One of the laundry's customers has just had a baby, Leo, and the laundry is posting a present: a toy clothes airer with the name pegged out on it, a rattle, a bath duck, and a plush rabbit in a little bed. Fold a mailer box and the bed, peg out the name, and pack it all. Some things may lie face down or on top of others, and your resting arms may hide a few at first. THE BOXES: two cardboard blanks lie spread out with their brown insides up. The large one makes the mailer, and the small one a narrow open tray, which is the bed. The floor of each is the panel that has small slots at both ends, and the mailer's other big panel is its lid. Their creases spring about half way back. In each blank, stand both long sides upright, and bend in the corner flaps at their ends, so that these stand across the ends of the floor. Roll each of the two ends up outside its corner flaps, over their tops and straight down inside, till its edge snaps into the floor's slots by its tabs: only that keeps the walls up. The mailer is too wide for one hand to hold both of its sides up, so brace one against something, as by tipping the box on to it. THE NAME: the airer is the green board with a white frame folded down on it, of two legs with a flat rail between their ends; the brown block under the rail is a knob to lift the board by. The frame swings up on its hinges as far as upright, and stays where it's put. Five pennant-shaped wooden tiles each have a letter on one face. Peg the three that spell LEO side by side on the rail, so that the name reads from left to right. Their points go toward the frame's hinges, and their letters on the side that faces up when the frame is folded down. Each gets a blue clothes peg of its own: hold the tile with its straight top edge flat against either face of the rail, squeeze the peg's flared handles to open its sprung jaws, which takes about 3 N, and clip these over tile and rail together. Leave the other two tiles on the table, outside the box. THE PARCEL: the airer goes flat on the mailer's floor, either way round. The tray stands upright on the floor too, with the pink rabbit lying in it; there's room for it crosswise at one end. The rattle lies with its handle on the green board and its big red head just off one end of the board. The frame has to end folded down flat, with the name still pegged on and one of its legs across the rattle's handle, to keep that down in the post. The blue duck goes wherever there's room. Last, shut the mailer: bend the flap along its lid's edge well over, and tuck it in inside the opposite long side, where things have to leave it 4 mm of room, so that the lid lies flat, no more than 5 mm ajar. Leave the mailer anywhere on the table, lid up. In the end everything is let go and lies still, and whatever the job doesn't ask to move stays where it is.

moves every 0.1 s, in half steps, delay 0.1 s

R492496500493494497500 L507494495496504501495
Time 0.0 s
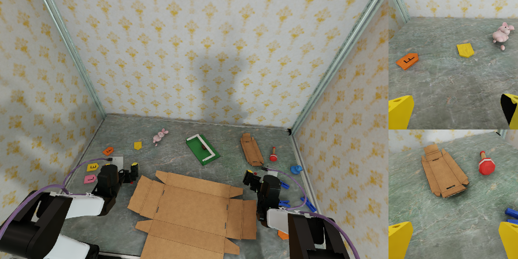C549 R578692356522546586595511469093 L421692365495541591600502505093

R483492497486488492500 L514488487494508501495
R460478495470472483500 L537466471484518503483
R439456499459458477500 L557440459480528504485
R420452497450444471494 L577430447475538507475
R415474482437438469494 L584438437465542511482
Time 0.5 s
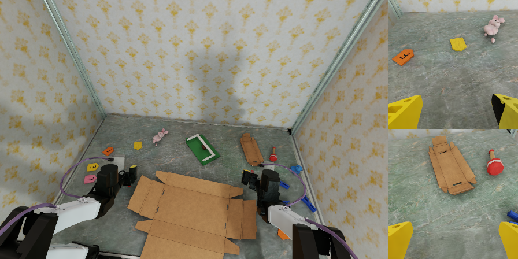C549 R573688357517555582598500480092 L425687361501547588600503497070

R416504463427434467494 L585470423456546514472
R415516451423430468500 L583490411448546518481
R417522449423426468500 L580502405449548520472
R419530446423424470500 L581502403451548521481
R420530442424424474495 L581504403455548521478
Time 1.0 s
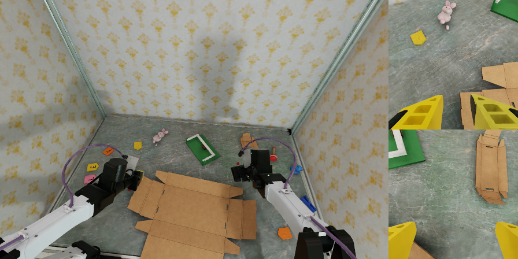C549 R555683359500578562595481523086 L444681348520567572595506468024

R419526440426422475495 L582508405455548523488
R421524440429420479500 L578524406456546525493
R423524437429420481500 L578536406456546527500
R425526435428420485500 L572548407458544526496
R426528431426420488500 L571552413460542524500
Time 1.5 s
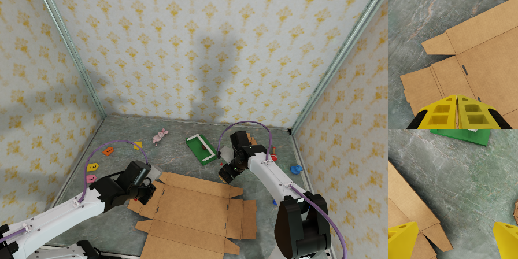C549 R537686356492596528570486570081 L462685331528586544579506439000

R428530430427420491500 L565552425466538523500
R431532426426422494500 L562552431469534520500
R449526426434436496500 L545536449478526514500
R466516427442450497500 L534520463483520509500
R489502431456468496500 L517502481491512504500
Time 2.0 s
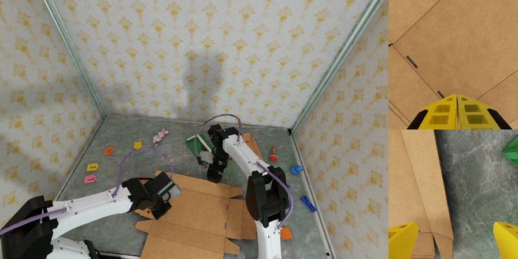C549 R521694353493599493532509594081 L474698317522596520563502423000

R499494441469482498500 L512492490494508501500
R504494448475490497500 L507490493496506501500
R502494455477494498500 L505492493496506503500
R500494459479496498500 L505492493496506503500
R501496461481496497500 L505492493496506503500
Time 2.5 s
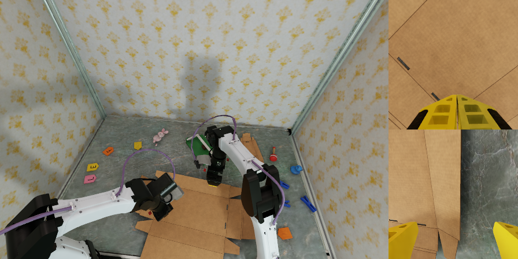C549 R520694349495599484523517596081 L475698316521596517562501421000

R500498467483496497500 L505494495
R501500473485498497500 L501498494
R503500481489500498500 L499500496
R504500487494500499500
R503498493
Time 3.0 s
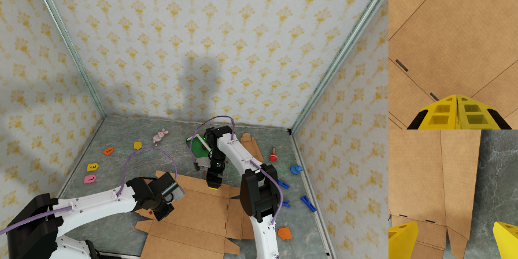C549 R520694345496597477522524595081 L476697315521596516560500420000

hold
hold
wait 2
R503510504498502500500 L500514502
R503520506 L498526502
R501536508494502501500 L496546501
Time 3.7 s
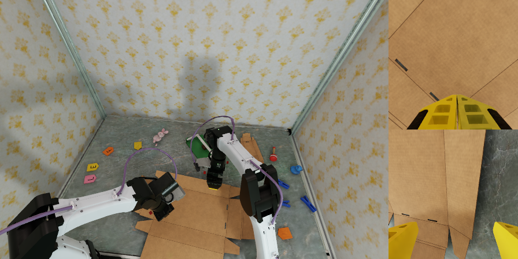C549 R520694344496597476522525594081 L476698315521597515560500420000

R500548508492502501500 L494558503500498498500
R498548511492502501500 L493558503
R495542507 L497548505
R495536507 L501538506503498495500
R493528507505500503500 L501530506505498495500
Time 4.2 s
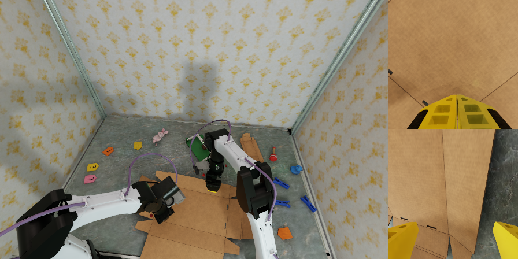C549 R520700343496595469522531592081 L475705315519597514559499420000

R496528509507500503500 L499528504
R496526511507502505500 L496526503
R495528507507502503500 L495524505
R496522509509502502500 L493524503
R494520511509502502500 L492526501
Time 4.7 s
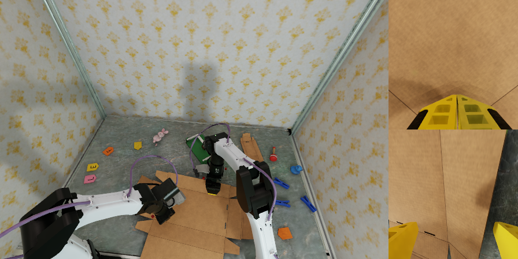C549 R520705341496594467522533592081 L476708315521597515559499420000

R494518509509502504500 L492528501
R494514511509502504500 L492526500
R494510511509500502500 L492520501
R493502516511500504500 L492516501
R492500514511500502500 L490518502
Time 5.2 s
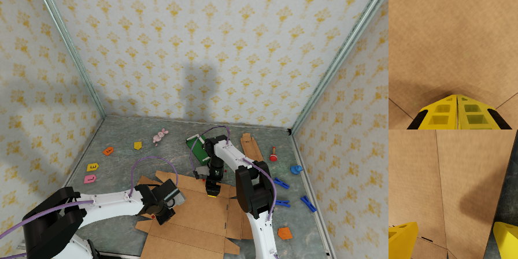C549 R520707340496594467522533592081 L476710315521597515559499420000

R494500513509500502500 L492518501
R494500511509500502500 L492518501
R494498511509502502500 L492516501
R495496507506502501500 L492518501
R497496507 L492518501
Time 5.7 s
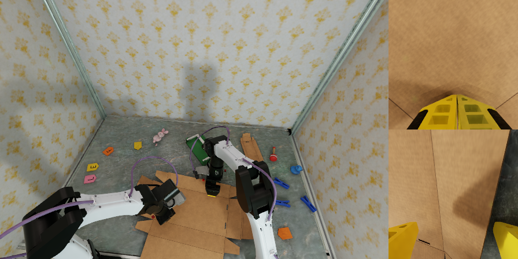C549 R520708341495595469522531592081 L476710315521597515559499420000

R497496507 L492518501
R497496507 L492516501
R499494504 L492518501
R500494502 L492518501
R502494502 L492518501
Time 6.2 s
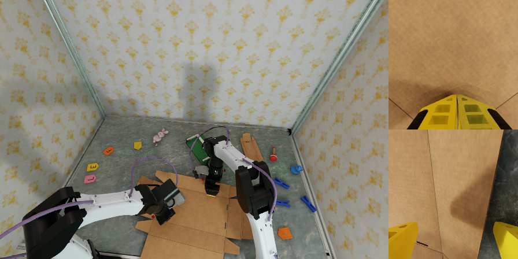C549 R519708342495595471522530593081 L476710315521597515559499420000

R502494500 L492516501
R502494500 L492516501
R502496500 L492518501
R502496498 L492518501
L492516501
L492516501
L492518501
L492518501
L492518501
R500498490 L492518501
R499498482 L492516501
R497498474 L492516501
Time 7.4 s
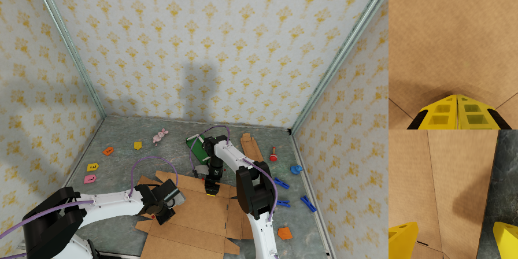C549 R519707342494596472522529593081 L476710315521597515559499420000

R496502468 L492518501
R496496476500498500490 L492518501
R495490485500500502490 L492516501
R492484489508500500479 L490518502
R491480485512500500484 L490516500
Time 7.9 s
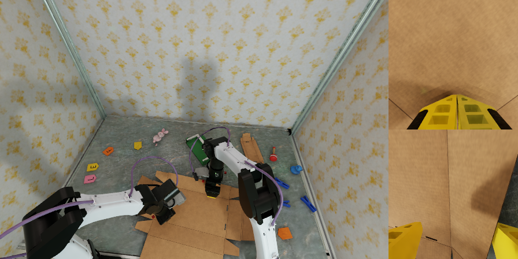C549 R519705338495596472523528593069 L476710315521597515559499420000

R490486481524498496475 L490516500
R490496481533498494482 L490516500
R491512485541498492474 L490516500
R490522492543500490482 L490518500
R490530502535502491476 L490516500
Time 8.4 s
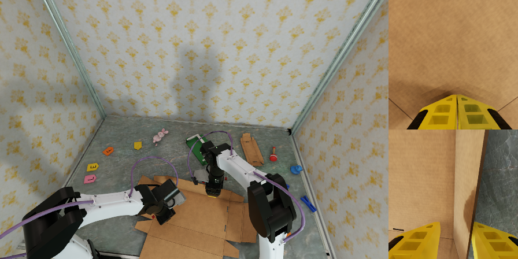C549 R519700335499600492522508597028 L477710315522596515559499419000

R493536505523502494484 L490518500
R496536511508502499490 L490516500
R500530512496502501500 L490516500
R500524512494502501495 L490516500
R498524511494500501495 L490518500
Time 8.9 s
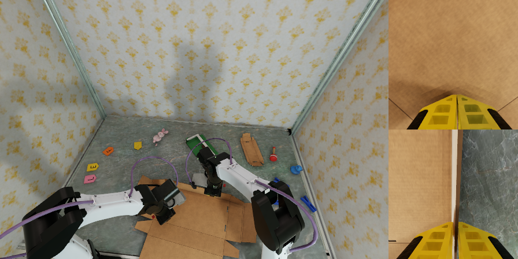C549 R518702335501600504523496597004 L477710315522596515559499419000

R498524511 L487518498
R500524510 L487516498
R500524510 L487516498
R498524511 L487516498
R500524510 L487516498
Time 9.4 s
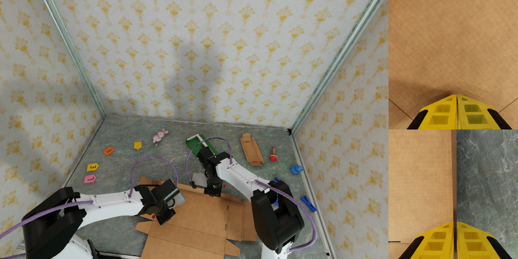C549 R518702335501600502523497597003 L477710316523596515559499419000

R498524511 L487518498
R499524506 L487516498
R499522506 L487516498
R499522506 L487516498
R499522506 L487516498
R499524506 L487516498
R499522506 L487518498
R499524506 L487518498
R499522506 L487516498
R499522506 L487516498
R499524506 L487518498
R499524506 L481504495
R499524506 L474490491
R499524506 L461466485
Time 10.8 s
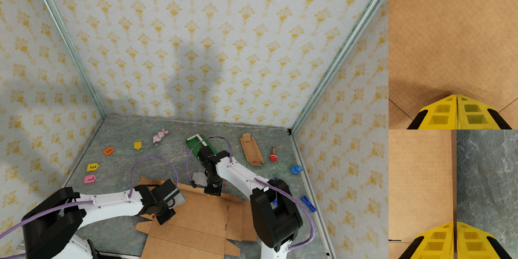C549 R518702335500600501523499597003 L477710316523596516559499419000

R499522506 L445442478
R501524506 L443424478
R499510504507498497498 L441424487506490499500
R496496501515498495498 L436438496511484496500
R496472499529500494498 L432458509519476490500
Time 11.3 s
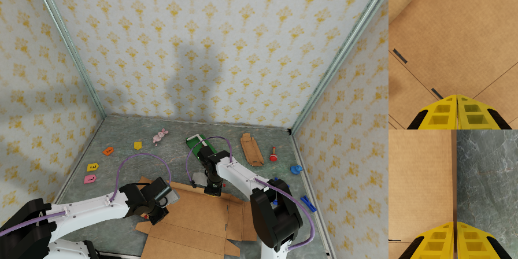C549 R518702335500600501523499597003 L471700314525595518561499421000

R494448499543500492498 L432470519524468485500
R495430517553498490498 L439476532529462482500
R500420543559500489498 L452470546536460477500
R506426564559504489498 L457464555542458474500
R506432576561504490498 L460460558545456471500
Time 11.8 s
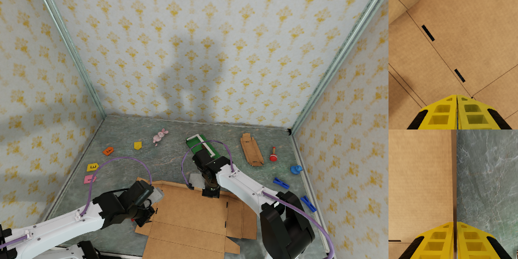C549 R516694335504598521519479596003 L459697315529590533573502431000

R505434580563504490498 L461458562545456469500
R503430581568502491498 L461456562545456469500
R503428579568502491498 L459452565547456469500
R503426579570502491498 L461450562547456469500
R503424579570502491498 L488462565541462472500
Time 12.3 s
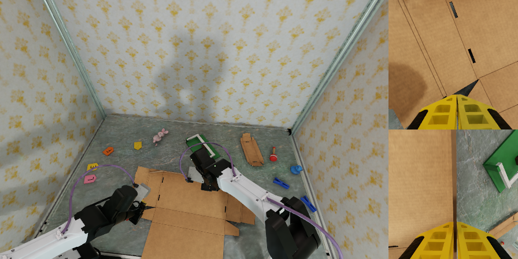C549 R516688346509588546516453587003 L451695322530577556586503450000

R502424577572502492498 L517472568538468474500
R501424569570502495498 L548484570528476478500
R502424565568504495498 L566494567523482483500
R501422557563504498498 L566486561521484484500
R499420559565504500498 L560464560525486481500
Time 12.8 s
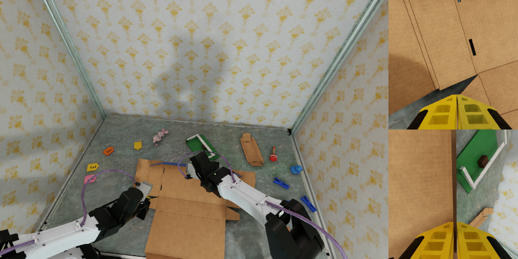C549 R516685355512572568509431572003 L454702329526572564591504459000

R501418559569504499498 L559444564528486476500
R503418560573506498498 L543442555526486479500
R503416560575506500498 L528448541521488482500
R503416558575506500498 L517450534519488484500
R505424556575506500498 L514454530516490487500
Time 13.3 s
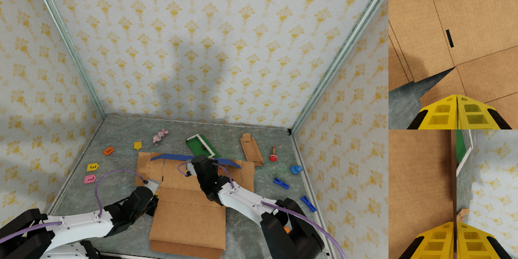C549 R516681364512550586504414550003 L461702333527568568592502461000

R507436546564508502498 L511456528516490489500
R511440535555510502498 L511458526514490489500
R512440522541510502498 L520480521512492490500
R516446511531510504498 L527508513509494492500
R517456505523510506498 L521520504506498497500
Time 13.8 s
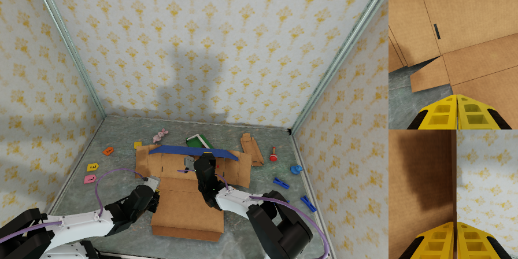C549 R513677370510528595502404528003 L463699336528563573593500464000

R519464503520510506498 L517528503
R519466503518510507498 L513522504504498497500
R518468501518510507498 L512530500
R516470501515510505498 L507532497
R511472502513508506498 L504520497
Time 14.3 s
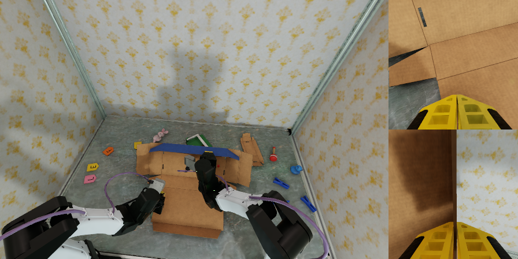C549 R514676370512524596502403524003 L467705337528562573593500464000

R507474503511504506498 L498518498
R503480504507502505498 L493520497
R500486502505500505498 L493526495
R498490502 L488532492
R498492502 L488532490
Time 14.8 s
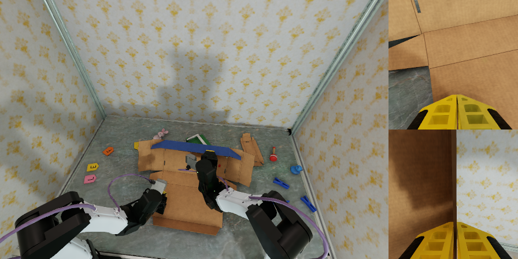C549 R516673371514520597503402520003 L469706338529560574594499465000

R498494500 L486528488
R498494500 L485524487
R498496500 L483520487
R498496500 L483522487
R498496500 L481524485495500505500
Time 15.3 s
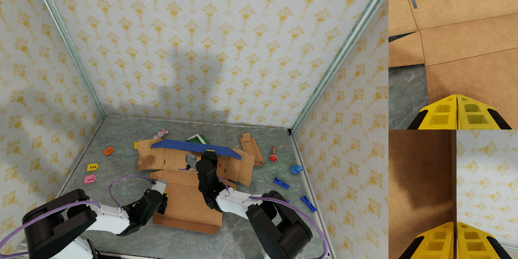C549 R516673371515519597504402519003 L469707338530559575594498465000

R498496500 L481524485495498507500
R498496500 L484520489495500505500
R498496500 L486518490495500507500
R498496500 L488518490495500507500
R498496500 L488518490495500507500
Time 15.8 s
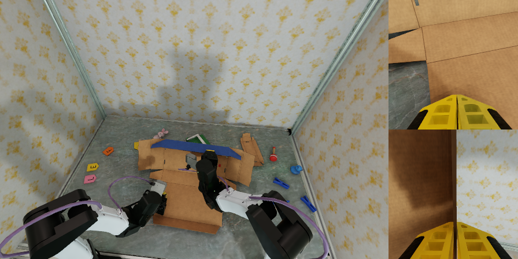C549 R516673371514519597504402519003 L469708337529558576594498465000

R498496500 L488518492495500507500
L490518492493500507500
L490516492493500507500
L490516492493500507500
L492514491495500505500
L493514493495500505500
L493514493495500505500
L493514493495500505500
L493514493495500505500
L493512493495500505500
L493512493495500505500
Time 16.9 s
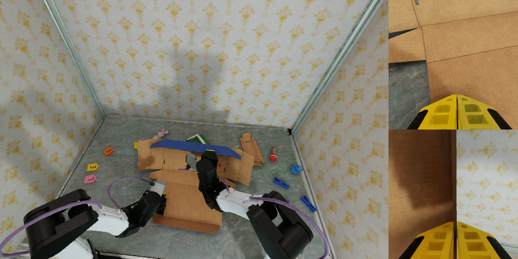C549 R516672371514519597505402519003 L468708338529558576594498466000

L493512493495500505500
L493512493495502505500
L493512493495500505500
L493512493495500505500
R496498491 L495512493495502505500
R492498479498498500498 L493512493495502505500
R490496459 L493512493495502505500
R491496443496500501498 L495512493495502505500
R491502432504500499498 L495512493495502505500
R492514434510500498498 L495512493495502505500
R495524450510500498498 L493512493495502505500
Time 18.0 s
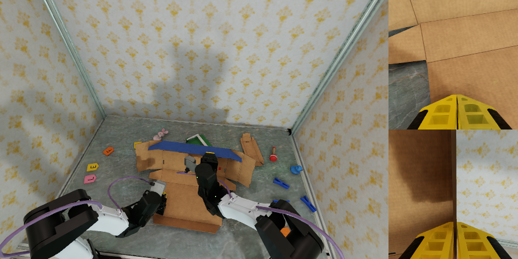C549 R515668364514517598504401517003 L468708338529558576594498466000

R494528458512500498498 L495512493495502505500
R495524462512500498498 L494512491495502505500
R495524464512500498498 L496512491495502505500
R496526470510500498498 L495512493495502505500
R497526474510500498498 L495512493495502505500
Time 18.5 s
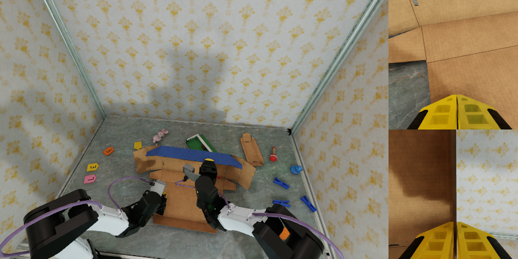C549 R514668357514509599503400508003 L468708338529558576594498466000

R495530474508500499498 L495512493495502505500
R497530474508500499498 L495512493495502505500
R497530474508500499498 L495512493495502505500
R498530478 L495512493495502505500
R499528484 L495512493495502505500
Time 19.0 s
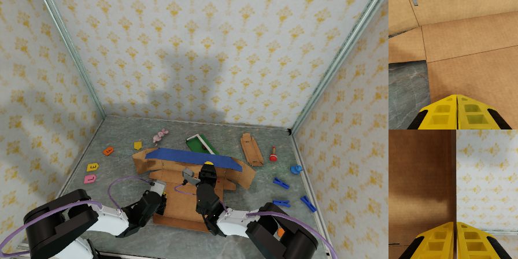C549 R513668354514502599502400502003 L468708338529558576594498466000

R498528488 L495512493495502505500
R498528490 L495512493495502505500
R498528490 L497512493495502505500
R498528490 L497512493495502505500
R498526490 L495512493495502505500
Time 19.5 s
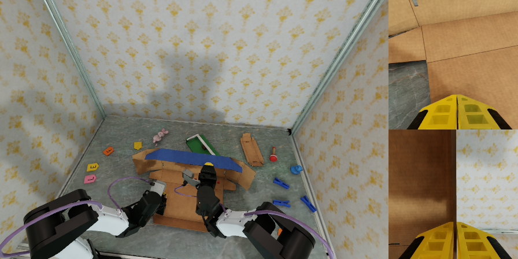C549 R513668353514500599502400500003 L468708338529558576594498466000

R499522492 L495512493495502505500
R499516496 L495512493495502505500
R500512498 L497512493495502505500
R500510498 L495512493495502505500
R500508498 L495512493495502505500
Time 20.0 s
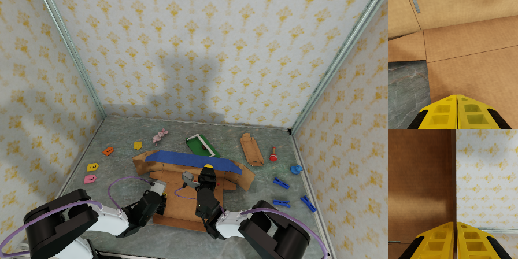C549 R513670352514500599502400500003 L468708338529558576594498466000

R500506500 L495512493495502505500
R500506500 L497512493495502505500
R500506500 L497512493495502505500
R500506500 L495512493495502505500
R500504500 L495512493495502505500
L495512493495502505500
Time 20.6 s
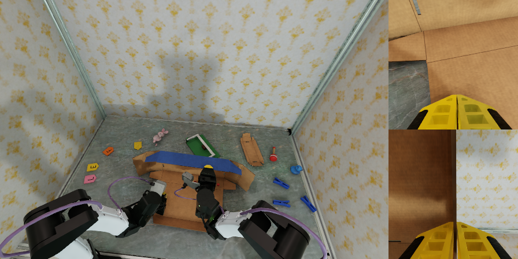C549 R513671352514501599502400501003 L468708338529558576594498466000

L495512493495502505500
L495512493495502505500
L497512493495502505500
L496512491495502505500
L497512493495502505500
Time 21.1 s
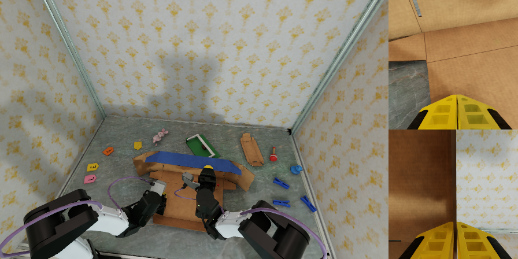C549 R513671352514502599502400501002 L468708338529558576594498466000

L492504489495502505500
L491496487495500505500
L491486483495502505500
L490476481
L492466481
L497456486
L495442495507500493500
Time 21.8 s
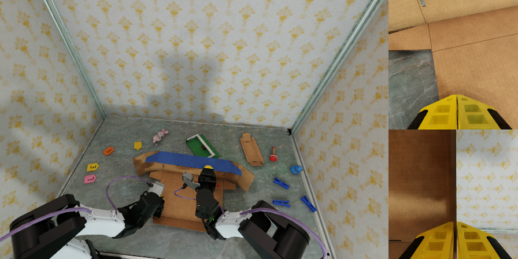C549 R513672352514502599502400502003 L465708334525564572594502465000

L495428505510498488500
L489426527512494477514
L489422547516488466512
L487428572520484455527
L499430580525486450518
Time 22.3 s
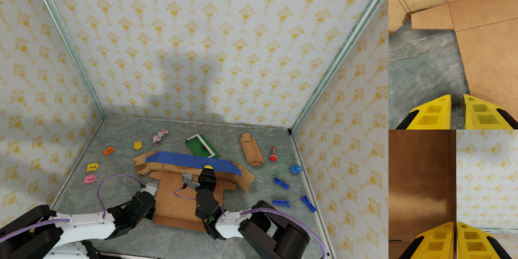C549 R513672352514502599502400502003 L455709331517571568595505470016

L512426583531488447509
L521426577533492449500
L526428574534494455505
L525430569533496457505
L526432562531498461500
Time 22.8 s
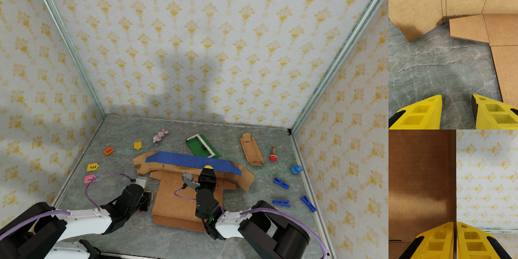C549 R513672352514502599502400502003 L448708339518568571598493482033

L523434557530498466500
L522436553529498468500
L520438551529498470500
L518440552527498472500
L517440548528498474500
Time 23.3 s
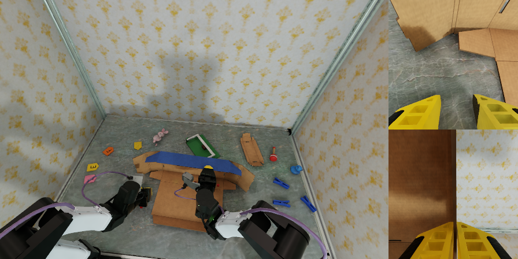C549 R513672352514502599502400502003 L447708343520565573598485486034

L520442543526500477500
L522442539526500479500
L521442537525502479500
L523442536525502479500
L523442534525502481500
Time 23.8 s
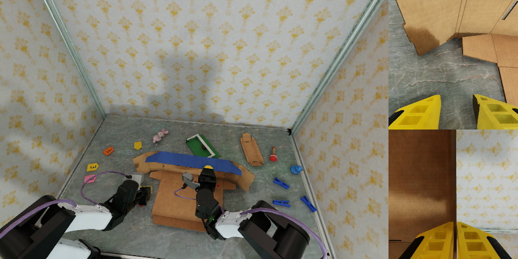C549 R513672352514502599502400502003 L446708344521564574598483487034

L523444534525502483500
L522444532525502483500
L520444533526500485500
L518446531524500485500
L516452530522500488500
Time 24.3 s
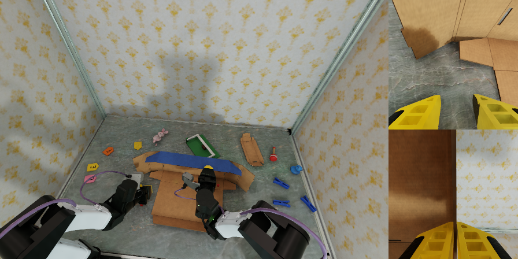C549 R513672352514502599502400502003 L447706345524562575597480486034

L513458524519500490500
L510464520515500493500
L507472515511500496500
L504478511507500497500
L504484509506500497500
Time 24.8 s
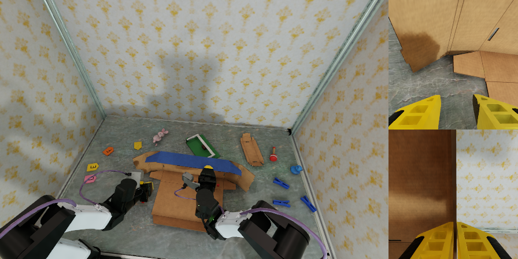C549 R513672352514502599502400501003 L448703347526556579596477485034

L503488507
L503492506
L503494504
L503494504
L503496504
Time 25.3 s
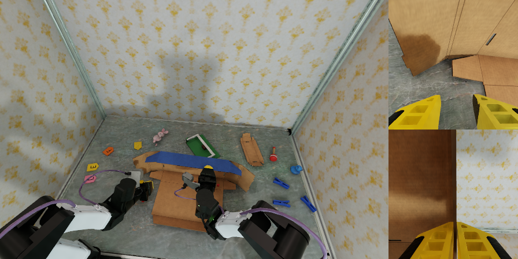C549 R513672352514502599502400501003 L449701348527554580596476484034

hold
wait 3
L501506508500498502500
L503508518
L506516531503498504500
L507526539505496505500
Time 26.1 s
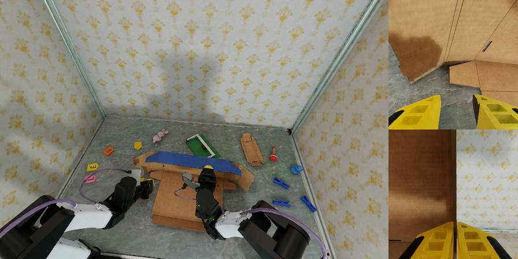C549 R513672352514502599502400501003 L450700350527552581596475484034

L508530541505496505500
L509522545507498505500
L505512540509496504500
L502510532509496506500
L509512513505498507500
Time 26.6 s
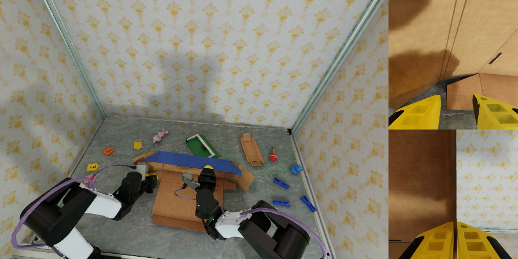C549 R513672352514502599502400501003 L452703358526551582596476484034

L513514504503498507500
L518508499505498507500
L522506496508498509500
L525500493516500507500
L533492492522504508500
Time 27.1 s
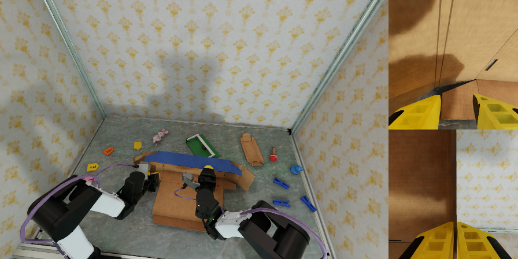C549 R513671352515501599502400501003 L454702360524547585596478485034

L541494488524506508500
R496502501 L546498483522508508500
R494502501 L549508479518510507500
R492502501 L550516474516512509500
R490502500 L550524472510512508500
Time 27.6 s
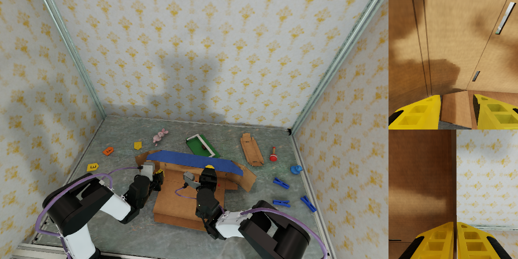C549 R515671352517501599501400501003 L459697361521532592597483483035

R490502500 L549530470506514509500
R490502500 L541538472498514509500
R490504500 L532546474492514510500
R490502500 L504556469483512516500
R492502500 L485562462477510517500
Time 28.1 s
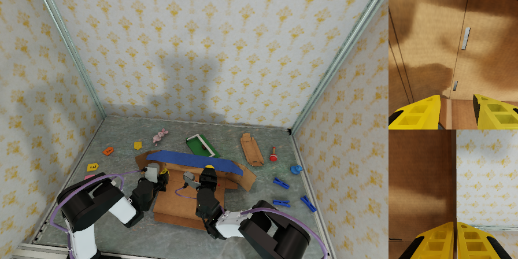C549 R514671352516501599501400501003 L465692360524520595596483479035

R494502499 L463562442469510520495
R496502499 L442560421464512523495
L450562430465510521500
R508502499498506498498 L450538432468512522492
R514502499500510498498 L450518428466516525492
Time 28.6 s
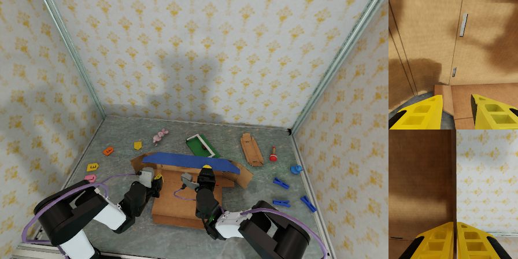C549 R511671352511501599503400501003 L460693353527529592596486476028

R515502501500510498498 L449478434470518526488
R515502501500508498498 L458458449475520529491
R512502500500508498498 L469466465472520536489
R512502500500508498498 L478466480471520540494
R512502500500508498498 L486462492473520540490
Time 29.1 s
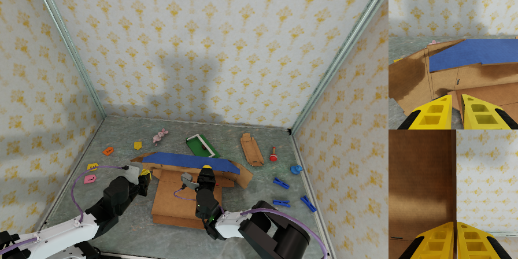C549 R512671352511501599503400501003 L453673348533531589595489469008

R508502500498506498498 L489462498475520537493
R506502501 L499492515473516532500
L508520531472512526500
L513550544474510521500
L514566550477508517500
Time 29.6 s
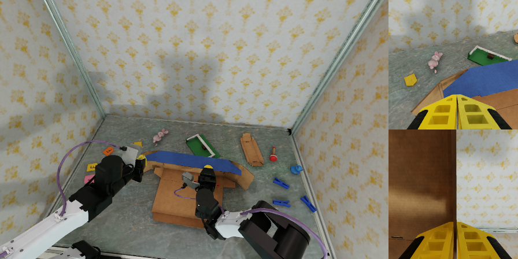C549 R513671352514502599503400501003 L453659354534539586593499464000

L509554539484506511500
L510536529491506508500
L510526519497506505500
L506530511
L509542506
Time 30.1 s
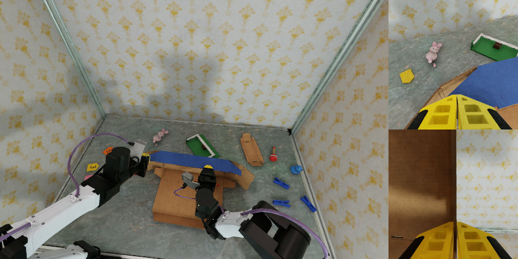C549 R513671352514502599503400502003 L454666360533548581593500462000

L511558502
L515574495497504505500
L519582490495504505500
L521568492495502505500
L521558492
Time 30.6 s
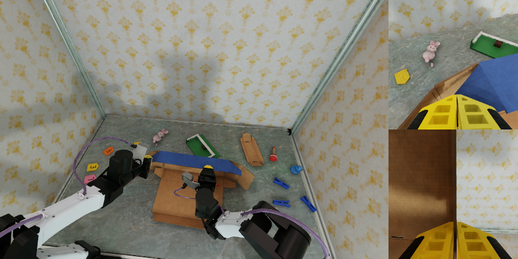C549 R513671352514502599502400502003 L455672361535547581592500461000

L505546483496502503500
L485540474496502503500
L466536451498506502500
L457522435502514502500
L449510436506524499500
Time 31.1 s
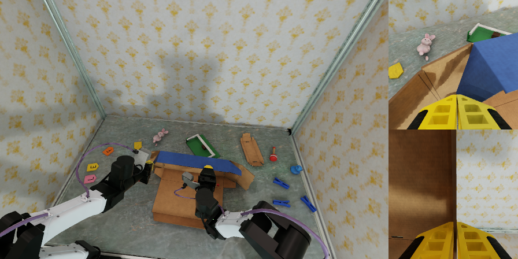C549 R513671352515502599502400502003 L454677357536547580591500459000

L453512448508534499500
L457528457502544502500
L470538461500550502500
L487532464500548502500
L501532461498548500500
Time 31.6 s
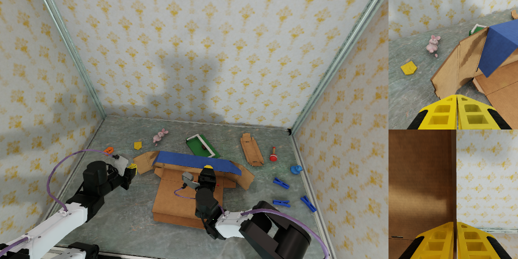C549 R513671352515502599502400502003 L440675352547541578585501448000

L505536462496544501500
L502542465492538500500
L504544467490532500500
L504540469489530498500
L507534472489524498500
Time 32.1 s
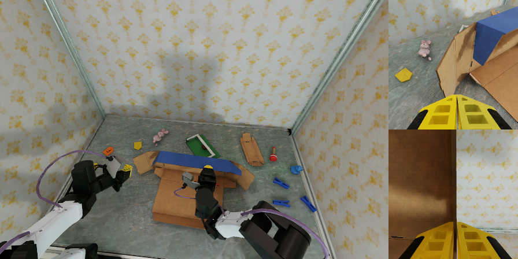C549 R513671352515502599502400502003 L437676350560538570575504434000

L504534477489522498500
L502528477489522498500
L501526482489518498500
L505524483489516498500
L511524482487514496500
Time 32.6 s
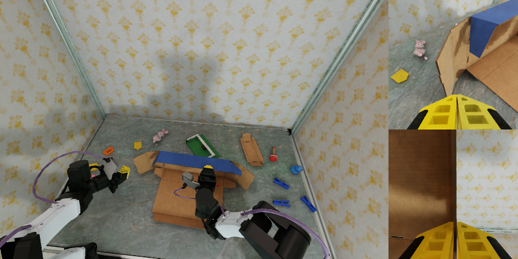C549 R513671352515502599502400502003 L435677348566537565569505428000

L511526482487510496500
L509524484487508496500
L510526486487506496500
L508522486487504498500
L504516491491502498500
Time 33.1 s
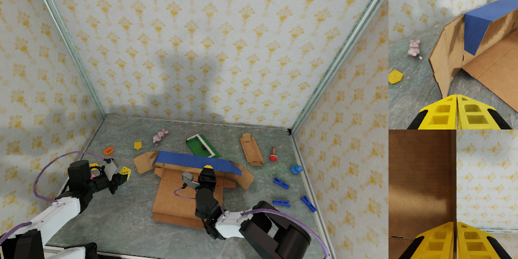C549 R513671352515502599502400502003 L436678347569538562566502425000

L503508493
L504504497
L502504498
L502504498
L500504498
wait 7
R501500508 L491506508500506500500
R505500513 L483508519500512500500
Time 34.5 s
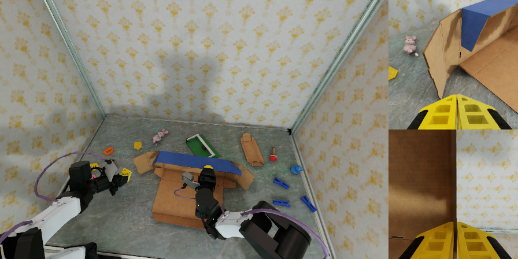C549 R513671352514502599502400502003 L436680346570539560565499424000

R503500516 L465510541502522498500
R504500520 L454498560509532496500
R504500520 L459490555514532497500
R501500516 L481492552511538496500
R501500514 L502492553509542494500
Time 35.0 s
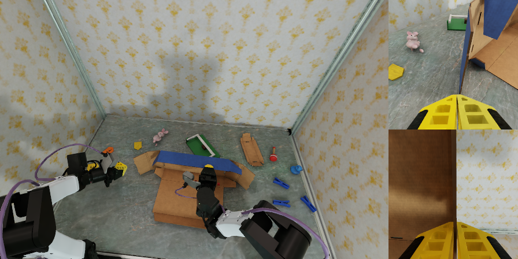C549 R513671353514502599502400502003 L428685356576539551557497418000

R500500512 L505494550505538495500
R500500512 L521494547503534495500
R500500512 L537492544499532496500
R498500513 L540490537499526494500
R498500509 L554492514497518494500
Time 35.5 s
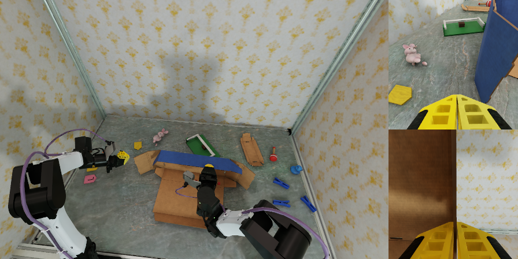C549 R514671353514502599502400502003 L428685370585537537539501408000

R497498505 L561494490495508495500
L571492487495504495500
L573488488
L567470499506498499500
L563462508511496502500
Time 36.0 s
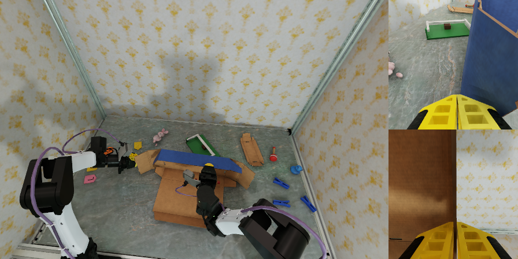C549 R514671354514502599502400502003 L442689367589536527531493405000

L556466506511494502500
L551472499509492502500
L536474487509492502514
L527470481511492504506
L521468480511494504510
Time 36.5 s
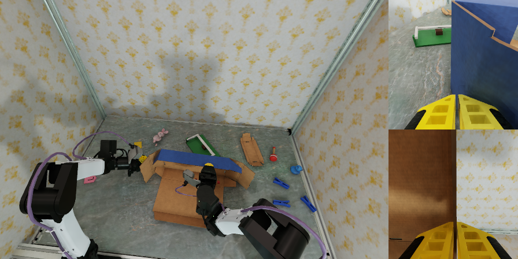C549 R514671354514502599502400502003 L453688363590535527531493405005

L522470477511494502506
L524472477511496502518
L528474474508498500513
L528474476508498500518
L529474480509496502512
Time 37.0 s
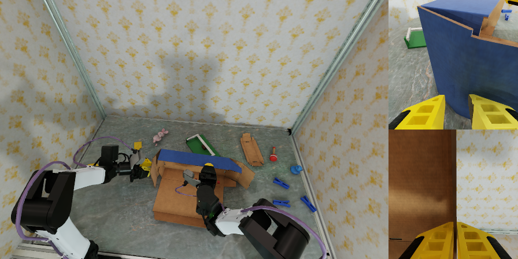C549 R514671354514502599502400502003 L457687356589536528532494406028

L520474490511496502506
L520474500511492502506
L518474507511490502506
L520476506511488502500
L516474509511488502500
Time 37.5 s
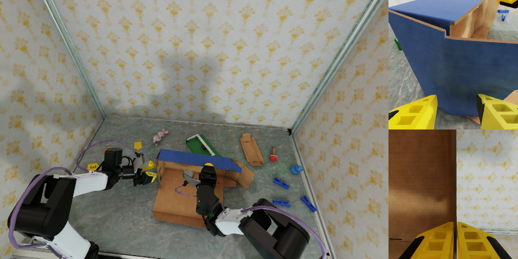C549 R514671354514502599502400502003 L461687352589536528533494406042

L515472513512486500500
L516472517512486500500
L517472517512486500500
L512470518513488502500
L507470515513490502500
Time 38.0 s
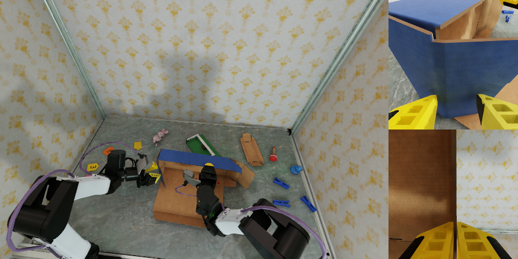C549 R514671354515502599502400502003 L464688352587537532537493407042

L503470514513492502500
L503470514514494499500
L503470514514494499500
L503470514514494499500
L502472512512496500500
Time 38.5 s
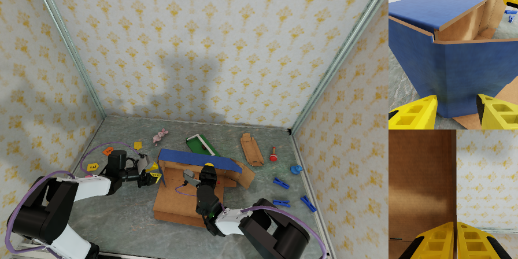C549 R514671354515502599502400502003 L465687352586537534539494408042

L500476510510498500500
L499488506506498501500
L499496506
L501498504
hold
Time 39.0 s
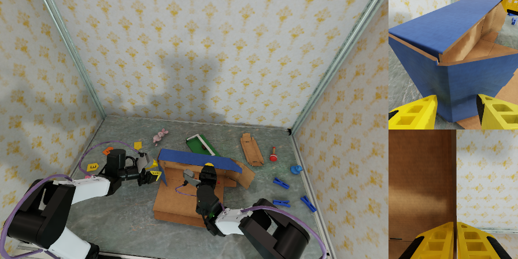C549 R514671354515502599502400502003 L465684353586536537540498408042

hold
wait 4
L501498504500492500500
L501498506502484500500
L503498506500472498500
L503500506500464498500
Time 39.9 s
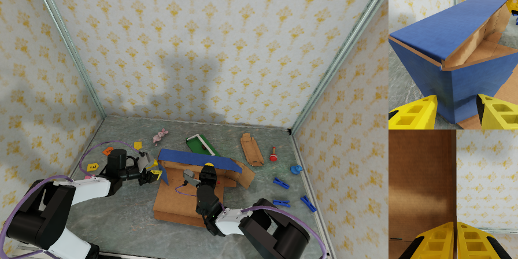C549 R514671354515502599502400502003 L465684354584536541544500410042

L501500508499458496500
L500500510499454496500
L500500512499454496500
L498500513497452496500
L496500513497452496500
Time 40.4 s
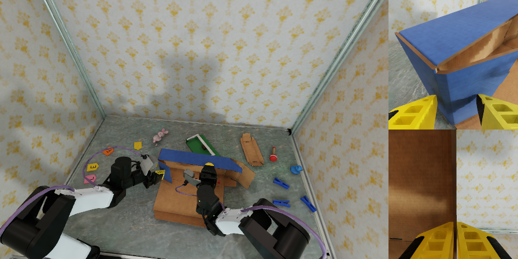C549 R514671355515502599502400502003 L467684355571536560564501423042

L494500511499452496500
L494502513499452496500
L492502514501450496500
L491502516501450496500
L491502518501450496500
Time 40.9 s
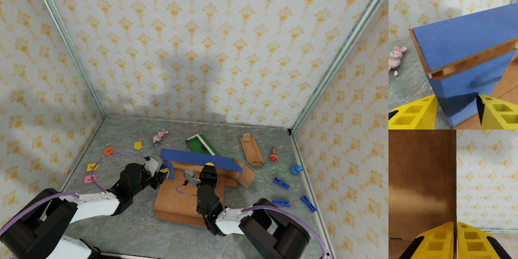C549 R514671355515502599502400502003 L469684357552537577583502444042

L492502524501448494500
L493504530501448494500
L493504540501448496492
L490504545499450496492
L489504537500462498500
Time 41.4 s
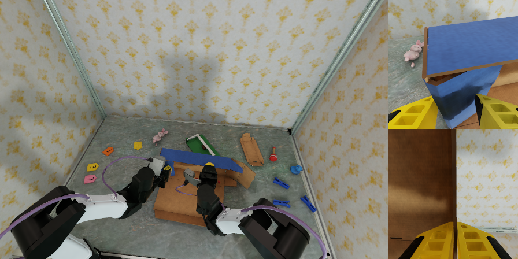C549 R515671355516502599502400502003 L469684360529535589595501468037

R496502499 L484506534500472498491
R494502499 L479510528498478500491
R496502499 L481510530498480500495
R496502501 L486510525498486500493
R496502499 L486512521498488502494
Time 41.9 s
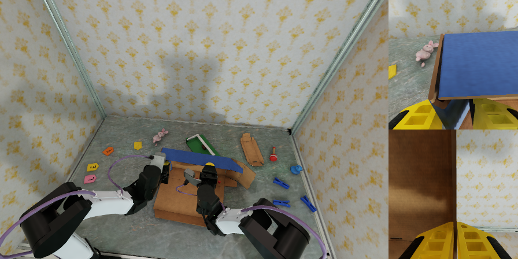C549 R515671355516502599503400502003 L468683363518534592598500481025

L485514519498492502490
L485514519496494503493
L483514519496494501491
L485514519496496501494
L487514517496496501486
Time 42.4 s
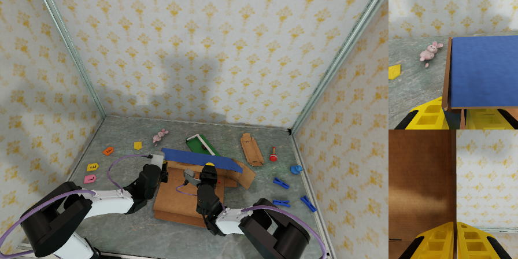C549 R515671355516502599503400502003 L467682364515534593599501484013

L489514516496496503487
L490514514498498502493
L490514514498496502492
L490514514498496502492
L490512514
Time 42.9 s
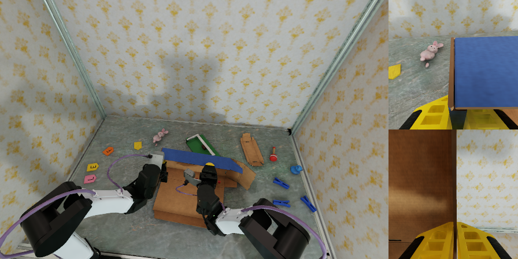C549 R515671355516502599502400502002 L466683365515534593599500484008

L490510512
L490510510
L489510506
L489510504496494503492
L488510502496494503492
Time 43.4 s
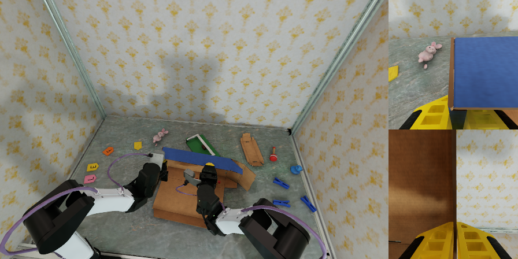C549 R515671355516503599502400502003 L467683366517534593598500482008

L488510502496494503492
L488510502496494503492
L488510502496494503492
L488510502496494503492
L488510502496494503492
L488510502496494503492
L488510500496494503492
R500500500502500500514 L488512500496494503492
R500500500502500500511 L488516500496494503492
R504500501502504500520 L490516500496494503492
R530502509500516498511 L502516489
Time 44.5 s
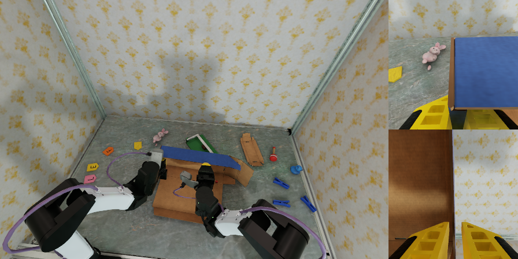C549 R510671353508502600503400501015 L465683368514534593599500485008

R536504509499518496507 L507516484
R534504508499518496500 L507516484
R532504508499516496500 L507516484
R525502505500512498500 L507516484
R510496488500508500500 L505516485
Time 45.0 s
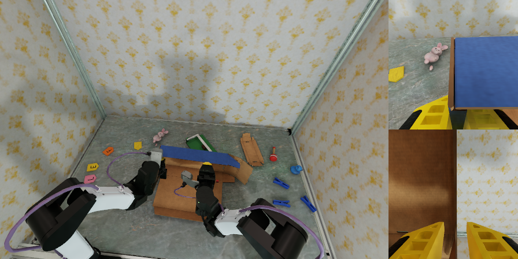C549 R512672354512502599502400502024 L464683369513533593599500487008

R496496470 L504516487
R490496445 L502514487
R484494426 L502514489
R499490419501496516500 L502514489
R520488421502498532500 L502514489
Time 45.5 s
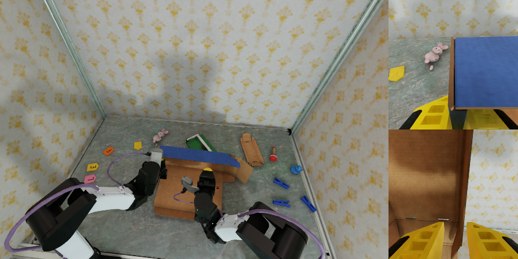C549 R512674347514504599499400504024 L464683368512533594599500487008

R555504435499500559500 L502514489496504503492
R573526443494498576500 L500514492496504503492
R576546459488498588506 L500514492494504503492
R570558472483498595506 L501512494494502503492
R556564483480498599506 L501512494494502503492
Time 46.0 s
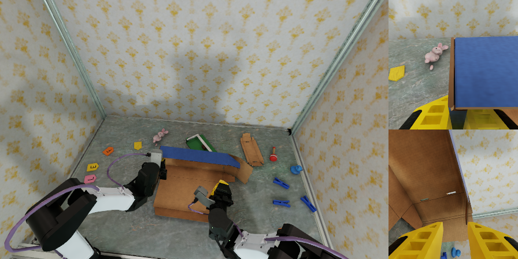C549 R526674335515508599536407502028 L464683368512532594599500487008

R546572485476498600500 L501510496
R537576489474500599500 L501510496
R531578492472502599500 L501510496
R524580496470504599500 L501510496
R518578497470508599500 L501508496
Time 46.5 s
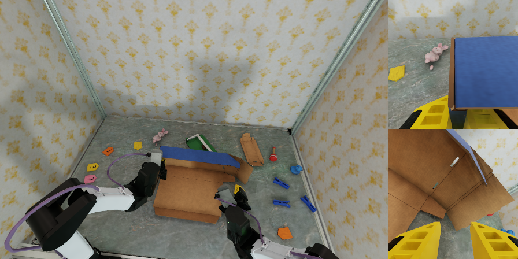C549 R540683335513524596582442503032 L464683368512532594599500487008

R508574500470510599500 L501510496
R503572504470514599500 L501508496
R494572511469516595500 L501508496
R487568519469518593500 L499508496
R477544521476514578500 L500508498
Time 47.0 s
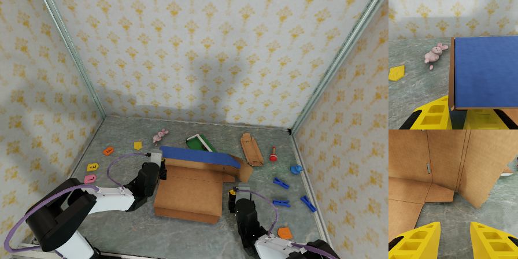C549 R549695338508544589600494494032 L464683368512533594599500487008

R475522521484510564500 L500508498
R476510511490504543500 L500508498
R478508504493500528500 L500508498
R482506501493496518500 L500508498
R484504501494496511500 L500508498
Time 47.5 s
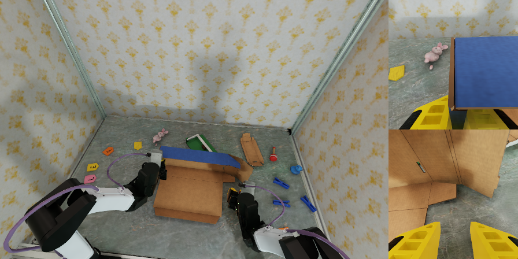C549 R549699341502551586597522485032 L464683368512533594599500487008

R486502503496496509500 L500508498
R486500503495496507500 L500508498
R488500502497496505500 L500508498
R492500500 L500508498
R496500499 L500508498
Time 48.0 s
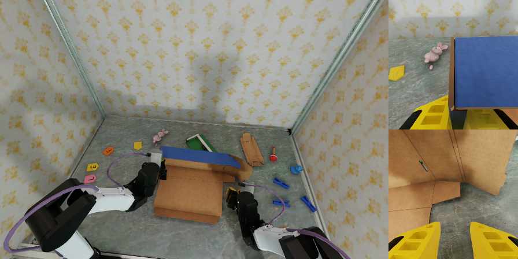C549 R548700341499553585596525486032 L464683368512533594599500487008

L500508498
R498496500 L500508498
R498494502 L500508498
R498494502 L500508498
R498494502 L500508498
R500496502 L500508498
R500496502 L500508498
R500496502 L500508498
R500496502 L500508498
R503498514 L500508498
R503502528504502499500 L500508498
R504506544506502497500 L500508498
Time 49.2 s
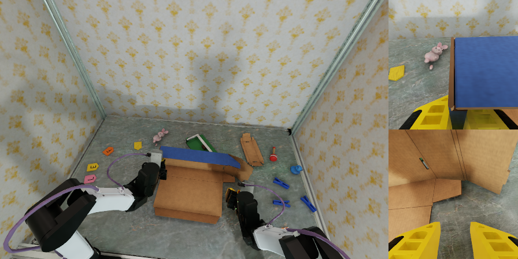C549 R547700341498554584596526486032 L464683368512533594599500487008

R508514555507502495500 L500508498
R510512561509500494500 L500508498
R508506566511500496500 L500508498
R505500558511498496500 L500508498
R505500546511498496500 L500508498
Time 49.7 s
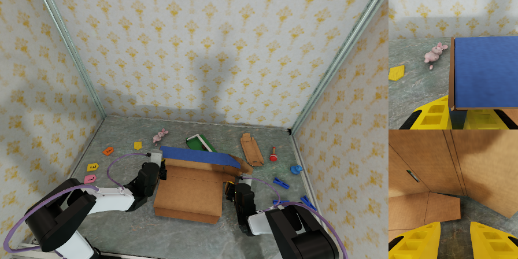C549 R548703351501553585596524484032 L464683368512533594599500487008

R493500528507498497500 L500508498
R485504515506496497500 L500508498
R477498508507496497500 L500508498
R472496505511496494500 L500508498
R468490504517496491500 L500508498
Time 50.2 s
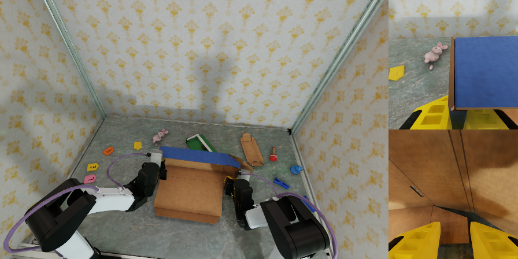C549 R547702356501549587596524486032 L464683368512533594599500487008

R462484503522494490500 L500508498
R454484503524492489500 L500508498
R443486501524488489500 L500508498
R436494498521484492500 L502508500
R430500495519482492500 L502508500
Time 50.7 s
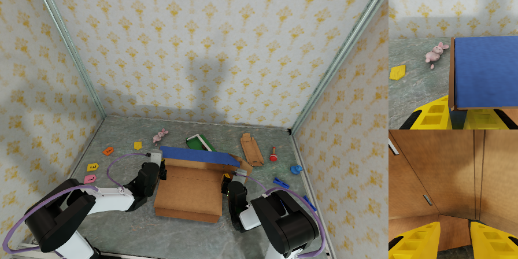C549 R544698358507537593597518485033 L464683368512533594599500488008

R444504494515486491500 L502508500
R463498499517494491500 L504508499
R484492503513498493500 L504508499
R494494503511500494500 L502508500
R508494490506502497500 L502508500
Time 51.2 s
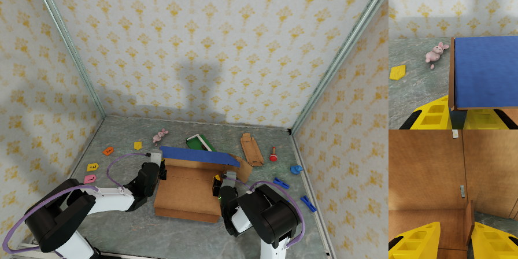C549 R534699357500531595599516495033 L464683368511533594599500488008

R518498478499502496500 L504508499
R534502453491500496500 L504508499
R547500428485498495500 L502508500
R537504440487496496500 L504508499
R537500438480492492489 L502508500
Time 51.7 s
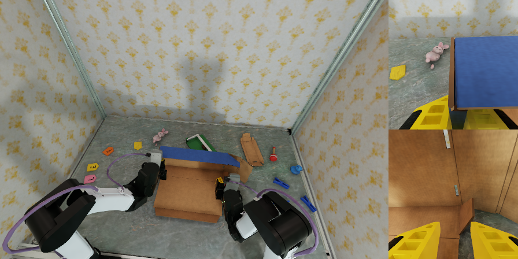C549 R537695351499531595599516495033 L464683368511533594599500488008

R533498427471486487489 L504508499
R534466431470482483486 L504508499
R530450445472482479491 L502508500
R525458463467480474489 L502508500
R518460478464480470493 L504508499
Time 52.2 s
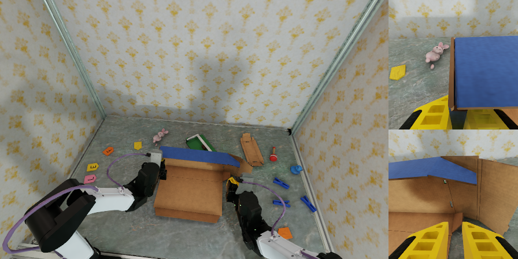C549 R543676344495529596599515501013 L464683368511533594599500488008

R515460491466480470489 L502508500
R512460498468480471493 L504508499
R507490517467484478500 L502508500
R505510536468488484500 L502508500
R501538551473490489500 L504508499
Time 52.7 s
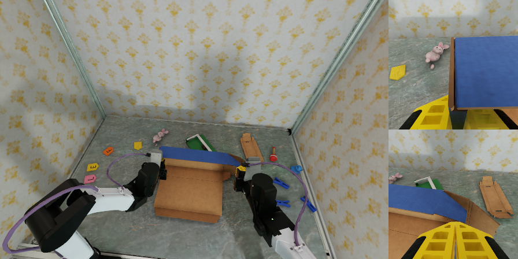C549 R546658347492537592600504507000 L464683368511533594599500488008

R505550556478492492500 L504508499
R504540544487494494500 L504508499
R503522538495494497500 L502508500
R499514527 L504508499
R500518520504496499500 L502508500
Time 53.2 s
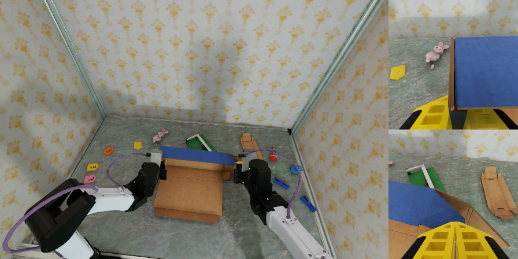C549 R547666355492549587600501509000 L464683368511533594599500488008

R495530515506496499500 L502508500
R494544511504496499500 L504508499
R487558507 L504508499
R481562506 L502508500
R479548506 L502508500
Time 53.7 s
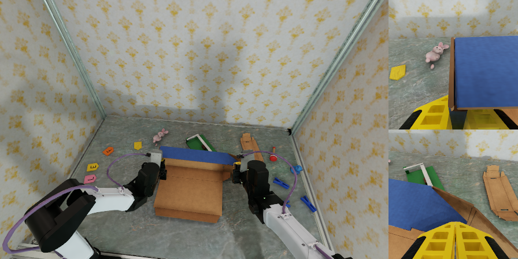C549 R546671357491548587600501509000 L464683368511533594599500488008

R478540504 L502508500
R492528491504498499500 L504508499
R504522479504498499500 L504508499
R516518454506492499500 L504508499
R522508435508486499500 L502508500
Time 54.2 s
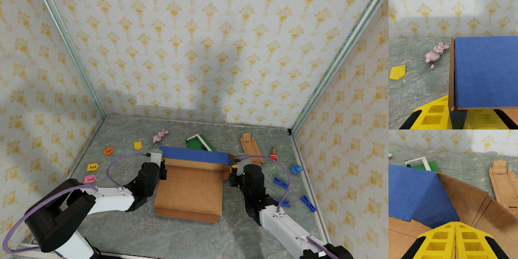C549 R544676355489549587599501512000 L464683368511533594599500488008

R530500435512474500500 L504508499
R536504442512466500500 L504508499
R534518455508456500500 L502508500
R521524461506450499500 L504508499
R504520469504452499500 L504508499
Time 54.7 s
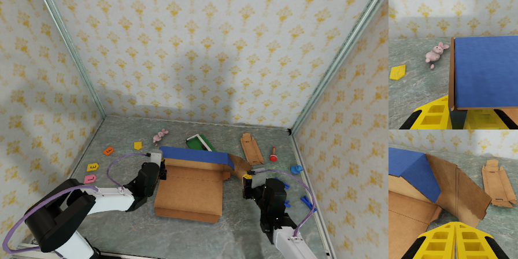C549 R555675345481543588598501521000 L464683368511533594599500488008

R492520471504452501500 L504508499
R490526471502456502500 L504508499
R495530472500462502500 L504508499
R493526475498468502500 L504508499
R492522477498470502500 L502508500
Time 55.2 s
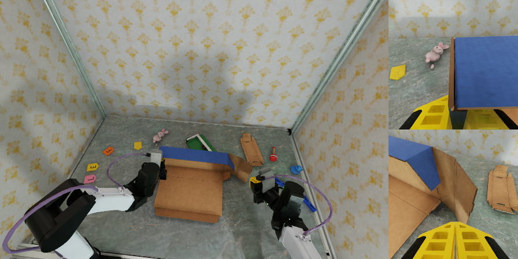C549 R559676342465539585592499539000 L464683368511533594599500488008

R490520480496476503500 L502508500
R495518483496478503500 L504508499
R499514484499478504500 L504508499
R502514487499482504500 L504508499
R496514489497484505500 L502508500
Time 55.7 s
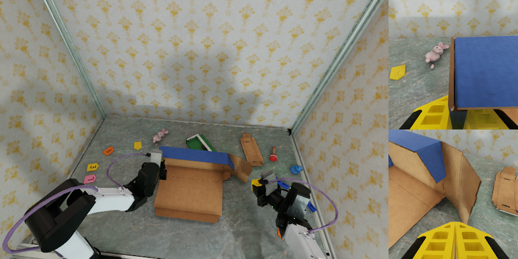C549 R560677340457538582588498548000 L464683368511533594599500488008

R488512490497488505500 L502508500
R490510492495490505500 L504508499
R492512491495492505500 L504508499
R494512491495494505500 L502508500
R495512493494496503500 L504508499
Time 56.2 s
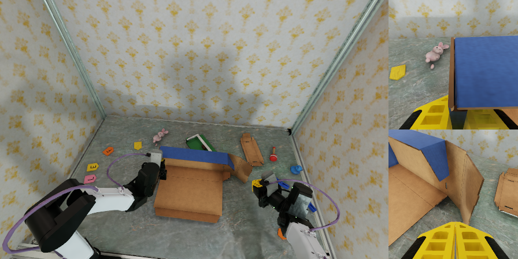C549 R560677339453538580586498552000 L464683368511533594599500488008

R497508494 L504508499
R497506496 L502508500
L502508500
L504508499
L504508499
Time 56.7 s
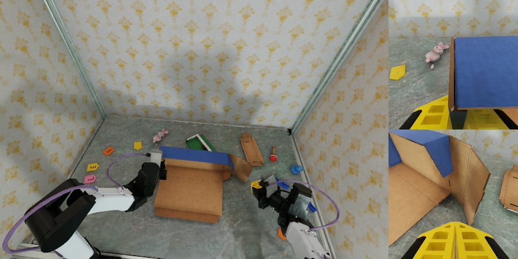C549 R559679338451539578585500553000 L464683367511533594599500488008

L502508500
L502508500
R508496499 L504508499
R514494497 L504508499
R533488492 L504508499
R544484486 L502508500
R554480475496498501500 L503498504492502501492
R553480468493494503500 L504486509486504503492
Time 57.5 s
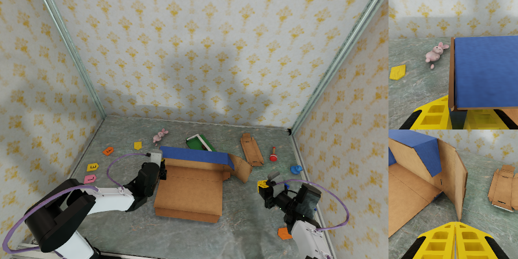C549 R567676338454539580587499550000 L464683367512533594599500488008

R537478460483494507500 L502482512472504503492
R520480454474494511500 L501480514460502505492
R497480450460496516500 L500482510454500507492
R486482446451500521500 L497484507451500507492
R481486445445504523500 L492486500449500508492
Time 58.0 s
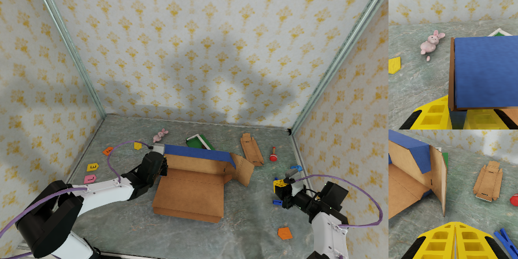C549 R577667334455545577587503549000 L466682369512553584599500485008

R485492440439508522500 L489488498449498508492
R483496440437510520500 L487490496451496507492
R481500441437510520500 L490492500454496507492
R477506441437510520500 L489494494456496506492
R475510442437510520500 L490494492458496506492
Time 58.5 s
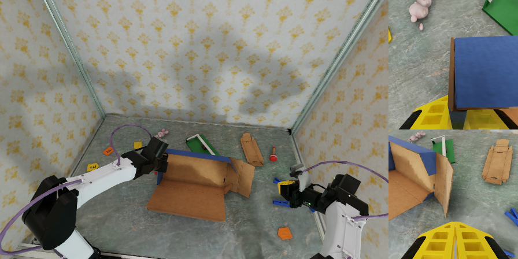C549 R578661329454560565588522542000 L465684364509583556599500484008

R469516445439512520500 L490494492460496505492
R465518446441512519500 L493492493462498505492
R458524449442510517500 L493490495464498505492
R455528454444510517500 L495488497468500504492
R453534456446510516500 L498488498474500501492
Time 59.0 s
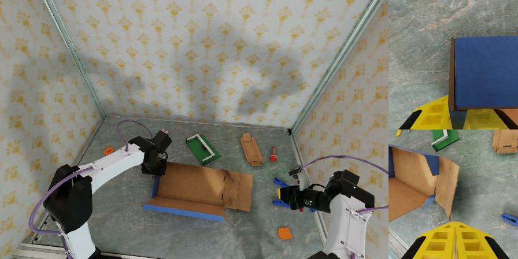C549 R575662323452573549588539528000 L462691352501599516599501486008

R451538458448510514500 L497494496476502501492
R451544458448510514500 L501500496477502498492
R449550457448512514500 L506504497479502496492
R449554455446512514500 L510508498484502493492
R448556453446512514500 L513510495488504492492
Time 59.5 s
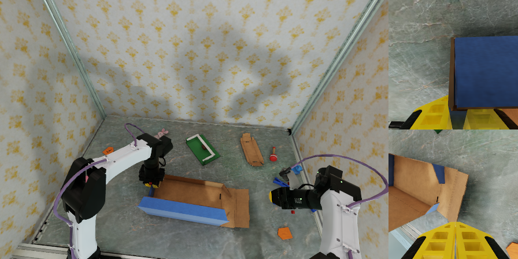C549 R568667320449579535586549515000 L458695337493598480599505487008

R451552454447512512500 L514514499496504491492
R455550454451512511500 L512520500500504490492
R464540460459510508500 L508520509506504491492
R471536463462508505500 L514518518512506490492
R476532468468506504500 L517514525516506487492
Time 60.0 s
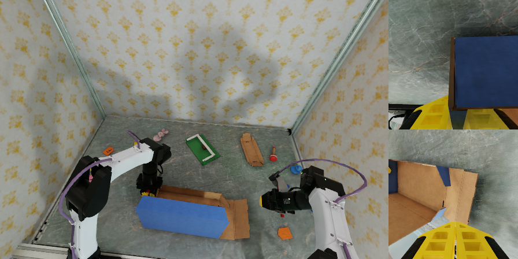C549 R561674317445581521583556500000 L456699326492592462599504489008

R478530468470504504500 L518512529520506488492
R480528469472504503500 L517510535524506487492
R480526469474502503500 L518508541526508489492
R482526469476502503500 L518504552530508488492
R484524470478500502500 L516504552533508490492
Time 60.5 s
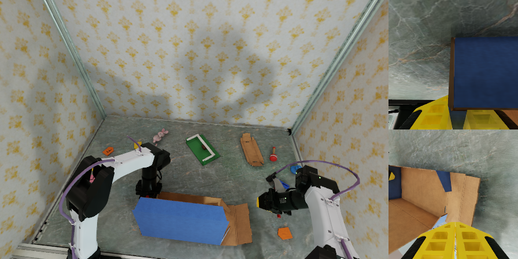C549 R559676316444581516582557493000 L456701320493589454599503490008

R484524470478500502500 L514506550531508490492
R484524470478500502500 L511506547531508490492
R484522470480500502500 L512506551531510492492
R487522472482500501500 L512506553531508492492
R487520472484500501500 L513506557533508492492
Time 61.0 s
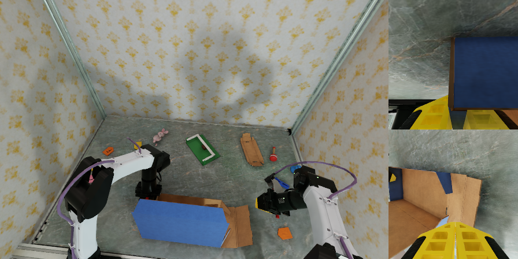C549 R558677315443581514581558491000 L456702318494588454599502490008

R489520474484498501500 L513506557533508492492
R489518474484498501500 L513506557533508492492
R492514479488498500500 L513506559531508492492
R495508483490500500500 L515506556531508490492
R496504489492500500500 L515504556529508490492
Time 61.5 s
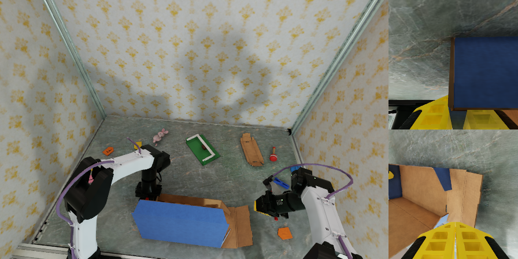C549 R557679313443582510581558488000 L456702318494589455599502489008

R497500493 L514504550527506491492
R497500493 L514502540521504492492
R499498496 L512500530515502493492
L510498520509500494492
L509496513
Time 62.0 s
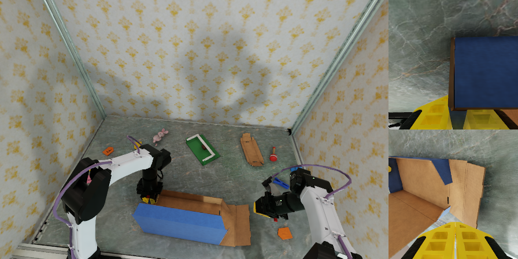C549 R556680312443582507581557487000 L457703324494593465599501486008

L507496507
L504496501
L502496500
L502498498
L502498498
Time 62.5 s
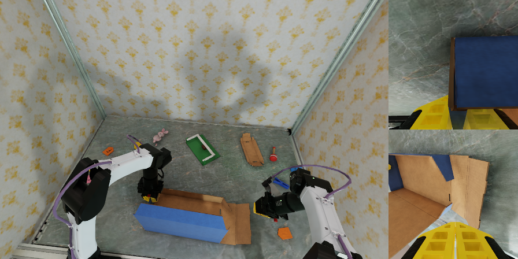C549 R556680311443582507581557486000 L458703325495594467599500486008

L502498498
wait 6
R510508500503502504500
R520518496503502506500
R535540491504502511500
R546558483505500517500
R542560484506496519500
R531566492512494522500
R522574498519492523500
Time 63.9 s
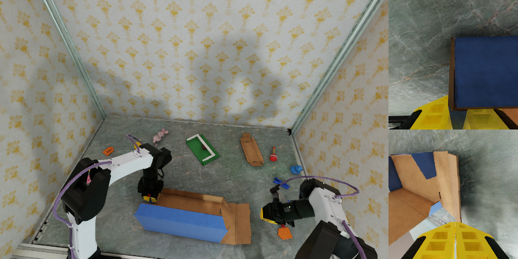C549 R564688308437578506575563480000 L458703326495594467599500486008

R518574499518496521500
R503578506520496521500
R488580510523498522500
R480570512520498521500
R464546515519500513500 L500506498
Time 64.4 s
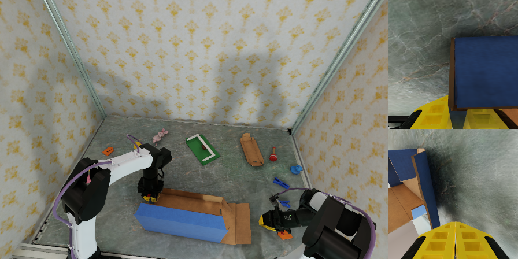C549 R565703306426567505565574483000 L458703326495594467599500486008

R451522521519502505500 L500512500
R435508522517502503500 L500520500500500502492
R427500524513502502500 L500528500
R432496527513506502500 L500534500
R432498527511510502500 L498538500
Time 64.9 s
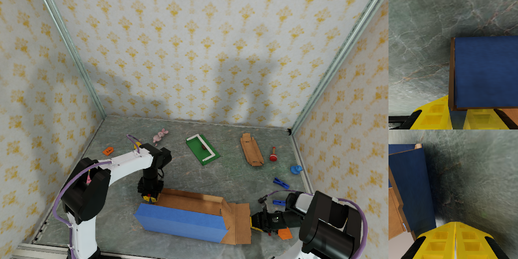C549 R555708308423564505563577489000 L458703326495594468599500486008

R434494527509510504500 L496538499
R438488526508510509500 L495536497
R450472528509512517514 L495532497
R457458522511512524506 L495532497
R463452517511510526510 L495532497
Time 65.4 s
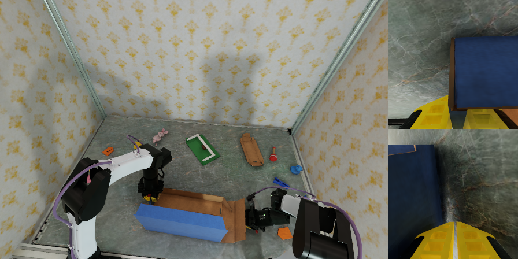C549 R544707310423563506562577488005 L458703326496595468599500486008

R462450513511506528505 L495532497
R459452510511504526519 L495532497
R457450508509504527514 L496530499
R455450509508502521518 L496530499
R456454506508502519511 L496530499
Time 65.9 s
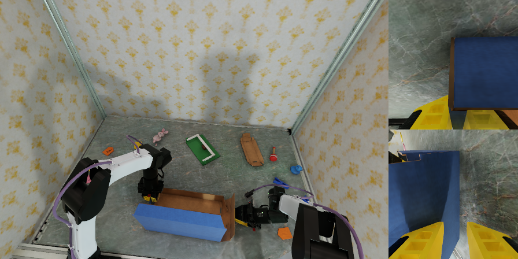C549 R539701312417555510554583489027 L458703326496595468599500486008

R465464507507504515506 L496530499
R469474506508504511507 L496530499
R471480508507504507507 L496530499
R471484508509502502500 L496530499
R473486509509502502500 L496530499
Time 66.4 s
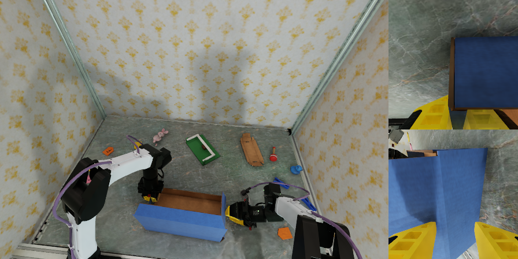C549 R534696313416553510552584488041 L458703326496595468599500486008

R475490509508502500500 L496530499
R477496508508502499500 L496530499
R480498510507502497500 L496530499
R485500509507502497500 L496530499
R491500508510502498500 L496530499
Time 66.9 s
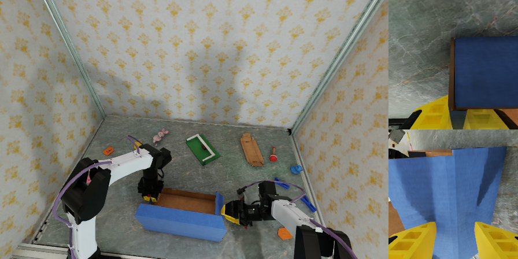C549 R529695313417554510553584487041 L458703326496595468599499486008

R497500507510500500500 L496530499
R497500505510500500500 L496530499
R497500505510500500500 L496530499
R497500507512500500500 L496530499
R497498505510498500500 L496530499
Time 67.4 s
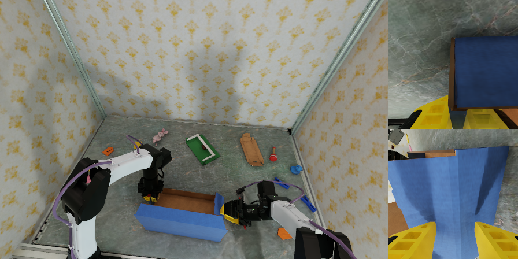C549 R529695313417555510553583486042 L458703326496595468599499486008

R497498505508498500500 L496530499
R499498504 L496530499
L496530499
L496530499
L496530499
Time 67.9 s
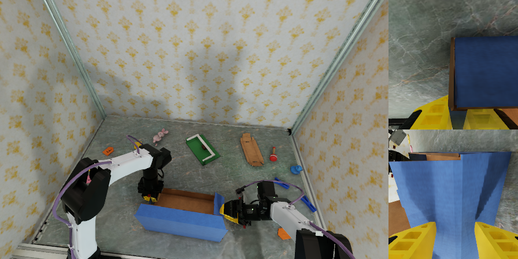C549 R529695314417555512554584489042 L458703326496595468599499486008

L496530499
R498500498499500492500 L496530499
R498502498499500484500 L496530499
R496506499497500472500 L496530499
R500510502493502463500 L496530499
R503514506490504457500 L496530499
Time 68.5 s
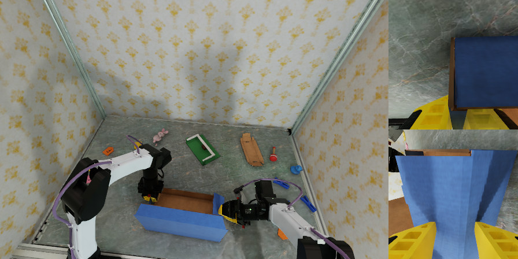C549 R527695313421560511560580492042 L458703326496595468599499486008

R503514507487506454500 L496530499
R503514507487508452500 L496530499
R505514505487508452500 L496530499
R505514505487508452500 L498530498
R507514505487508454500 L498530498
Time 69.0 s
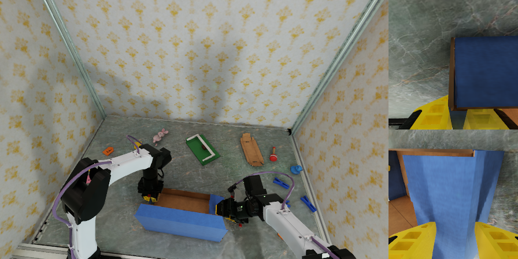C549 R526697314440579509579561490042 L458703326496595468599500486008

R507514505489508453500 L498530498
R507516505487508454500 L498530498
R507518505487510452500 L498530498
R509518504487510452500 L498530498
R509522504489510451500 L498530498
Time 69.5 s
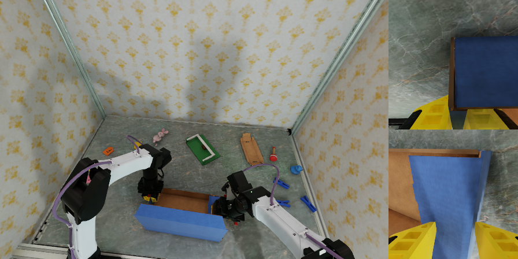C549 R526699314464593506592537488042 L458703326496595468599500486008

R511526504490508449500 L498530498
R515530503491508451493 L498530498
R517532503491508453492 L498530498
R515524503493508465495 L498530498
R515520503495508474490 L498530498
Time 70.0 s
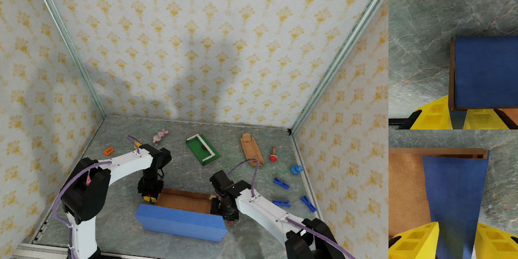C549 R526704314490600501599510487036 L458703326496595468599500486008

R517516505496508480491 L498530498
R515514505497506484495 L498530498
R513512506497504486493 L498530498
R516508507498504490493 L498530498
R516508507498504490489 L498530498
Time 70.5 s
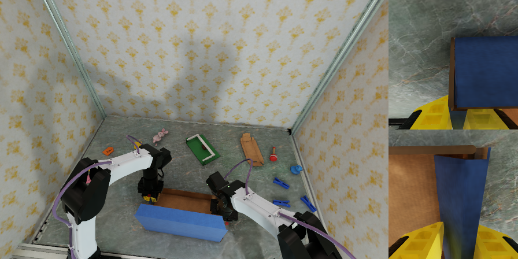C549 R528706313498600500599502485023 L458703326496595468599500486008

R515508505499504492493 L498530498
R517508505499504494491 L498530498
R517508505499504494493 L498530498
R515508503499504494486 L498530498
R513508504499502496488 L498530498
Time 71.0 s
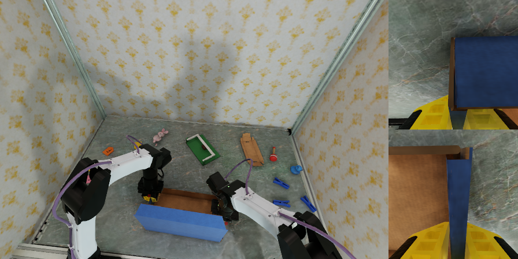C549 R530706313500600500599500484010 L458703326496595468599500486008

R509508504500502498492 L498530498
R509508504500502498492 L498530498
R509508504500502498492 L498530498
R509508504 L498530498
R509508504 L498530498
R507508505 L498530498
R507508503 L498530498
R507508503 L498530498
R507508503 L498530498
R507508503 L498530498
R507508503 L498530498
R507508503 L498530498
R507508503 L498530498
R507508503 L498530498
R507508503 L498530498
R507508503 L498530498
R507508503498502498514 L498530498
R507508503498502498505 L498530498
R507508503 L498530498
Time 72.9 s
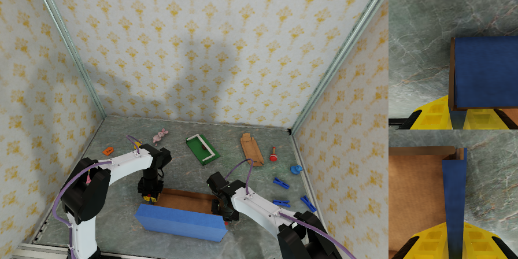C549 R530706313500600500599500484013 L458703326496595468599500486008

R506504497 L498530498
R503500495 L498530498
R503498495 L498530498
R503498495 L498530498
R503498495497500496513 L498530498
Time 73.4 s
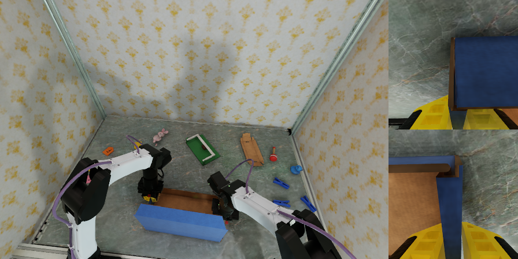C549 R530707314500600500599500483013 L458703326496595468599500486008

R504498497499500496513 L498530498
R504498497500500498507 L498530498
R504496497 L498530498
R504496497 L498530498
R504496497 L498530498
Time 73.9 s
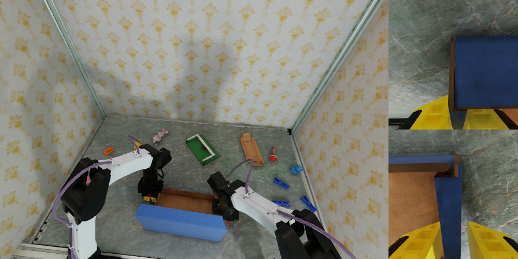C549 R530708314500600500599500483025 L458703326496595468599500486008

R502482500 L498530498
R500468500 L498530498
R499436504 L498530498
R498410509 L498530498
R495400505507494503500 L498530498
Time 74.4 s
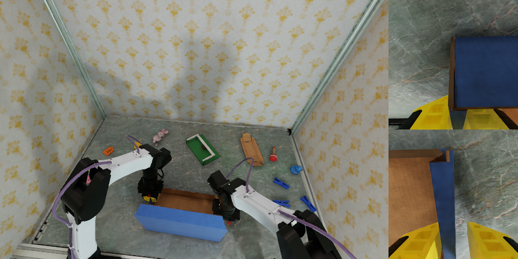C549 R531704313501600498599498483025 L458703326496595468599500486008

R497408494507488503500 L498530498
R499434486507474507500 L498530498
R497454484512464510500 L498530498
R492462489515456513495 L498530498
R488468492517452517495 L498530498
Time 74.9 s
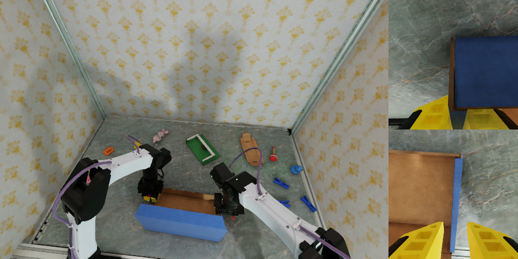C549 R530689314498600504600503493024 L458703326496595468599500486008

R484474489516450517495 L498530498
R481478487516448519500 L498530498
R476476492519446523500 L498530498
R475476495519446525500 L498530498
R473474499521446526495 L498530498
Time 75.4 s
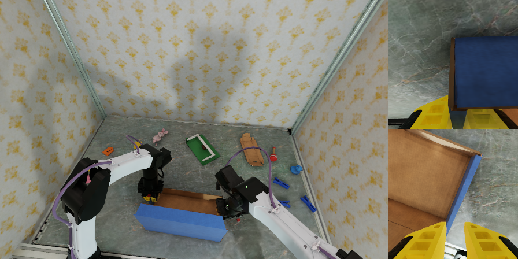C549 R529684311489599510597508523019 L458703326496595468599500486008

R472472503523446526495 L498530498
R471470506524446528495 L498530498
R467468506526446528500 L498530498
R467470506526446530500 L498530498
R467468506526446530500 L498530498
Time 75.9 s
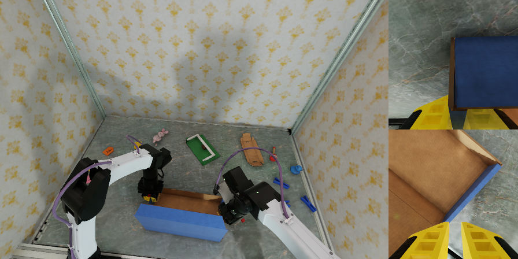C549 R526680308476596512584514552013 L458703326496595468599500486008

R467468506526446530500 L498530498
R467466506526446532500 L498530498
R466464504528444531495 L498530498
R466462504528444531495 L498530498
R466460502528444531500 L498530498
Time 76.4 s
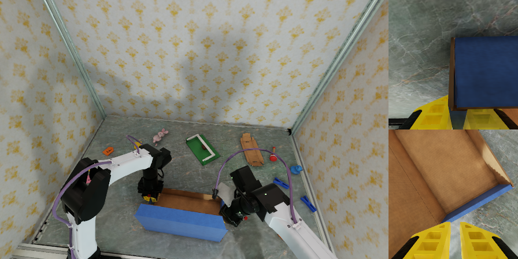C549 R524676306462592511563517576008 L458703326496595468599500486008

R465458500526444532500 L498530498
R467456500526444532500 L498530498
R467452498526444532500 L498530498
R467452486526448530493 L498530498
R465456474526452528493 L498530498
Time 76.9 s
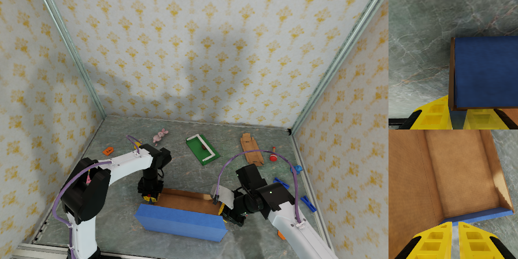C549 R521672305449586508535513593003 L458703326496595468599500486008

R466462449524466522500 L498530498
R466464429526476518500 L498530498
R467476413523484514500 L498530498
R473490413520494510500 L498530498
R477504423522502506500 L498530498
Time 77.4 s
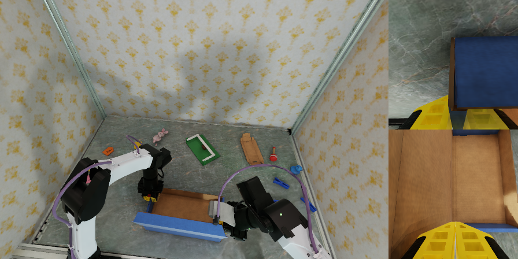C549 R517667291442581508515501599000 L458703326496595468599500486008

R477510433525508505500 L498530498
R476516448528512507500 L498530498
R475516466526518509500 L498530498
R475510488523522512500 L498530498
R474506501519526515500 L498530498
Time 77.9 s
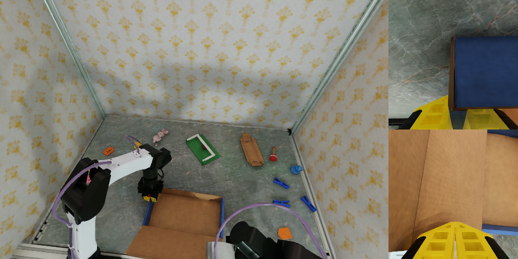C549 R516673271444582514505487599000 L458703326496595468599500486008

R473500507517524517500 L498530498
R472500503514520520500 L498530498
R470496504512518520500 L498530498
R470492504510516522500 L498530498
R470488504508514523500 L498530498
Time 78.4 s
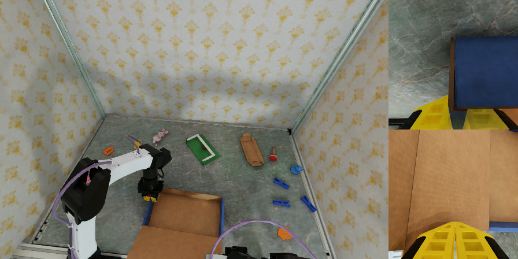C549 R516678268448582524509478597000 L458703326496595468599500486008

R470488502506512523500 L498530498
R469490498504510522500 L498530498
R468492494504508522500 L498530498
R469488496502508522500 L498530498
R469486498500508520500 L498530498
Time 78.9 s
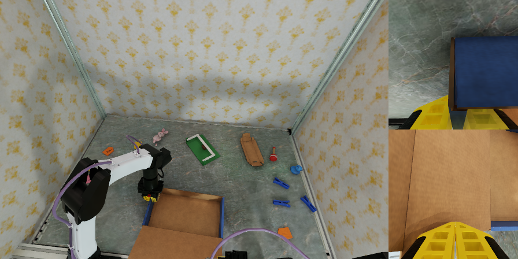C549 R515679267448580529511473596000 L458703326496595468599500486008

R470482502498508521500 L498530498
R469484500498506521500 L498530498
R469484500500504520500 L498530498
R469484500499504518500 L498530498
R471484499499504518500 L498530498
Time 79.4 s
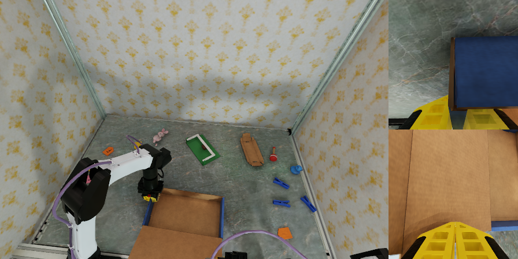C549 R515679267447579530514473595000 L458703326496595468599500486008

R475484499499502515500 L498530498
R483488497498500511500 L498530498
R489492498499500506500 L498530498
R496496499 L498530498
L498530498
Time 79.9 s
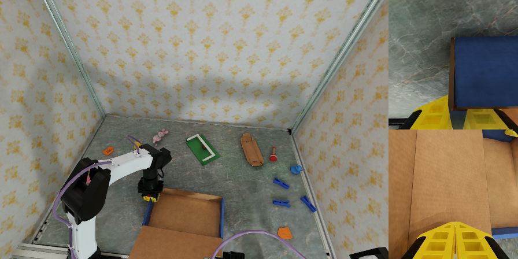C549 R512677267442576531517474595000 L458703326496595468599500486008

L498530498
L498530498
R508492511 L498530498
R514484522 L498530498
R524466538 L498530498
R531452547 L498530498
R538446550500490498514 L498530498
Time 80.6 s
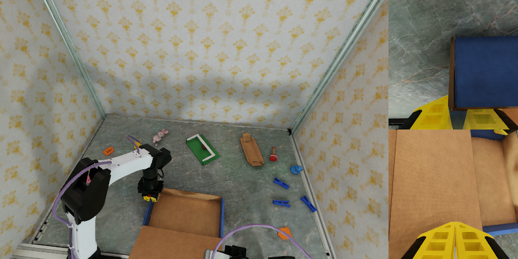C549 R513675273443574535524474594000 L458703326496595468599500486008

R541450543500486498506 L498530498
R527470513497478496500 L498530498
R522490510498480498510 L498530498
R522504518496486501515 L498530498
R535510544496502503508 L498530498
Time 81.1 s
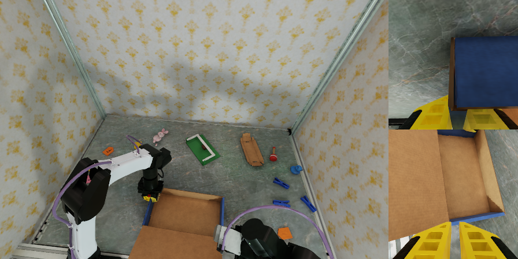C549 R521668287446573542531471591012 L458703326496595468599500486008

R522512530494496503500 L498530498
R512518530495494505515 L498530498
R510518541498496509515 L498530498
R519516559500506512509 L498530498
R512508551502502512500 L498530498
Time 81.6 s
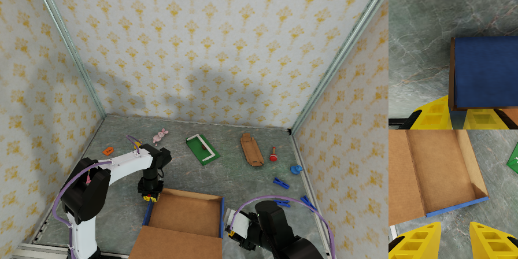C549 R530672298453575547543473586031 L458703326496595468599500486008

R508504553505502513516 L498530498
R511504559507504513515 L498530498
R522508573505512513508 L498530498
R515504558505508513500 L498530498
R514502563507508513516 L498530498
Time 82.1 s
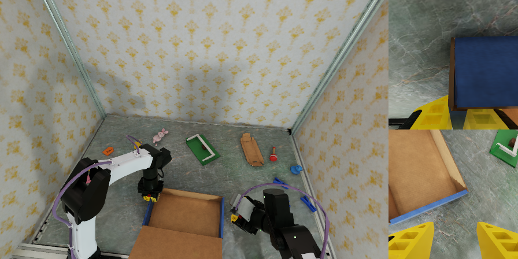C549 R537676311458574552555475580046 L458703326496595468599500486008

R519502566509512513516 L498530498
R527506576509516513509 L498530498
R520504563509512513500 L498530498
R521504565509514513515 L498530498
R523502569509518515515 L498530498
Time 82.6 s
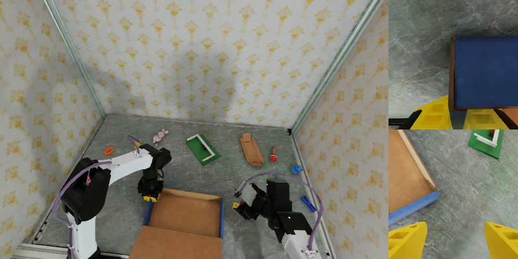C549 R543679324463572558565475572065 L458703326496595468599500486008

R530502582509522515508 L498530498
R525500567507518513500 L498530498
R530496572510520512516 L498530498
R536490581512524512516 L498530498
R544494593512528510509 L498530498
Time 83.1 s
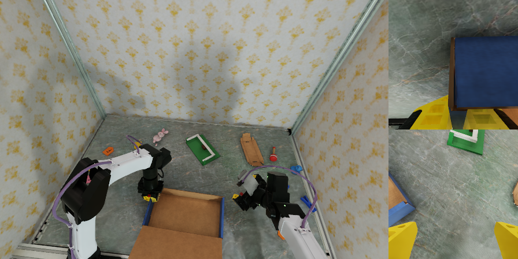C549 R549683336467570563574478563088 L458703326496595468599500486008

R537488578512522508500 L498530498
R541478586516524507500 L498530498
R544476591518526507500 L498530498
R550484602516530507500 L498530498
R542484584513524506500 L498530498
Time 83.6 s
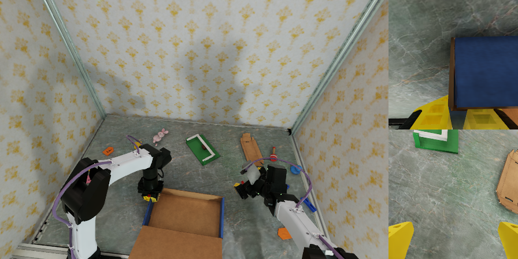C549 R555687349475568569584480550092 L458703326496595468599500486008

R544484583515524505500 L498530498
R549484588516526507500 L498530498
R555490599516530507500 L498530498
R548488582513526506500 L498530498
R546486583515526505500 L498530498
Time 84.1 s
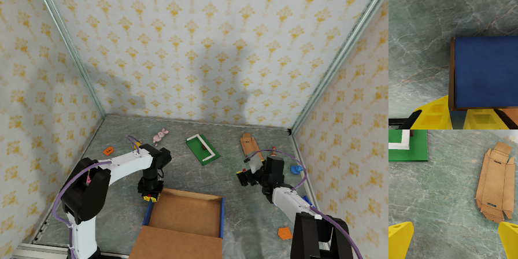C549 R562690363484565574591481536092 L458703326496595468599500486008

R549486586515526505500 L498530498
R554492594513528506500 L498530498
R549492578511524506500 L498530498
R546494569511522504500 L498530498
R542494559511520504500 L498530498
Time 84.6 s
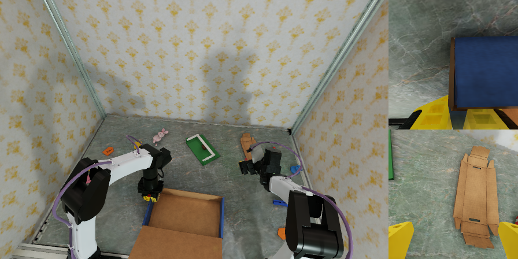C549 R569691377494562578596482522092 L458703326496595468599500486008

R539498556511518504500 L498530498
R536498548509516502500 L498530498
R533496545509514502500 L498530498
R530492541509512502500 L498530498
R527492536509510502500 L498530498
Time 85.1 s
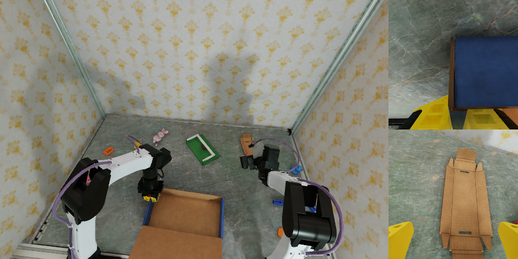C549 R573693383500560580598483513092 L458703326496595468599500486008

R523498526506506501500 L498530498
R520504521506504501500 L498530498
R518508519506502501500 L498530498
R517508517506502501500 L498530498
R517506515 L498530498
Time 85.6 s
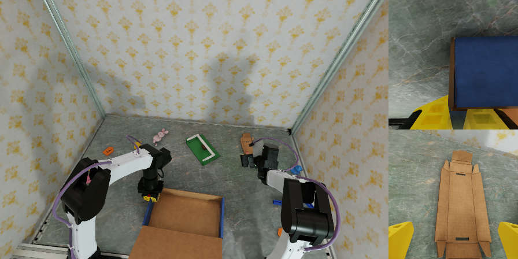C549 R574694386502559581598483510092 L458703326496595468599500486008

R517502513 L498530498
R516502511 L498530498
R516504509 L498530498
R516504509 L498530498
R514502508 L498530498
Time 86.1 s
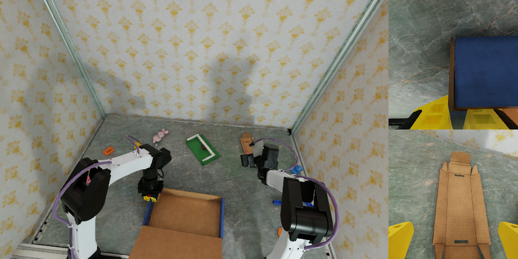C549 R575694386503558581598482509092 L458703326496595468599500486008

R506496509 L498530498
R500490510 L498530498
R498490509 L498530498
R496496503 L498530498
L498530498
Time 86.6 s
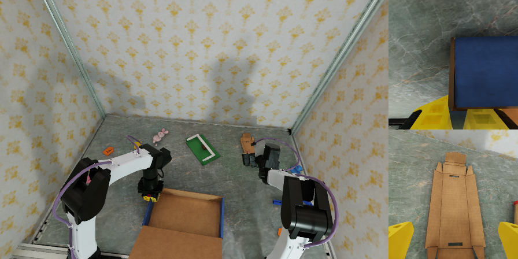C549 R577694387504557582598482508092 L458703326496595468599500486008

R496502499 L498530498
R496502499 L498530498
R496502499 L498530498
R498502498 L498530498
L498530498
L498530498
L498530498
L498530498
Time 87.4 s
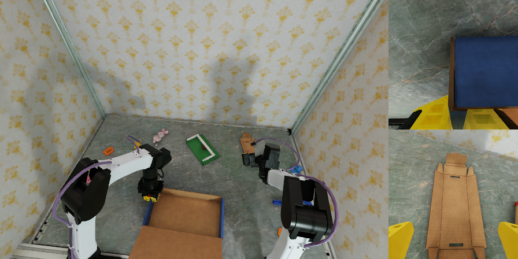C549 R577694388503557582598483509092 L458703326496595468599500486008

R496520509 L498530498
R491534516 L498530498
R490540520498498500500 L498530498
R493532516 L498530498
R494516513 L498530498
R494508513508498499500 L498530498
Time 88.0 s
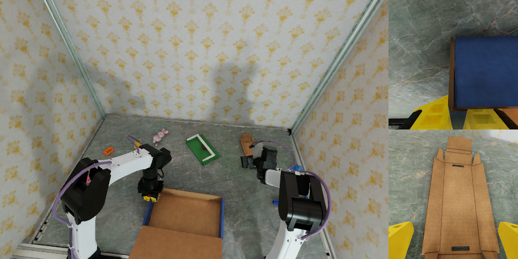C549 R577702389503560580598484509092 L458703326496595468599500486008

R496504509506498499500 L498530498
R497508507 L498530498
R499510504 L498530498
R498512502 L498530498
R496514501 L498530498
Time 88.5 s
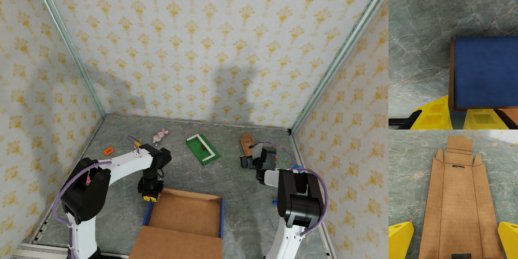C549 R577704390502558581598484509092 L458703326496595468599500486008

R496514501 L498530498
R496510501 L498530498
R496508499 L498530498
R497506496 L498530498
R497506496 L498530498
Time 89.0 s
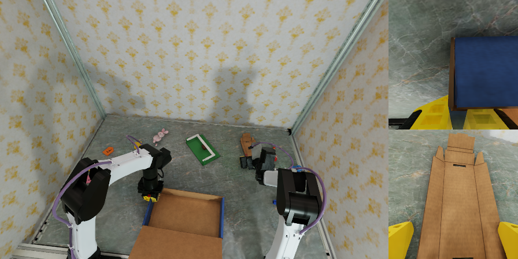C549 R577705391502558582598484509092 L458703326496595468599500486008

R497506496 L498530498
R497506496 L498530498
R497506496 L498530498
R497508494 L498530498
R497506494 L498530498
R497506494 L498530498
R497506494 L498530498
R497506496 L498530498
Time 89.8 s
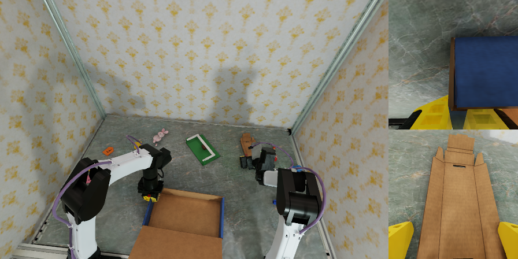C549 R577705391502557582598483509092 L458703326496595468599500486008

R499506496 L498530498
R499506496 L498530498
R505506495 L498530498
R509506496 L498530498
R514504497 L498530498
R520504498 L498530498
R524504499 L498530498
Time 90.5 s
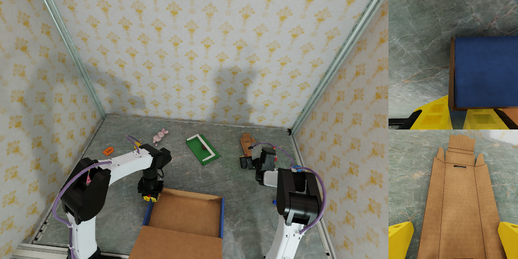C549 R577705391501557582598483510092 L458703326496595468599500486008

R526502499 L498530498
R522504500496502503500 L498530498
R519506503495502507500 L498530498
R517508503494502513500 L498530498
R517510503493504518500 L498530498
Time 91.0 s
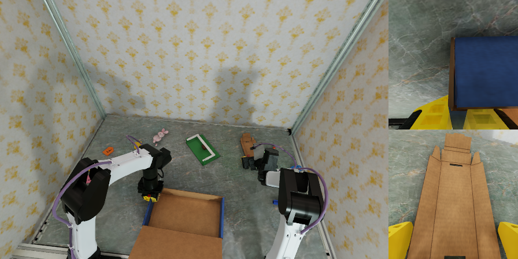C549 R579705390499557582598484511092 L458703326496595468599500486008

R519510503494504522500 L498530498
R516512501492504524500 L498530498
R516510501492504522500 L498530498
R515510501492506520500 L498530498
R513508502490506514500 L498530498
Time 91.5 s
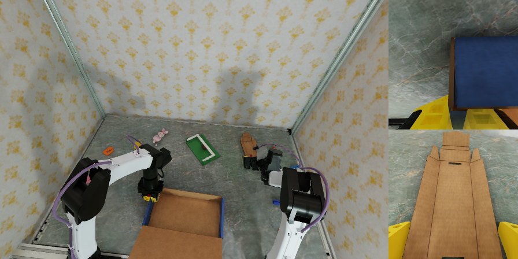C549 R580707390493556582599494512092 L458703326496595468599500486008

R511506502492506510500 L498530498
R511504502493506507500 L498530498
R511504502493504507500 L498530498
R511504502493504505500 L498530498
R511504502495504505500 L498530498
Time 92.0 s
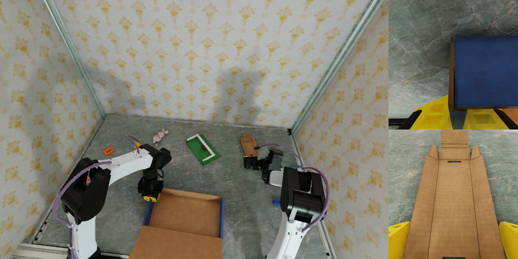C549 R581707391491558581599498512092 L458703326496595468599500486008

R508502500 L498530498
R506502499 L498530498
L498530498
L498530498
L498530498
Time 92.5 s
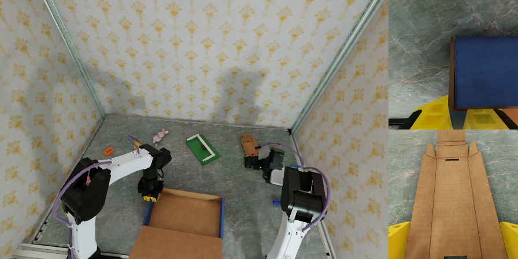C549 R581707391491559580599501510092 L458703326496595468599500486008

L498530498
L498530498
R502498500 L498530498
L498530498
R500496500500500498492 L498530498
R500494500500500498492 L498530498
R500494500500500498490 L498530498
R497498496498500498493 L498530498
R497500494498500498491 L498530498
R497502493498500500494 L498530498
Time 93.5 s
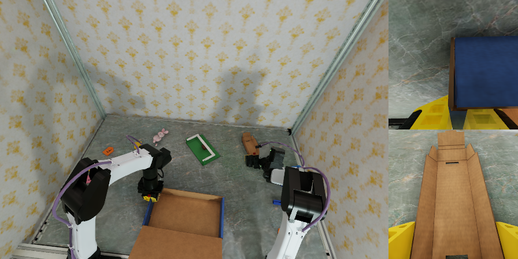C549 R582706392491558581599500510080 L458703326496595468599500486008

R496502491496500501492 L498530498
R496502491496500499494 L498530498
R496502491496500499492 L498530498
R496502491496500499494 L498530498
R496502491496500501492 L498530498
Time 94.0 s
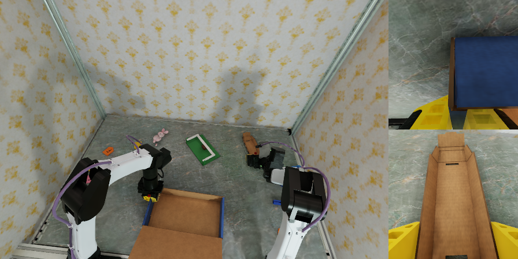C549 R582706392491557581599500510069 L458703326496595468599500486008

R496502491496500501495 L498530498
R496504491 L498530498
R495506493 L498530498
R495508495 L498530498
R495510497 L498530498
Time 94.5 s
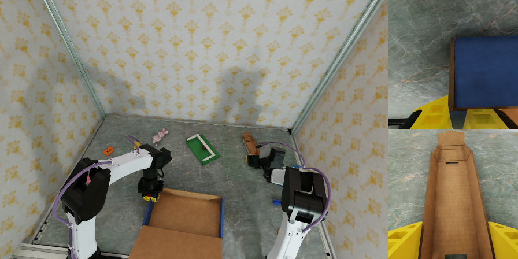C549 R582706391492558581599500510064 L458703326496595468599500486008

R495512497 L498530498
R495514497 L498530498
R495514497 L498530498
R495512497 L498530498
R495512497498500500489 L498530498
R495512497500500500489 L498530498
R496512499500500500494 L498530498
R498510500 L498530498
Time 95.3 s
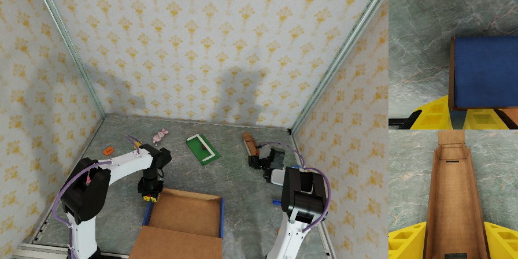C549 R582706391492558581600500510055 L458703326496595468599500486008

R500510500 L498530498
R500508500 L498530498
R500508500498500500491 L498530498
R500508500498500500491 L498530498
R500508500498500500494 L498530498
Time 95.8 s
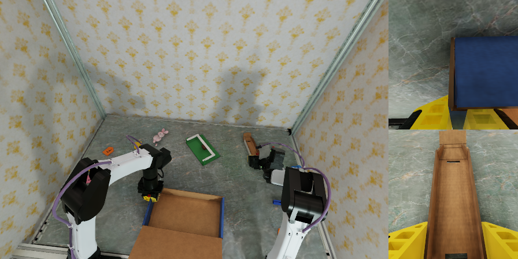C549 R582706391492558581600500510052 L458703326496595468599500486008

R500508500498500500494 L498530498
R500508500498500500494 L498530498
R500506500498500500504 L498530498
R500508500 L498530498
R500506500 L498530498
R500506500 L498530498
R500508500 L498530498
R500508500 L498530498
R500506500 L498530498
R500506500 L498530498
R500506500 L498530498
R500506500 L498530498
R500506500 L498530498
R500506500 L498530498
R500508500 L498530498
R500496500 L498530498498500502514
R500484500 L498530498498500502505
R500466500 L498528498498500502516
R500448500 L498516502498500502509
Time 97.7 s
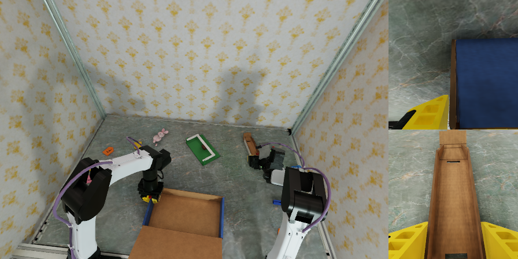C549 R582706391492558581600500510052 L458706326496595468599500486018

R467426488498484498500 L497496507498500502507
R436408475497470496500 L496476509
R407392469499456496500 L497448519
R382380469506446497500 L501422524
R372380469512440498500 L497410527498506500500
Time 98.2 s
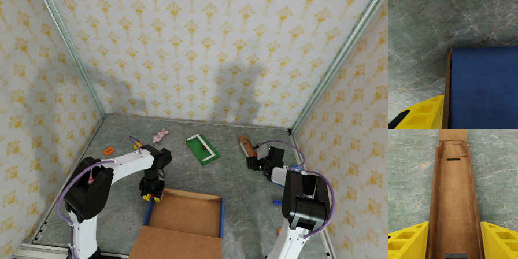C549 R575704385485567573598501519052 L460704328497595470599499486026

R370384468514436499500 L490408520496512501500
R369394464516434501500 L488420521496534491508
R367400462517434503500 L490432522501556482508
R365404463519434505500 L491446528505572473511
R363406463522434506500 L496456533508582468507
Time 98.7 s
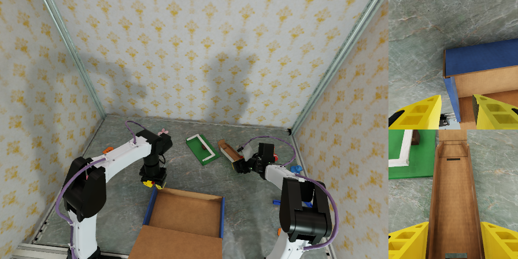C549 R552698376462571559586503551052 L462690336502597475595491471035

R365412465524434508500 L503462538512588465510
R363416465524432510500 L510468541516590464507
R361422465527432513500 L512480542518592466509
R360428468527434515500 L515486546522592465506
R364444469526436519500 L521494555528594464500
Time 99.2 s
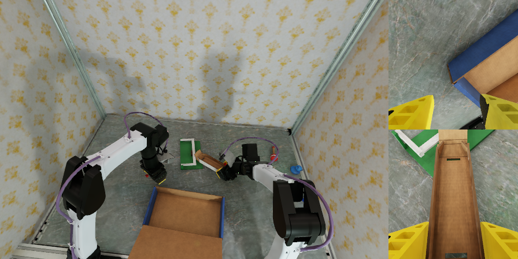C549 R528698365443572541562505578052 L463686342509598480566479428050

R366458470522438520500 L524498563533594461500
R370478472520440521500 L527508566538594462500
R374492469520442521500 L527516568540592464500
R387500473518448521500 L526528560539586470500
R401500482521454523500 L522540553536578475500
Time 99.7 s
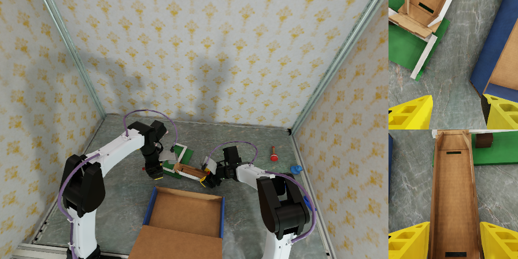C549 R507704354430568520533507594051 L465688351520597490516487402052

R430482505524470522500 L517540537525556481500
R452484507520480519500 L514534530517534484500
R466484502513486514500 L512518520512518488500
R472484501510490510500 L509506515508510490500
R475484499508490509500 L507498513505506493500
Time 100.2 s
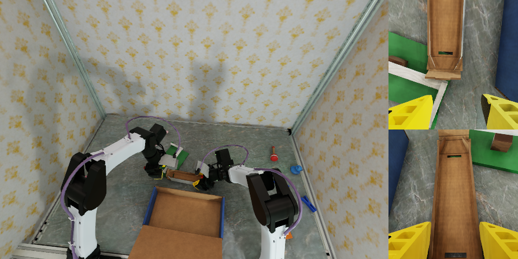C549 R499706353423563514521503598051 L466695354525597494488497401052

R475484499507492507500 L506494511503504493500
R477484498507492507500 L506494509503504493500
R477484498505492507500 L506494509503502493500
R479484498505492507500 L503494507501502496500
R485484499505494505500 L503496506
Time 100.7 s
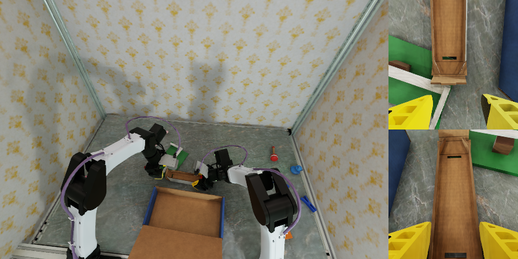C549 R498706353422562514519502598051 L467696355526596495486499401052

R490484502505496505500 L503496506
R495484505505498503500 L503494506
R500484508 L503492506
R500484508 L500494502
R500486508
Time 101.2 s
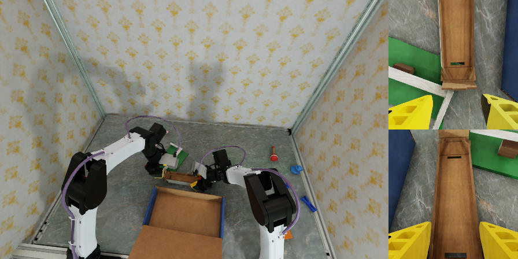C549 R496706352422561512517502599051 L467695356527596495486499401052

R500486508
R500486508
R501486508
R500486508
R501488508
R501488508
R501490506
R501492504
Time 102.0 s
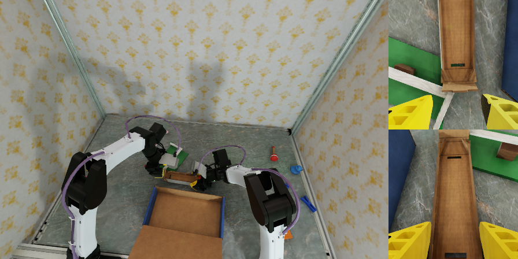C549 R496706352421560512516501599051 L467695356527596495486499401052

R501492504
R501494504
R500494502
R500494502
R500494502
R500494502
R498494500
R498494500
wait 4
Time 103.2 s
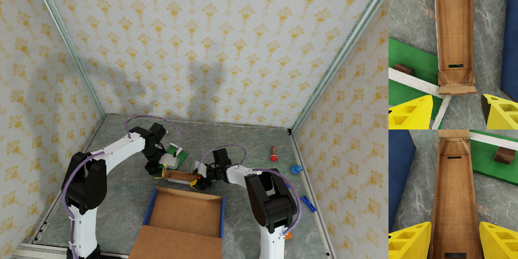C549 R496704353421560513516500599051 L467695356527596495486499401052

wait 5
R500504500500500498500 L498506502
R500504500499500494500 L496512503
R500506500499500492500 L494516503
R500508502498500490500 L494522503
R502512498495500487500 L497526505
R501514496495500485500 L498528509
R500516492495500487500 L502524510
R502518489494500489500 L502522510
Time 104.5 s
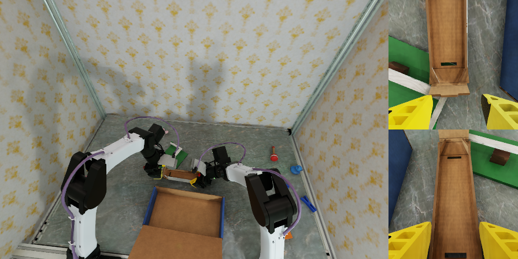C549 R495703355422562514517499599051 L466697355527596494487497401052

R502518489494500491500 L504518509
R502518489494500491500 L504518509
R502516489494500491500 L504518509
R500516490495500493500 L504518509
R500512492 L503516507
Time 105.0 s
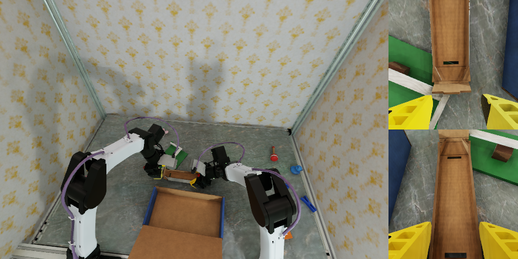C549 R495704354424564513517499599051 L466697356527596495487498401052

R501508496 L503514504
R502506498 L500508502
R502506498
R500504500
hold
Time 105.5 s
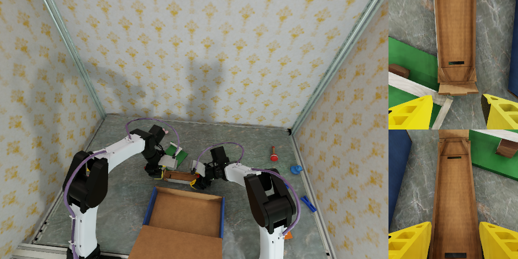C549 R495705353426566513517500599051 L466699357527596495486499401052

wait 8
L508510499501500506500
L514520499503500514500
L518532501503500518500
L521538504504500520500
L520532508505498515500
L520538506504498509500
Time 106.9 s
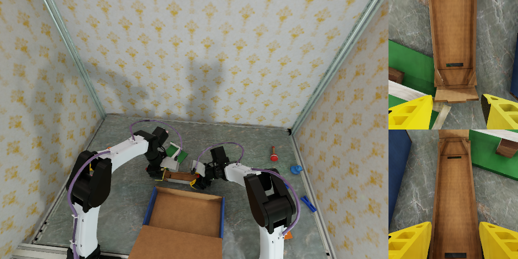C549 R495705353426566513517500599051 L466702356521598495486498401052

L519538503501500506500
L519538503
L519538503
L519538503
L519538503
L519538503
L519538503501500504491
L519538503501500504491
L520538500499500504484
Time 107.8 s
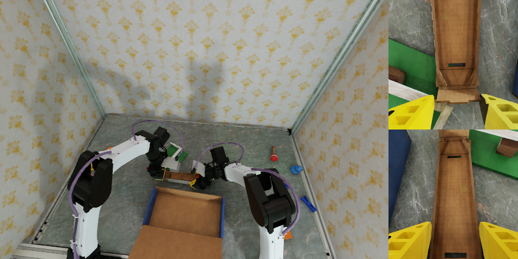C549 R496705354426566513517500599051 L467702357519598497486500401046

R499500494 L520538496497500505488
R499500494 L522538496497500505483
R499500492 L524538496497500505483
R499500494 L526538495496500503479
R499500494 L528538495496500503479
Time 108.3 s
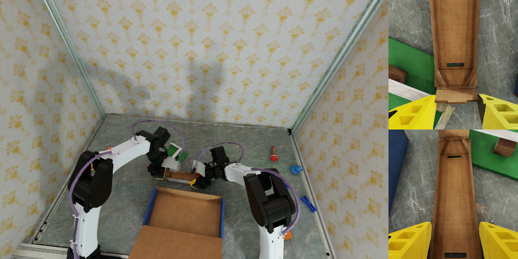C549 R496705354426566514517499598051 L467702357518598498486501401044

R499500494 L528538495496500503479
R499500494 L528538495
R499500494 L528536495
R499500494 L528536495
R499500494 L524524496
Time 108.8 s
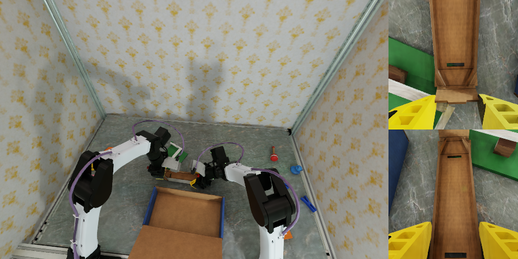C549 R496705354426566514517499598051 L467702357517598498486501401044

R499500494 L522512498
R499500494 L518494499
R499500496 L516476497496498499490
L512474500491488494490
L509472502486478490490
L505476505481466485490
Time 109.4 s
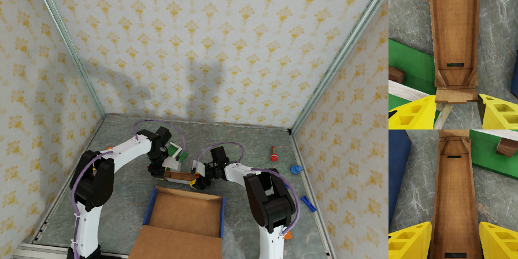C549 R495705353425565512517502598051 L467701356516599495486497401044

L505480505474456481490
R503502504 L501482508471446477490
R503502506 L500482512472442479490
R503502504 L499482518472438481490
R504504501 L498486521470434481490
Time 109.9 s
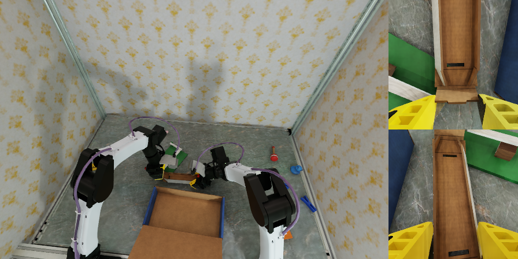C549 R495705353424564512515499599048 L465700354525595483499482402044

R504506499497504496500 L495490525468430484490
R506508497495504495500 L493492526467424486490
R507510495495504495500 L489494529463418489490
R507512493493504493500 L486496531461414489490
R508516490490506492500 L482500534460412491490
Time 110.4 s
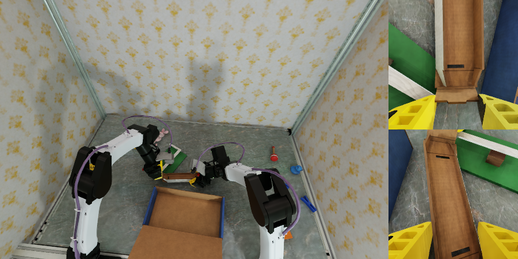C549 R494703355422562514514495599048 L465698353539588473514465407044

R510522486488506490500 L478504537460414493490
R510522486486506490500 L478506535464424493490
R508518488488506492500 L482512524464434493490
R507520484486504492500 L475514529465434497490
R509524482484504493500 L468516537465434497490
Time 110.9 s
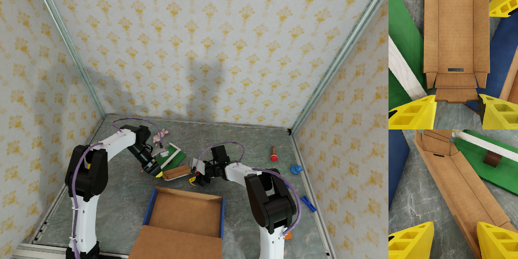C549 R494702356423562516515492599046 L464696354558576471538443428044

R508526476482504493500 L462520538464432501490
R509530472478504494500 L455526539462432505490
R510532468477502494500 L448532538459432510490
R509536462474502493500 L442534539458432514490
R510538457472502493500 L436538537454432517490
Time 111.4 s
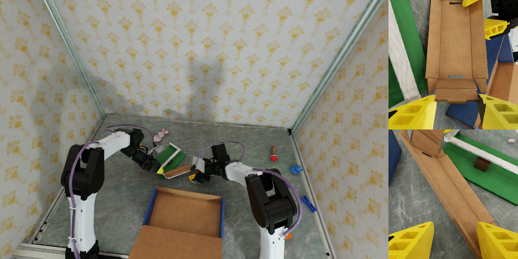C549 R494700359423561521516487598046 L465693356577558474541424450044

R511542453468502494500 L431544531453434521490
R513546449466502492500 L432550529455438529490
R514548444464502491500 L435558524456444535490
R515550442462502491500 L445570519463456544490
R515552440462502491500 L451578511469466551490
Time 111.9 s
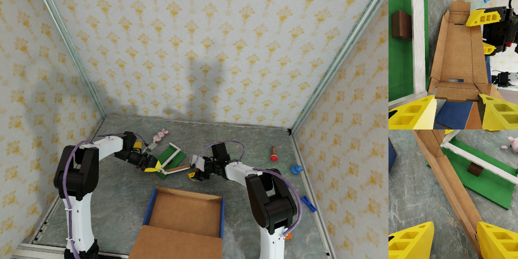C549 R494698361422559523516483597046 L463692360589544486540412474044

R515552440460502491500 L455584509474474556490
R515554440459502489500 L456590504475478560490
R517554438459502489500 L455590500477480561490
R517554438459502489500 L453596497477482563490
R515554438459502489500 L450600495478482565490
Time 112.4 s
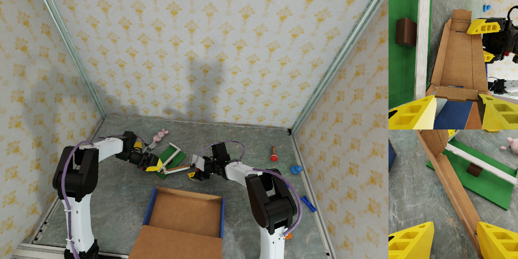C549 R494698361422559524516482597046 L464692361590543489540411478044

R515554438460502491500 L448604496479482569490
R515554438460502491500 L446604496479482569490
R515554438460500491500 L444604496480484569490
R515554438460500491500 L442604495480484567490
R515554438460500491500 L440604495480484567490
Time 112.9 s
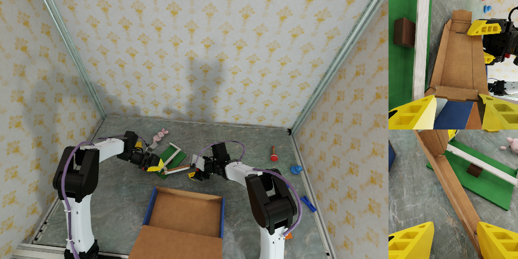C549 R494698361423559524516482597046 L466692362590543489540411479044

R515554438460500491500 L442604495480484567490
R515554438460500491500 L440604495480484567490
R515554438460500491500 L440604495480484567490
R515554438460500491500 L440604495480484567490
R515554438460500491500 L440604495480484567490
R515554438460500491500 L440604495480484567490
R515554438460500491500 L440604495480484567490
R515554438460500491500 L440604495480484567490
R515554438460500491500 L442604495480484567490
R515554438460500491500 L500500500500500500490
R515554438460500491500
R515554438460500491500 L498504500
R515554438460500491500 L498506500
R517544442460502491500 L498498500
R518534444460502491500 L498490500
R517520448460502491500 L498476500
R515504452462502491500 L498464500
R516488458464502493500 L498452500497498505490
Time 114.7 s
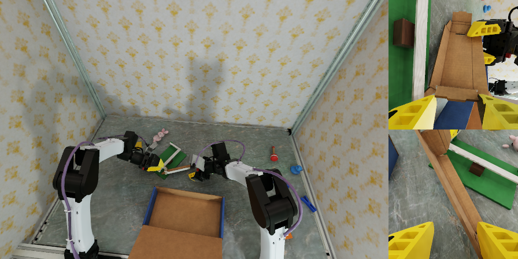C549 R494698360423560522516486598046 L466692362590543489540411478044

R516472464470502493500 L498442502497498505490
R520450476477502496500 L498440502
R524426487483502497500 L498440500
R527408501492502501500 L498446500
R525396512 L498452500
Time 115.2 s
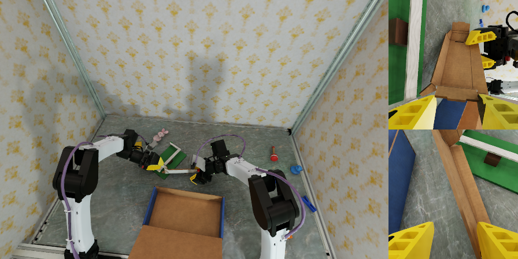C549 R496697354427567510516502599046 L466689361589543488540410481044

R526392521511500506500 L499456504505498505490
R519406525516500507500 L499456506507498505490
R515410528518500509500 L499456506507498505490
R513416526516500509500 L499456506509498504490
R512414530518500511500 L499460506509498502490
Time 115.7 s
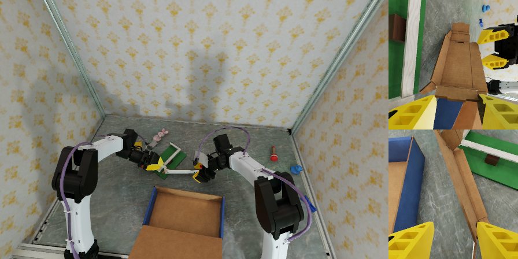C549 R499690353429570507517508598046 L465688361589544488542411483044

R512412532521500512500 L501472504
R512414530523500512500 L502488502
R510416531523498512500
R508414531523498512500 L502504498
R508412533523498512500
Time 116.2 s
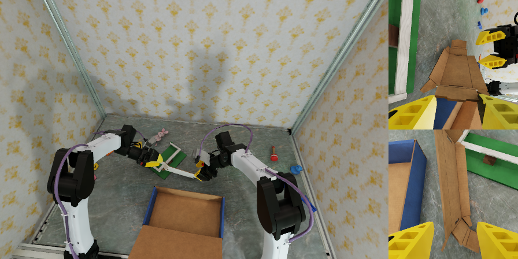C549 R500686354429570506517509598046 L465683362589545490543412480044

R508418531523500512500
R506424529521500512500
R505430528521500512500
R503430528523500512500
R504430530523500514500
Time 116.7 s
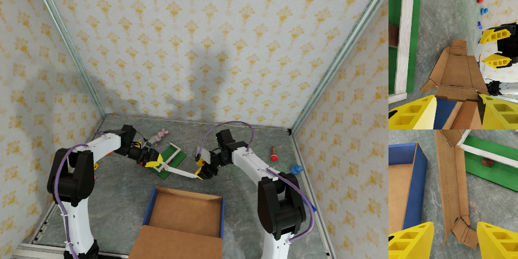C549 R501684354429571506517509598046 L465683362589545490543412480044

R504430530523500514500
R503438528521500512500
R499458518516498507500
R496482511509498504500
R497500505
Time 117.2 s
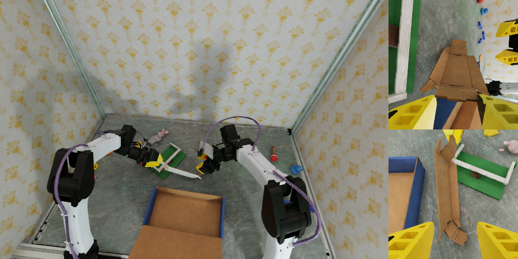C549 R502675357426566512517502599046 L465683362589545490543412480044

R497506505
R499506504
R499506504
R500508502
R500508500
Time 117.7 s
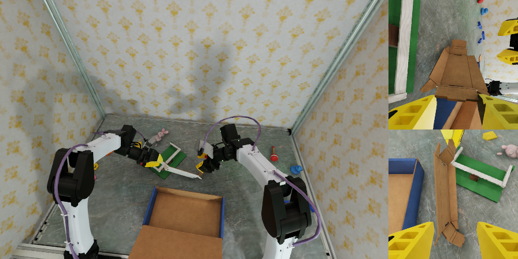C549 R502675357425565512516500599046 L465683362589545490543412480044

R500508500
R500508498
R500510498
R502508498
R500508498
R502510498
R502508498 L500500500
R502508498
R502508498
R500508498
R500508498
R502508498
R500508498
R500506498
hold
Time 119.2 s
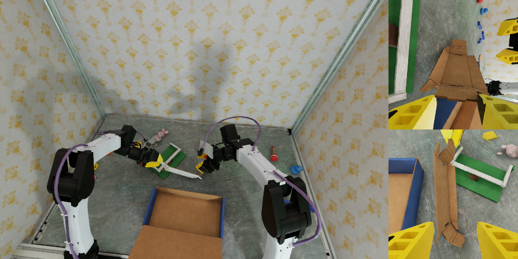C549 R502675357425565512516500599046 L465683362589545490543412480044

hold
hold
hold
R500500500
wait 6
R499502496505500507507
R498506490509500513500
R492510481515500526490
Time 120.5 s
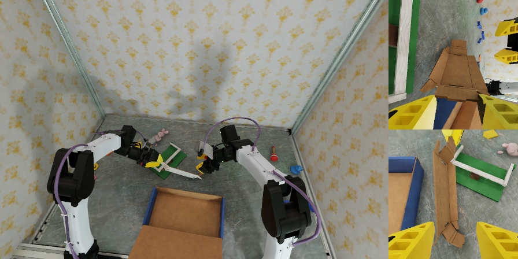C549 R502678357425565512516501599045 L465683362589545490542412480044

R486490482524498538495
R483468487534498549494
R481452497543500553500
R478448502545498553493
R476448503542498551495
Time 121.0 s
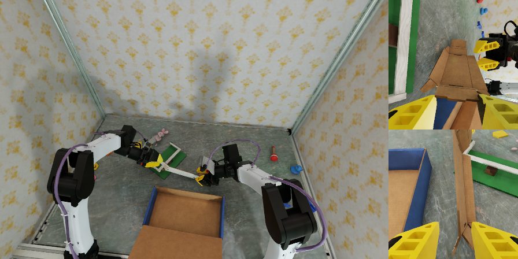C549 R501689348416552514517500599034 L465683362589545490542412480044

R472448513538496540495
R473454519532496531500
R475456521524496522500
R480478514515496513500
R481492506508496509500
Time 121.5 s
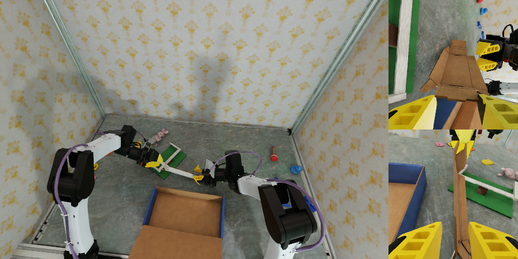C549 R499686350409534522519488597028 L465683362589545490542412480044

R480498502505496507500
R478498500505496507500
R480498500505496505500
R480500502505496505500
R482500501503498504500
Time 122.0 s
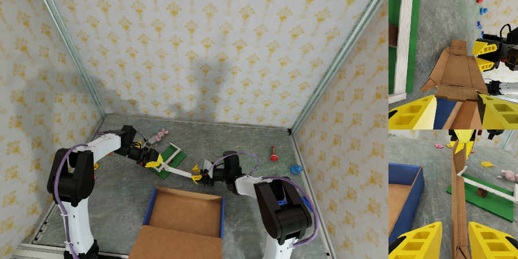C549 R497688351408532522519487597028 L465683362589545490542412480044

R486496501503498504487
R488488500505498503487
R490488502505498503493
R490488502505498503500
R490488502505498503500
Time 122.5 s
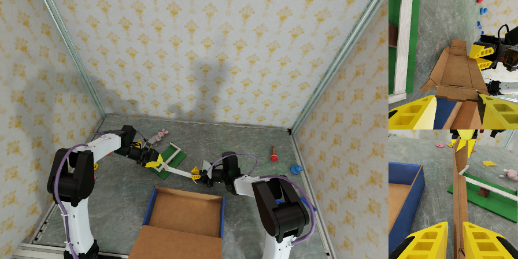C549 R496689350408532521518488598016 L465683362589545490542412480044

R492488501
R496490503505500503492
R498494502502500502492
R498496500
R500498500
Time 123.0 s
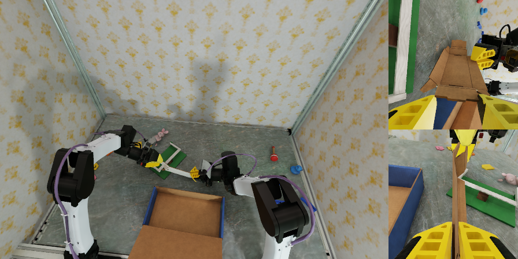C549 R495688351407531522518486597007 L465683362589545490542412480044

hold
hold
R500498500500500500493
R500498500500500500493
hold
hold
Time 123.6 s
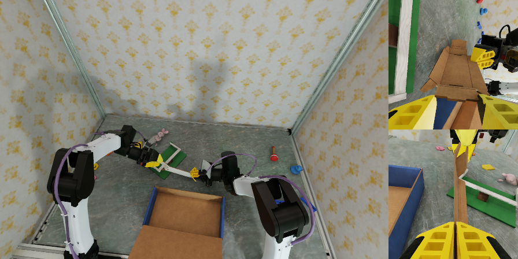C549 R495688351407531522518486597002 L465683362589545490542412480044

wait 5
L498500498508504500490
L498498498516506499490
L493496497526512499490
L489494498536514497490
L489492496542518498490
L489490496546518497490
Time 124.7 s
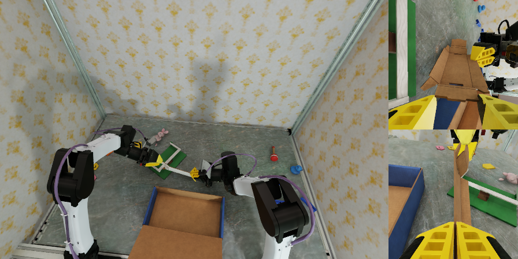C549 R495688351407531522518487597002 L465683362589544490540414469044

L491490496549520499490
R500496498 L491490494551520499490
R498496498 L493488493551520501490
R498494498 L493486493553520500490
R498494498 L497484494555522502490
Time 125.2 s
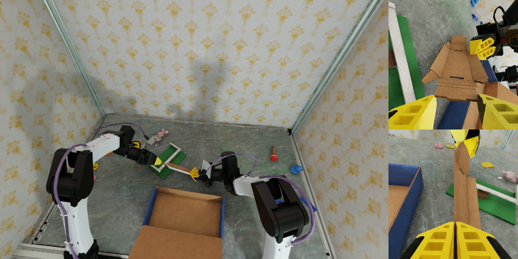C549 R495688351408532523519487597002 L464682361590544491532423445044

R498494498 L499482496556524504490
R498494498 L499482496556524506490
R498494498 L498480498556524506490
R498494498 L498478498557524510490
R498494498 L498476500557524512490
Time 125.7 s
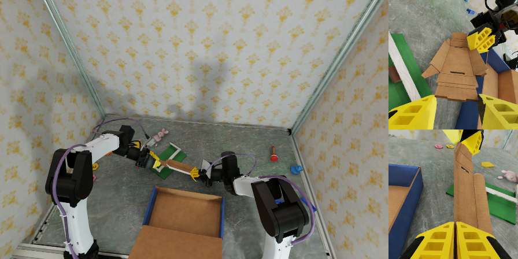C549 R495688351408532523520488597002 L464682361589544491523439424044

R498494498 L500474500556524516490
R500496498 L502472502556524518490
R499496496 L502470502557524520490
L505468503557524520490
L505466503557524522490
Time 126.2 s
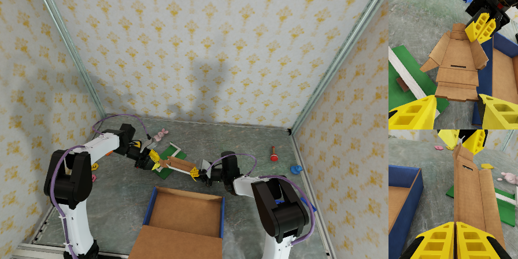C549 R495688351407531522519487597002 L464682360586551491514461409044

L505464505555524522490
L505462503554522526490
L507462503552518529490
L506462501551516531490
L506462501551516533490
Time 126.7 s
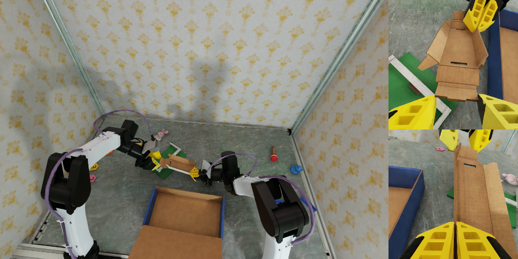C549 R495687350407530521518487598002 L465681359577564495506485401044

R502502502 L507464503549514533490
R503504504 L507466503549512533490
R503504504 L507468503544508537490
R503504504 L506470501538506540490
R503504504 L506472499533502543490
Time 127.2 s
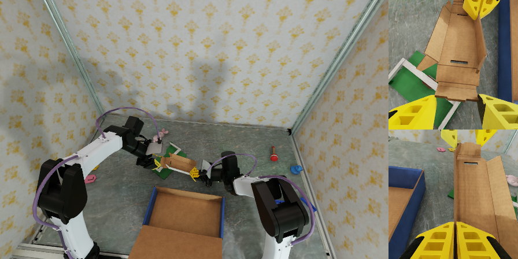C549 R495687350407530521517486598002 L466679359562578505499507400044

R503504504 L506472499529498543490
L504468499525494544490
L501464496523492545490
L501462494521490545490
L501466494519488545490
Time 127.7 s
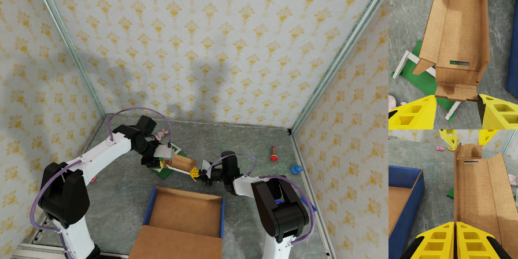C549 R495687350407530521518486597002 L467680359538591515495518402044

L501470496517488546490
L501478496514486544490
L500492498513484546490
L496500499511484549490
L496502499511482549490
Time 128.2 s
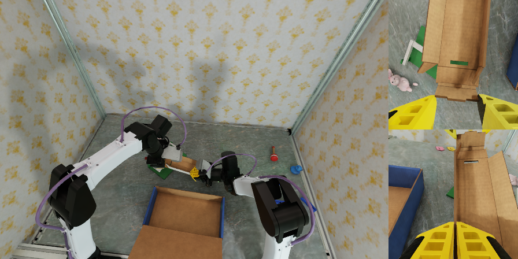C549 R495688351407530522518486597002 L469676358512596524493525403044

L493500497511482549490
L491498498512484541490
L491496498510486533490
L490494500508488523490
L490494500507490515490
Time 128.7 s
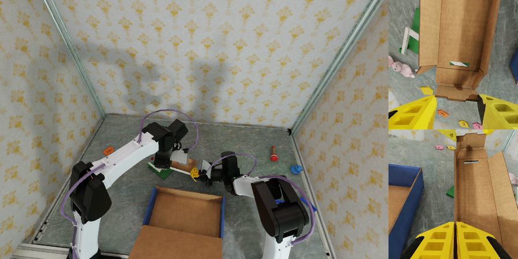C549 R495688351407531522518486597002 L470677358488595528492527404044

L490496500506492511490
L490494500506494509490
L492496501505494507490
L492494501505494507490
L492496501505494507490
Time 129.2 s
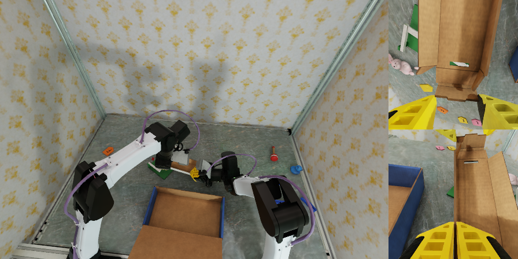C549 R495688350407531521518486597002 L470677358485595528492528404044

L493496503505496505490
L493496505505496503490
L493498505
L493498505
L493498505
L495498505
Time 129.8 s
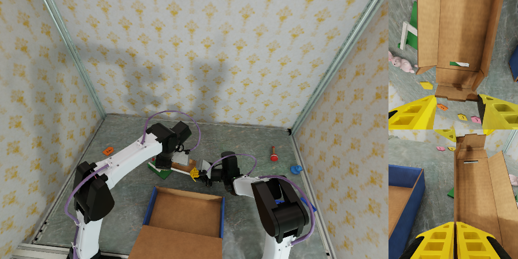C549 R495688350407530521517486597002 L470676358483594529493528404044

L497498505
L498498502
hold
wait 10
L498500500500500500517
L498500500500500500517
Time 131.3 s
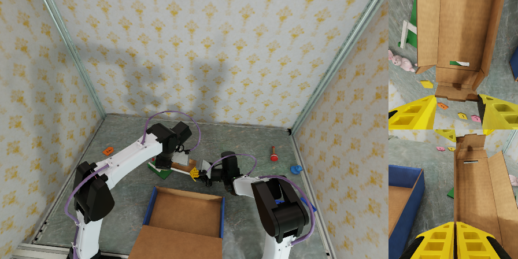C549 R495688350407530521518486597002 L470676358482594530493529405044

L500500500500500500514
L504500497
R497498496 L505502495496506499500
R497498496 L505502495495506497500
R513496495502498491498 L497490494495506497500
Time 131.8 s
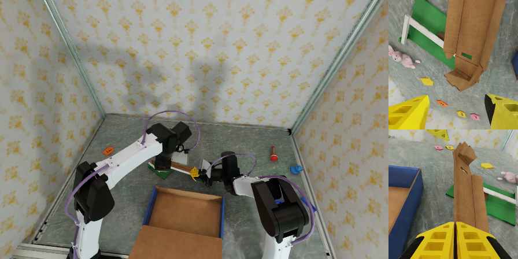C549 R495688351408531522519488597002 L469676358480593531495531405059

R528492497501500484498 L489480494495504497500
R548486497500502469498 L482470493499500492500
R567484499500504459498 L480460492502496487500
R582494495495506452498 L489474496510482466494
R586508484490504447498 L499490504516468444494
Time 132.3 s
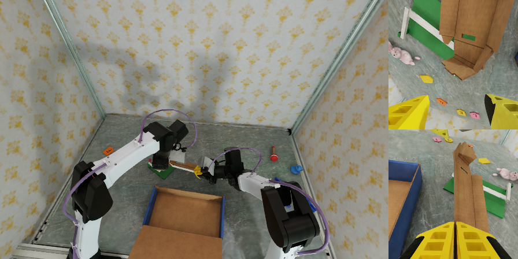C549 R500683352413542525519482597002 L465675359480593530497531405058

R589526475484504450498 L513508516523456426491
R592534470484502456498 L531510535529450415494
R598542467486500468498 L545510546532450409492
R598542469488498478498 L551504553534450402495
R596540472491496487498 L554496559536452398495
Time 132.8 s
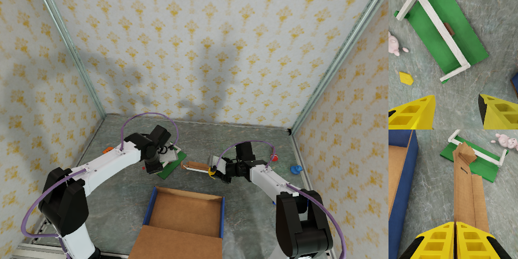C549 R517685351427563526519482596002 L461684359501594535535533412045

R590540473493494493498 L555488563537454395500
R578544473493492497498 L558480568537458393500
R563550470492490501498 L558476570536462391500
R533562471489490504498 L555462565535472406500
R511572471485490507498 L554446559536482420500
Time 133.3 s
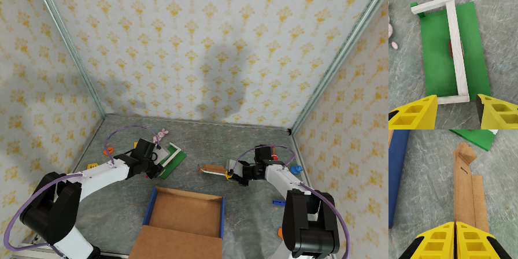C549 R535690350432568529520478596002 L461695364529581551574514434041

R495576472485490509498 L552432551532492441500
R491580473485492509498 L546434538527500458500
R494572477487496509498 L536444528519502472500
R495564483491496508498 L528458519514504479500
R497558484493498505498 L523464514511506484500
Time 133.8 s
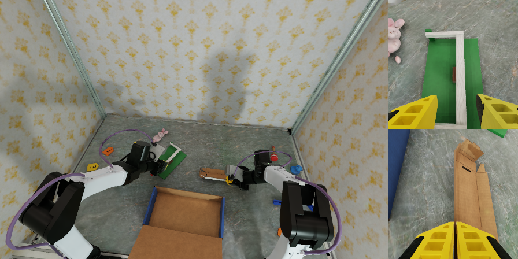C549 R536699348431568524517483597002 L465691370541567562582502442041

R497554486493498505498 L522468510512506486500
R499548484491498506498 L518472509508506490500
R499540484491498506498 L511478506507504493500
R499536482491498504498 L507484505505502495500
R498532480489500504498 L505488503
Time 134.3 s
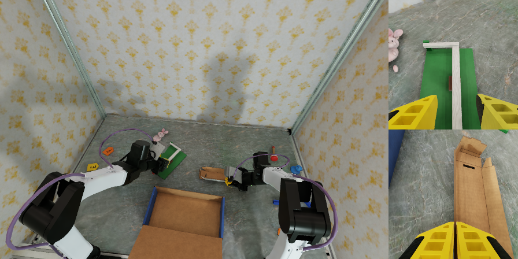C549 R535702349430567524516482597002 L468689371547562563580500441041

R498534480489500504498 L500492502
R498534480489500504498 L498496500
R498530480489500504498 L498496498
R499518484493500503498 L498498498
R500510488 L498498498
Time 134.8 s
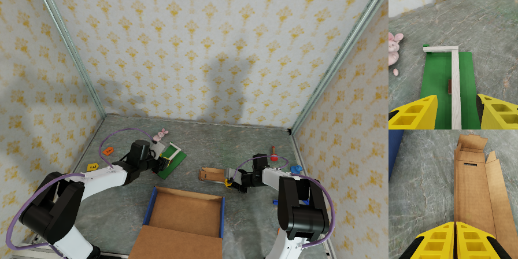C549 R535705348429567523517484597002 L468688371548561563580499440041

R500508490
R501506494
R501506494
R501506496
R501506494
R501506496
R501506496
R501506496
R501506496
R501504496
R501504496
R501504496
R501504496496500499514 L505510503
R501504496496500499511 L509520506
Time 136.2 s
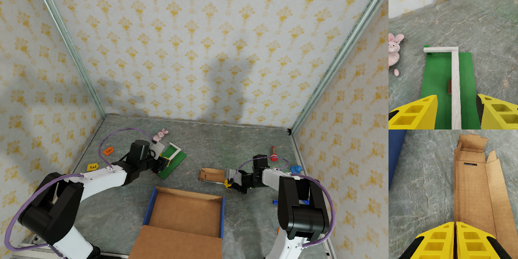C549 R535706347429566523517485597003 L468687371548561564580499440041

R500500498498498500521 L515538513500502502494
R497488507505500503513 L518556521498502502494
R499476506504500501510 L519572525
R501466506 L519576525
R503454507503500504510 L517558523
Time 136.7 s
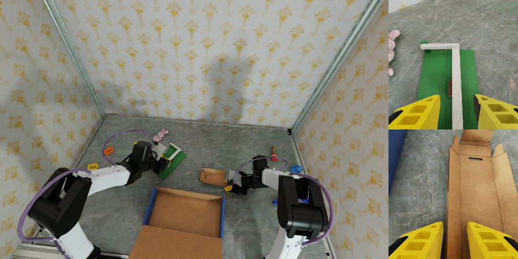C549 R536708346429568520516488598027 L469693373547562563580499440036

R506444511503500504509 L517544523
R506444519507500505505 L516528519
R506444533510500508516 L515528515
R506448542508500511516 L515530513
R505452546507500515523 L512532512
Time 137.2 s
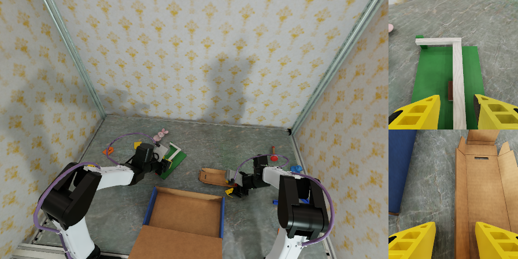C549 R536706344429569515516494599047 L470698375548561563580499440036

R502462542503500518515 L512530508
R497472529501500518508 L511526506
R495470527502500520527 L511522506
R496464533502500520527 L511524506
R497464535506500519515 L511524506
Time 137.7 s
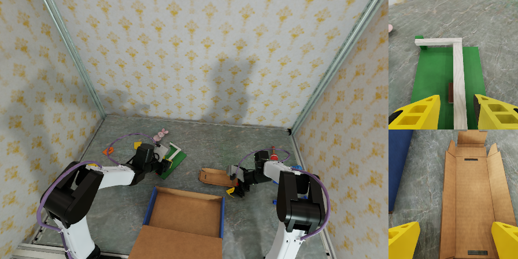C549 R537704348427568512515499599084 L470699376548560564580500440036

R497464535504502520500 L509520504
R495466529502502522500 L509506506
R495466529504502520500 L506492509
R497466525507502517500 L504490509
R496466523509502515500 L501494506
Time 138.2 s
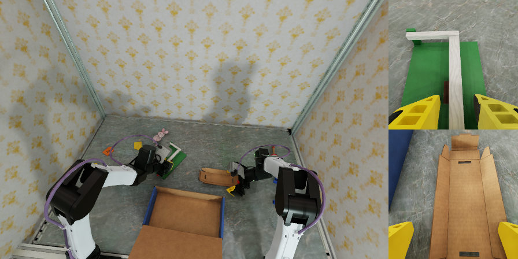C549 R538704350424565509515504599092 L472702376548562562580499440036

R496466523510502512500
R497468525512502512500
R497468525512502512500
R496470523510502510500
R497478517510500508500
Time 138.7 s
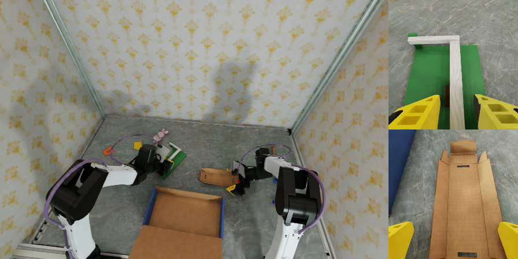C549 R538702351423562510516503599092 L472701376548561563580499440036

R498486511507500505500
R499494504
R501496504
R501498504
hold
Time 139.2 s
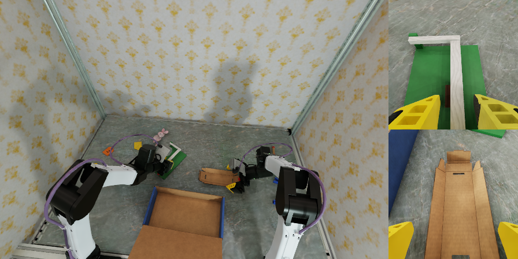C549 R537700353420559512516501599092 L472701376548561563580500440036

hold
hold
hold
hold
hold
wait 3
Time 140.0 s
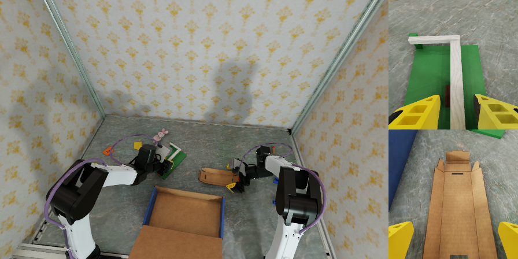C549 R537700353421559513516500599092 L472701376548561563580500440036

R503506504 L500502498500500500486
R503512507 L500502498500500500486
R503520507 L500502498500500500480
R504528509 L500502498500500500487
R503534506 L509502506500494500494
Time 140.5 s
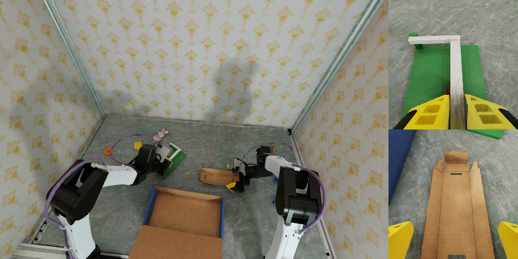C549 R537700354421559514516499599092 L472701376548561563580500440015

R503542504 L519502515500488498500
R502544502 L538500529500478498500
R502544498 L549500542497468496500
R503542495494500501500 L554500547497462494506
R503540493492500501500 L550502548495458495500
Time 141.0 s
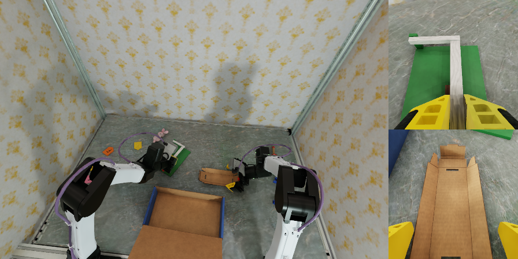C549 R538703355421559515516497599092 L479701381543560567585500447014

R502538491492500501500 L542500549495454495500
R500532492492500501500 L540500551495452495500
R500526492494500501500 L538502550495452497500
R500526490494500501500 L536502548495452497500
R500526490492500501500 L531502545495452497500
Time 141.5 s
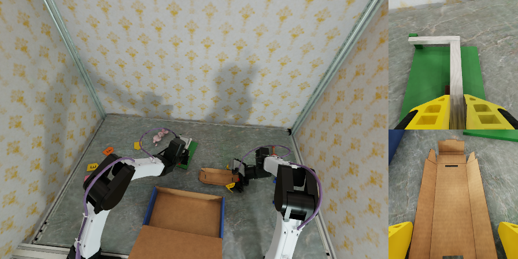C549 R538704356421559515516497599092 L492701392528560575595497468014

R500526488492500501500 L524504540496456499500
R500524488492500501500 L512504530496462499500
R498516490 L504506524496468501500
R499508494 L499506518496472503500
R499502496 L501506516496476503500
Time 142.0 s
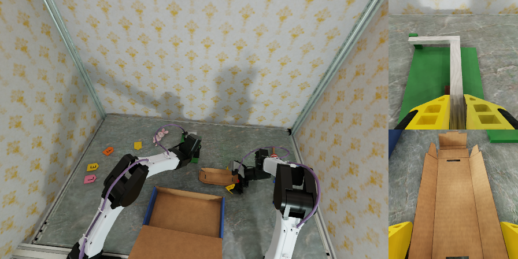C549 R538707355421559513516500599092 L500700400514560579599494487014

L498506513496478503500
L498506509496482503500
L495508507497484505500
L495508505497486505500
L497508507497486505500
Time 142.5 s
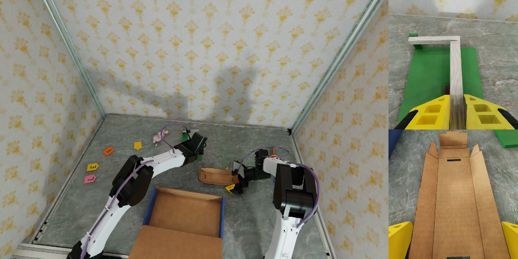C549 R538707355421559513516500599092 L503700404507560580600493496014

L497508507497486505500
L494508503499490504500
L489508498497492505500
L487508496497494505500
L487508496497494505500
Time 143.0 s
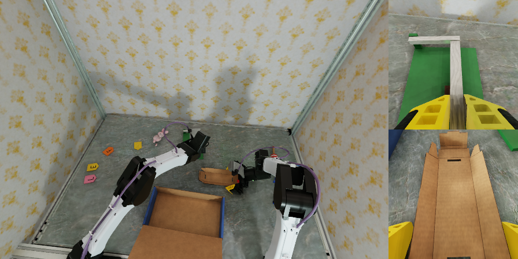C549 R538707355420559513516500599092 L504700405504560580600492500014

L487508496497494505500
L487508496499494504500
L489508496499496504500
L491508498
L493508497
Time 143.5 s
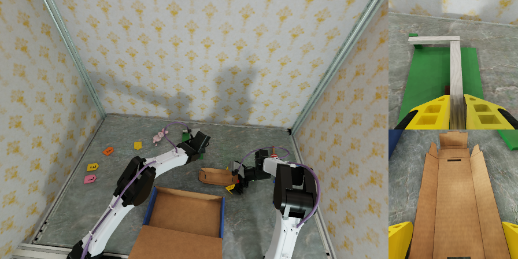C549 R538707355420559513516500599092 L504700405503560580600493502014

L494508499
L496508499
L498506498
L498506498
L496506499
L498506498
L498506498
L498506498
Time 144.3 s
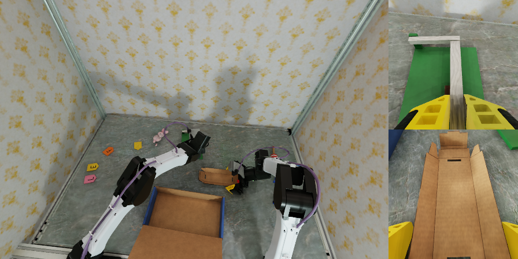C549 R538707355420559513516500599092 L503700405501560580600494503014

L498506498
L500506498
L502504498
L502504498
L500504498
L502504498
L502504498
L502504498
L502504498
L502504498498500500514
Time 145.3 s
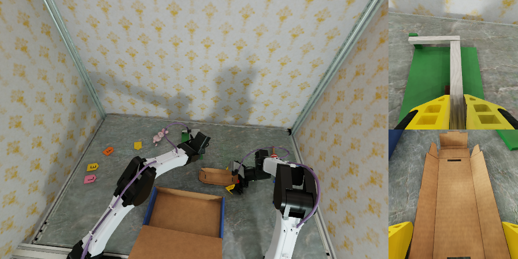C549 R538707355420559513516500599092 L503701405501560580600494503014

R500498500 L502504498498500500509
R500496498500500500492 L502500500498500500517
R500494498500500500492 L505496503502500498511
R500492500500500500491 L506480501501500496507
R500490500500500498494 L508464499
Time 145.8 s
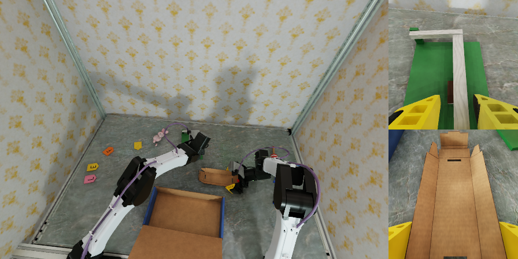C549 R538707354420559513516500599085 L502702404500562579600496503035

R500492500500500498491 L505442495
R500494500499500496493 L504416491505500495500
R500494502501500494491 L499394486502508500500
R502496502501500494494 L492374481499516506500
R502496502501500494492 L480366469492534520505
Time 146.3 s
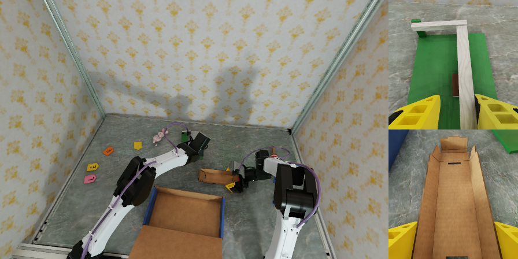C549 R538706354419557513517501599074 L501703401498566575600501502035

R503496504503500493494 L468366461484548532505
R503494504503500493492 L460384449477560539506
R503494507505500493494 L449408445472566544500
R503496507503500495500 L442428440470574544506
R501500506 L441440436467578543500
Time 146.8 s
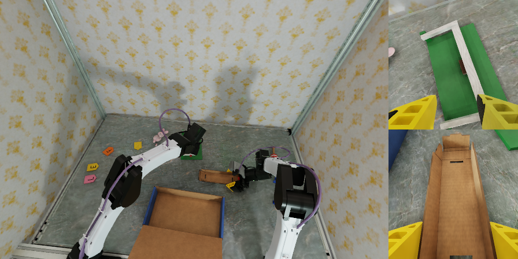C549 R538707354420559512517502599064 L496691393504577563594519471044

R501502506 L444446429466582537505
R501506506 L446444429467586531500
R501508506 L445448425468590524505
R501510506 L445452423469592518500
R501510506 L444458421469594510500
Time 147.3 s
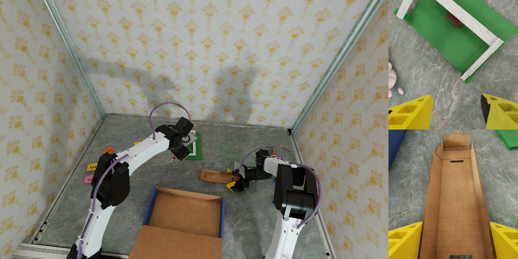C549 R538707354420559513517502599064 L484691381508592538564525427052

R501510506 L448464418470596504500
R501510506504500499490 L447472416473598495500
R501510506504500499490 L449478414473598489500
R499510504502500500485 L456486419478590482500
R498508500500500502491 L464490427481582477500
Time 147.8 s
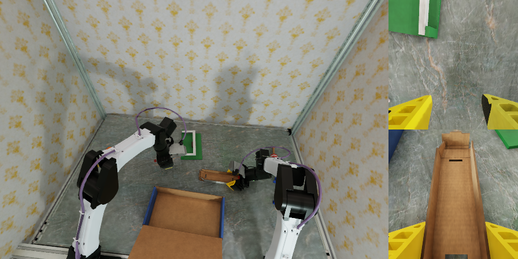C549 R539707354421560513517500599054 L471695368517598509516506401053

R498506500500500502493 L484488448490560480500
R498506500500500502494 L500482469499538482500
R498506498498500502494 L511468482503522485500
R498506498498500502504 L512462490506512487500
R498506498 L513456495508508486500
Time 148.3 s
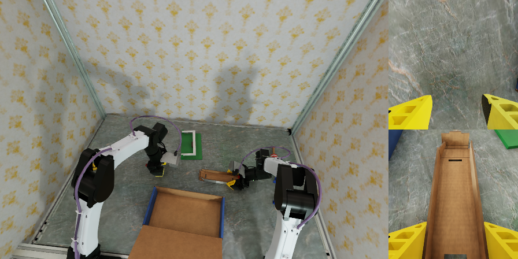C549 R539707355421560514517500599053 L466701360522597493489495401053

R498506498 L512456498508506488500
R498506498 L512456498508506488500
R498506498 L512456500508504488500
R500506498 L510458500508504490500
R499506496 L508470500505502493500
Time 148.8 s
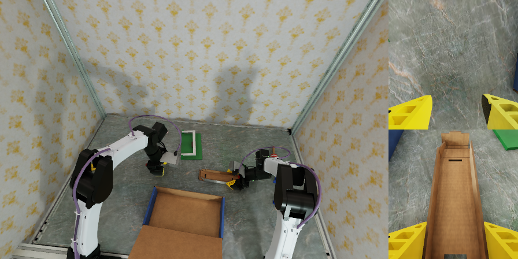C549 R538707355420559514517500599053 L467698360525597494487497401053

R499506496 L504488499
R499506496
R499506496 L500504498
R501506496 L498504498
R499506496 L498504498
R499506496 L498504500
R501506496 L498504498
R501506496 L498504498
R501506496 L498504498
R501506496 L498504498
R501506496 L500504498
R495496497 L498504500
R491486496 L498504500
R475478497 L498504498
R461470497
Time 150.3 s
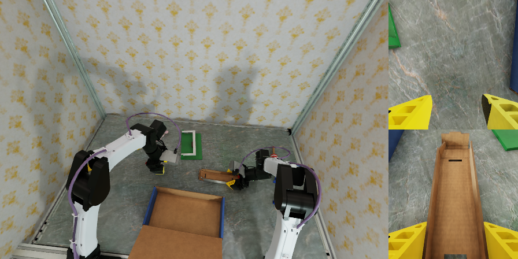C549 R538707355420558514517500599053 L468695360528596496486500401053

R433470499
R412470498
R418470499
R422470505
R422470509502504498500
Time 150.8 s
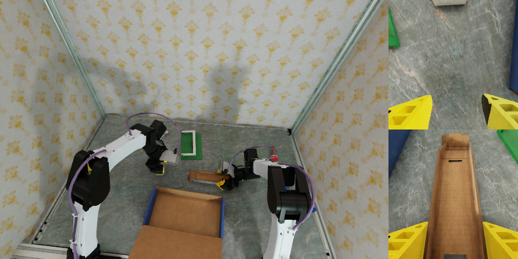C549 R525707354420559511514501599052 L468695360528596496486500401053

R430470509
R422470509
R424470508
R430470507
R439472510
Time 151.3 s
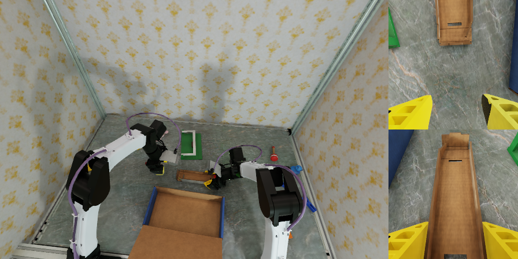C549 R510707354420559511514501599052 L468695360528596496486500401053

R451472511
R459474512
R465474511
R470474512
R474474511
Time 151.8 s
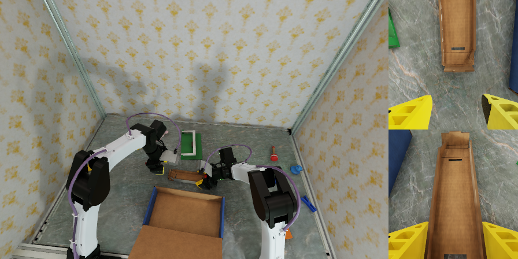C549 R502707355421560511515502599052 L468695360528596496486500401053

R476476513
R476476513
R474478513
R474478513
R478478512
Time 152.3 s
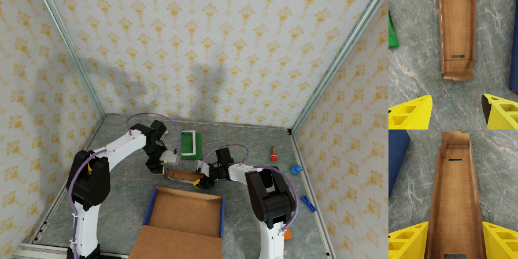C549 R499707355421560512516502599052 L468695360528596495486499401053

R484476513
R486478513
R488478510
R488476510
R488478510
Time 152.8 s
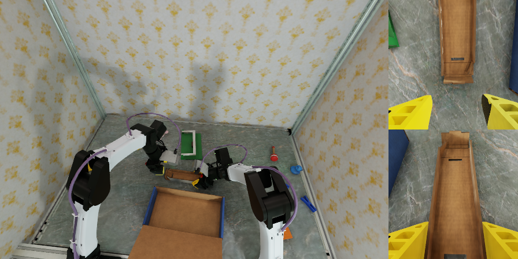C549 R498707355421560512517501599052 L468695360528596495486499401053

R490478510
R494478509
R497482507
R499486504
R500488500
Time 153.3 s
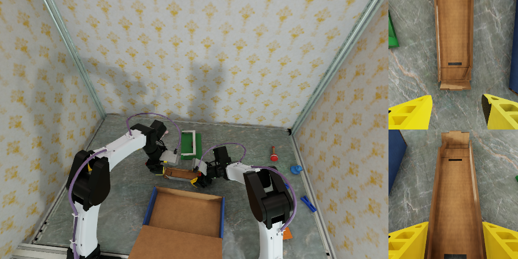C549 R496706356421560513517500599052 L468695360528596495486499401053

R500490500
R500490500
R500490500
R500490502
R500490502
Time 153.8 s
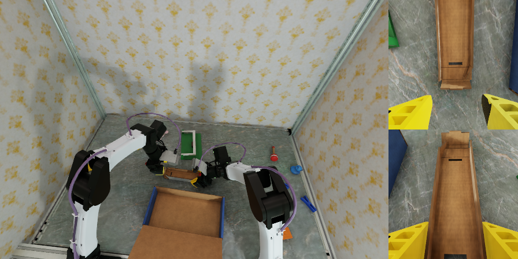C549 R496706356421560513517501599052 L468695360528596495486499401053

R500490502
R500490502
R500490502
R500490502
R498496502500498502500 L500506502
R498502500498498500500 L500512502
R500508500496500499500 L498516502
R499516496493500497500 L498520502
R501522496491500496500 L498524502
R501526496489500496500 L498526502
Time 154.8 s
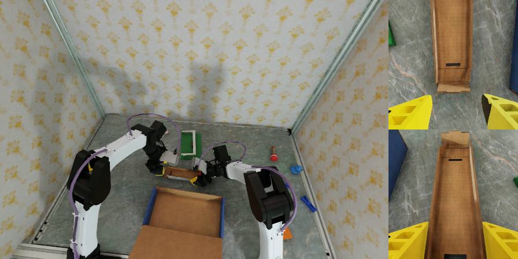C549 R496704357421560513517501599052 L467696359527596494486498401053

R503528495491500496500 L501520506
R503532493491500496500 L503512507
R504534491491500496500 L504508509506502499500
R502534491491500496500 L503508507
R503534493493500495500 L503506507
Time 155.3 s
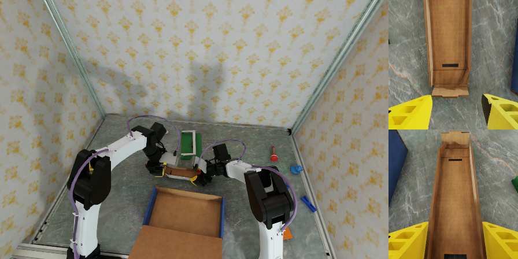C549 R496704357421561512517502599052 L467698359527596494486498401053

R503532493493500495500 L503506506
R503532493493500497500 L503502504
R503528493493500497500
R502516498
R502508498
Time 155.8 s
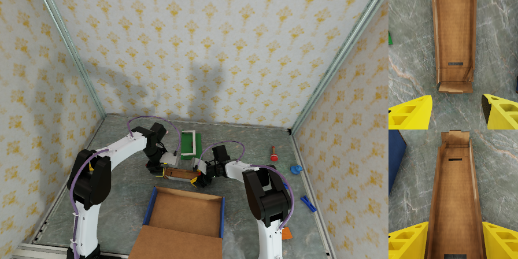C549 R496707357422562510516505599052 L467699360527596496486499401053

R502508498
R502508498
R502508498
R502508498
R502506498
R502506498
R502506498
R502504498
R502504498
R502504498
R502504500
R502504500
R502504500
R502504500
R502504500
R502504500
hold
R502504500 L504506497501500504500
L507512497500502510500
L512522498502500520507
L518530499503500526507
L517524503502498522500
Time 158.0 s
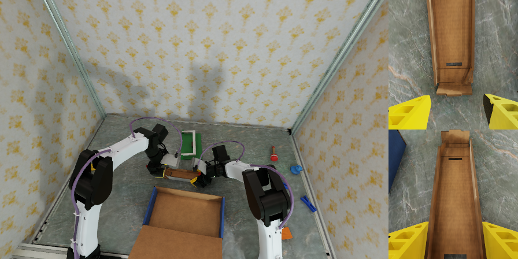C549 R496707357422562510516505599052 L468702359522597496484499401058

L510516508503496516500
L502508512504494511500
L502508510503494507500
L504510509503494506500
L508514509503496504500
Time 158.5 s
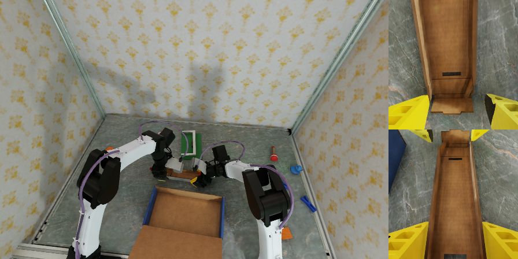C549 R496707357422562510516505599052 L469706358514599496483499401060

L508514509
L508514509
L510514508
L510514508
L508514509
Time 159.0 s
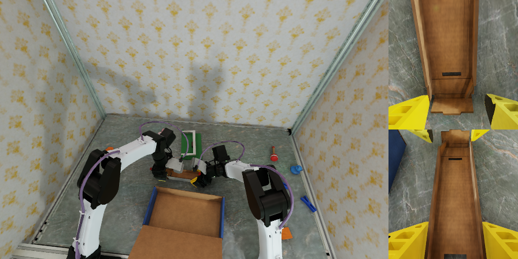C549 R496707357422562510516505599052 L469706359513599497483499401060

L505514507
L504514501498498500490
L504514499498498500490
L504512497496500501485
L503512493496500499490
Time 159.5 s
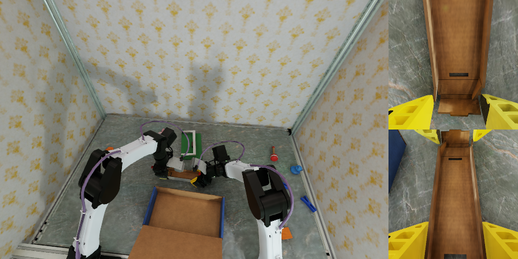C549 R496707357422562510516505599052 L470706360512599499485501401048

L503512493496502499485
L504512497498502498489
L504512501500502498489
L505510505502500498494
L507508505500500498493
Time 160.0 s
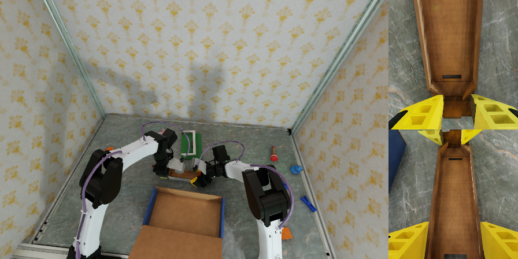C549 R496707357422561510516505599052 L470706359511599497485499401027

L507508503
L506508501
L506508501
L506506501
L508506499
L508506499
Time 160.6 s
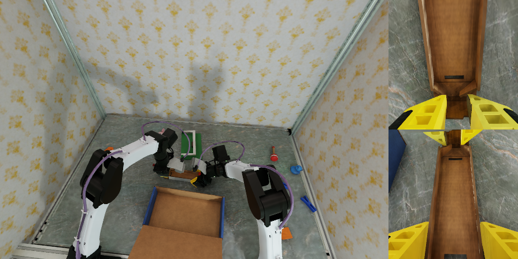C549 R496707357422561510516504599052 L470706359511599497485499401022

L508506500
L506506501
L508506500
L508506500
L506506501
L506506501
L508506500
L506506501
L508506500
L508506500
L506506501
L506506501
L506506501499500494500
L506508501498500490500
L506508501499500486500
L508508500499500482500
L512508500498502480500
L513506504500502478500
L514500510502502477495
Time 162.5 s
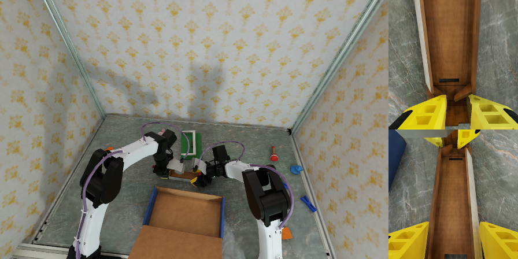C549 R496707357422561510516504599051 L470708358513599494486496401022

L512498512504502477495
L512496512506504480500
L512496510507504482500
L512496510508504486500
L512496510508504486500
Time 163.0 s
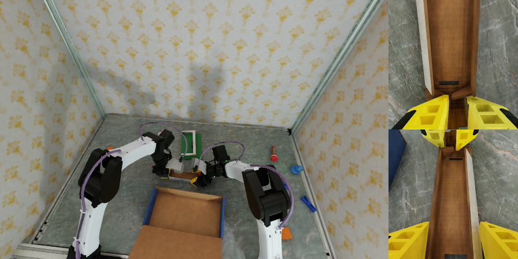C549 R496707357422561510515503599051 L471708358519598493487495401017

L514496510508504486500
L512496510508504486500
L512496512508504486500
L512496512506504489500
L510484510506504489500
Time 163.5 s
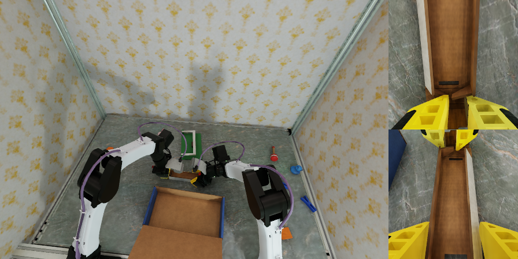C549 R496707357422561510515503599051 L471708358521598492487495401017

L506472511506504489500
L502452512506504489500
L502434512506504489500
L498430513501496485500
L494428511495486483500
L486440503484474481500
L482450493474466481500
L484458489468460480500
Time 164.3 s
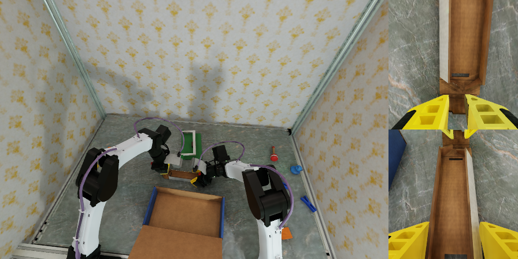C549 R496707357422561510515503599051 L470704361526596493493495400017

L487464486466458480500
L489468484463458478500
L491466483463458478500
L491462485463456478494
L491462487463456478494
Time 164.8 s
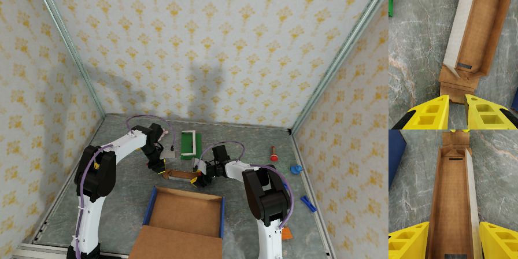C549 R496707357422561510515503599051 L466704362535592485517478404015

L491460487463456478500
L491460485463456476500
L491460487463456476500
L491460487463456476500
L491464485461456477500
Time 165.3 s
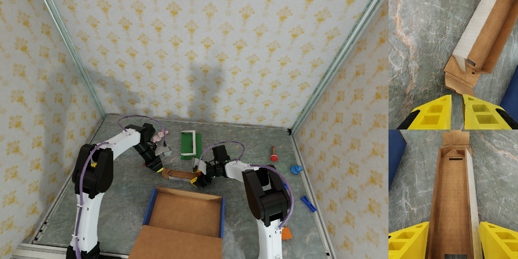C549 R496707357422561510515503599051 L463704363548586480539460417011

L491468483461454477500
L490468481459454477500
L490470481461454477500
L492468489463456476500
L492468491465456476500
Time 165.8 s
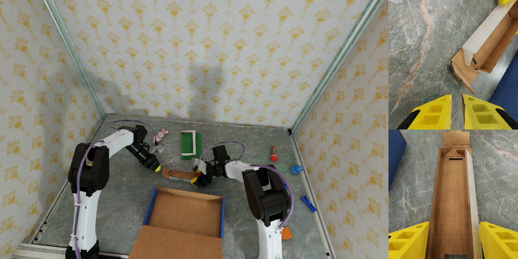C549 R496707357422561510515503599051 L460704363559577478555441441011

L494464499469454475495
L494466499469454475495
L494464503471454475500
L493458507473454475500
L496458509477458478496
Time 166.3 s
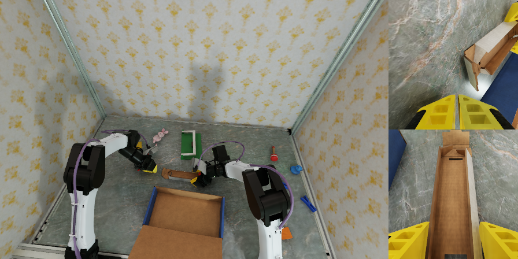C549 R496707357422561510515503599051 L457706363570569480563428471003

L498458511482462481500
L508462509494474489500
L514462510503484493500
L514464510507490497500
L512470510510494500500
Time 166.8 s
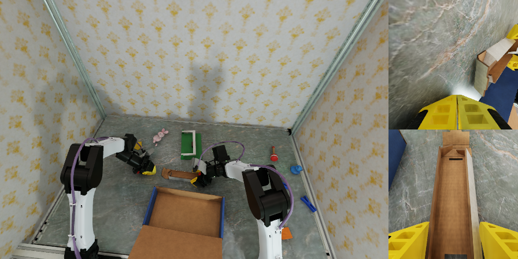C549 R496707357422561510515503599051 L456709363575564485564424494000

L511470506513498502500
L513476504513500504500
L511482502511500506500
L510486500512502508500
L508486499510502508500
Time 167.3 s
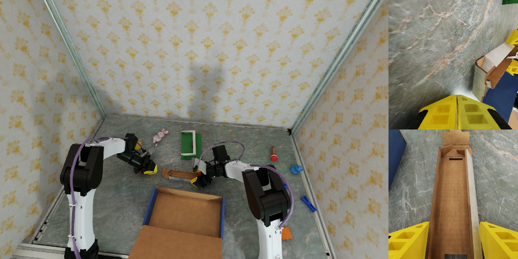C549 R496707357422561510515503599051 L457709364575565487565424494000

L504486497509502506500
L501486496507502507500
L501484496507502505500
L501484496507502505500
L501484496507502505500
L501484496509502504500
L501484496509502504500
L501484496509502504500
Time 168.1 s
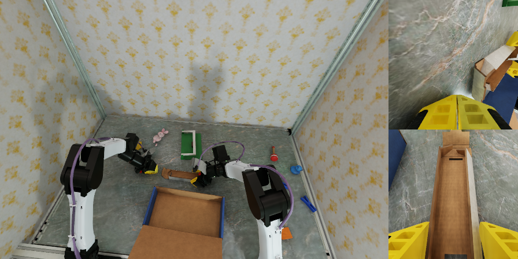C549 R496707357422561510515503599051 L458709364574566488566425494000

L501484496507504505500
L501484496507504505500
L501484496507504505500
L501484496507502505500
L499486496507502505500
L500484498507502503500
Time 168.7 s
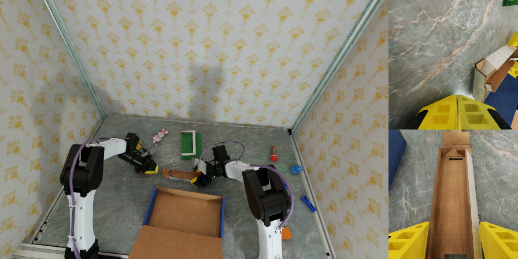C549 R496707357422561510515503599051 L458709364573568489567426492000

L500484498
L498482498
L498482500
L498482502
L500484502
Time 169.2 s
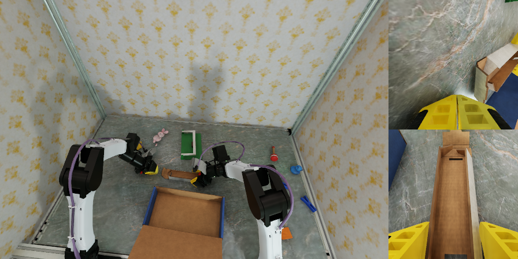C549 R496707357422561510515503599051 L458709364571569489569428490000

L500486502
L500490500
L500494500
L502496500
L504496499
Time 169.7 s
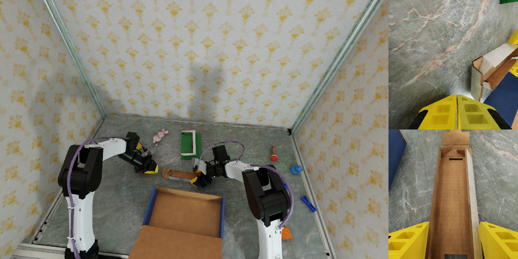C549 R496707357422561510515503599051 L458708364571569490569428490000

L504496501
L502496502
L502496502
L502496502
L502498502
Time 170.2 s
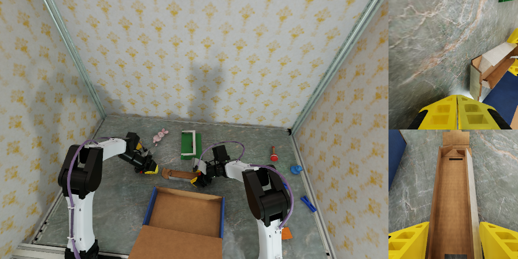C549 R496707357422561510515503599051 L458708363572569489568427490000

hold
hold
hold
R500502498498502498514
R500502498498502498507
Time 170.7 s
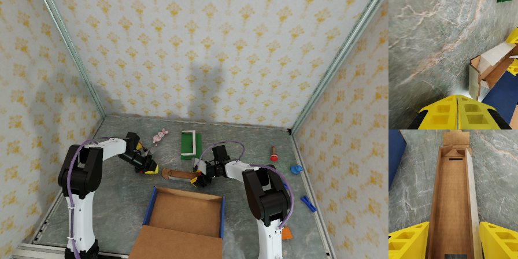C549 R496707357422562510516503599053 L458707363572568489568427490000

R499498496
R500496498
R499496496
R499496496
R499496496
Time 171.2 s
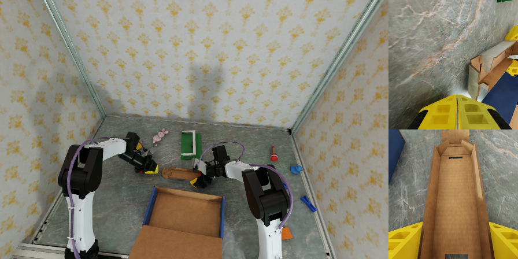C549 R496708357422562510516503599059 L458707363572568489568427490000

R499496496
R499496496
R499496496498502500494
R499496496498502500494
R499496496
R501496494
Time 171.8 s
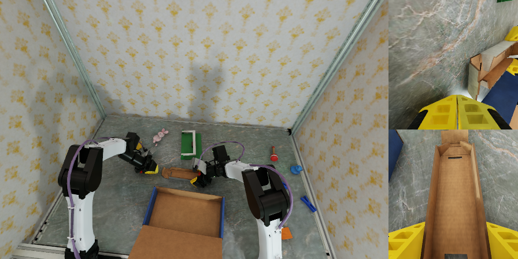C549 R496708357422562511517504599054 L458707363572568489568427490000

R501498494
R501498494
R501498494498498500493
R499498496498498500493
R499498496498498500495
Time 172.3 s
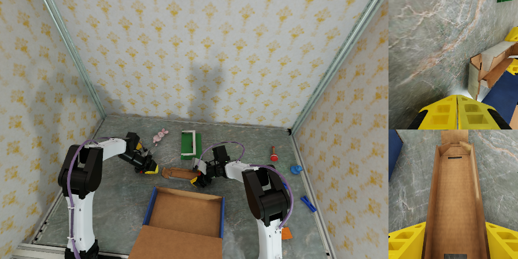C549 R496708357422562511517504598053 L458707363572568489568427490000

R501498496498498500495
R501498496498498500495
R501498496498498500505
R499498496
hold
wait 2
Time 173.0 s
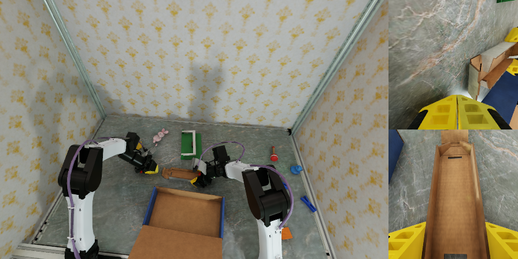C549 R496708357422562511517504598053 L458707363572568489568427490000

hold
hold
hold
hold
hold
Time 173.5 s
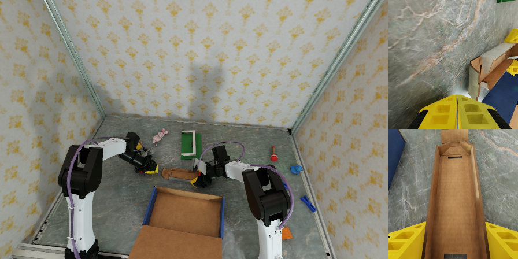C549 R496708357422562510516505599053 L458707364572568489568427490000

L504496501500500500514
L510492500500500500512
L514490499500500500523
L516488499498498500514
L520484498498498500521
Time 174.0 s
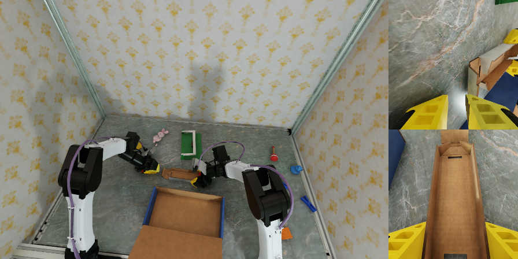C549 R496708357422562510516505599053 L459707364572568490568427490022

L522480498500498500514
L528488497500498500510
L532500496
L536506495
L538510495
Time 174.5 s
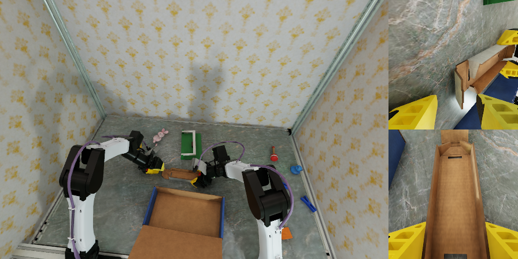C549 R496708357422562510516505599053 L464705364572568489567427489042

L535510491
L533512490
L528508489497496505500
L526504487497496505500
L522500488497496505500
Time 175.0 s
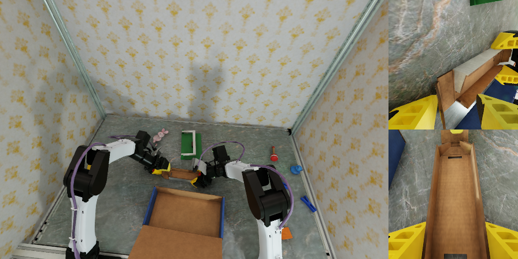C549 R496708357422562510516505599053 L470705363572568489567427489042

L526494487
L532488486
L538484485500500500500
L542482484
L544482484502504498500
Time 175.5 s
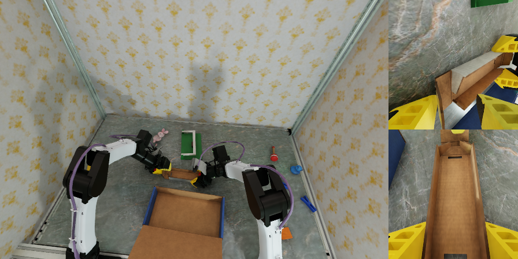C549 R496708357422562510516505599053 L471704363570571491571430492042

L538488485
L532494486
L528498487
L526500487
L526500487
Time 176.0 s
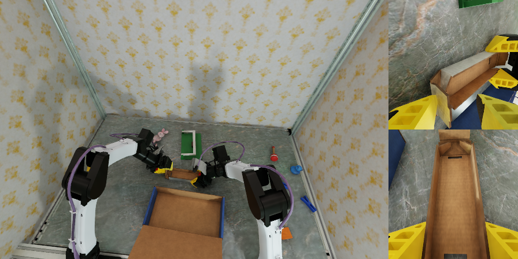C549 R496708357422562510516505599053 L473702363569571492571430491042

L526500487
L524502487
L518506488
L505512493
L491516496493496503500
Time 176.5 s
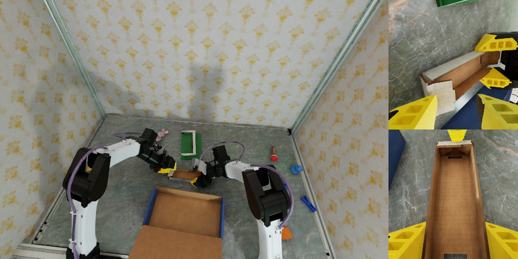C549 R496708356422562510517505599053 L478700362571569491568428487042

L482518501493494505500
L482518501493494505500
L484518501495496505500
L485518499495498505500
L487516498497498505500
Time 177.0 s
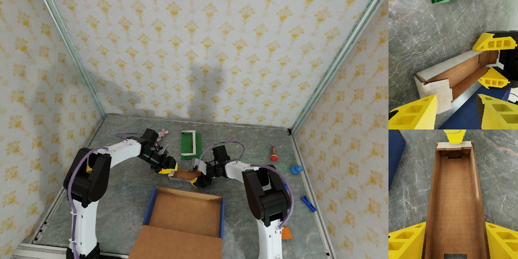C549 R496708356422562510517505598053 L479699361572569491568428488042

L489516498
L491516498
L493516497
L493514497
L495514497
L495514497
L491516498496500503492
L488516500496500503492
L487516498498500502487
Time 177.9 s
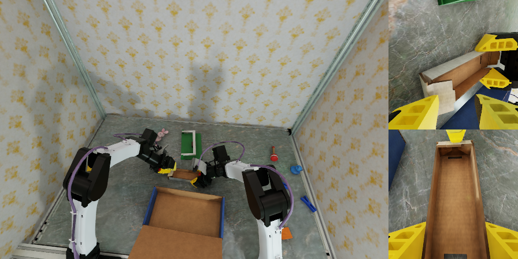C549 R496707356422562510517505598053 L478700362572569491568427489036

L487512498501500504492
L489510498501502504488
L489508498501502504492
L489508498501502504487
L489508498503502504492
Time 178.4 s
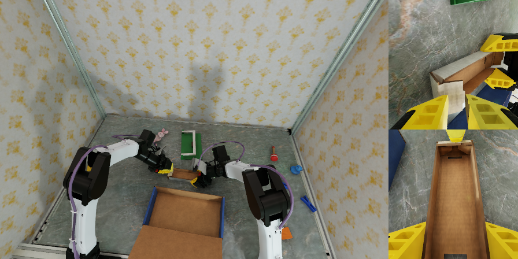C549 R496707357422562510517505598053 L475702362572569491568427491016

L489506498503502504493
L491504498
L493502497
L498498498
L500496498
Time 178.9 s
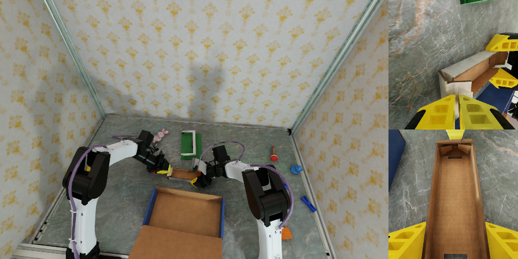C549 R496707356422562510517505598053 L474703362572569491569428491003

L500496498
L498498498503504504507
L494500499503504504507
L493502497500502502511
L491506498501502504508
L493508497501502506513
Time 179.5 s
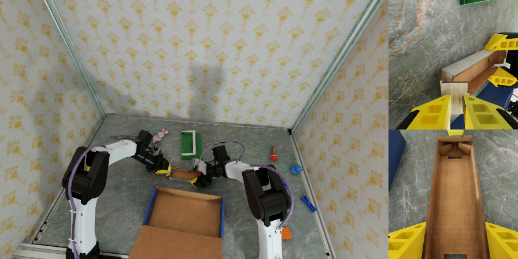C549 R496707356422562510516505598053 L472703363572569491568427491014

L496506499503504504509
L509500496502504500506
L518494497504504497500
L518492497
L524494496
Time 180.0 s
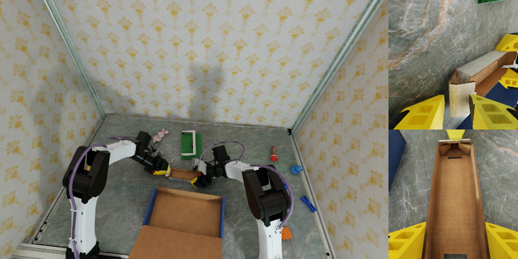C549 R496707356422562510516505599053 L470706363570571491570429492026

L529496494
L531496494
L533494494
L535494493502504500500
L529492494
L524492497
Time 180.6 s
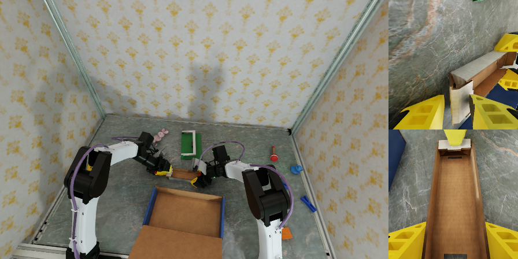C549 R496707356422562510516505599053 L473707362570571491570429490026

L520492498
L518492499
L518492499
L518492499
L516492499
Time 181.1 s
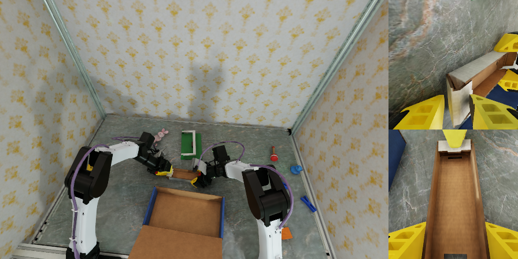C549 R496707356422562510516505599053 L474707362570571491570429490026

L512490500
L505490505
L503488506
L503488506
L503490506
L503488506
L503490506
L503490506
L503490506
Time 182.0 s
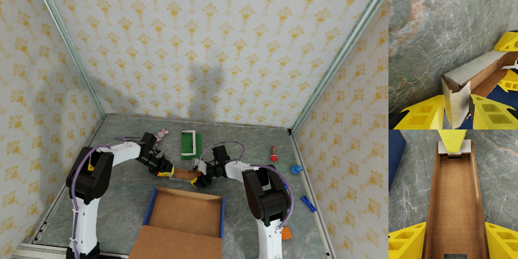C549 R496707356422562510516505599053 L475707361569571490571430490026

L503490506
L503490506
L503490506
L503492506
L503492504
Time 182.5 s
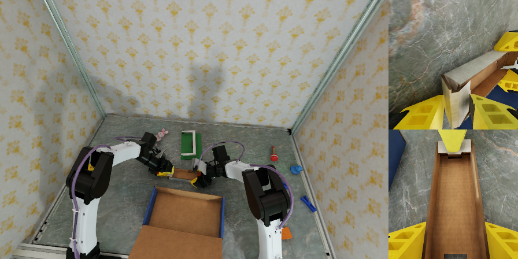C549 R496707356422562510516505599053 L475707361569572490571430490026

L503494504507496503500
L503494504510494508500
L503494504516492517500
L503494504523490524500
L501492504526490530500
L501492506528488529500
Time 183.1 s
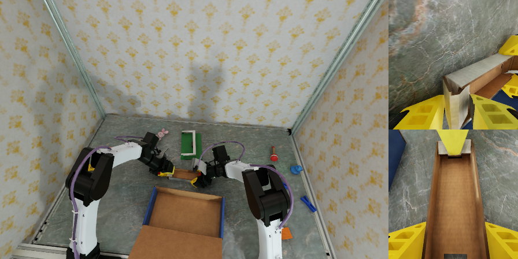C549 R496707356422562510516505599053 L476708361563577494577437491026

L499492506528488529500
L499492506530486529500
L498492509532488529500
L498492509532488529500
L496492511532490529496
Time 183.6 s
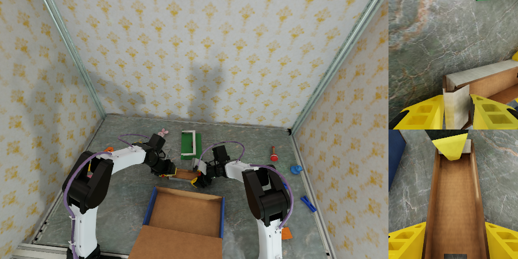C549 R496707356422562510516505599053 L476708361547588507588454488026

L496492511534490528500
L496492511534490528500
L496492513536490528500
L496492513534492528500
L494492513534492528500
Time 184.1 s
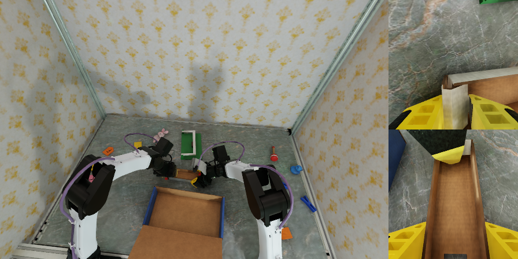C549 R496707356422562510516505599053 L476709361529593520595473486023

L494494513530494527500
L492494514528496527500
L492494514523496524500
L492496512521496525500
L494496511516498517500
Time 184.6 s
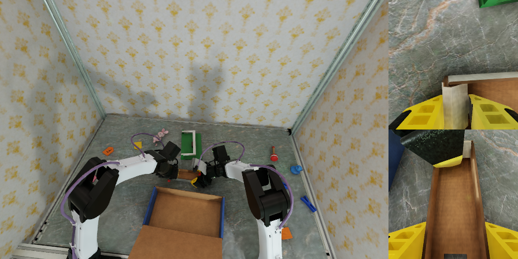C549 R496707356422562510516505599053 L476709362515594531598490485023

L494496509513498514500
L494498509510498508500
L494498509510498508500
L494498509507498507500
L494498509507498507500
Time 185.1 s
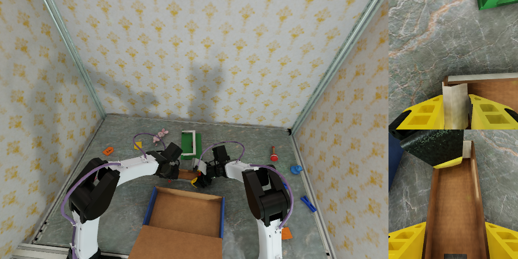C549 R496707356422562510516505599053 L476709362511594534599494485023

L494498509507498507500
L496498509507498505500
L496500509505498503500
L495500507
L495500507
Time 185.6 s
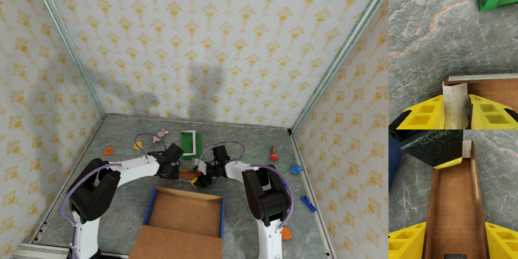C549 R496707356422562510516505599053 L476709362509593536599497484023

L495500507
L495500507
L497500507
L497500505
L499500504
hold
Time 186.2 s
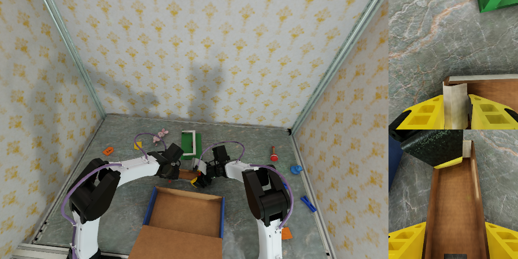C549 R496707357422562510517506598053 L476709362508593536599497485023

hold
L498502502502500500492
L495502505502500500492
L494502503500500500492
L496500501
L494500501500500498494
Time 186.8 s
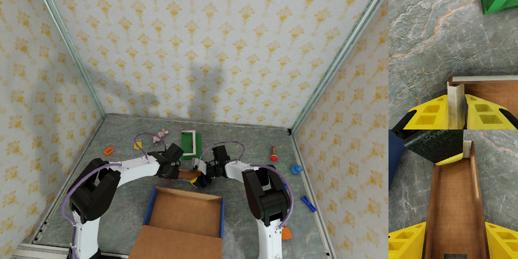C549 R496707357422562510517505598053 L475709363507593537599499485016

L492502501500500498494
L492502501500500498485
L494502501500502498488
L500502498500502498493
L500502498500502498493
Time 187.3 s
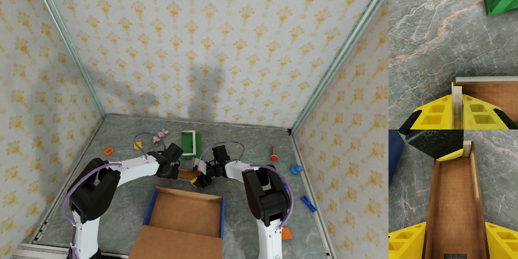C549 R496707357422562510517505598053 L474709363506593537599499486008

L500500498499502496493
hold
hold
hold
L499498496
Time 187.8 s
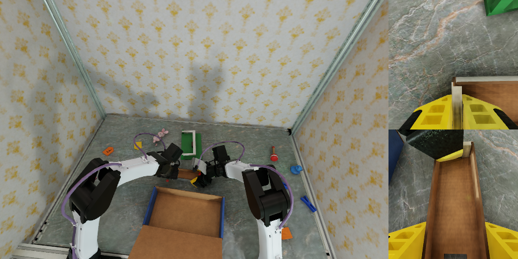C549 R496708357422562511517505598053 L474709363507592538599499485008

L499498496
L499498496
L499498496
L499498496
L499498496
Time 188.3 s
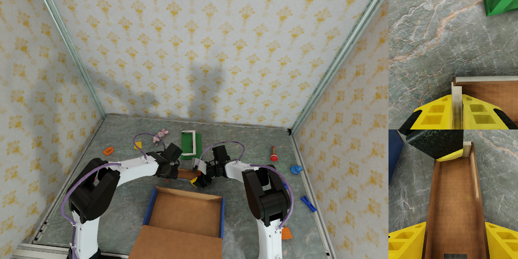C549 R496708357422562511517505598053 L474709363508592538599498485008

L497498496
L497498496
hold
L497498496
hold
R500500498500500500514 L497502496
R500500498500500500505 L497506496
R500500500500502500511 L499504496
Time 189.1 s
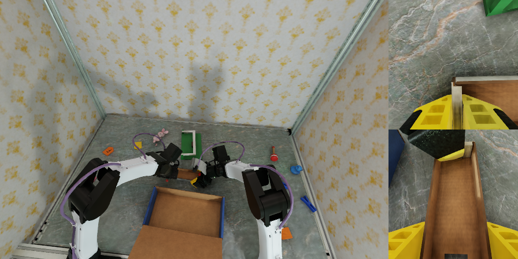C549 R496708357422562510516505599059 L474709364508592538599497484008

R502500502500502500506 L499504494
R503500504500502498506 L501504494
R503500506 L501504494
R503500506 L501504494
R503500506 L501504494
R507486505 L501504494
R509472506502504498500 L499504494
R515454505501504496500 L499504494
R519434505500504492500 L499504494
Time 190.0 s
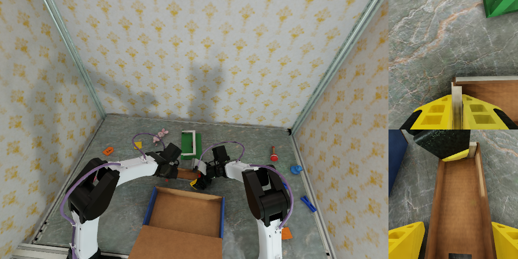C549 R496707356422562509516506599067 L474709364509592538599497484008

R525434505502502477500 L499504494
R529438505502500467500 L495504497
R538448505504498456500 L495504497
R539458501505498450500 L495504497
R540462498504496448500 L495504497
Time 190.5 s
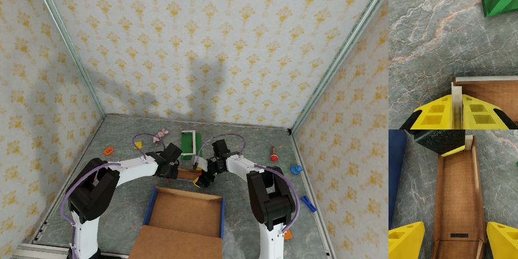C549 R501703356434575507518507598067 L475709363509592538599496485008

R538462499505496450500 L494504499
R533460502507496460500 L494504499
R531464504506498466500 L496504499
R529468503506498468500 L498502498
R528466507507498470500
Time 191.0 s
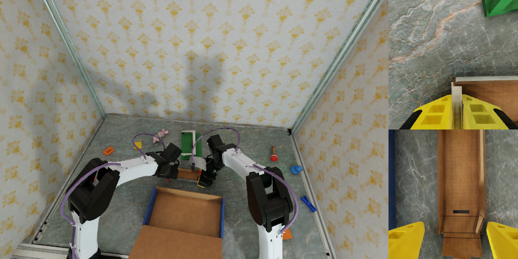C549 R506703354457590504518504598067 L475709363509592538599496485008

R522468508507498474500 L496502501
R520470508506498477500
R520474506506498478500
R514478510505498485500
R508482509506498491500
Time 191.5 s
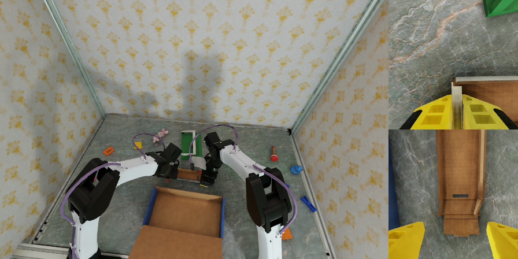C549 R509701353471596504518502598067 L474709364509592538599497485008

R504482511505498495500
R502484512506498497500
R498482513506498499500
R498486511506498501500
R499492506
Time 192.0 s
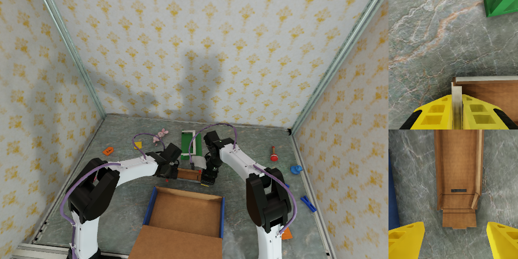C549 R510699354474596505518500598067 L474709364508592538599497485008

R499494504
R498494502
R498494502
R499494504
R498496502
R498496502
R498496502
R498496502
R498496502
R498496502
R496504503501500496500
R493512505500500492500
R489522506499500486496
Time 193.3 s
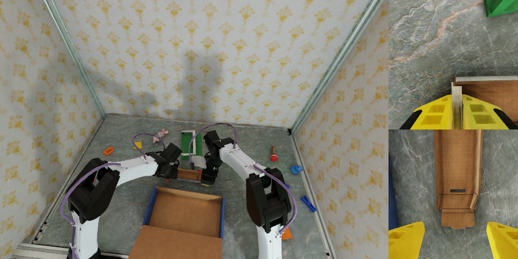C549 R510699354474596505517499599067 L474709364508592538599497485008

R489534506496502480500
R494552501492504481500
R503566493487506484500
R508564490487508486500
R509554492488508490500
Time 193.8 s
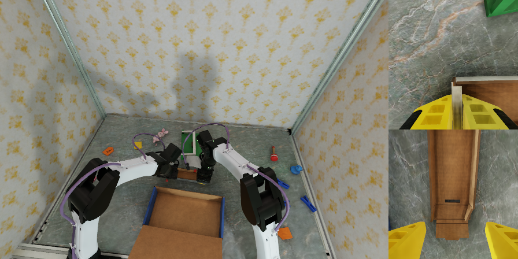C549 R506701356480598508514495599064 L474709364508592538599497485008

R507546493491506494500
R505542493491504494500
R505540493491504496500
R505540493491504496500
R503540493491504496500
R503540493491504496500
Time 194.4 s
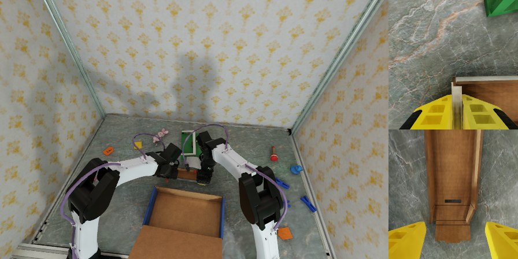C549 R507703356481598507515496599064 L474709364508592538599497485008

R503534495493504495487
R502520498497504496487
R500506500500502498483
R500502500500500500489
R500502500500500500483
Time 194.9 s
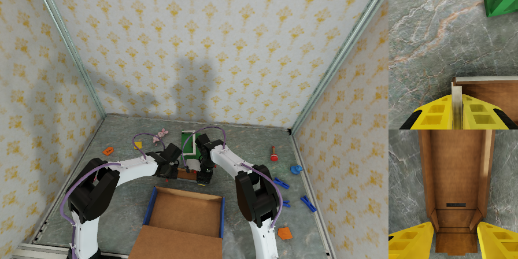C549 R507707355484599504517499599045 L474709364508592538599497485008

R500502498500500500488
R496502499500500502489
R494502499500500502494
R492500500501500504492
R490500500501500504495
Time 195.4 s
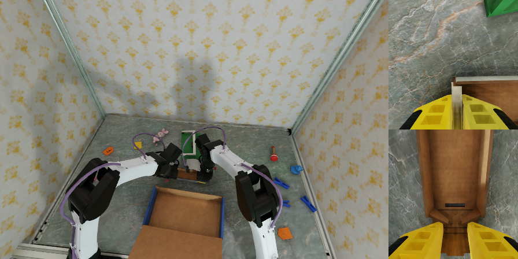C549 R507708356484599504517498599025 L474709364508592538599497485008

R492500500
R489500498
R489500498499498506500
R489500498499498506500
R487500498499498506500
R487500498500498508500
R487500498499498506500
R489498498499498506500
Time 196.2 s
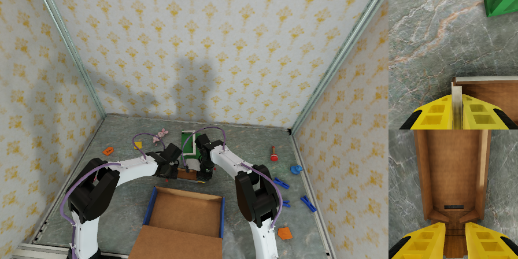C549 R506708356483598505518498598022 L474709364508592538599498485008

R496484499
R502472500
R508456499
R512438500500502502500
R516434499495510507500
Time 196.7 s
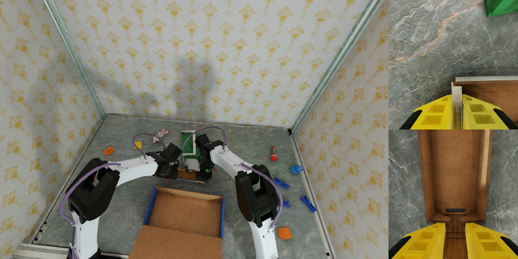C549 R506707356481598504517499598022 L474709364508592538599498485008

R520436500490520512500
R524444497485530517495
R532452498481540518495
R536456499479546518500
R534458496477546521500
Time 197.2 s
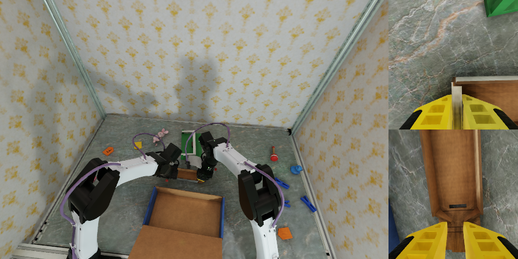C549 R506704356473596499528509595017 L474709364508592538599498485008

R531462492475546521500
R530466488474546521500
R530466486472548522495
R528466489474548521495
R527464493476548523495
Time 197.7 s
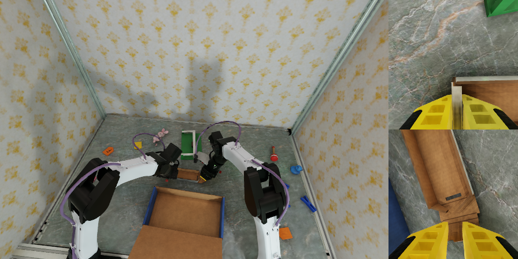C549 R510704356460591493550528582014 L474709364508592538599498485008

R526462497478548523500
R523458504480548524500
R524458508482548524500
R524458508482546524500
R522460510484546523500
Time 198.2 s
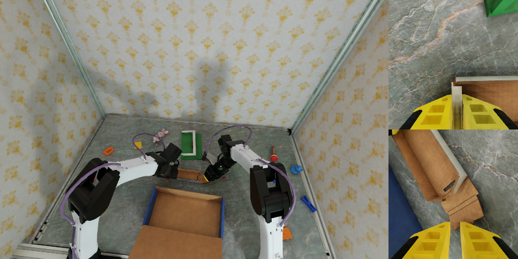C549 R514705354447584489565548559011 L474709364508592538599498485008

R522458510484546525500
R523458512484548525500
R523458514484548525500
R521458516484548525500
R521458516486548523495
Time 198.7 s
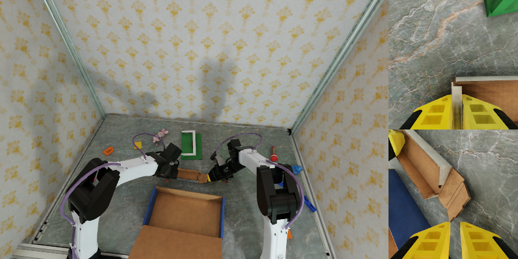C549 R518705354434575493570564531011 L474709364508592538599497485008

R522458518486546523495
R524458520486546525500
R524458522486548525500
R522466520488544521496
R519468523491540516500
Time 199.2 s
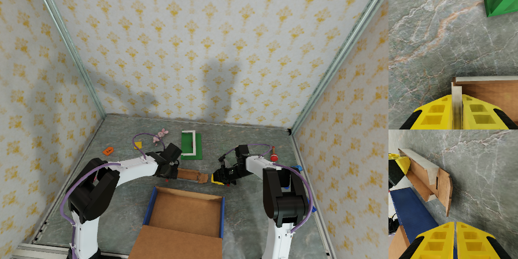C549 R521706353425566501566575501001 L474709364508592538599497485008

R509476527497528505500
R505480526502518498500
R504484524507510493500
R506488519508508490500
R505490515508504490500
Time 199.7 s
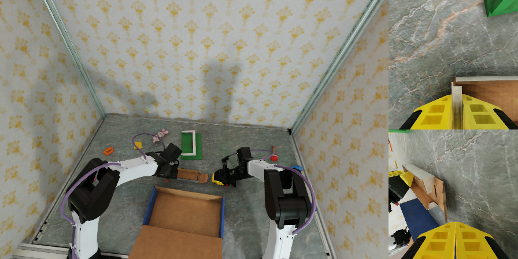C549 R522707355423564507563577487000 L474709364508592538599497485008

R502494512506504489500
R504498511506504487500
R504502511505504485500
R506500511506504487500
R510498510506504489500
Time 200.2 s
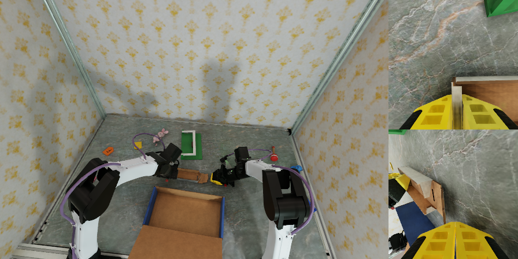C549 R521708355426566508565575487000 L474709364508592538599497485008

R512496510504504491500
R512494508505502493500
R512494508505502493500
R512494508505502493500
R509492506503502495500
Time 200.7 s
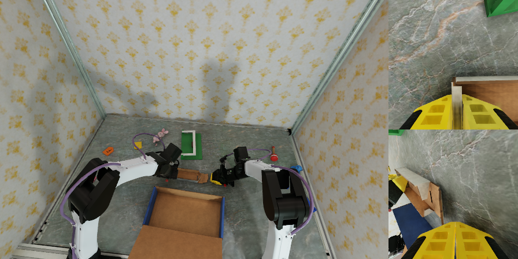C549 R521709356427568508567573487000 L474709364508592538599497485008

R507490507
R505488505
R503488506
R503488504
R501488504
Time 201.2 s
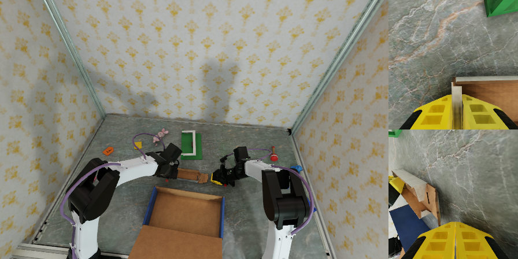C549 R521709356429569509568572487000 L474709364508592538599497485008

R501490504
R498494502
R498496502
hold
hold
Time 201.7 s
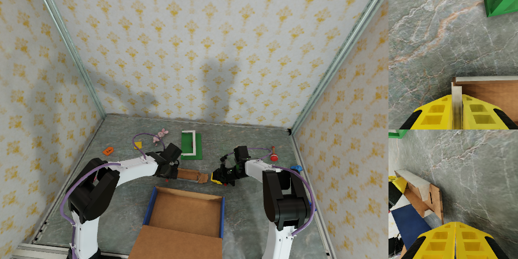C549 R521708357429569510568572488000 L474709364508592538599497485008

hold
hold
hold
hold
hold
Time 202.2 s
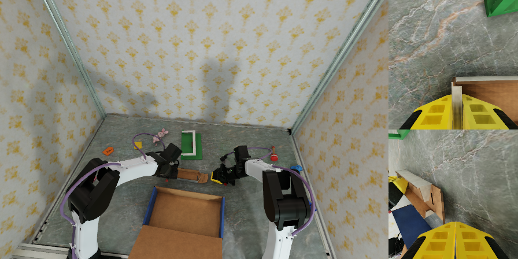C549 R521708357429569510568572488000 L474709364508592538599497485008

hold
R496500501502500500514
R491500504502500500509
R487502505502502500515
R483502507500502500507
R479504508500502500512
R478504510502502500508
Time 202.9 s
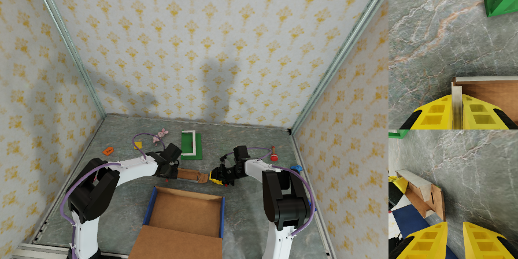C549 R521708357428569509568572487018 L474709364508592538599497485008

R476504513502504500505
R474504515
R468504516
R465504519
R463504519506502499500
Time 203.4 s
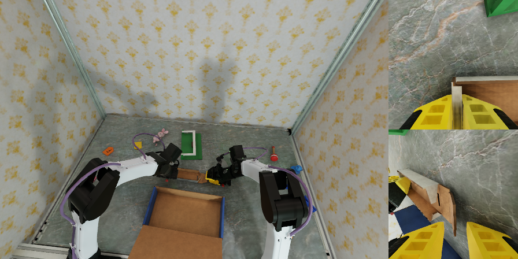C549 R516707356428569509568572486024 L474709364508592538599497485008

R463506521506504499500
R465506521
R465506521
R469502520
R471498518
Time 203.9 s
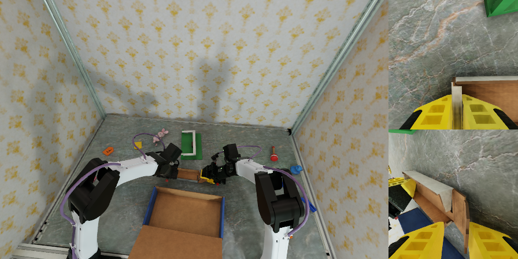C549 R510706357429569509568572487024 L474709364508592538599497485008

R491492516
R507486513
R526472509505502503500
R540456505503502506500
R559456499504502511492
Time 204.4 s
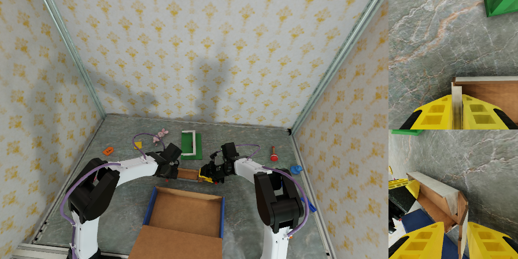C549 R510704358429570510568572487024 L474709364508592538599497485008

R566462496505500515492
R563494488503498516478
R551520478499496515482
R538532473496494513495
R523534471494494511500
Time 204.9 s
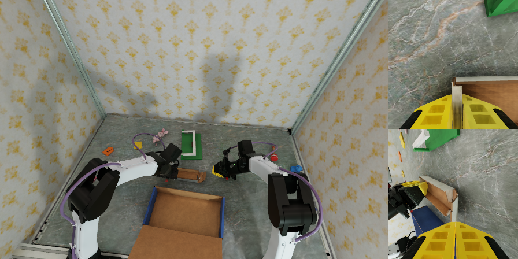C549 R523697360425564516564576489000 L474709364508592538599497485008

R506540477493496503500
R494548479489496498500
R490554480489498494500
R492558481488498492500
R490560480486498492500
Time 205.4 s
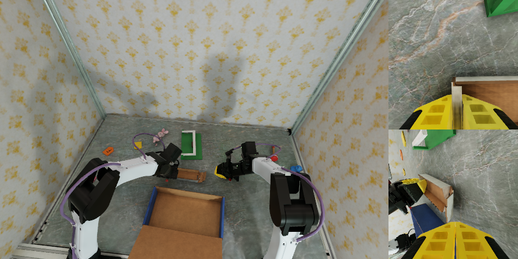C549 R525698360424563516563577491000 L474709364508592538599497485008

R490562481486498490500
R491566483488500488500
R493566485488500488500
R493560487488502490500
R498554488489502494500
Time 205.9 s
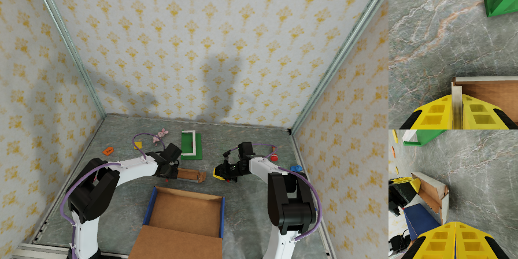C549 R523701359427567514566574491000 L474709364508592538599497485008

R498550488489502496500
R498548488491502496500
R498548488489502496500
R498548488489502496500
R498540490491502498500
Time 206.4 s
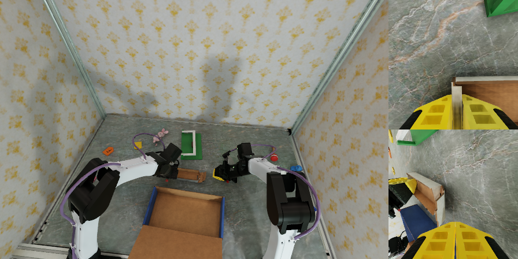C549 R523703358428568513568573490000 L474709364508592538599497485008

R499524494
R498506500
R499498504
hold
hold
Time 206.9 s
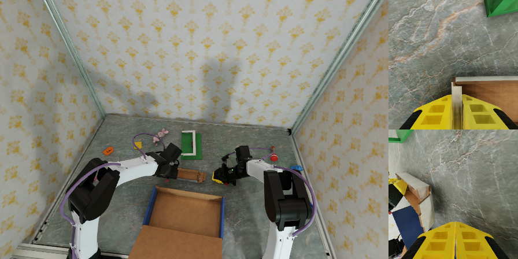C549 R523707357429569512568572487000 L474709364508592538599497485008

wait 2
R490500500
R480500502
R468502502
R462502505
R467500508500500498500
R473498509
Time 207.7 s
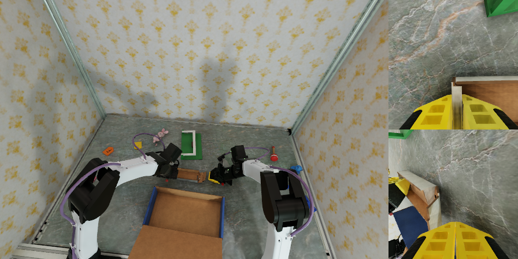C549 R518707357429569510568572488000 L474709364508592538599497485008

R480498512
R481496518
R485490519504502497514
R487486519504502499509
R488478521506502499516
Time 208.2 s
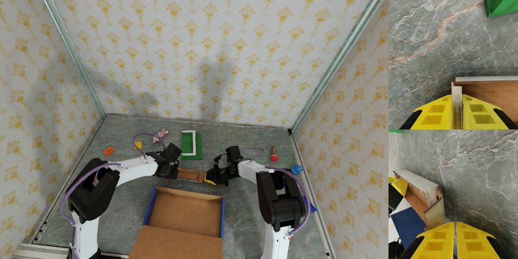C549 R514709356430571509569571486006 L474709364508592538599497485008

R490474520506500499508
R490472520506500499514
R490470520506500501509
R487472515504500499505
R482472514
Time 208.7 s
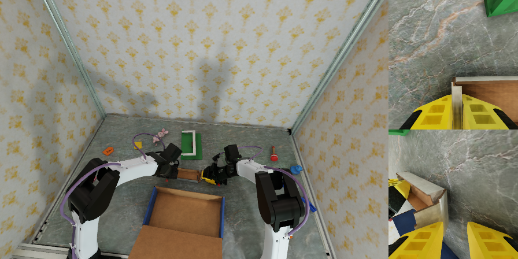C549 R513708357431571510570570486026 L474709364508592538599497485008

R476474515
R474478515
R476484515
R474488515
R478490514
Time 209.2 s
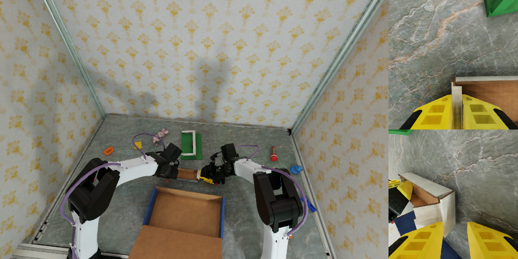C549 R510707358431572509571569486026 L474709364508592538599497485008

R477492517
R477494519
R479494518
R475490519
R469488520506498501500
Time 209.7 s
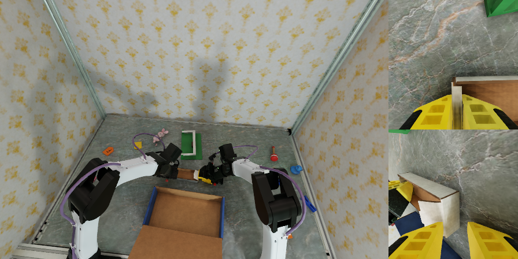C549 R508707358431572509571569484026 L474709364508592538599497485008

R471488520506498501500
R475490517506498501500
R487494515
R495494517
R495494517
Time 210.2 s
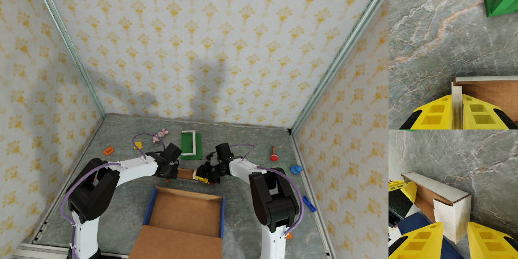C549 R505707358431572509571569486026 L474709364508592538599497485008

R495494517
R497494515
R498494513
R500496508
R500496508
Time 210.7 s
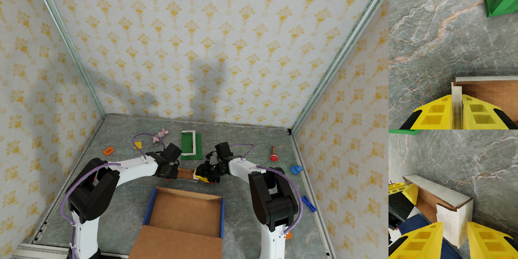C549 R505707359431572509571569486026 L474709364508592538599497485008

R499496506
R499496506
R499496504
R498496502
hold
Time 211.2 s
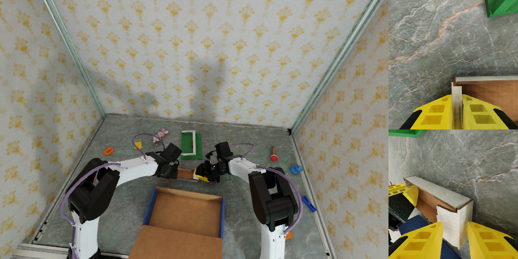C549 R505706360432572510571569486026 L474709364508592538599497486008

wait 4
R498498502501500494500
R498500502499500486500
R500502500497500476500
R501506496494500469500
R504512489489500463500
R508516488489500461500
R510516486488500459500 L504500497
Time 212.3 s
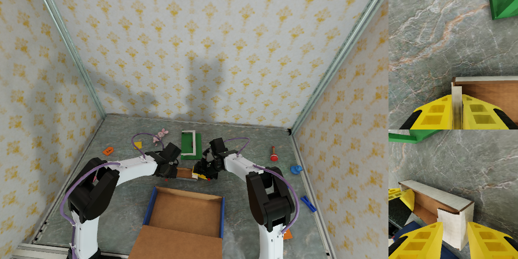C549 R503705362443581511580558487026 L473709364507592539599498487008

R512518486488502459500 L506500497
R513518483486502458496 L506500497
R515520481486502458500 L506500497
R515520481486502458500 L506500497
R515518481486502458500 L506500497
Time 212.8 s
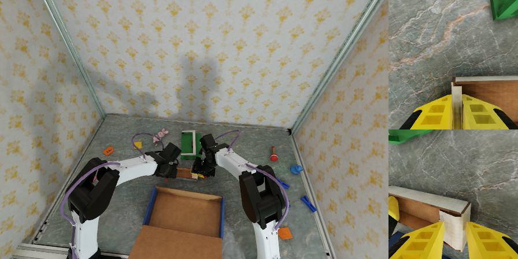C549 R503707362463592508591538485024 L473709364507592539599498486008

R515518481486502458500 L506500497
R516518479486502460500 L506500497
R516518479486502460500 L506500497
R518518478487502462500 L506500497
R518518476487502466495 L506500497
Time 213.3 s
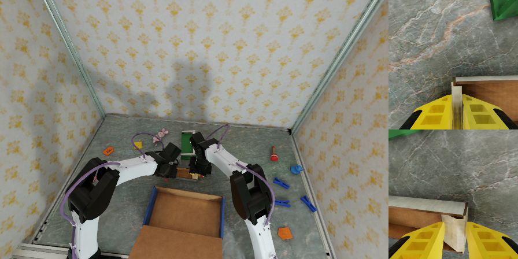C549 R503708363484599505597517484023 L473709364507592539599498486008

R518516476488502470495 L506500497
R516516477490502478500 L506500497
R514514477489502484500 L506500497
R514514477490502488500 L506500497
R514514477488500490500 L504500497
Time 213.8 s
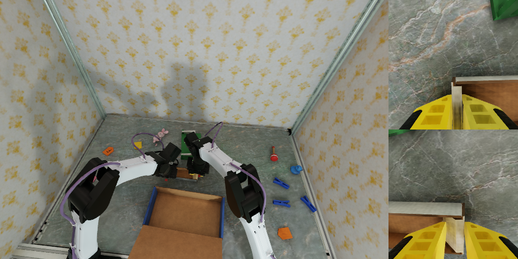C549 R504708363495600504598506483019 L473709364507592539599498486008

R512514477490500492500 L504500497
R512514477490500492500 L504500497
R512514477490500492500 L504500497
R512514479491500494500 L504500497
R510512480491500494500 L504500497
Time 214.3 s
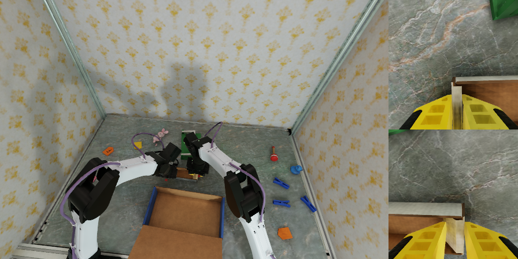C549 R504709362496600504598505483019 L473709364507592539599498486008

R509510482491500496500
R507506484493500495500
R508502488495500497500
R506500491
R505500493
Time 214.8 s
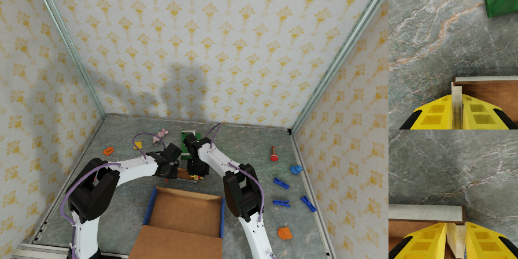C549 R505710361498600501599502483019 L474709364507592539599499484008

R503500495
R503500495 L496500503
R503498495 L496500503
R504498497 L496500503
R502496500
R500494502 L496500503
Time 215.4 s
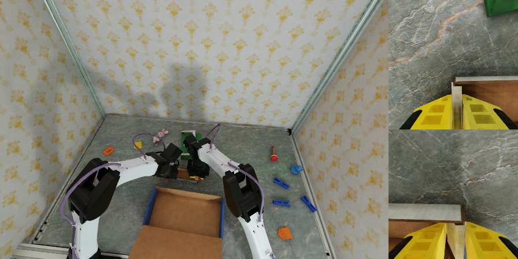C549 R505711360499600500599501483019 L474709364507592539599499484008

R500494502 L496500503
R500494502 L496500503
R500494502 L496500503
R500494502 L496500503
R505496503 L496500503
R507494503 L496500503
R509496502500502500493
R511496502500502500493
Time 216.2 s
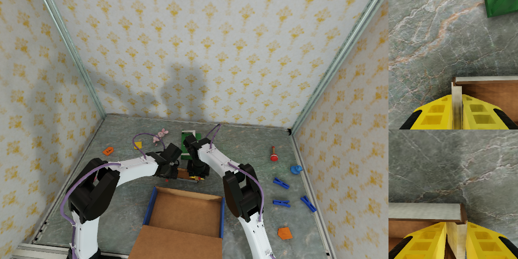C549 R505711360499600500599501483018 L474709364508592538599498485008

R511496502500502500493
R509496502 L496500503
R506494501500500502488
R504494501500500502490
R504494501500500502492 L496500503
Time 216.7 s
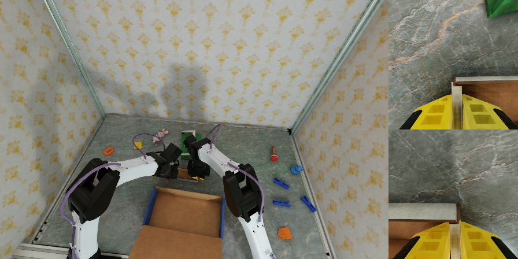C549 R506711359501600499599499483008 L474709364508592538599498485008

R502494502501500504492
R502494502501500504492
R502494502
R505492503 L496500503
R505494503
R505494503 L496500503
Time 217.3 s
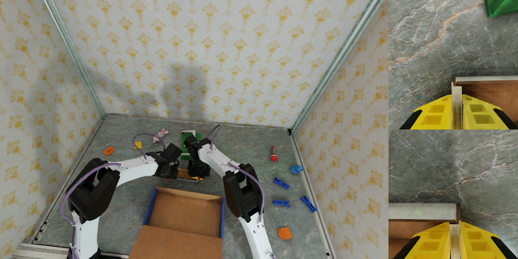C549 R506711359500600499599500483008 L474709364508592538599498485008

R505494503
R505494503 L496500503
R503494504 L496500503
R502496502 L496500503
R502496502 L496500503
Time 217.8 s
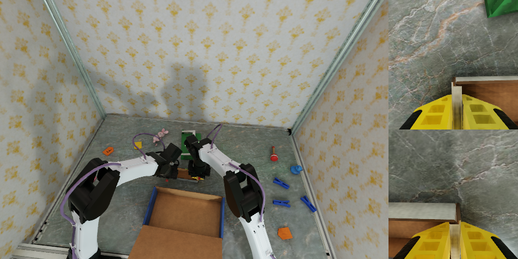C549 R506711359499600499599501483008 L474709364508592538599497485008

R502496502 L496500503
R502496502 L496500503
L496500503
L496500503
L496500503
L494500503
R500498500500502500514 L494500503500500502514
L494500503
L494500503
R493502503502500500490 L495498505503500504491
R488504502502498500490 L495498505503500504490
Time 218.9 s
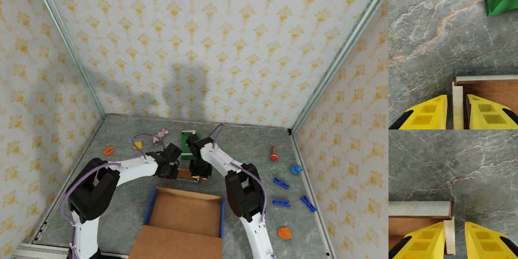C549 R508710359499600498598501482019 L474710363509592537599496485018

R491504504504498499494 L493498505503498506494
R493504505 L489498506503498507500
R497504505 L489498506503498507500
R497504507 L489498506503498507500
R497504507504498497510 L489498506503498506511
R497504507504498497510 L489498506503498506511
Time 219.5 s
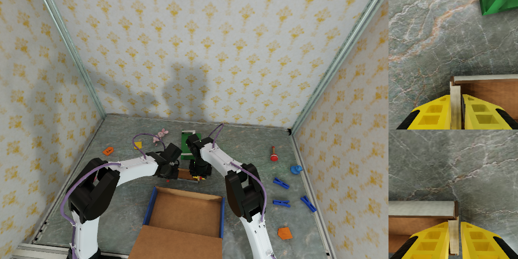C549 R508710359499600498598501482013 L475710363510592537599495485014

R497504505502500500506 L495498505501498504506
R493504503
R493502503
R493502503
R493490503 L500486502
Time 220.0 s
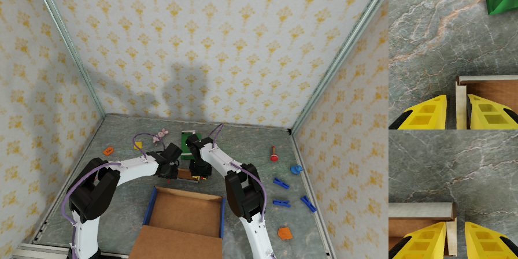C549 R508710359500600499598500482021 L474710363508593537599498485022

R494476503 L500472500
R496452501 L501448496
R501438494 L505426495
R517432495502498500500 L498412523509506492507
R533434500510494500500 L491398551513510485507
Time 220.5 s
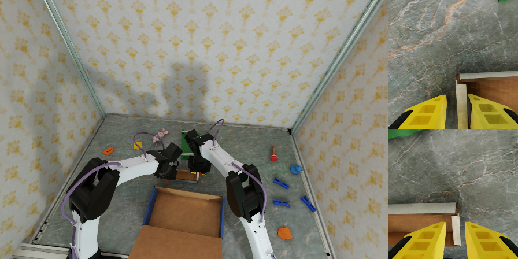C549 R506704363498600504598503482021 L472709361503595532599502486023

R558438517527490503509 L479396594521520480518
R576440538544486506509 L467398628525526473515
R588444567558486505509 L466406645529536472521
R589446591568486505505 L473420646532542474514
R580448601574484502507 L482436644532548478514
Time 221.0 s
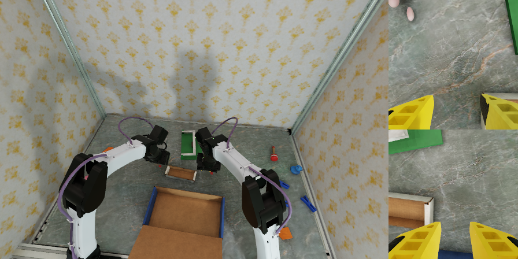C549 R517695364496598520599507488032 L460698379508592538598499480053

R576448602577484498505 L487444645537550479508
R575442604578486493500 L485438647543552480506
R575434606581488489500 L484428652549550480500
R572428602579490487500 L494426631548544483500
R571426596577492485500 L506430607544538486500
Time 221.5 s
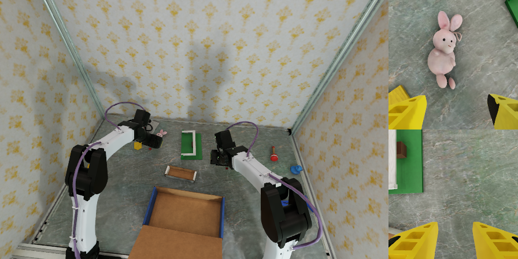C549 R531690377496584553600507497037 L449696404521587545592498461065

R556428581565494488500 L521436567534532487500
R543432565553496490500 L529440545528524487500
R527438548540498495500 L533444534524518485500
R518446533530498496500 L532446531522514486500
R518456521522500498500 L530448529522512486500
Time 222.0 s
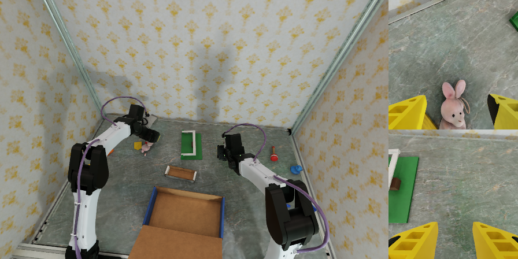C549 R538684386498569573600502501037 L446694411526583549588500452065

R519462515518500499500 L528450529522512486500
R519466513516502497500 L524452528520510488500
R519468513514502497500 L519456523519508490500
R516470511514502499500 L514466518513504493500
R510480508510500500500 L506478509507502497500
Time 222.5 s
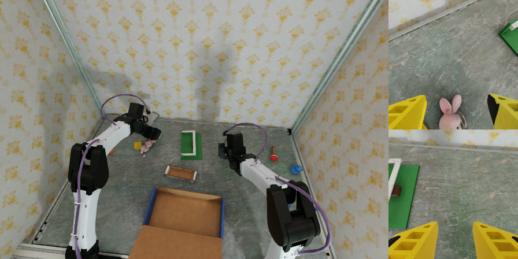C549 R539681387499564577600501501037 L450690414533578553585499448065

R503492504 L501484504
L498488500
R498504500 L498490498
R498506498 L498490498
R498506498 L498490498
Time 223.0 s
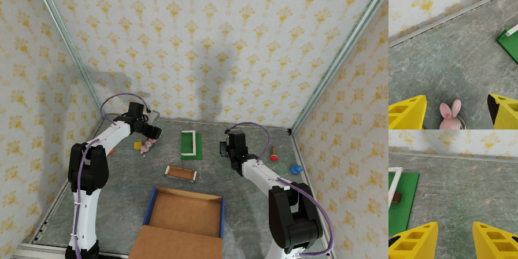C549 R541678388499561579600501501037 L450689415534577554585499447065

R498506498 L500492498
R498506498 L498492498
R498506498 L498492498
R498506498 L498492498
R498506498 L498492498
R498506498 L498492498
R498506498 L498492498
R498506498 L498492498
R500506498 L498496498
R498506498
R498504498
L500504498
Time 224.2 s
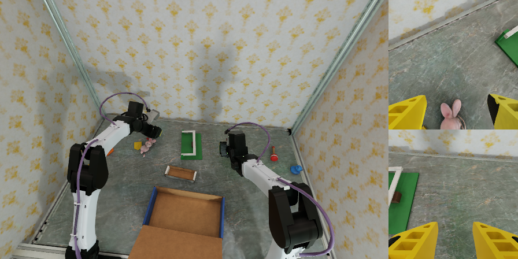C549 R541678388499561579600501501037 L450687415535576555585500447065

L500504498
L498504498
L498504498
L498504498
L500504498
L498504498
L498504500
L494502491494496503500
L488502482491494504500
L479500463481488508500
L470494447476482511500
L466492437472478513500
L464492440472478513500
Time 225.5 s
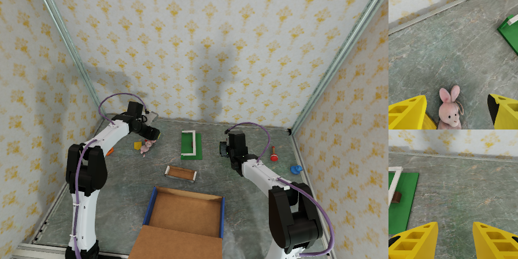C549 R541678388499561579600501501037 L447688410529582549587499451065

L469502445472480513500
L474508450474482511500
L480510457477486508500
L483506463481488508500
L486500470485490507500
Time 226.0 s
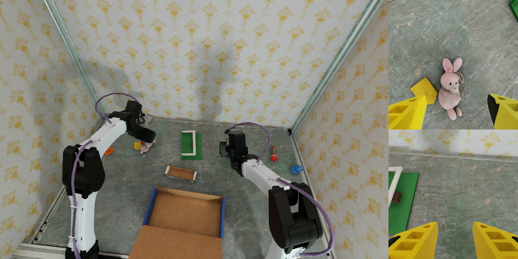C549 R541678388499561579600501501037 L442687401519590539591499459065

L487496474489490506500
L492494479491492504500
L492496479491492504500
L492498479491492504500
L492498481493492503500
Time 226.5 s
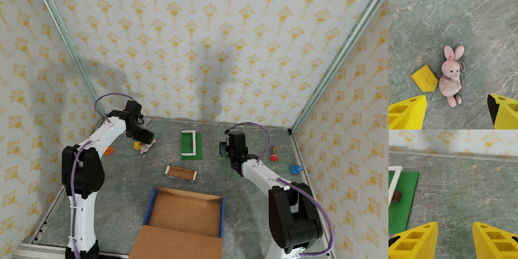C549 R541679388499561579600501501037 L440687398515593534593499463065

L495498485494494503500
L498496488496494503500
L498498490
L500502492
L500502492
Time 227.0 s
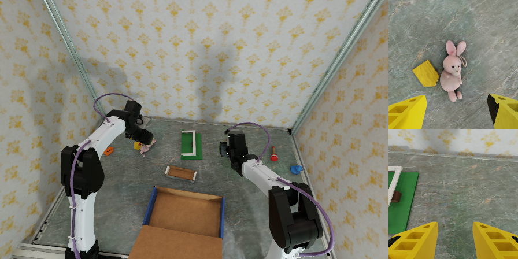C549 R541679388499561579600501501037 L439687397513593533594500465065

L500502492
L501502494
L501500496
hold
hold
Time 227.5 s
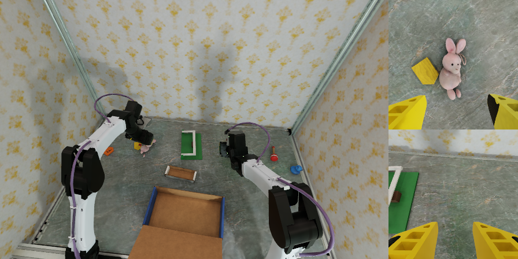C549 R541679388499561579600501501037 L439687396512594532594500466065

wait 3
L497512505500506500500
L493526507500510500500
L488552512500518500500
L487572517500524500500
L489576516500522498500
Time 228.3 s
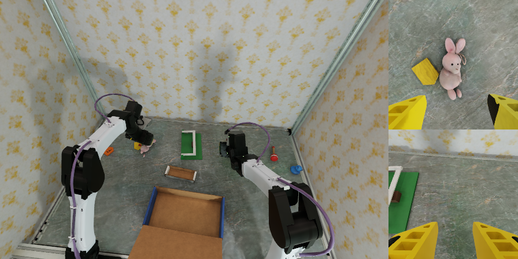C549 R541679388499561579600501501037 L439688396512594532593501463065

L491582516497518496500
L499588515495516497500
L502592510493514495500
L503600506491510496500
L503602504489508496500
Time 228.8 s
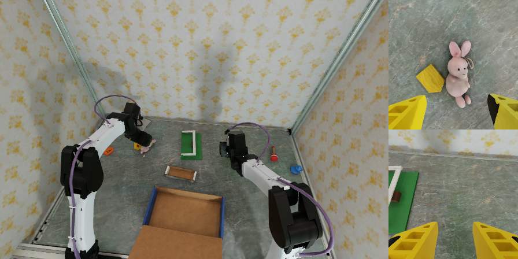C549 R541679388499561579600500501037 L437691398513593535590504457065

L502600502489506496500
L503594504491506496500
L502588500491506496500
L502586500491506496500
L502588500489506496500
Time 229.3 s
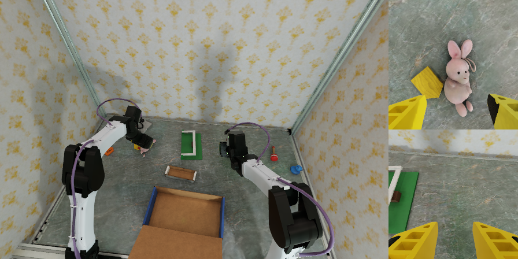C549 R541679388499561579600500501037 L437696399513593535590504456065

L502590500489506496500
L502588498489506496500
L501582496489506496500
L501578494489506496500
L501576496489506496500
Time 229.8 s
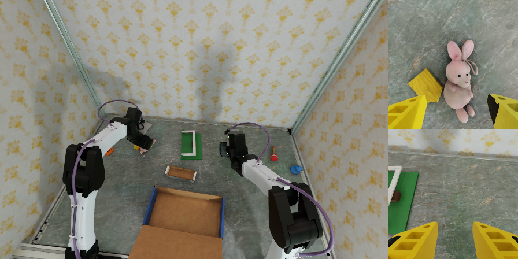C549 R541679388499561579600500501037 L438698399513593535590504456065

L501576494489506496500
L501576494489506494500
L499568492489504496500
L499544494491502498500
L500516500
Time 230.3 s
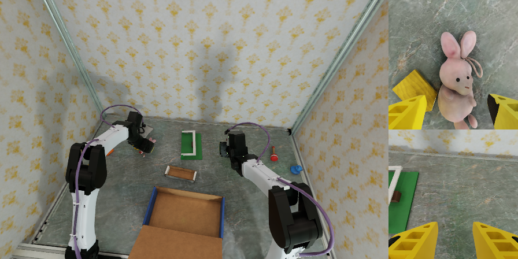C549 R541679388499561579600500501037 L437706398515594531589501454065

L503496504
L503492504
L500494502
L500494502
L500494502
L500494502
L500494502
L500494502
L500494502
L500494502
L500496502
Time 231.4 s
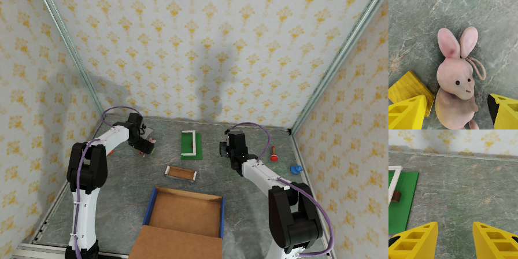C549 R541679388499561579600500501037 L438708398516594530589500454065

hold
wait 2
L499502496
L499500496498500500495
L499502496498500500495
L499500496498500500495
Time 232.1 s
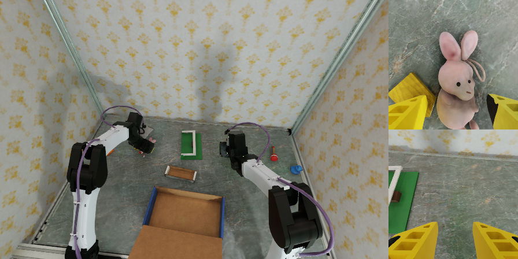C549 R541679388499561579600500501037 L438707399516594531589500454062

L500500498500500500495
L500500498500500500495
L500500500500500500495
L500500500500500500495
L500500500500500500495
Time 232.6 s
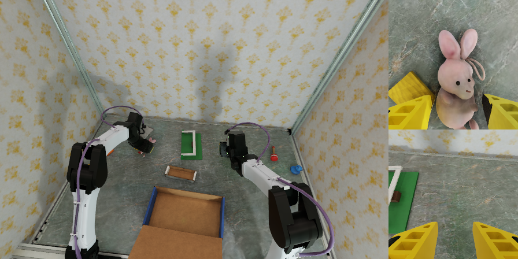C549 R541679388499561579600500501037 L438707399516594530589500454053

hold
hold
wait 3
L500500500500500500495
L500500500500500500495
L500500500500500500495
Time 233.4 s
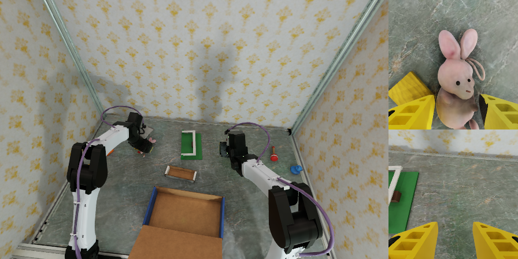C549 R541679388499561579600500501037 L438707399516594530589500454046

L500500500500500500495
L500500500500500500495
L500500500500500500495
L500500500500500500495
L500500500500500500495
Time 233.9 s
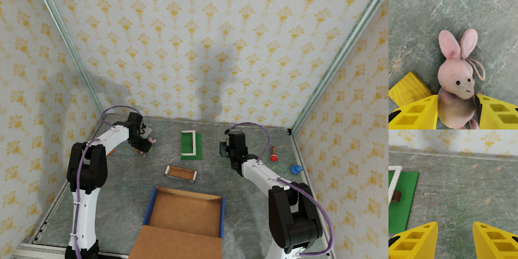C549 R541679388499561579600500501038 L438707399516594530589500454037

L500500500500500500495
hold
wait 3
L500488498
L500476498
L500454498
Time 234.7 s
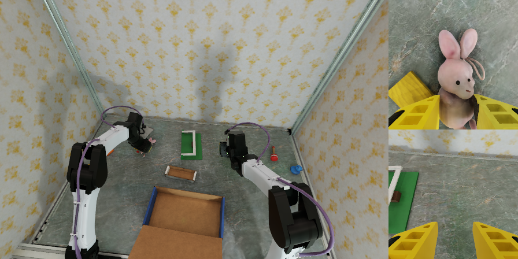C549 R541679388499561579600501501038 L438707398516594530589500454033

L500434500
L517416493502512500500
L533406482500522502500
L558398464498542502500
L582392450498558502500
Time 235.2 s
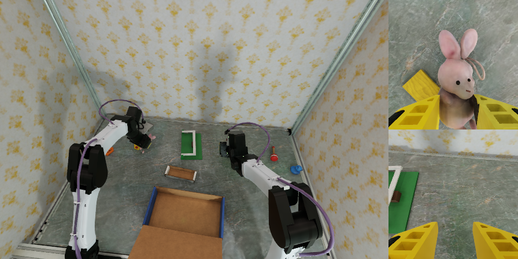C549 R541679388499561579600500501038 L439698399516594529587501450033

L598404439496570501500
L601420430494576501500
L596446429494576501500
L592472428492576501500
L592506428488576502500
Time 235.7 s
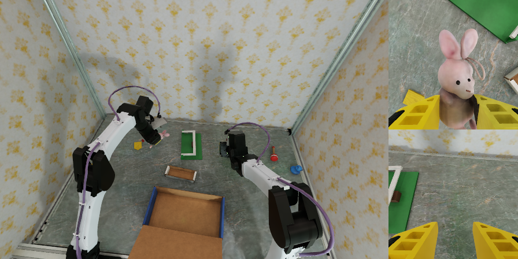C549 R541679388499561579600500501038 L458680391525594523560504420033

L593524431488578502500
L593546433490578500500
L593558433490578500500
L590568438493574497500
L589578444493572495500
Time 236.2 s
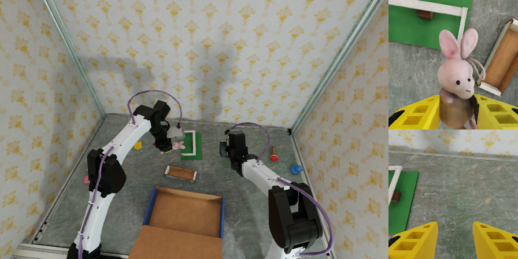C549 R541679388499561579600501501038 L476683380531595508518503402033

L569568456495558495500
L551560466495544495500
L529536480497528494500
L516522489497516494500
L511520492495510495500
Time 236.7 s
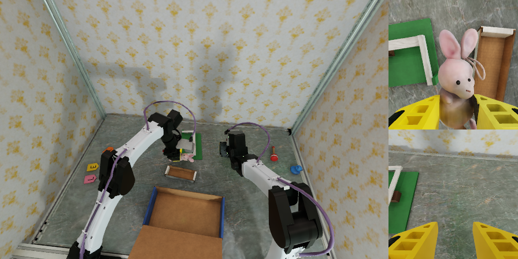C549 R541679388499561579600501501038 L485691373532595497489501401033

L511520492495506497500
L511520492495506497500
L509522492495506497500
L509520492495504497500
L507518493
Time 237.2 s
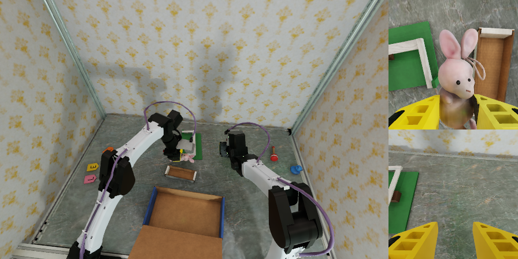C549 R541679388499561579600501501038 L486692373533594496487501401033

L505510495
L504504497
hold
hold
hold
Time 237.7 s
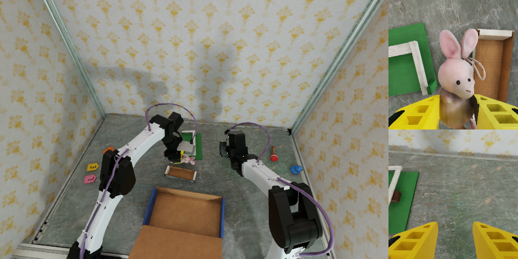C549 R541679388499561579600501501038 L487694372534594494486499401033

L498496500
L498496500
L498496500
hold
L498496500
hold
L495498487500502500500
L493500473500506500500
L490498449502510500500
L496468446509512494500
L503444465517512491500
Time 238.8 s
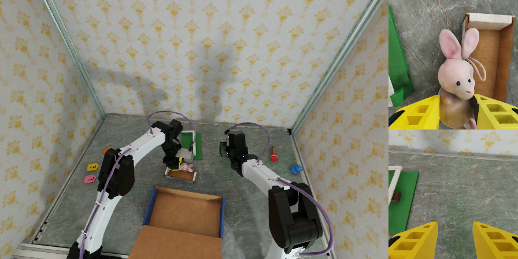C549 R541679388499561579600501501038 L484702365530595487484492402033

L508460478515510491500
L506478491515508491500
L503492495513504491500
L507490503511504494500
L512476512515502491500
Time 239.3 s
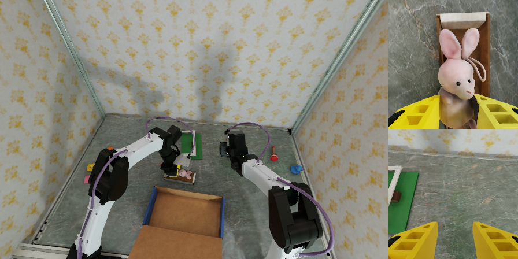C549 R541679388499561579600501501038 L483704358530594487479493402033

L512478512513502491500
L507484507509502494500
L505488505507502495500
L504488501506502497500
L502494498
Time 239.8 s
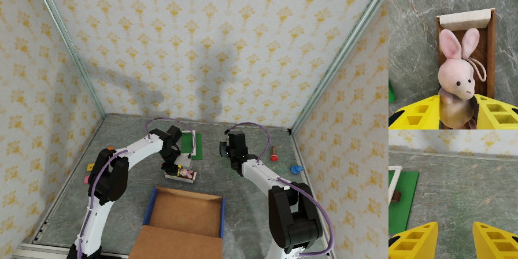C549 R541679388499561579600501501038 L484705360532594491478498402033

L499498496
L499500496
hold
L499500496
L499500494
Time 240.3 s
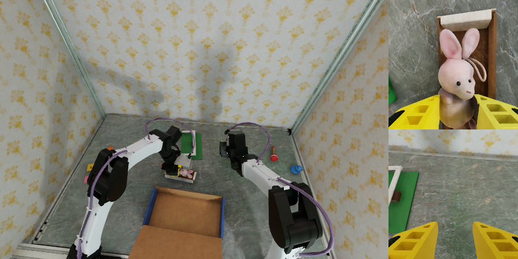C549 R541679388499561579600501501038 L484705360533594491478499402033

L499500494
L499500494
hold
hold
hold
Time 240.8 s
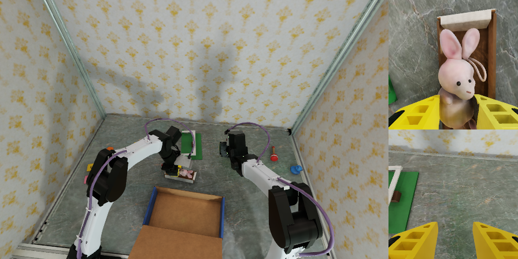C549 R541679388499561579600501501038 L484705360533594492478500402033

hold
L500500498500500500504
hold
hold
hold
L501494508
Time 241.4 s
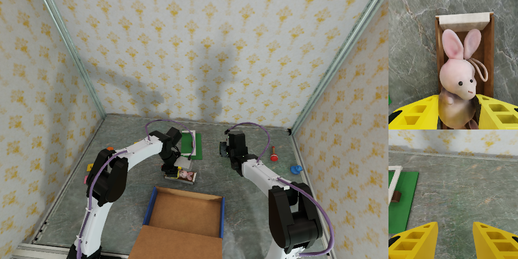C549 R541679388499561579600501501038 L484705359533594491477498403037

L500494510
L500494508502498500506
L500494508502498500506
L500494508
L500494508
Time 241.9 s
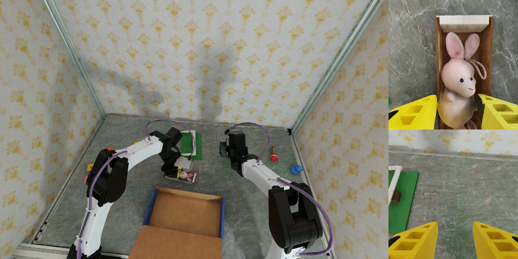C549 R541679388499561579600501501038 L484705359533594491477498403042

L501494508
L501494508
L501486506
L498478502
L501468496499500506507
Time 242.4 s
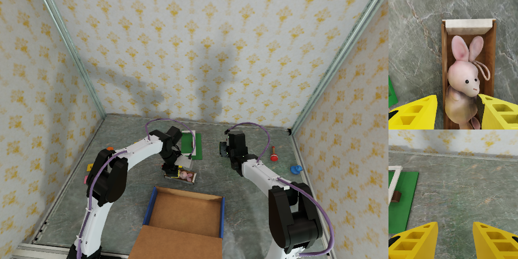C549 R541679388499561579600501501038 L485704360534594493477501403042

L504460489498500513507
L511460482501498524522
L519468472501498536518
L514488467497498539516
L500510469493496538507
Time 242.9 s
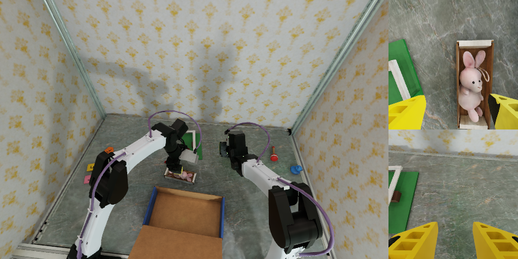C549 R541679388499561579600501501038 L491692362530595499476507403068

L475528474490492532500
L466530482490492524500
L467526488491494518500
L476524490492496514500
L478524492492496514500
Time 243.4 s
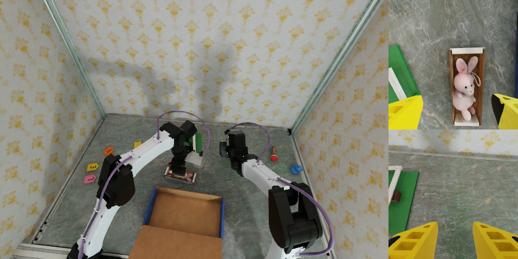C549 R541679388499561579600501501038 L493692358521598498475504403073

L478524494494496511500
L483522495494496509500
L487516496495496507500
L491512496497498505500
L493508497
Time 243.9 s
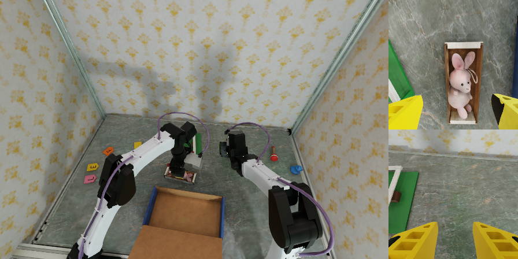C549 R541679388499561579600501501038 L491694358516599497477501403073

L498504498
hold
hold
hold
hold
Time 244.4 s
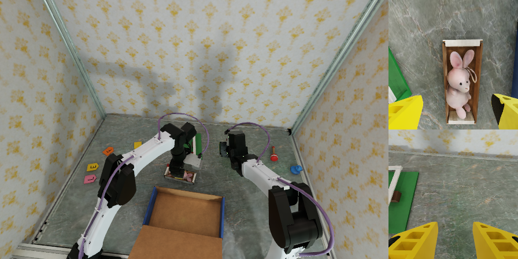C549 R541679388499561579600501501038 L490695357515599496477500403073

hold
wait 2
L500508498
L499520496
L499532494502502498500
L504528501507504495500
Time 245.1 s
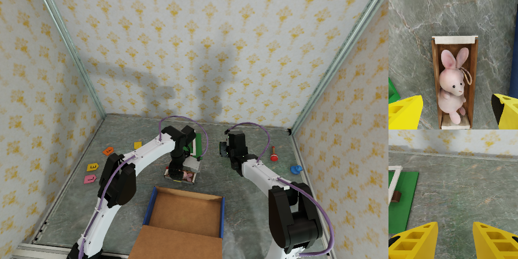C549 R541679388499561579600501501038 L488699355512599492477495403073

L510508508511504492500
L515498515514504489500
L515502513512504490500
L513502506509504492500
L512506500505504493500
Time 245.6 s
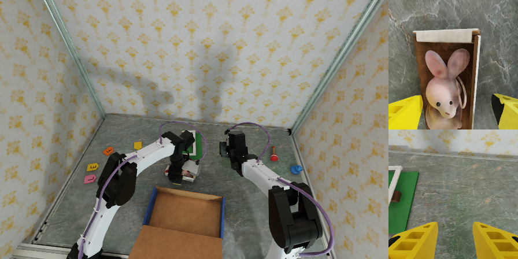C549 R541679388499561579600501501038 L488706356513599495478498403073

L509508494501504496500
L509508496501504496500
L515502503505504493500
L517504505505504493500
L517508505505504493500
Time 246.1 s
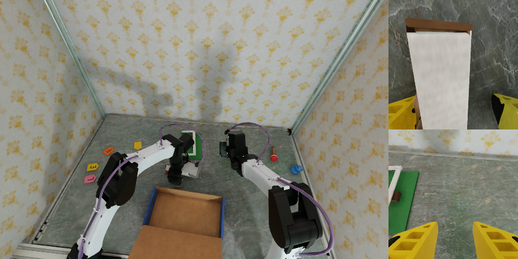C549 R541679388499561579600501501038 L487709355512599494478497403073

L517504505505504493500
L517504505503504493500
L517500505503504493500
L517498505503504493500
L517498503503504493500
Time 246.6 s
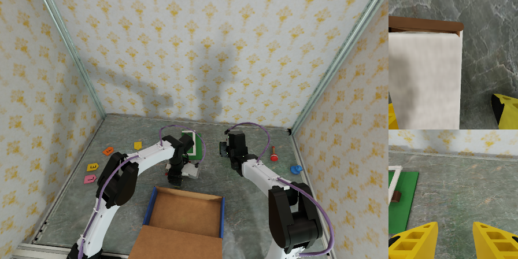C549 R541679388499561579600501501038 L487710355513599495478498403073

L517498503503504493500
L515498503503504495500
L511498502
L508498500
L506498499
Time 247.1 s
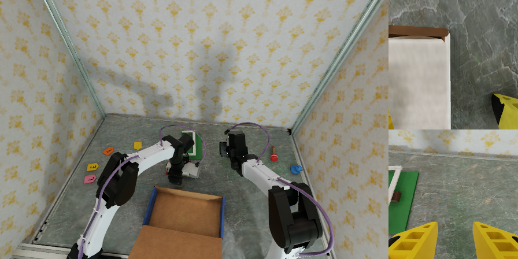C549 R541679388499561579600501501038 L488710356514599496477500403073

L506498499
L504498499
hold
hold
L502498500500500500473
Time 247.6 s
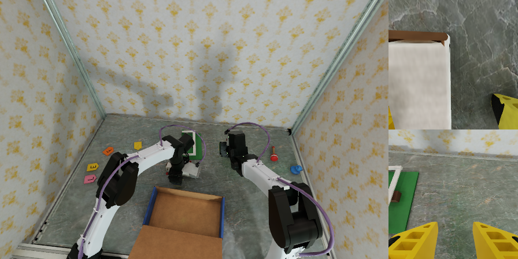C549 R541679388499561579600501501038 L488710356515599496477500403073

L502500500500500500473
L502500500500500500486
hold
hold
hold
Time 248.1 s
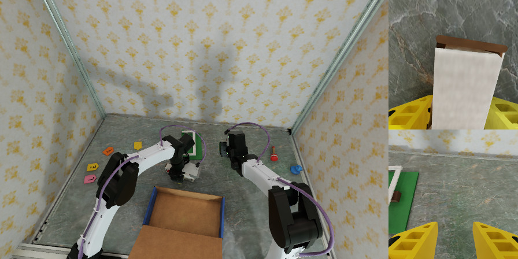C549 R541679388499561579600501501038 L488710356515599496476499403047

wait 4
L500484502
L500468502
L498444498
L492428491
L486420480494494503500
L482414471493486505500
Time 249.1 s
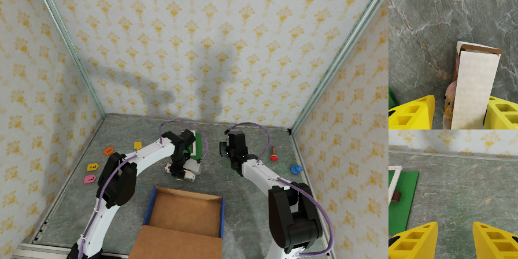C549 R541679388499561579600501501038 L490704358517599498476502403047

L473422452491468508500
L471418442493450507500
L468416437497436507500
L463420434500428508500
L458432439502424510500
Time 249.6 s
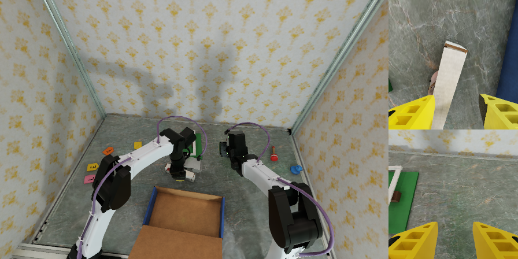C549 R541679388499561579600501501038 L489695351515599496496497400047

L457446443502422512500
L455454447504420511500
L456458451506420511500
L458460453510420508500
L461462456511420506500
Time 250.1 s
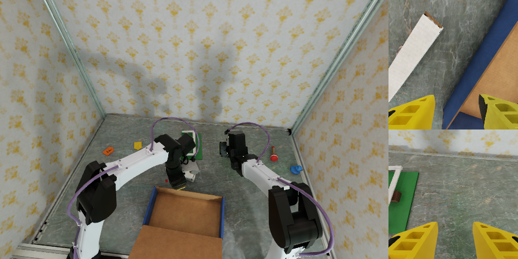C549 R541679388499561579600501501038 L486689339510599498538494408047

L462466460515418503500
L465470464517418503500
L465476466518418501500
L467480468518418499500
L467488468520418498500
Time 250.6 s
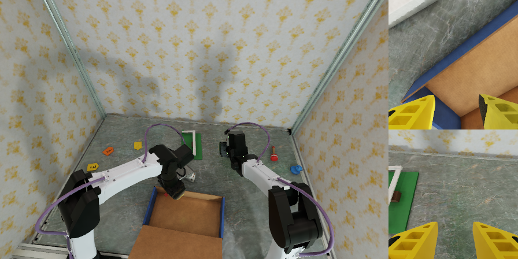C549 R541679388499561579600501501038 L481688329505600501574497432047

L468490469522418496500
L470496471522422496500
L471496475521424494500
L475492488521438494500
L477490498522450496500
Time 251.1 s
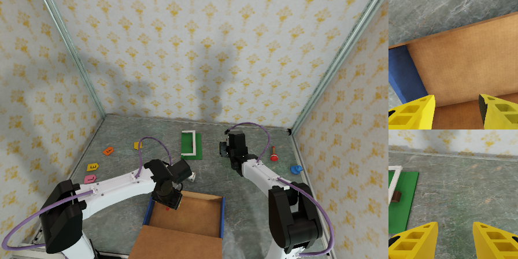C549 R541679388499561579600501501038 L478691319502600506595500468047

L481486510520466496500
L482484514518478499500
L482482514516486499500
L480480514516490499500
L480482512516492499500
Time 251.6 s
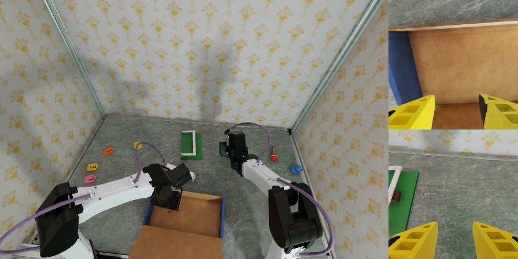C549 R541679388499561579600501501038 L477691319502600509598499482047

L480482512516494501500
L484482513514494499500
L490488510508496500500
L493498503
L494504501
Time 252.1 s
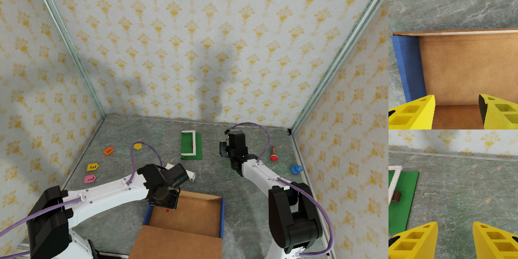C549 R541679388499561579600501501038 L475689320503599516599499485047

L496504501
hold
hold
hold
L503496507498510500500
L503490516498518500500
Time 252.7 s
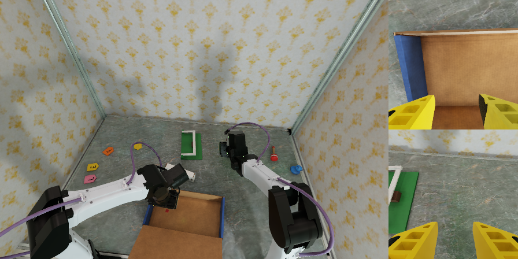C549 R541679388499561579600501501038 L475689320502599516599500485047

L509478535494544503507
L517466556490564502507
L521464567488584502509
L517478560483596507506
L513492548479604508508
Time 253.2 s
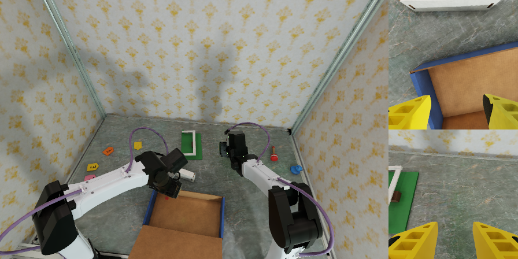C549 R541679388499561579600501501038 L477682332507598518592501460057

L515498546479608506506
L515504546480608502508
L515508546482610499505
L519514545485610495505
L521520545486610492500
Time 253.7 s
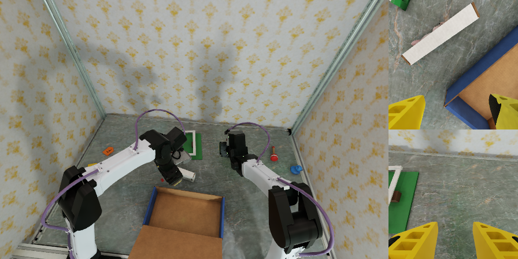C549 R541679388499561579600501501038 L479679345511599509555502417069

L521528545488610488500
L521532547489610486500
L521540545491606483500
L522546543493602483500
L519542527491584483500
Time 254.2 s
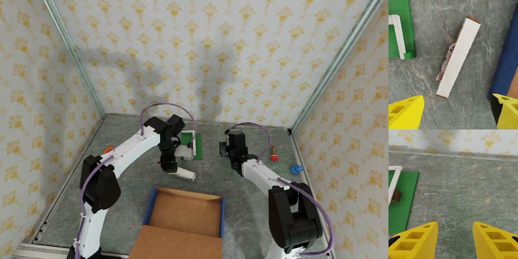C549 R541679388499561579600501501038 L481682359518598502498502400071

L519536513489568486500
L513526493488546488500
L513520483486530490500
L510518480484518493500
L508518480484510493500
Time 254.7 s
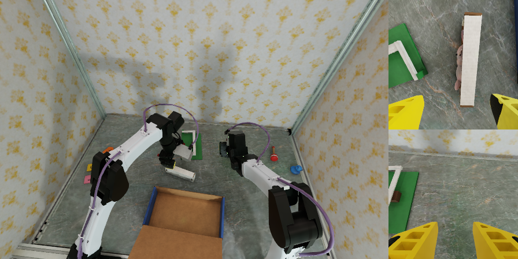C549 R541679388499561579600501501038 L482685364522598498468505406071

L509518482485508495500
L509518482483506495500
L507518484485504495500
L504514489489502496500
L500506492493500497500
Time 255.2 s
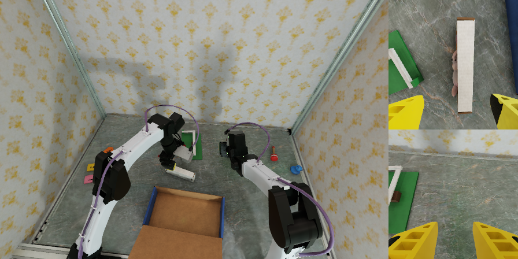C549 R541679388499561579600501501038 L483687362523597492464501407071

L501502496
hold
hold
hold
hold
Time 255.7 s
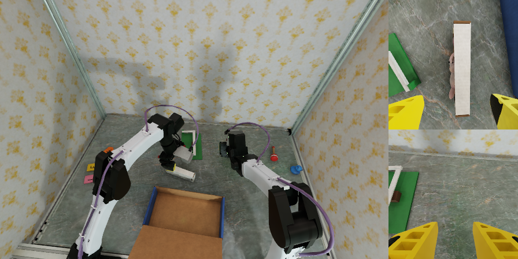C549 R541679388499561579600501501038 L483687361525596490464500407071

L500512498501500504500
L501520496501502506500
L501532494503502507490
L499542494506502511490
L500540500508500509493
L506528511513500506500
L507520517517500503500
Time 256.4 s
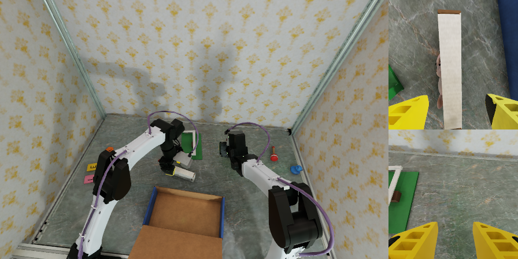C549 R541679388499561579600501501038 L481695358520597485463493407060

L505520517517500503500
L505518517515500501500
L507514517516500501500
L507514517516500501500
L505518515515500501500
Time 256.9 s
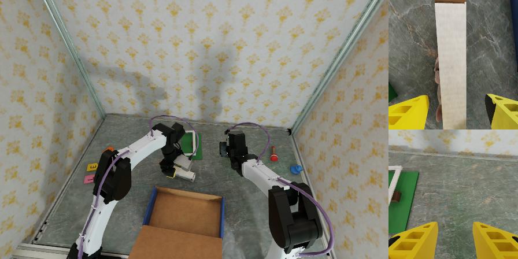C549 R541679388499561579600501501038 L481701358520597486463494407060

L507506517515500501500
L507504517515500501500
L507506515513500502500
L505512513513500502500
L504516511511500502500
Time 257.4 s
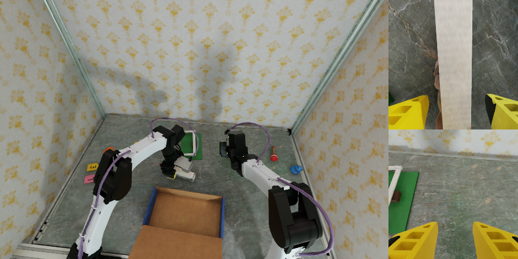C549 R541679388499561579600501501038 L482704359520597487463495407060

L504518511511500502500
L504512511511500502500
L504510511511500502500
L502506512511498504500
L504504509511498504500
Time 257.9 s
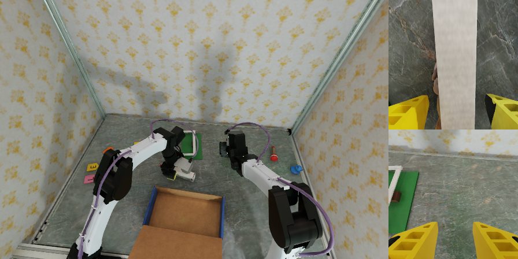C549 R541679388499561579600501501038 L482706359521597487463496407060

L502504510509500504500
L502502510509500504500
L501500508509500502500
L501498508506498501500
L501496504
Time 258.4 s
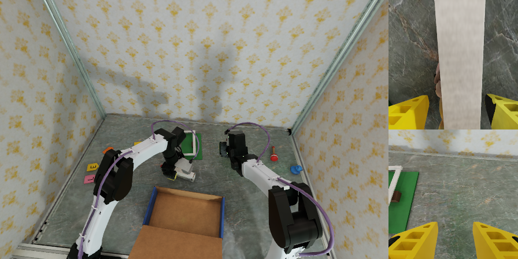C549 R541679388499561579600501501038 L482707359519598490463498407060

L501490506
L503490504
L502490502
L502490500
L502490500
L502490500502500500495
L502490500502500500495
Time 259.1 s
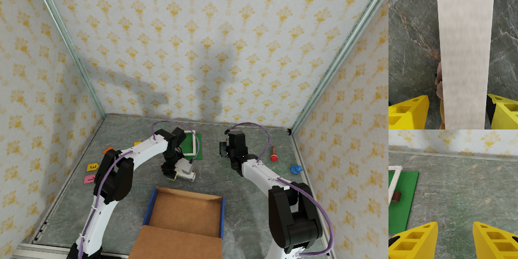C549 R541679388499561579600501501038 L482708360519598491464498407059

L502490500502500500495
L500490502502500500495
L498492502502500500495
L498492502
L500492502
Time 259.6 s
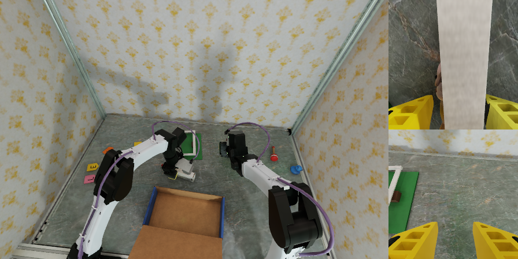C549 R541679388499561579600501501038 L482707360519598491464499407050

L500496500
L498498500
L498500500500500500495
L498500500500500500495
L498500500500500500495
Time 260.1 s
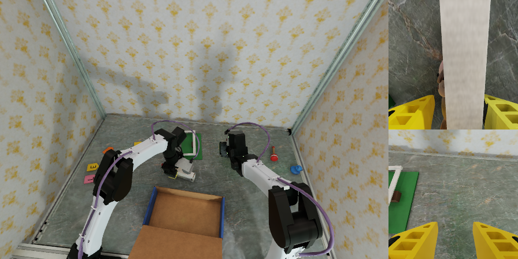C549 R541679388499561579600501501038 L482707360519598492464499407046

L500500500500500500495
L500500500500500500495
hold
hold
hold
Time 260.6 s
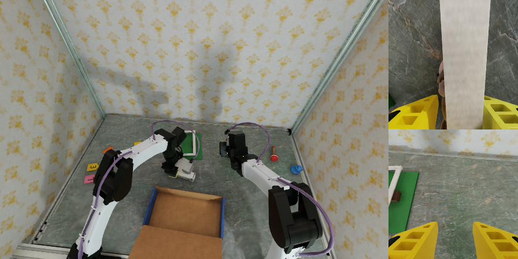C549 R541679388499561579600501501038 L482707360519598492464499407039

hold
L500500500500500500495
L500502500498500500495
L500500500500500500495
L500500500500500500495
L500500500498500500495
L500500500500500500495
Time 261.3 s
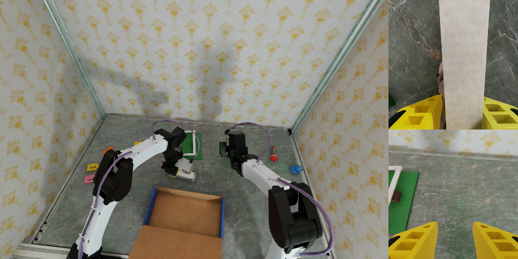C549 R541679388499561579600501501038 L482707360519598492464499407031

hold
hold
hold
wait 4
L493490503504500497500
L487482507507498497500
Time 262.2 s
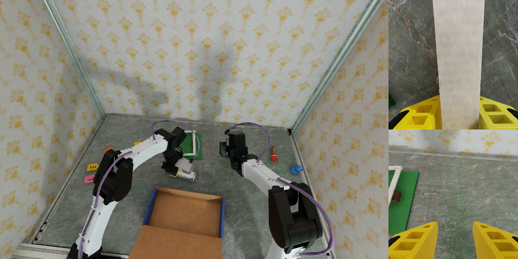C549 R541679388499561579600501501038 L482706360519598492464499407027

L478478514519496492500
L474476525528494489500
L467482539538492487500
L467486553544492484500
L470492557548492483500
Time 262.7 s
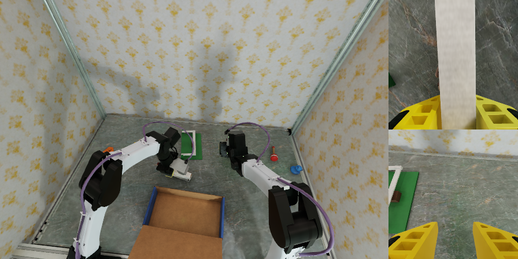C549 R541679388499561579600501501038 L476703359522598501467509406027

L475492560550494482500
L481492559554494482500
L483492560556496483500
L485490560556496483500
L485486562558496483500
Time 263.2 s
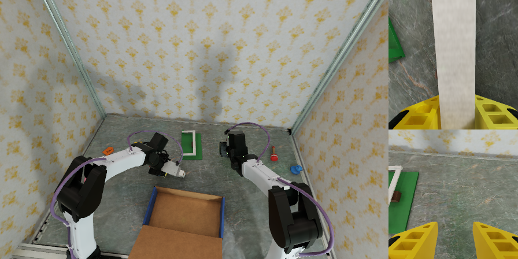C549 R541679388499561579600501501038 L469705362528593524473532409027

L492482556546496487500
L494480554546498487500
L496480552544498487500
L492486542542498488500
L492486542544496487500
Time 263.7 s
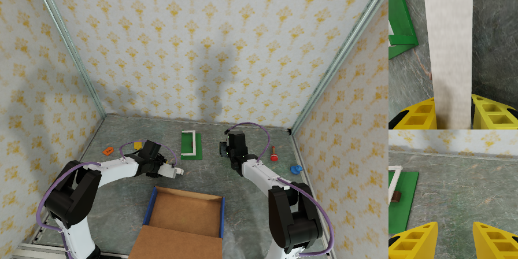C549 R541679388499561579600501501038 L466706366534584543477551417027

L493488540547496489500
L495488536543496490500
L495486536539498491500
L494486532535498491500
L495484529529498494500
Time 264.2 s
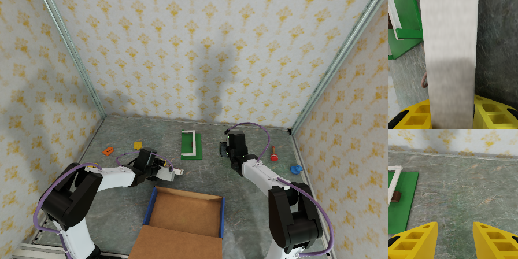C549 R541679388499561579600501501038 L465708367537574556481565427027

L497484527524498496500
L499484527518498497500
L498486523516498497500
L498490521512498498500
L497490519512498498500
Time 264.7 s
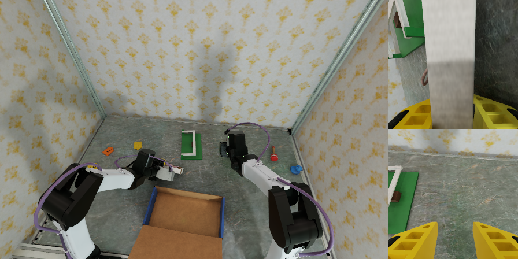C549 R541679388499561579600501501038 L465707369538570561482570431027

L497494517510498498500
L498496513508498499500
L501500508
L501504504
L500508500
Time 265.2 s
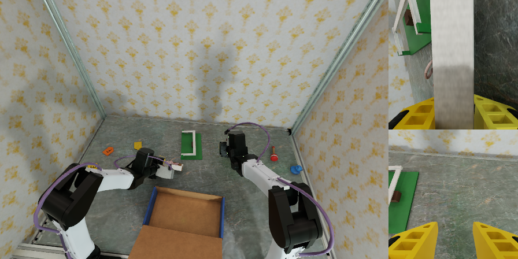C549 R541679388499561579600501501038 L465704371538566565484574435027

L500512498
L499512496
L499512496
L499508496
L500506498
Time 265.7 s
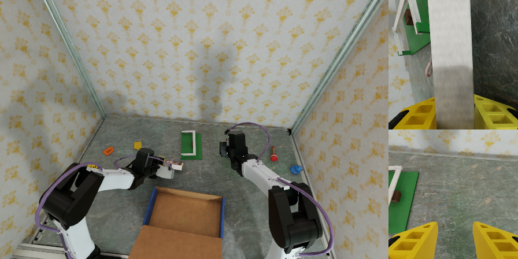C549 R541679388499561579600501501038 L465705372538566565484574435027

L500504498
hold
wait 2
L500498498496502501519
L500494498492502501519
L499492496485502505524
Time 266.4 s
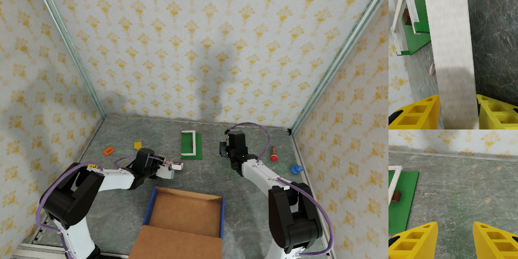C549 R541679388499561579600501501038 L465706371538566565484574434040

L501486496479500506515
L498488490469500508518
L497492482463500509511
L496492480459500508510
L496498476455500509505
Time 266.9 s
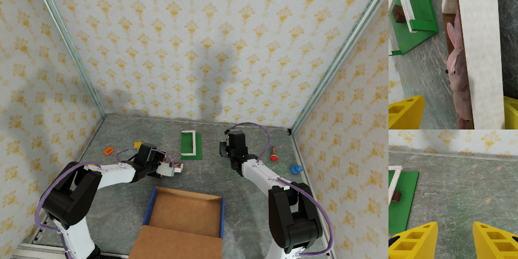C549 R541679388499561579600501501038 L464704372534575557480565426071

L497506474452502507506
L498516468448502506500
L496520460446502506506
L498518458446500506500
L498512458448500506500
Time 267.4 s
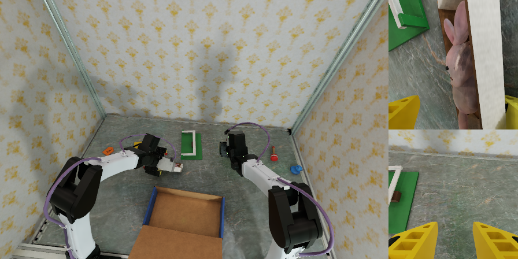C549 R541679388499561579600501501038 L463704372528587540477546414080

L498510458448500504500
L496510456448500504500
L496510456446498504500
L498508456452498505500
L498504456458498502500
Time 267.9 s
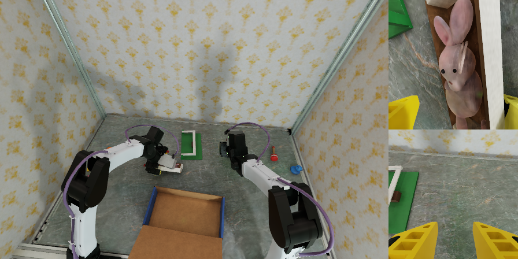C549 R541679388499561579600501501038 L463706371523595520475526407081

L497500454467500500500
L498496460475500499500
L502492469481498497500
L503492475483498495500
L506490478485498495500
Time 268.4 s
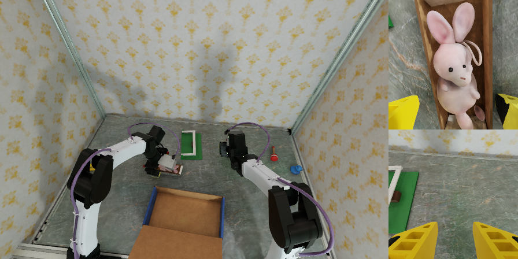C549 R541679388499561579600501501038 L462707368520597510475516405081

L506490478485498495500
L505494481487498496500
L501498484489498498500
L499502486492500500500
L499502492
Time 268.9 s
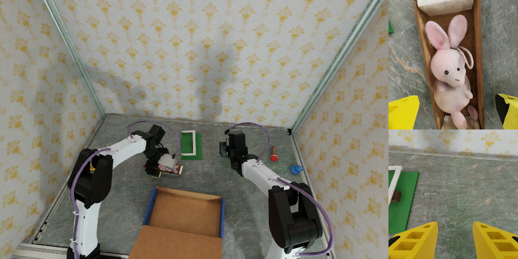C549 R541679388499561579600501501038 L463706366523597505476511404081

hold
hold
L501498504
L501498504
hold
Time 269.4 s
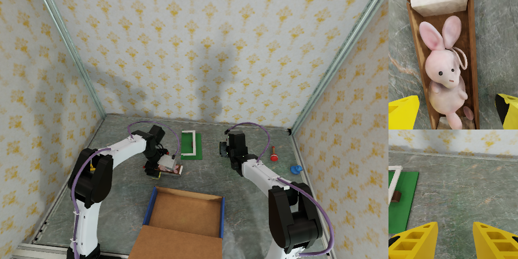C549 R541679388499561579600501501038 L463706365523597503476509403081

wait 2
L508502500498498502500
L518504499497496505500
L528506497493494507500
L531508492492492510500
L532510488490492510495
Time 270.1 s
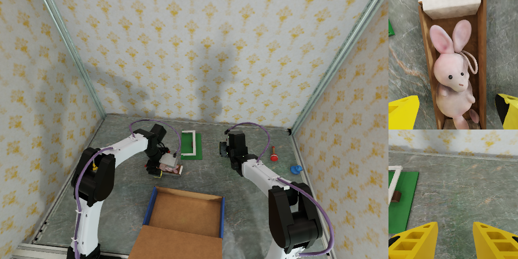C549 R541679388499561579600501501038 L465706367523597503478508403081

L526510487490492512495
L516508489490490514500
L506506491494492511500
L504508489494494511500
L504512489496496511500
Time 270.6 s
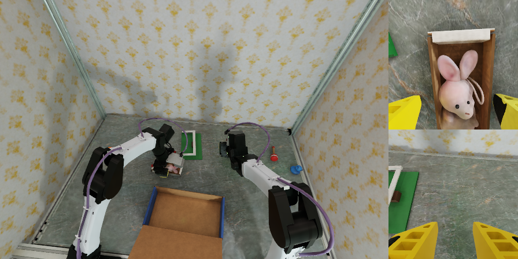C549 R541679388499561579600501501038 L471707366521598498482502402077

L504512491496496511500
L502516491498498511493
L499516494500500510493
L497512496502500510500
L495510497501500508500
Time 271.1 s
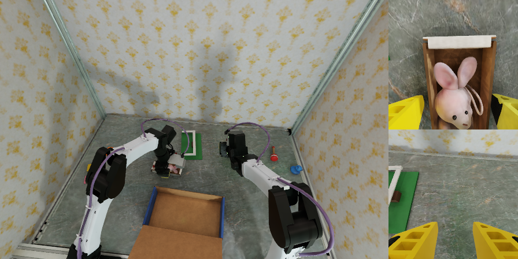C549 R541679388499561579600501501038 L472709365519598496484499401071

L497506496501500508500
L497506496501500508500
L497506496501500508500
L497506496501500508500
L497506496501502506500
L497504496
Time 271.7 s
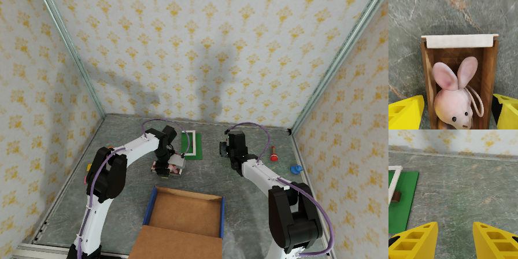C549 R541679388499561579600501501038 L472709365517598497484499401071

L498504498
L498504498
L498502498
L500500498
hold
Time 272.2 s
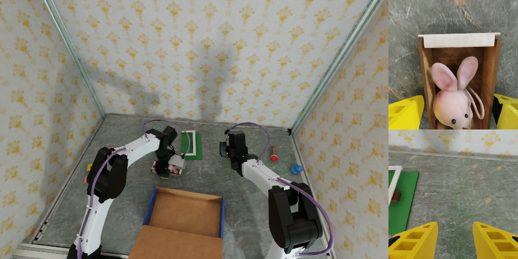C549 R541679388499561579600501501038 L472710365516599497484499401070

hold
L500500498500500500476
L500500498500500500476
L500500498500500500488
L500500498500500500495
L500500498500500500495
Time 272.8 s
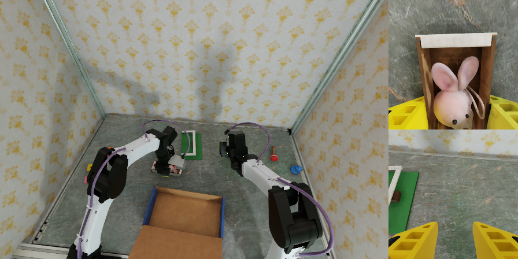C549 R541679388499561579600501501038 L472710365515599497484499401053

L500500498500500500495
L500500498500500500505
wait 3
L500486498
L500472498
L500442498
L500414498
L502392500504496499500
L502382500506494497500
L500392478504478501500
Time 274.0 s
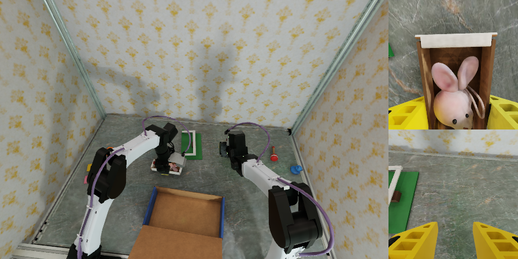C549 R541679388499561579600501501038 L472704364514599494484497401053

L501396463504462501500
L501402453505448503500
L500416445505442503500
L495434444503436504500
L494446446503432504500
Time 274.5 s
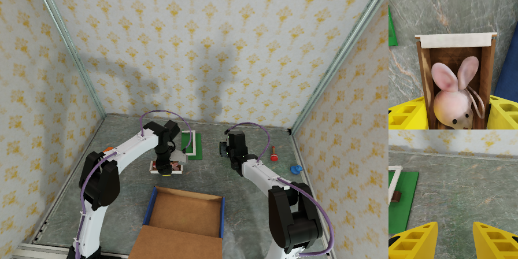C549 R541679388499561579600501501038 L474692356512599496505495400052

L497448452507430503500
L500450455509430502500
L502452457512430500500
L502454459514430497500
L503460463516430497500
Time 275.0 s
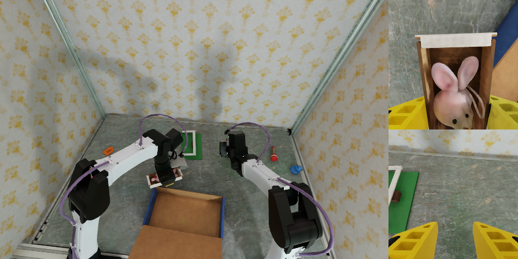C549 R541679388499561579600501501038 L473689343505600497542495409052

L508462468519430494500
L511466470521430492500
L511470471520428490500
L511474473522428490500
L513476473522428488500
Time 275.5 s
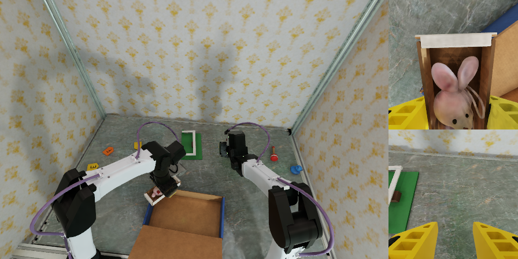C549 R541679388499561579600501501038 L473688331501600501572500431052

L513482473522428488500
L515486473524428485500
L516490477523430483500
L516492479523432483500
L517488493523444483500
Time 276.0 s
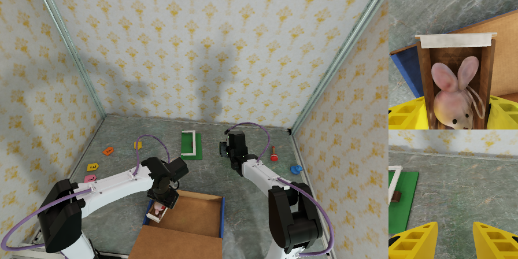C549 R541679388499561579600501501038 L473691320498600506593504463052

L517484503521454484500
L515478515519468484500
L514474522517480484500
L515472524518488486500
L512472522516492487500
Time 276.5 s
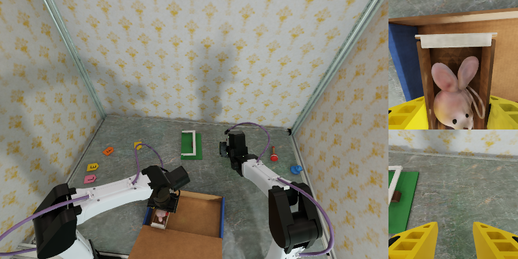C549 R541679388499561579600501501038 L474692317498600509598504482052

L512472520514494489500
L510472520514496489500
L510476519512498490500
L509484515509498494500
L506492509
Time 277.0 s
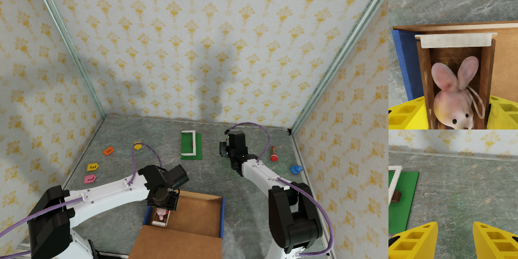C549 R541679388499561579600501501038 L474689319501599514599501485052

L503498506
L503500504
L502500502
L502500502
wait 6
R481504506 L506508501
R463506511 L508518500
R439510520 L510528500
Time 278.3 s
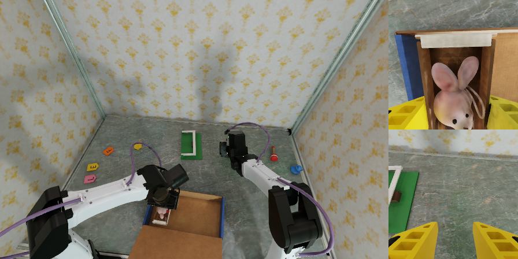C549 R540679388498561579600501501038 L475689320502599516599500485052

R420512527 L508536499
R416514530498504498500 L505544495
R422516529498508498500 L499548492497500505500
R430520526496510499500 L494554489495500505500
R431524523495510497500 L492556489495500507500
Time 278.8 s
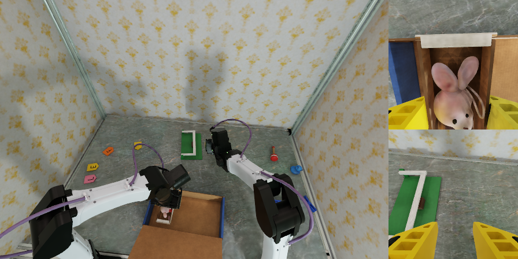C549 R522680394494560580600502506038 L477691321505598518599498486052

R429526522495510497500 L492556489495500507500
R429526522495510495500 L492554489495500505500
R436526518495510495500 L492552489495502505500
R458524512495510495500 L492544489495502505500
R469524508495510495500 L490554488493502507500
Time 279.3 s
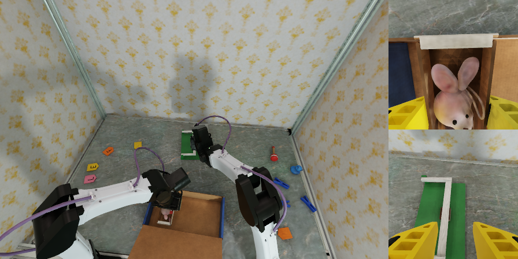C549 R506682399494560580600503506038 L477696322505598519599498486052

R477524508495510495500 L489560486493502507500
R479522508497510494500 L489562484491502508500
R488520502497508494500 L486564482491502508500
R497520496495508495500 L486566480491502508500
R504516497495508495500 L486562478491502508500
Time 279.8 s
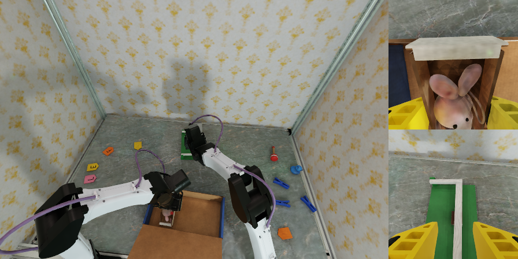C549 R500684401495560580600503504038 L478699323505598520599498486052

R506514499497508494500 L485558474489502508500
R504516499497506494500 L484556470487502509500
R504518499497506494500 L484558468487502509500
R502516498497504494500 L484564468487502509500
R502508498 L483568466487502509500
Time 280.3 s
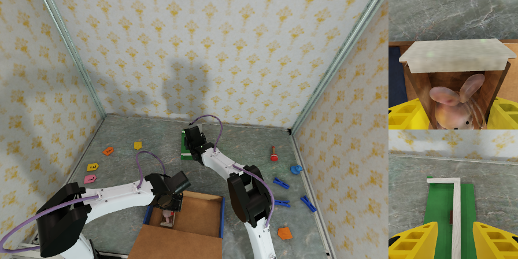C549 R501685401497561579600502502038 L478701323505597522599498486052

L483568466485502509500
R500496500 L483568466485502509500
L483568466485502509500
L483568466483502507500
L483568466483502507500
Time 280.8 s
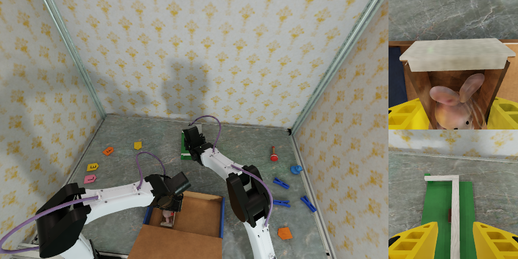C549 R501686401499562579600500501038 L478701323505597523599498486052

L483568466483502507500
L482568469483502509500
L482568469483502509500
L482566469483502509500
L482568469483502509500
L482568469483502509500
L482568469483502509500
L482568469483502509500
L500500500500500500500
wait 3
L500498498
L500494498
L497492494
L496490491
L493492485498502502500
L490494481499502504500
L488494480
L484494479497500505500
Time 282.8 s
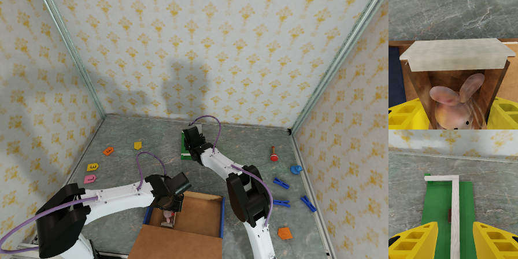C549 R501686401499562579600500501038 L479701323506597524599498485052

L481494483497500505500
L481494483
L483494485
L483494485
L483494485
L483494485
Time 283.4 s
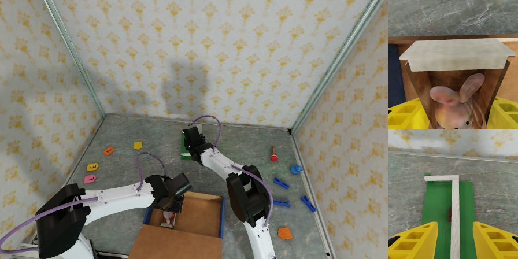C549 R501686401499562579600500501038 L479700322505597523599498485052

L485496487
L486502488
L488508492
L491508496
L498504498
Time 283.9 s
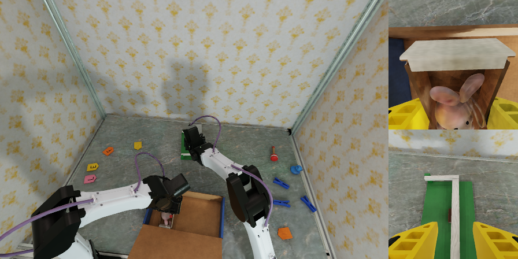C549 R501686401499562579600500501038 L477699320504597522599499485052

hold
hold
hold
L500500500
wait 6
R500500500
hold
hold
hold
hold
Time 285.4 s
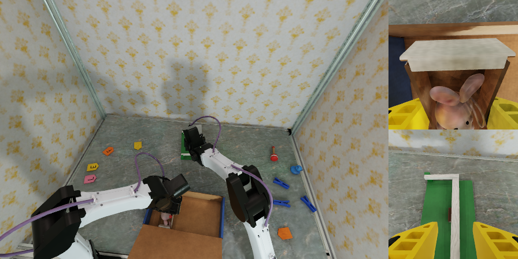C549 R501686401499562579600500501038 L477700320504597522599499485052

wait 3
L500504502500500500509
L500508502
L500514502502502500500
L501516504
L505518505
L510518508
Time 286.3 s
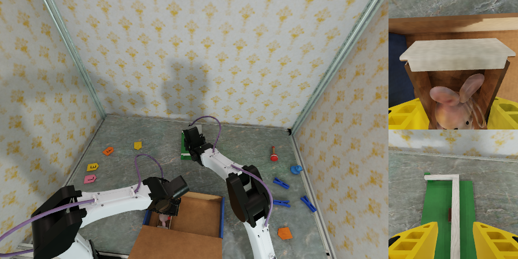C549 R501686401499562579600500501038 L475701319502598521599501485053

L510520510
L510524510
L510526510
L510530510
L510532508
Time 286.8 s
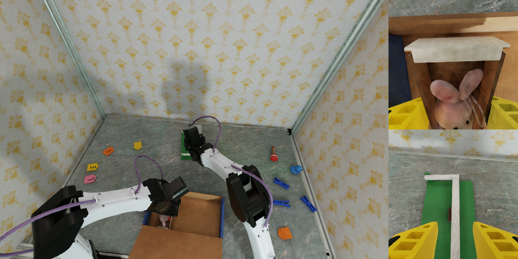C549 R501686401499562579600500501038 L475703319503597522599500485053

L508536509
L509536504
L508534500
L506532499
L506532497
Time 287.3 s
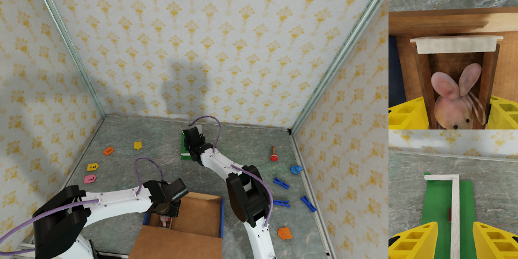C549 R501686401499562579600500501038 L475706319504597523599499485053

L506528499
L506524501
L506522501
L506522501
L506522501
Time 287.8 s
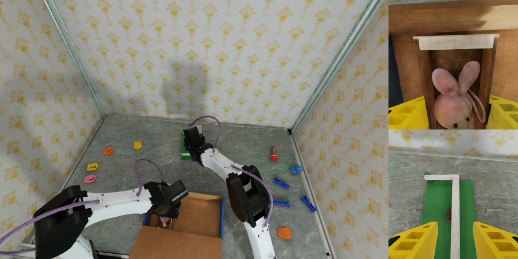C549 R501686401499562579600500501038 L475707319504597523599499484053

L506522501
L504516501
L504508501
L504502501
L504502501
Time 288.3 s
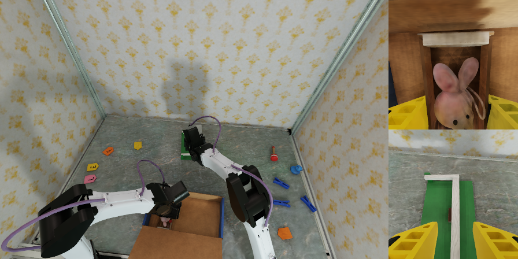C549 R501686401499562579600500501038 L476709319503597523599500484053

hold
R503508506 L502502500500500500514
R506518511500502498500
R506536519
R505554526499504496500 L498496500500500500496
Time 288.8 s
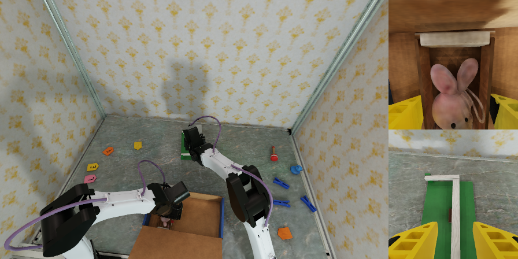C549 R501686401499561579600501501038 L476710319503597523599500484066

R506568529499504494496 L498482500
R506580531497504493500 L498470500
R508568529499504494500 L498440500
R508550529501504496500 L500410502
R507536527504504497500 L501384504
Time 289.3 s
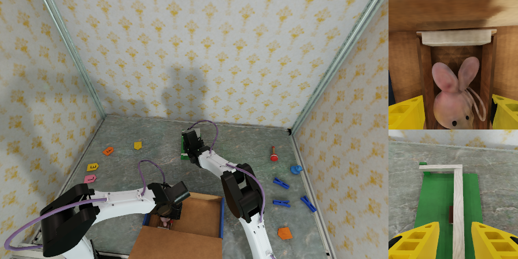C549 R500695403499563578600499501035 L476709319502598522599501484062

R509532527504504497500 L495372505503496495500
R510530522 L453382511500478498500
R512528520 L414394518496460501500
R512524518501504496500 L375408528492442501500
R512524518501504496500 L360414533492430501500
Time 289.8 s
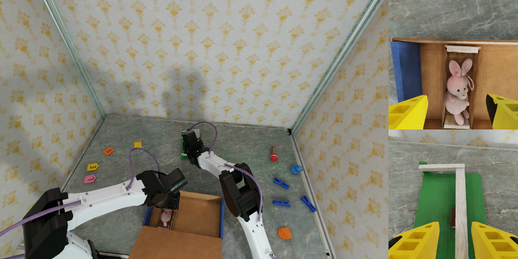C549 R499697404499562579600500501035 L472691323503597524600498495062

R513524516499504494500 L357424531494426499494
R513526516499504494500 L359434531493424497494
R514524512499504494500 L359444531493424497495
R516516507499504496500 L359452531495422495500
R514504508 L363460528497424493500
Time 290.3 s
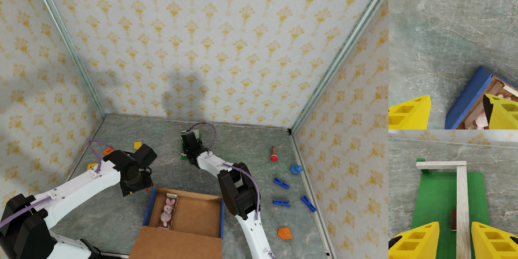C549 R499700405500562578600499501035 L443683334491598518589500545055

R509496506 L367466527497424493500
R503494504 L373474528499424492500
L378482531498426490500
L380504533496426491500
L380516535494426491500
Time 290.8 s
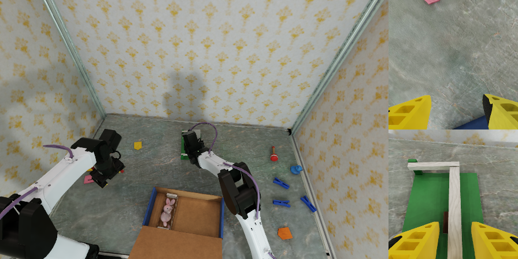C549 R501700406502562579600498500035 L413681343484598512553498585055

L385526538496426491500
L387528546500426492500
L391536549504430491500
L396544550507432493500
L419536544509446494500
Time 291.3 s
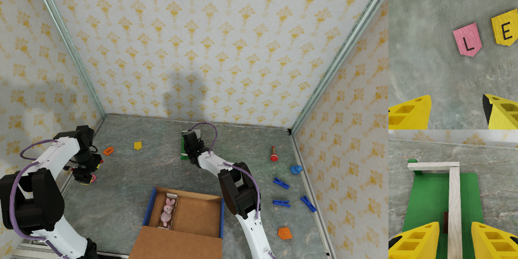C549 R501700406502562579600498500035 L387690349484599498506503600055

L442524537509458494500
L471504528509474496500
L488492523507486497500
L496488513505492495500
L498488511505496495500
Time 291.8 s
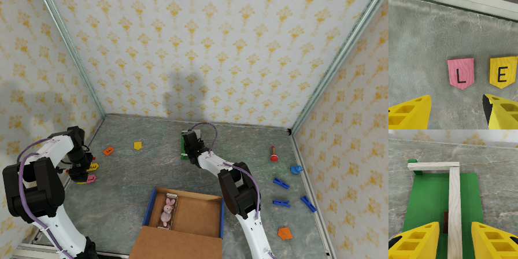C549 R501700406502562579600498500035 L377696353485599496485501599055

L500490508503496495500
L499490506503496495500
L499490504
L500494498
L501498496
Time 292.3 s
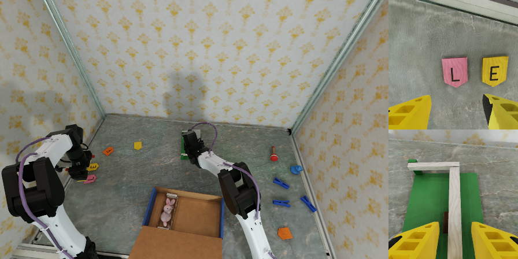C549 R501700406502562579600498500035 L377695355486599499483498599055

L503500493
L502502491
L502500491
L501500494
L501500496
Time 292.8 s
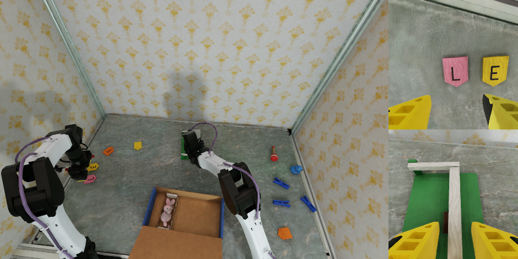C549 R501700406502562579600498500035 L377695354487599498483499598055

hold
hold
hold
R500500500500500500487
R500500500500500500487
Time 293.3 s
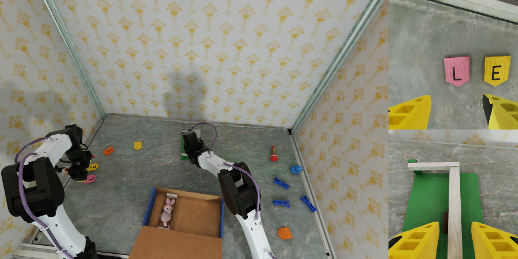C549 R501700406502562579600498500032 L377695354487599498483500598055

R500500500500500500493
hold
hold
hold
R500500500500500500487
R500500500500500500487
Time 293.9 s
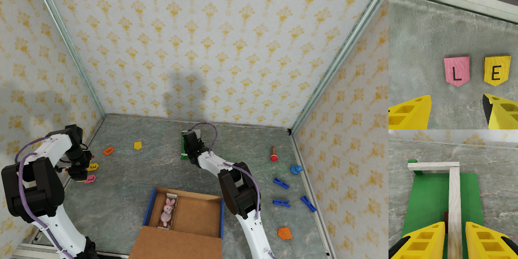C549 R501700406502562579600498500019 L377695354487599498483500598055

R500500500500500500493
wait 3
R510500490500500498505
R519500480
R535500459
R552500439
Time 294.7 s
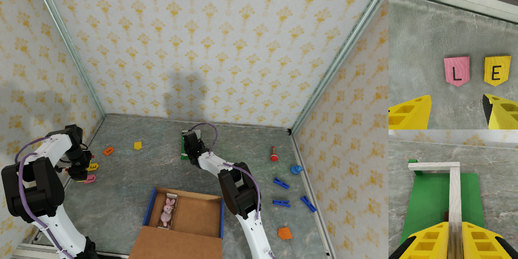C549 R501700405501561580600499500014 L377695354487599498483500598055

R562498429497498494500
R567496432497498493500
R569496434497498493500
R569496434497498494500
R569496432497498494500
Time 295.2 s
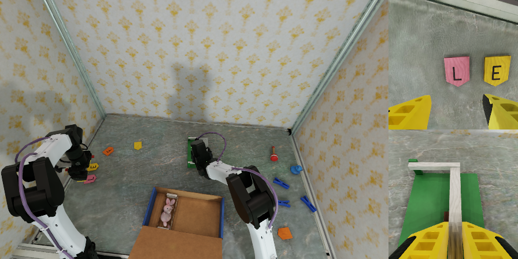C549 R511700393502561579600497500014 L377695354487599498483500598055

R567496432497496494500
R565496433497496496500
R563496433499496496500
R562494431
R560494432499496496500
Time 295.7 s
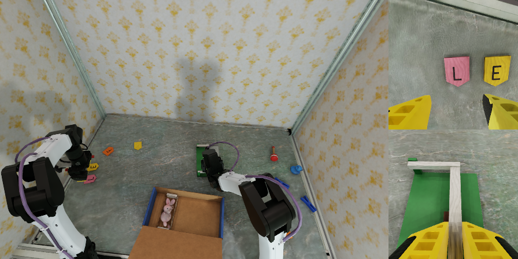C549 R523700380503561579600495500014 L377695354487599498483500598055

R557492436499496492500
R550490444500496488500
R531482460501496473500
R515474473501496461500
R507468484502500447500
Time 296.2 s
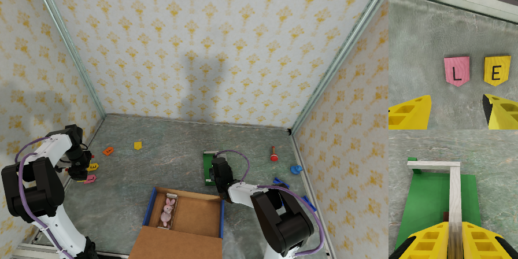C549 R531699371506561579599488501014 L377695354487599498483500598055

R503464485501500439500
R501462485499502433500
R502464487499504433500
R504466491501506433500
R505472493501506431500
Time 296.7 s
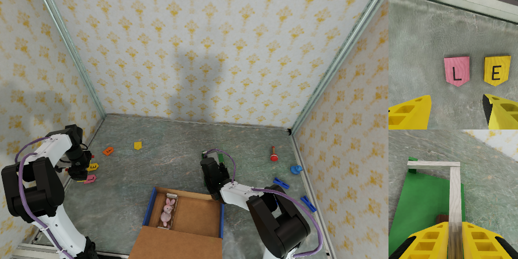C549 R528693369524553581590457502014 L377695354487599498483500598055

R504480491499506429500
R502478489499508429500
R498476490499508429500
R496474489501508429500
R496476489501508429500
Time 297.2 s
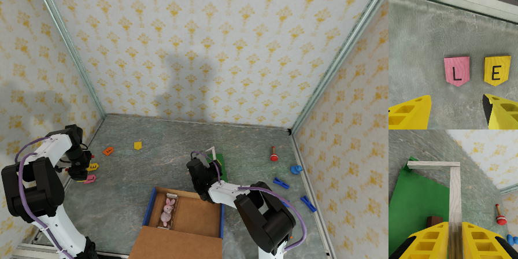C549 R524690370541540582568426502014 L377695354487599498483500598055

R496476489501508433500
R498482490502508445500
R502484491502508455500
R507488493502508469500
R509492492502508479500
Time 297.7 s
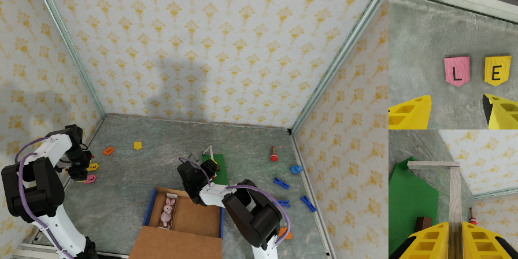C549 R521688369551524582542409501014 L377695354487599498483500598055

R507494493501506485500
R505496493500506490500
R505498493500506492500
R505500493500506492500
R503500493499504494500
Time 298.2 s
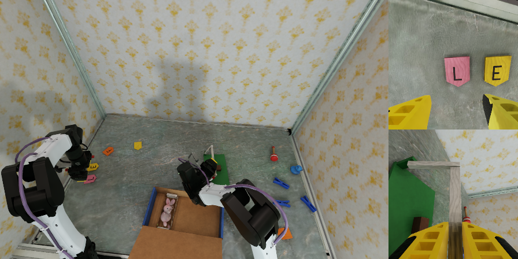C549 R522687369554521581537407500014 L377695354487599498483500598055

R501500496
hold
hold
hold
hold
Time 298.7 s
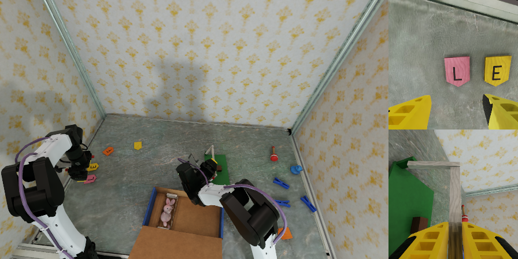C549 R522687369556520581535406499014 L377695354487599498483500598055

hold
hold
hold
hold
R500502498500500500514
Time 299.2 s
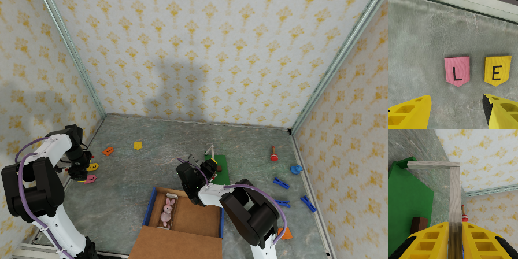C549 R522687368556520580535406499014 L377695354487599498483500598055

R500502498500500500509
hold
hold
hold
hold
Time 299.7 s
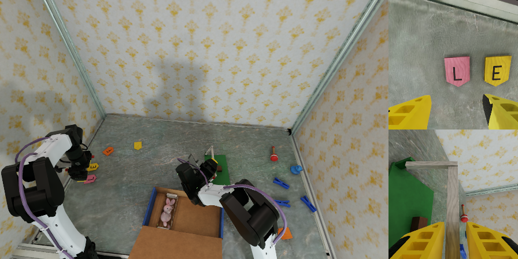C549 R522687368556520580535406499023 L377695354487599498483500598055

hold
R500502500500498500513
R500502500500498500513
R500502500500498500507
hold
hold
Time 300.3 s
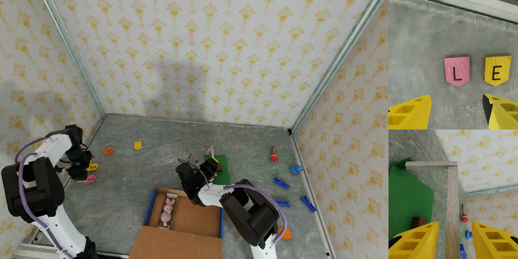C549 R522687368556520580535406499035 L377695354487599498483500598055

hold
R492500489
R482496481
R467490466
R461484455
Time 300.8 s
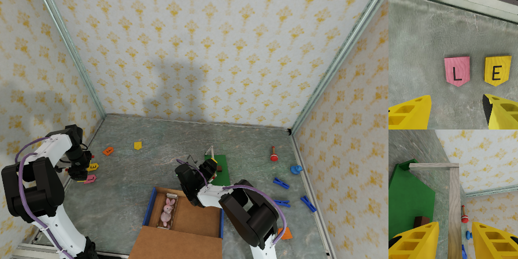C549 R520688367555520581535406499035 L377695354487599498483500598055

R486454458491506498500
R514422469485510497500
R557386479474514491500
R582360482465514488500
R607362486451514487506
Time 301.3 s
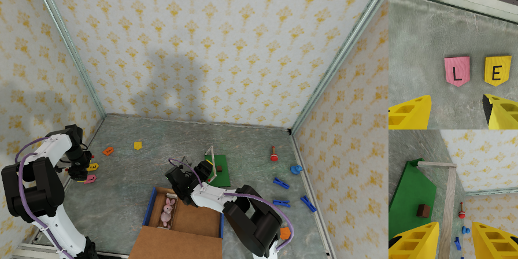C549 R516680361555525580533406507035 L377695354487599498483500598055

R623378485440514485506
R634404477426510486507
R640424467416506487500
R643446461411504492506
R640458457410502499500
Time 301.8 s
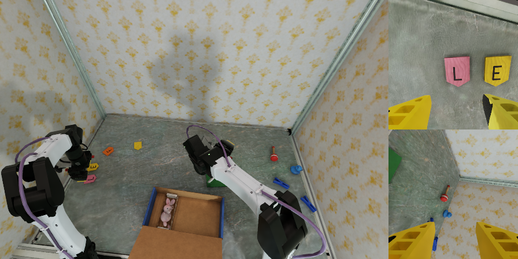C549 R537658364563545563532411532045 L377695354487599498483500598055

R635480452412500507505
R628502453415500512500
R620538455414498518500
R612562458415496524500
R606582459420496531500
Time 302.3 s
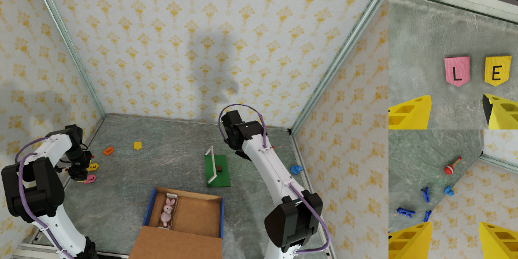C549 R565655362562570535540433563050 L377695354487599498483500598055

R602588460428496538500
R591598462437496543500
R581606466445498545500
R565614469456498545500
R556618475464498546500
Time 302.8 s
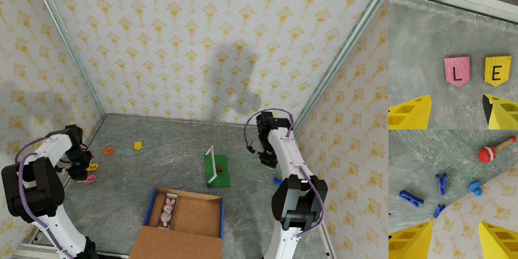C549 R588675359546589504552470580050 L377695354487599498483500598055

R543606480473498542500
R535600483476498537500
R522576486481498530500
R512554488486498525500
R502526487491500518500
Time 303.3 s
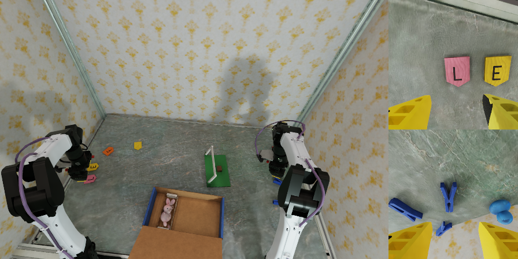C549 R598694357529595490557491582050 L377695354487599498483500598055

R498508488494500513500
R495502487494500511500
R495502485494502511500
R497502484494502509500
R497502484494502509500
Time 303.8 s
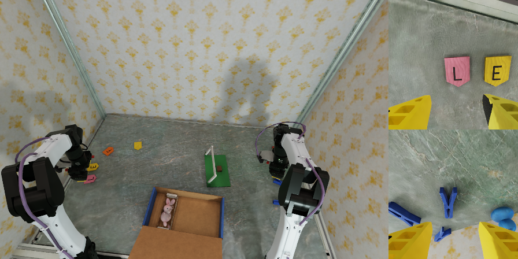C549 R598696357526596490556493583050 L377695354487599498483500598055

R499500484493502507500
R499500484493502505500
R497500486493502503500
R496498489494500503500
R497498493
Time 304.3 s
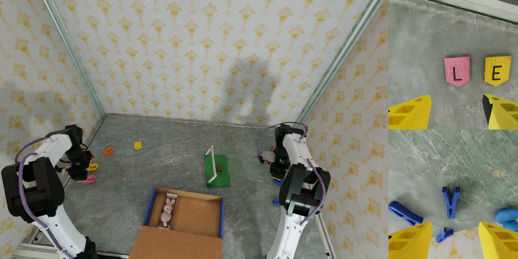C549 R598696356524596488557496582050 L377695354487599498483500598055

R499498494
hold
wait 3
R502510500 L500512502
R502520500502504500500 L498522502
R504542497 L499542504500496500500
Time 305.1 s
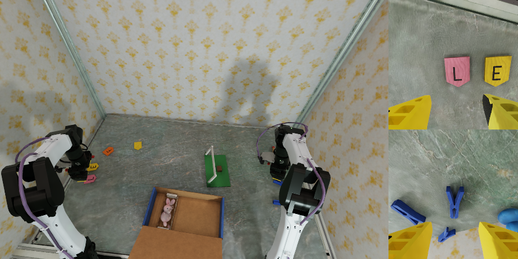C549 R597696355523596486557498582050 L377695354487599498483500598055

R504556497502506500500 L497552507500494500500
R505556503504508497500 L496554509500492500500
R506550511507506497500 L496556509500494498500
R505548513507506497500 L497554507
R504542511506506499500 L497544505
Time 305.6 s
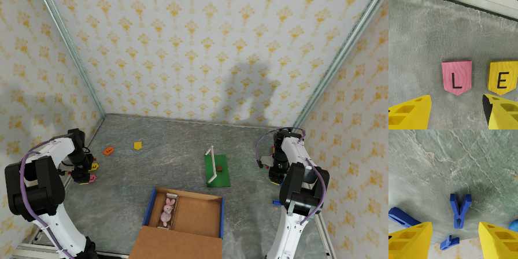C549 R598703353522596484557501582050 L377701354486599499481499598055

R504538511506506499500 L497540505
R504534509506506499500 L497538505
R503536507506506497500 L498540500
R503532506504506497500 L500536498496496499500
R503534506504504497500 L500536498496496499500
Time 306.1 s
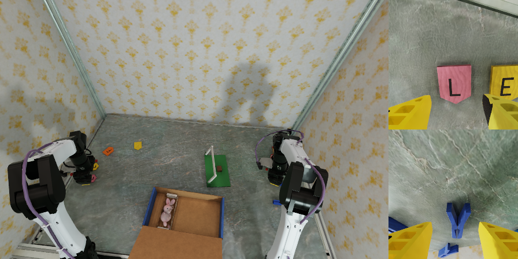C549 R598707354522596484558500581050 L377705355486599500481498598055

R503534506504504499500 L498538498496496499500
R501532506504504499500 L498536498495498497500
R501526506504504499500 L499532496493498497500
R501522506504504499500 L499526496495498497500
R501520504504504499500 L499524496
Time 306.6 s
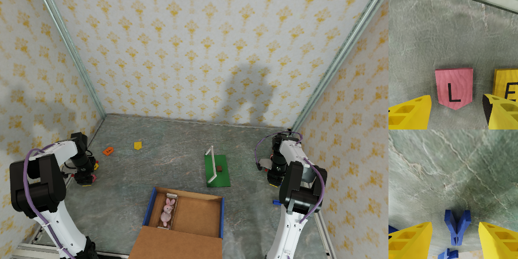C549 R598709354522596485558500581050 L377707355486599500480498598055

R501520504 L499522496
R500520502 L499522496495498497500
R501514504 L499520496
R501510504 L500512498
R501504504 L502504500
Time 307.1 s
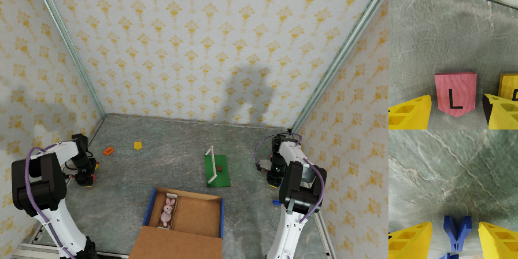C549 R598711354522596485559499581050 L376710354487599498480500598055

hold
hold
hold
hold
R500500498500500500460 L502500500500500500479
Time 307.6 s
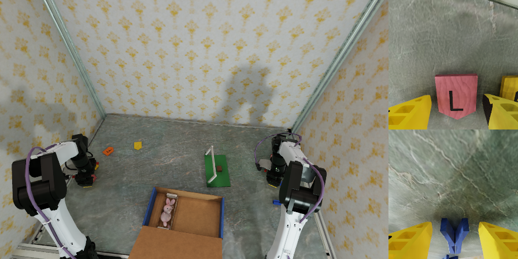C549 R599712355522596486560498580050 L376710354487599497479500598055

R500500498500500500460 L502500500500500500479
R500500498500500500477 L502500500500500500489
L502500500500500500495
hold
hold
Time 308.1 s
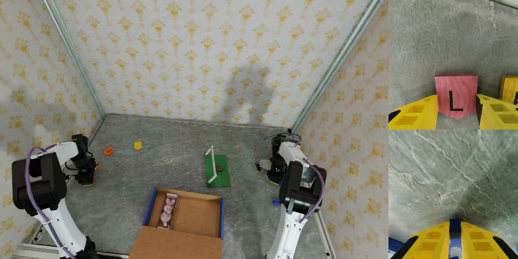C549 R598712354522596486560498580011 L376710354487599497479500598039

R500484500 L502488500500500500506
R500472500 L502476500
R500450500 L504458501500502500500
R500428500 L508440500502504498500
R477412508518510497500 L545426510511528492500
R456404514538520495500 L582416523522552488500
R430398519556532495500 L616412531534574483500
R416396538575538496500 L632420530537584481500
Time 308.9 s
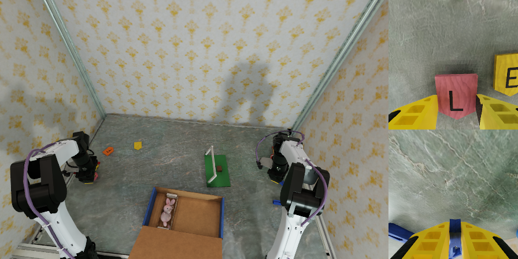C549 R596705353522597489565494576011 L382705355490599502491497600039

R410400560587542500500 L628436533539588480500
R411408568591544505500 L624442540541588482500
R416408573592546513500 L624444544546590485500
R419404576596546521500 L627440547552590484500
R417398577595544529500 L625438549556590485500
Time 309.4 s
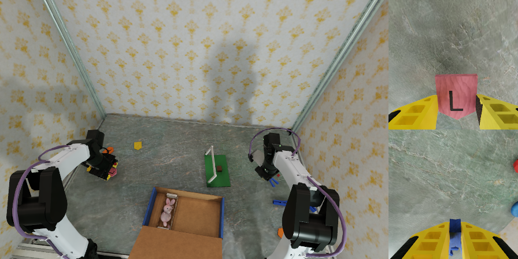C549 R580693356523595523581469549011 L407698359507598519539480590039

R415390577596540535500 L626436551558590485500
R411384580596536543500 L626436551561590486500
R409380576597534549500 L630436551563590486500
R408376574594530555500 L629434549567588487500
R408370572593526560500 L629432549569588487500
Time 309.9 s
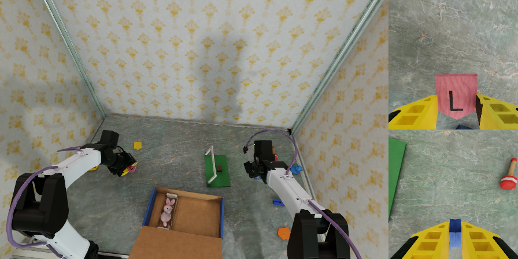C549 R566683362514581557595473515011 L431695364529590531574458553039

R408362572592522566500 L629430549571586487500
R405356569593518572500 L629430549573586486500
R404352565589512575500 L631440546574586484500
R402348563588508579500 L633450544572586484500
R402366565578504567500 L632458542572586484500
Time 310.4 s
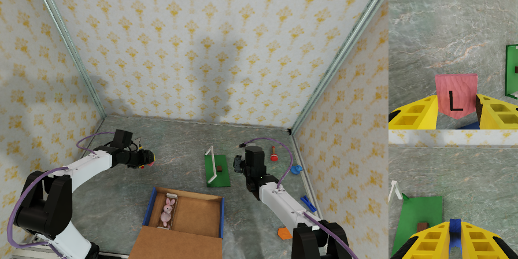C549 R551674369500557582600507496011 L454689368553576538583444497039

R401390568568502556500 L634454542576584483500
R403432569552500539500 L635440546582584480500
R411466568539502525500 L638426551587582477500
R437458557534504516500 L638424551591582475500
R455434551535506512500 L637428545591580475500
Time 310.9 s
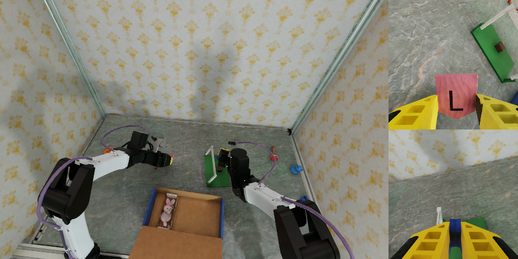C549 R534675377487541590595531499011 L476691371573561529565449444039

R474404546539508511500 L636434539590580473500
R481398538538506509500 L635438534590578471500
R483408530532504508500 L632442530590576469500
R485416527530504507500 L629448524589576467500
R484420525528504507500 L611460518572560470500
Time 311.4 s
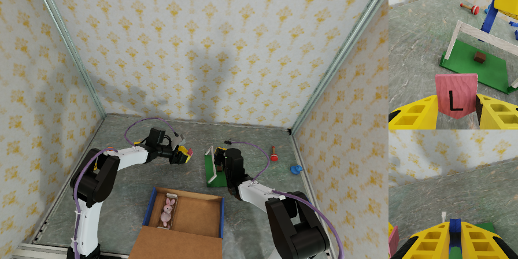C549 R532675380488537592595533499011 L499690377589543515528474408039

R484420525528504507500 L593470509556544475500
R486428521526502507500 L567474499539528480500
R490446514520500506500 L551470502530518484500
R495466507513500504500 L536462505526514485500
R498484502506500501500 L526456509524512485500
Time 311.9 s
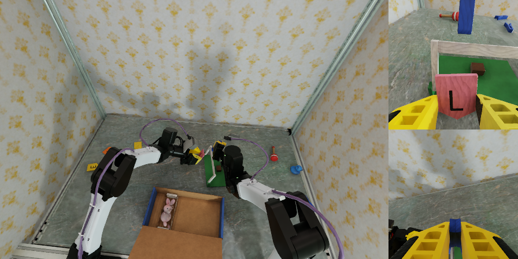C549 R530666382488527596594535502011 L511694377593535505509490401039

R500492500 L520456508522510486500
L520460506520510486500
L520460506520510488500
L517462505518510488500
L517468503514510489500
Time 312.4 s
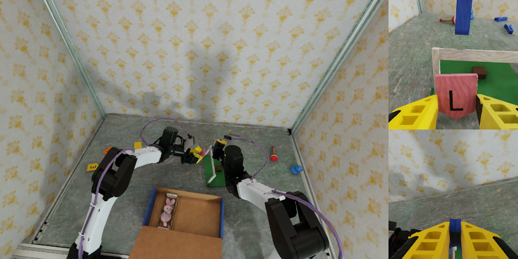C549 R530665383489525596593536502011 L512692378594533505508494400039

L512478500511508492500
L508492499506504497500
hold
hold
hold
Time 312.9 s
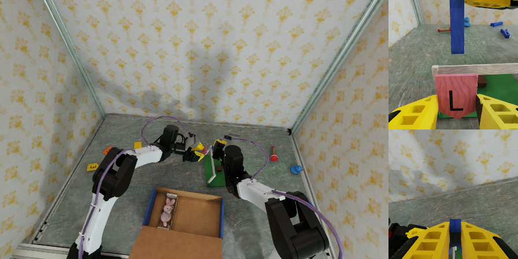C549 R530665383489525596593536502011 L514688378596529503503500400039

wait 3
R496504499 L508506500498498498500
R491506498 L514510499497498496500
R489508498 L518510501499498494500
R489510498 L520508500497498494500
R494514499 L519502503499496496500
R498516500 L518500507
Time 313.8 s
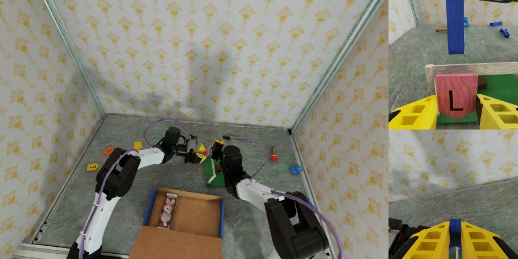C549 R529665382487525596593536503011 L517691377596527502502500400039

R500516502 L514496508
R498520500 L514498510
R496524501 L514502510498494498500
R498524500 L510504510498494498500
R498526502 L506504509498494500500
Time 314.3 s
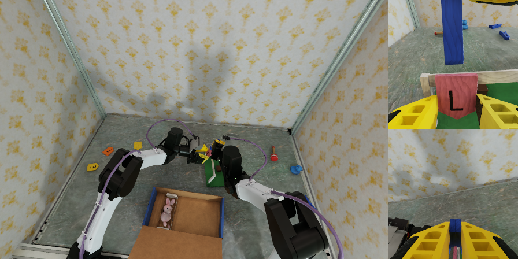C549 R528665382487524596593536504011 L520691377597525501501501400039

R502528502 L500504510496492501500
R502530502 L500502508496492501500
R502530502 L500502508496494501500
R502530502 L500502508498494500500
R502530500 L500502508498494502500
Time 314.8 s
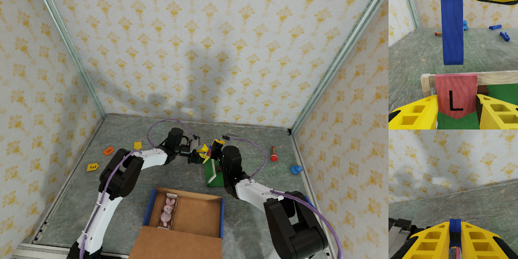C549 R528665383487523596593536504011 L520691377597525502502500400039

R502522498 L499502506
R501514496 L501502504
R501510496
R499508496
R500506498
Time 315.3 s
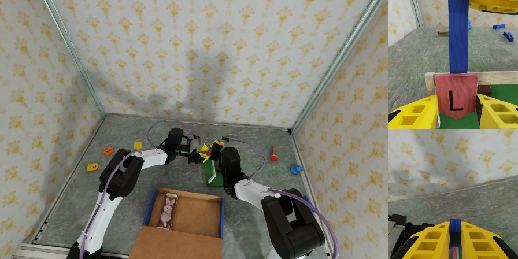C549 R528667383488524596594535502011 L520691378597525504504500400039

R500504498
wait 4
R498506500
R496510501
R496514501
R494514499
R494512499
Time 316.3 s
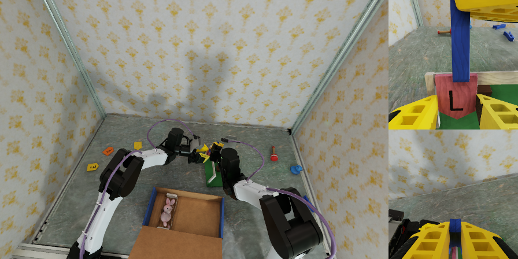C549 R528670382488526596594535502011 L520691378597525504504500400039

R494510501
R494506501
R496506501
R494506501
R496504501
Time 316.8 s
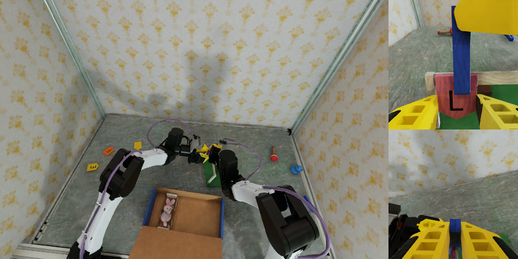C549 R526673382488526596594535502011 L520691378597525504504500400039

hold
hold
R500496502
hold
hold
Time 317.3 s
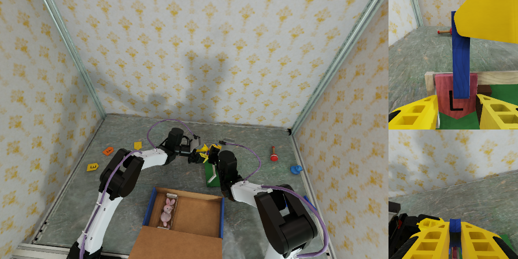C549 R526673382488525596594535502011 L520691378597526504504499400039

hold
hold
R500500500500500500509
R500500500500498500509
R500500500500498498506
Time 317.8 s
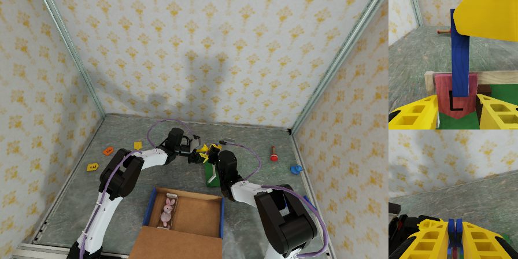C549 R526673382488525596594535502016 L520691378597526504504499400039

hold
hold
hold
R500498500500500500512
R500498500500500500512
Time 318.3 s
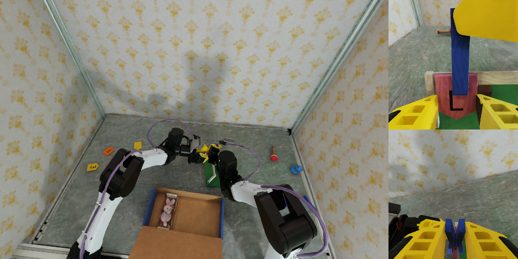C549 R526673382488525596594535502022 L520691378597526504504499400039

R500498500500500500507
R500500500
hold
hold
R500496492 L500500500500500500514
R503494485
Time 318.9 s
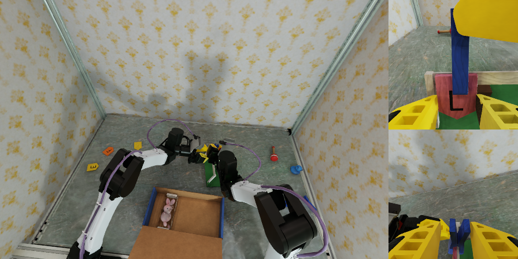C549 R526673382488525596594535502031 L520691378597526504504499400041

R505490475
R506480466 L498500500500500500493
R511466463 L490496502
R517458462507500503500 L482494503
R522466467 L472490501500500500505
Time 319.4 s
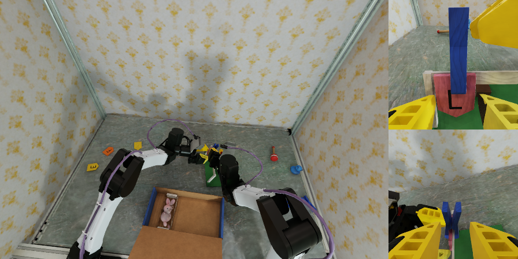C549 R528674377488527596594534502031 L520691378596526504504499400045

R521474474 L467486498502500498505
R521478480 L463482497
R519480484 L461474497
R520476488 L465458497507502495500
R517476493 L475450495509504494500
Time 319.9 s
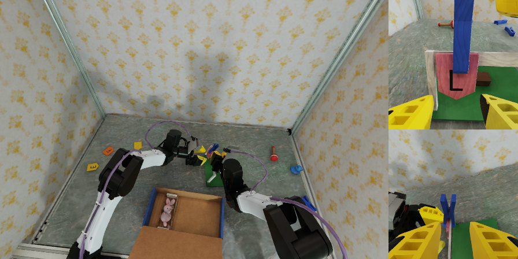C549 R530673373488527596594535502031 L517695378596528505506496400050

R517476493 L476448492509506494500
R517478491 L476450492507506495500
R520478490 L472456491505506495500
R517476493 L474460491505504495500
R513474495 L478464490503504495500
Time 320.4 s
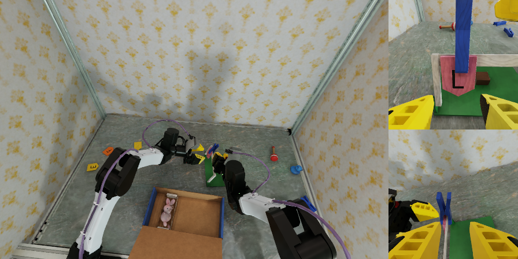C549 R532673371488527595594535502031 L514693379596528505506498400050

R510476498 L484464489503504495500
R510478498 L486464488505504495500
R510478498 L486464490505504495500
R510478498 L486462490505504495500
R508482499 L489462496507504495500
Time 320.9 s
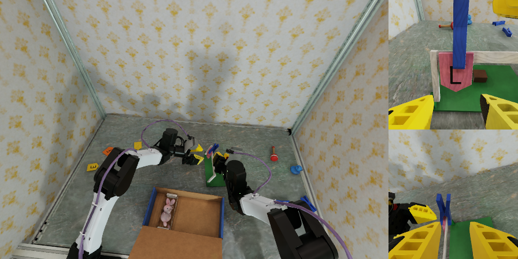C549 R532672371488526596594535502031 L513692378596527505506497400050

R504490499 L493474497506504497500
L497494496
L499508496
L500512498
L500512498
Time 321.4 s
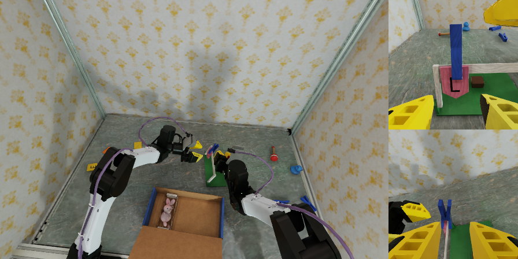C549 R533670371488524596594535503031 L512686378597525504504501400050

L500512500
L500512500
L500510500
L500508500
L500508500
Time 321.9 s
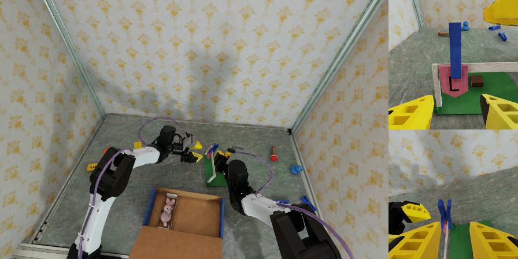C549 R533670371488524596594535503031 L512687378597525503503500400050

L500508500
R513506493492504500500 L488508500492492501500
R524510487486508503500 L475508499485486505500
R552518472469516506505 L441506501467470508500
R571530458455522511505 L414484510458452512500
R586542449442530515507 L393466516452438513500
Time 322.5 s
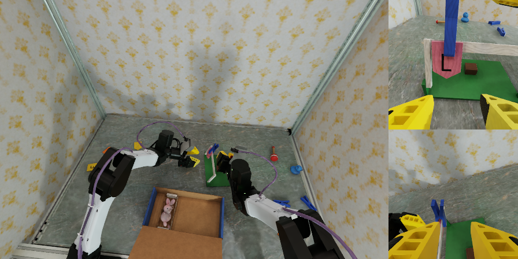C549 R538669369492530595593536497034 L507694374595531505509487401050

R587552445437532520500 L388462519448432514500
R587556443431536523506 L387474517443428513500
R586554439432538527500 L385492514437426514500
R587552433431540531506 L379504509434424515505
R586550429431542535500 L377506507433422513505
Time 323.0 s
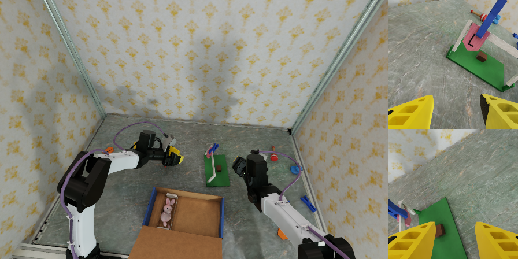C549 R558676361506560580584539464044 L485689375585544527546459422051

R585548425432546539506 L375504505435420512500
R583546421433548543500 L372504502437420512500
R580552420432550548505 L371506498439418510500
R580560416430552550500 L369510494439418510500
R573560413431554554500 L368512490439416510500
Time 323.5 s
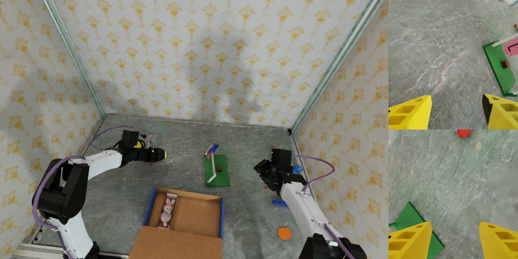C549 R581682350511584553558538428052 L462690377566563541575441470054

R569552414433554555500 L368512488441414511500
R565546414437556557500 L366506489443414511505
R561542415438556559500 L366496493447412512505
R551538417442556558500 L363486497454412513500
R544536418444554559500 L363482497456410514500
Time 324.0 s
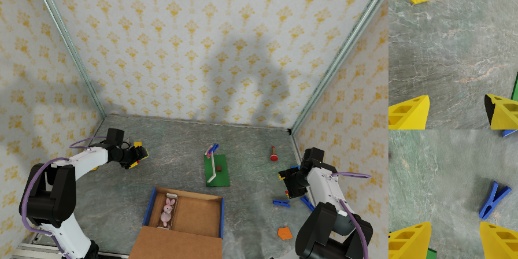C549 R603691338498597522516522404052 L437695375542582540577445532059

R521528431452542550500 L362486492456410514500
R503520442461532542500 L361490488454410517500
R480510457469518532500 L359500484454410517500
R472504469476510525500 L357512478451408520500
R472504473479508520500 L356524472447408520500
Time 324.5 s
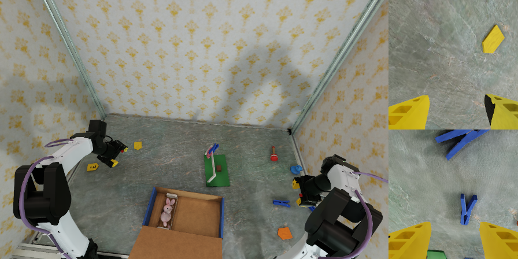C549 R612695330482598509492507401052 L411691375518592535550461577059

R475506476481506518500 L355526466447408522500
R477508478483506516500 L355520464450408524500
R480508479483506516500 L356518460450408526500
R480506479484504513500 L381514462456424525500
R483502483488502510500 L407514461461440522500
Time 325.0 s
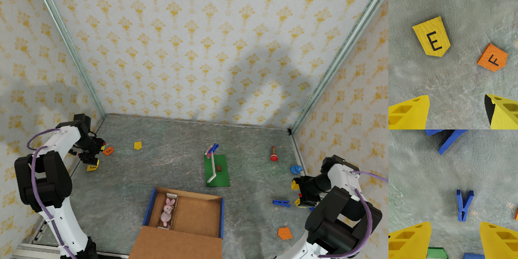C549 R611696329478597505490503401052 L384693375497599515504485599059

R487498484491502508500 L445512459468462516500
R490498492494500503500 L467510468476476513500
R495500495 L481510473482486512500
L482510479484490511500
L483510483486492511500
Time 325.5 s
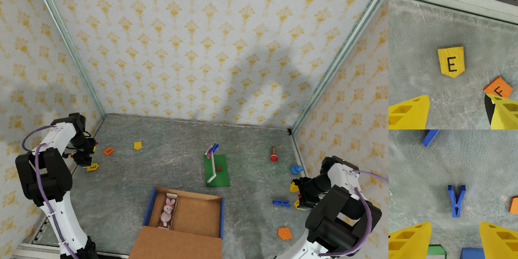C549 R609696327474596501488498401052 L377694371492600504486495599059

L483510485486494511500
L485508487489496508500
L490504490493498505500
L495500495
hold
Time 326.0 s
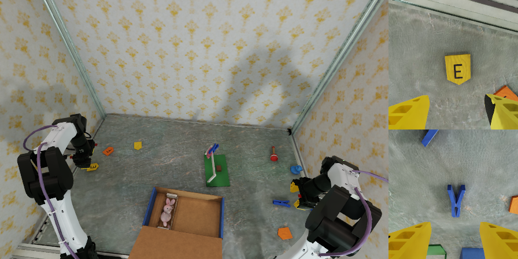C549 R609696326474596501488498401052 L375695369488599498483500599059

hold
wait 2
R500512500 L500512502500498500500
R500524500 L499524504
R498544498500502500500 L497542507502494500500
R498558498 L496554509502494500500
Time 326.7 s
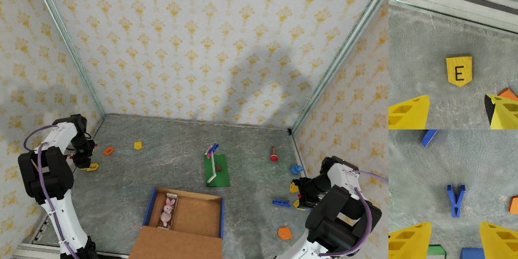C549 R609697326473596501488498401052 L375696369487599497482501598059

R500558500502504500500 L494558509502494500500
R503550507506504497500 L494554509504494501500
R504540511505502495500 L493548507504496501500
R504532511505502495500 L495536507504496501500
R503530507 L495532507
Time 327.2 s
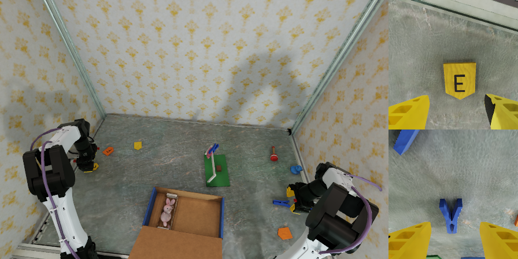C549 R608705325473596500488496401052 L374704370487599496480502598059

R499528506 L495532505
R499530504 L496532501
R499524506 L496528501
R499524506 L496530501
R499526506 L496530501
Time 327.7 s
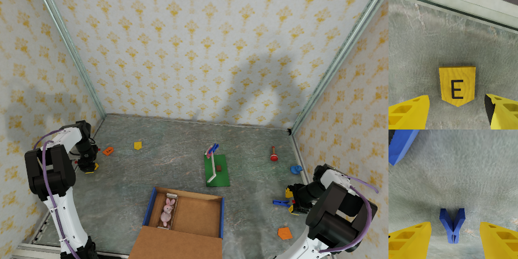C549 R608709325473596501487497401052 L374707370487599496479501598059

R497524505 L496528501
R496520503 L496524499
R497514505 L496518499
R497510505 L496516499
R496510503 L498516498
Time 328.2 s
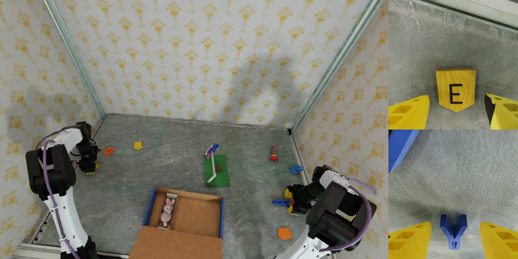C549 R608710326474596501487497401052 L374708371487599496479501598059

R496510503 L498514498
R496508503 L498512498
R499504504 L498506500
hold
hold
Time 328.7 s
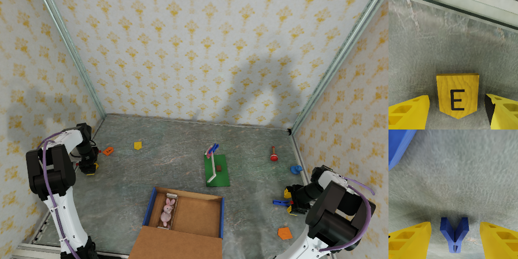C549 R608712326474597502487498401052 L374710370487599497479500598059

hold
hold
hold
R498500498500500502460 L500498500500500500475
R498500498500500502460 L500498500500500500475
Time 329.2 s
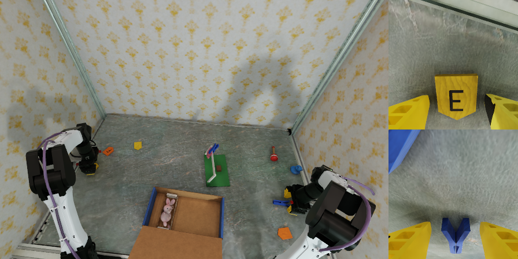C549 R608712326474597502487498401043 L374711370487599497479500598053

R500500498500500500474 L500498500500500500487
R500500500500500500494 L500498500500500500495
L500498498500500500495
L500498500500500500495
L500498500500500500505
hold
R500486500 L500486500
R500474500 L500474500
R500452500 L504456499502502500500
R500430500 L508440499502504500500
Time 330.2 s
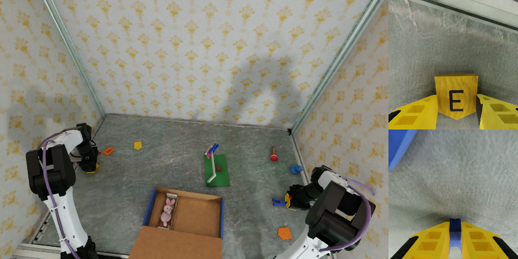C549 R608712326474597502487498401011 L374711370487599497479500598039

R480416512512486490500 L547436501511528494500
R459408522524470477500 L585434508524554487500
R435406533538454464500 L618436508534574483500
R426414540545444457500 L641440522541586480500
R434424549554442451500 L641448534547590479500
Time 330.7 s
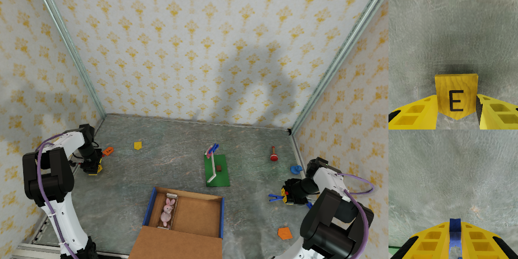C549 R599700329481598508501509400011 L384706366491600501499499600039

R442428560559442448500 L637454537549592479500
R446424567565444447500 L635454537551592478500
R447418577569444446500 L638450539555594479500
R446414581573446447500 L640446541557594481500
R445408584576448449500 L644442538559594481500
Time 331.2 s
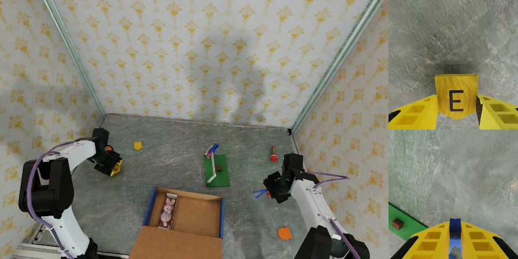C549 R580689337497594534543532416011 L408704366507598519547480586039

R443404586578452451500 L644440538561594480500
R441396588582454452500 L643438536563594480500
R439390589585458455500 L643436534566594481500
R439384587588460459500 L644432532568594481500
R439376587591464464500 L646430529570592481500
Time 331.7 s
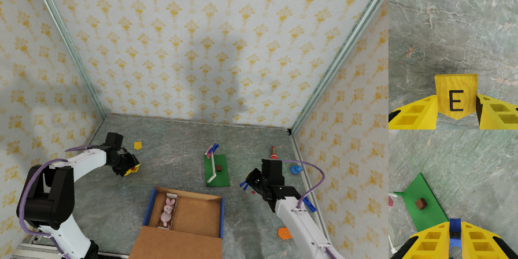C549 R563680347499577564576542451011 L432702366529590532580459544039

R437370585592466468500 L648426527572592480500
R434364584592470472500 L647424525576592480500
R430360582593472476500 L649422523575592478500
R428388581582480482500 L648424521577590477500
R427418579569488487500 L647430515577590477500
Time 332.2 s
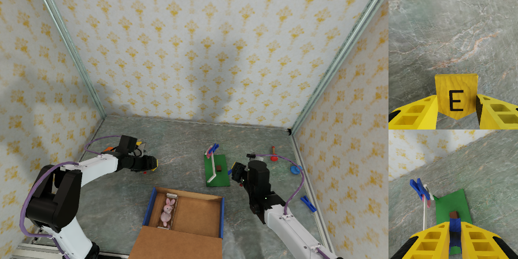C549 R546670357489549587590542488011 L456697367552577536585448487039

R431446574554496494500 L647440511575588478500
R438456571544502498500 L646448507575588478500
R458448559541506502500 L646442509577588475500
R474432554540508505500 L649428512582586470500
R489408547540508507500 L651416514585586468500
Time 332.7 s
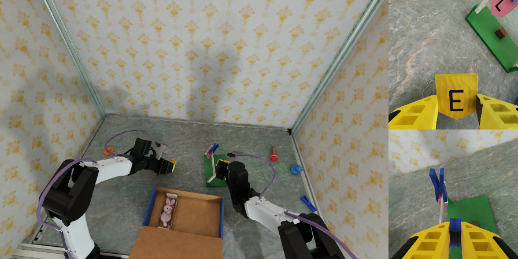C549 R532678365485541590593536499011 L479696366573563528563456436039

R494402542538506507500 L650414508587584465500
R496406533534506506500 L647418503587584463500
R497414529532504506500 L642424497587582463500
R497420527529504505500 L623444495569566469500
R497420527529504505500 L602460491554550472500
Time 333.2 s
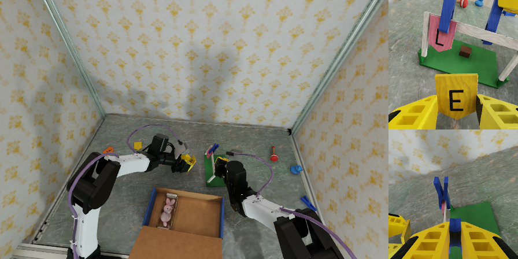C549 R532676367486537592593537499011 L502692367588545514524482405039

R497424525527504505500 L575470490536534477500
R495438517523502506500 L558472493529524480500
R496458509515500505500 L544462496523520481500
R500478502509500502500 L536452499523518481500
R502490500 L532450498521516482500
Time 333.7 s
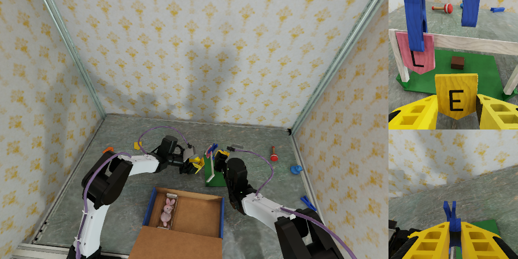C549 R531667370487526596592539502011 L510695366591540508512492401039

R502494500 L530454496519516482500
L530456496517516483500
L528458495517516484500
L525462493513514485500
L517474493510512490500
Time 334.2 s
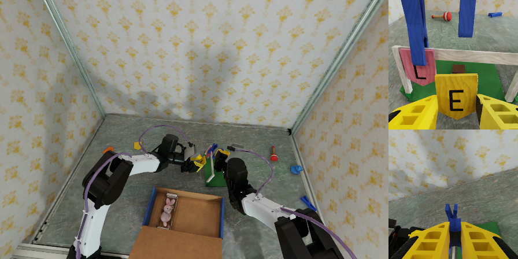C549 R531666370487524596592539503011 L513691366593536507509497400039

L509486496505508495500
R502504498 L502496500
R502506500
R502506498 L498506500
R502506498 L496506501
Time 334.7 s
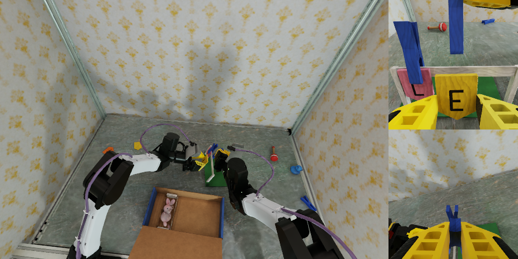C549 R531665370487524596592539503011 L515688365595532504504501400039

R502506498 L496506501
R502506498 L496504501
R502506498 L498504500
R502506498 L496504501
R502506500 L498504500
R502506498 L498504500
R494506499497502496500 L504508501497500496500
R487504498497504493500 L509510504499502492500
R485506499498506490500 L515512505498504488500
R484504501498506490500 L521504504499506486500
R487502505499506492500 L523490506501506484500
R491502508499504494500 L521478504505506485500
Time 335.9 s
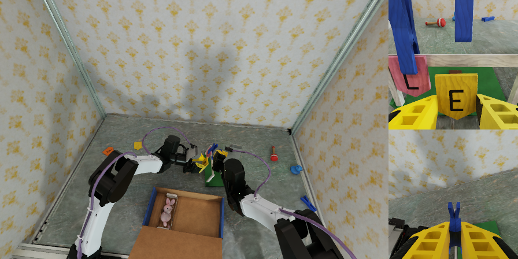C549 R529665369490525596593536501011 L516693366595531502503498400039

R493510507 L521476502506504487500
R491518506 L522480500504504491500
R489522506 L524486497502504491500
R487524507 L524490497501504494500
R489524506 L518490497501502494500
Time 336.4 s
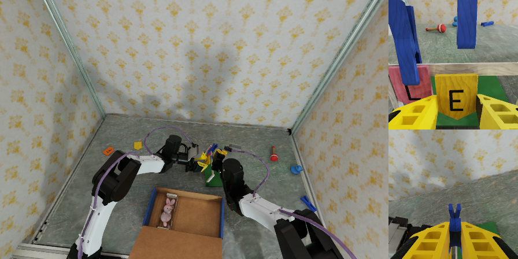C549 R529665369491524597594535499011 L518692367596527501502499400039

R491520506 L514490497
R491516506 L510488498
R491514506 L510488498
R491514506 L510490498
R491514506 L510490498
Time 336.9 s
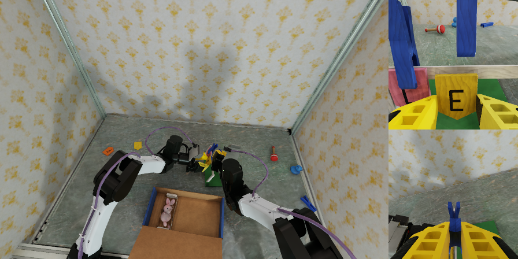C549 R529666369492525596594535499011 L519692367596526501501499400039

R491510506 L508492499
R495502505 L504494499
R497494505 L502494500
R499492504 L502496500
R498494502
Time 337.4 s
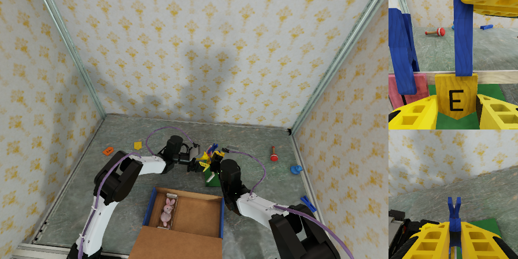C549 R528668370492526596594534499011 L520691366597525501501499400039

R498496502
hold
hold
hold
hold
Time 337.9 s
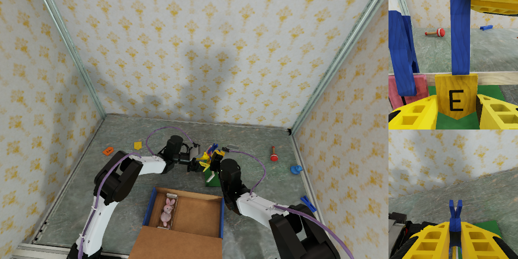C549 R528668370492525596594534499011 L520691366597524501501499400039

hold
R498506498
R498510498
R496514499
R496514499
R496516499
R497518496
R499516496
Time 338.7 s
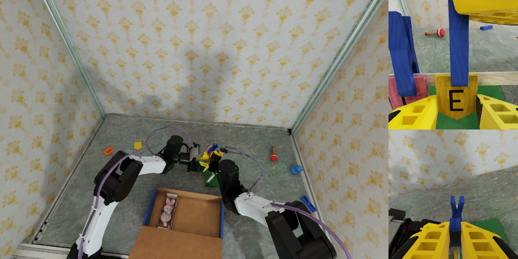C549 R526670370491525596594534500011 L520691366597524501501499400039

R499518496
R499520494
R501520494
R502518491
R502514491
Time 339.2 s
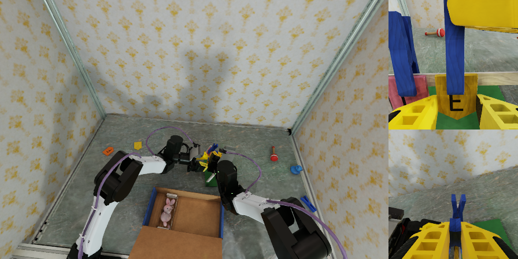C549 R526671371492524597594534500011 L520691366597524501501499400039

R502514491
R502514491
R502516491
R502516491
R502514491
R501510496
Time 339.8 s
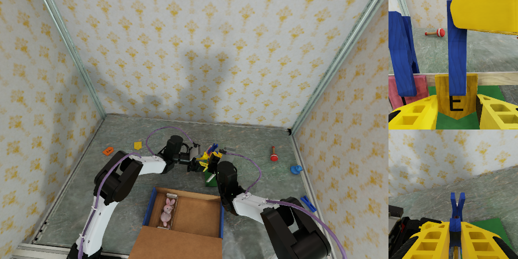C549 R526672370492524597594534500011 L520691366597524501501499400039

R500504498
hold
hold
R500502500498500500509
R500502500498500500509
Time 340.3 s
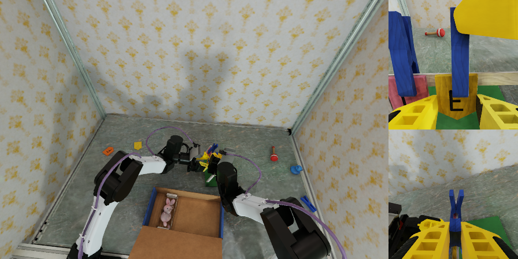C549 R526673370492525596594534499012 L520691366597524501501499400039

R500502500498500500506
hold
hold
hold
R500502500500500500512
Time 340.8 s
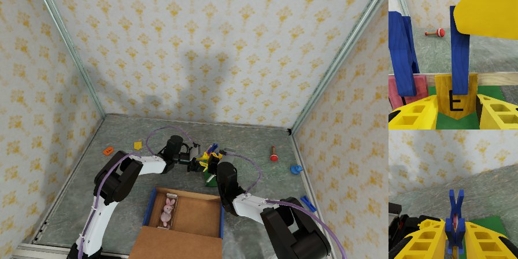C549 R526673370492525596594534499019 L520691366597524501501499400039

R500502500500500500512
R500502500500500500507
hold
hold
hold
R502498491 L500500500500500500514
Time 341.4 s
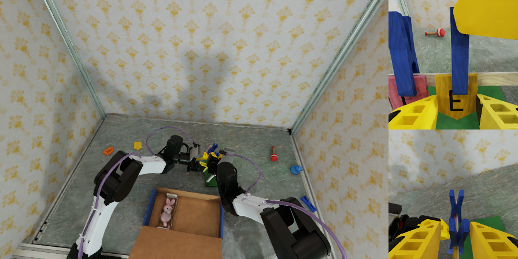C549 R526673370492525596594534499031 L520691366597524501501499400039

R503496483
R505492473
R506482466 L498500502500500500494
R513468463 L491498504
R519464462 L482496503
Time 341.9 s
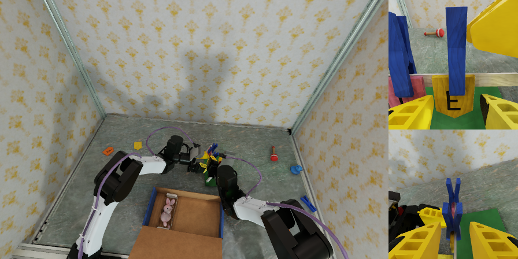C549 R526674366491527596594533500031 L520691366597524500500499400048

R526472467 L472492503
R527482470 L467490500
R526488477 L461488499
R525490481 L459486498
R524488485 L462478495
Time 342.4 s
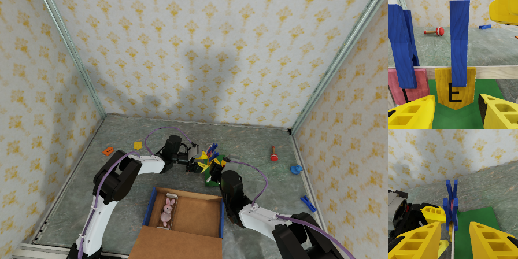C549 R528672361490525596594534501031 L518692367597525499500498400046

R520486490 L473470495
R520488490 L475462495
R520488490 L473456495508500499500
R522490488 L471454495508500499500
R520488490 L473456497506498497500
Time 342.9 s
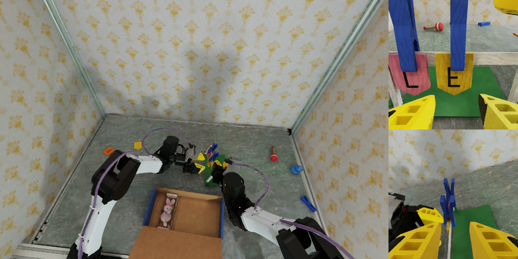C549 R530671359491525596594534500031 L515694366597526499500496400046

R517488493 L477460498506500497500
R513488495 L483466495
R511490496 L485466495506500497500
R512490498 L485466497506500497500
R510492498 L485466497506500497500
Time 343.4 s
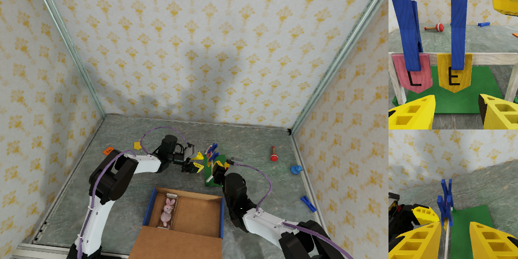C549 R531671358491525596594534499031 L513692366597526499500496400046

R506496499 L488468500506500497500
L492476500
L498492498
L499506496
L500510498
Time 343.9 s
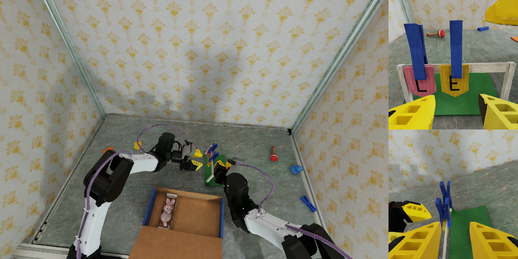C549 R532670358491525596594535499031 L512687366597524500500500400046

L500508498
L502506500
L502506500
L502506500
L500504500
L500504500
L502504500
L502504500
L502504500
L500504500
L500504500
R509496494 L500504500
R520492486 L500504500
R532488478
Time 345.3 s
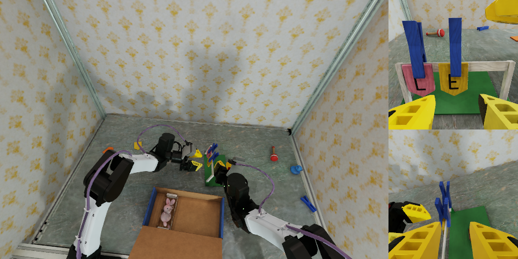C549 R533670357492525597594534499031 L511688366597524500500499400046

R538486473
R545504461484502483506
R551522450469504467506
R557542438455506454511
R566562430443508446508
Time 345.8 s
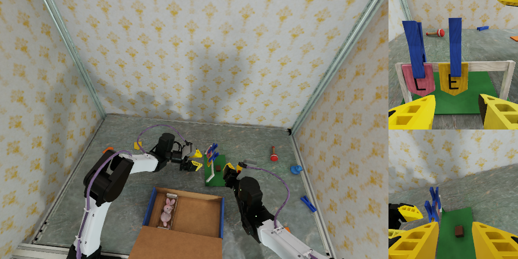C549 R542665351495527596596529497038 L511688366597524500500499400046

R574570429434508443511
R580562428432508444507
R584552425431504448511
R584550419430502452508
R583548413429498459511
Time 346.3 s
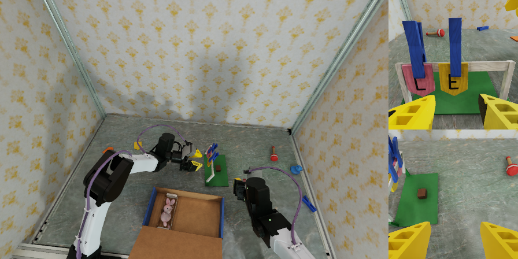C549 R555675339511557581599497489055 L511688366597524500500499400046

R579548410426494465507
R572544409426488475509
R568540408426484484506
R564542406426480494506
R559546405425478500500
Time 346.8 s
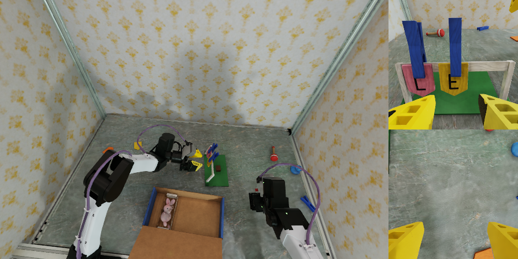C549 R573683325524582553597475494070 L511688366597524500500499400046

R555544404427474510500
R551540405430472519500
R550534407436470526500
R546532412441468534500
R527524430455470533500
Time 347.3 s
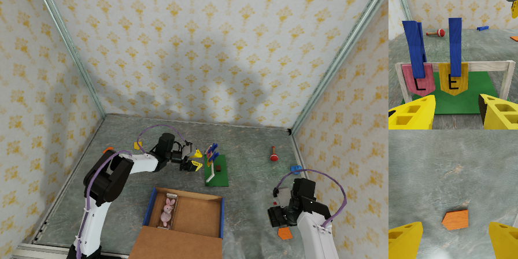C549 R589693308517597517598481508072 L511688366597524500500499400046

R512516445465472529500
R494504467478476523500
R486498480485484515500
R483496487488490512500
R484496489490494512500
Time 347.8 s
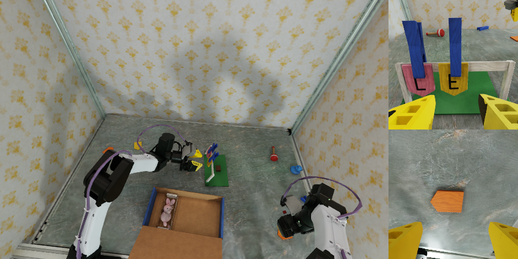C549 R594696301507600504598492521072 L511688366597524500500499400046

R484496489490496512500
R486496488490498510500
R486498490492500510500
R488500490493500507500
R490502492495500505500
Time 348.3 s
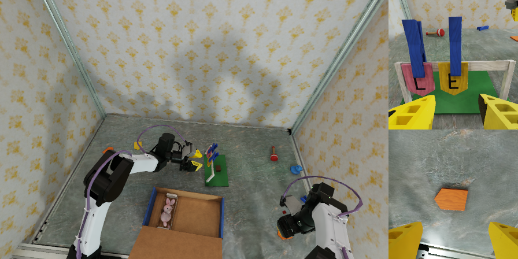C549 R593696300504600501597496523072 L511688366597524500500499400046

R495500497
hold
hold
hold
hold
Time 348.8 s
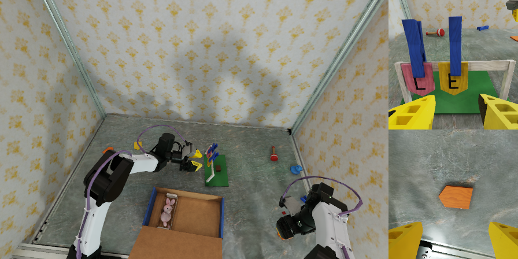C549 R592696299502600499597499523072 L511688366597524500500499400046

R500512502500504500500
R498524502500508500500
R498542502502514498500
R498556502502518498500
R498558502502518498500
R502552510505514495500
R504544511507510495500
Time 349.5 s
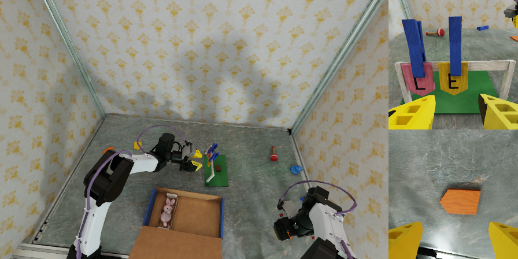C549 R591702298500600497599501516072 L511688366597524500500499400046

R504534511507506495500
R504530511505504495500
R504530509505504495500
R501532506
R501526504
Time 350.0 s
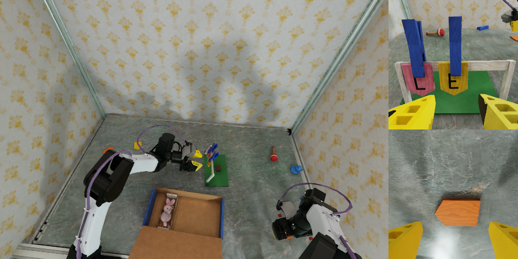C549 R592707299501600498599500513072 L511688366597524500500499400046

R501526504
R501526506
R498526502
R498520502
R499516504
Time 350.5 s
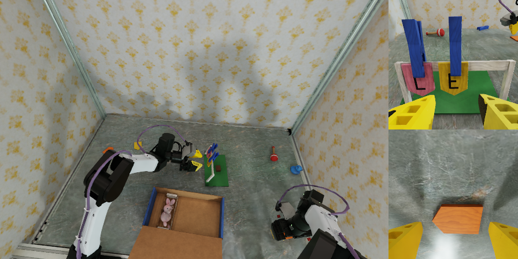C549 R592710299501600498599499512072 L511688366597524500500499400046

R498514502
R498514502
R498514500
R500510502
R502506502
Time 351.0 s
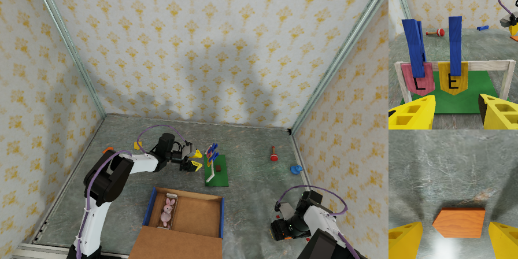C549 R591711299501600499599499512072 L511688366597524500500499400046

R502504502
hold
hold
hold
hold
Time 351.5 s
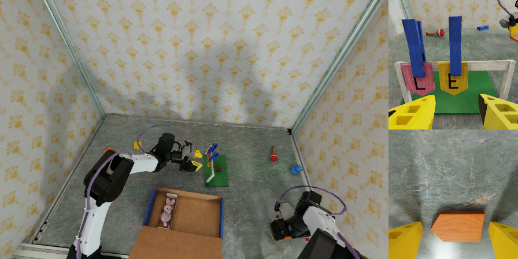C549 R592711300502600500599498512072 L511688366597524500500499400046

hold
R500500498498498500476 L490498500
R500500498498498500476 L480496500
R500486498498498500487 L457484488498498498505
R500472500500500500495 L439466479495498495505
R500452500500500502495 L418434454491498485505
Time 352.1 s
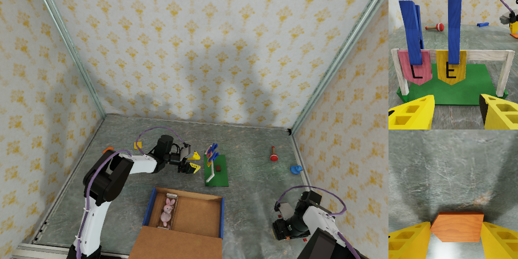C549 R592712300502600500599498512053 L508693364596527500502494400049

R500432500500500502495 L414386441494498477500
R480408514514492499505 L412356433492498469500
R455398521526486499500 L414348433491500465500
R422394531541476502500 L413348439483502466506
R406392540548472507500 L414352443476504468506
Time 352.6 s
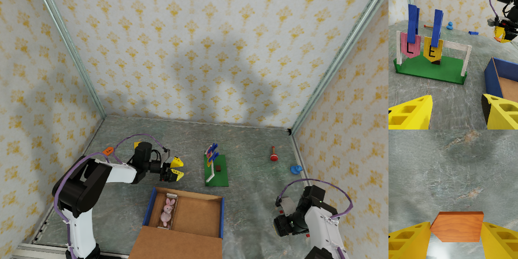C549 R589699303505599509598494517053 L488683352598519502507476403054

R399398548553470510500 L429340469470506469500
R400404552555470512500 L445336488464510470500
R400410554558468514500 L480358500467512476500
R403412557560466515500 L505378505474512482500
R404414561562464517500 L523402502490510488500
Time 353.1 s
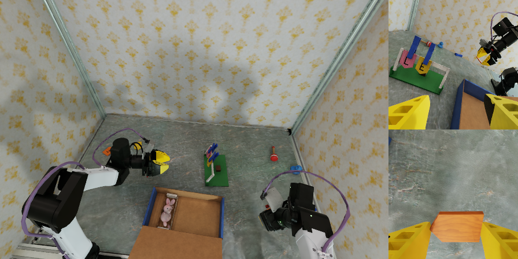C549 R569682310496592540592487537053 L476663350600504501503452412058

R405414569566462516500 L526426499500506492500
R404418571566460516500 L521446492505506493500
R404418573568458516500 L514452497509502494500
R404416575570456517500 L505454503511500496500
R405412577573454519500 L505458503513500495500
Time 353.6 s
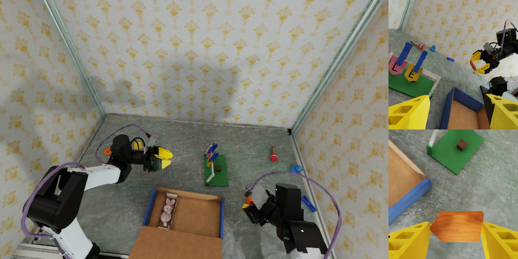C549 R550672318475574562580479556053 L479657350600501498498445417058

R402408576573452519500 L505458503513500495500
R400404576575450518500 L505458503513500495500
R398404572577446518500 L504462501513500495500
R399408570577444518500 L502468500511500496500
R400406564579442518500 L500476498508500499500
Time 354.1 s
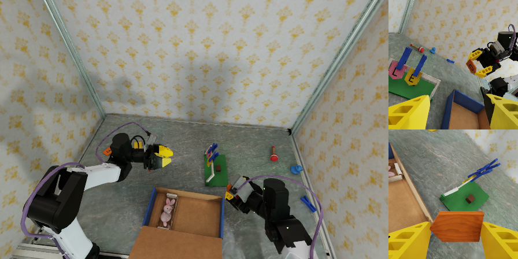C549 R532665328449550570565468570053 L480655351600500497498447415058

R399400560583440519500 L500482498506500499500
R398398554585440518500 L500490498
R397398548587438518500
R398402544587438518500 L500508500
R400398541587438520500 L500508500
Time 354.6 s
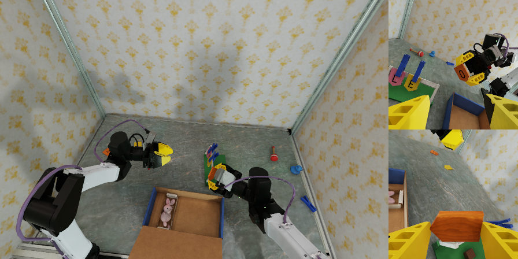C549 R513663338423526558543454578053 L479651351600499497497450413058

R402390543592438521500 L500508500
R404392539594438523500 L500508500
R410408531590440522500 L500508500
R415426524585442518500 L500506500
R437436510572452515500 L500506500
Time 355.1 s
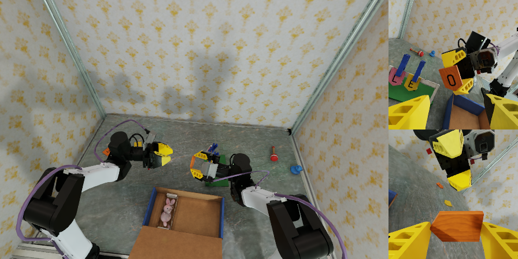C549 R495659347405501532523432570053 L479652351600499497497450413058

R456444502559464513500 L500506500
R478450492545478510500
R490458492534486508500
R497464493525492505500
R498470498521496504500
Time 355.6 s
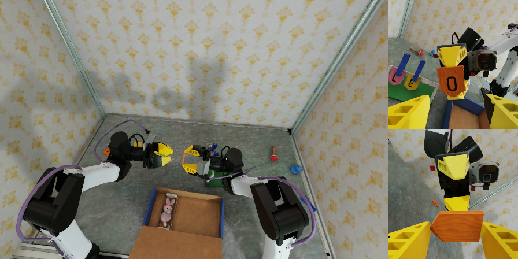C549 R489656347401491513515419557053 L479652351600499497497450413058

R498472502517498505500
R499474504517498505500
R499478504513498504500
R498490502506500501500
hold
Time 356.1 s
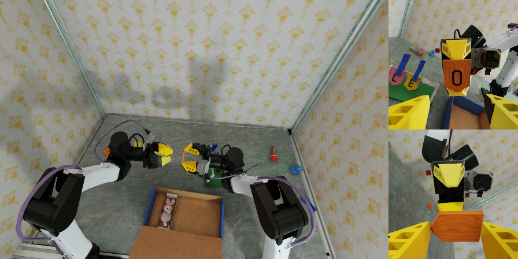C549 R488652347401489510515415551053 L479652351600499497497450413058

hold
hold
L510502498
L520502498500498500500
L530502496502498500500
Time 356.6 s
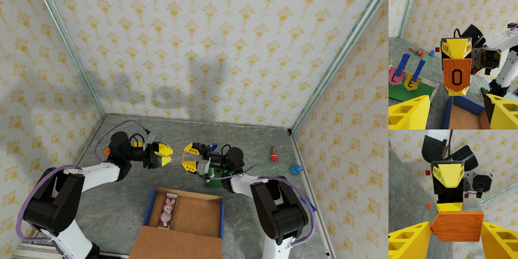C549 R488652347401488510515415550053 L480652350600499496496450413058

L535502500
L526502507502494498500
L523500512502492498500
L519500517504490497500
L519498515504490497500
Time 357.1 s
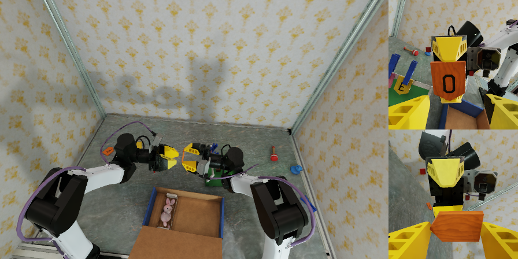C549 R488653347401489510515415550053 L486652347600499494494450413058

L519498517504492497500
L519498517504492497500
L516496517504492497500
L516492517506494497500
R500496500 L516490519506494497500
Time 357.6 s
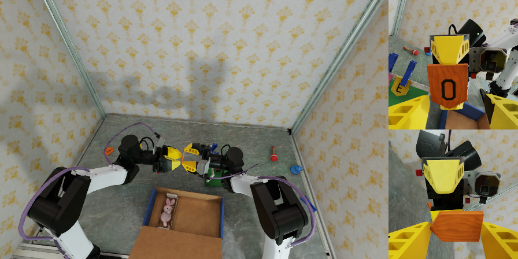C549 R488653347401489510515415551053 L489653347600499495496449414058

R502496500 L514490520506494497500
R502496500 L510490519506494497500
L505490517506494497500
R502496500 L503490518506494497500
L503490518506494497500
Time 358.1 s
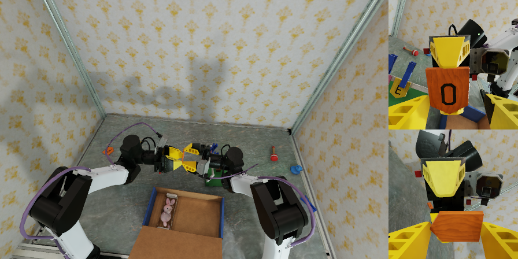C549 R488653347401489510515415551053 L490653347600499495496450414058

L503490518506494497500
L503492516506494497500
L502492510
L501494506
L500496502
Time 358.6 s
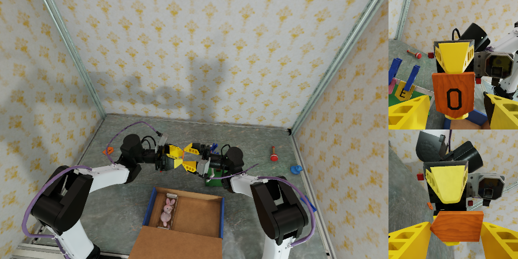C549 R488653347401489511515415551053 L491652349600498498498451413058

hold
hold
hold
hold
L500502498498502500487
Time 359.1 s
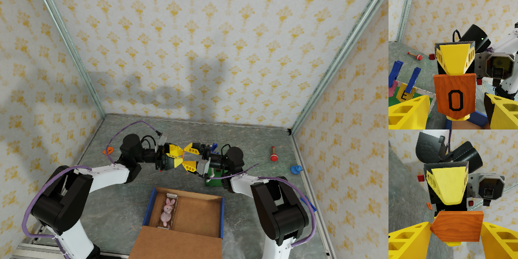C549 R488652347401489511515415551053 L491652349600498498498453412058

L500502498498502500487
L500502498498502500493
hold
hold
hold
L500498498500502500488
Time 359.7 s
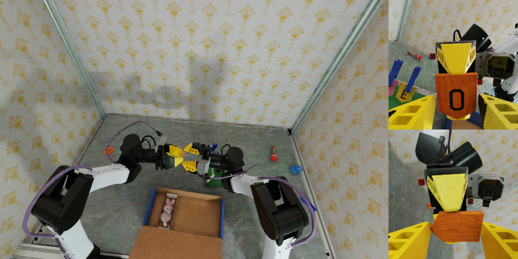C549 R488652347401489511515415551053 L491652350600498498498452412046

L500500498500502500488
L500500498500500500494
L500500500
L500498500500500500495
L500500500500500500495
L500500500500500500506
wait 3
R500500500500500500514
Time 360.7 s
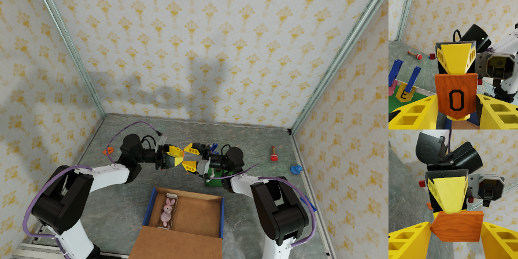C549 R488652347401489511515415551053 L491652350600498498498452413039

R500500500500500500508
hold
hold
hold
hold
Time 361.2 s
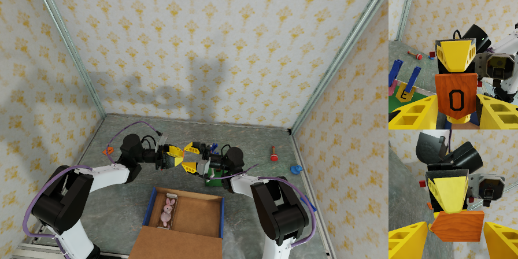C549 R488652347401489511515415551061 L491652350600498498498452413039

hold
R500500500502500500512
R500500502502500500512
R500500502500500500507
hold
hold
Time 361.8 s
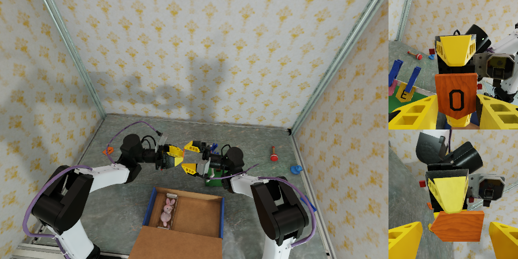C549 R488652347401489511515415551072 L491652350600498498498452413039

hold
R514500499
R529502501
R548498493
R564492486
R569476475
R565462467504494501500
R567466465498500502500
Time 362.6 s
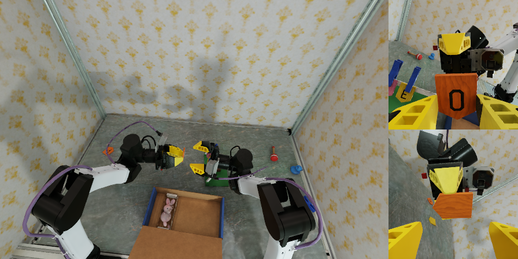C549 R498652347402489514517416552072 L491652350600498498498452413039

R573480466490506502500
R583506474474522503500
R588522483464536503500
R592532491456546502496
R594538503449552501500
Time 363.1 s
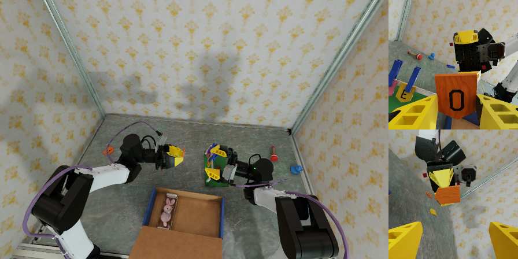C549 R513649342404490527525421556072 L491652350600498498498452413039

R596546510445556500495
R596558512443556499500
R596566510440556497500
R597572506438556495500
R596576502438554493495
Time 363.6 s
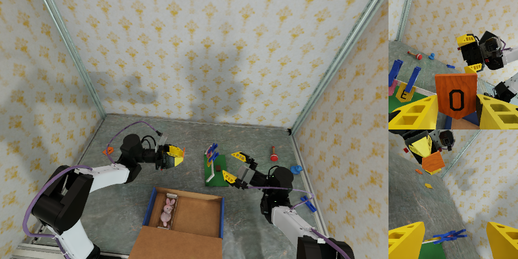C549 R531652342420501560547437563067 L491652350600498498498452413039

R595580498435554492495
R595582494435552490500
R595576494437550488500
R597562494441546487500
R596552492442544485500
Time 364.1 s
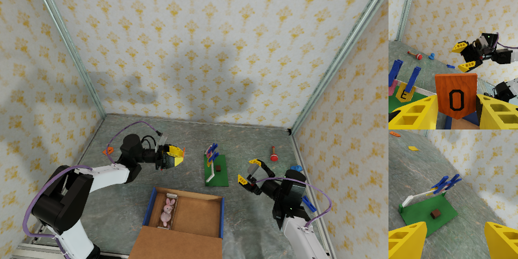C549 R549662344446529579566456561062 L491652350600498498498452413039

R593552486442542485494
R590550483442540483494
R592554482440538483495
R592558482438536483500
R592558479438534483500
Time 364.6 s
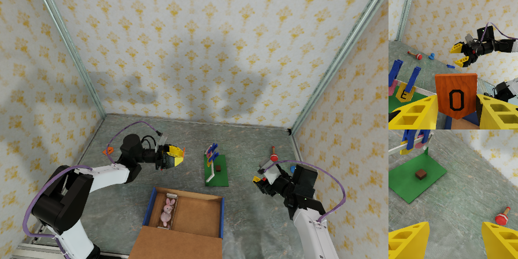C549 R568669345474559576578467553056 L491652350600498498498452413039

R591554477438532483500
R591550475438530483500
R591550475438528483500
R590550473436526484500
R588548469436524484500
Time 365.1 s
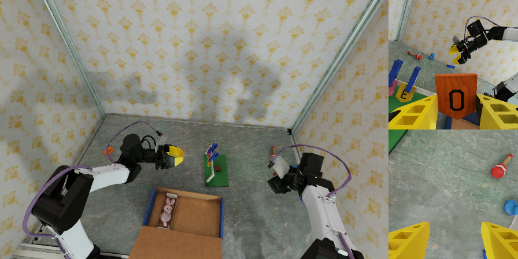C549 R586678344496585553586475545056 L491652350600498498498452413039

R589546467434520486500
R587544465432518486500
R587546463431516489500
R584546460429514491500
R581546454427512493500
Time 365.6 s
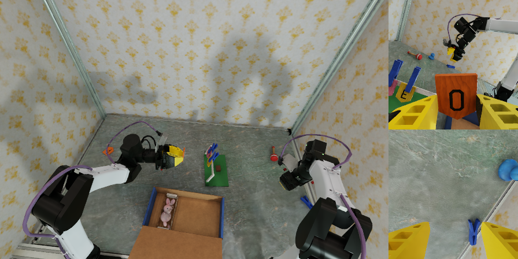C549 R604686344512597520589481540056 L491652350600498498498452413039

R580544450426510494500
R573542447426506498500
R569538444429506499500
R548530444439504501500
R530522445448502504500
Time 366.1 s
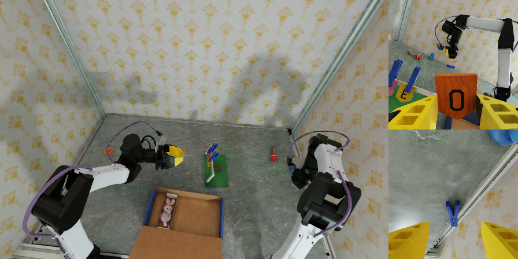C549 R622694343519597485591488539056 L491652350600498498498452413039

R509514449461500507500
R498510460471500508500
R493512463477500508500
R494514469480500510500
R495516472481500510500
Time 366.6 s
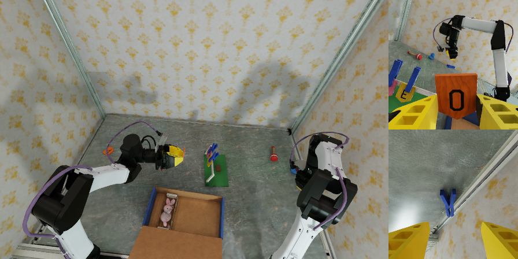C549 R625695339521594473591491540056 L491652350600498498498452413039

R495516474483502509500
R496514476485500509500
R497508482489500506500
R496502491494500503500
hold
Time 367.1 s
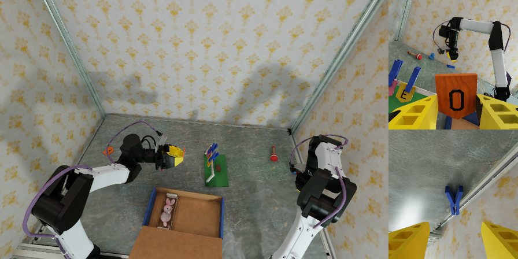C549 R624697336517593466592498540056 L491652350600498498498452413039

hold
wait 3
R502512500
R504522497
R505542493500498500500
R506556491
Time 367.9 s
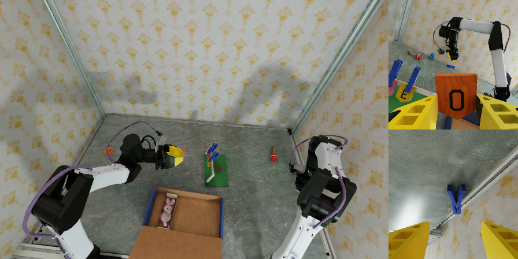C549 R624698335516592465592499540055 L491652350600498498498452413039

R511554496506498497500
R515546505509498494500
R516538509511498494500
R515526513511498494500
R512524512509500494500
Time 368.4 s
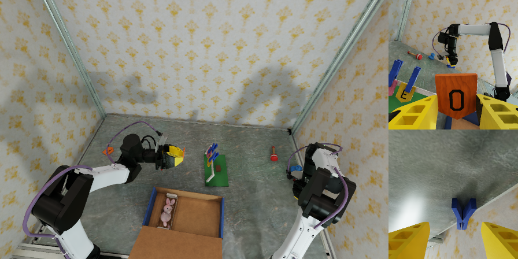C549 R624706332515592463591502541055 L491652350600498498498452413039

R512522510509500494500
R511526506507500495500
R509522504506500497500
R509522506506500497500
R509524506506500497500
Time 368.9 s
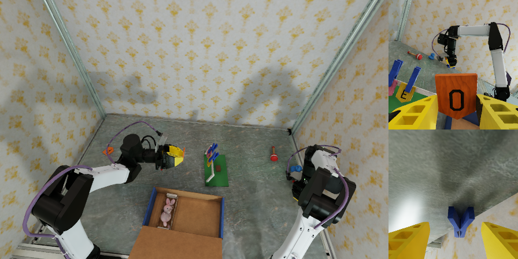C549 R624709332516592464591500541055 L491652350600498498498452413039

R507524505506500497500
R507522503
R507520503
R507516505
R507514505
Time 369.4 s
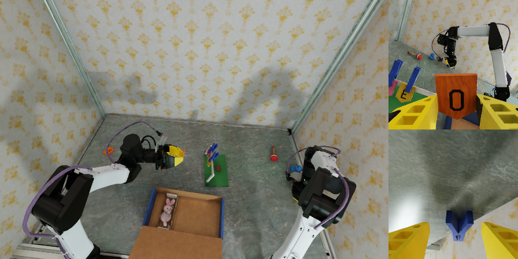C549 R625710332516592465591500542055 L491652350600498498498452413039

R505514505
R505512503
R503508504
R502504502
hold
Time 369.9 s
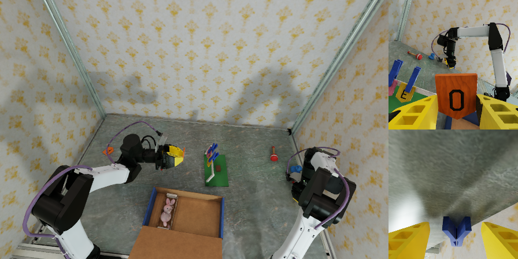C549 R625712333517593466591498542055 L491652350600498498498452413039

hold
hold
hold
R500500498498500500460 L506510501505500503500
R500500498498500500460 L511518502509500504500
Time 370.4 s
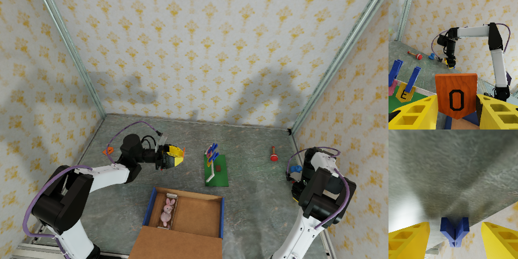C549 R626712333517593467591498541046 L491652350600498498498452412039

R498486498498500500472 L519534505514500508500
R498474498500500500492 L524546508516498511500
R498452498 L527556511519496513500
R498430498 L525558516521494514500
R471414506515504491500 L526558518523494514500
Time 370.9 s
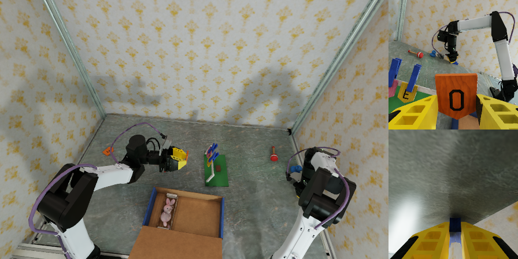C549 R626711333517593466591498542011 L495657349600502496497460408039

R441408511530508484500 L526558518523494516500
R407404516548514477500 L525558516523494516500
R393404539568516471500 L525558516523494516500
R391414557580520473500 L525560516524496518500
R396424563588524479500 L523560516524498518500
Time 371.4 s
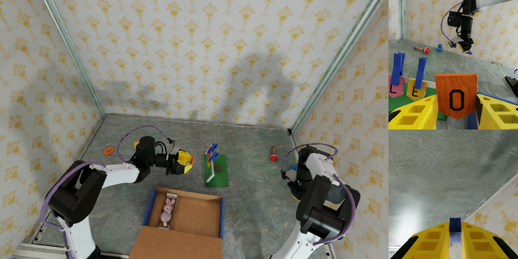C549 R612698330526594479591484538011 L500666350600509498500473404039

R399428566591526487500 L523560514526498519500
R397428566593526495500 L523562512524500520500
R395422569594524504500 L522564510524500520500
R393418569596524512500 L524564510524502520500
R390416566596522521500 L524564510522502520500
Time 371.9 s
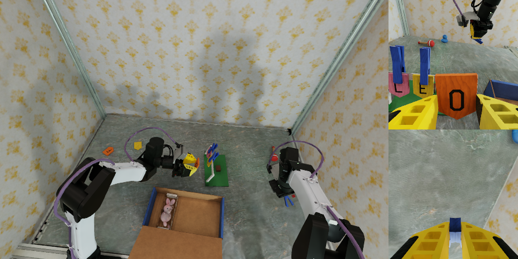C549 R592688335533593517592464517011 L505675352598518499501488401039

R388412564595520527500 L524562508522502518500
R386410562592516535500 L527558505515500515500
R384406563591514542500 L529556503510500512500
R383402561589510550500 L527546503506498509500
R381398559588508557500 L523536504503498506500
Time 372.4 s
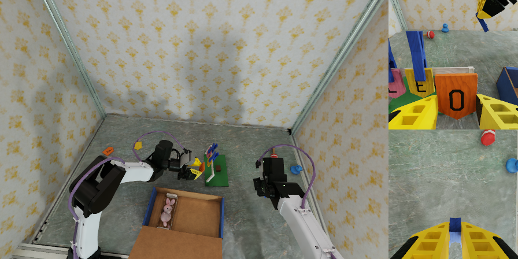C549 R572678339525581553596473496011 L511685353597526499500499400039

R381394557585504563500 L513522506
R376388556584500568500 L508512509
R376386554580496570500 L503504507
R376382552577494575500 L503502507
R379400558568494567500 L503502506
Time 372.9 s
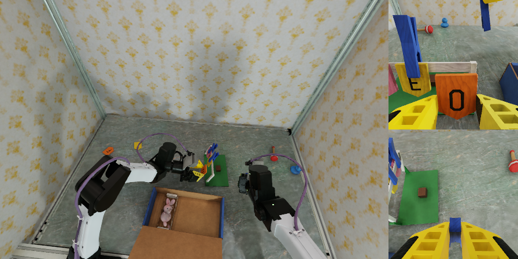C549 R552671344505562578599505490011 L513688353596528500500498400039

R383416561560494558500 L503502506
R393446567547496544500 L503502504
R409468568539500531500
R434462557535504524500
R450448546535504522500
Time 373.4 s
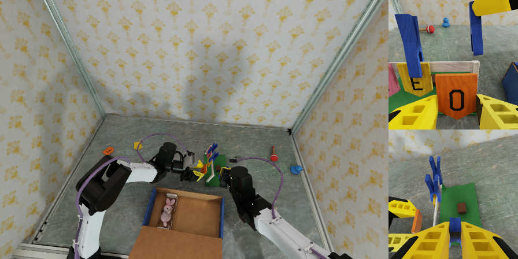C549 R534673352490551586597525496011 L513689353596528501501499400039

R466428535535504522500
R475424527532502520500
R477428521528500519500
R479432516526500518500
R478436514523500516500
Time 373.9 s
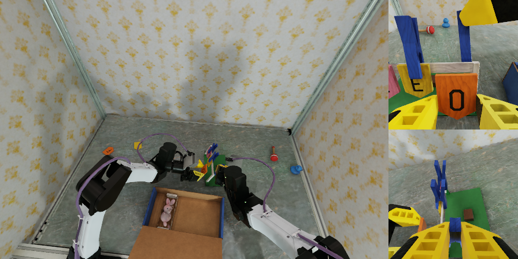C549 R531674356491546588596528495011 L513689353596528501501500400039

R478436514523500514500
R480440514521498514500
R486446513518500511500
R490452512516500509500
R491460508514498508500
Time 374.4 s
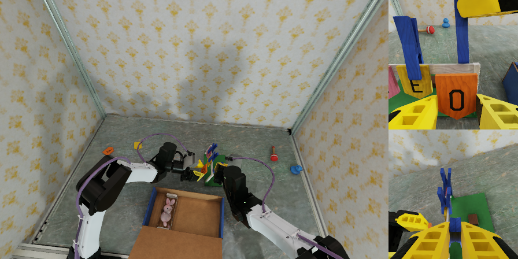C549 R530670356490541591595532497011 L513689353596528501501500400039

R495470505509498504500
R498486502
hold
R500506498
R500508498
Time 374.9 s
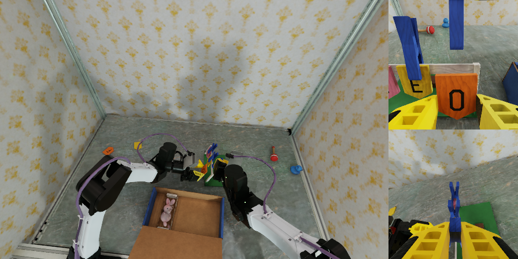C549 R529665357488535593594535499011 L513689353596528501501500400039

R500508498
R500508498
R500508498
R500508498
R502508498
R502508498
R502506498
R502506498
R502506498
R500508498498508498500 L509504502499504496500
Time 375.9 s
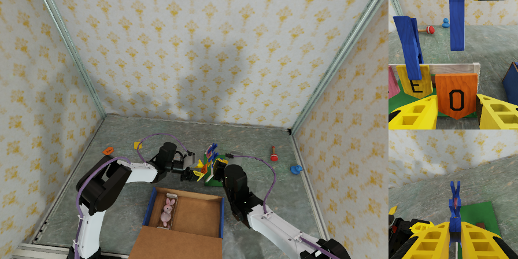C549 R528665357487535593594535500011 L513689353596528501501500400039

R496510499497514496500 L517508503501508494500
R496508499499516496500 L521508502500510492500
R498512502500514498500 L520502496500510492500
R505518505498514498500 L519494492500510492500
R505520507498512498500 L519490492499510492500
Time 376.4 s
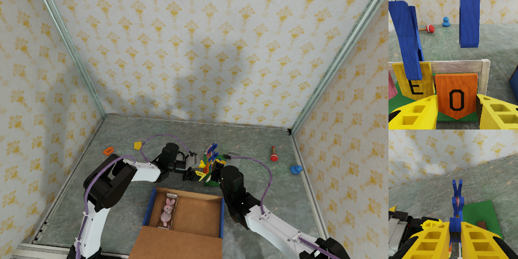C549 R527665356490536593594534497011 L516692355596527500499501400039

R503516506498508500500 L515492491499510492500
R501514504500506500500 L515496491497508494500
R499516504500506500500 L514498489495506495500
R499516504500506500500 L512496490495506497500
R501514504500506500500 L508494490497506496500
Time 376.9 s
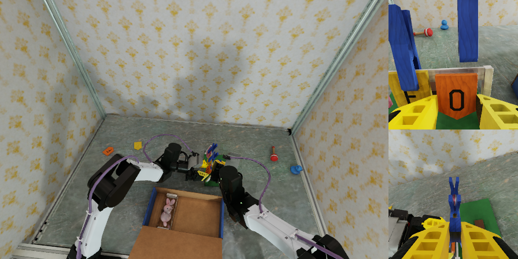C549 R527667357492537593594533495011 L519692355597525498497502400039

R501508504502506502500 L503494493497504496500
R501506504502506502500 L501496494497504496500
R503506504502506502500 L501496494495504497500
R503506504502506502500 L501498494496504499500
R501506504502506502500 L500498492496504499500
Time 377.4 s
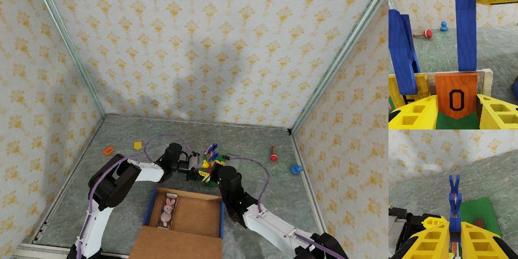C549 R527668357493537592594533494011 L519691355597524497497502400039

R500504502 L501498494
L501498496
hold
R502504498
R502506498
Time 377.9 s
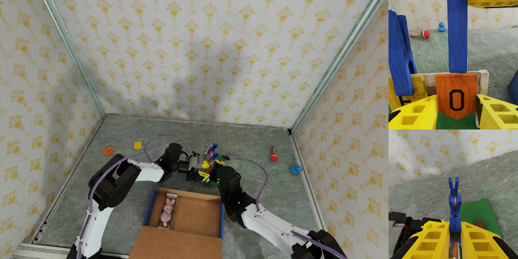C549 R527667357495536593594534492011 L519691354597523495495500400039

R502506498
R502506498
R502506498
R502506498
R500504498
hold
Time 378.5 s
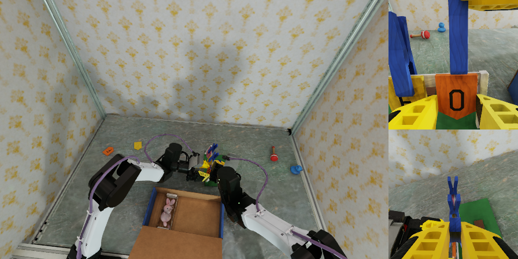C549 R527668357495536593594534492011 L519691354597523495495500400039

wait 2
R498504500
R496508501
R494512499
R494516499
R492516500
R492514501
R492508501
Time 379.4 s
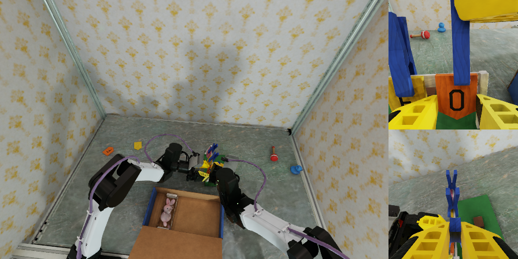C549 R527671357494538592594533492011 L519691354597523495495500400039

R494506503
R494506503
R496504503
hold
hold
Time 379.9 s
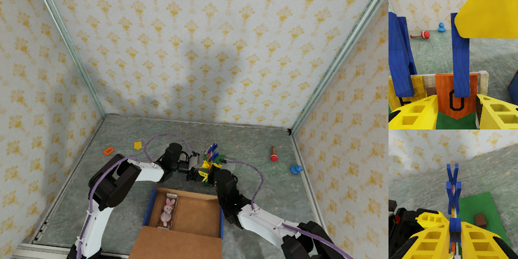C549 R525674357494538592594533493011 L519691354597523495495500400039

R500496502
hold
hold
hold
hold
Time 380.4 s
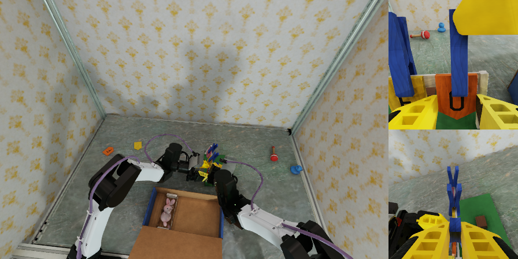C549 R525673357494536593594534493011 L520691354597523495495500400039

R500500498500500500509
R500500498500500500509
R500500500500500500505
hold
hold
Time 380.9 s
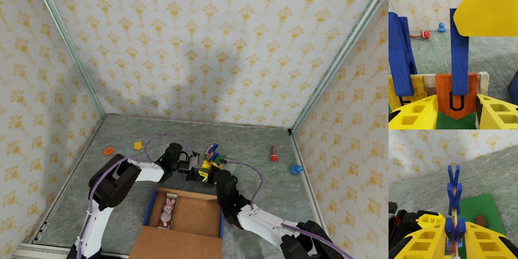C549 R526673357495536593594533492019 L520691354597523495495500400039

hold
R498500500500498500512
R498498500500498500512
R498500500500498500507
hold
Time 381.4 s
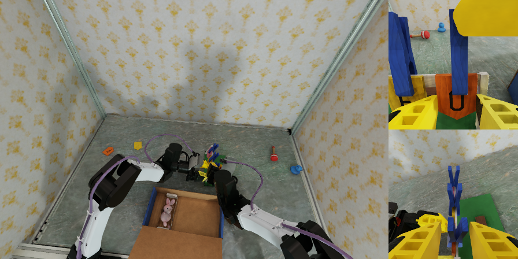C549 R526673357495536593594533492030 L520691354597523495495500400039

hold
hold
R500498492 L498500500500500500514
R501494484
R503490473
R503482465 L498500500500500500493
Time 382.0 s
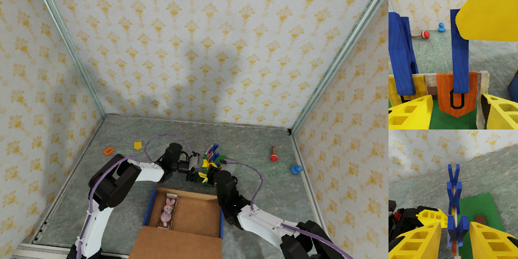C549 R526674356495537593594533492031 L520691354597523495495500400052

R511480461 L492498501
R518488458 L484496503
R527498460495504497500 L472492503500500500505
R530504466493506495500 L465488500500500500505
R529506472493506495500 L461486497
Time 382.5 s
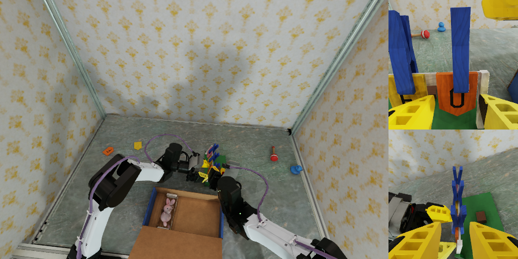C549 R526670350492534594593535496031 L519691354597524495495500400048

R528508476493506495500 L460480495
R528510478493506495500 L466470492
R524508485495506497500 L476462490505504495500
R524508485495506497500 L476456490507504495500
R524506485495506497500 L476454490507504495500
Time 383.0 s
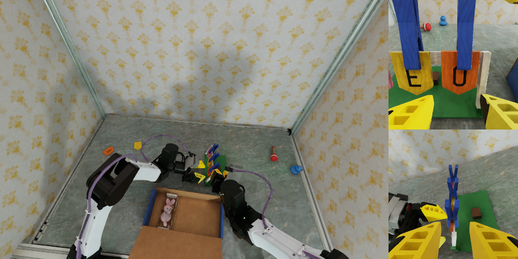C549 R528670347492534594594535495031 L515694355597526496497497400050

R523504483495506497500 L472454491507504495500
R522502486495504497500 L474456493507504495500
R520506488495504497500 L478460492507504495500
R519510490495504497500 L484462491505504495500
R517510493495504497500 L486464488505504495500
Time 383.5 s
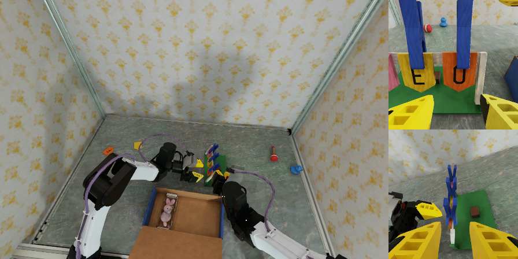C549 R529669346492534594594535495031 L513693355597525496497498400050

R515506495495504497500 L486462490505504495500
R515504495495504497500 L486462490505504495500
R513504495495504497500 L489464494505504495500
R512502498 L493476497506502497500
R508504499 L497494496
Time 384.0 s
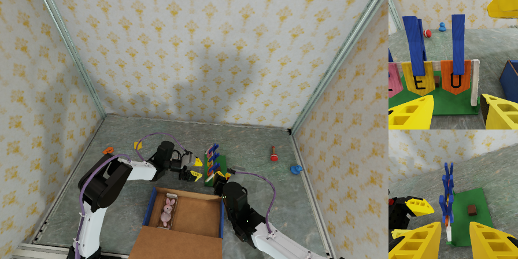C549 R530670345493536593594534494031 L511688354597523495495500400050

R504500501 L499508496
L500508498
R500496502 L500506500
R500494502 L502504500
R500494502 L502504500
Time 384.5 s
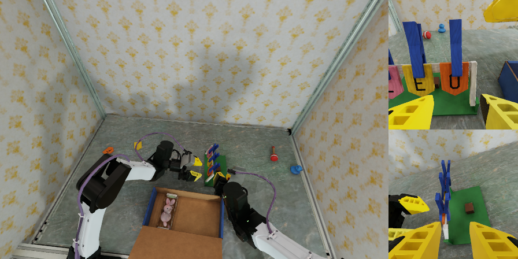C549 R531671345494537593594533493031 L511687354597523495495501400050

R500494502 L502504502
R500494502
R498494502 L502504502
R498496502
R498496502
R498496502
R498496502
R488508502498498502500 L488498502
R480520502495496505500 L476494503
R458550504485490507510 L457486500498500500500
R438578506478484510510 L440476497496500501500
R437568514482484512506 L412452478477494506500
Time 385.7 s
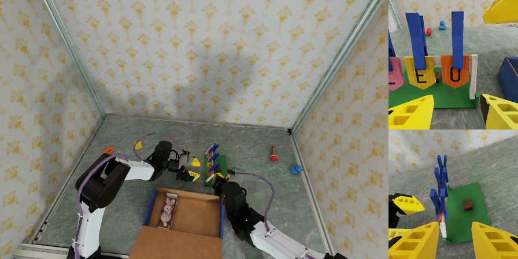C549 R531676345495542591594533490038 L507689354597525496496498400050

R443542519490484514500 L392432457459488512500
R455510529501488514500 L377434440441484513494
R462500534504490511500 L371446431427480514494
R467500531504492509500 L366480426414478508494
R475504527503492507500 L364502418403476504500
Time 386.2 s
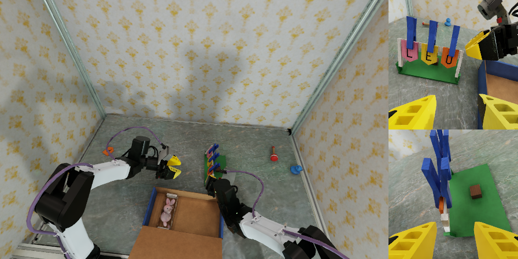C549 R525685349490549586594534491040 L485676349595530502509476403044

R481502520503494507500 L364512414399474495500
R482500514503494506500 L367512411402472486500
R481496510503494506500 L373516410406470477500
R483496509503494506500 L379522411409468470500
R483498507503494504500 L407518420427474469500
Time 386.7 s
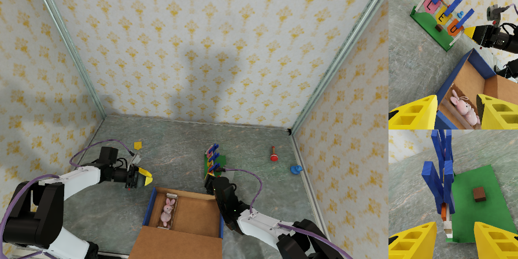C549 R524686351489549587593536492040 L456680340595530509529430435042

R483500507503494504500 L434512429441482470500
R487500505501494504500 L473508446459492475500
R488498502 L495500460472498481500
R494498501 L506488477485500485500
L505488483489500486500
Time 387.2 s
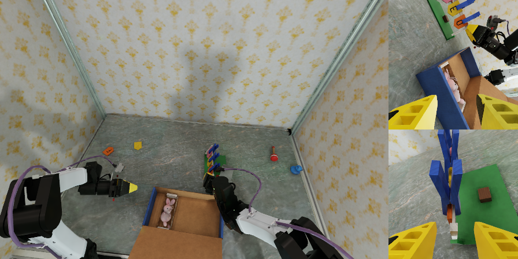C549 R522686351486548587593538494040 L444683332596524513528414458042

L504490487490498488500
L504492491488498490500
L503494493490498492500
L501498496491498494500
L501500496493498495500
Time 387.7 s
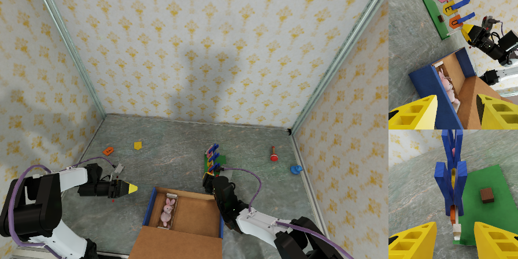C549 R522685352485547587592538495040 L444682331597521512524411460042

hold
hold
hold
hold
R502502500500500498465
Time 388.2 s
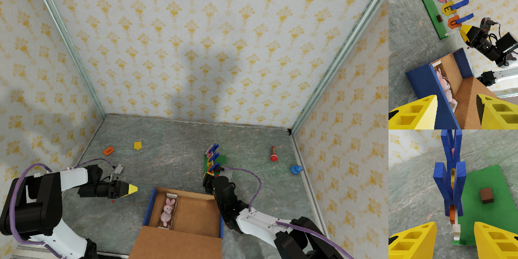C549 R522685352485547587592538495041 L445682330597519512522410462042

R500502500500500498465
R500502500500500498484
hold
hold
hold
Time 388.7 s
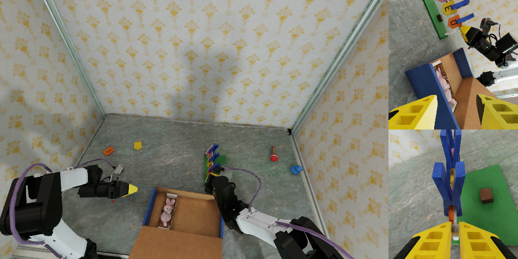C549 R522685352485547587592538495008 L445682330597519512522410464042

R496500499500500492500
R489498498499500484500
R484496499499500472500
R481496497498500460500
R479496496499500453500
R480496494498502447500
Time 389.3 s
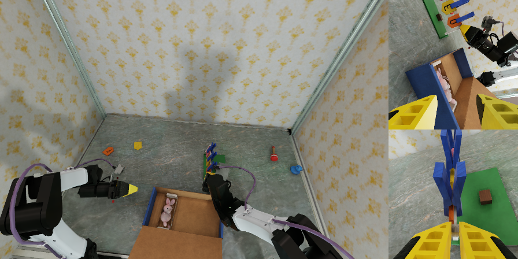C549 R519685353491549587596528495008 L445682330597519512522410463042

R482498493498502445500
R486500492498504445500
R488502492498504445500
R490504492497504443500
R492504491498504445500
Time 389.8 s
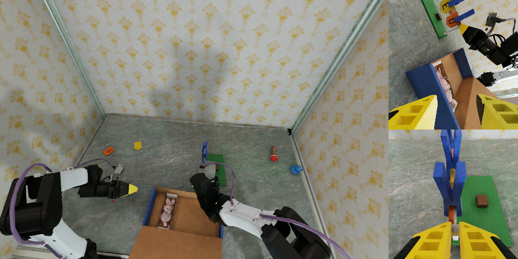C549 R512684353504550586600500496008 L445682330597519512522410463042

R496506491498504445500
R506506489496504458500
R516506489498506468500
R526504489497506482500
R531504490499506492500
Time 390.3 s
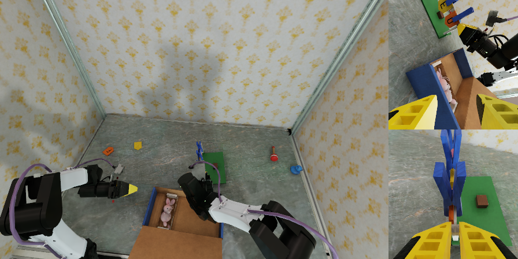C549 R508685353512549587598482497008 L445682330597519512522410463042

R535504489499506504500
R536502487499504516500
R542502486499504527500
R540502486498504531500
R530502488499504525500
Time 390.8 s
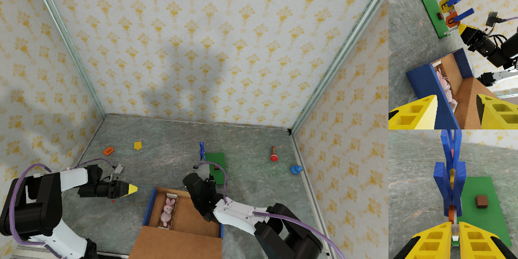C549 R512684353508549587599490496008 L445682330597519512522410463042

R522502488498502521500
R516502489498502513500
R514502487498502509500
R510502488499502506522
R510502488499502504522
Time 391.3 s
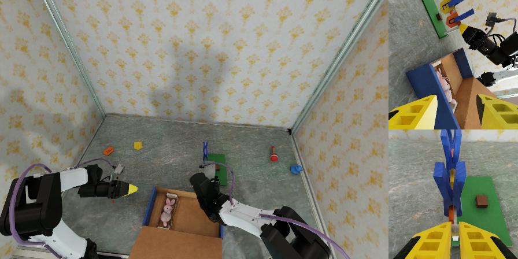C549 R514684353505550587600499495012 L445682330597519512522410463042

R510502488499500504514
R510500490
R509496492
R504492497
R498490490
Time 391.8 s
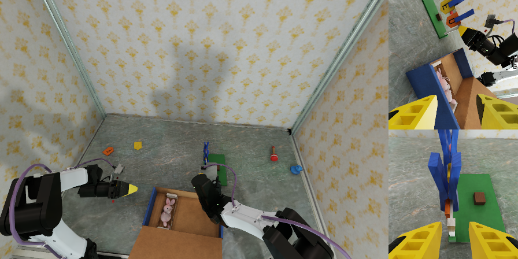C549 R515685352504551586600500495029 L445682330597519512522410463042

R497492482
R496490476
R499492474
R498500470495500493500
R502506469494500491500
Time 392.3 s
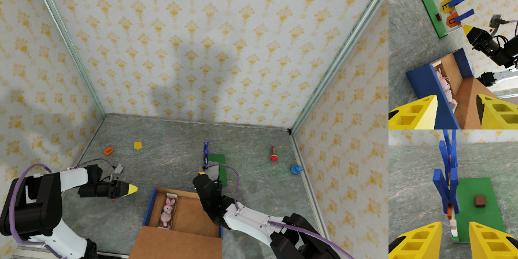C549 R515681351502548587600505495029 L445682330597519512522410463042

R505508471494502489500
R507506472494502489500
R507504472496502489500
R508506478496502491500
R507510482496502489500
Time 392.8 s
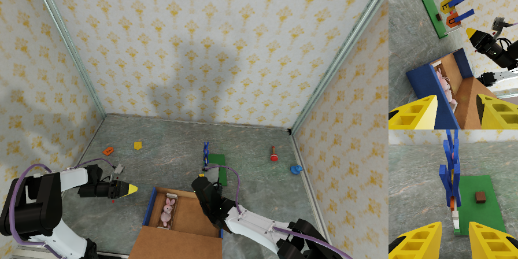C549 R514679347501549587600505495029 L445682330597519512522410463042

R508512486496502489500
R506512487496502489500
R506512489496502489500
R506510489496502489500
R504510491496502491500
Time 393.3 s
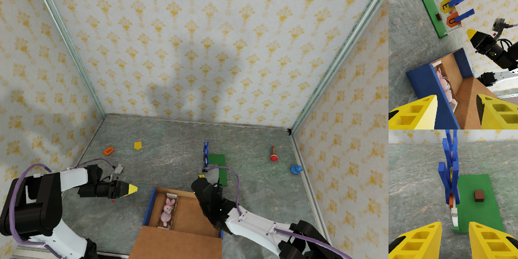C549 R515680346502550587600504495029 L445682330597519512523410463042

R503506495499500494500
hold
hold
hold
R513502493496502501500
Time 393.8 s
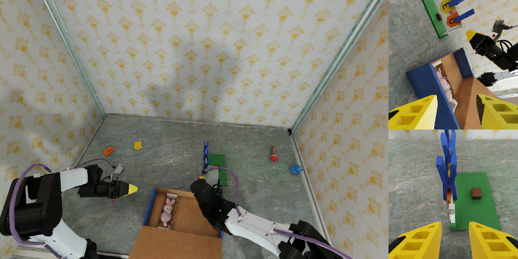C549 R515681345505550586600501494029 L445682330597519512523410463042

R526500489494504503500
R560496470488512510500
R585490455483516517500
R612490444476524525506
R624500436469526528506
R625514440458534534507
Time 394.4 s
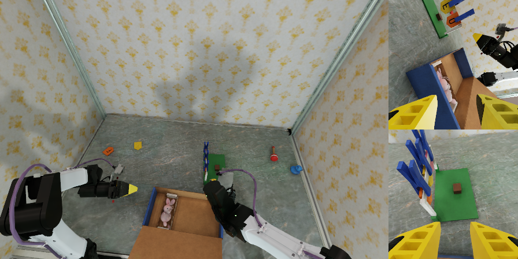C549 R530676339509555583598508484033 L445682330597519512523410463042

R623528442449540540500
R602538458441546544506
R577528475444550549500
R545522502449554552506
R528528517451558552500
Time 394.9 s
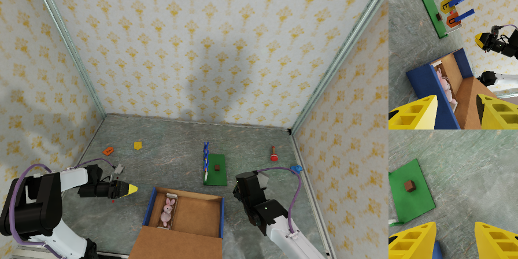C549 R556679334519577561584520449042 L445682330597519512523410463042

R506536533452564550500
R494534546456570549500
R477534563460574546500
R469534573459578542500
R452538580460576538500
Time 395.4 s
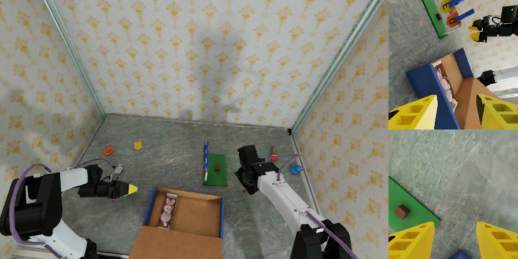C549 R559686346516593532551520416045 L445682330597519512523410463042

R442540580462574534500
R433542576461570530500
R426544573460566526500
R423544543463552521500
R425544510465540517500
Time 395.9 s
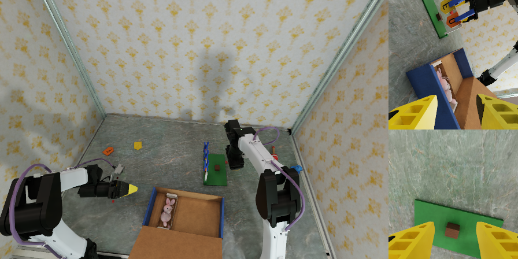C549 R549693371509599514510513401045 L445682330597519512523410463042

R444536472468526512500
R459528467473518509500
R479522463479512506500
R489520472483508505500
R492520477483506505500
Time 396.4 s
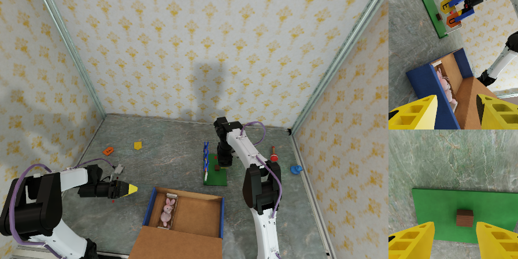C549 R540697372505600506497506400045 L445682330597519512523410463042

R494520477483504505500
R494520477483502505500
R492518479485502507500
R494516481487502505500
R495510487491502504500
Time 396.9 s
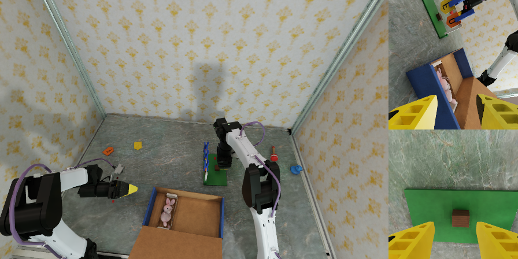C549 R539699370504600502496502400045 L445682330597519512523410463042

R499502494
hold
hold
hold
hold
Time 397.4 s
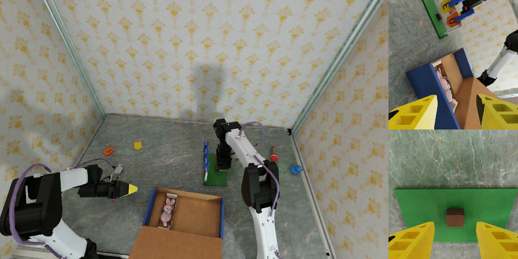C549 R539699369503600498495498400045 L445682330597519512523410463042

R504502501
R496510501
R490520500
R484530501
R478538502
R476542503
R476540504
R481534508
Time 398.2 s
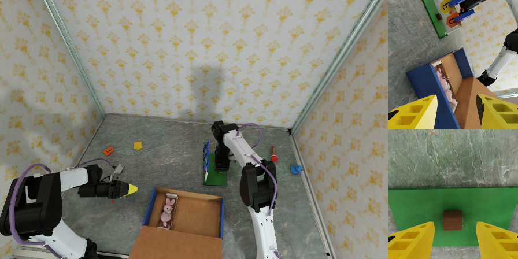C549 R537703368503600496495496400045 L445682330597519512523410463042

R483530509506500501500
R485528509
R485528507
R485528509
R487528509
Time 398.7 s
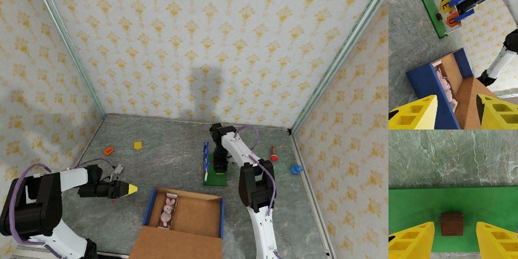C549 R536706368503600497494497400045 L445682330597519512523410463042

R489524506
R489520506
R489516506
R491514504
R491514504
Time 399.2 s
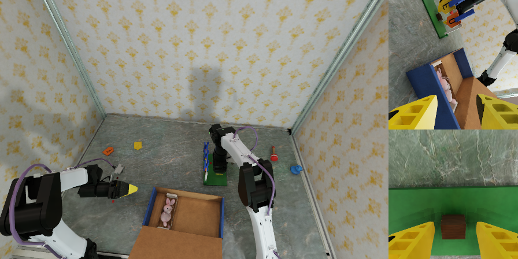C549 R535707369503600497494497400045 L445682330597519512523410463042

R493512503
R495506505
R499502504
hold
hold
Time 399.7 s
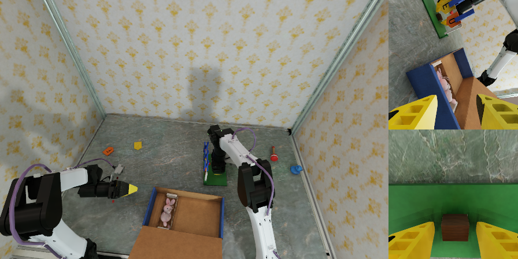C549 R534709369502600499495499400045 L445682330597519512523410463042

hold
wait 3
R502500498500502498470
R502502498500502498470
R502500500500500498484
R502500500500500498491
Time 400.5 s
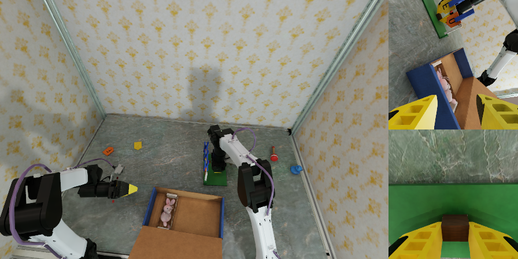C549 R534709369502600499495499400026 L445682330597519512523410463042

R502500500500500498491
R502500500500500498491
R502488500
R502478500
R502454500
R502432500
R502404498
R501388496
R497388486498496502490
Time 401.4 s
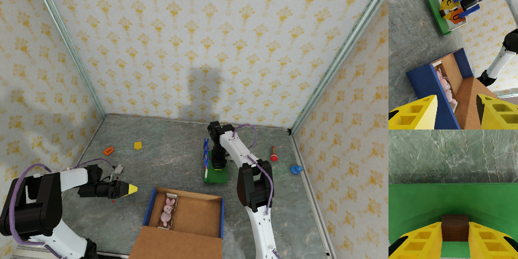C549 R534702371503600500494500400026 L445682330597519512523410463042

R495398474494492501490
R479428453492476500490
R464452438490462500490
R452464428492450500490
R448448430498444502490
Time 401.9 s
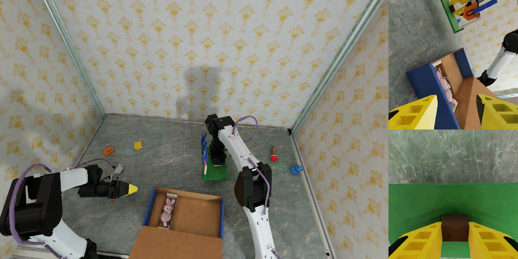C549 R530693367505600496503496400026 L445682330597519512523410463042

R448424443510444508490
R450414452516444511490
R453422456517442513490
R453436454517442513490
R456446451515442513490
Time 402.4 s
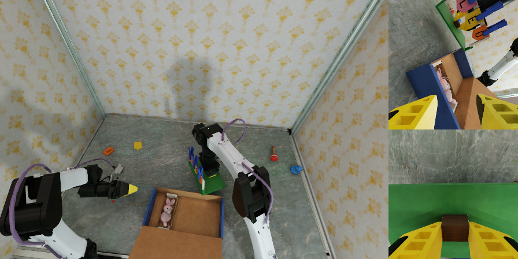C549 R520691354508599493536490407026 L445682330597519512523410463042

R458448451515442513490
R460446453515440513490
R460448451515440515490
R464452448515440515490
R467454445513442516490
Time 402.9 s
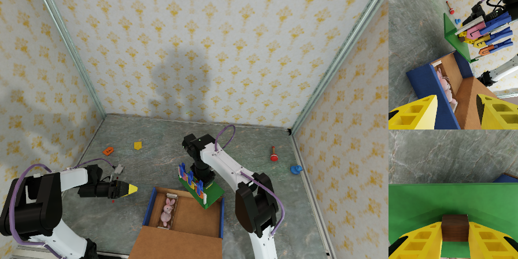C549 R513691341509599494565490425026 L445682330597519512523410463042

R469458445513442516490
R471460444513442516490
R477464443513442516490
R479464451513446516490
R482464467513456516490
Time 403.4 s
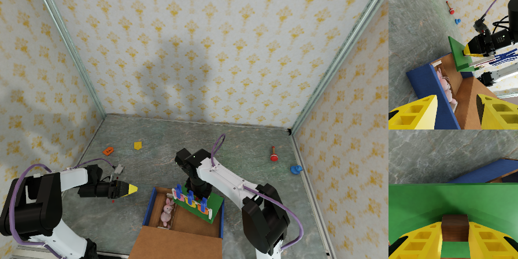C549 R508692327509599496587490451026 L445682330597519512523410463042

R483466477513462516490
R484468483511468516490
R486468482511470516490
R486466482509474515490
R487466484509476515490
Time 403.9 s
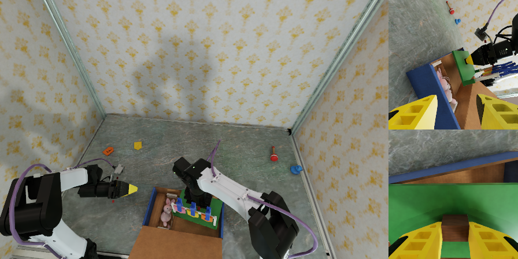C549 R507692321508600498595492469026 L445682330597519512523410463042

R488466488509482515490
R488466490509482515490
R486466490509482515490
R486466488509482515490
R486466492509486515490
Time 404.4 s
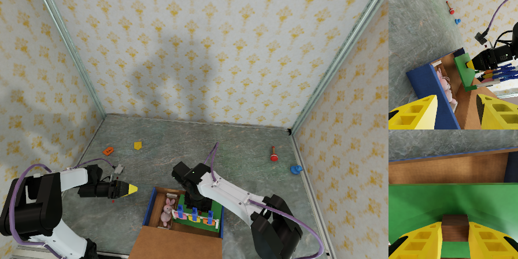C549 R507693317508600498597491477026 L445682330597519512523410463042

R487464498509488515490
R487462505509492517490
R487462505509494515490
R489462504509494515490
R489462504509494515490
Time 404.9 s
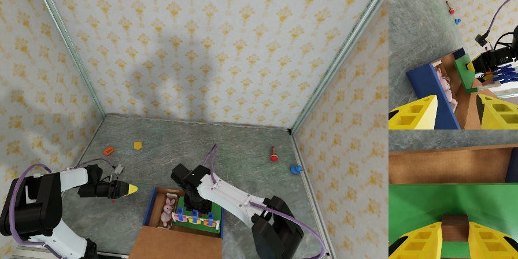C549 R506693316508600499598492480026 L445682330597519512523410463042

R488466502509494513490
R490478502504496509490
R492492500501498506490
R494500499
R494500501
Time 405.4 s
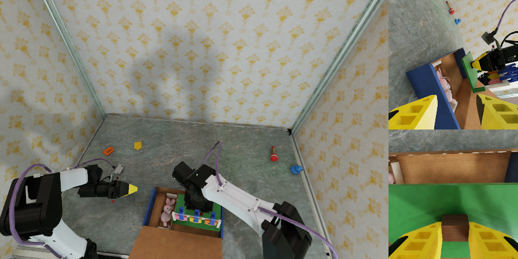C549 R505688317503600503598498483026 L445682330597519512523410463042

hold
hold
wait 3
R504510501
R510518500
R512530500
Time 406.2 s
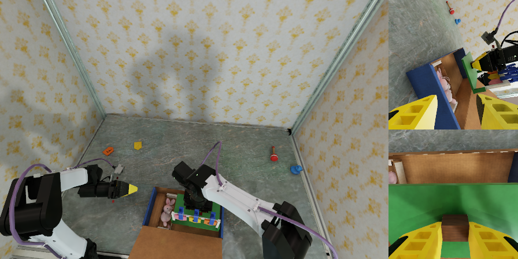C549 R505689317502600503599499483026 L445682330597519512523410463042

R516536499500498498490
R513536502
R509536502
R509532504
R509530504
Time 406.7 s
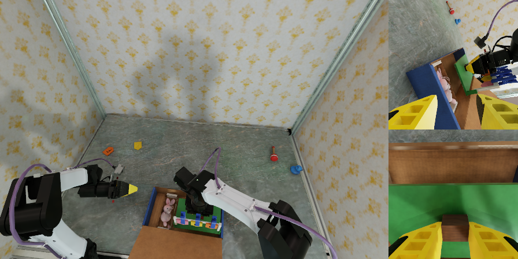C549 R506696315503600502599498485026 L445682330597519512523410462042

R509528504
R507530507
R507530507
R507532507
R509528504
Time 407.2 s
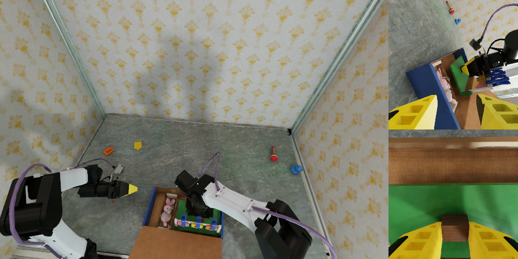C549 R506700315501600503599499485026 L445682330597519512523410462042

R509528504
R509530504
R511532502
R513536502495504497490
R512538500495504495490
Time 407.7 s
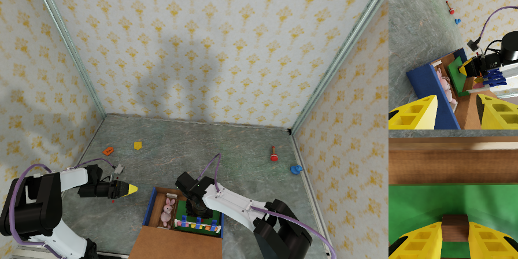C549 R506702315500600505599501485026 L445682330597519512523410462042

R513534502495504495490
R513530502495504495490
R513526502495504495490
R512524500495504495490
R514524499495504495490
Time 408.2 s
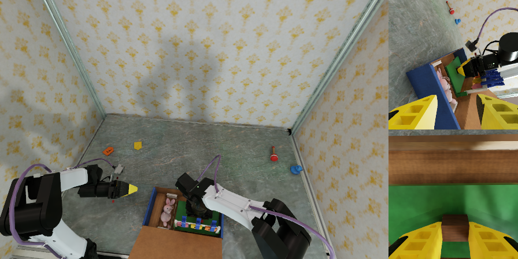C549 R505704316499600505599502485026 L445682330597519512523410462042

R516524499495504493490
R514522499495502495490
R508512500
R504504499
hold
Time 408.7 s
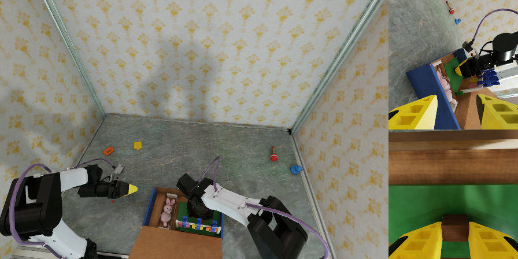C549 R507707316501600503599499484026 L445682330597519512523410462042

hold
R492500500
R482500499
R469500500
R458498502
R448492504
R447492502
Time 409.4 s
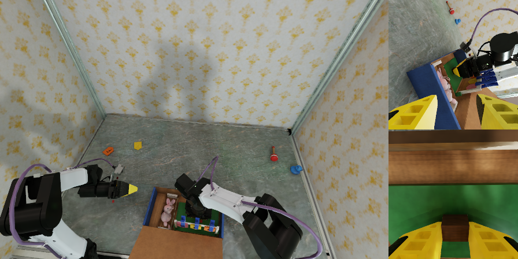C549 R505708316502600502599498485026 L445682330597519512523410462042

R460492502
R463492499
R465492497
R465492497
R466492492
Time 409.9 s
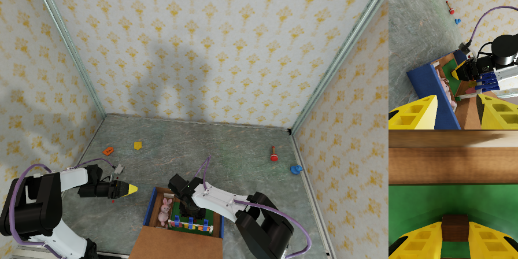C549 R500708316502600502599499485026 L445682330597519512523410462042

R470494491
R470494489
R471496489
R474500491
R478500492
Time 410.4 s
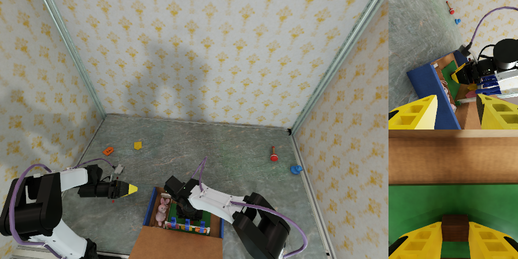C549 R497708315502600502599499485026 L445682330597519512523410462042

R481500495
R481500495
R481500495
R481500495
R481500495
R483500497
R488500500
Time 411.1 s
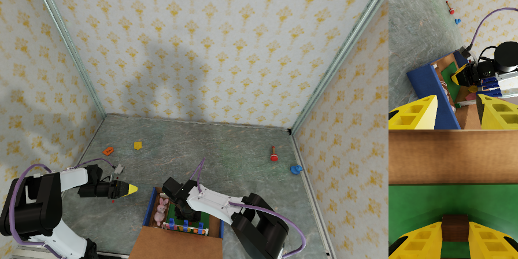C549 R495708314502600502599499485026 L445682330597519512523410462042

R494500501
R496500503
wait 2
R494500501
R490498502
R486498503
R488498502
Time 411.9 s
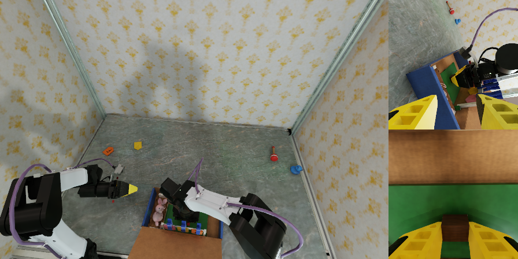C549 R494708313502600502599499484026 L445682330597519512523410462042

R492498501
hold
hold
hold
hold
R500498502500500500514
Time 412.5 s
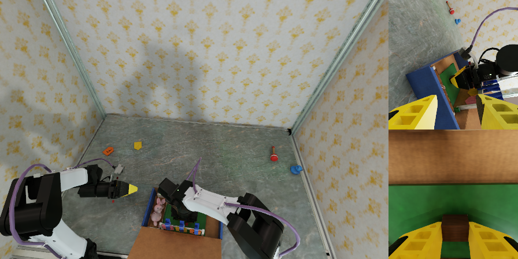C549 R492708313502600502599498484026 L445682330597519512523410462042

hold
hold
R504498501500498498489
R504498499500498498489
R504498499500498498494
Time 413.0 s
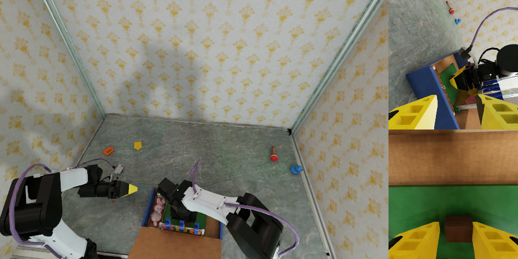C549 R492708314501600503599499484031 L445682330597519512523410462042

R504498499
R504498499
R504498499
R504498499500500498512
R504498499500500498512
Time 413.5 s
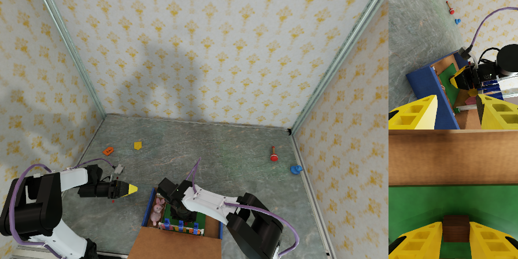C549 R491708314501600503599500484031 L445682330597519512523410462042

R506500499500500498506
R507502497
R507502497
R507502497
R509488502
R509472506
R509442517
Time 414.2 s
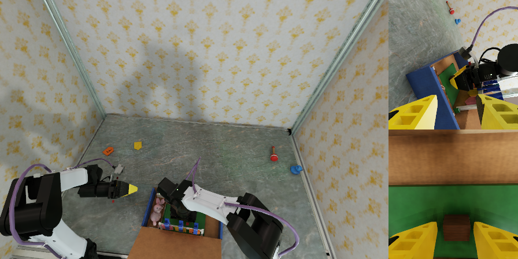C549 R492708314502600503599499484039 L445682330597519512523410462042

R507414525
R512396532
R522390532
R561408543501506504500
R596426555503508507500
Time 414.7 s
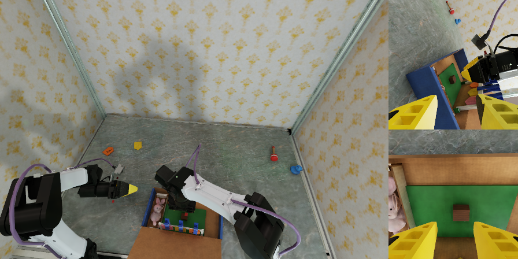C549 R491694319501600503599500484039 L445682330597519512523410462042

R627444568506510511500
R634460572507508513500
R627474570509504515500
R617482571509502517500
R610484577516502519494
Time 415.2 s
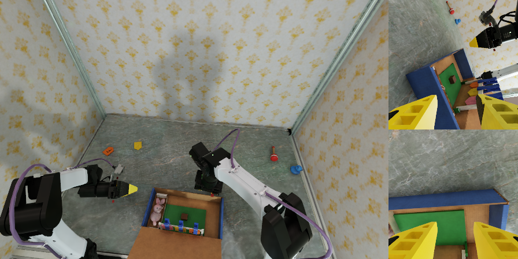C549 R517686334499600506596503474039 L445682330597519512523410462042

R606482586520500521494
R605482590526500519495
R603482594528500519500
R604484598532500516500
R603486605533500514500
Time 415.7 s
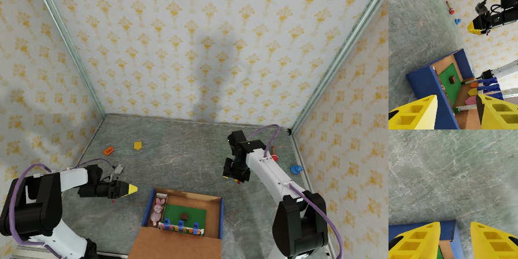C549 R544685348494599512594509466033 L445682330597519512523410462042

R605490612535500512500
R606496620536500509500
R610500620536500507500
R613498621538500505500
R615498623539502501500
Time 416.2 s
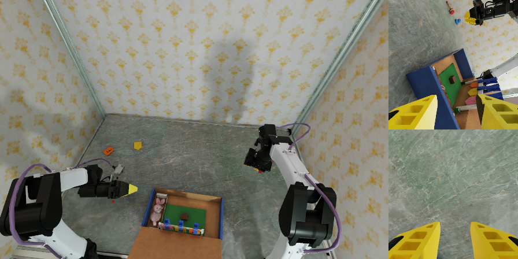C549 R569686364493597524591516462033 L445682330597519512523410462042

R617498622538502499500
R619502622538502495500
R621504622539504493500
R624508619539504491500
R626510617539506489500
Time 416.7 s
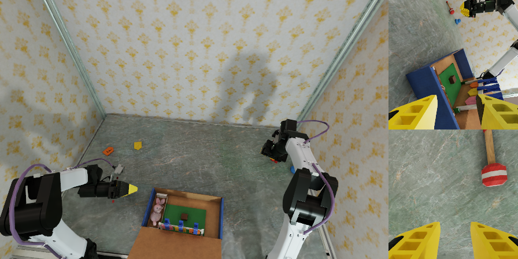C549 R593690382498593536589518459033 L445682330597519512523410462042

R607506604535504489500
R586502588531502492500
R553490563525500493500
R530482549524498496500
R517480537520498498500
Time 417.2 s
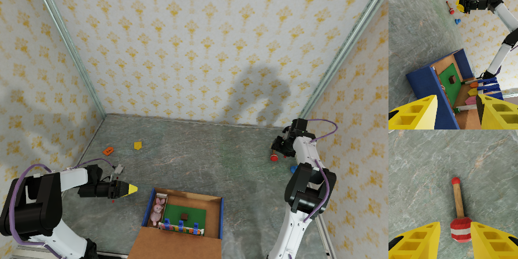C549 R609695393504590544588517457033 L445682330597519512523410462042

R517480535520498498500
R517480534520498498500
R517480534518498499500
R514482530516498499500
R513488524514500499500
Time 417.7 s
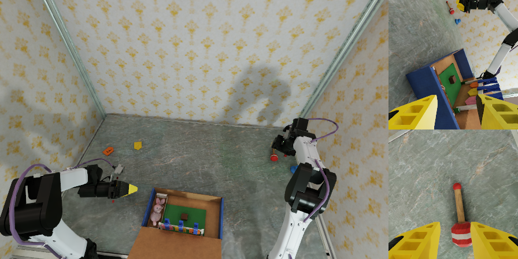C549 R610693395504588547589518458033 L445682330597519512523410462042

R507496515508500499500
R501500508
R498504500
R498506498
R498504498
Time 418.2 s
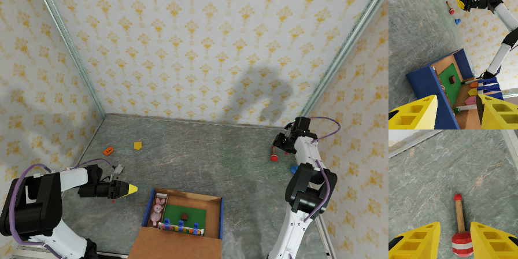C549 R611691398505585552589520459033 L445682330597519512523410462042

R498504498
R498504498
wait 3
R498514502500496500500
R497528507500492500500
R498546511500486500500
R498556513500482500500
R498552513500482500500
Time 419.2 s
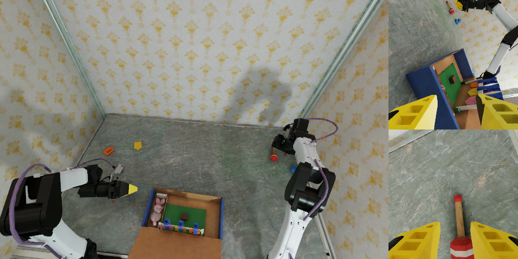C549 R611696399503586551590519462033 L445682330597519512523410462042

R500538510502486500500
R504522509504492499500
R506510511506496499500
R506512509
R505512503
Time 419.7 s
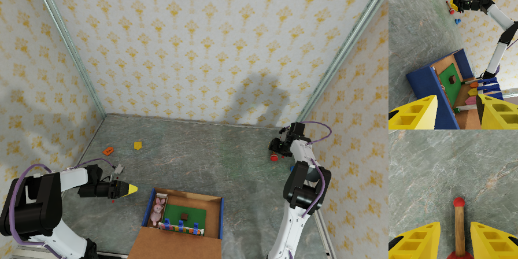C549 R610703401500586551593519468033 L445682330597519512523410462042

R502516502
R500518500
R498522500
R498526498
R497530496
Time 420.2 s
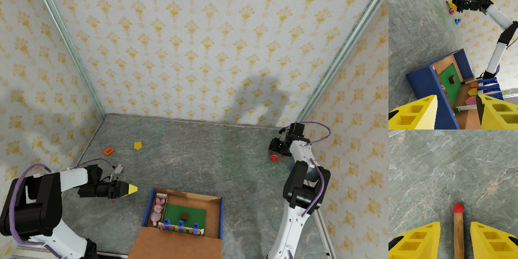C549 R610704402501585553593519468033 L445682330597519512523410462042

R497524494
R495518495
R497514494
R497512494
R497512494
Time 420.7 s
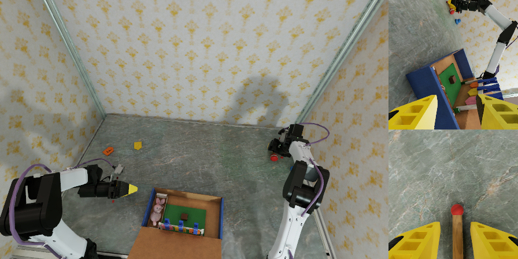C549 R611706402500585552593519468033 L445682330597519512523410462042

R495514495
R497512494
R497508496
R498504498
hold
hold
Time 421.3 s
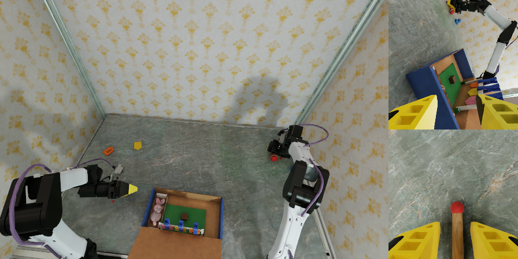C549 R610708402500586552593520468033 L445682330597519512523410462042

hold
R500500500500498500474
R500500500500498500474
R500500500500498500488
R502500500
hold
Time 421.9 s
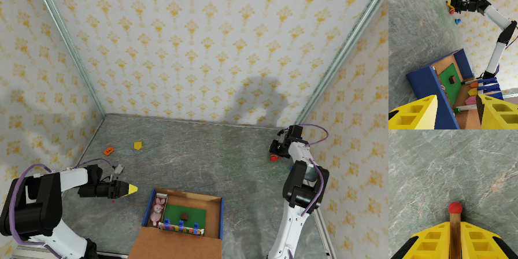C549 R610708402499585552593520469011 L445682330597519512523410462042

hold
R502486500500500500504
R502472500
R502452500
R502432498
R480414479498490502500
R455406458496480503500
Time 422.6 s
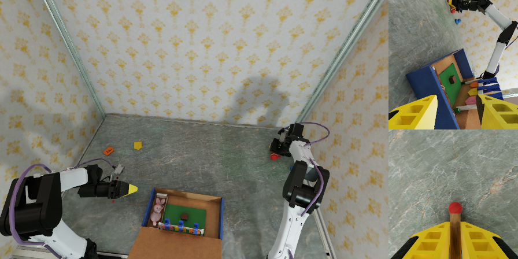C549 R610705402499586552593520470011 L445682330597519512523410462042

R435402439496472503500
R427390435500468500500
R423392437504466499500
R437414455504472499500
R428432453500470502500
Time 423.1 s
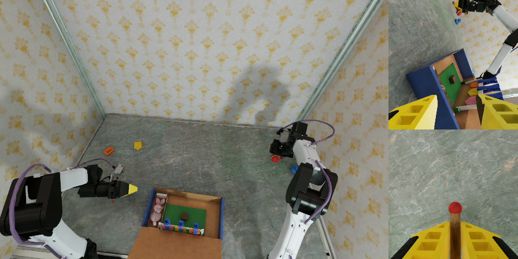C549 R602696392490587548596520483011 L445682330597519512523410462042

R421440446500468502500
R412440431498464502500
R427434447500470502500
R428428451504468501500
R424434443502466502500
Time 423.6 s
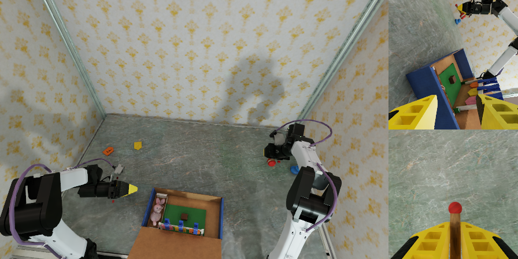C549 R590691384481588544598522499011 L445682330597519512523410462042

R413440427499464504500
R426444441501470504500
R424444441501470504500
R423448435501468504500
R412450425499464504500
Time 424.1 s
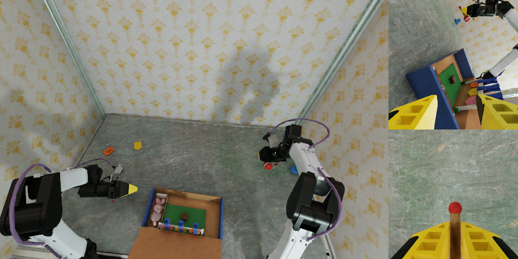C549 R579687376473587541596523516011 L445682330597519512523410462042

R425450437501470504500
R425450435501468504500
R424456431501468504500
R413458419499464506500
R428460432499470506500
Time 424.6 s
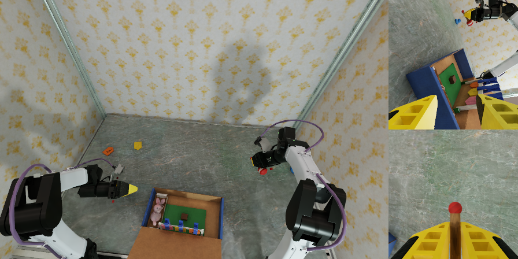C549 R567684366465587534591524534011 L445682330597519512523410462042

R428460432499470506500
R425462427499468506500
R414466412497464507500
R427464426497470507500
R431466428497470507500
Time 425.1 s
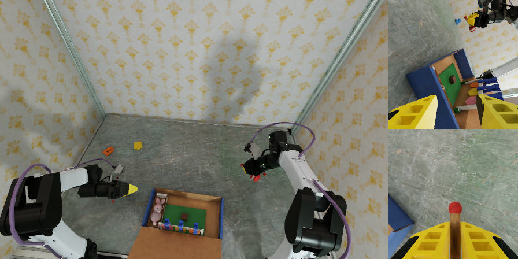C549 R554682356457586527583525550010 L445682330597519512523410462042

R429470424497470507500
R418474412495466507500
R433472423497472507500
R435472425498472509500
R434476421498472509500
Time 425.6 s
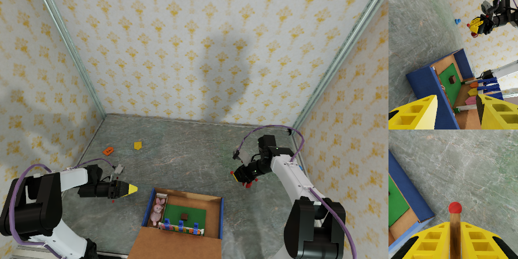C549 R542681347451585518572527564010 L445682330597519512523410462042

R422480411496466509500
R435478425495472507500
R437478424496472509500
R436482421496472509500
R426486408496468509500
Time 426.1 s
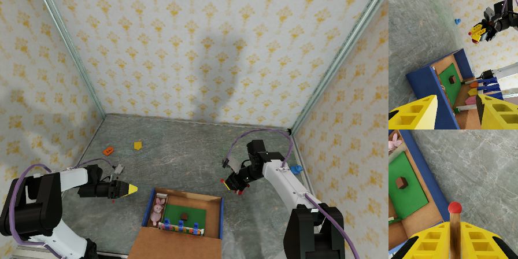C549 R530682337447584509559529575010 L445682330597519512523410462042

R441482426498474509500
R444482431500476508500
R442488432500474508500
R428492422500470510500
R443486437502476510500
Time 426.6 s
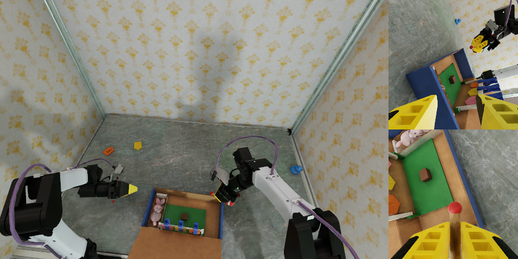C549 R519684324444583496544534583010 L445682330597519512523410462042

R449488447502478512500
R452490452504480511500
R449494447504478511500
R452494450502480510500
R462488458504484509500
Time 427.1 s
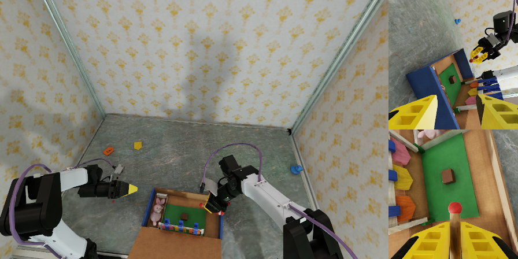C549 R509688315443581487530536588010 L445682330597519512523410462042

R472482471504490509500
R476486472501492508500
R479484474500492508500
R478486470499492506500
R480488469499492506500
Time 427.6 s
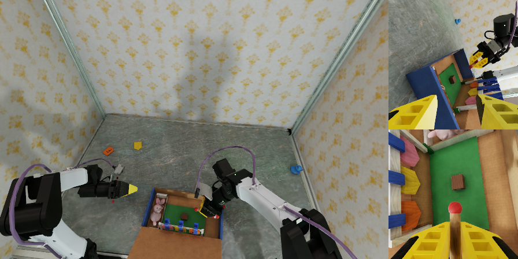C549 R504689311442580485523534591010 L445682330597519512523410462042

R482490469497494507500
R482490471497494507500
R485488472497494505500
R487486476497496505500
R492484479
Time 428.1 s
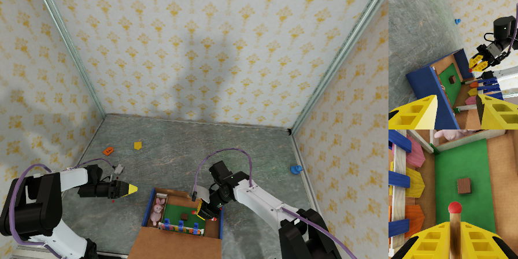C549 R502690309442579483519534592010 L445682330597519512523410462042

R494486481
R494486481
R494486481
R495486483
R497486486
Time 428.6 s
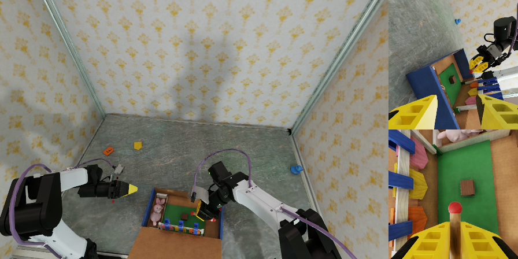C549 R501690308441579482518535592010 L445682330597519512523410462042

R500488492
R503494493
R503500493
R503502495
R503502495
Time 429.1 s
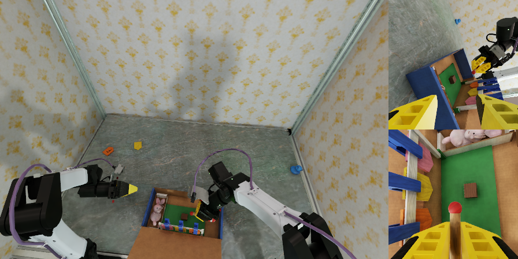C549 R500688307440578482518535592010 L445682330597519512523410462042

R503502495
R502502498
hold
hold
hold
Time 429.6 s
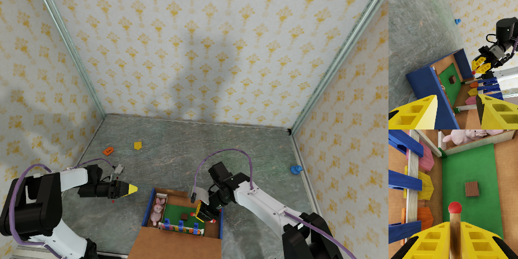C549 R501688307440578481518536592010 L445682330597519512523410462042

hold
R500512500
R500524500
R500546502
R498558509
R493548516507500503500
R491546518509500502500
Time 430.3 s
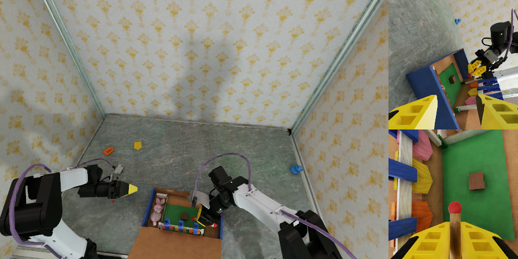C549 R502693304442578478519539590010 L445682330597519512523410462042

R490538522509500504500
R490542520509500502500
R492534520507500503500
R491530518507500503500
R491528518507500503500
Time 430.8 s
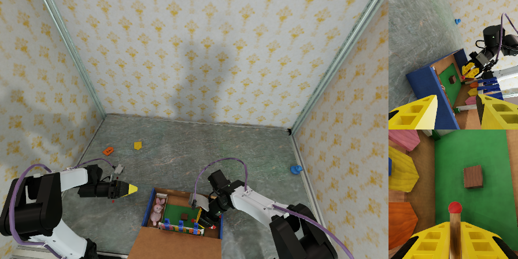C549 R502699304441578479518538591010 L445682330597519512523410462042

R493530516507500503500
R494526513
R495526515507500503500
R495526515
R495526515
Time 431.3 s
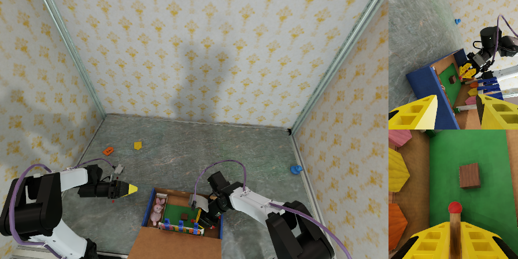C549 R502703305441578480518537591010 L445682330597519512523410462042

R494520513
R495514515
R494512513
R496512513
R496512511
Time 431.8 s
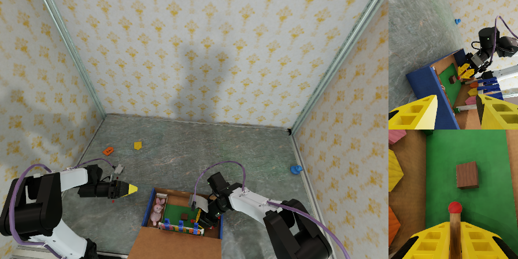C549 R501704305441578480518537591010 L445682330597519512523410462042

R498510509
R499506506
R499502506
R501502504
hold
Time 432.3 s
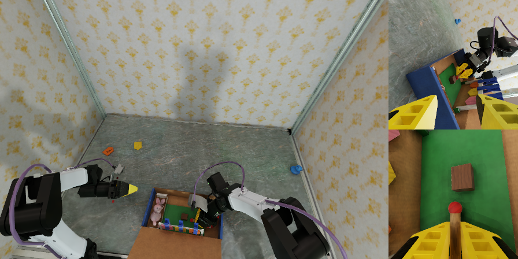C549 R501705306440578481518536592010 L445682330597519512523410462042

hold
hold
R502500500500500498514
hold
R502500500500500498496
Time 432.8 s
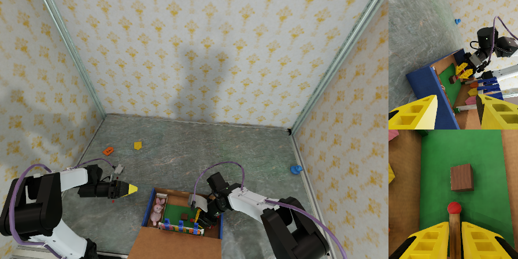C549 R501705306440578481518536592018 L445682330597519512523410462042

R502500500500500498489
R502500502500500498494
hold
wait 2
R500498502500500500508
R500498502500500500508
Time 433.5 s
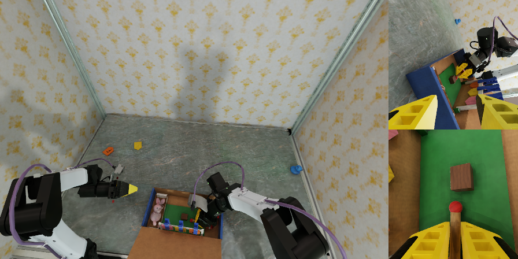C549 R501705306440578481518536592013 L445682330597519512523410462042

R498498500500500500505
hold
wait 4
R503486504
R507472505
R513446504
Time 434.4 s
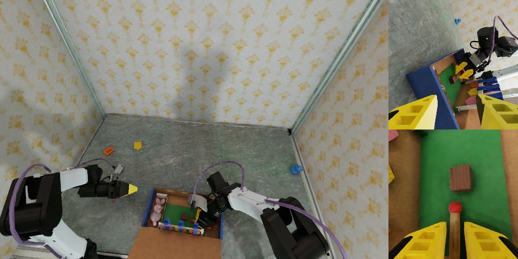C549 R501705307440578481518536592019 L445682330597519512523410462042

R519422503
R525404503
R529398503
R550422505506502497500
R571444509509502492500
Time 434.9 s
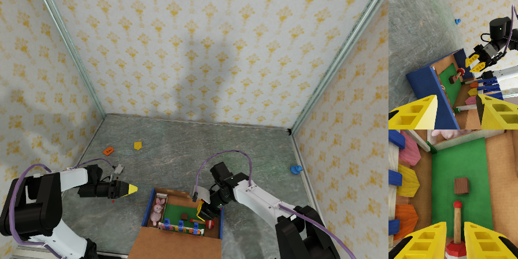C549 R503691310440578484518533592019 L445682330597519512523410462042

R582462513510504490500
R583468521514502489508
R584472525519500490508
R586472526520498490505
R564478516517496491500
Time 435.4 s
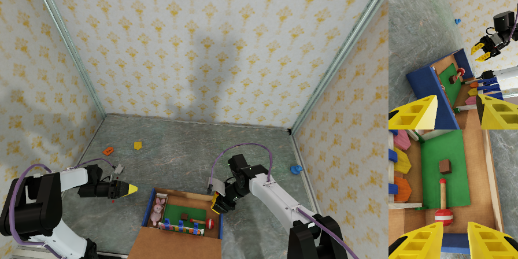C549 R518685317444582492525526593027 L445682330597519512523410462042

R562478517519496490505
R567480520518496488505
R583478531520500486500
R565480522516500489500
R563484521516498489505
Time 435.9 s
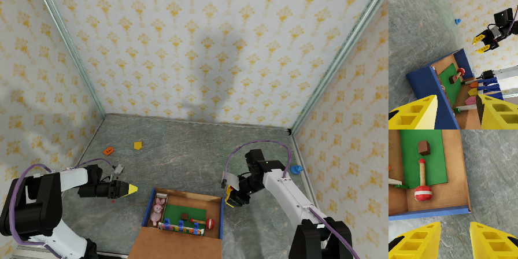C549 R532683324449586502528515595031 L445682330597519512523410462042

R567488520514498487505
R581486529515500485500
R563490523512498488500
R563498521508498486505
R569502520505498485505
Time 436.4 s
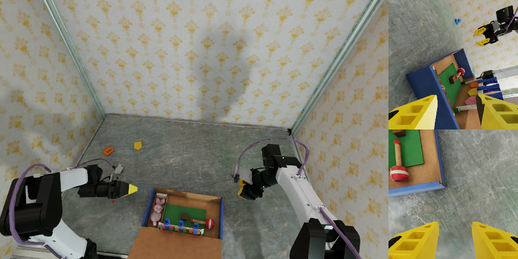C549 R544680330456589512530502595037 L445682330597519512523410462042

R583500529509500482500
R565500520508500486500
R563502521505498485505
R568502524505498485505
R584502533507500482500
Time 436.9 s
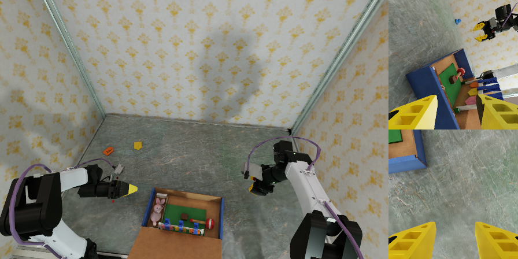C549 R557680336464592517531494595043 L445682330597519512523410462042

R567502522505500485500
R565504522505500483500
R568504526505500483500
R584504535506502480500
R570504527505502483500
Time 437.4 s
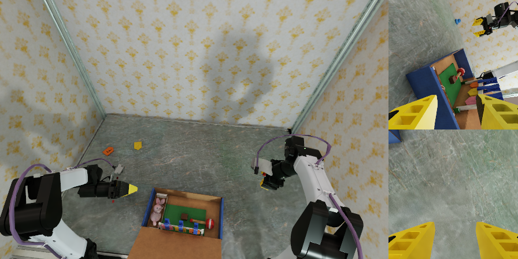C549 R571680342473594522532488594044 L445682330597519512523410462042

R568506528505500483505
R573504533505500481505
R587506542506502478500
R573506531505502481500
R573508529503502481500
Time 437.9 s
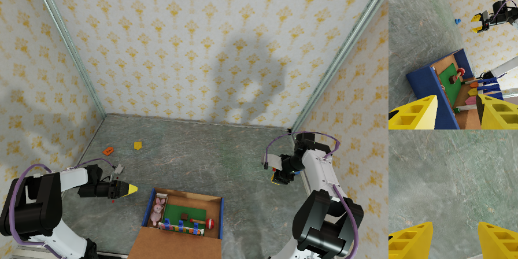C549 R584682349483596524532483593049 L445682330597519512523410462042

R578508536504502479500
R592508544504502477500
R575510531503502481500
R575510531503502481500
R578510534502502479500
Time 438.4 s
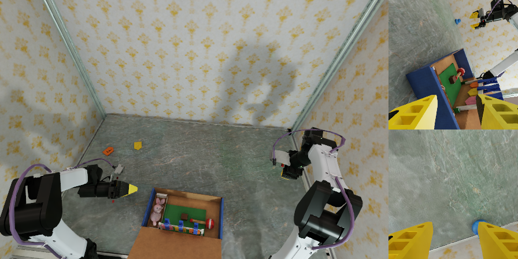C549 R597683355492597524531479593049 L445682330597519512523410462042

R592512544502504477500
R575512531501504482500
R574516525499504482500
R569514521497502482500
R570514525497502482500
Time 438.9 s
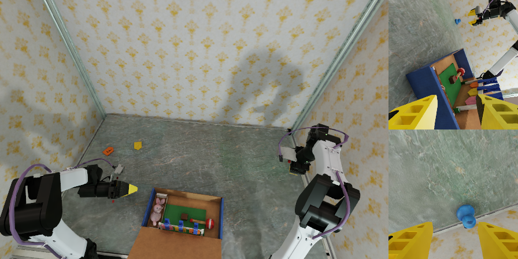C549 R609685362502597525531475592049 L445682330597519512523410462042

R562518517495504485500
R552518506493504487500
R539512501494504491500
R535510500494502491500
R530512498495502493500
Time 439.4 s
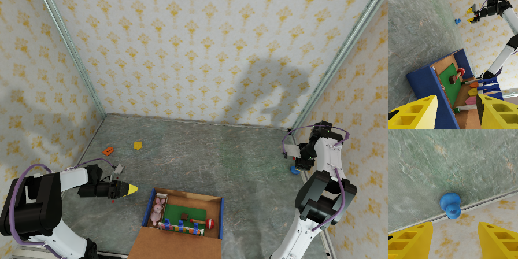C549 R618687367510596526529473592049 L445682330597519512523410462042

R530514496493502493500
R530516496493504495500
R530514496493504495500
R530514496493504495500
R525512493495504495500
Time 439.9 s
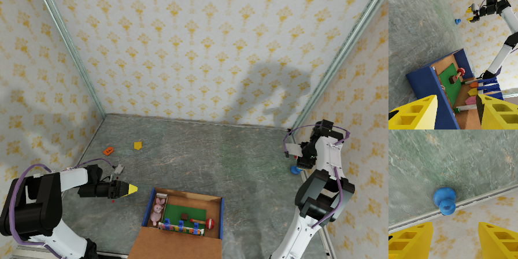C549 R622688369513596525529472592049 L445682330597519512523410462042

R520512490495502497500
R516512489495502497500
R514512489495502497500
R512512490495502497500
R512512490496502499500
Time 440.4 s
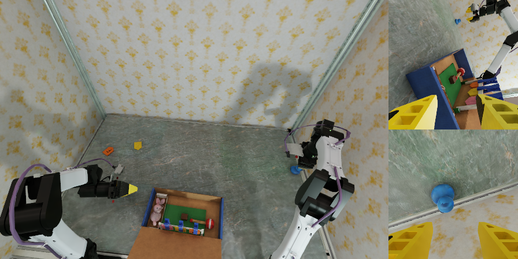C549 R623688369514596524529473592049 L445682330597519512523410462042

R511512492
R507512493
R503510495
R500508498
R498506498
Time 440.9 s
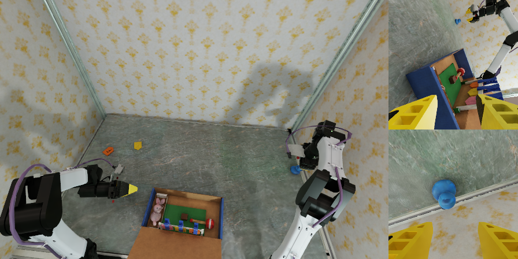C549 R625689368515596523529473592049 L445682330597519512523410462042

R498506500
R498504500
hold
hold
hold
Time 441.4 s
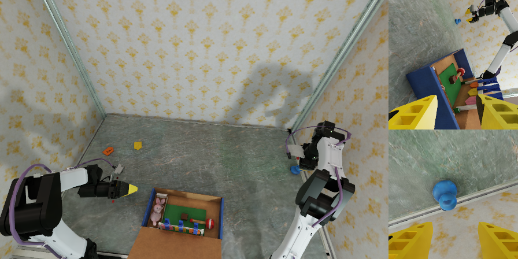C549 R625689368514596523529474592049 L445682330597519512523410462042

hold
R502512500
R506524499
R512542500
R522544506
R527540511507500495500
R524534518509500494500
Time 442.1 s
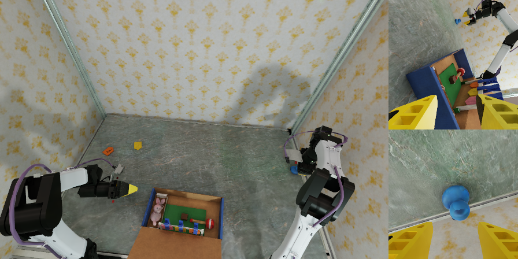C549 R625697365512598518530479593049 L445682330597519512523410462042

R518526521509498494500
R516516521509498494500
R514512518507500495500
R511512516507500497500
R511514514507500497500
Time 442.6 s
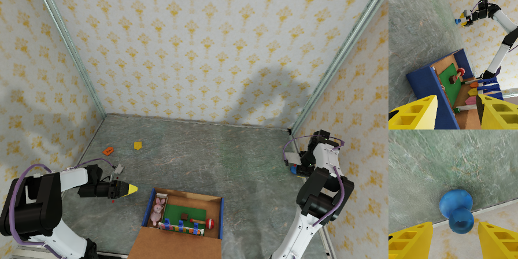C549 R626702366513597519529478593049 L445682330597519512523410462042

R510512512506500497500
R510512512506500497500
R511512514507500497500
R510510512507500497500
R510504512506500497500
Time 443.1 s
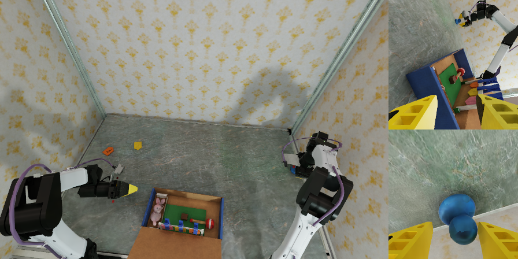C549 R626706366513597519529478593049 L445682330597519512523410462042

R511498514507500497500
R510496512506500497500
R510494512506500497500
R510494512506500497500
R510494512506500497500
R508492511506500497500
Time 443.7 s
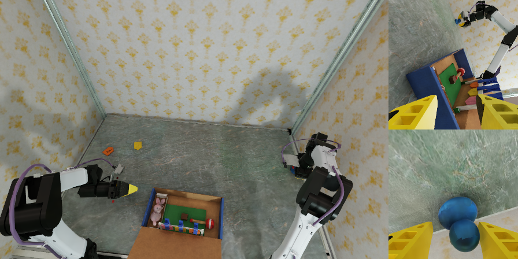C549 R627707367513597519529478593049 L445682330597519512523410462042

R506490509
R503492507
R503492506
R501492504
R501494504
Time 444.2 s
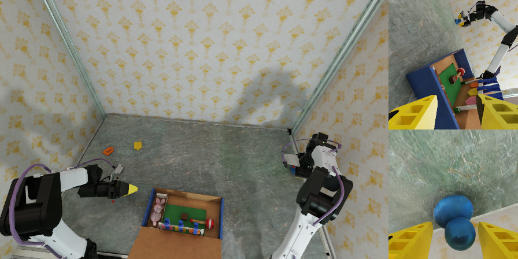C549 R628707368514597521529476593049 L445682330597519512523410462042

R500496502
hold
hold
hold
hold
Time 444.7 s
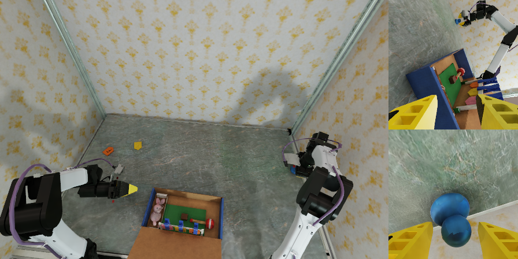C549 R628706368515597522529475592049 L445682330597519512523410462042

R498500498500500500469
R498500498500500500469
R498500498500500500483
R497502496500500500495
R497502496498500500495
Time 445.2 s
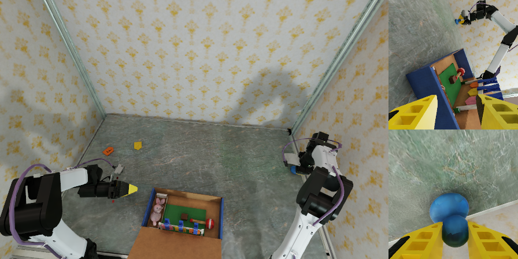C549 R628706368515596522529474592023 L445682330597519512523410462042

R497502496500500500495
R497488496500500500505
R497476496
R497454496
R498434498
R470428504500500502500
R440436505
R427450500495498505500
R407448503
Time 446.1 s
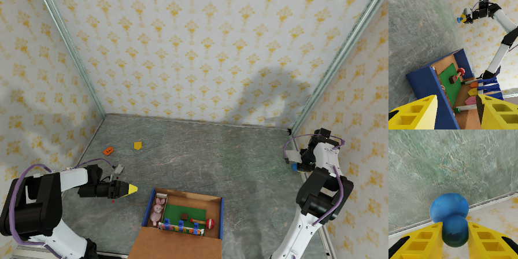C549 R627701369514596522528474592023 L445682330597519512523410462042

R401450503
R398454497496502503500
R424460494
R425464490496504503500
R420468485494504501500
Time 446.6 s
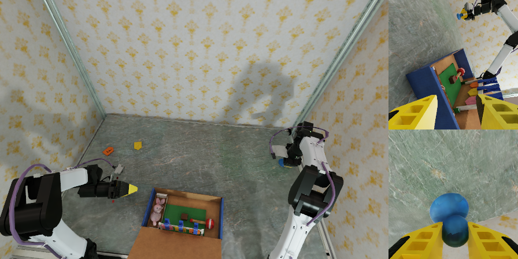C549 R610696373512597522525475594023 L445682330597519512523410462042

R407466481494504501500
R420464487
R419464483496502501500
R422464476
R411466470494504501500
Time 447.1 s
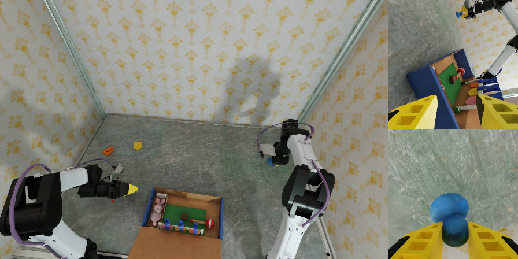C549 R595694373511597521524477594023 L445682330597519512523410462042

R426466473
R424466474
R424468466
R415468459496504499500
R427468469
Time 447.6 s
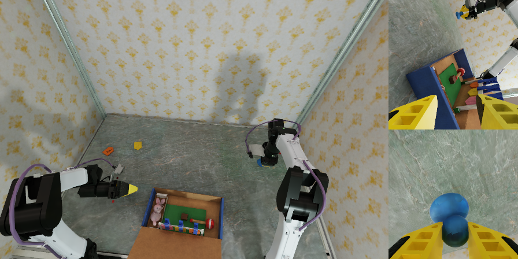C549 R581692370510598519524480595023 L445682330597519512523410462042

R429468467
R431470458496504499500
R421470450496504499500
R433470460
R434472453
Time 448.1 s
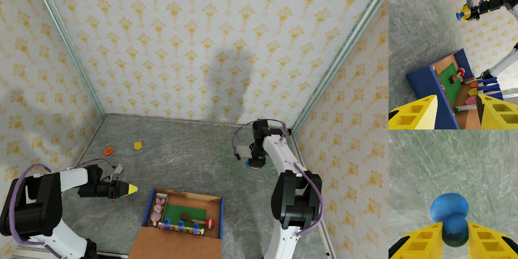C549 R566690366509598518521480596023 L445682330597519512523410462042

R437474449496504499500
R428474440495504497500
R438474451
R441474444
R445476437497506496500
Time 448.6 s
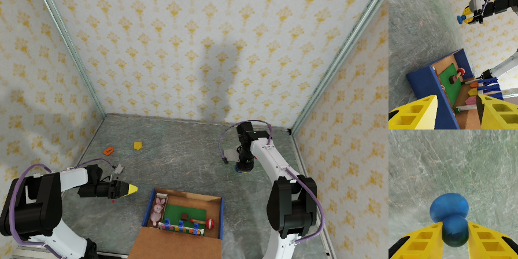C549 R552688359508598517520481596023 L445682330597519512523410462042

R438476428495504497500
R448476443
R452478438
R454480429497504494500
R446482419497504494500
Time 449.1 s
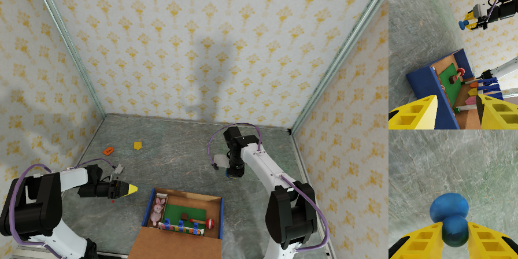C549 R541687351509598516519482597023 L445682330597519512523410462042

R455478433
R463480432499504496500
R467484425499504494500
R463484413499504492500
R468482429499502494500
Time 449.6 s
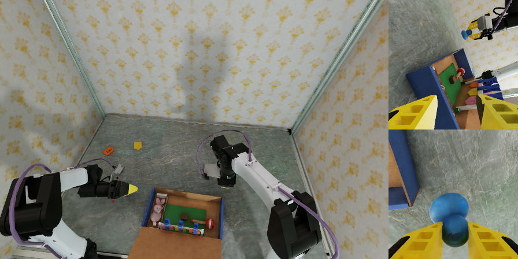C549 R530686339509598516516483597023 L445682330597519512523410462042

R476484427501504494500
R484488428501506494500
R485490423501504494500
R483486432501504494500
R493486444501504494500
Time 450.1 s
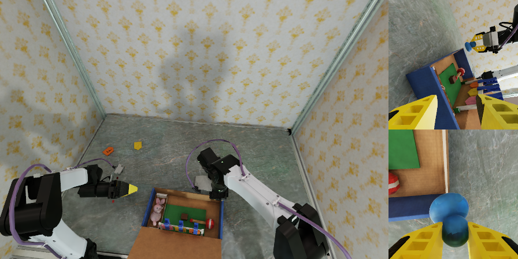C549 R522686327510598517514482597023 L445682330597519512523410462042

R499488453499506494500
R504490456499504494500
R506490458499504494500
R507490460499504494500
R507490462501502494500
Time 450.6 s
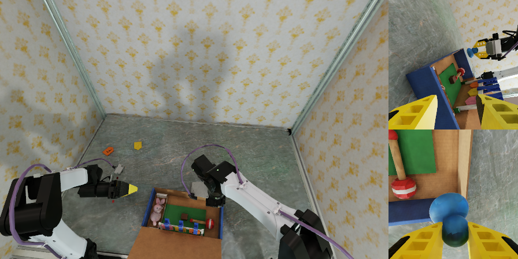C549 R519686321510598517514482597023 L445682330597519512523410462042

R507490464501502494500
R507490464501502494500
R509488470501502494500
R512488475499502494500
R514490479499502494500
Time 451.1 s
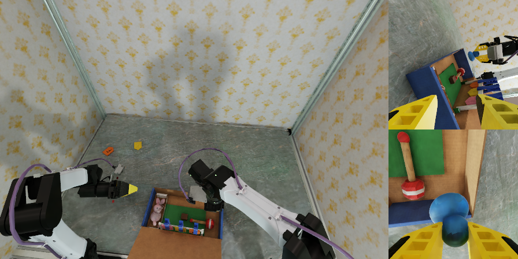C549 R518686318511598518514481597023 L445682330597519512523410462042

R515490481499502494500
R515490481499502494500
R515490481499502494500
R513490483
R508494488
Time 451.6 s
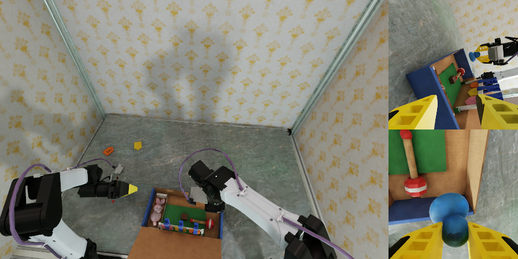C549 R519685317512598517514481597023 L445682330597519512523410462042

R505500493
hold
hold
hold
hold
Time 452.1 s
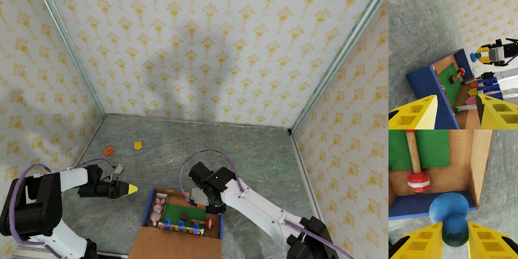C549 R520685315514598517514481597023 L445682330597519512523410462042

R498510502
R498522502
R497538505
R490548512
R486552521507500507500
R482556526507502507500
R482542526507500507500
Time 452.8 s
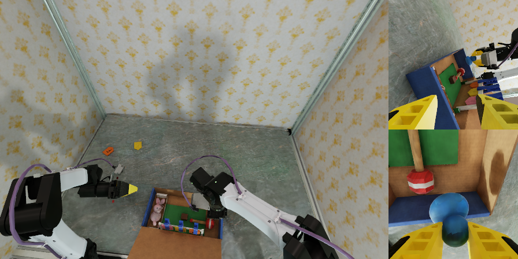C549 R522692313516598514514483598023 L445682330597519512523410462042

R481540526505500507500
R482540526505500505500
R486536521
R487536519
R487532519
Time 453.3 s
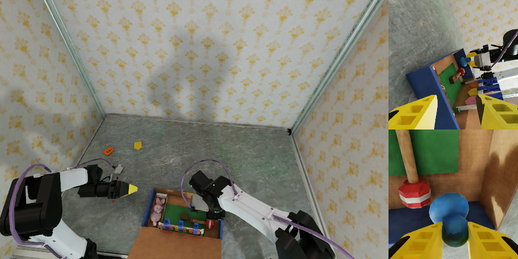C549 R521697314515598515514483597023 L445682330597519512523410462042

R489528518
R489530518
R489530518
R491530516
R491530516
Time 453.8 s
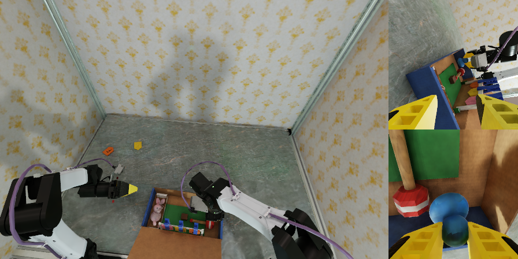C549 R521700314515598516514482597023 L445682330597519512523410462042

R491530516
R489526516
R491522516
R491518516
R491516516
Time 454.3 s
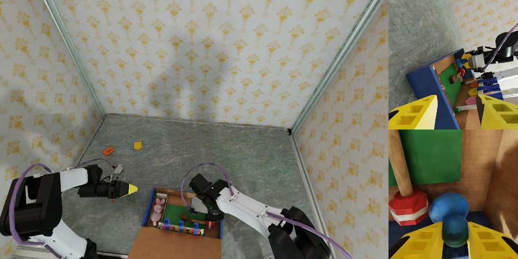C549 R521703314514598516514482597023 L445682330597519512523410462042

R492516514
R492516514
R494512511
R496506509
R497502505
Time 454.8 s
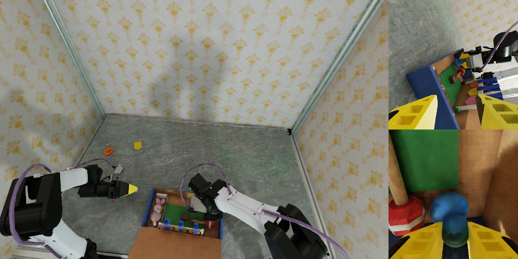C549 R520704316514598517514481597023 L445682330597519512523410462042

hold
hold
hold
hold
R502500500500500500514
hold
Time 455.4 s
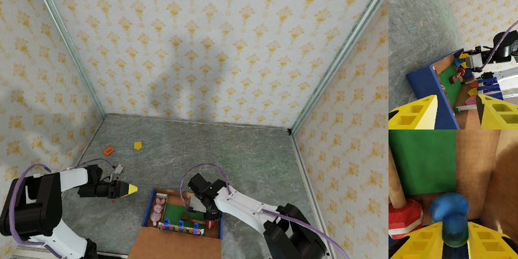C549 R519705316513598517514481597025 L445682330597519512523410462042

R502500500500502500496
R502500500500502500489
R502500500500502500494
hold
hold
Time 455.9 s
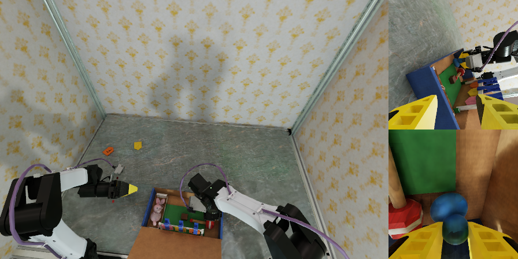C549 R519705316513598517514481597025 L445682330597519512523410462042

hold
R500500500500500500508
R500500500500500500508
R500500500500500500505
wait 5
R498486498
R497474496
R497448496
R495422495
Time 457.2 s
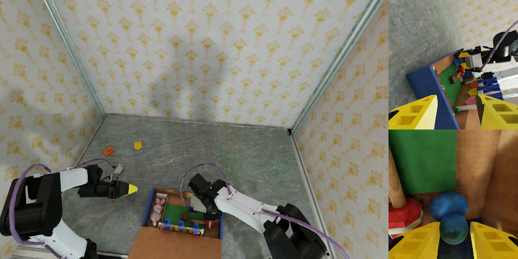C549 R520704316514598517514481597032 L445682330597519512523410462042

R493402495
R494392491
R502398477499500506500
R506406466496500511500
R507418450492498524490
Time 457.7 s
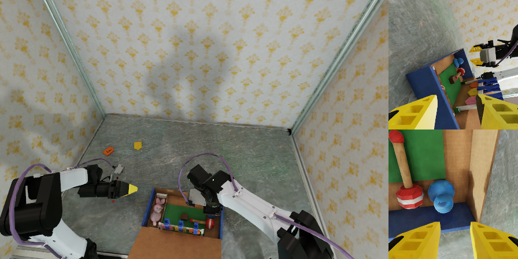C549 R518690317512597519515479597032 L445682330597519512523410462042

R499422441491496536490
R494432434491496547487
R492444428489494549493
R484464417485490550490
R476474415485490552494
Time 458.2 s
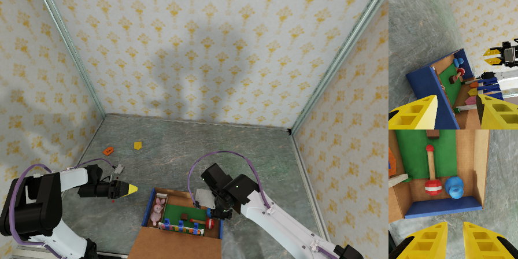C549 R519677309490598519519483597015 L445682330597519512523410462042

R465482413486488554494
R460482418490490555500
R459480447494492546500
R450484461498494541500
R443488470499496537500
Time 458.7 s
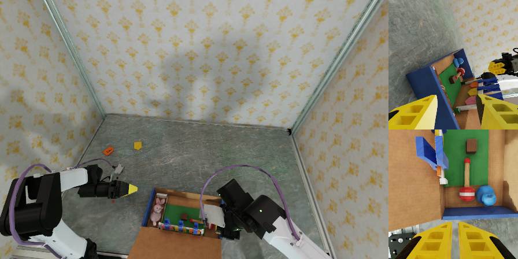C549 R518676294466594511518495598006 L445682330597519512523410462042

R450492475498496533500
R450488481501496528500
R451488491503496524500
R451490491502496522500
R456490494502496520500
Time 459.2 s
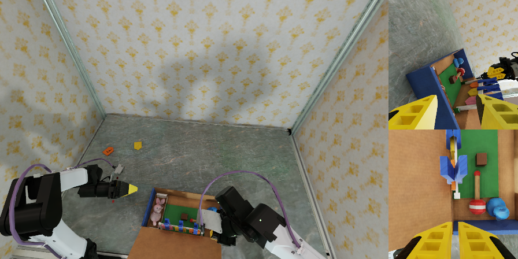C549 R513678291458590509518499598006 L445682330597519512523410462042

R458488496502498520500
R460490493501496518493
R460492493501496518493
R462492493501496516500
R466488494501496516500
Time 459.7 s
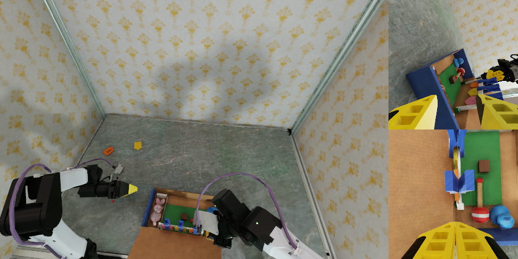C549 R510680290454589509518499598000 L445682330597519512523410462042

R471486495503496514500
R475486495503496514500
R477486494500496512500
R477484494500496512500
R477482496502494512500
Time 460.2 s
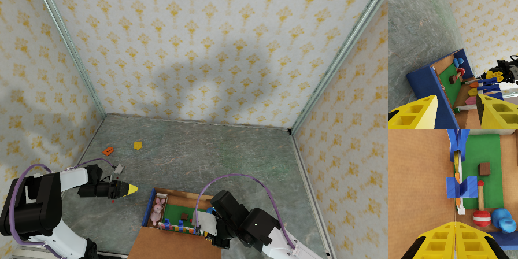C549 R508680290453588510519499598000 L445682330597519512523410462042

R481484495502496510500
R485486499501496508500
R492488500501498506500
R494490501
R496492503
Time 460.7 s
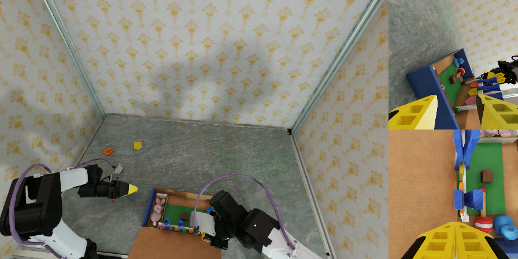C549 R506679289450586508517500599000 L445682330597519512523410462042

R498492502
R498494502
R500494502
R500494502
R500496502
hold
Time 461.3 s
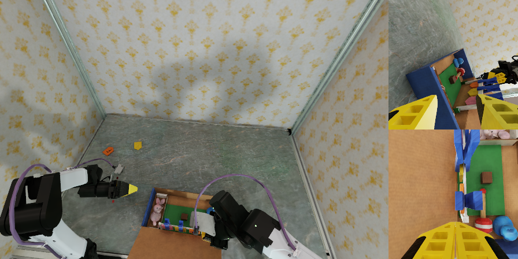C549 R506678289449585509517500599000 L445682330597519512523410462042

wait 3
R500510502
R501520504
R499532506
R501546504
R503554506
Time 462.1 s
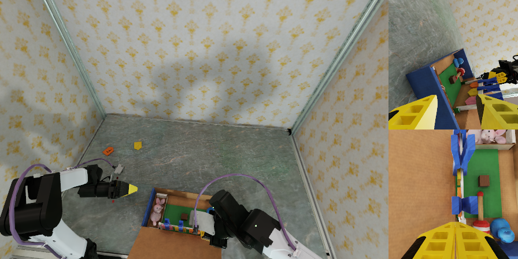C549 R505678290447584510517499599000 L445682330597519512523410462042

R504554511
R505542528
R509534539
R511532545
R509528545
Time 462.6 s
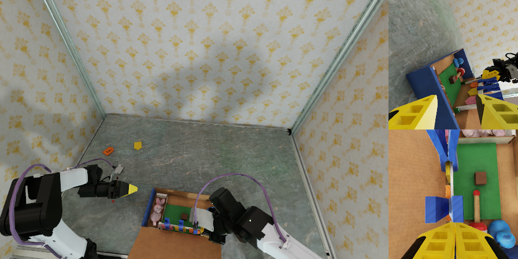C549 R505683295448585510518499598000 L445682330597519512523410462042

R510538541497494496500
R509544535497494496500
R510550529495494497500
R508554521493492497500
R507558513493492497500
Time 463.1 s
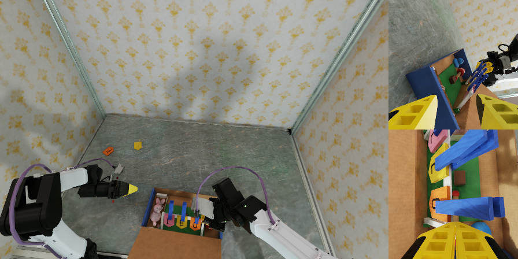C549 R506687305448585513519497598000 L445682330597519512523410462042

R507556505493494497500
R506552497494494499500
R509550496493496497500
R511548496493498497500
R511546494493498497500
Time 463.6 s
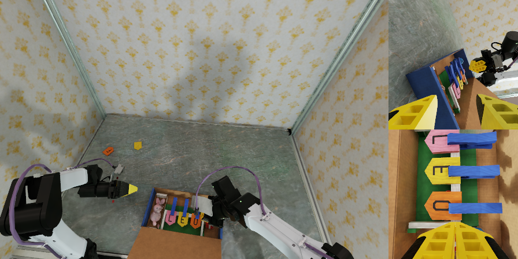C549 R506692308448584511517497599000 L445682330597519512523410462042

R513544491493500497500
R513544491493500497500
R513546491493500497500
R513544491491500496500
R512538490491498496500
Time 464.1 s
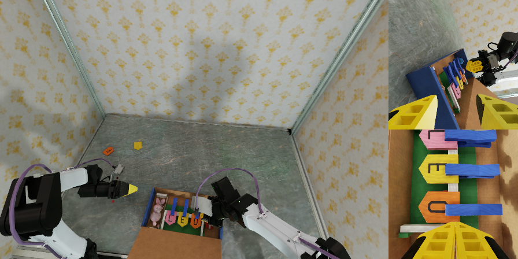C549 R506696309447584512517497599000 L445682330597519512523410462042

R512532488493498495500
R514528487493500497500
R514528487493500497500
R514528487493500495500
R512524488493500495500
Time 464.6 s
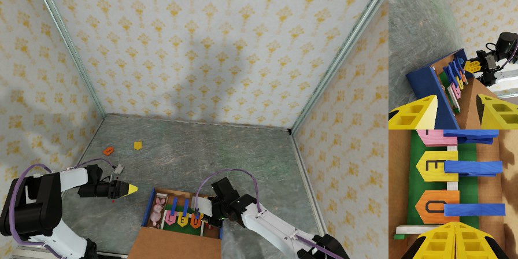C549 R506697309448584511516497599000 L445682330597519512523410462042

R507516493
R505508495
R502504498
R502504498
R502504498
R502504498
R502504498
R502504498
R502504498
R502504498
R502504498
R502504498
R504490497
R504476497
R507452497
R508426499
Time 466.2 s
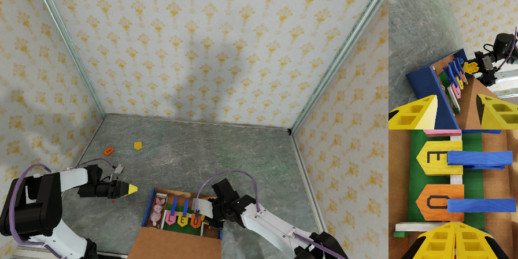C549 R507699308449585509516500599000 L445682330597519512523410462042

R503398495500500498514
R497382494504498497506
R486372470498498488511
R475368446493500475506
R467366423491502465520
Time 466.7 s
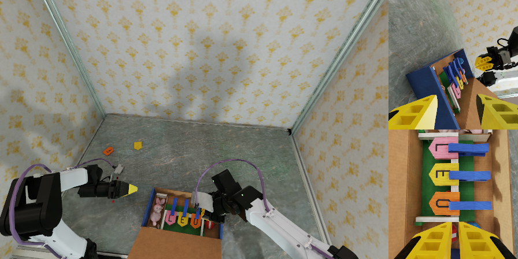C549 R505683307450586508515499599010 L445682330597519512523410462042

R476370415492508459514
R489390408495516452525
R498408403500520447518
R502422392512522447528
R508428391525522450520
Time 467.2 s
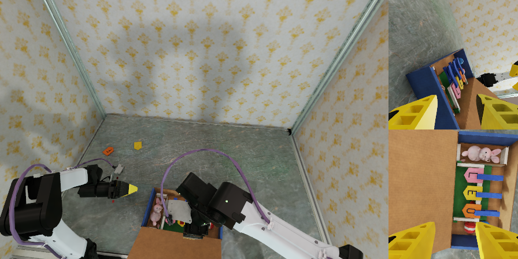C549 R491660290466594506509497600048 L445682330597519512523410462042

R514450390542524462516
R519468395554524472507
R523500406559522489500
R516518422562520507500
R514522455554520514500
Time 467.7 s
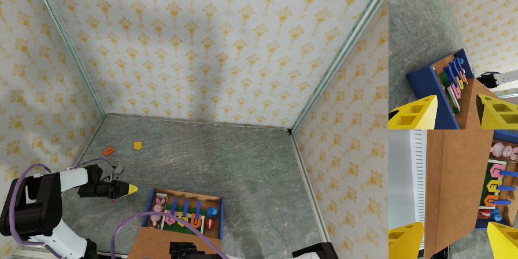C549 R487657260484595526503474597069 L445682330597519512523410462042

R504514477545518522500
R490492502531518525500
R488482514522516520500
R491478516515510515500
R494478513512506512500
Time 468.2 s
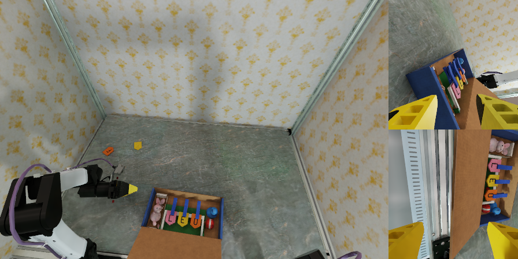C549 R489663254482589543510458590069 L445682330597519512523410462042

R496478513512504510500
R498480513512504508500
R500480510509502506500
R501484506507500505500
R503486504
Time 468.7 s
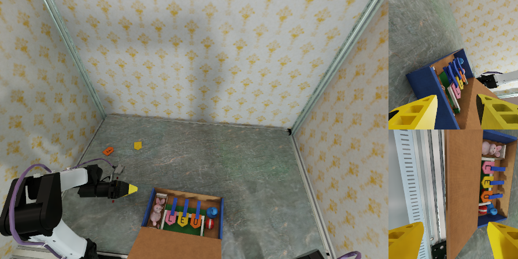C549 R488662255480586547514455588069 L445682330597519512523410462042

R502488502
R504490501
R504492501
R506494501
R506496501
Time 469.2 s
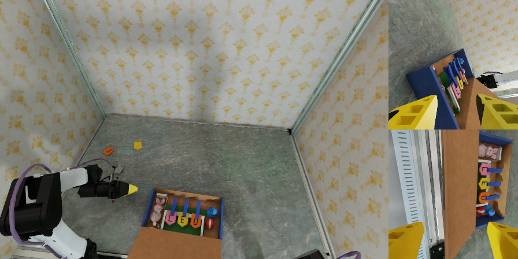C549 R487661255479585549514453587069 L445682330597519512523410462042

R504496501
R502496500
hold
hold
hold
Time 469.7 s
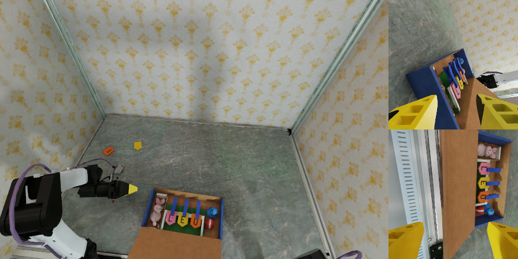C549 R488660256479585549514453587069 L445682330597519512523410462042

hold
R501514508 L506498497502500500500
R503526516 L511496494504500501500
R503546526 L517492491508500500500
R498566533 L522486490512498500500
R493564540 L525484491516498499507
R487554541495500505500 L524484496516498497507
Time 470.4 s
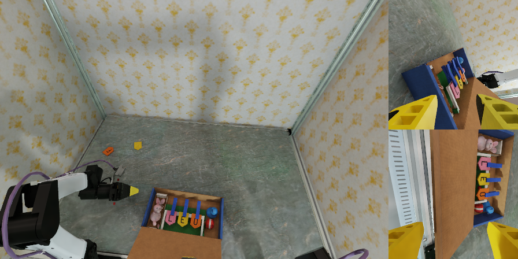C549 R491666260482585550513452587069 L447681328597520513524411461043

R485512550489500508507 L519484503515498495505
R486480556485498509507 L516484507513498495500
R488474543487496507500 L512486508511498496500
R488464543487492507500 L508484509511498496500
R491460547485492505500 L505486507509500496500
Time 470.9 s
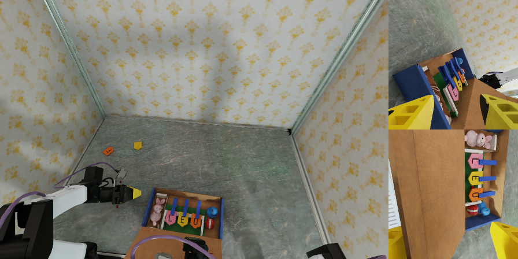C549 R492665271481586547517456588075 L450681326597520515524412459049

R492468542486494503500 L505488505507500497500
R495466548486492503500 L505490503507502497500
R499472551484490499500 L504490501507502497500
R501478547484492499500 L504490501507502497500
R502482553482490501500 L502492500506502497500
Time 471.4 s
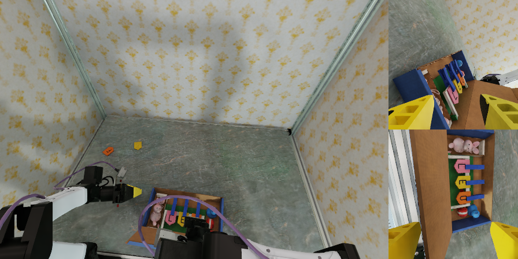C549 R492656282479588542519462591075 L450680327597519516524413458049

R501488557480488500500 L502496500
R499494549482490499500
R496500554482488499506
R493512558479486498506
R490514555482488499500
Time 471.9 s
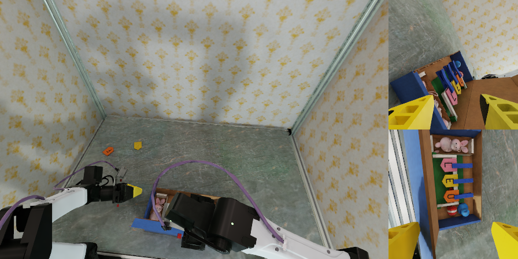C549 R496651294478591535520469593079 L450679327597517516523413456049

R491518559482488501508
R489522561480486502508
R488522557482490503505
R488530563482490503505
R488536563481488506500
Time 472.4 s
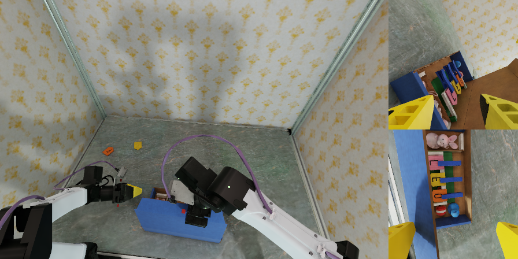C549 R498652308479594528520476595089 L450679327597517516522413456049

R486534558483490505500
R487546559483490505500
R483552562483488507500
R482548556485490509500
R481560559486492511500
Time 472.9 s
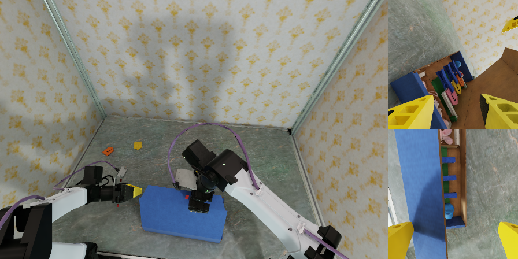C549 R500658318480596519519485597092 L450679327597517516523414455049

R478570555486492513500
R479564549488492512500
R478582547486494511500
R478596543484492511500
R478592533483492509500
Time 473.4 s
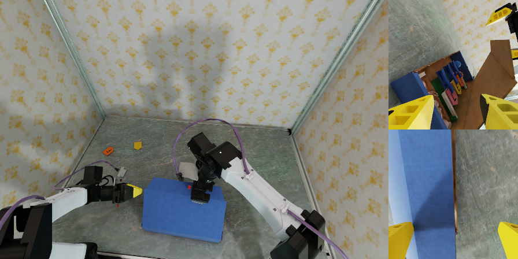C549 R501666327479597514518490598092 L450679327597517516522414455049

R480588534486494511500
R482576536490496512500
R474542525491496516500
R464512513489496516500
R442492497486496525494
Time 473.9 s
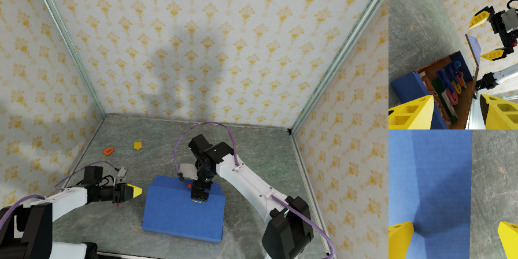C549 R501676331478597507517496598092 L450679327597517516522413455049

R429484489486498531494
R435496480483498528500
R436502475481498526495
R437502479482500526495
R442500485484500525500
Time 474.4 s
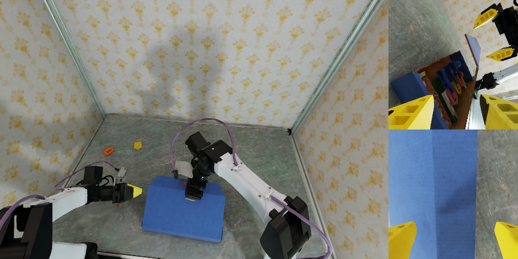C549 R494671329467594504516502599084 L450679327597517516522413455049

R447502488484500523500
R450502493488500523500
R453502497490500520500
R453502499492498520500
R451500499492498520500
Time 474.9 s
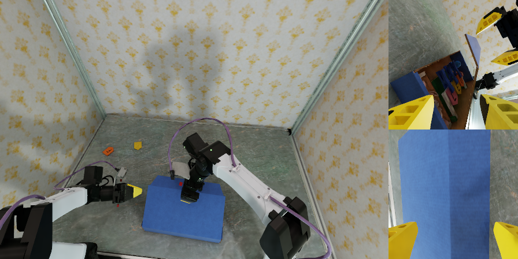C549 R490670326462592499517508598082 L450679327597517516522413455049

R449500501492498520500
R454502503494498520500
R460506505495498517500
R465510507495498515500
R467510506494498513500
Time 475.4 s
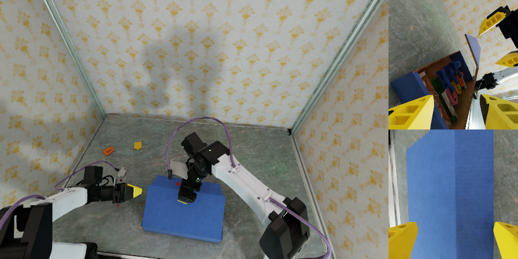C549 R487668325458591498517510598082 L450679327597517516522413455049

R469512506494498513500
R469512506494498513500
R472512505496498511500
R482510503497498507500
R490506500
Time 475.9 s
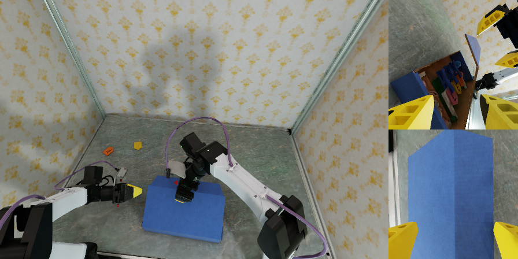C549 R484669326454589496516512598082 L450679327597517516522413455049

R498504498
R502504498
R504504497
R504506497
R504506497
R504506497
R504504499
R504504499
R504504499
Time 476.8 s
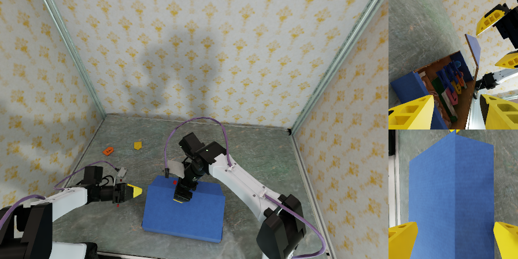C549 R482669326452588496515513598082 L450679327597517516522413455049

R504502499
R504502499
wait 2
R504500497 L505494495506500501500
R503500495 L513490491512500500500
R502500491 L520486488516500499500
R502496489 L524482487518500499500
R500492492 L516480499518498499500
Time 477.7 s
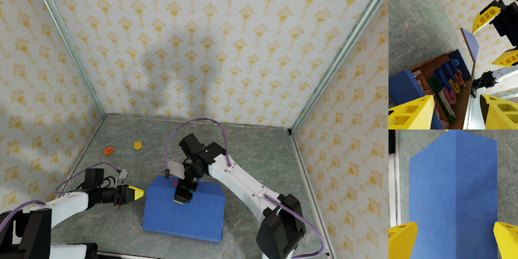C549 R483670325453588495515514598082 L453679324598516514521414454049

R499488494 L514484508515494501500
R501486494 L514488510513494502500
R501486494 L516492507511494502500
R501484494 L514492510511492502500
R501482496505504503500 L512492510511492502496
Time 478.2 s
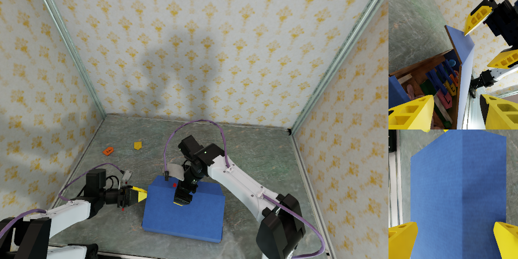C549 R483671324454589493515516598082 L457678323598514513519415451049

R501480496505504503500 L512492510511492502500
R500478498507502503500 L508490511511492502500
R498474500509502504500 L504492509509492502500
R498474500509502504500 L500494510509492502500
R500474502509502504500 L498496509509492502500
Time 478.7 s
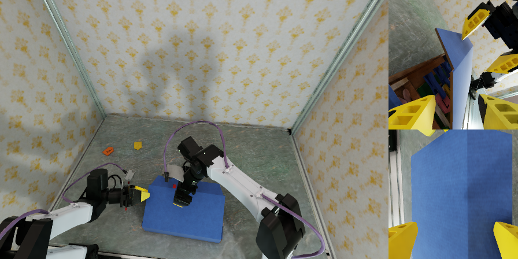C549 R483672323455589492516517597082 L459677323598514513519415450046

R500474502509500504500 L497496507509492502500
R499480504507500505500 L497496507509492502500
R499490504 L499496504507494503500
R497498505 L499494504506496501500
hold
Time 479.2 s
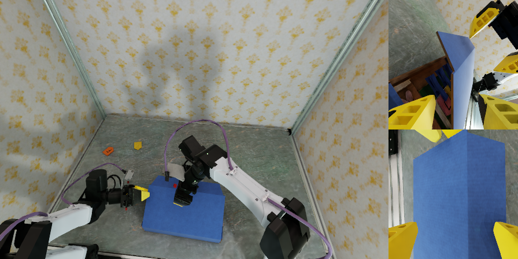C549 R483669323453588496516514598082 L459677324598515517521417448046

hold
hold
hold
hold
L500502500500500500495
L500502500500500500495
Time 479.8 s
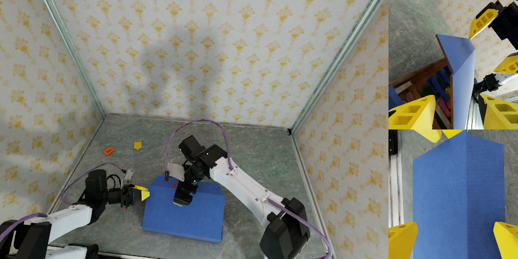C549 R483669323453588496516513598082 L459677324597515518522418448045

L500500500500500500490
L500500500498500500490
L500500500498500500490
L500500500498500500490
L500500500498500500490
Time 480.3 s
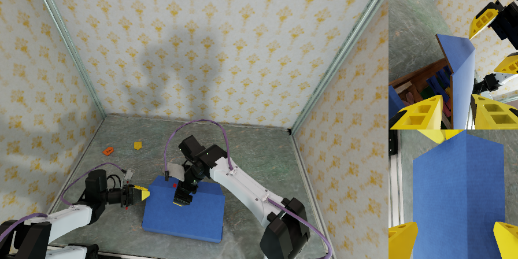C549 R483669323453588496516513598082 L459677324597514518522418447028

L500502500498500500490
L500500500498500500490
L500500500498500500491
L500500500498500500493
L500500500500500500495
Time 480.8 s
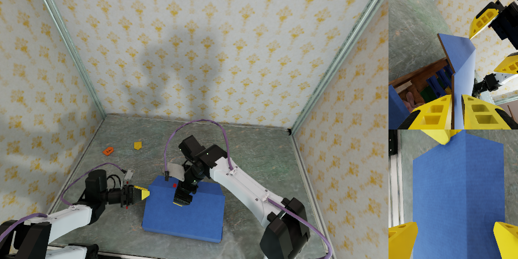C549 R483669323453588496516513598082 L459677324597515518522417448009

L500500500500500500495
L500500500500500500495
L500500500500500500495
L500500500500500500495
R501512504 L501504504496500501505
R503522506498500500500 L503510506490502502500
R504536509 L503514507486502503500
R505550507494500499500 L504518509484502503500
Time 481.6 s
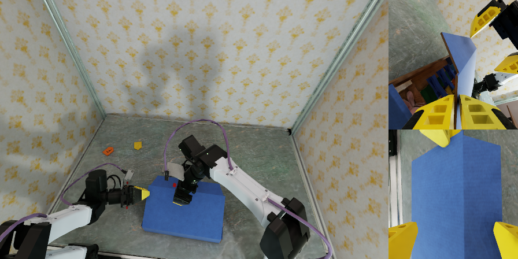C549 R482669324452588497516512598082 L459677324597515517522417449005

R508562499485500499500 L503516507486500501500
R507560497478500500500 L503512506490500500500
R507546495480500502500 L503508504494502501500
R506538487472500503495 L503506504
R506536478468498504495 L503502504
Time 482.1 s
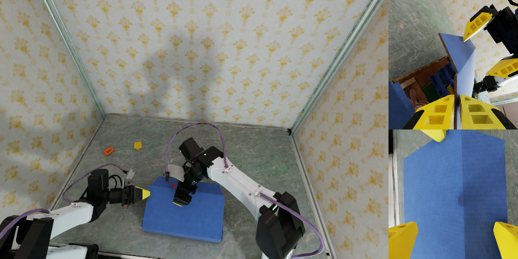C549 R482675325452587493517518597081 L459679325597517517523414455005

R505536475462498503491 L503500506
R505528473466498502493 L503496507
R505520464466498502495 L503492507506502499500
R508514454465496500500 L503490506508502499500
R509514449463496499500 L501490504508502499500
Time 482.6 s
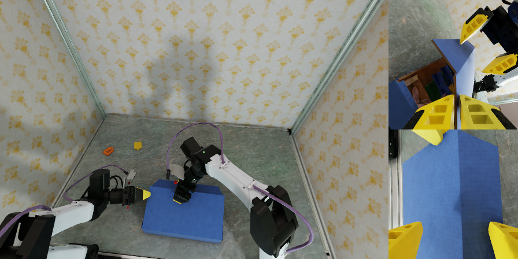C549 R481678326448584485516527595071 L459681325597519516524412458005

R511514451465496497500 L501490504508502499500
R513516453469498496500 L501492504508500499500
R516516454471498495500 L501492504508500499500
R516518456473498495500 L501492504506500499500
R516518458472498493500 L501492504
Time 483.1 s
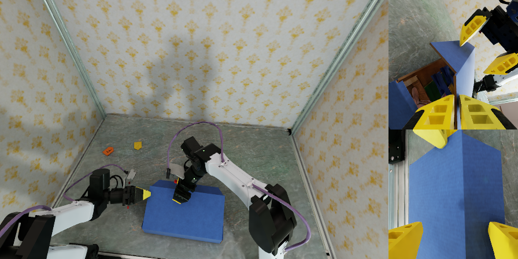C549 R481678325446582482516531594071 L459680325597518516523413457005

R516520458472498493500 L499494504
R517520460474498493500 L498494502
R517516462478498492500 L498496502
R516512466482498491500 L498496502
R517512470484500491500
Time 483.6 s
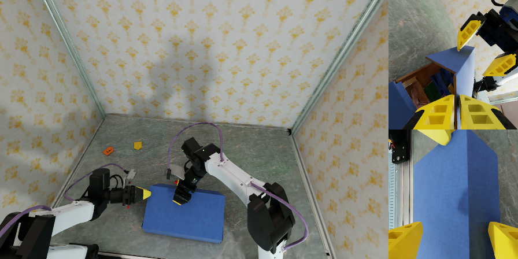C549 R481679324446581477514536592071 L459680325597518515523413456005

R516512475486500492500
R513510481490500492500
R512508488495500493500 L497500505
R511508492497500493500 L497502505
R509508494497502493500 L497502505
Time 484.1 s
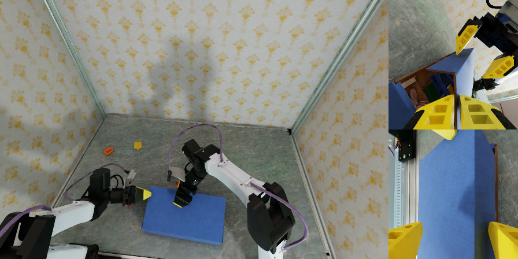C549 R481679321446580472514540590071 L460679324598517514521413455005

R509508494497502493500 L497502505
R507506497499502494500 L497502505
R504502501 L497502505
R501500506 L497502505
R496496509506500501500 L497502505
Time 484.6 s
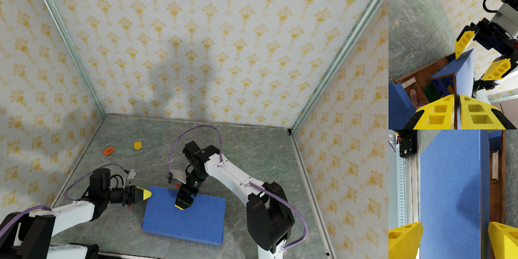C549 R483681319449580469515544589071 L460679324598517514521413454005

R492494512507500503500 L499502504
R492494512507500503500
R492492512507500505500
R492492510507500505500
R492500512505500505500 L499506504494498501500
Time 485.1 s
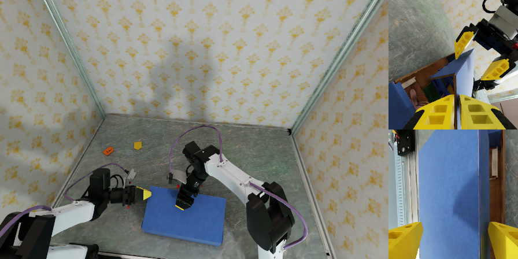C549 R484681319450581469516543589071 L460679324598517514521413454005

R494506513505500505500 L501512506488498502500
R497514515505500505500 L503520507480498504500
R497522517505500505500 L506526509474500505500
R499530516505500505500 L508536509467500506500
R501532516503500506500 L509540506465500507500
R500524512501500506500 L510538498469500506500
R500520512501500506500 L507534495472500505500
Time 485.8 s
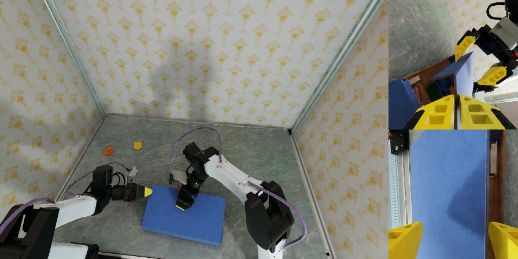C549 R484685320451582471517542589071 L460681327597519513523410462005

R501518514501500506500 L507534493472502505500
R501516516503500507500 L507534493472502505500
R501514516503500507500 L507536493472502505500
R499510516503498507500 L506536489472502503500
R499508516503498507500 L506536489472502503500
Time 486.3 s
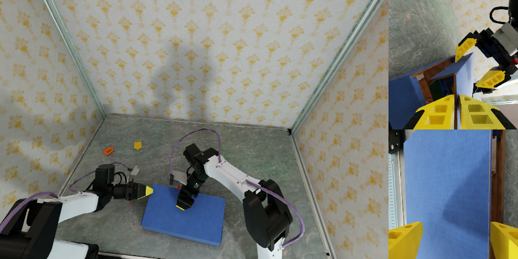C549 R484687321451582471518542589071 L461683329597521512524408468005

R499506516503498507500 L506536487470502504500
R499500518503498507500 L506534487472502505500
R497498517503498507500 L505532485474502505500
R497496517503498507500 L505532483476502504500
R497494517503498507500 L505530483478502502500
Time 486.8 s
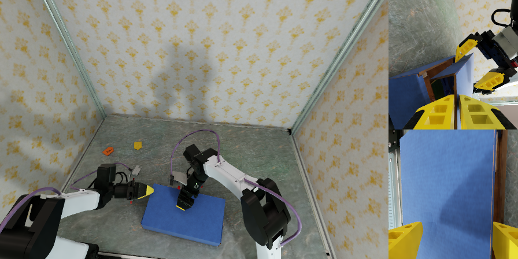C549 R485689321452582470518543589071 L461684330597522511525407473005

R497492517504498509500 L505528483478504502500
R497490517506498509500 L507528482480504502500
R497490515506500509500 L506528480480504502500
R494490513503500507500 L504526479482504501500
R494490511503500507500 L504522479484502501500
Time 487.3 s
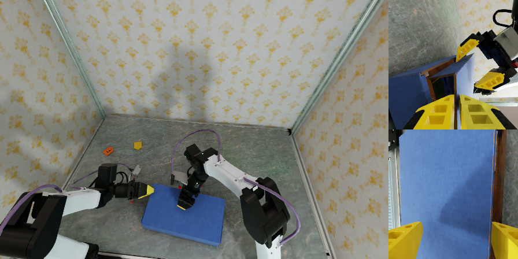C549 R485689322452582470517543589071 L461685330597523511525406475005

R491490508505500507500 L503516481486502501500
R491490508505500507500 L503512481488502502500
R491490506505500505500 L501512484490502502500
R491490506505500505500 L501510485492502501500
R491492508505500505500 L502506489
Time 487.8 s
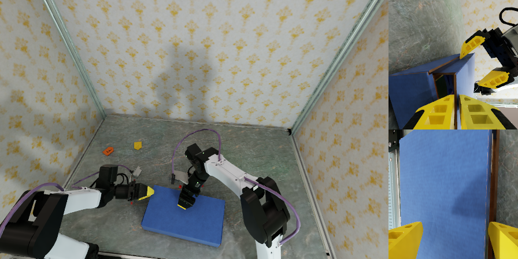C549 R485689322451582469517543589071 L461687330596525510527406481005

R493492507505500505500 L502502491
R493492507505500503500 L503502493
R493494507505500503500 L501500494
R495494507 L501500496
R497498507 L501498496
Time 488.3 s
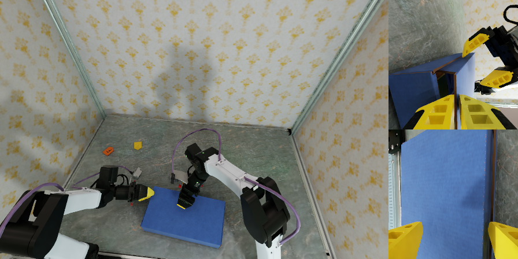C549 R484688322449581469516544589071 L461688329596526510527405482005

R499498504 L501498496
R501498504
hold
L502496500
L502496500
L500496500
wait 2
R507502505504500497500 L500496500502500498490
R512504510505500495500
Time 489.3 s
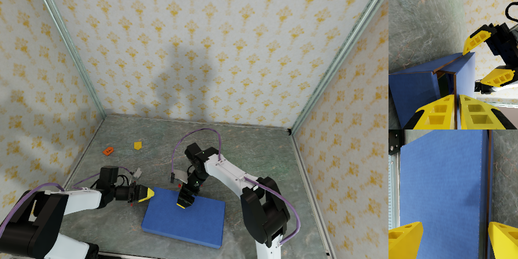C549 R484688323449581470516543589071 L461688328596526509527405483005

R519506513507500493500 L500496500502500498514
R524510518509502492500 L500494502
R530512521510502490500 L500492502
R533514524510502490500 L501490504504500497493
R530514519508502490500 L501490504
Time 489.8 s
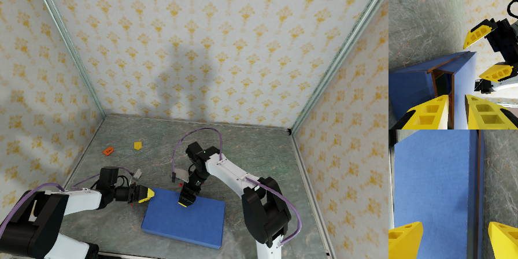C549 R486689325452584475518538591071 L461689328596526509527405483016

R527516513506500491500 L501490504502500498504
R520514508505500493500 L489492504502502498507
R515512505503500495500 L476492504
R513512502 L460490504502506500500
R510512500502500498500 L448488506502508500500
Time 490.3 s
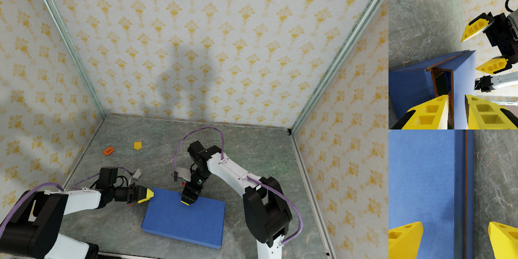C549 R489690328454586478519534592071 L460688328596525509527406481017

R510512498 L450472503498510498500
R511514496501500496500 L457462490493508497500
R511514496 L472460479489508496500
R513520493503500495500 L477460478487506496500
R513526493503500495500 L481462483487504496500
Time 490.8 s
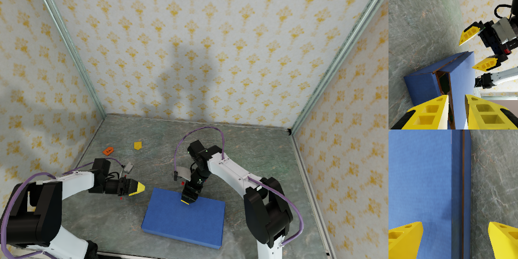C549 R489690329454587480520531593071 L451683332596526507527407474017

R509526496505500495500 L482462489487502496500
R506520499507500497500 L482464491487500496500
R504516499506500497500 L486472492487500496500
R504520499507500497500 L489476494487498496500
R504526499507500497500 L489478496487498496500
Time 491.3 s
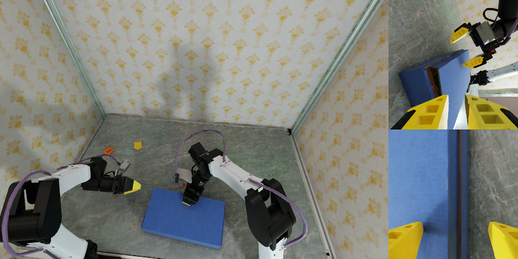C549 R490692329455588484520528594071 L449678331597526505526407473017

R506530499509500494500 L487476498487498496500
R506532499509500494500 L490480500487498498500
R504534499509500492500 L492484500487498498500
R502528498507500493500 L495490497487498498500
R501522496505500493500 L494490499487498498500
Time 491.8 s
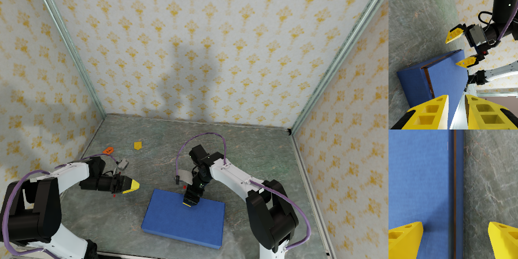C549 R491695329456589489520522595071 L448676331597525505526407474017

R501518496 L494490499489498498500
R501516494 L494490499489498498500
R501514494 L496492499489498498500
R500514492 L497496496489500498500
R502512491 L499498496494500499500
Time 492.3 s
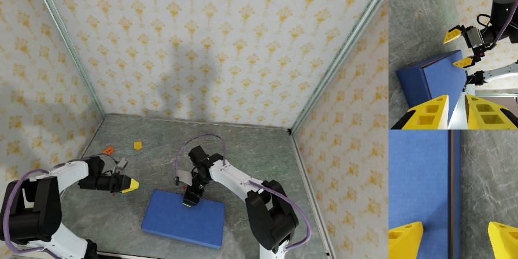C549 R491696330457590491520520596071 L447675331597525505525406477017

R500512492
R500512492
R502512491
R503510493
R503510493
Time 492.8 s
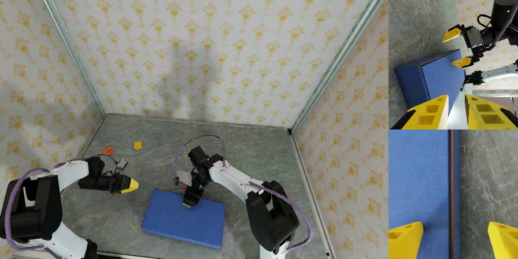C549 R490696330457590492521519596071 L447675331597525504525405479017

R503510493
R503510493
R503510493
R503510493
R503510493
R503500493
R503488493
R507468495
R509446496
R533422494
R552402496
R570392495
R581390497
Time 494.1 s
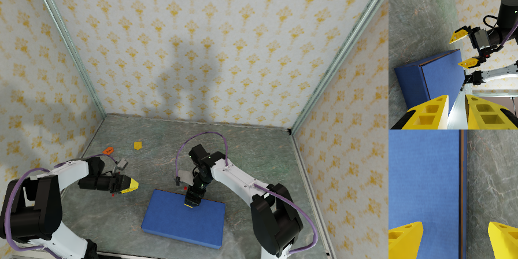C549 R494690327459591490521520596071 L447675331597525504525405479017

R575402496
R565414490
R548432487497498505500
R537444489497498505500
R523454492497498507500
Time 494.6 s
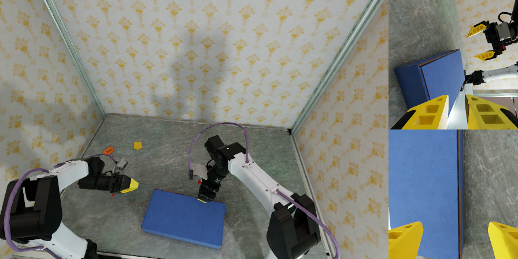C549 R506678327460591491522519596071 L447675331597525505525406479017

R514460497499498506500
R510462500501498508500
R509464502501500508500
R507464503501500508500
R507464503501502508500
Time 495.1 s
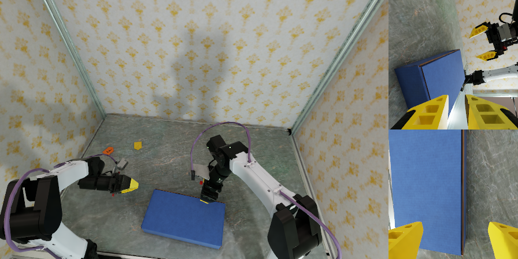C549 R507677326461591489521520596071 L447675331597525505525406478017

R504468501501502508500
R502478498501500506500
R497490496
hold
hold
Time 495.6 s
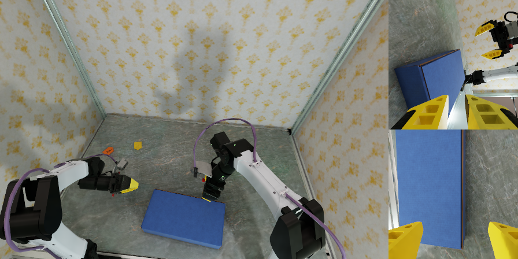C549 R508672326458590491521520596071 L447675331597525505525406479017

hold
hold
hold
hold
hold
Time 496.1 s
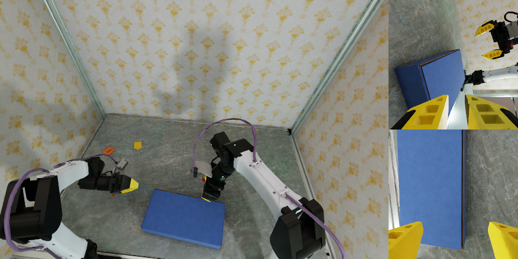C549 R508672326458590490521520596071 L447675331597525505525406479017

hold
hold
hold
hold
hold
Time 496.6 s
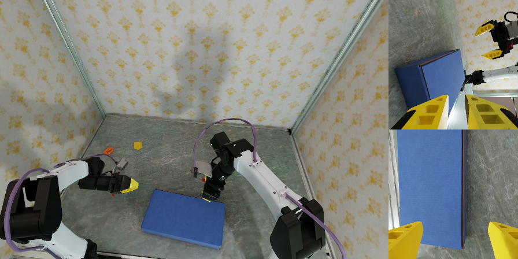C549 R508672326458590490521520596071 L447675331597525505525406479017

hold
hold
hold
hold
hold
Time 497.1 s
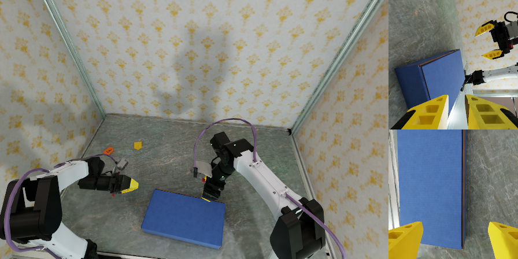C549 R508672326458590490521520596071 L447675331597525505525406479017

done
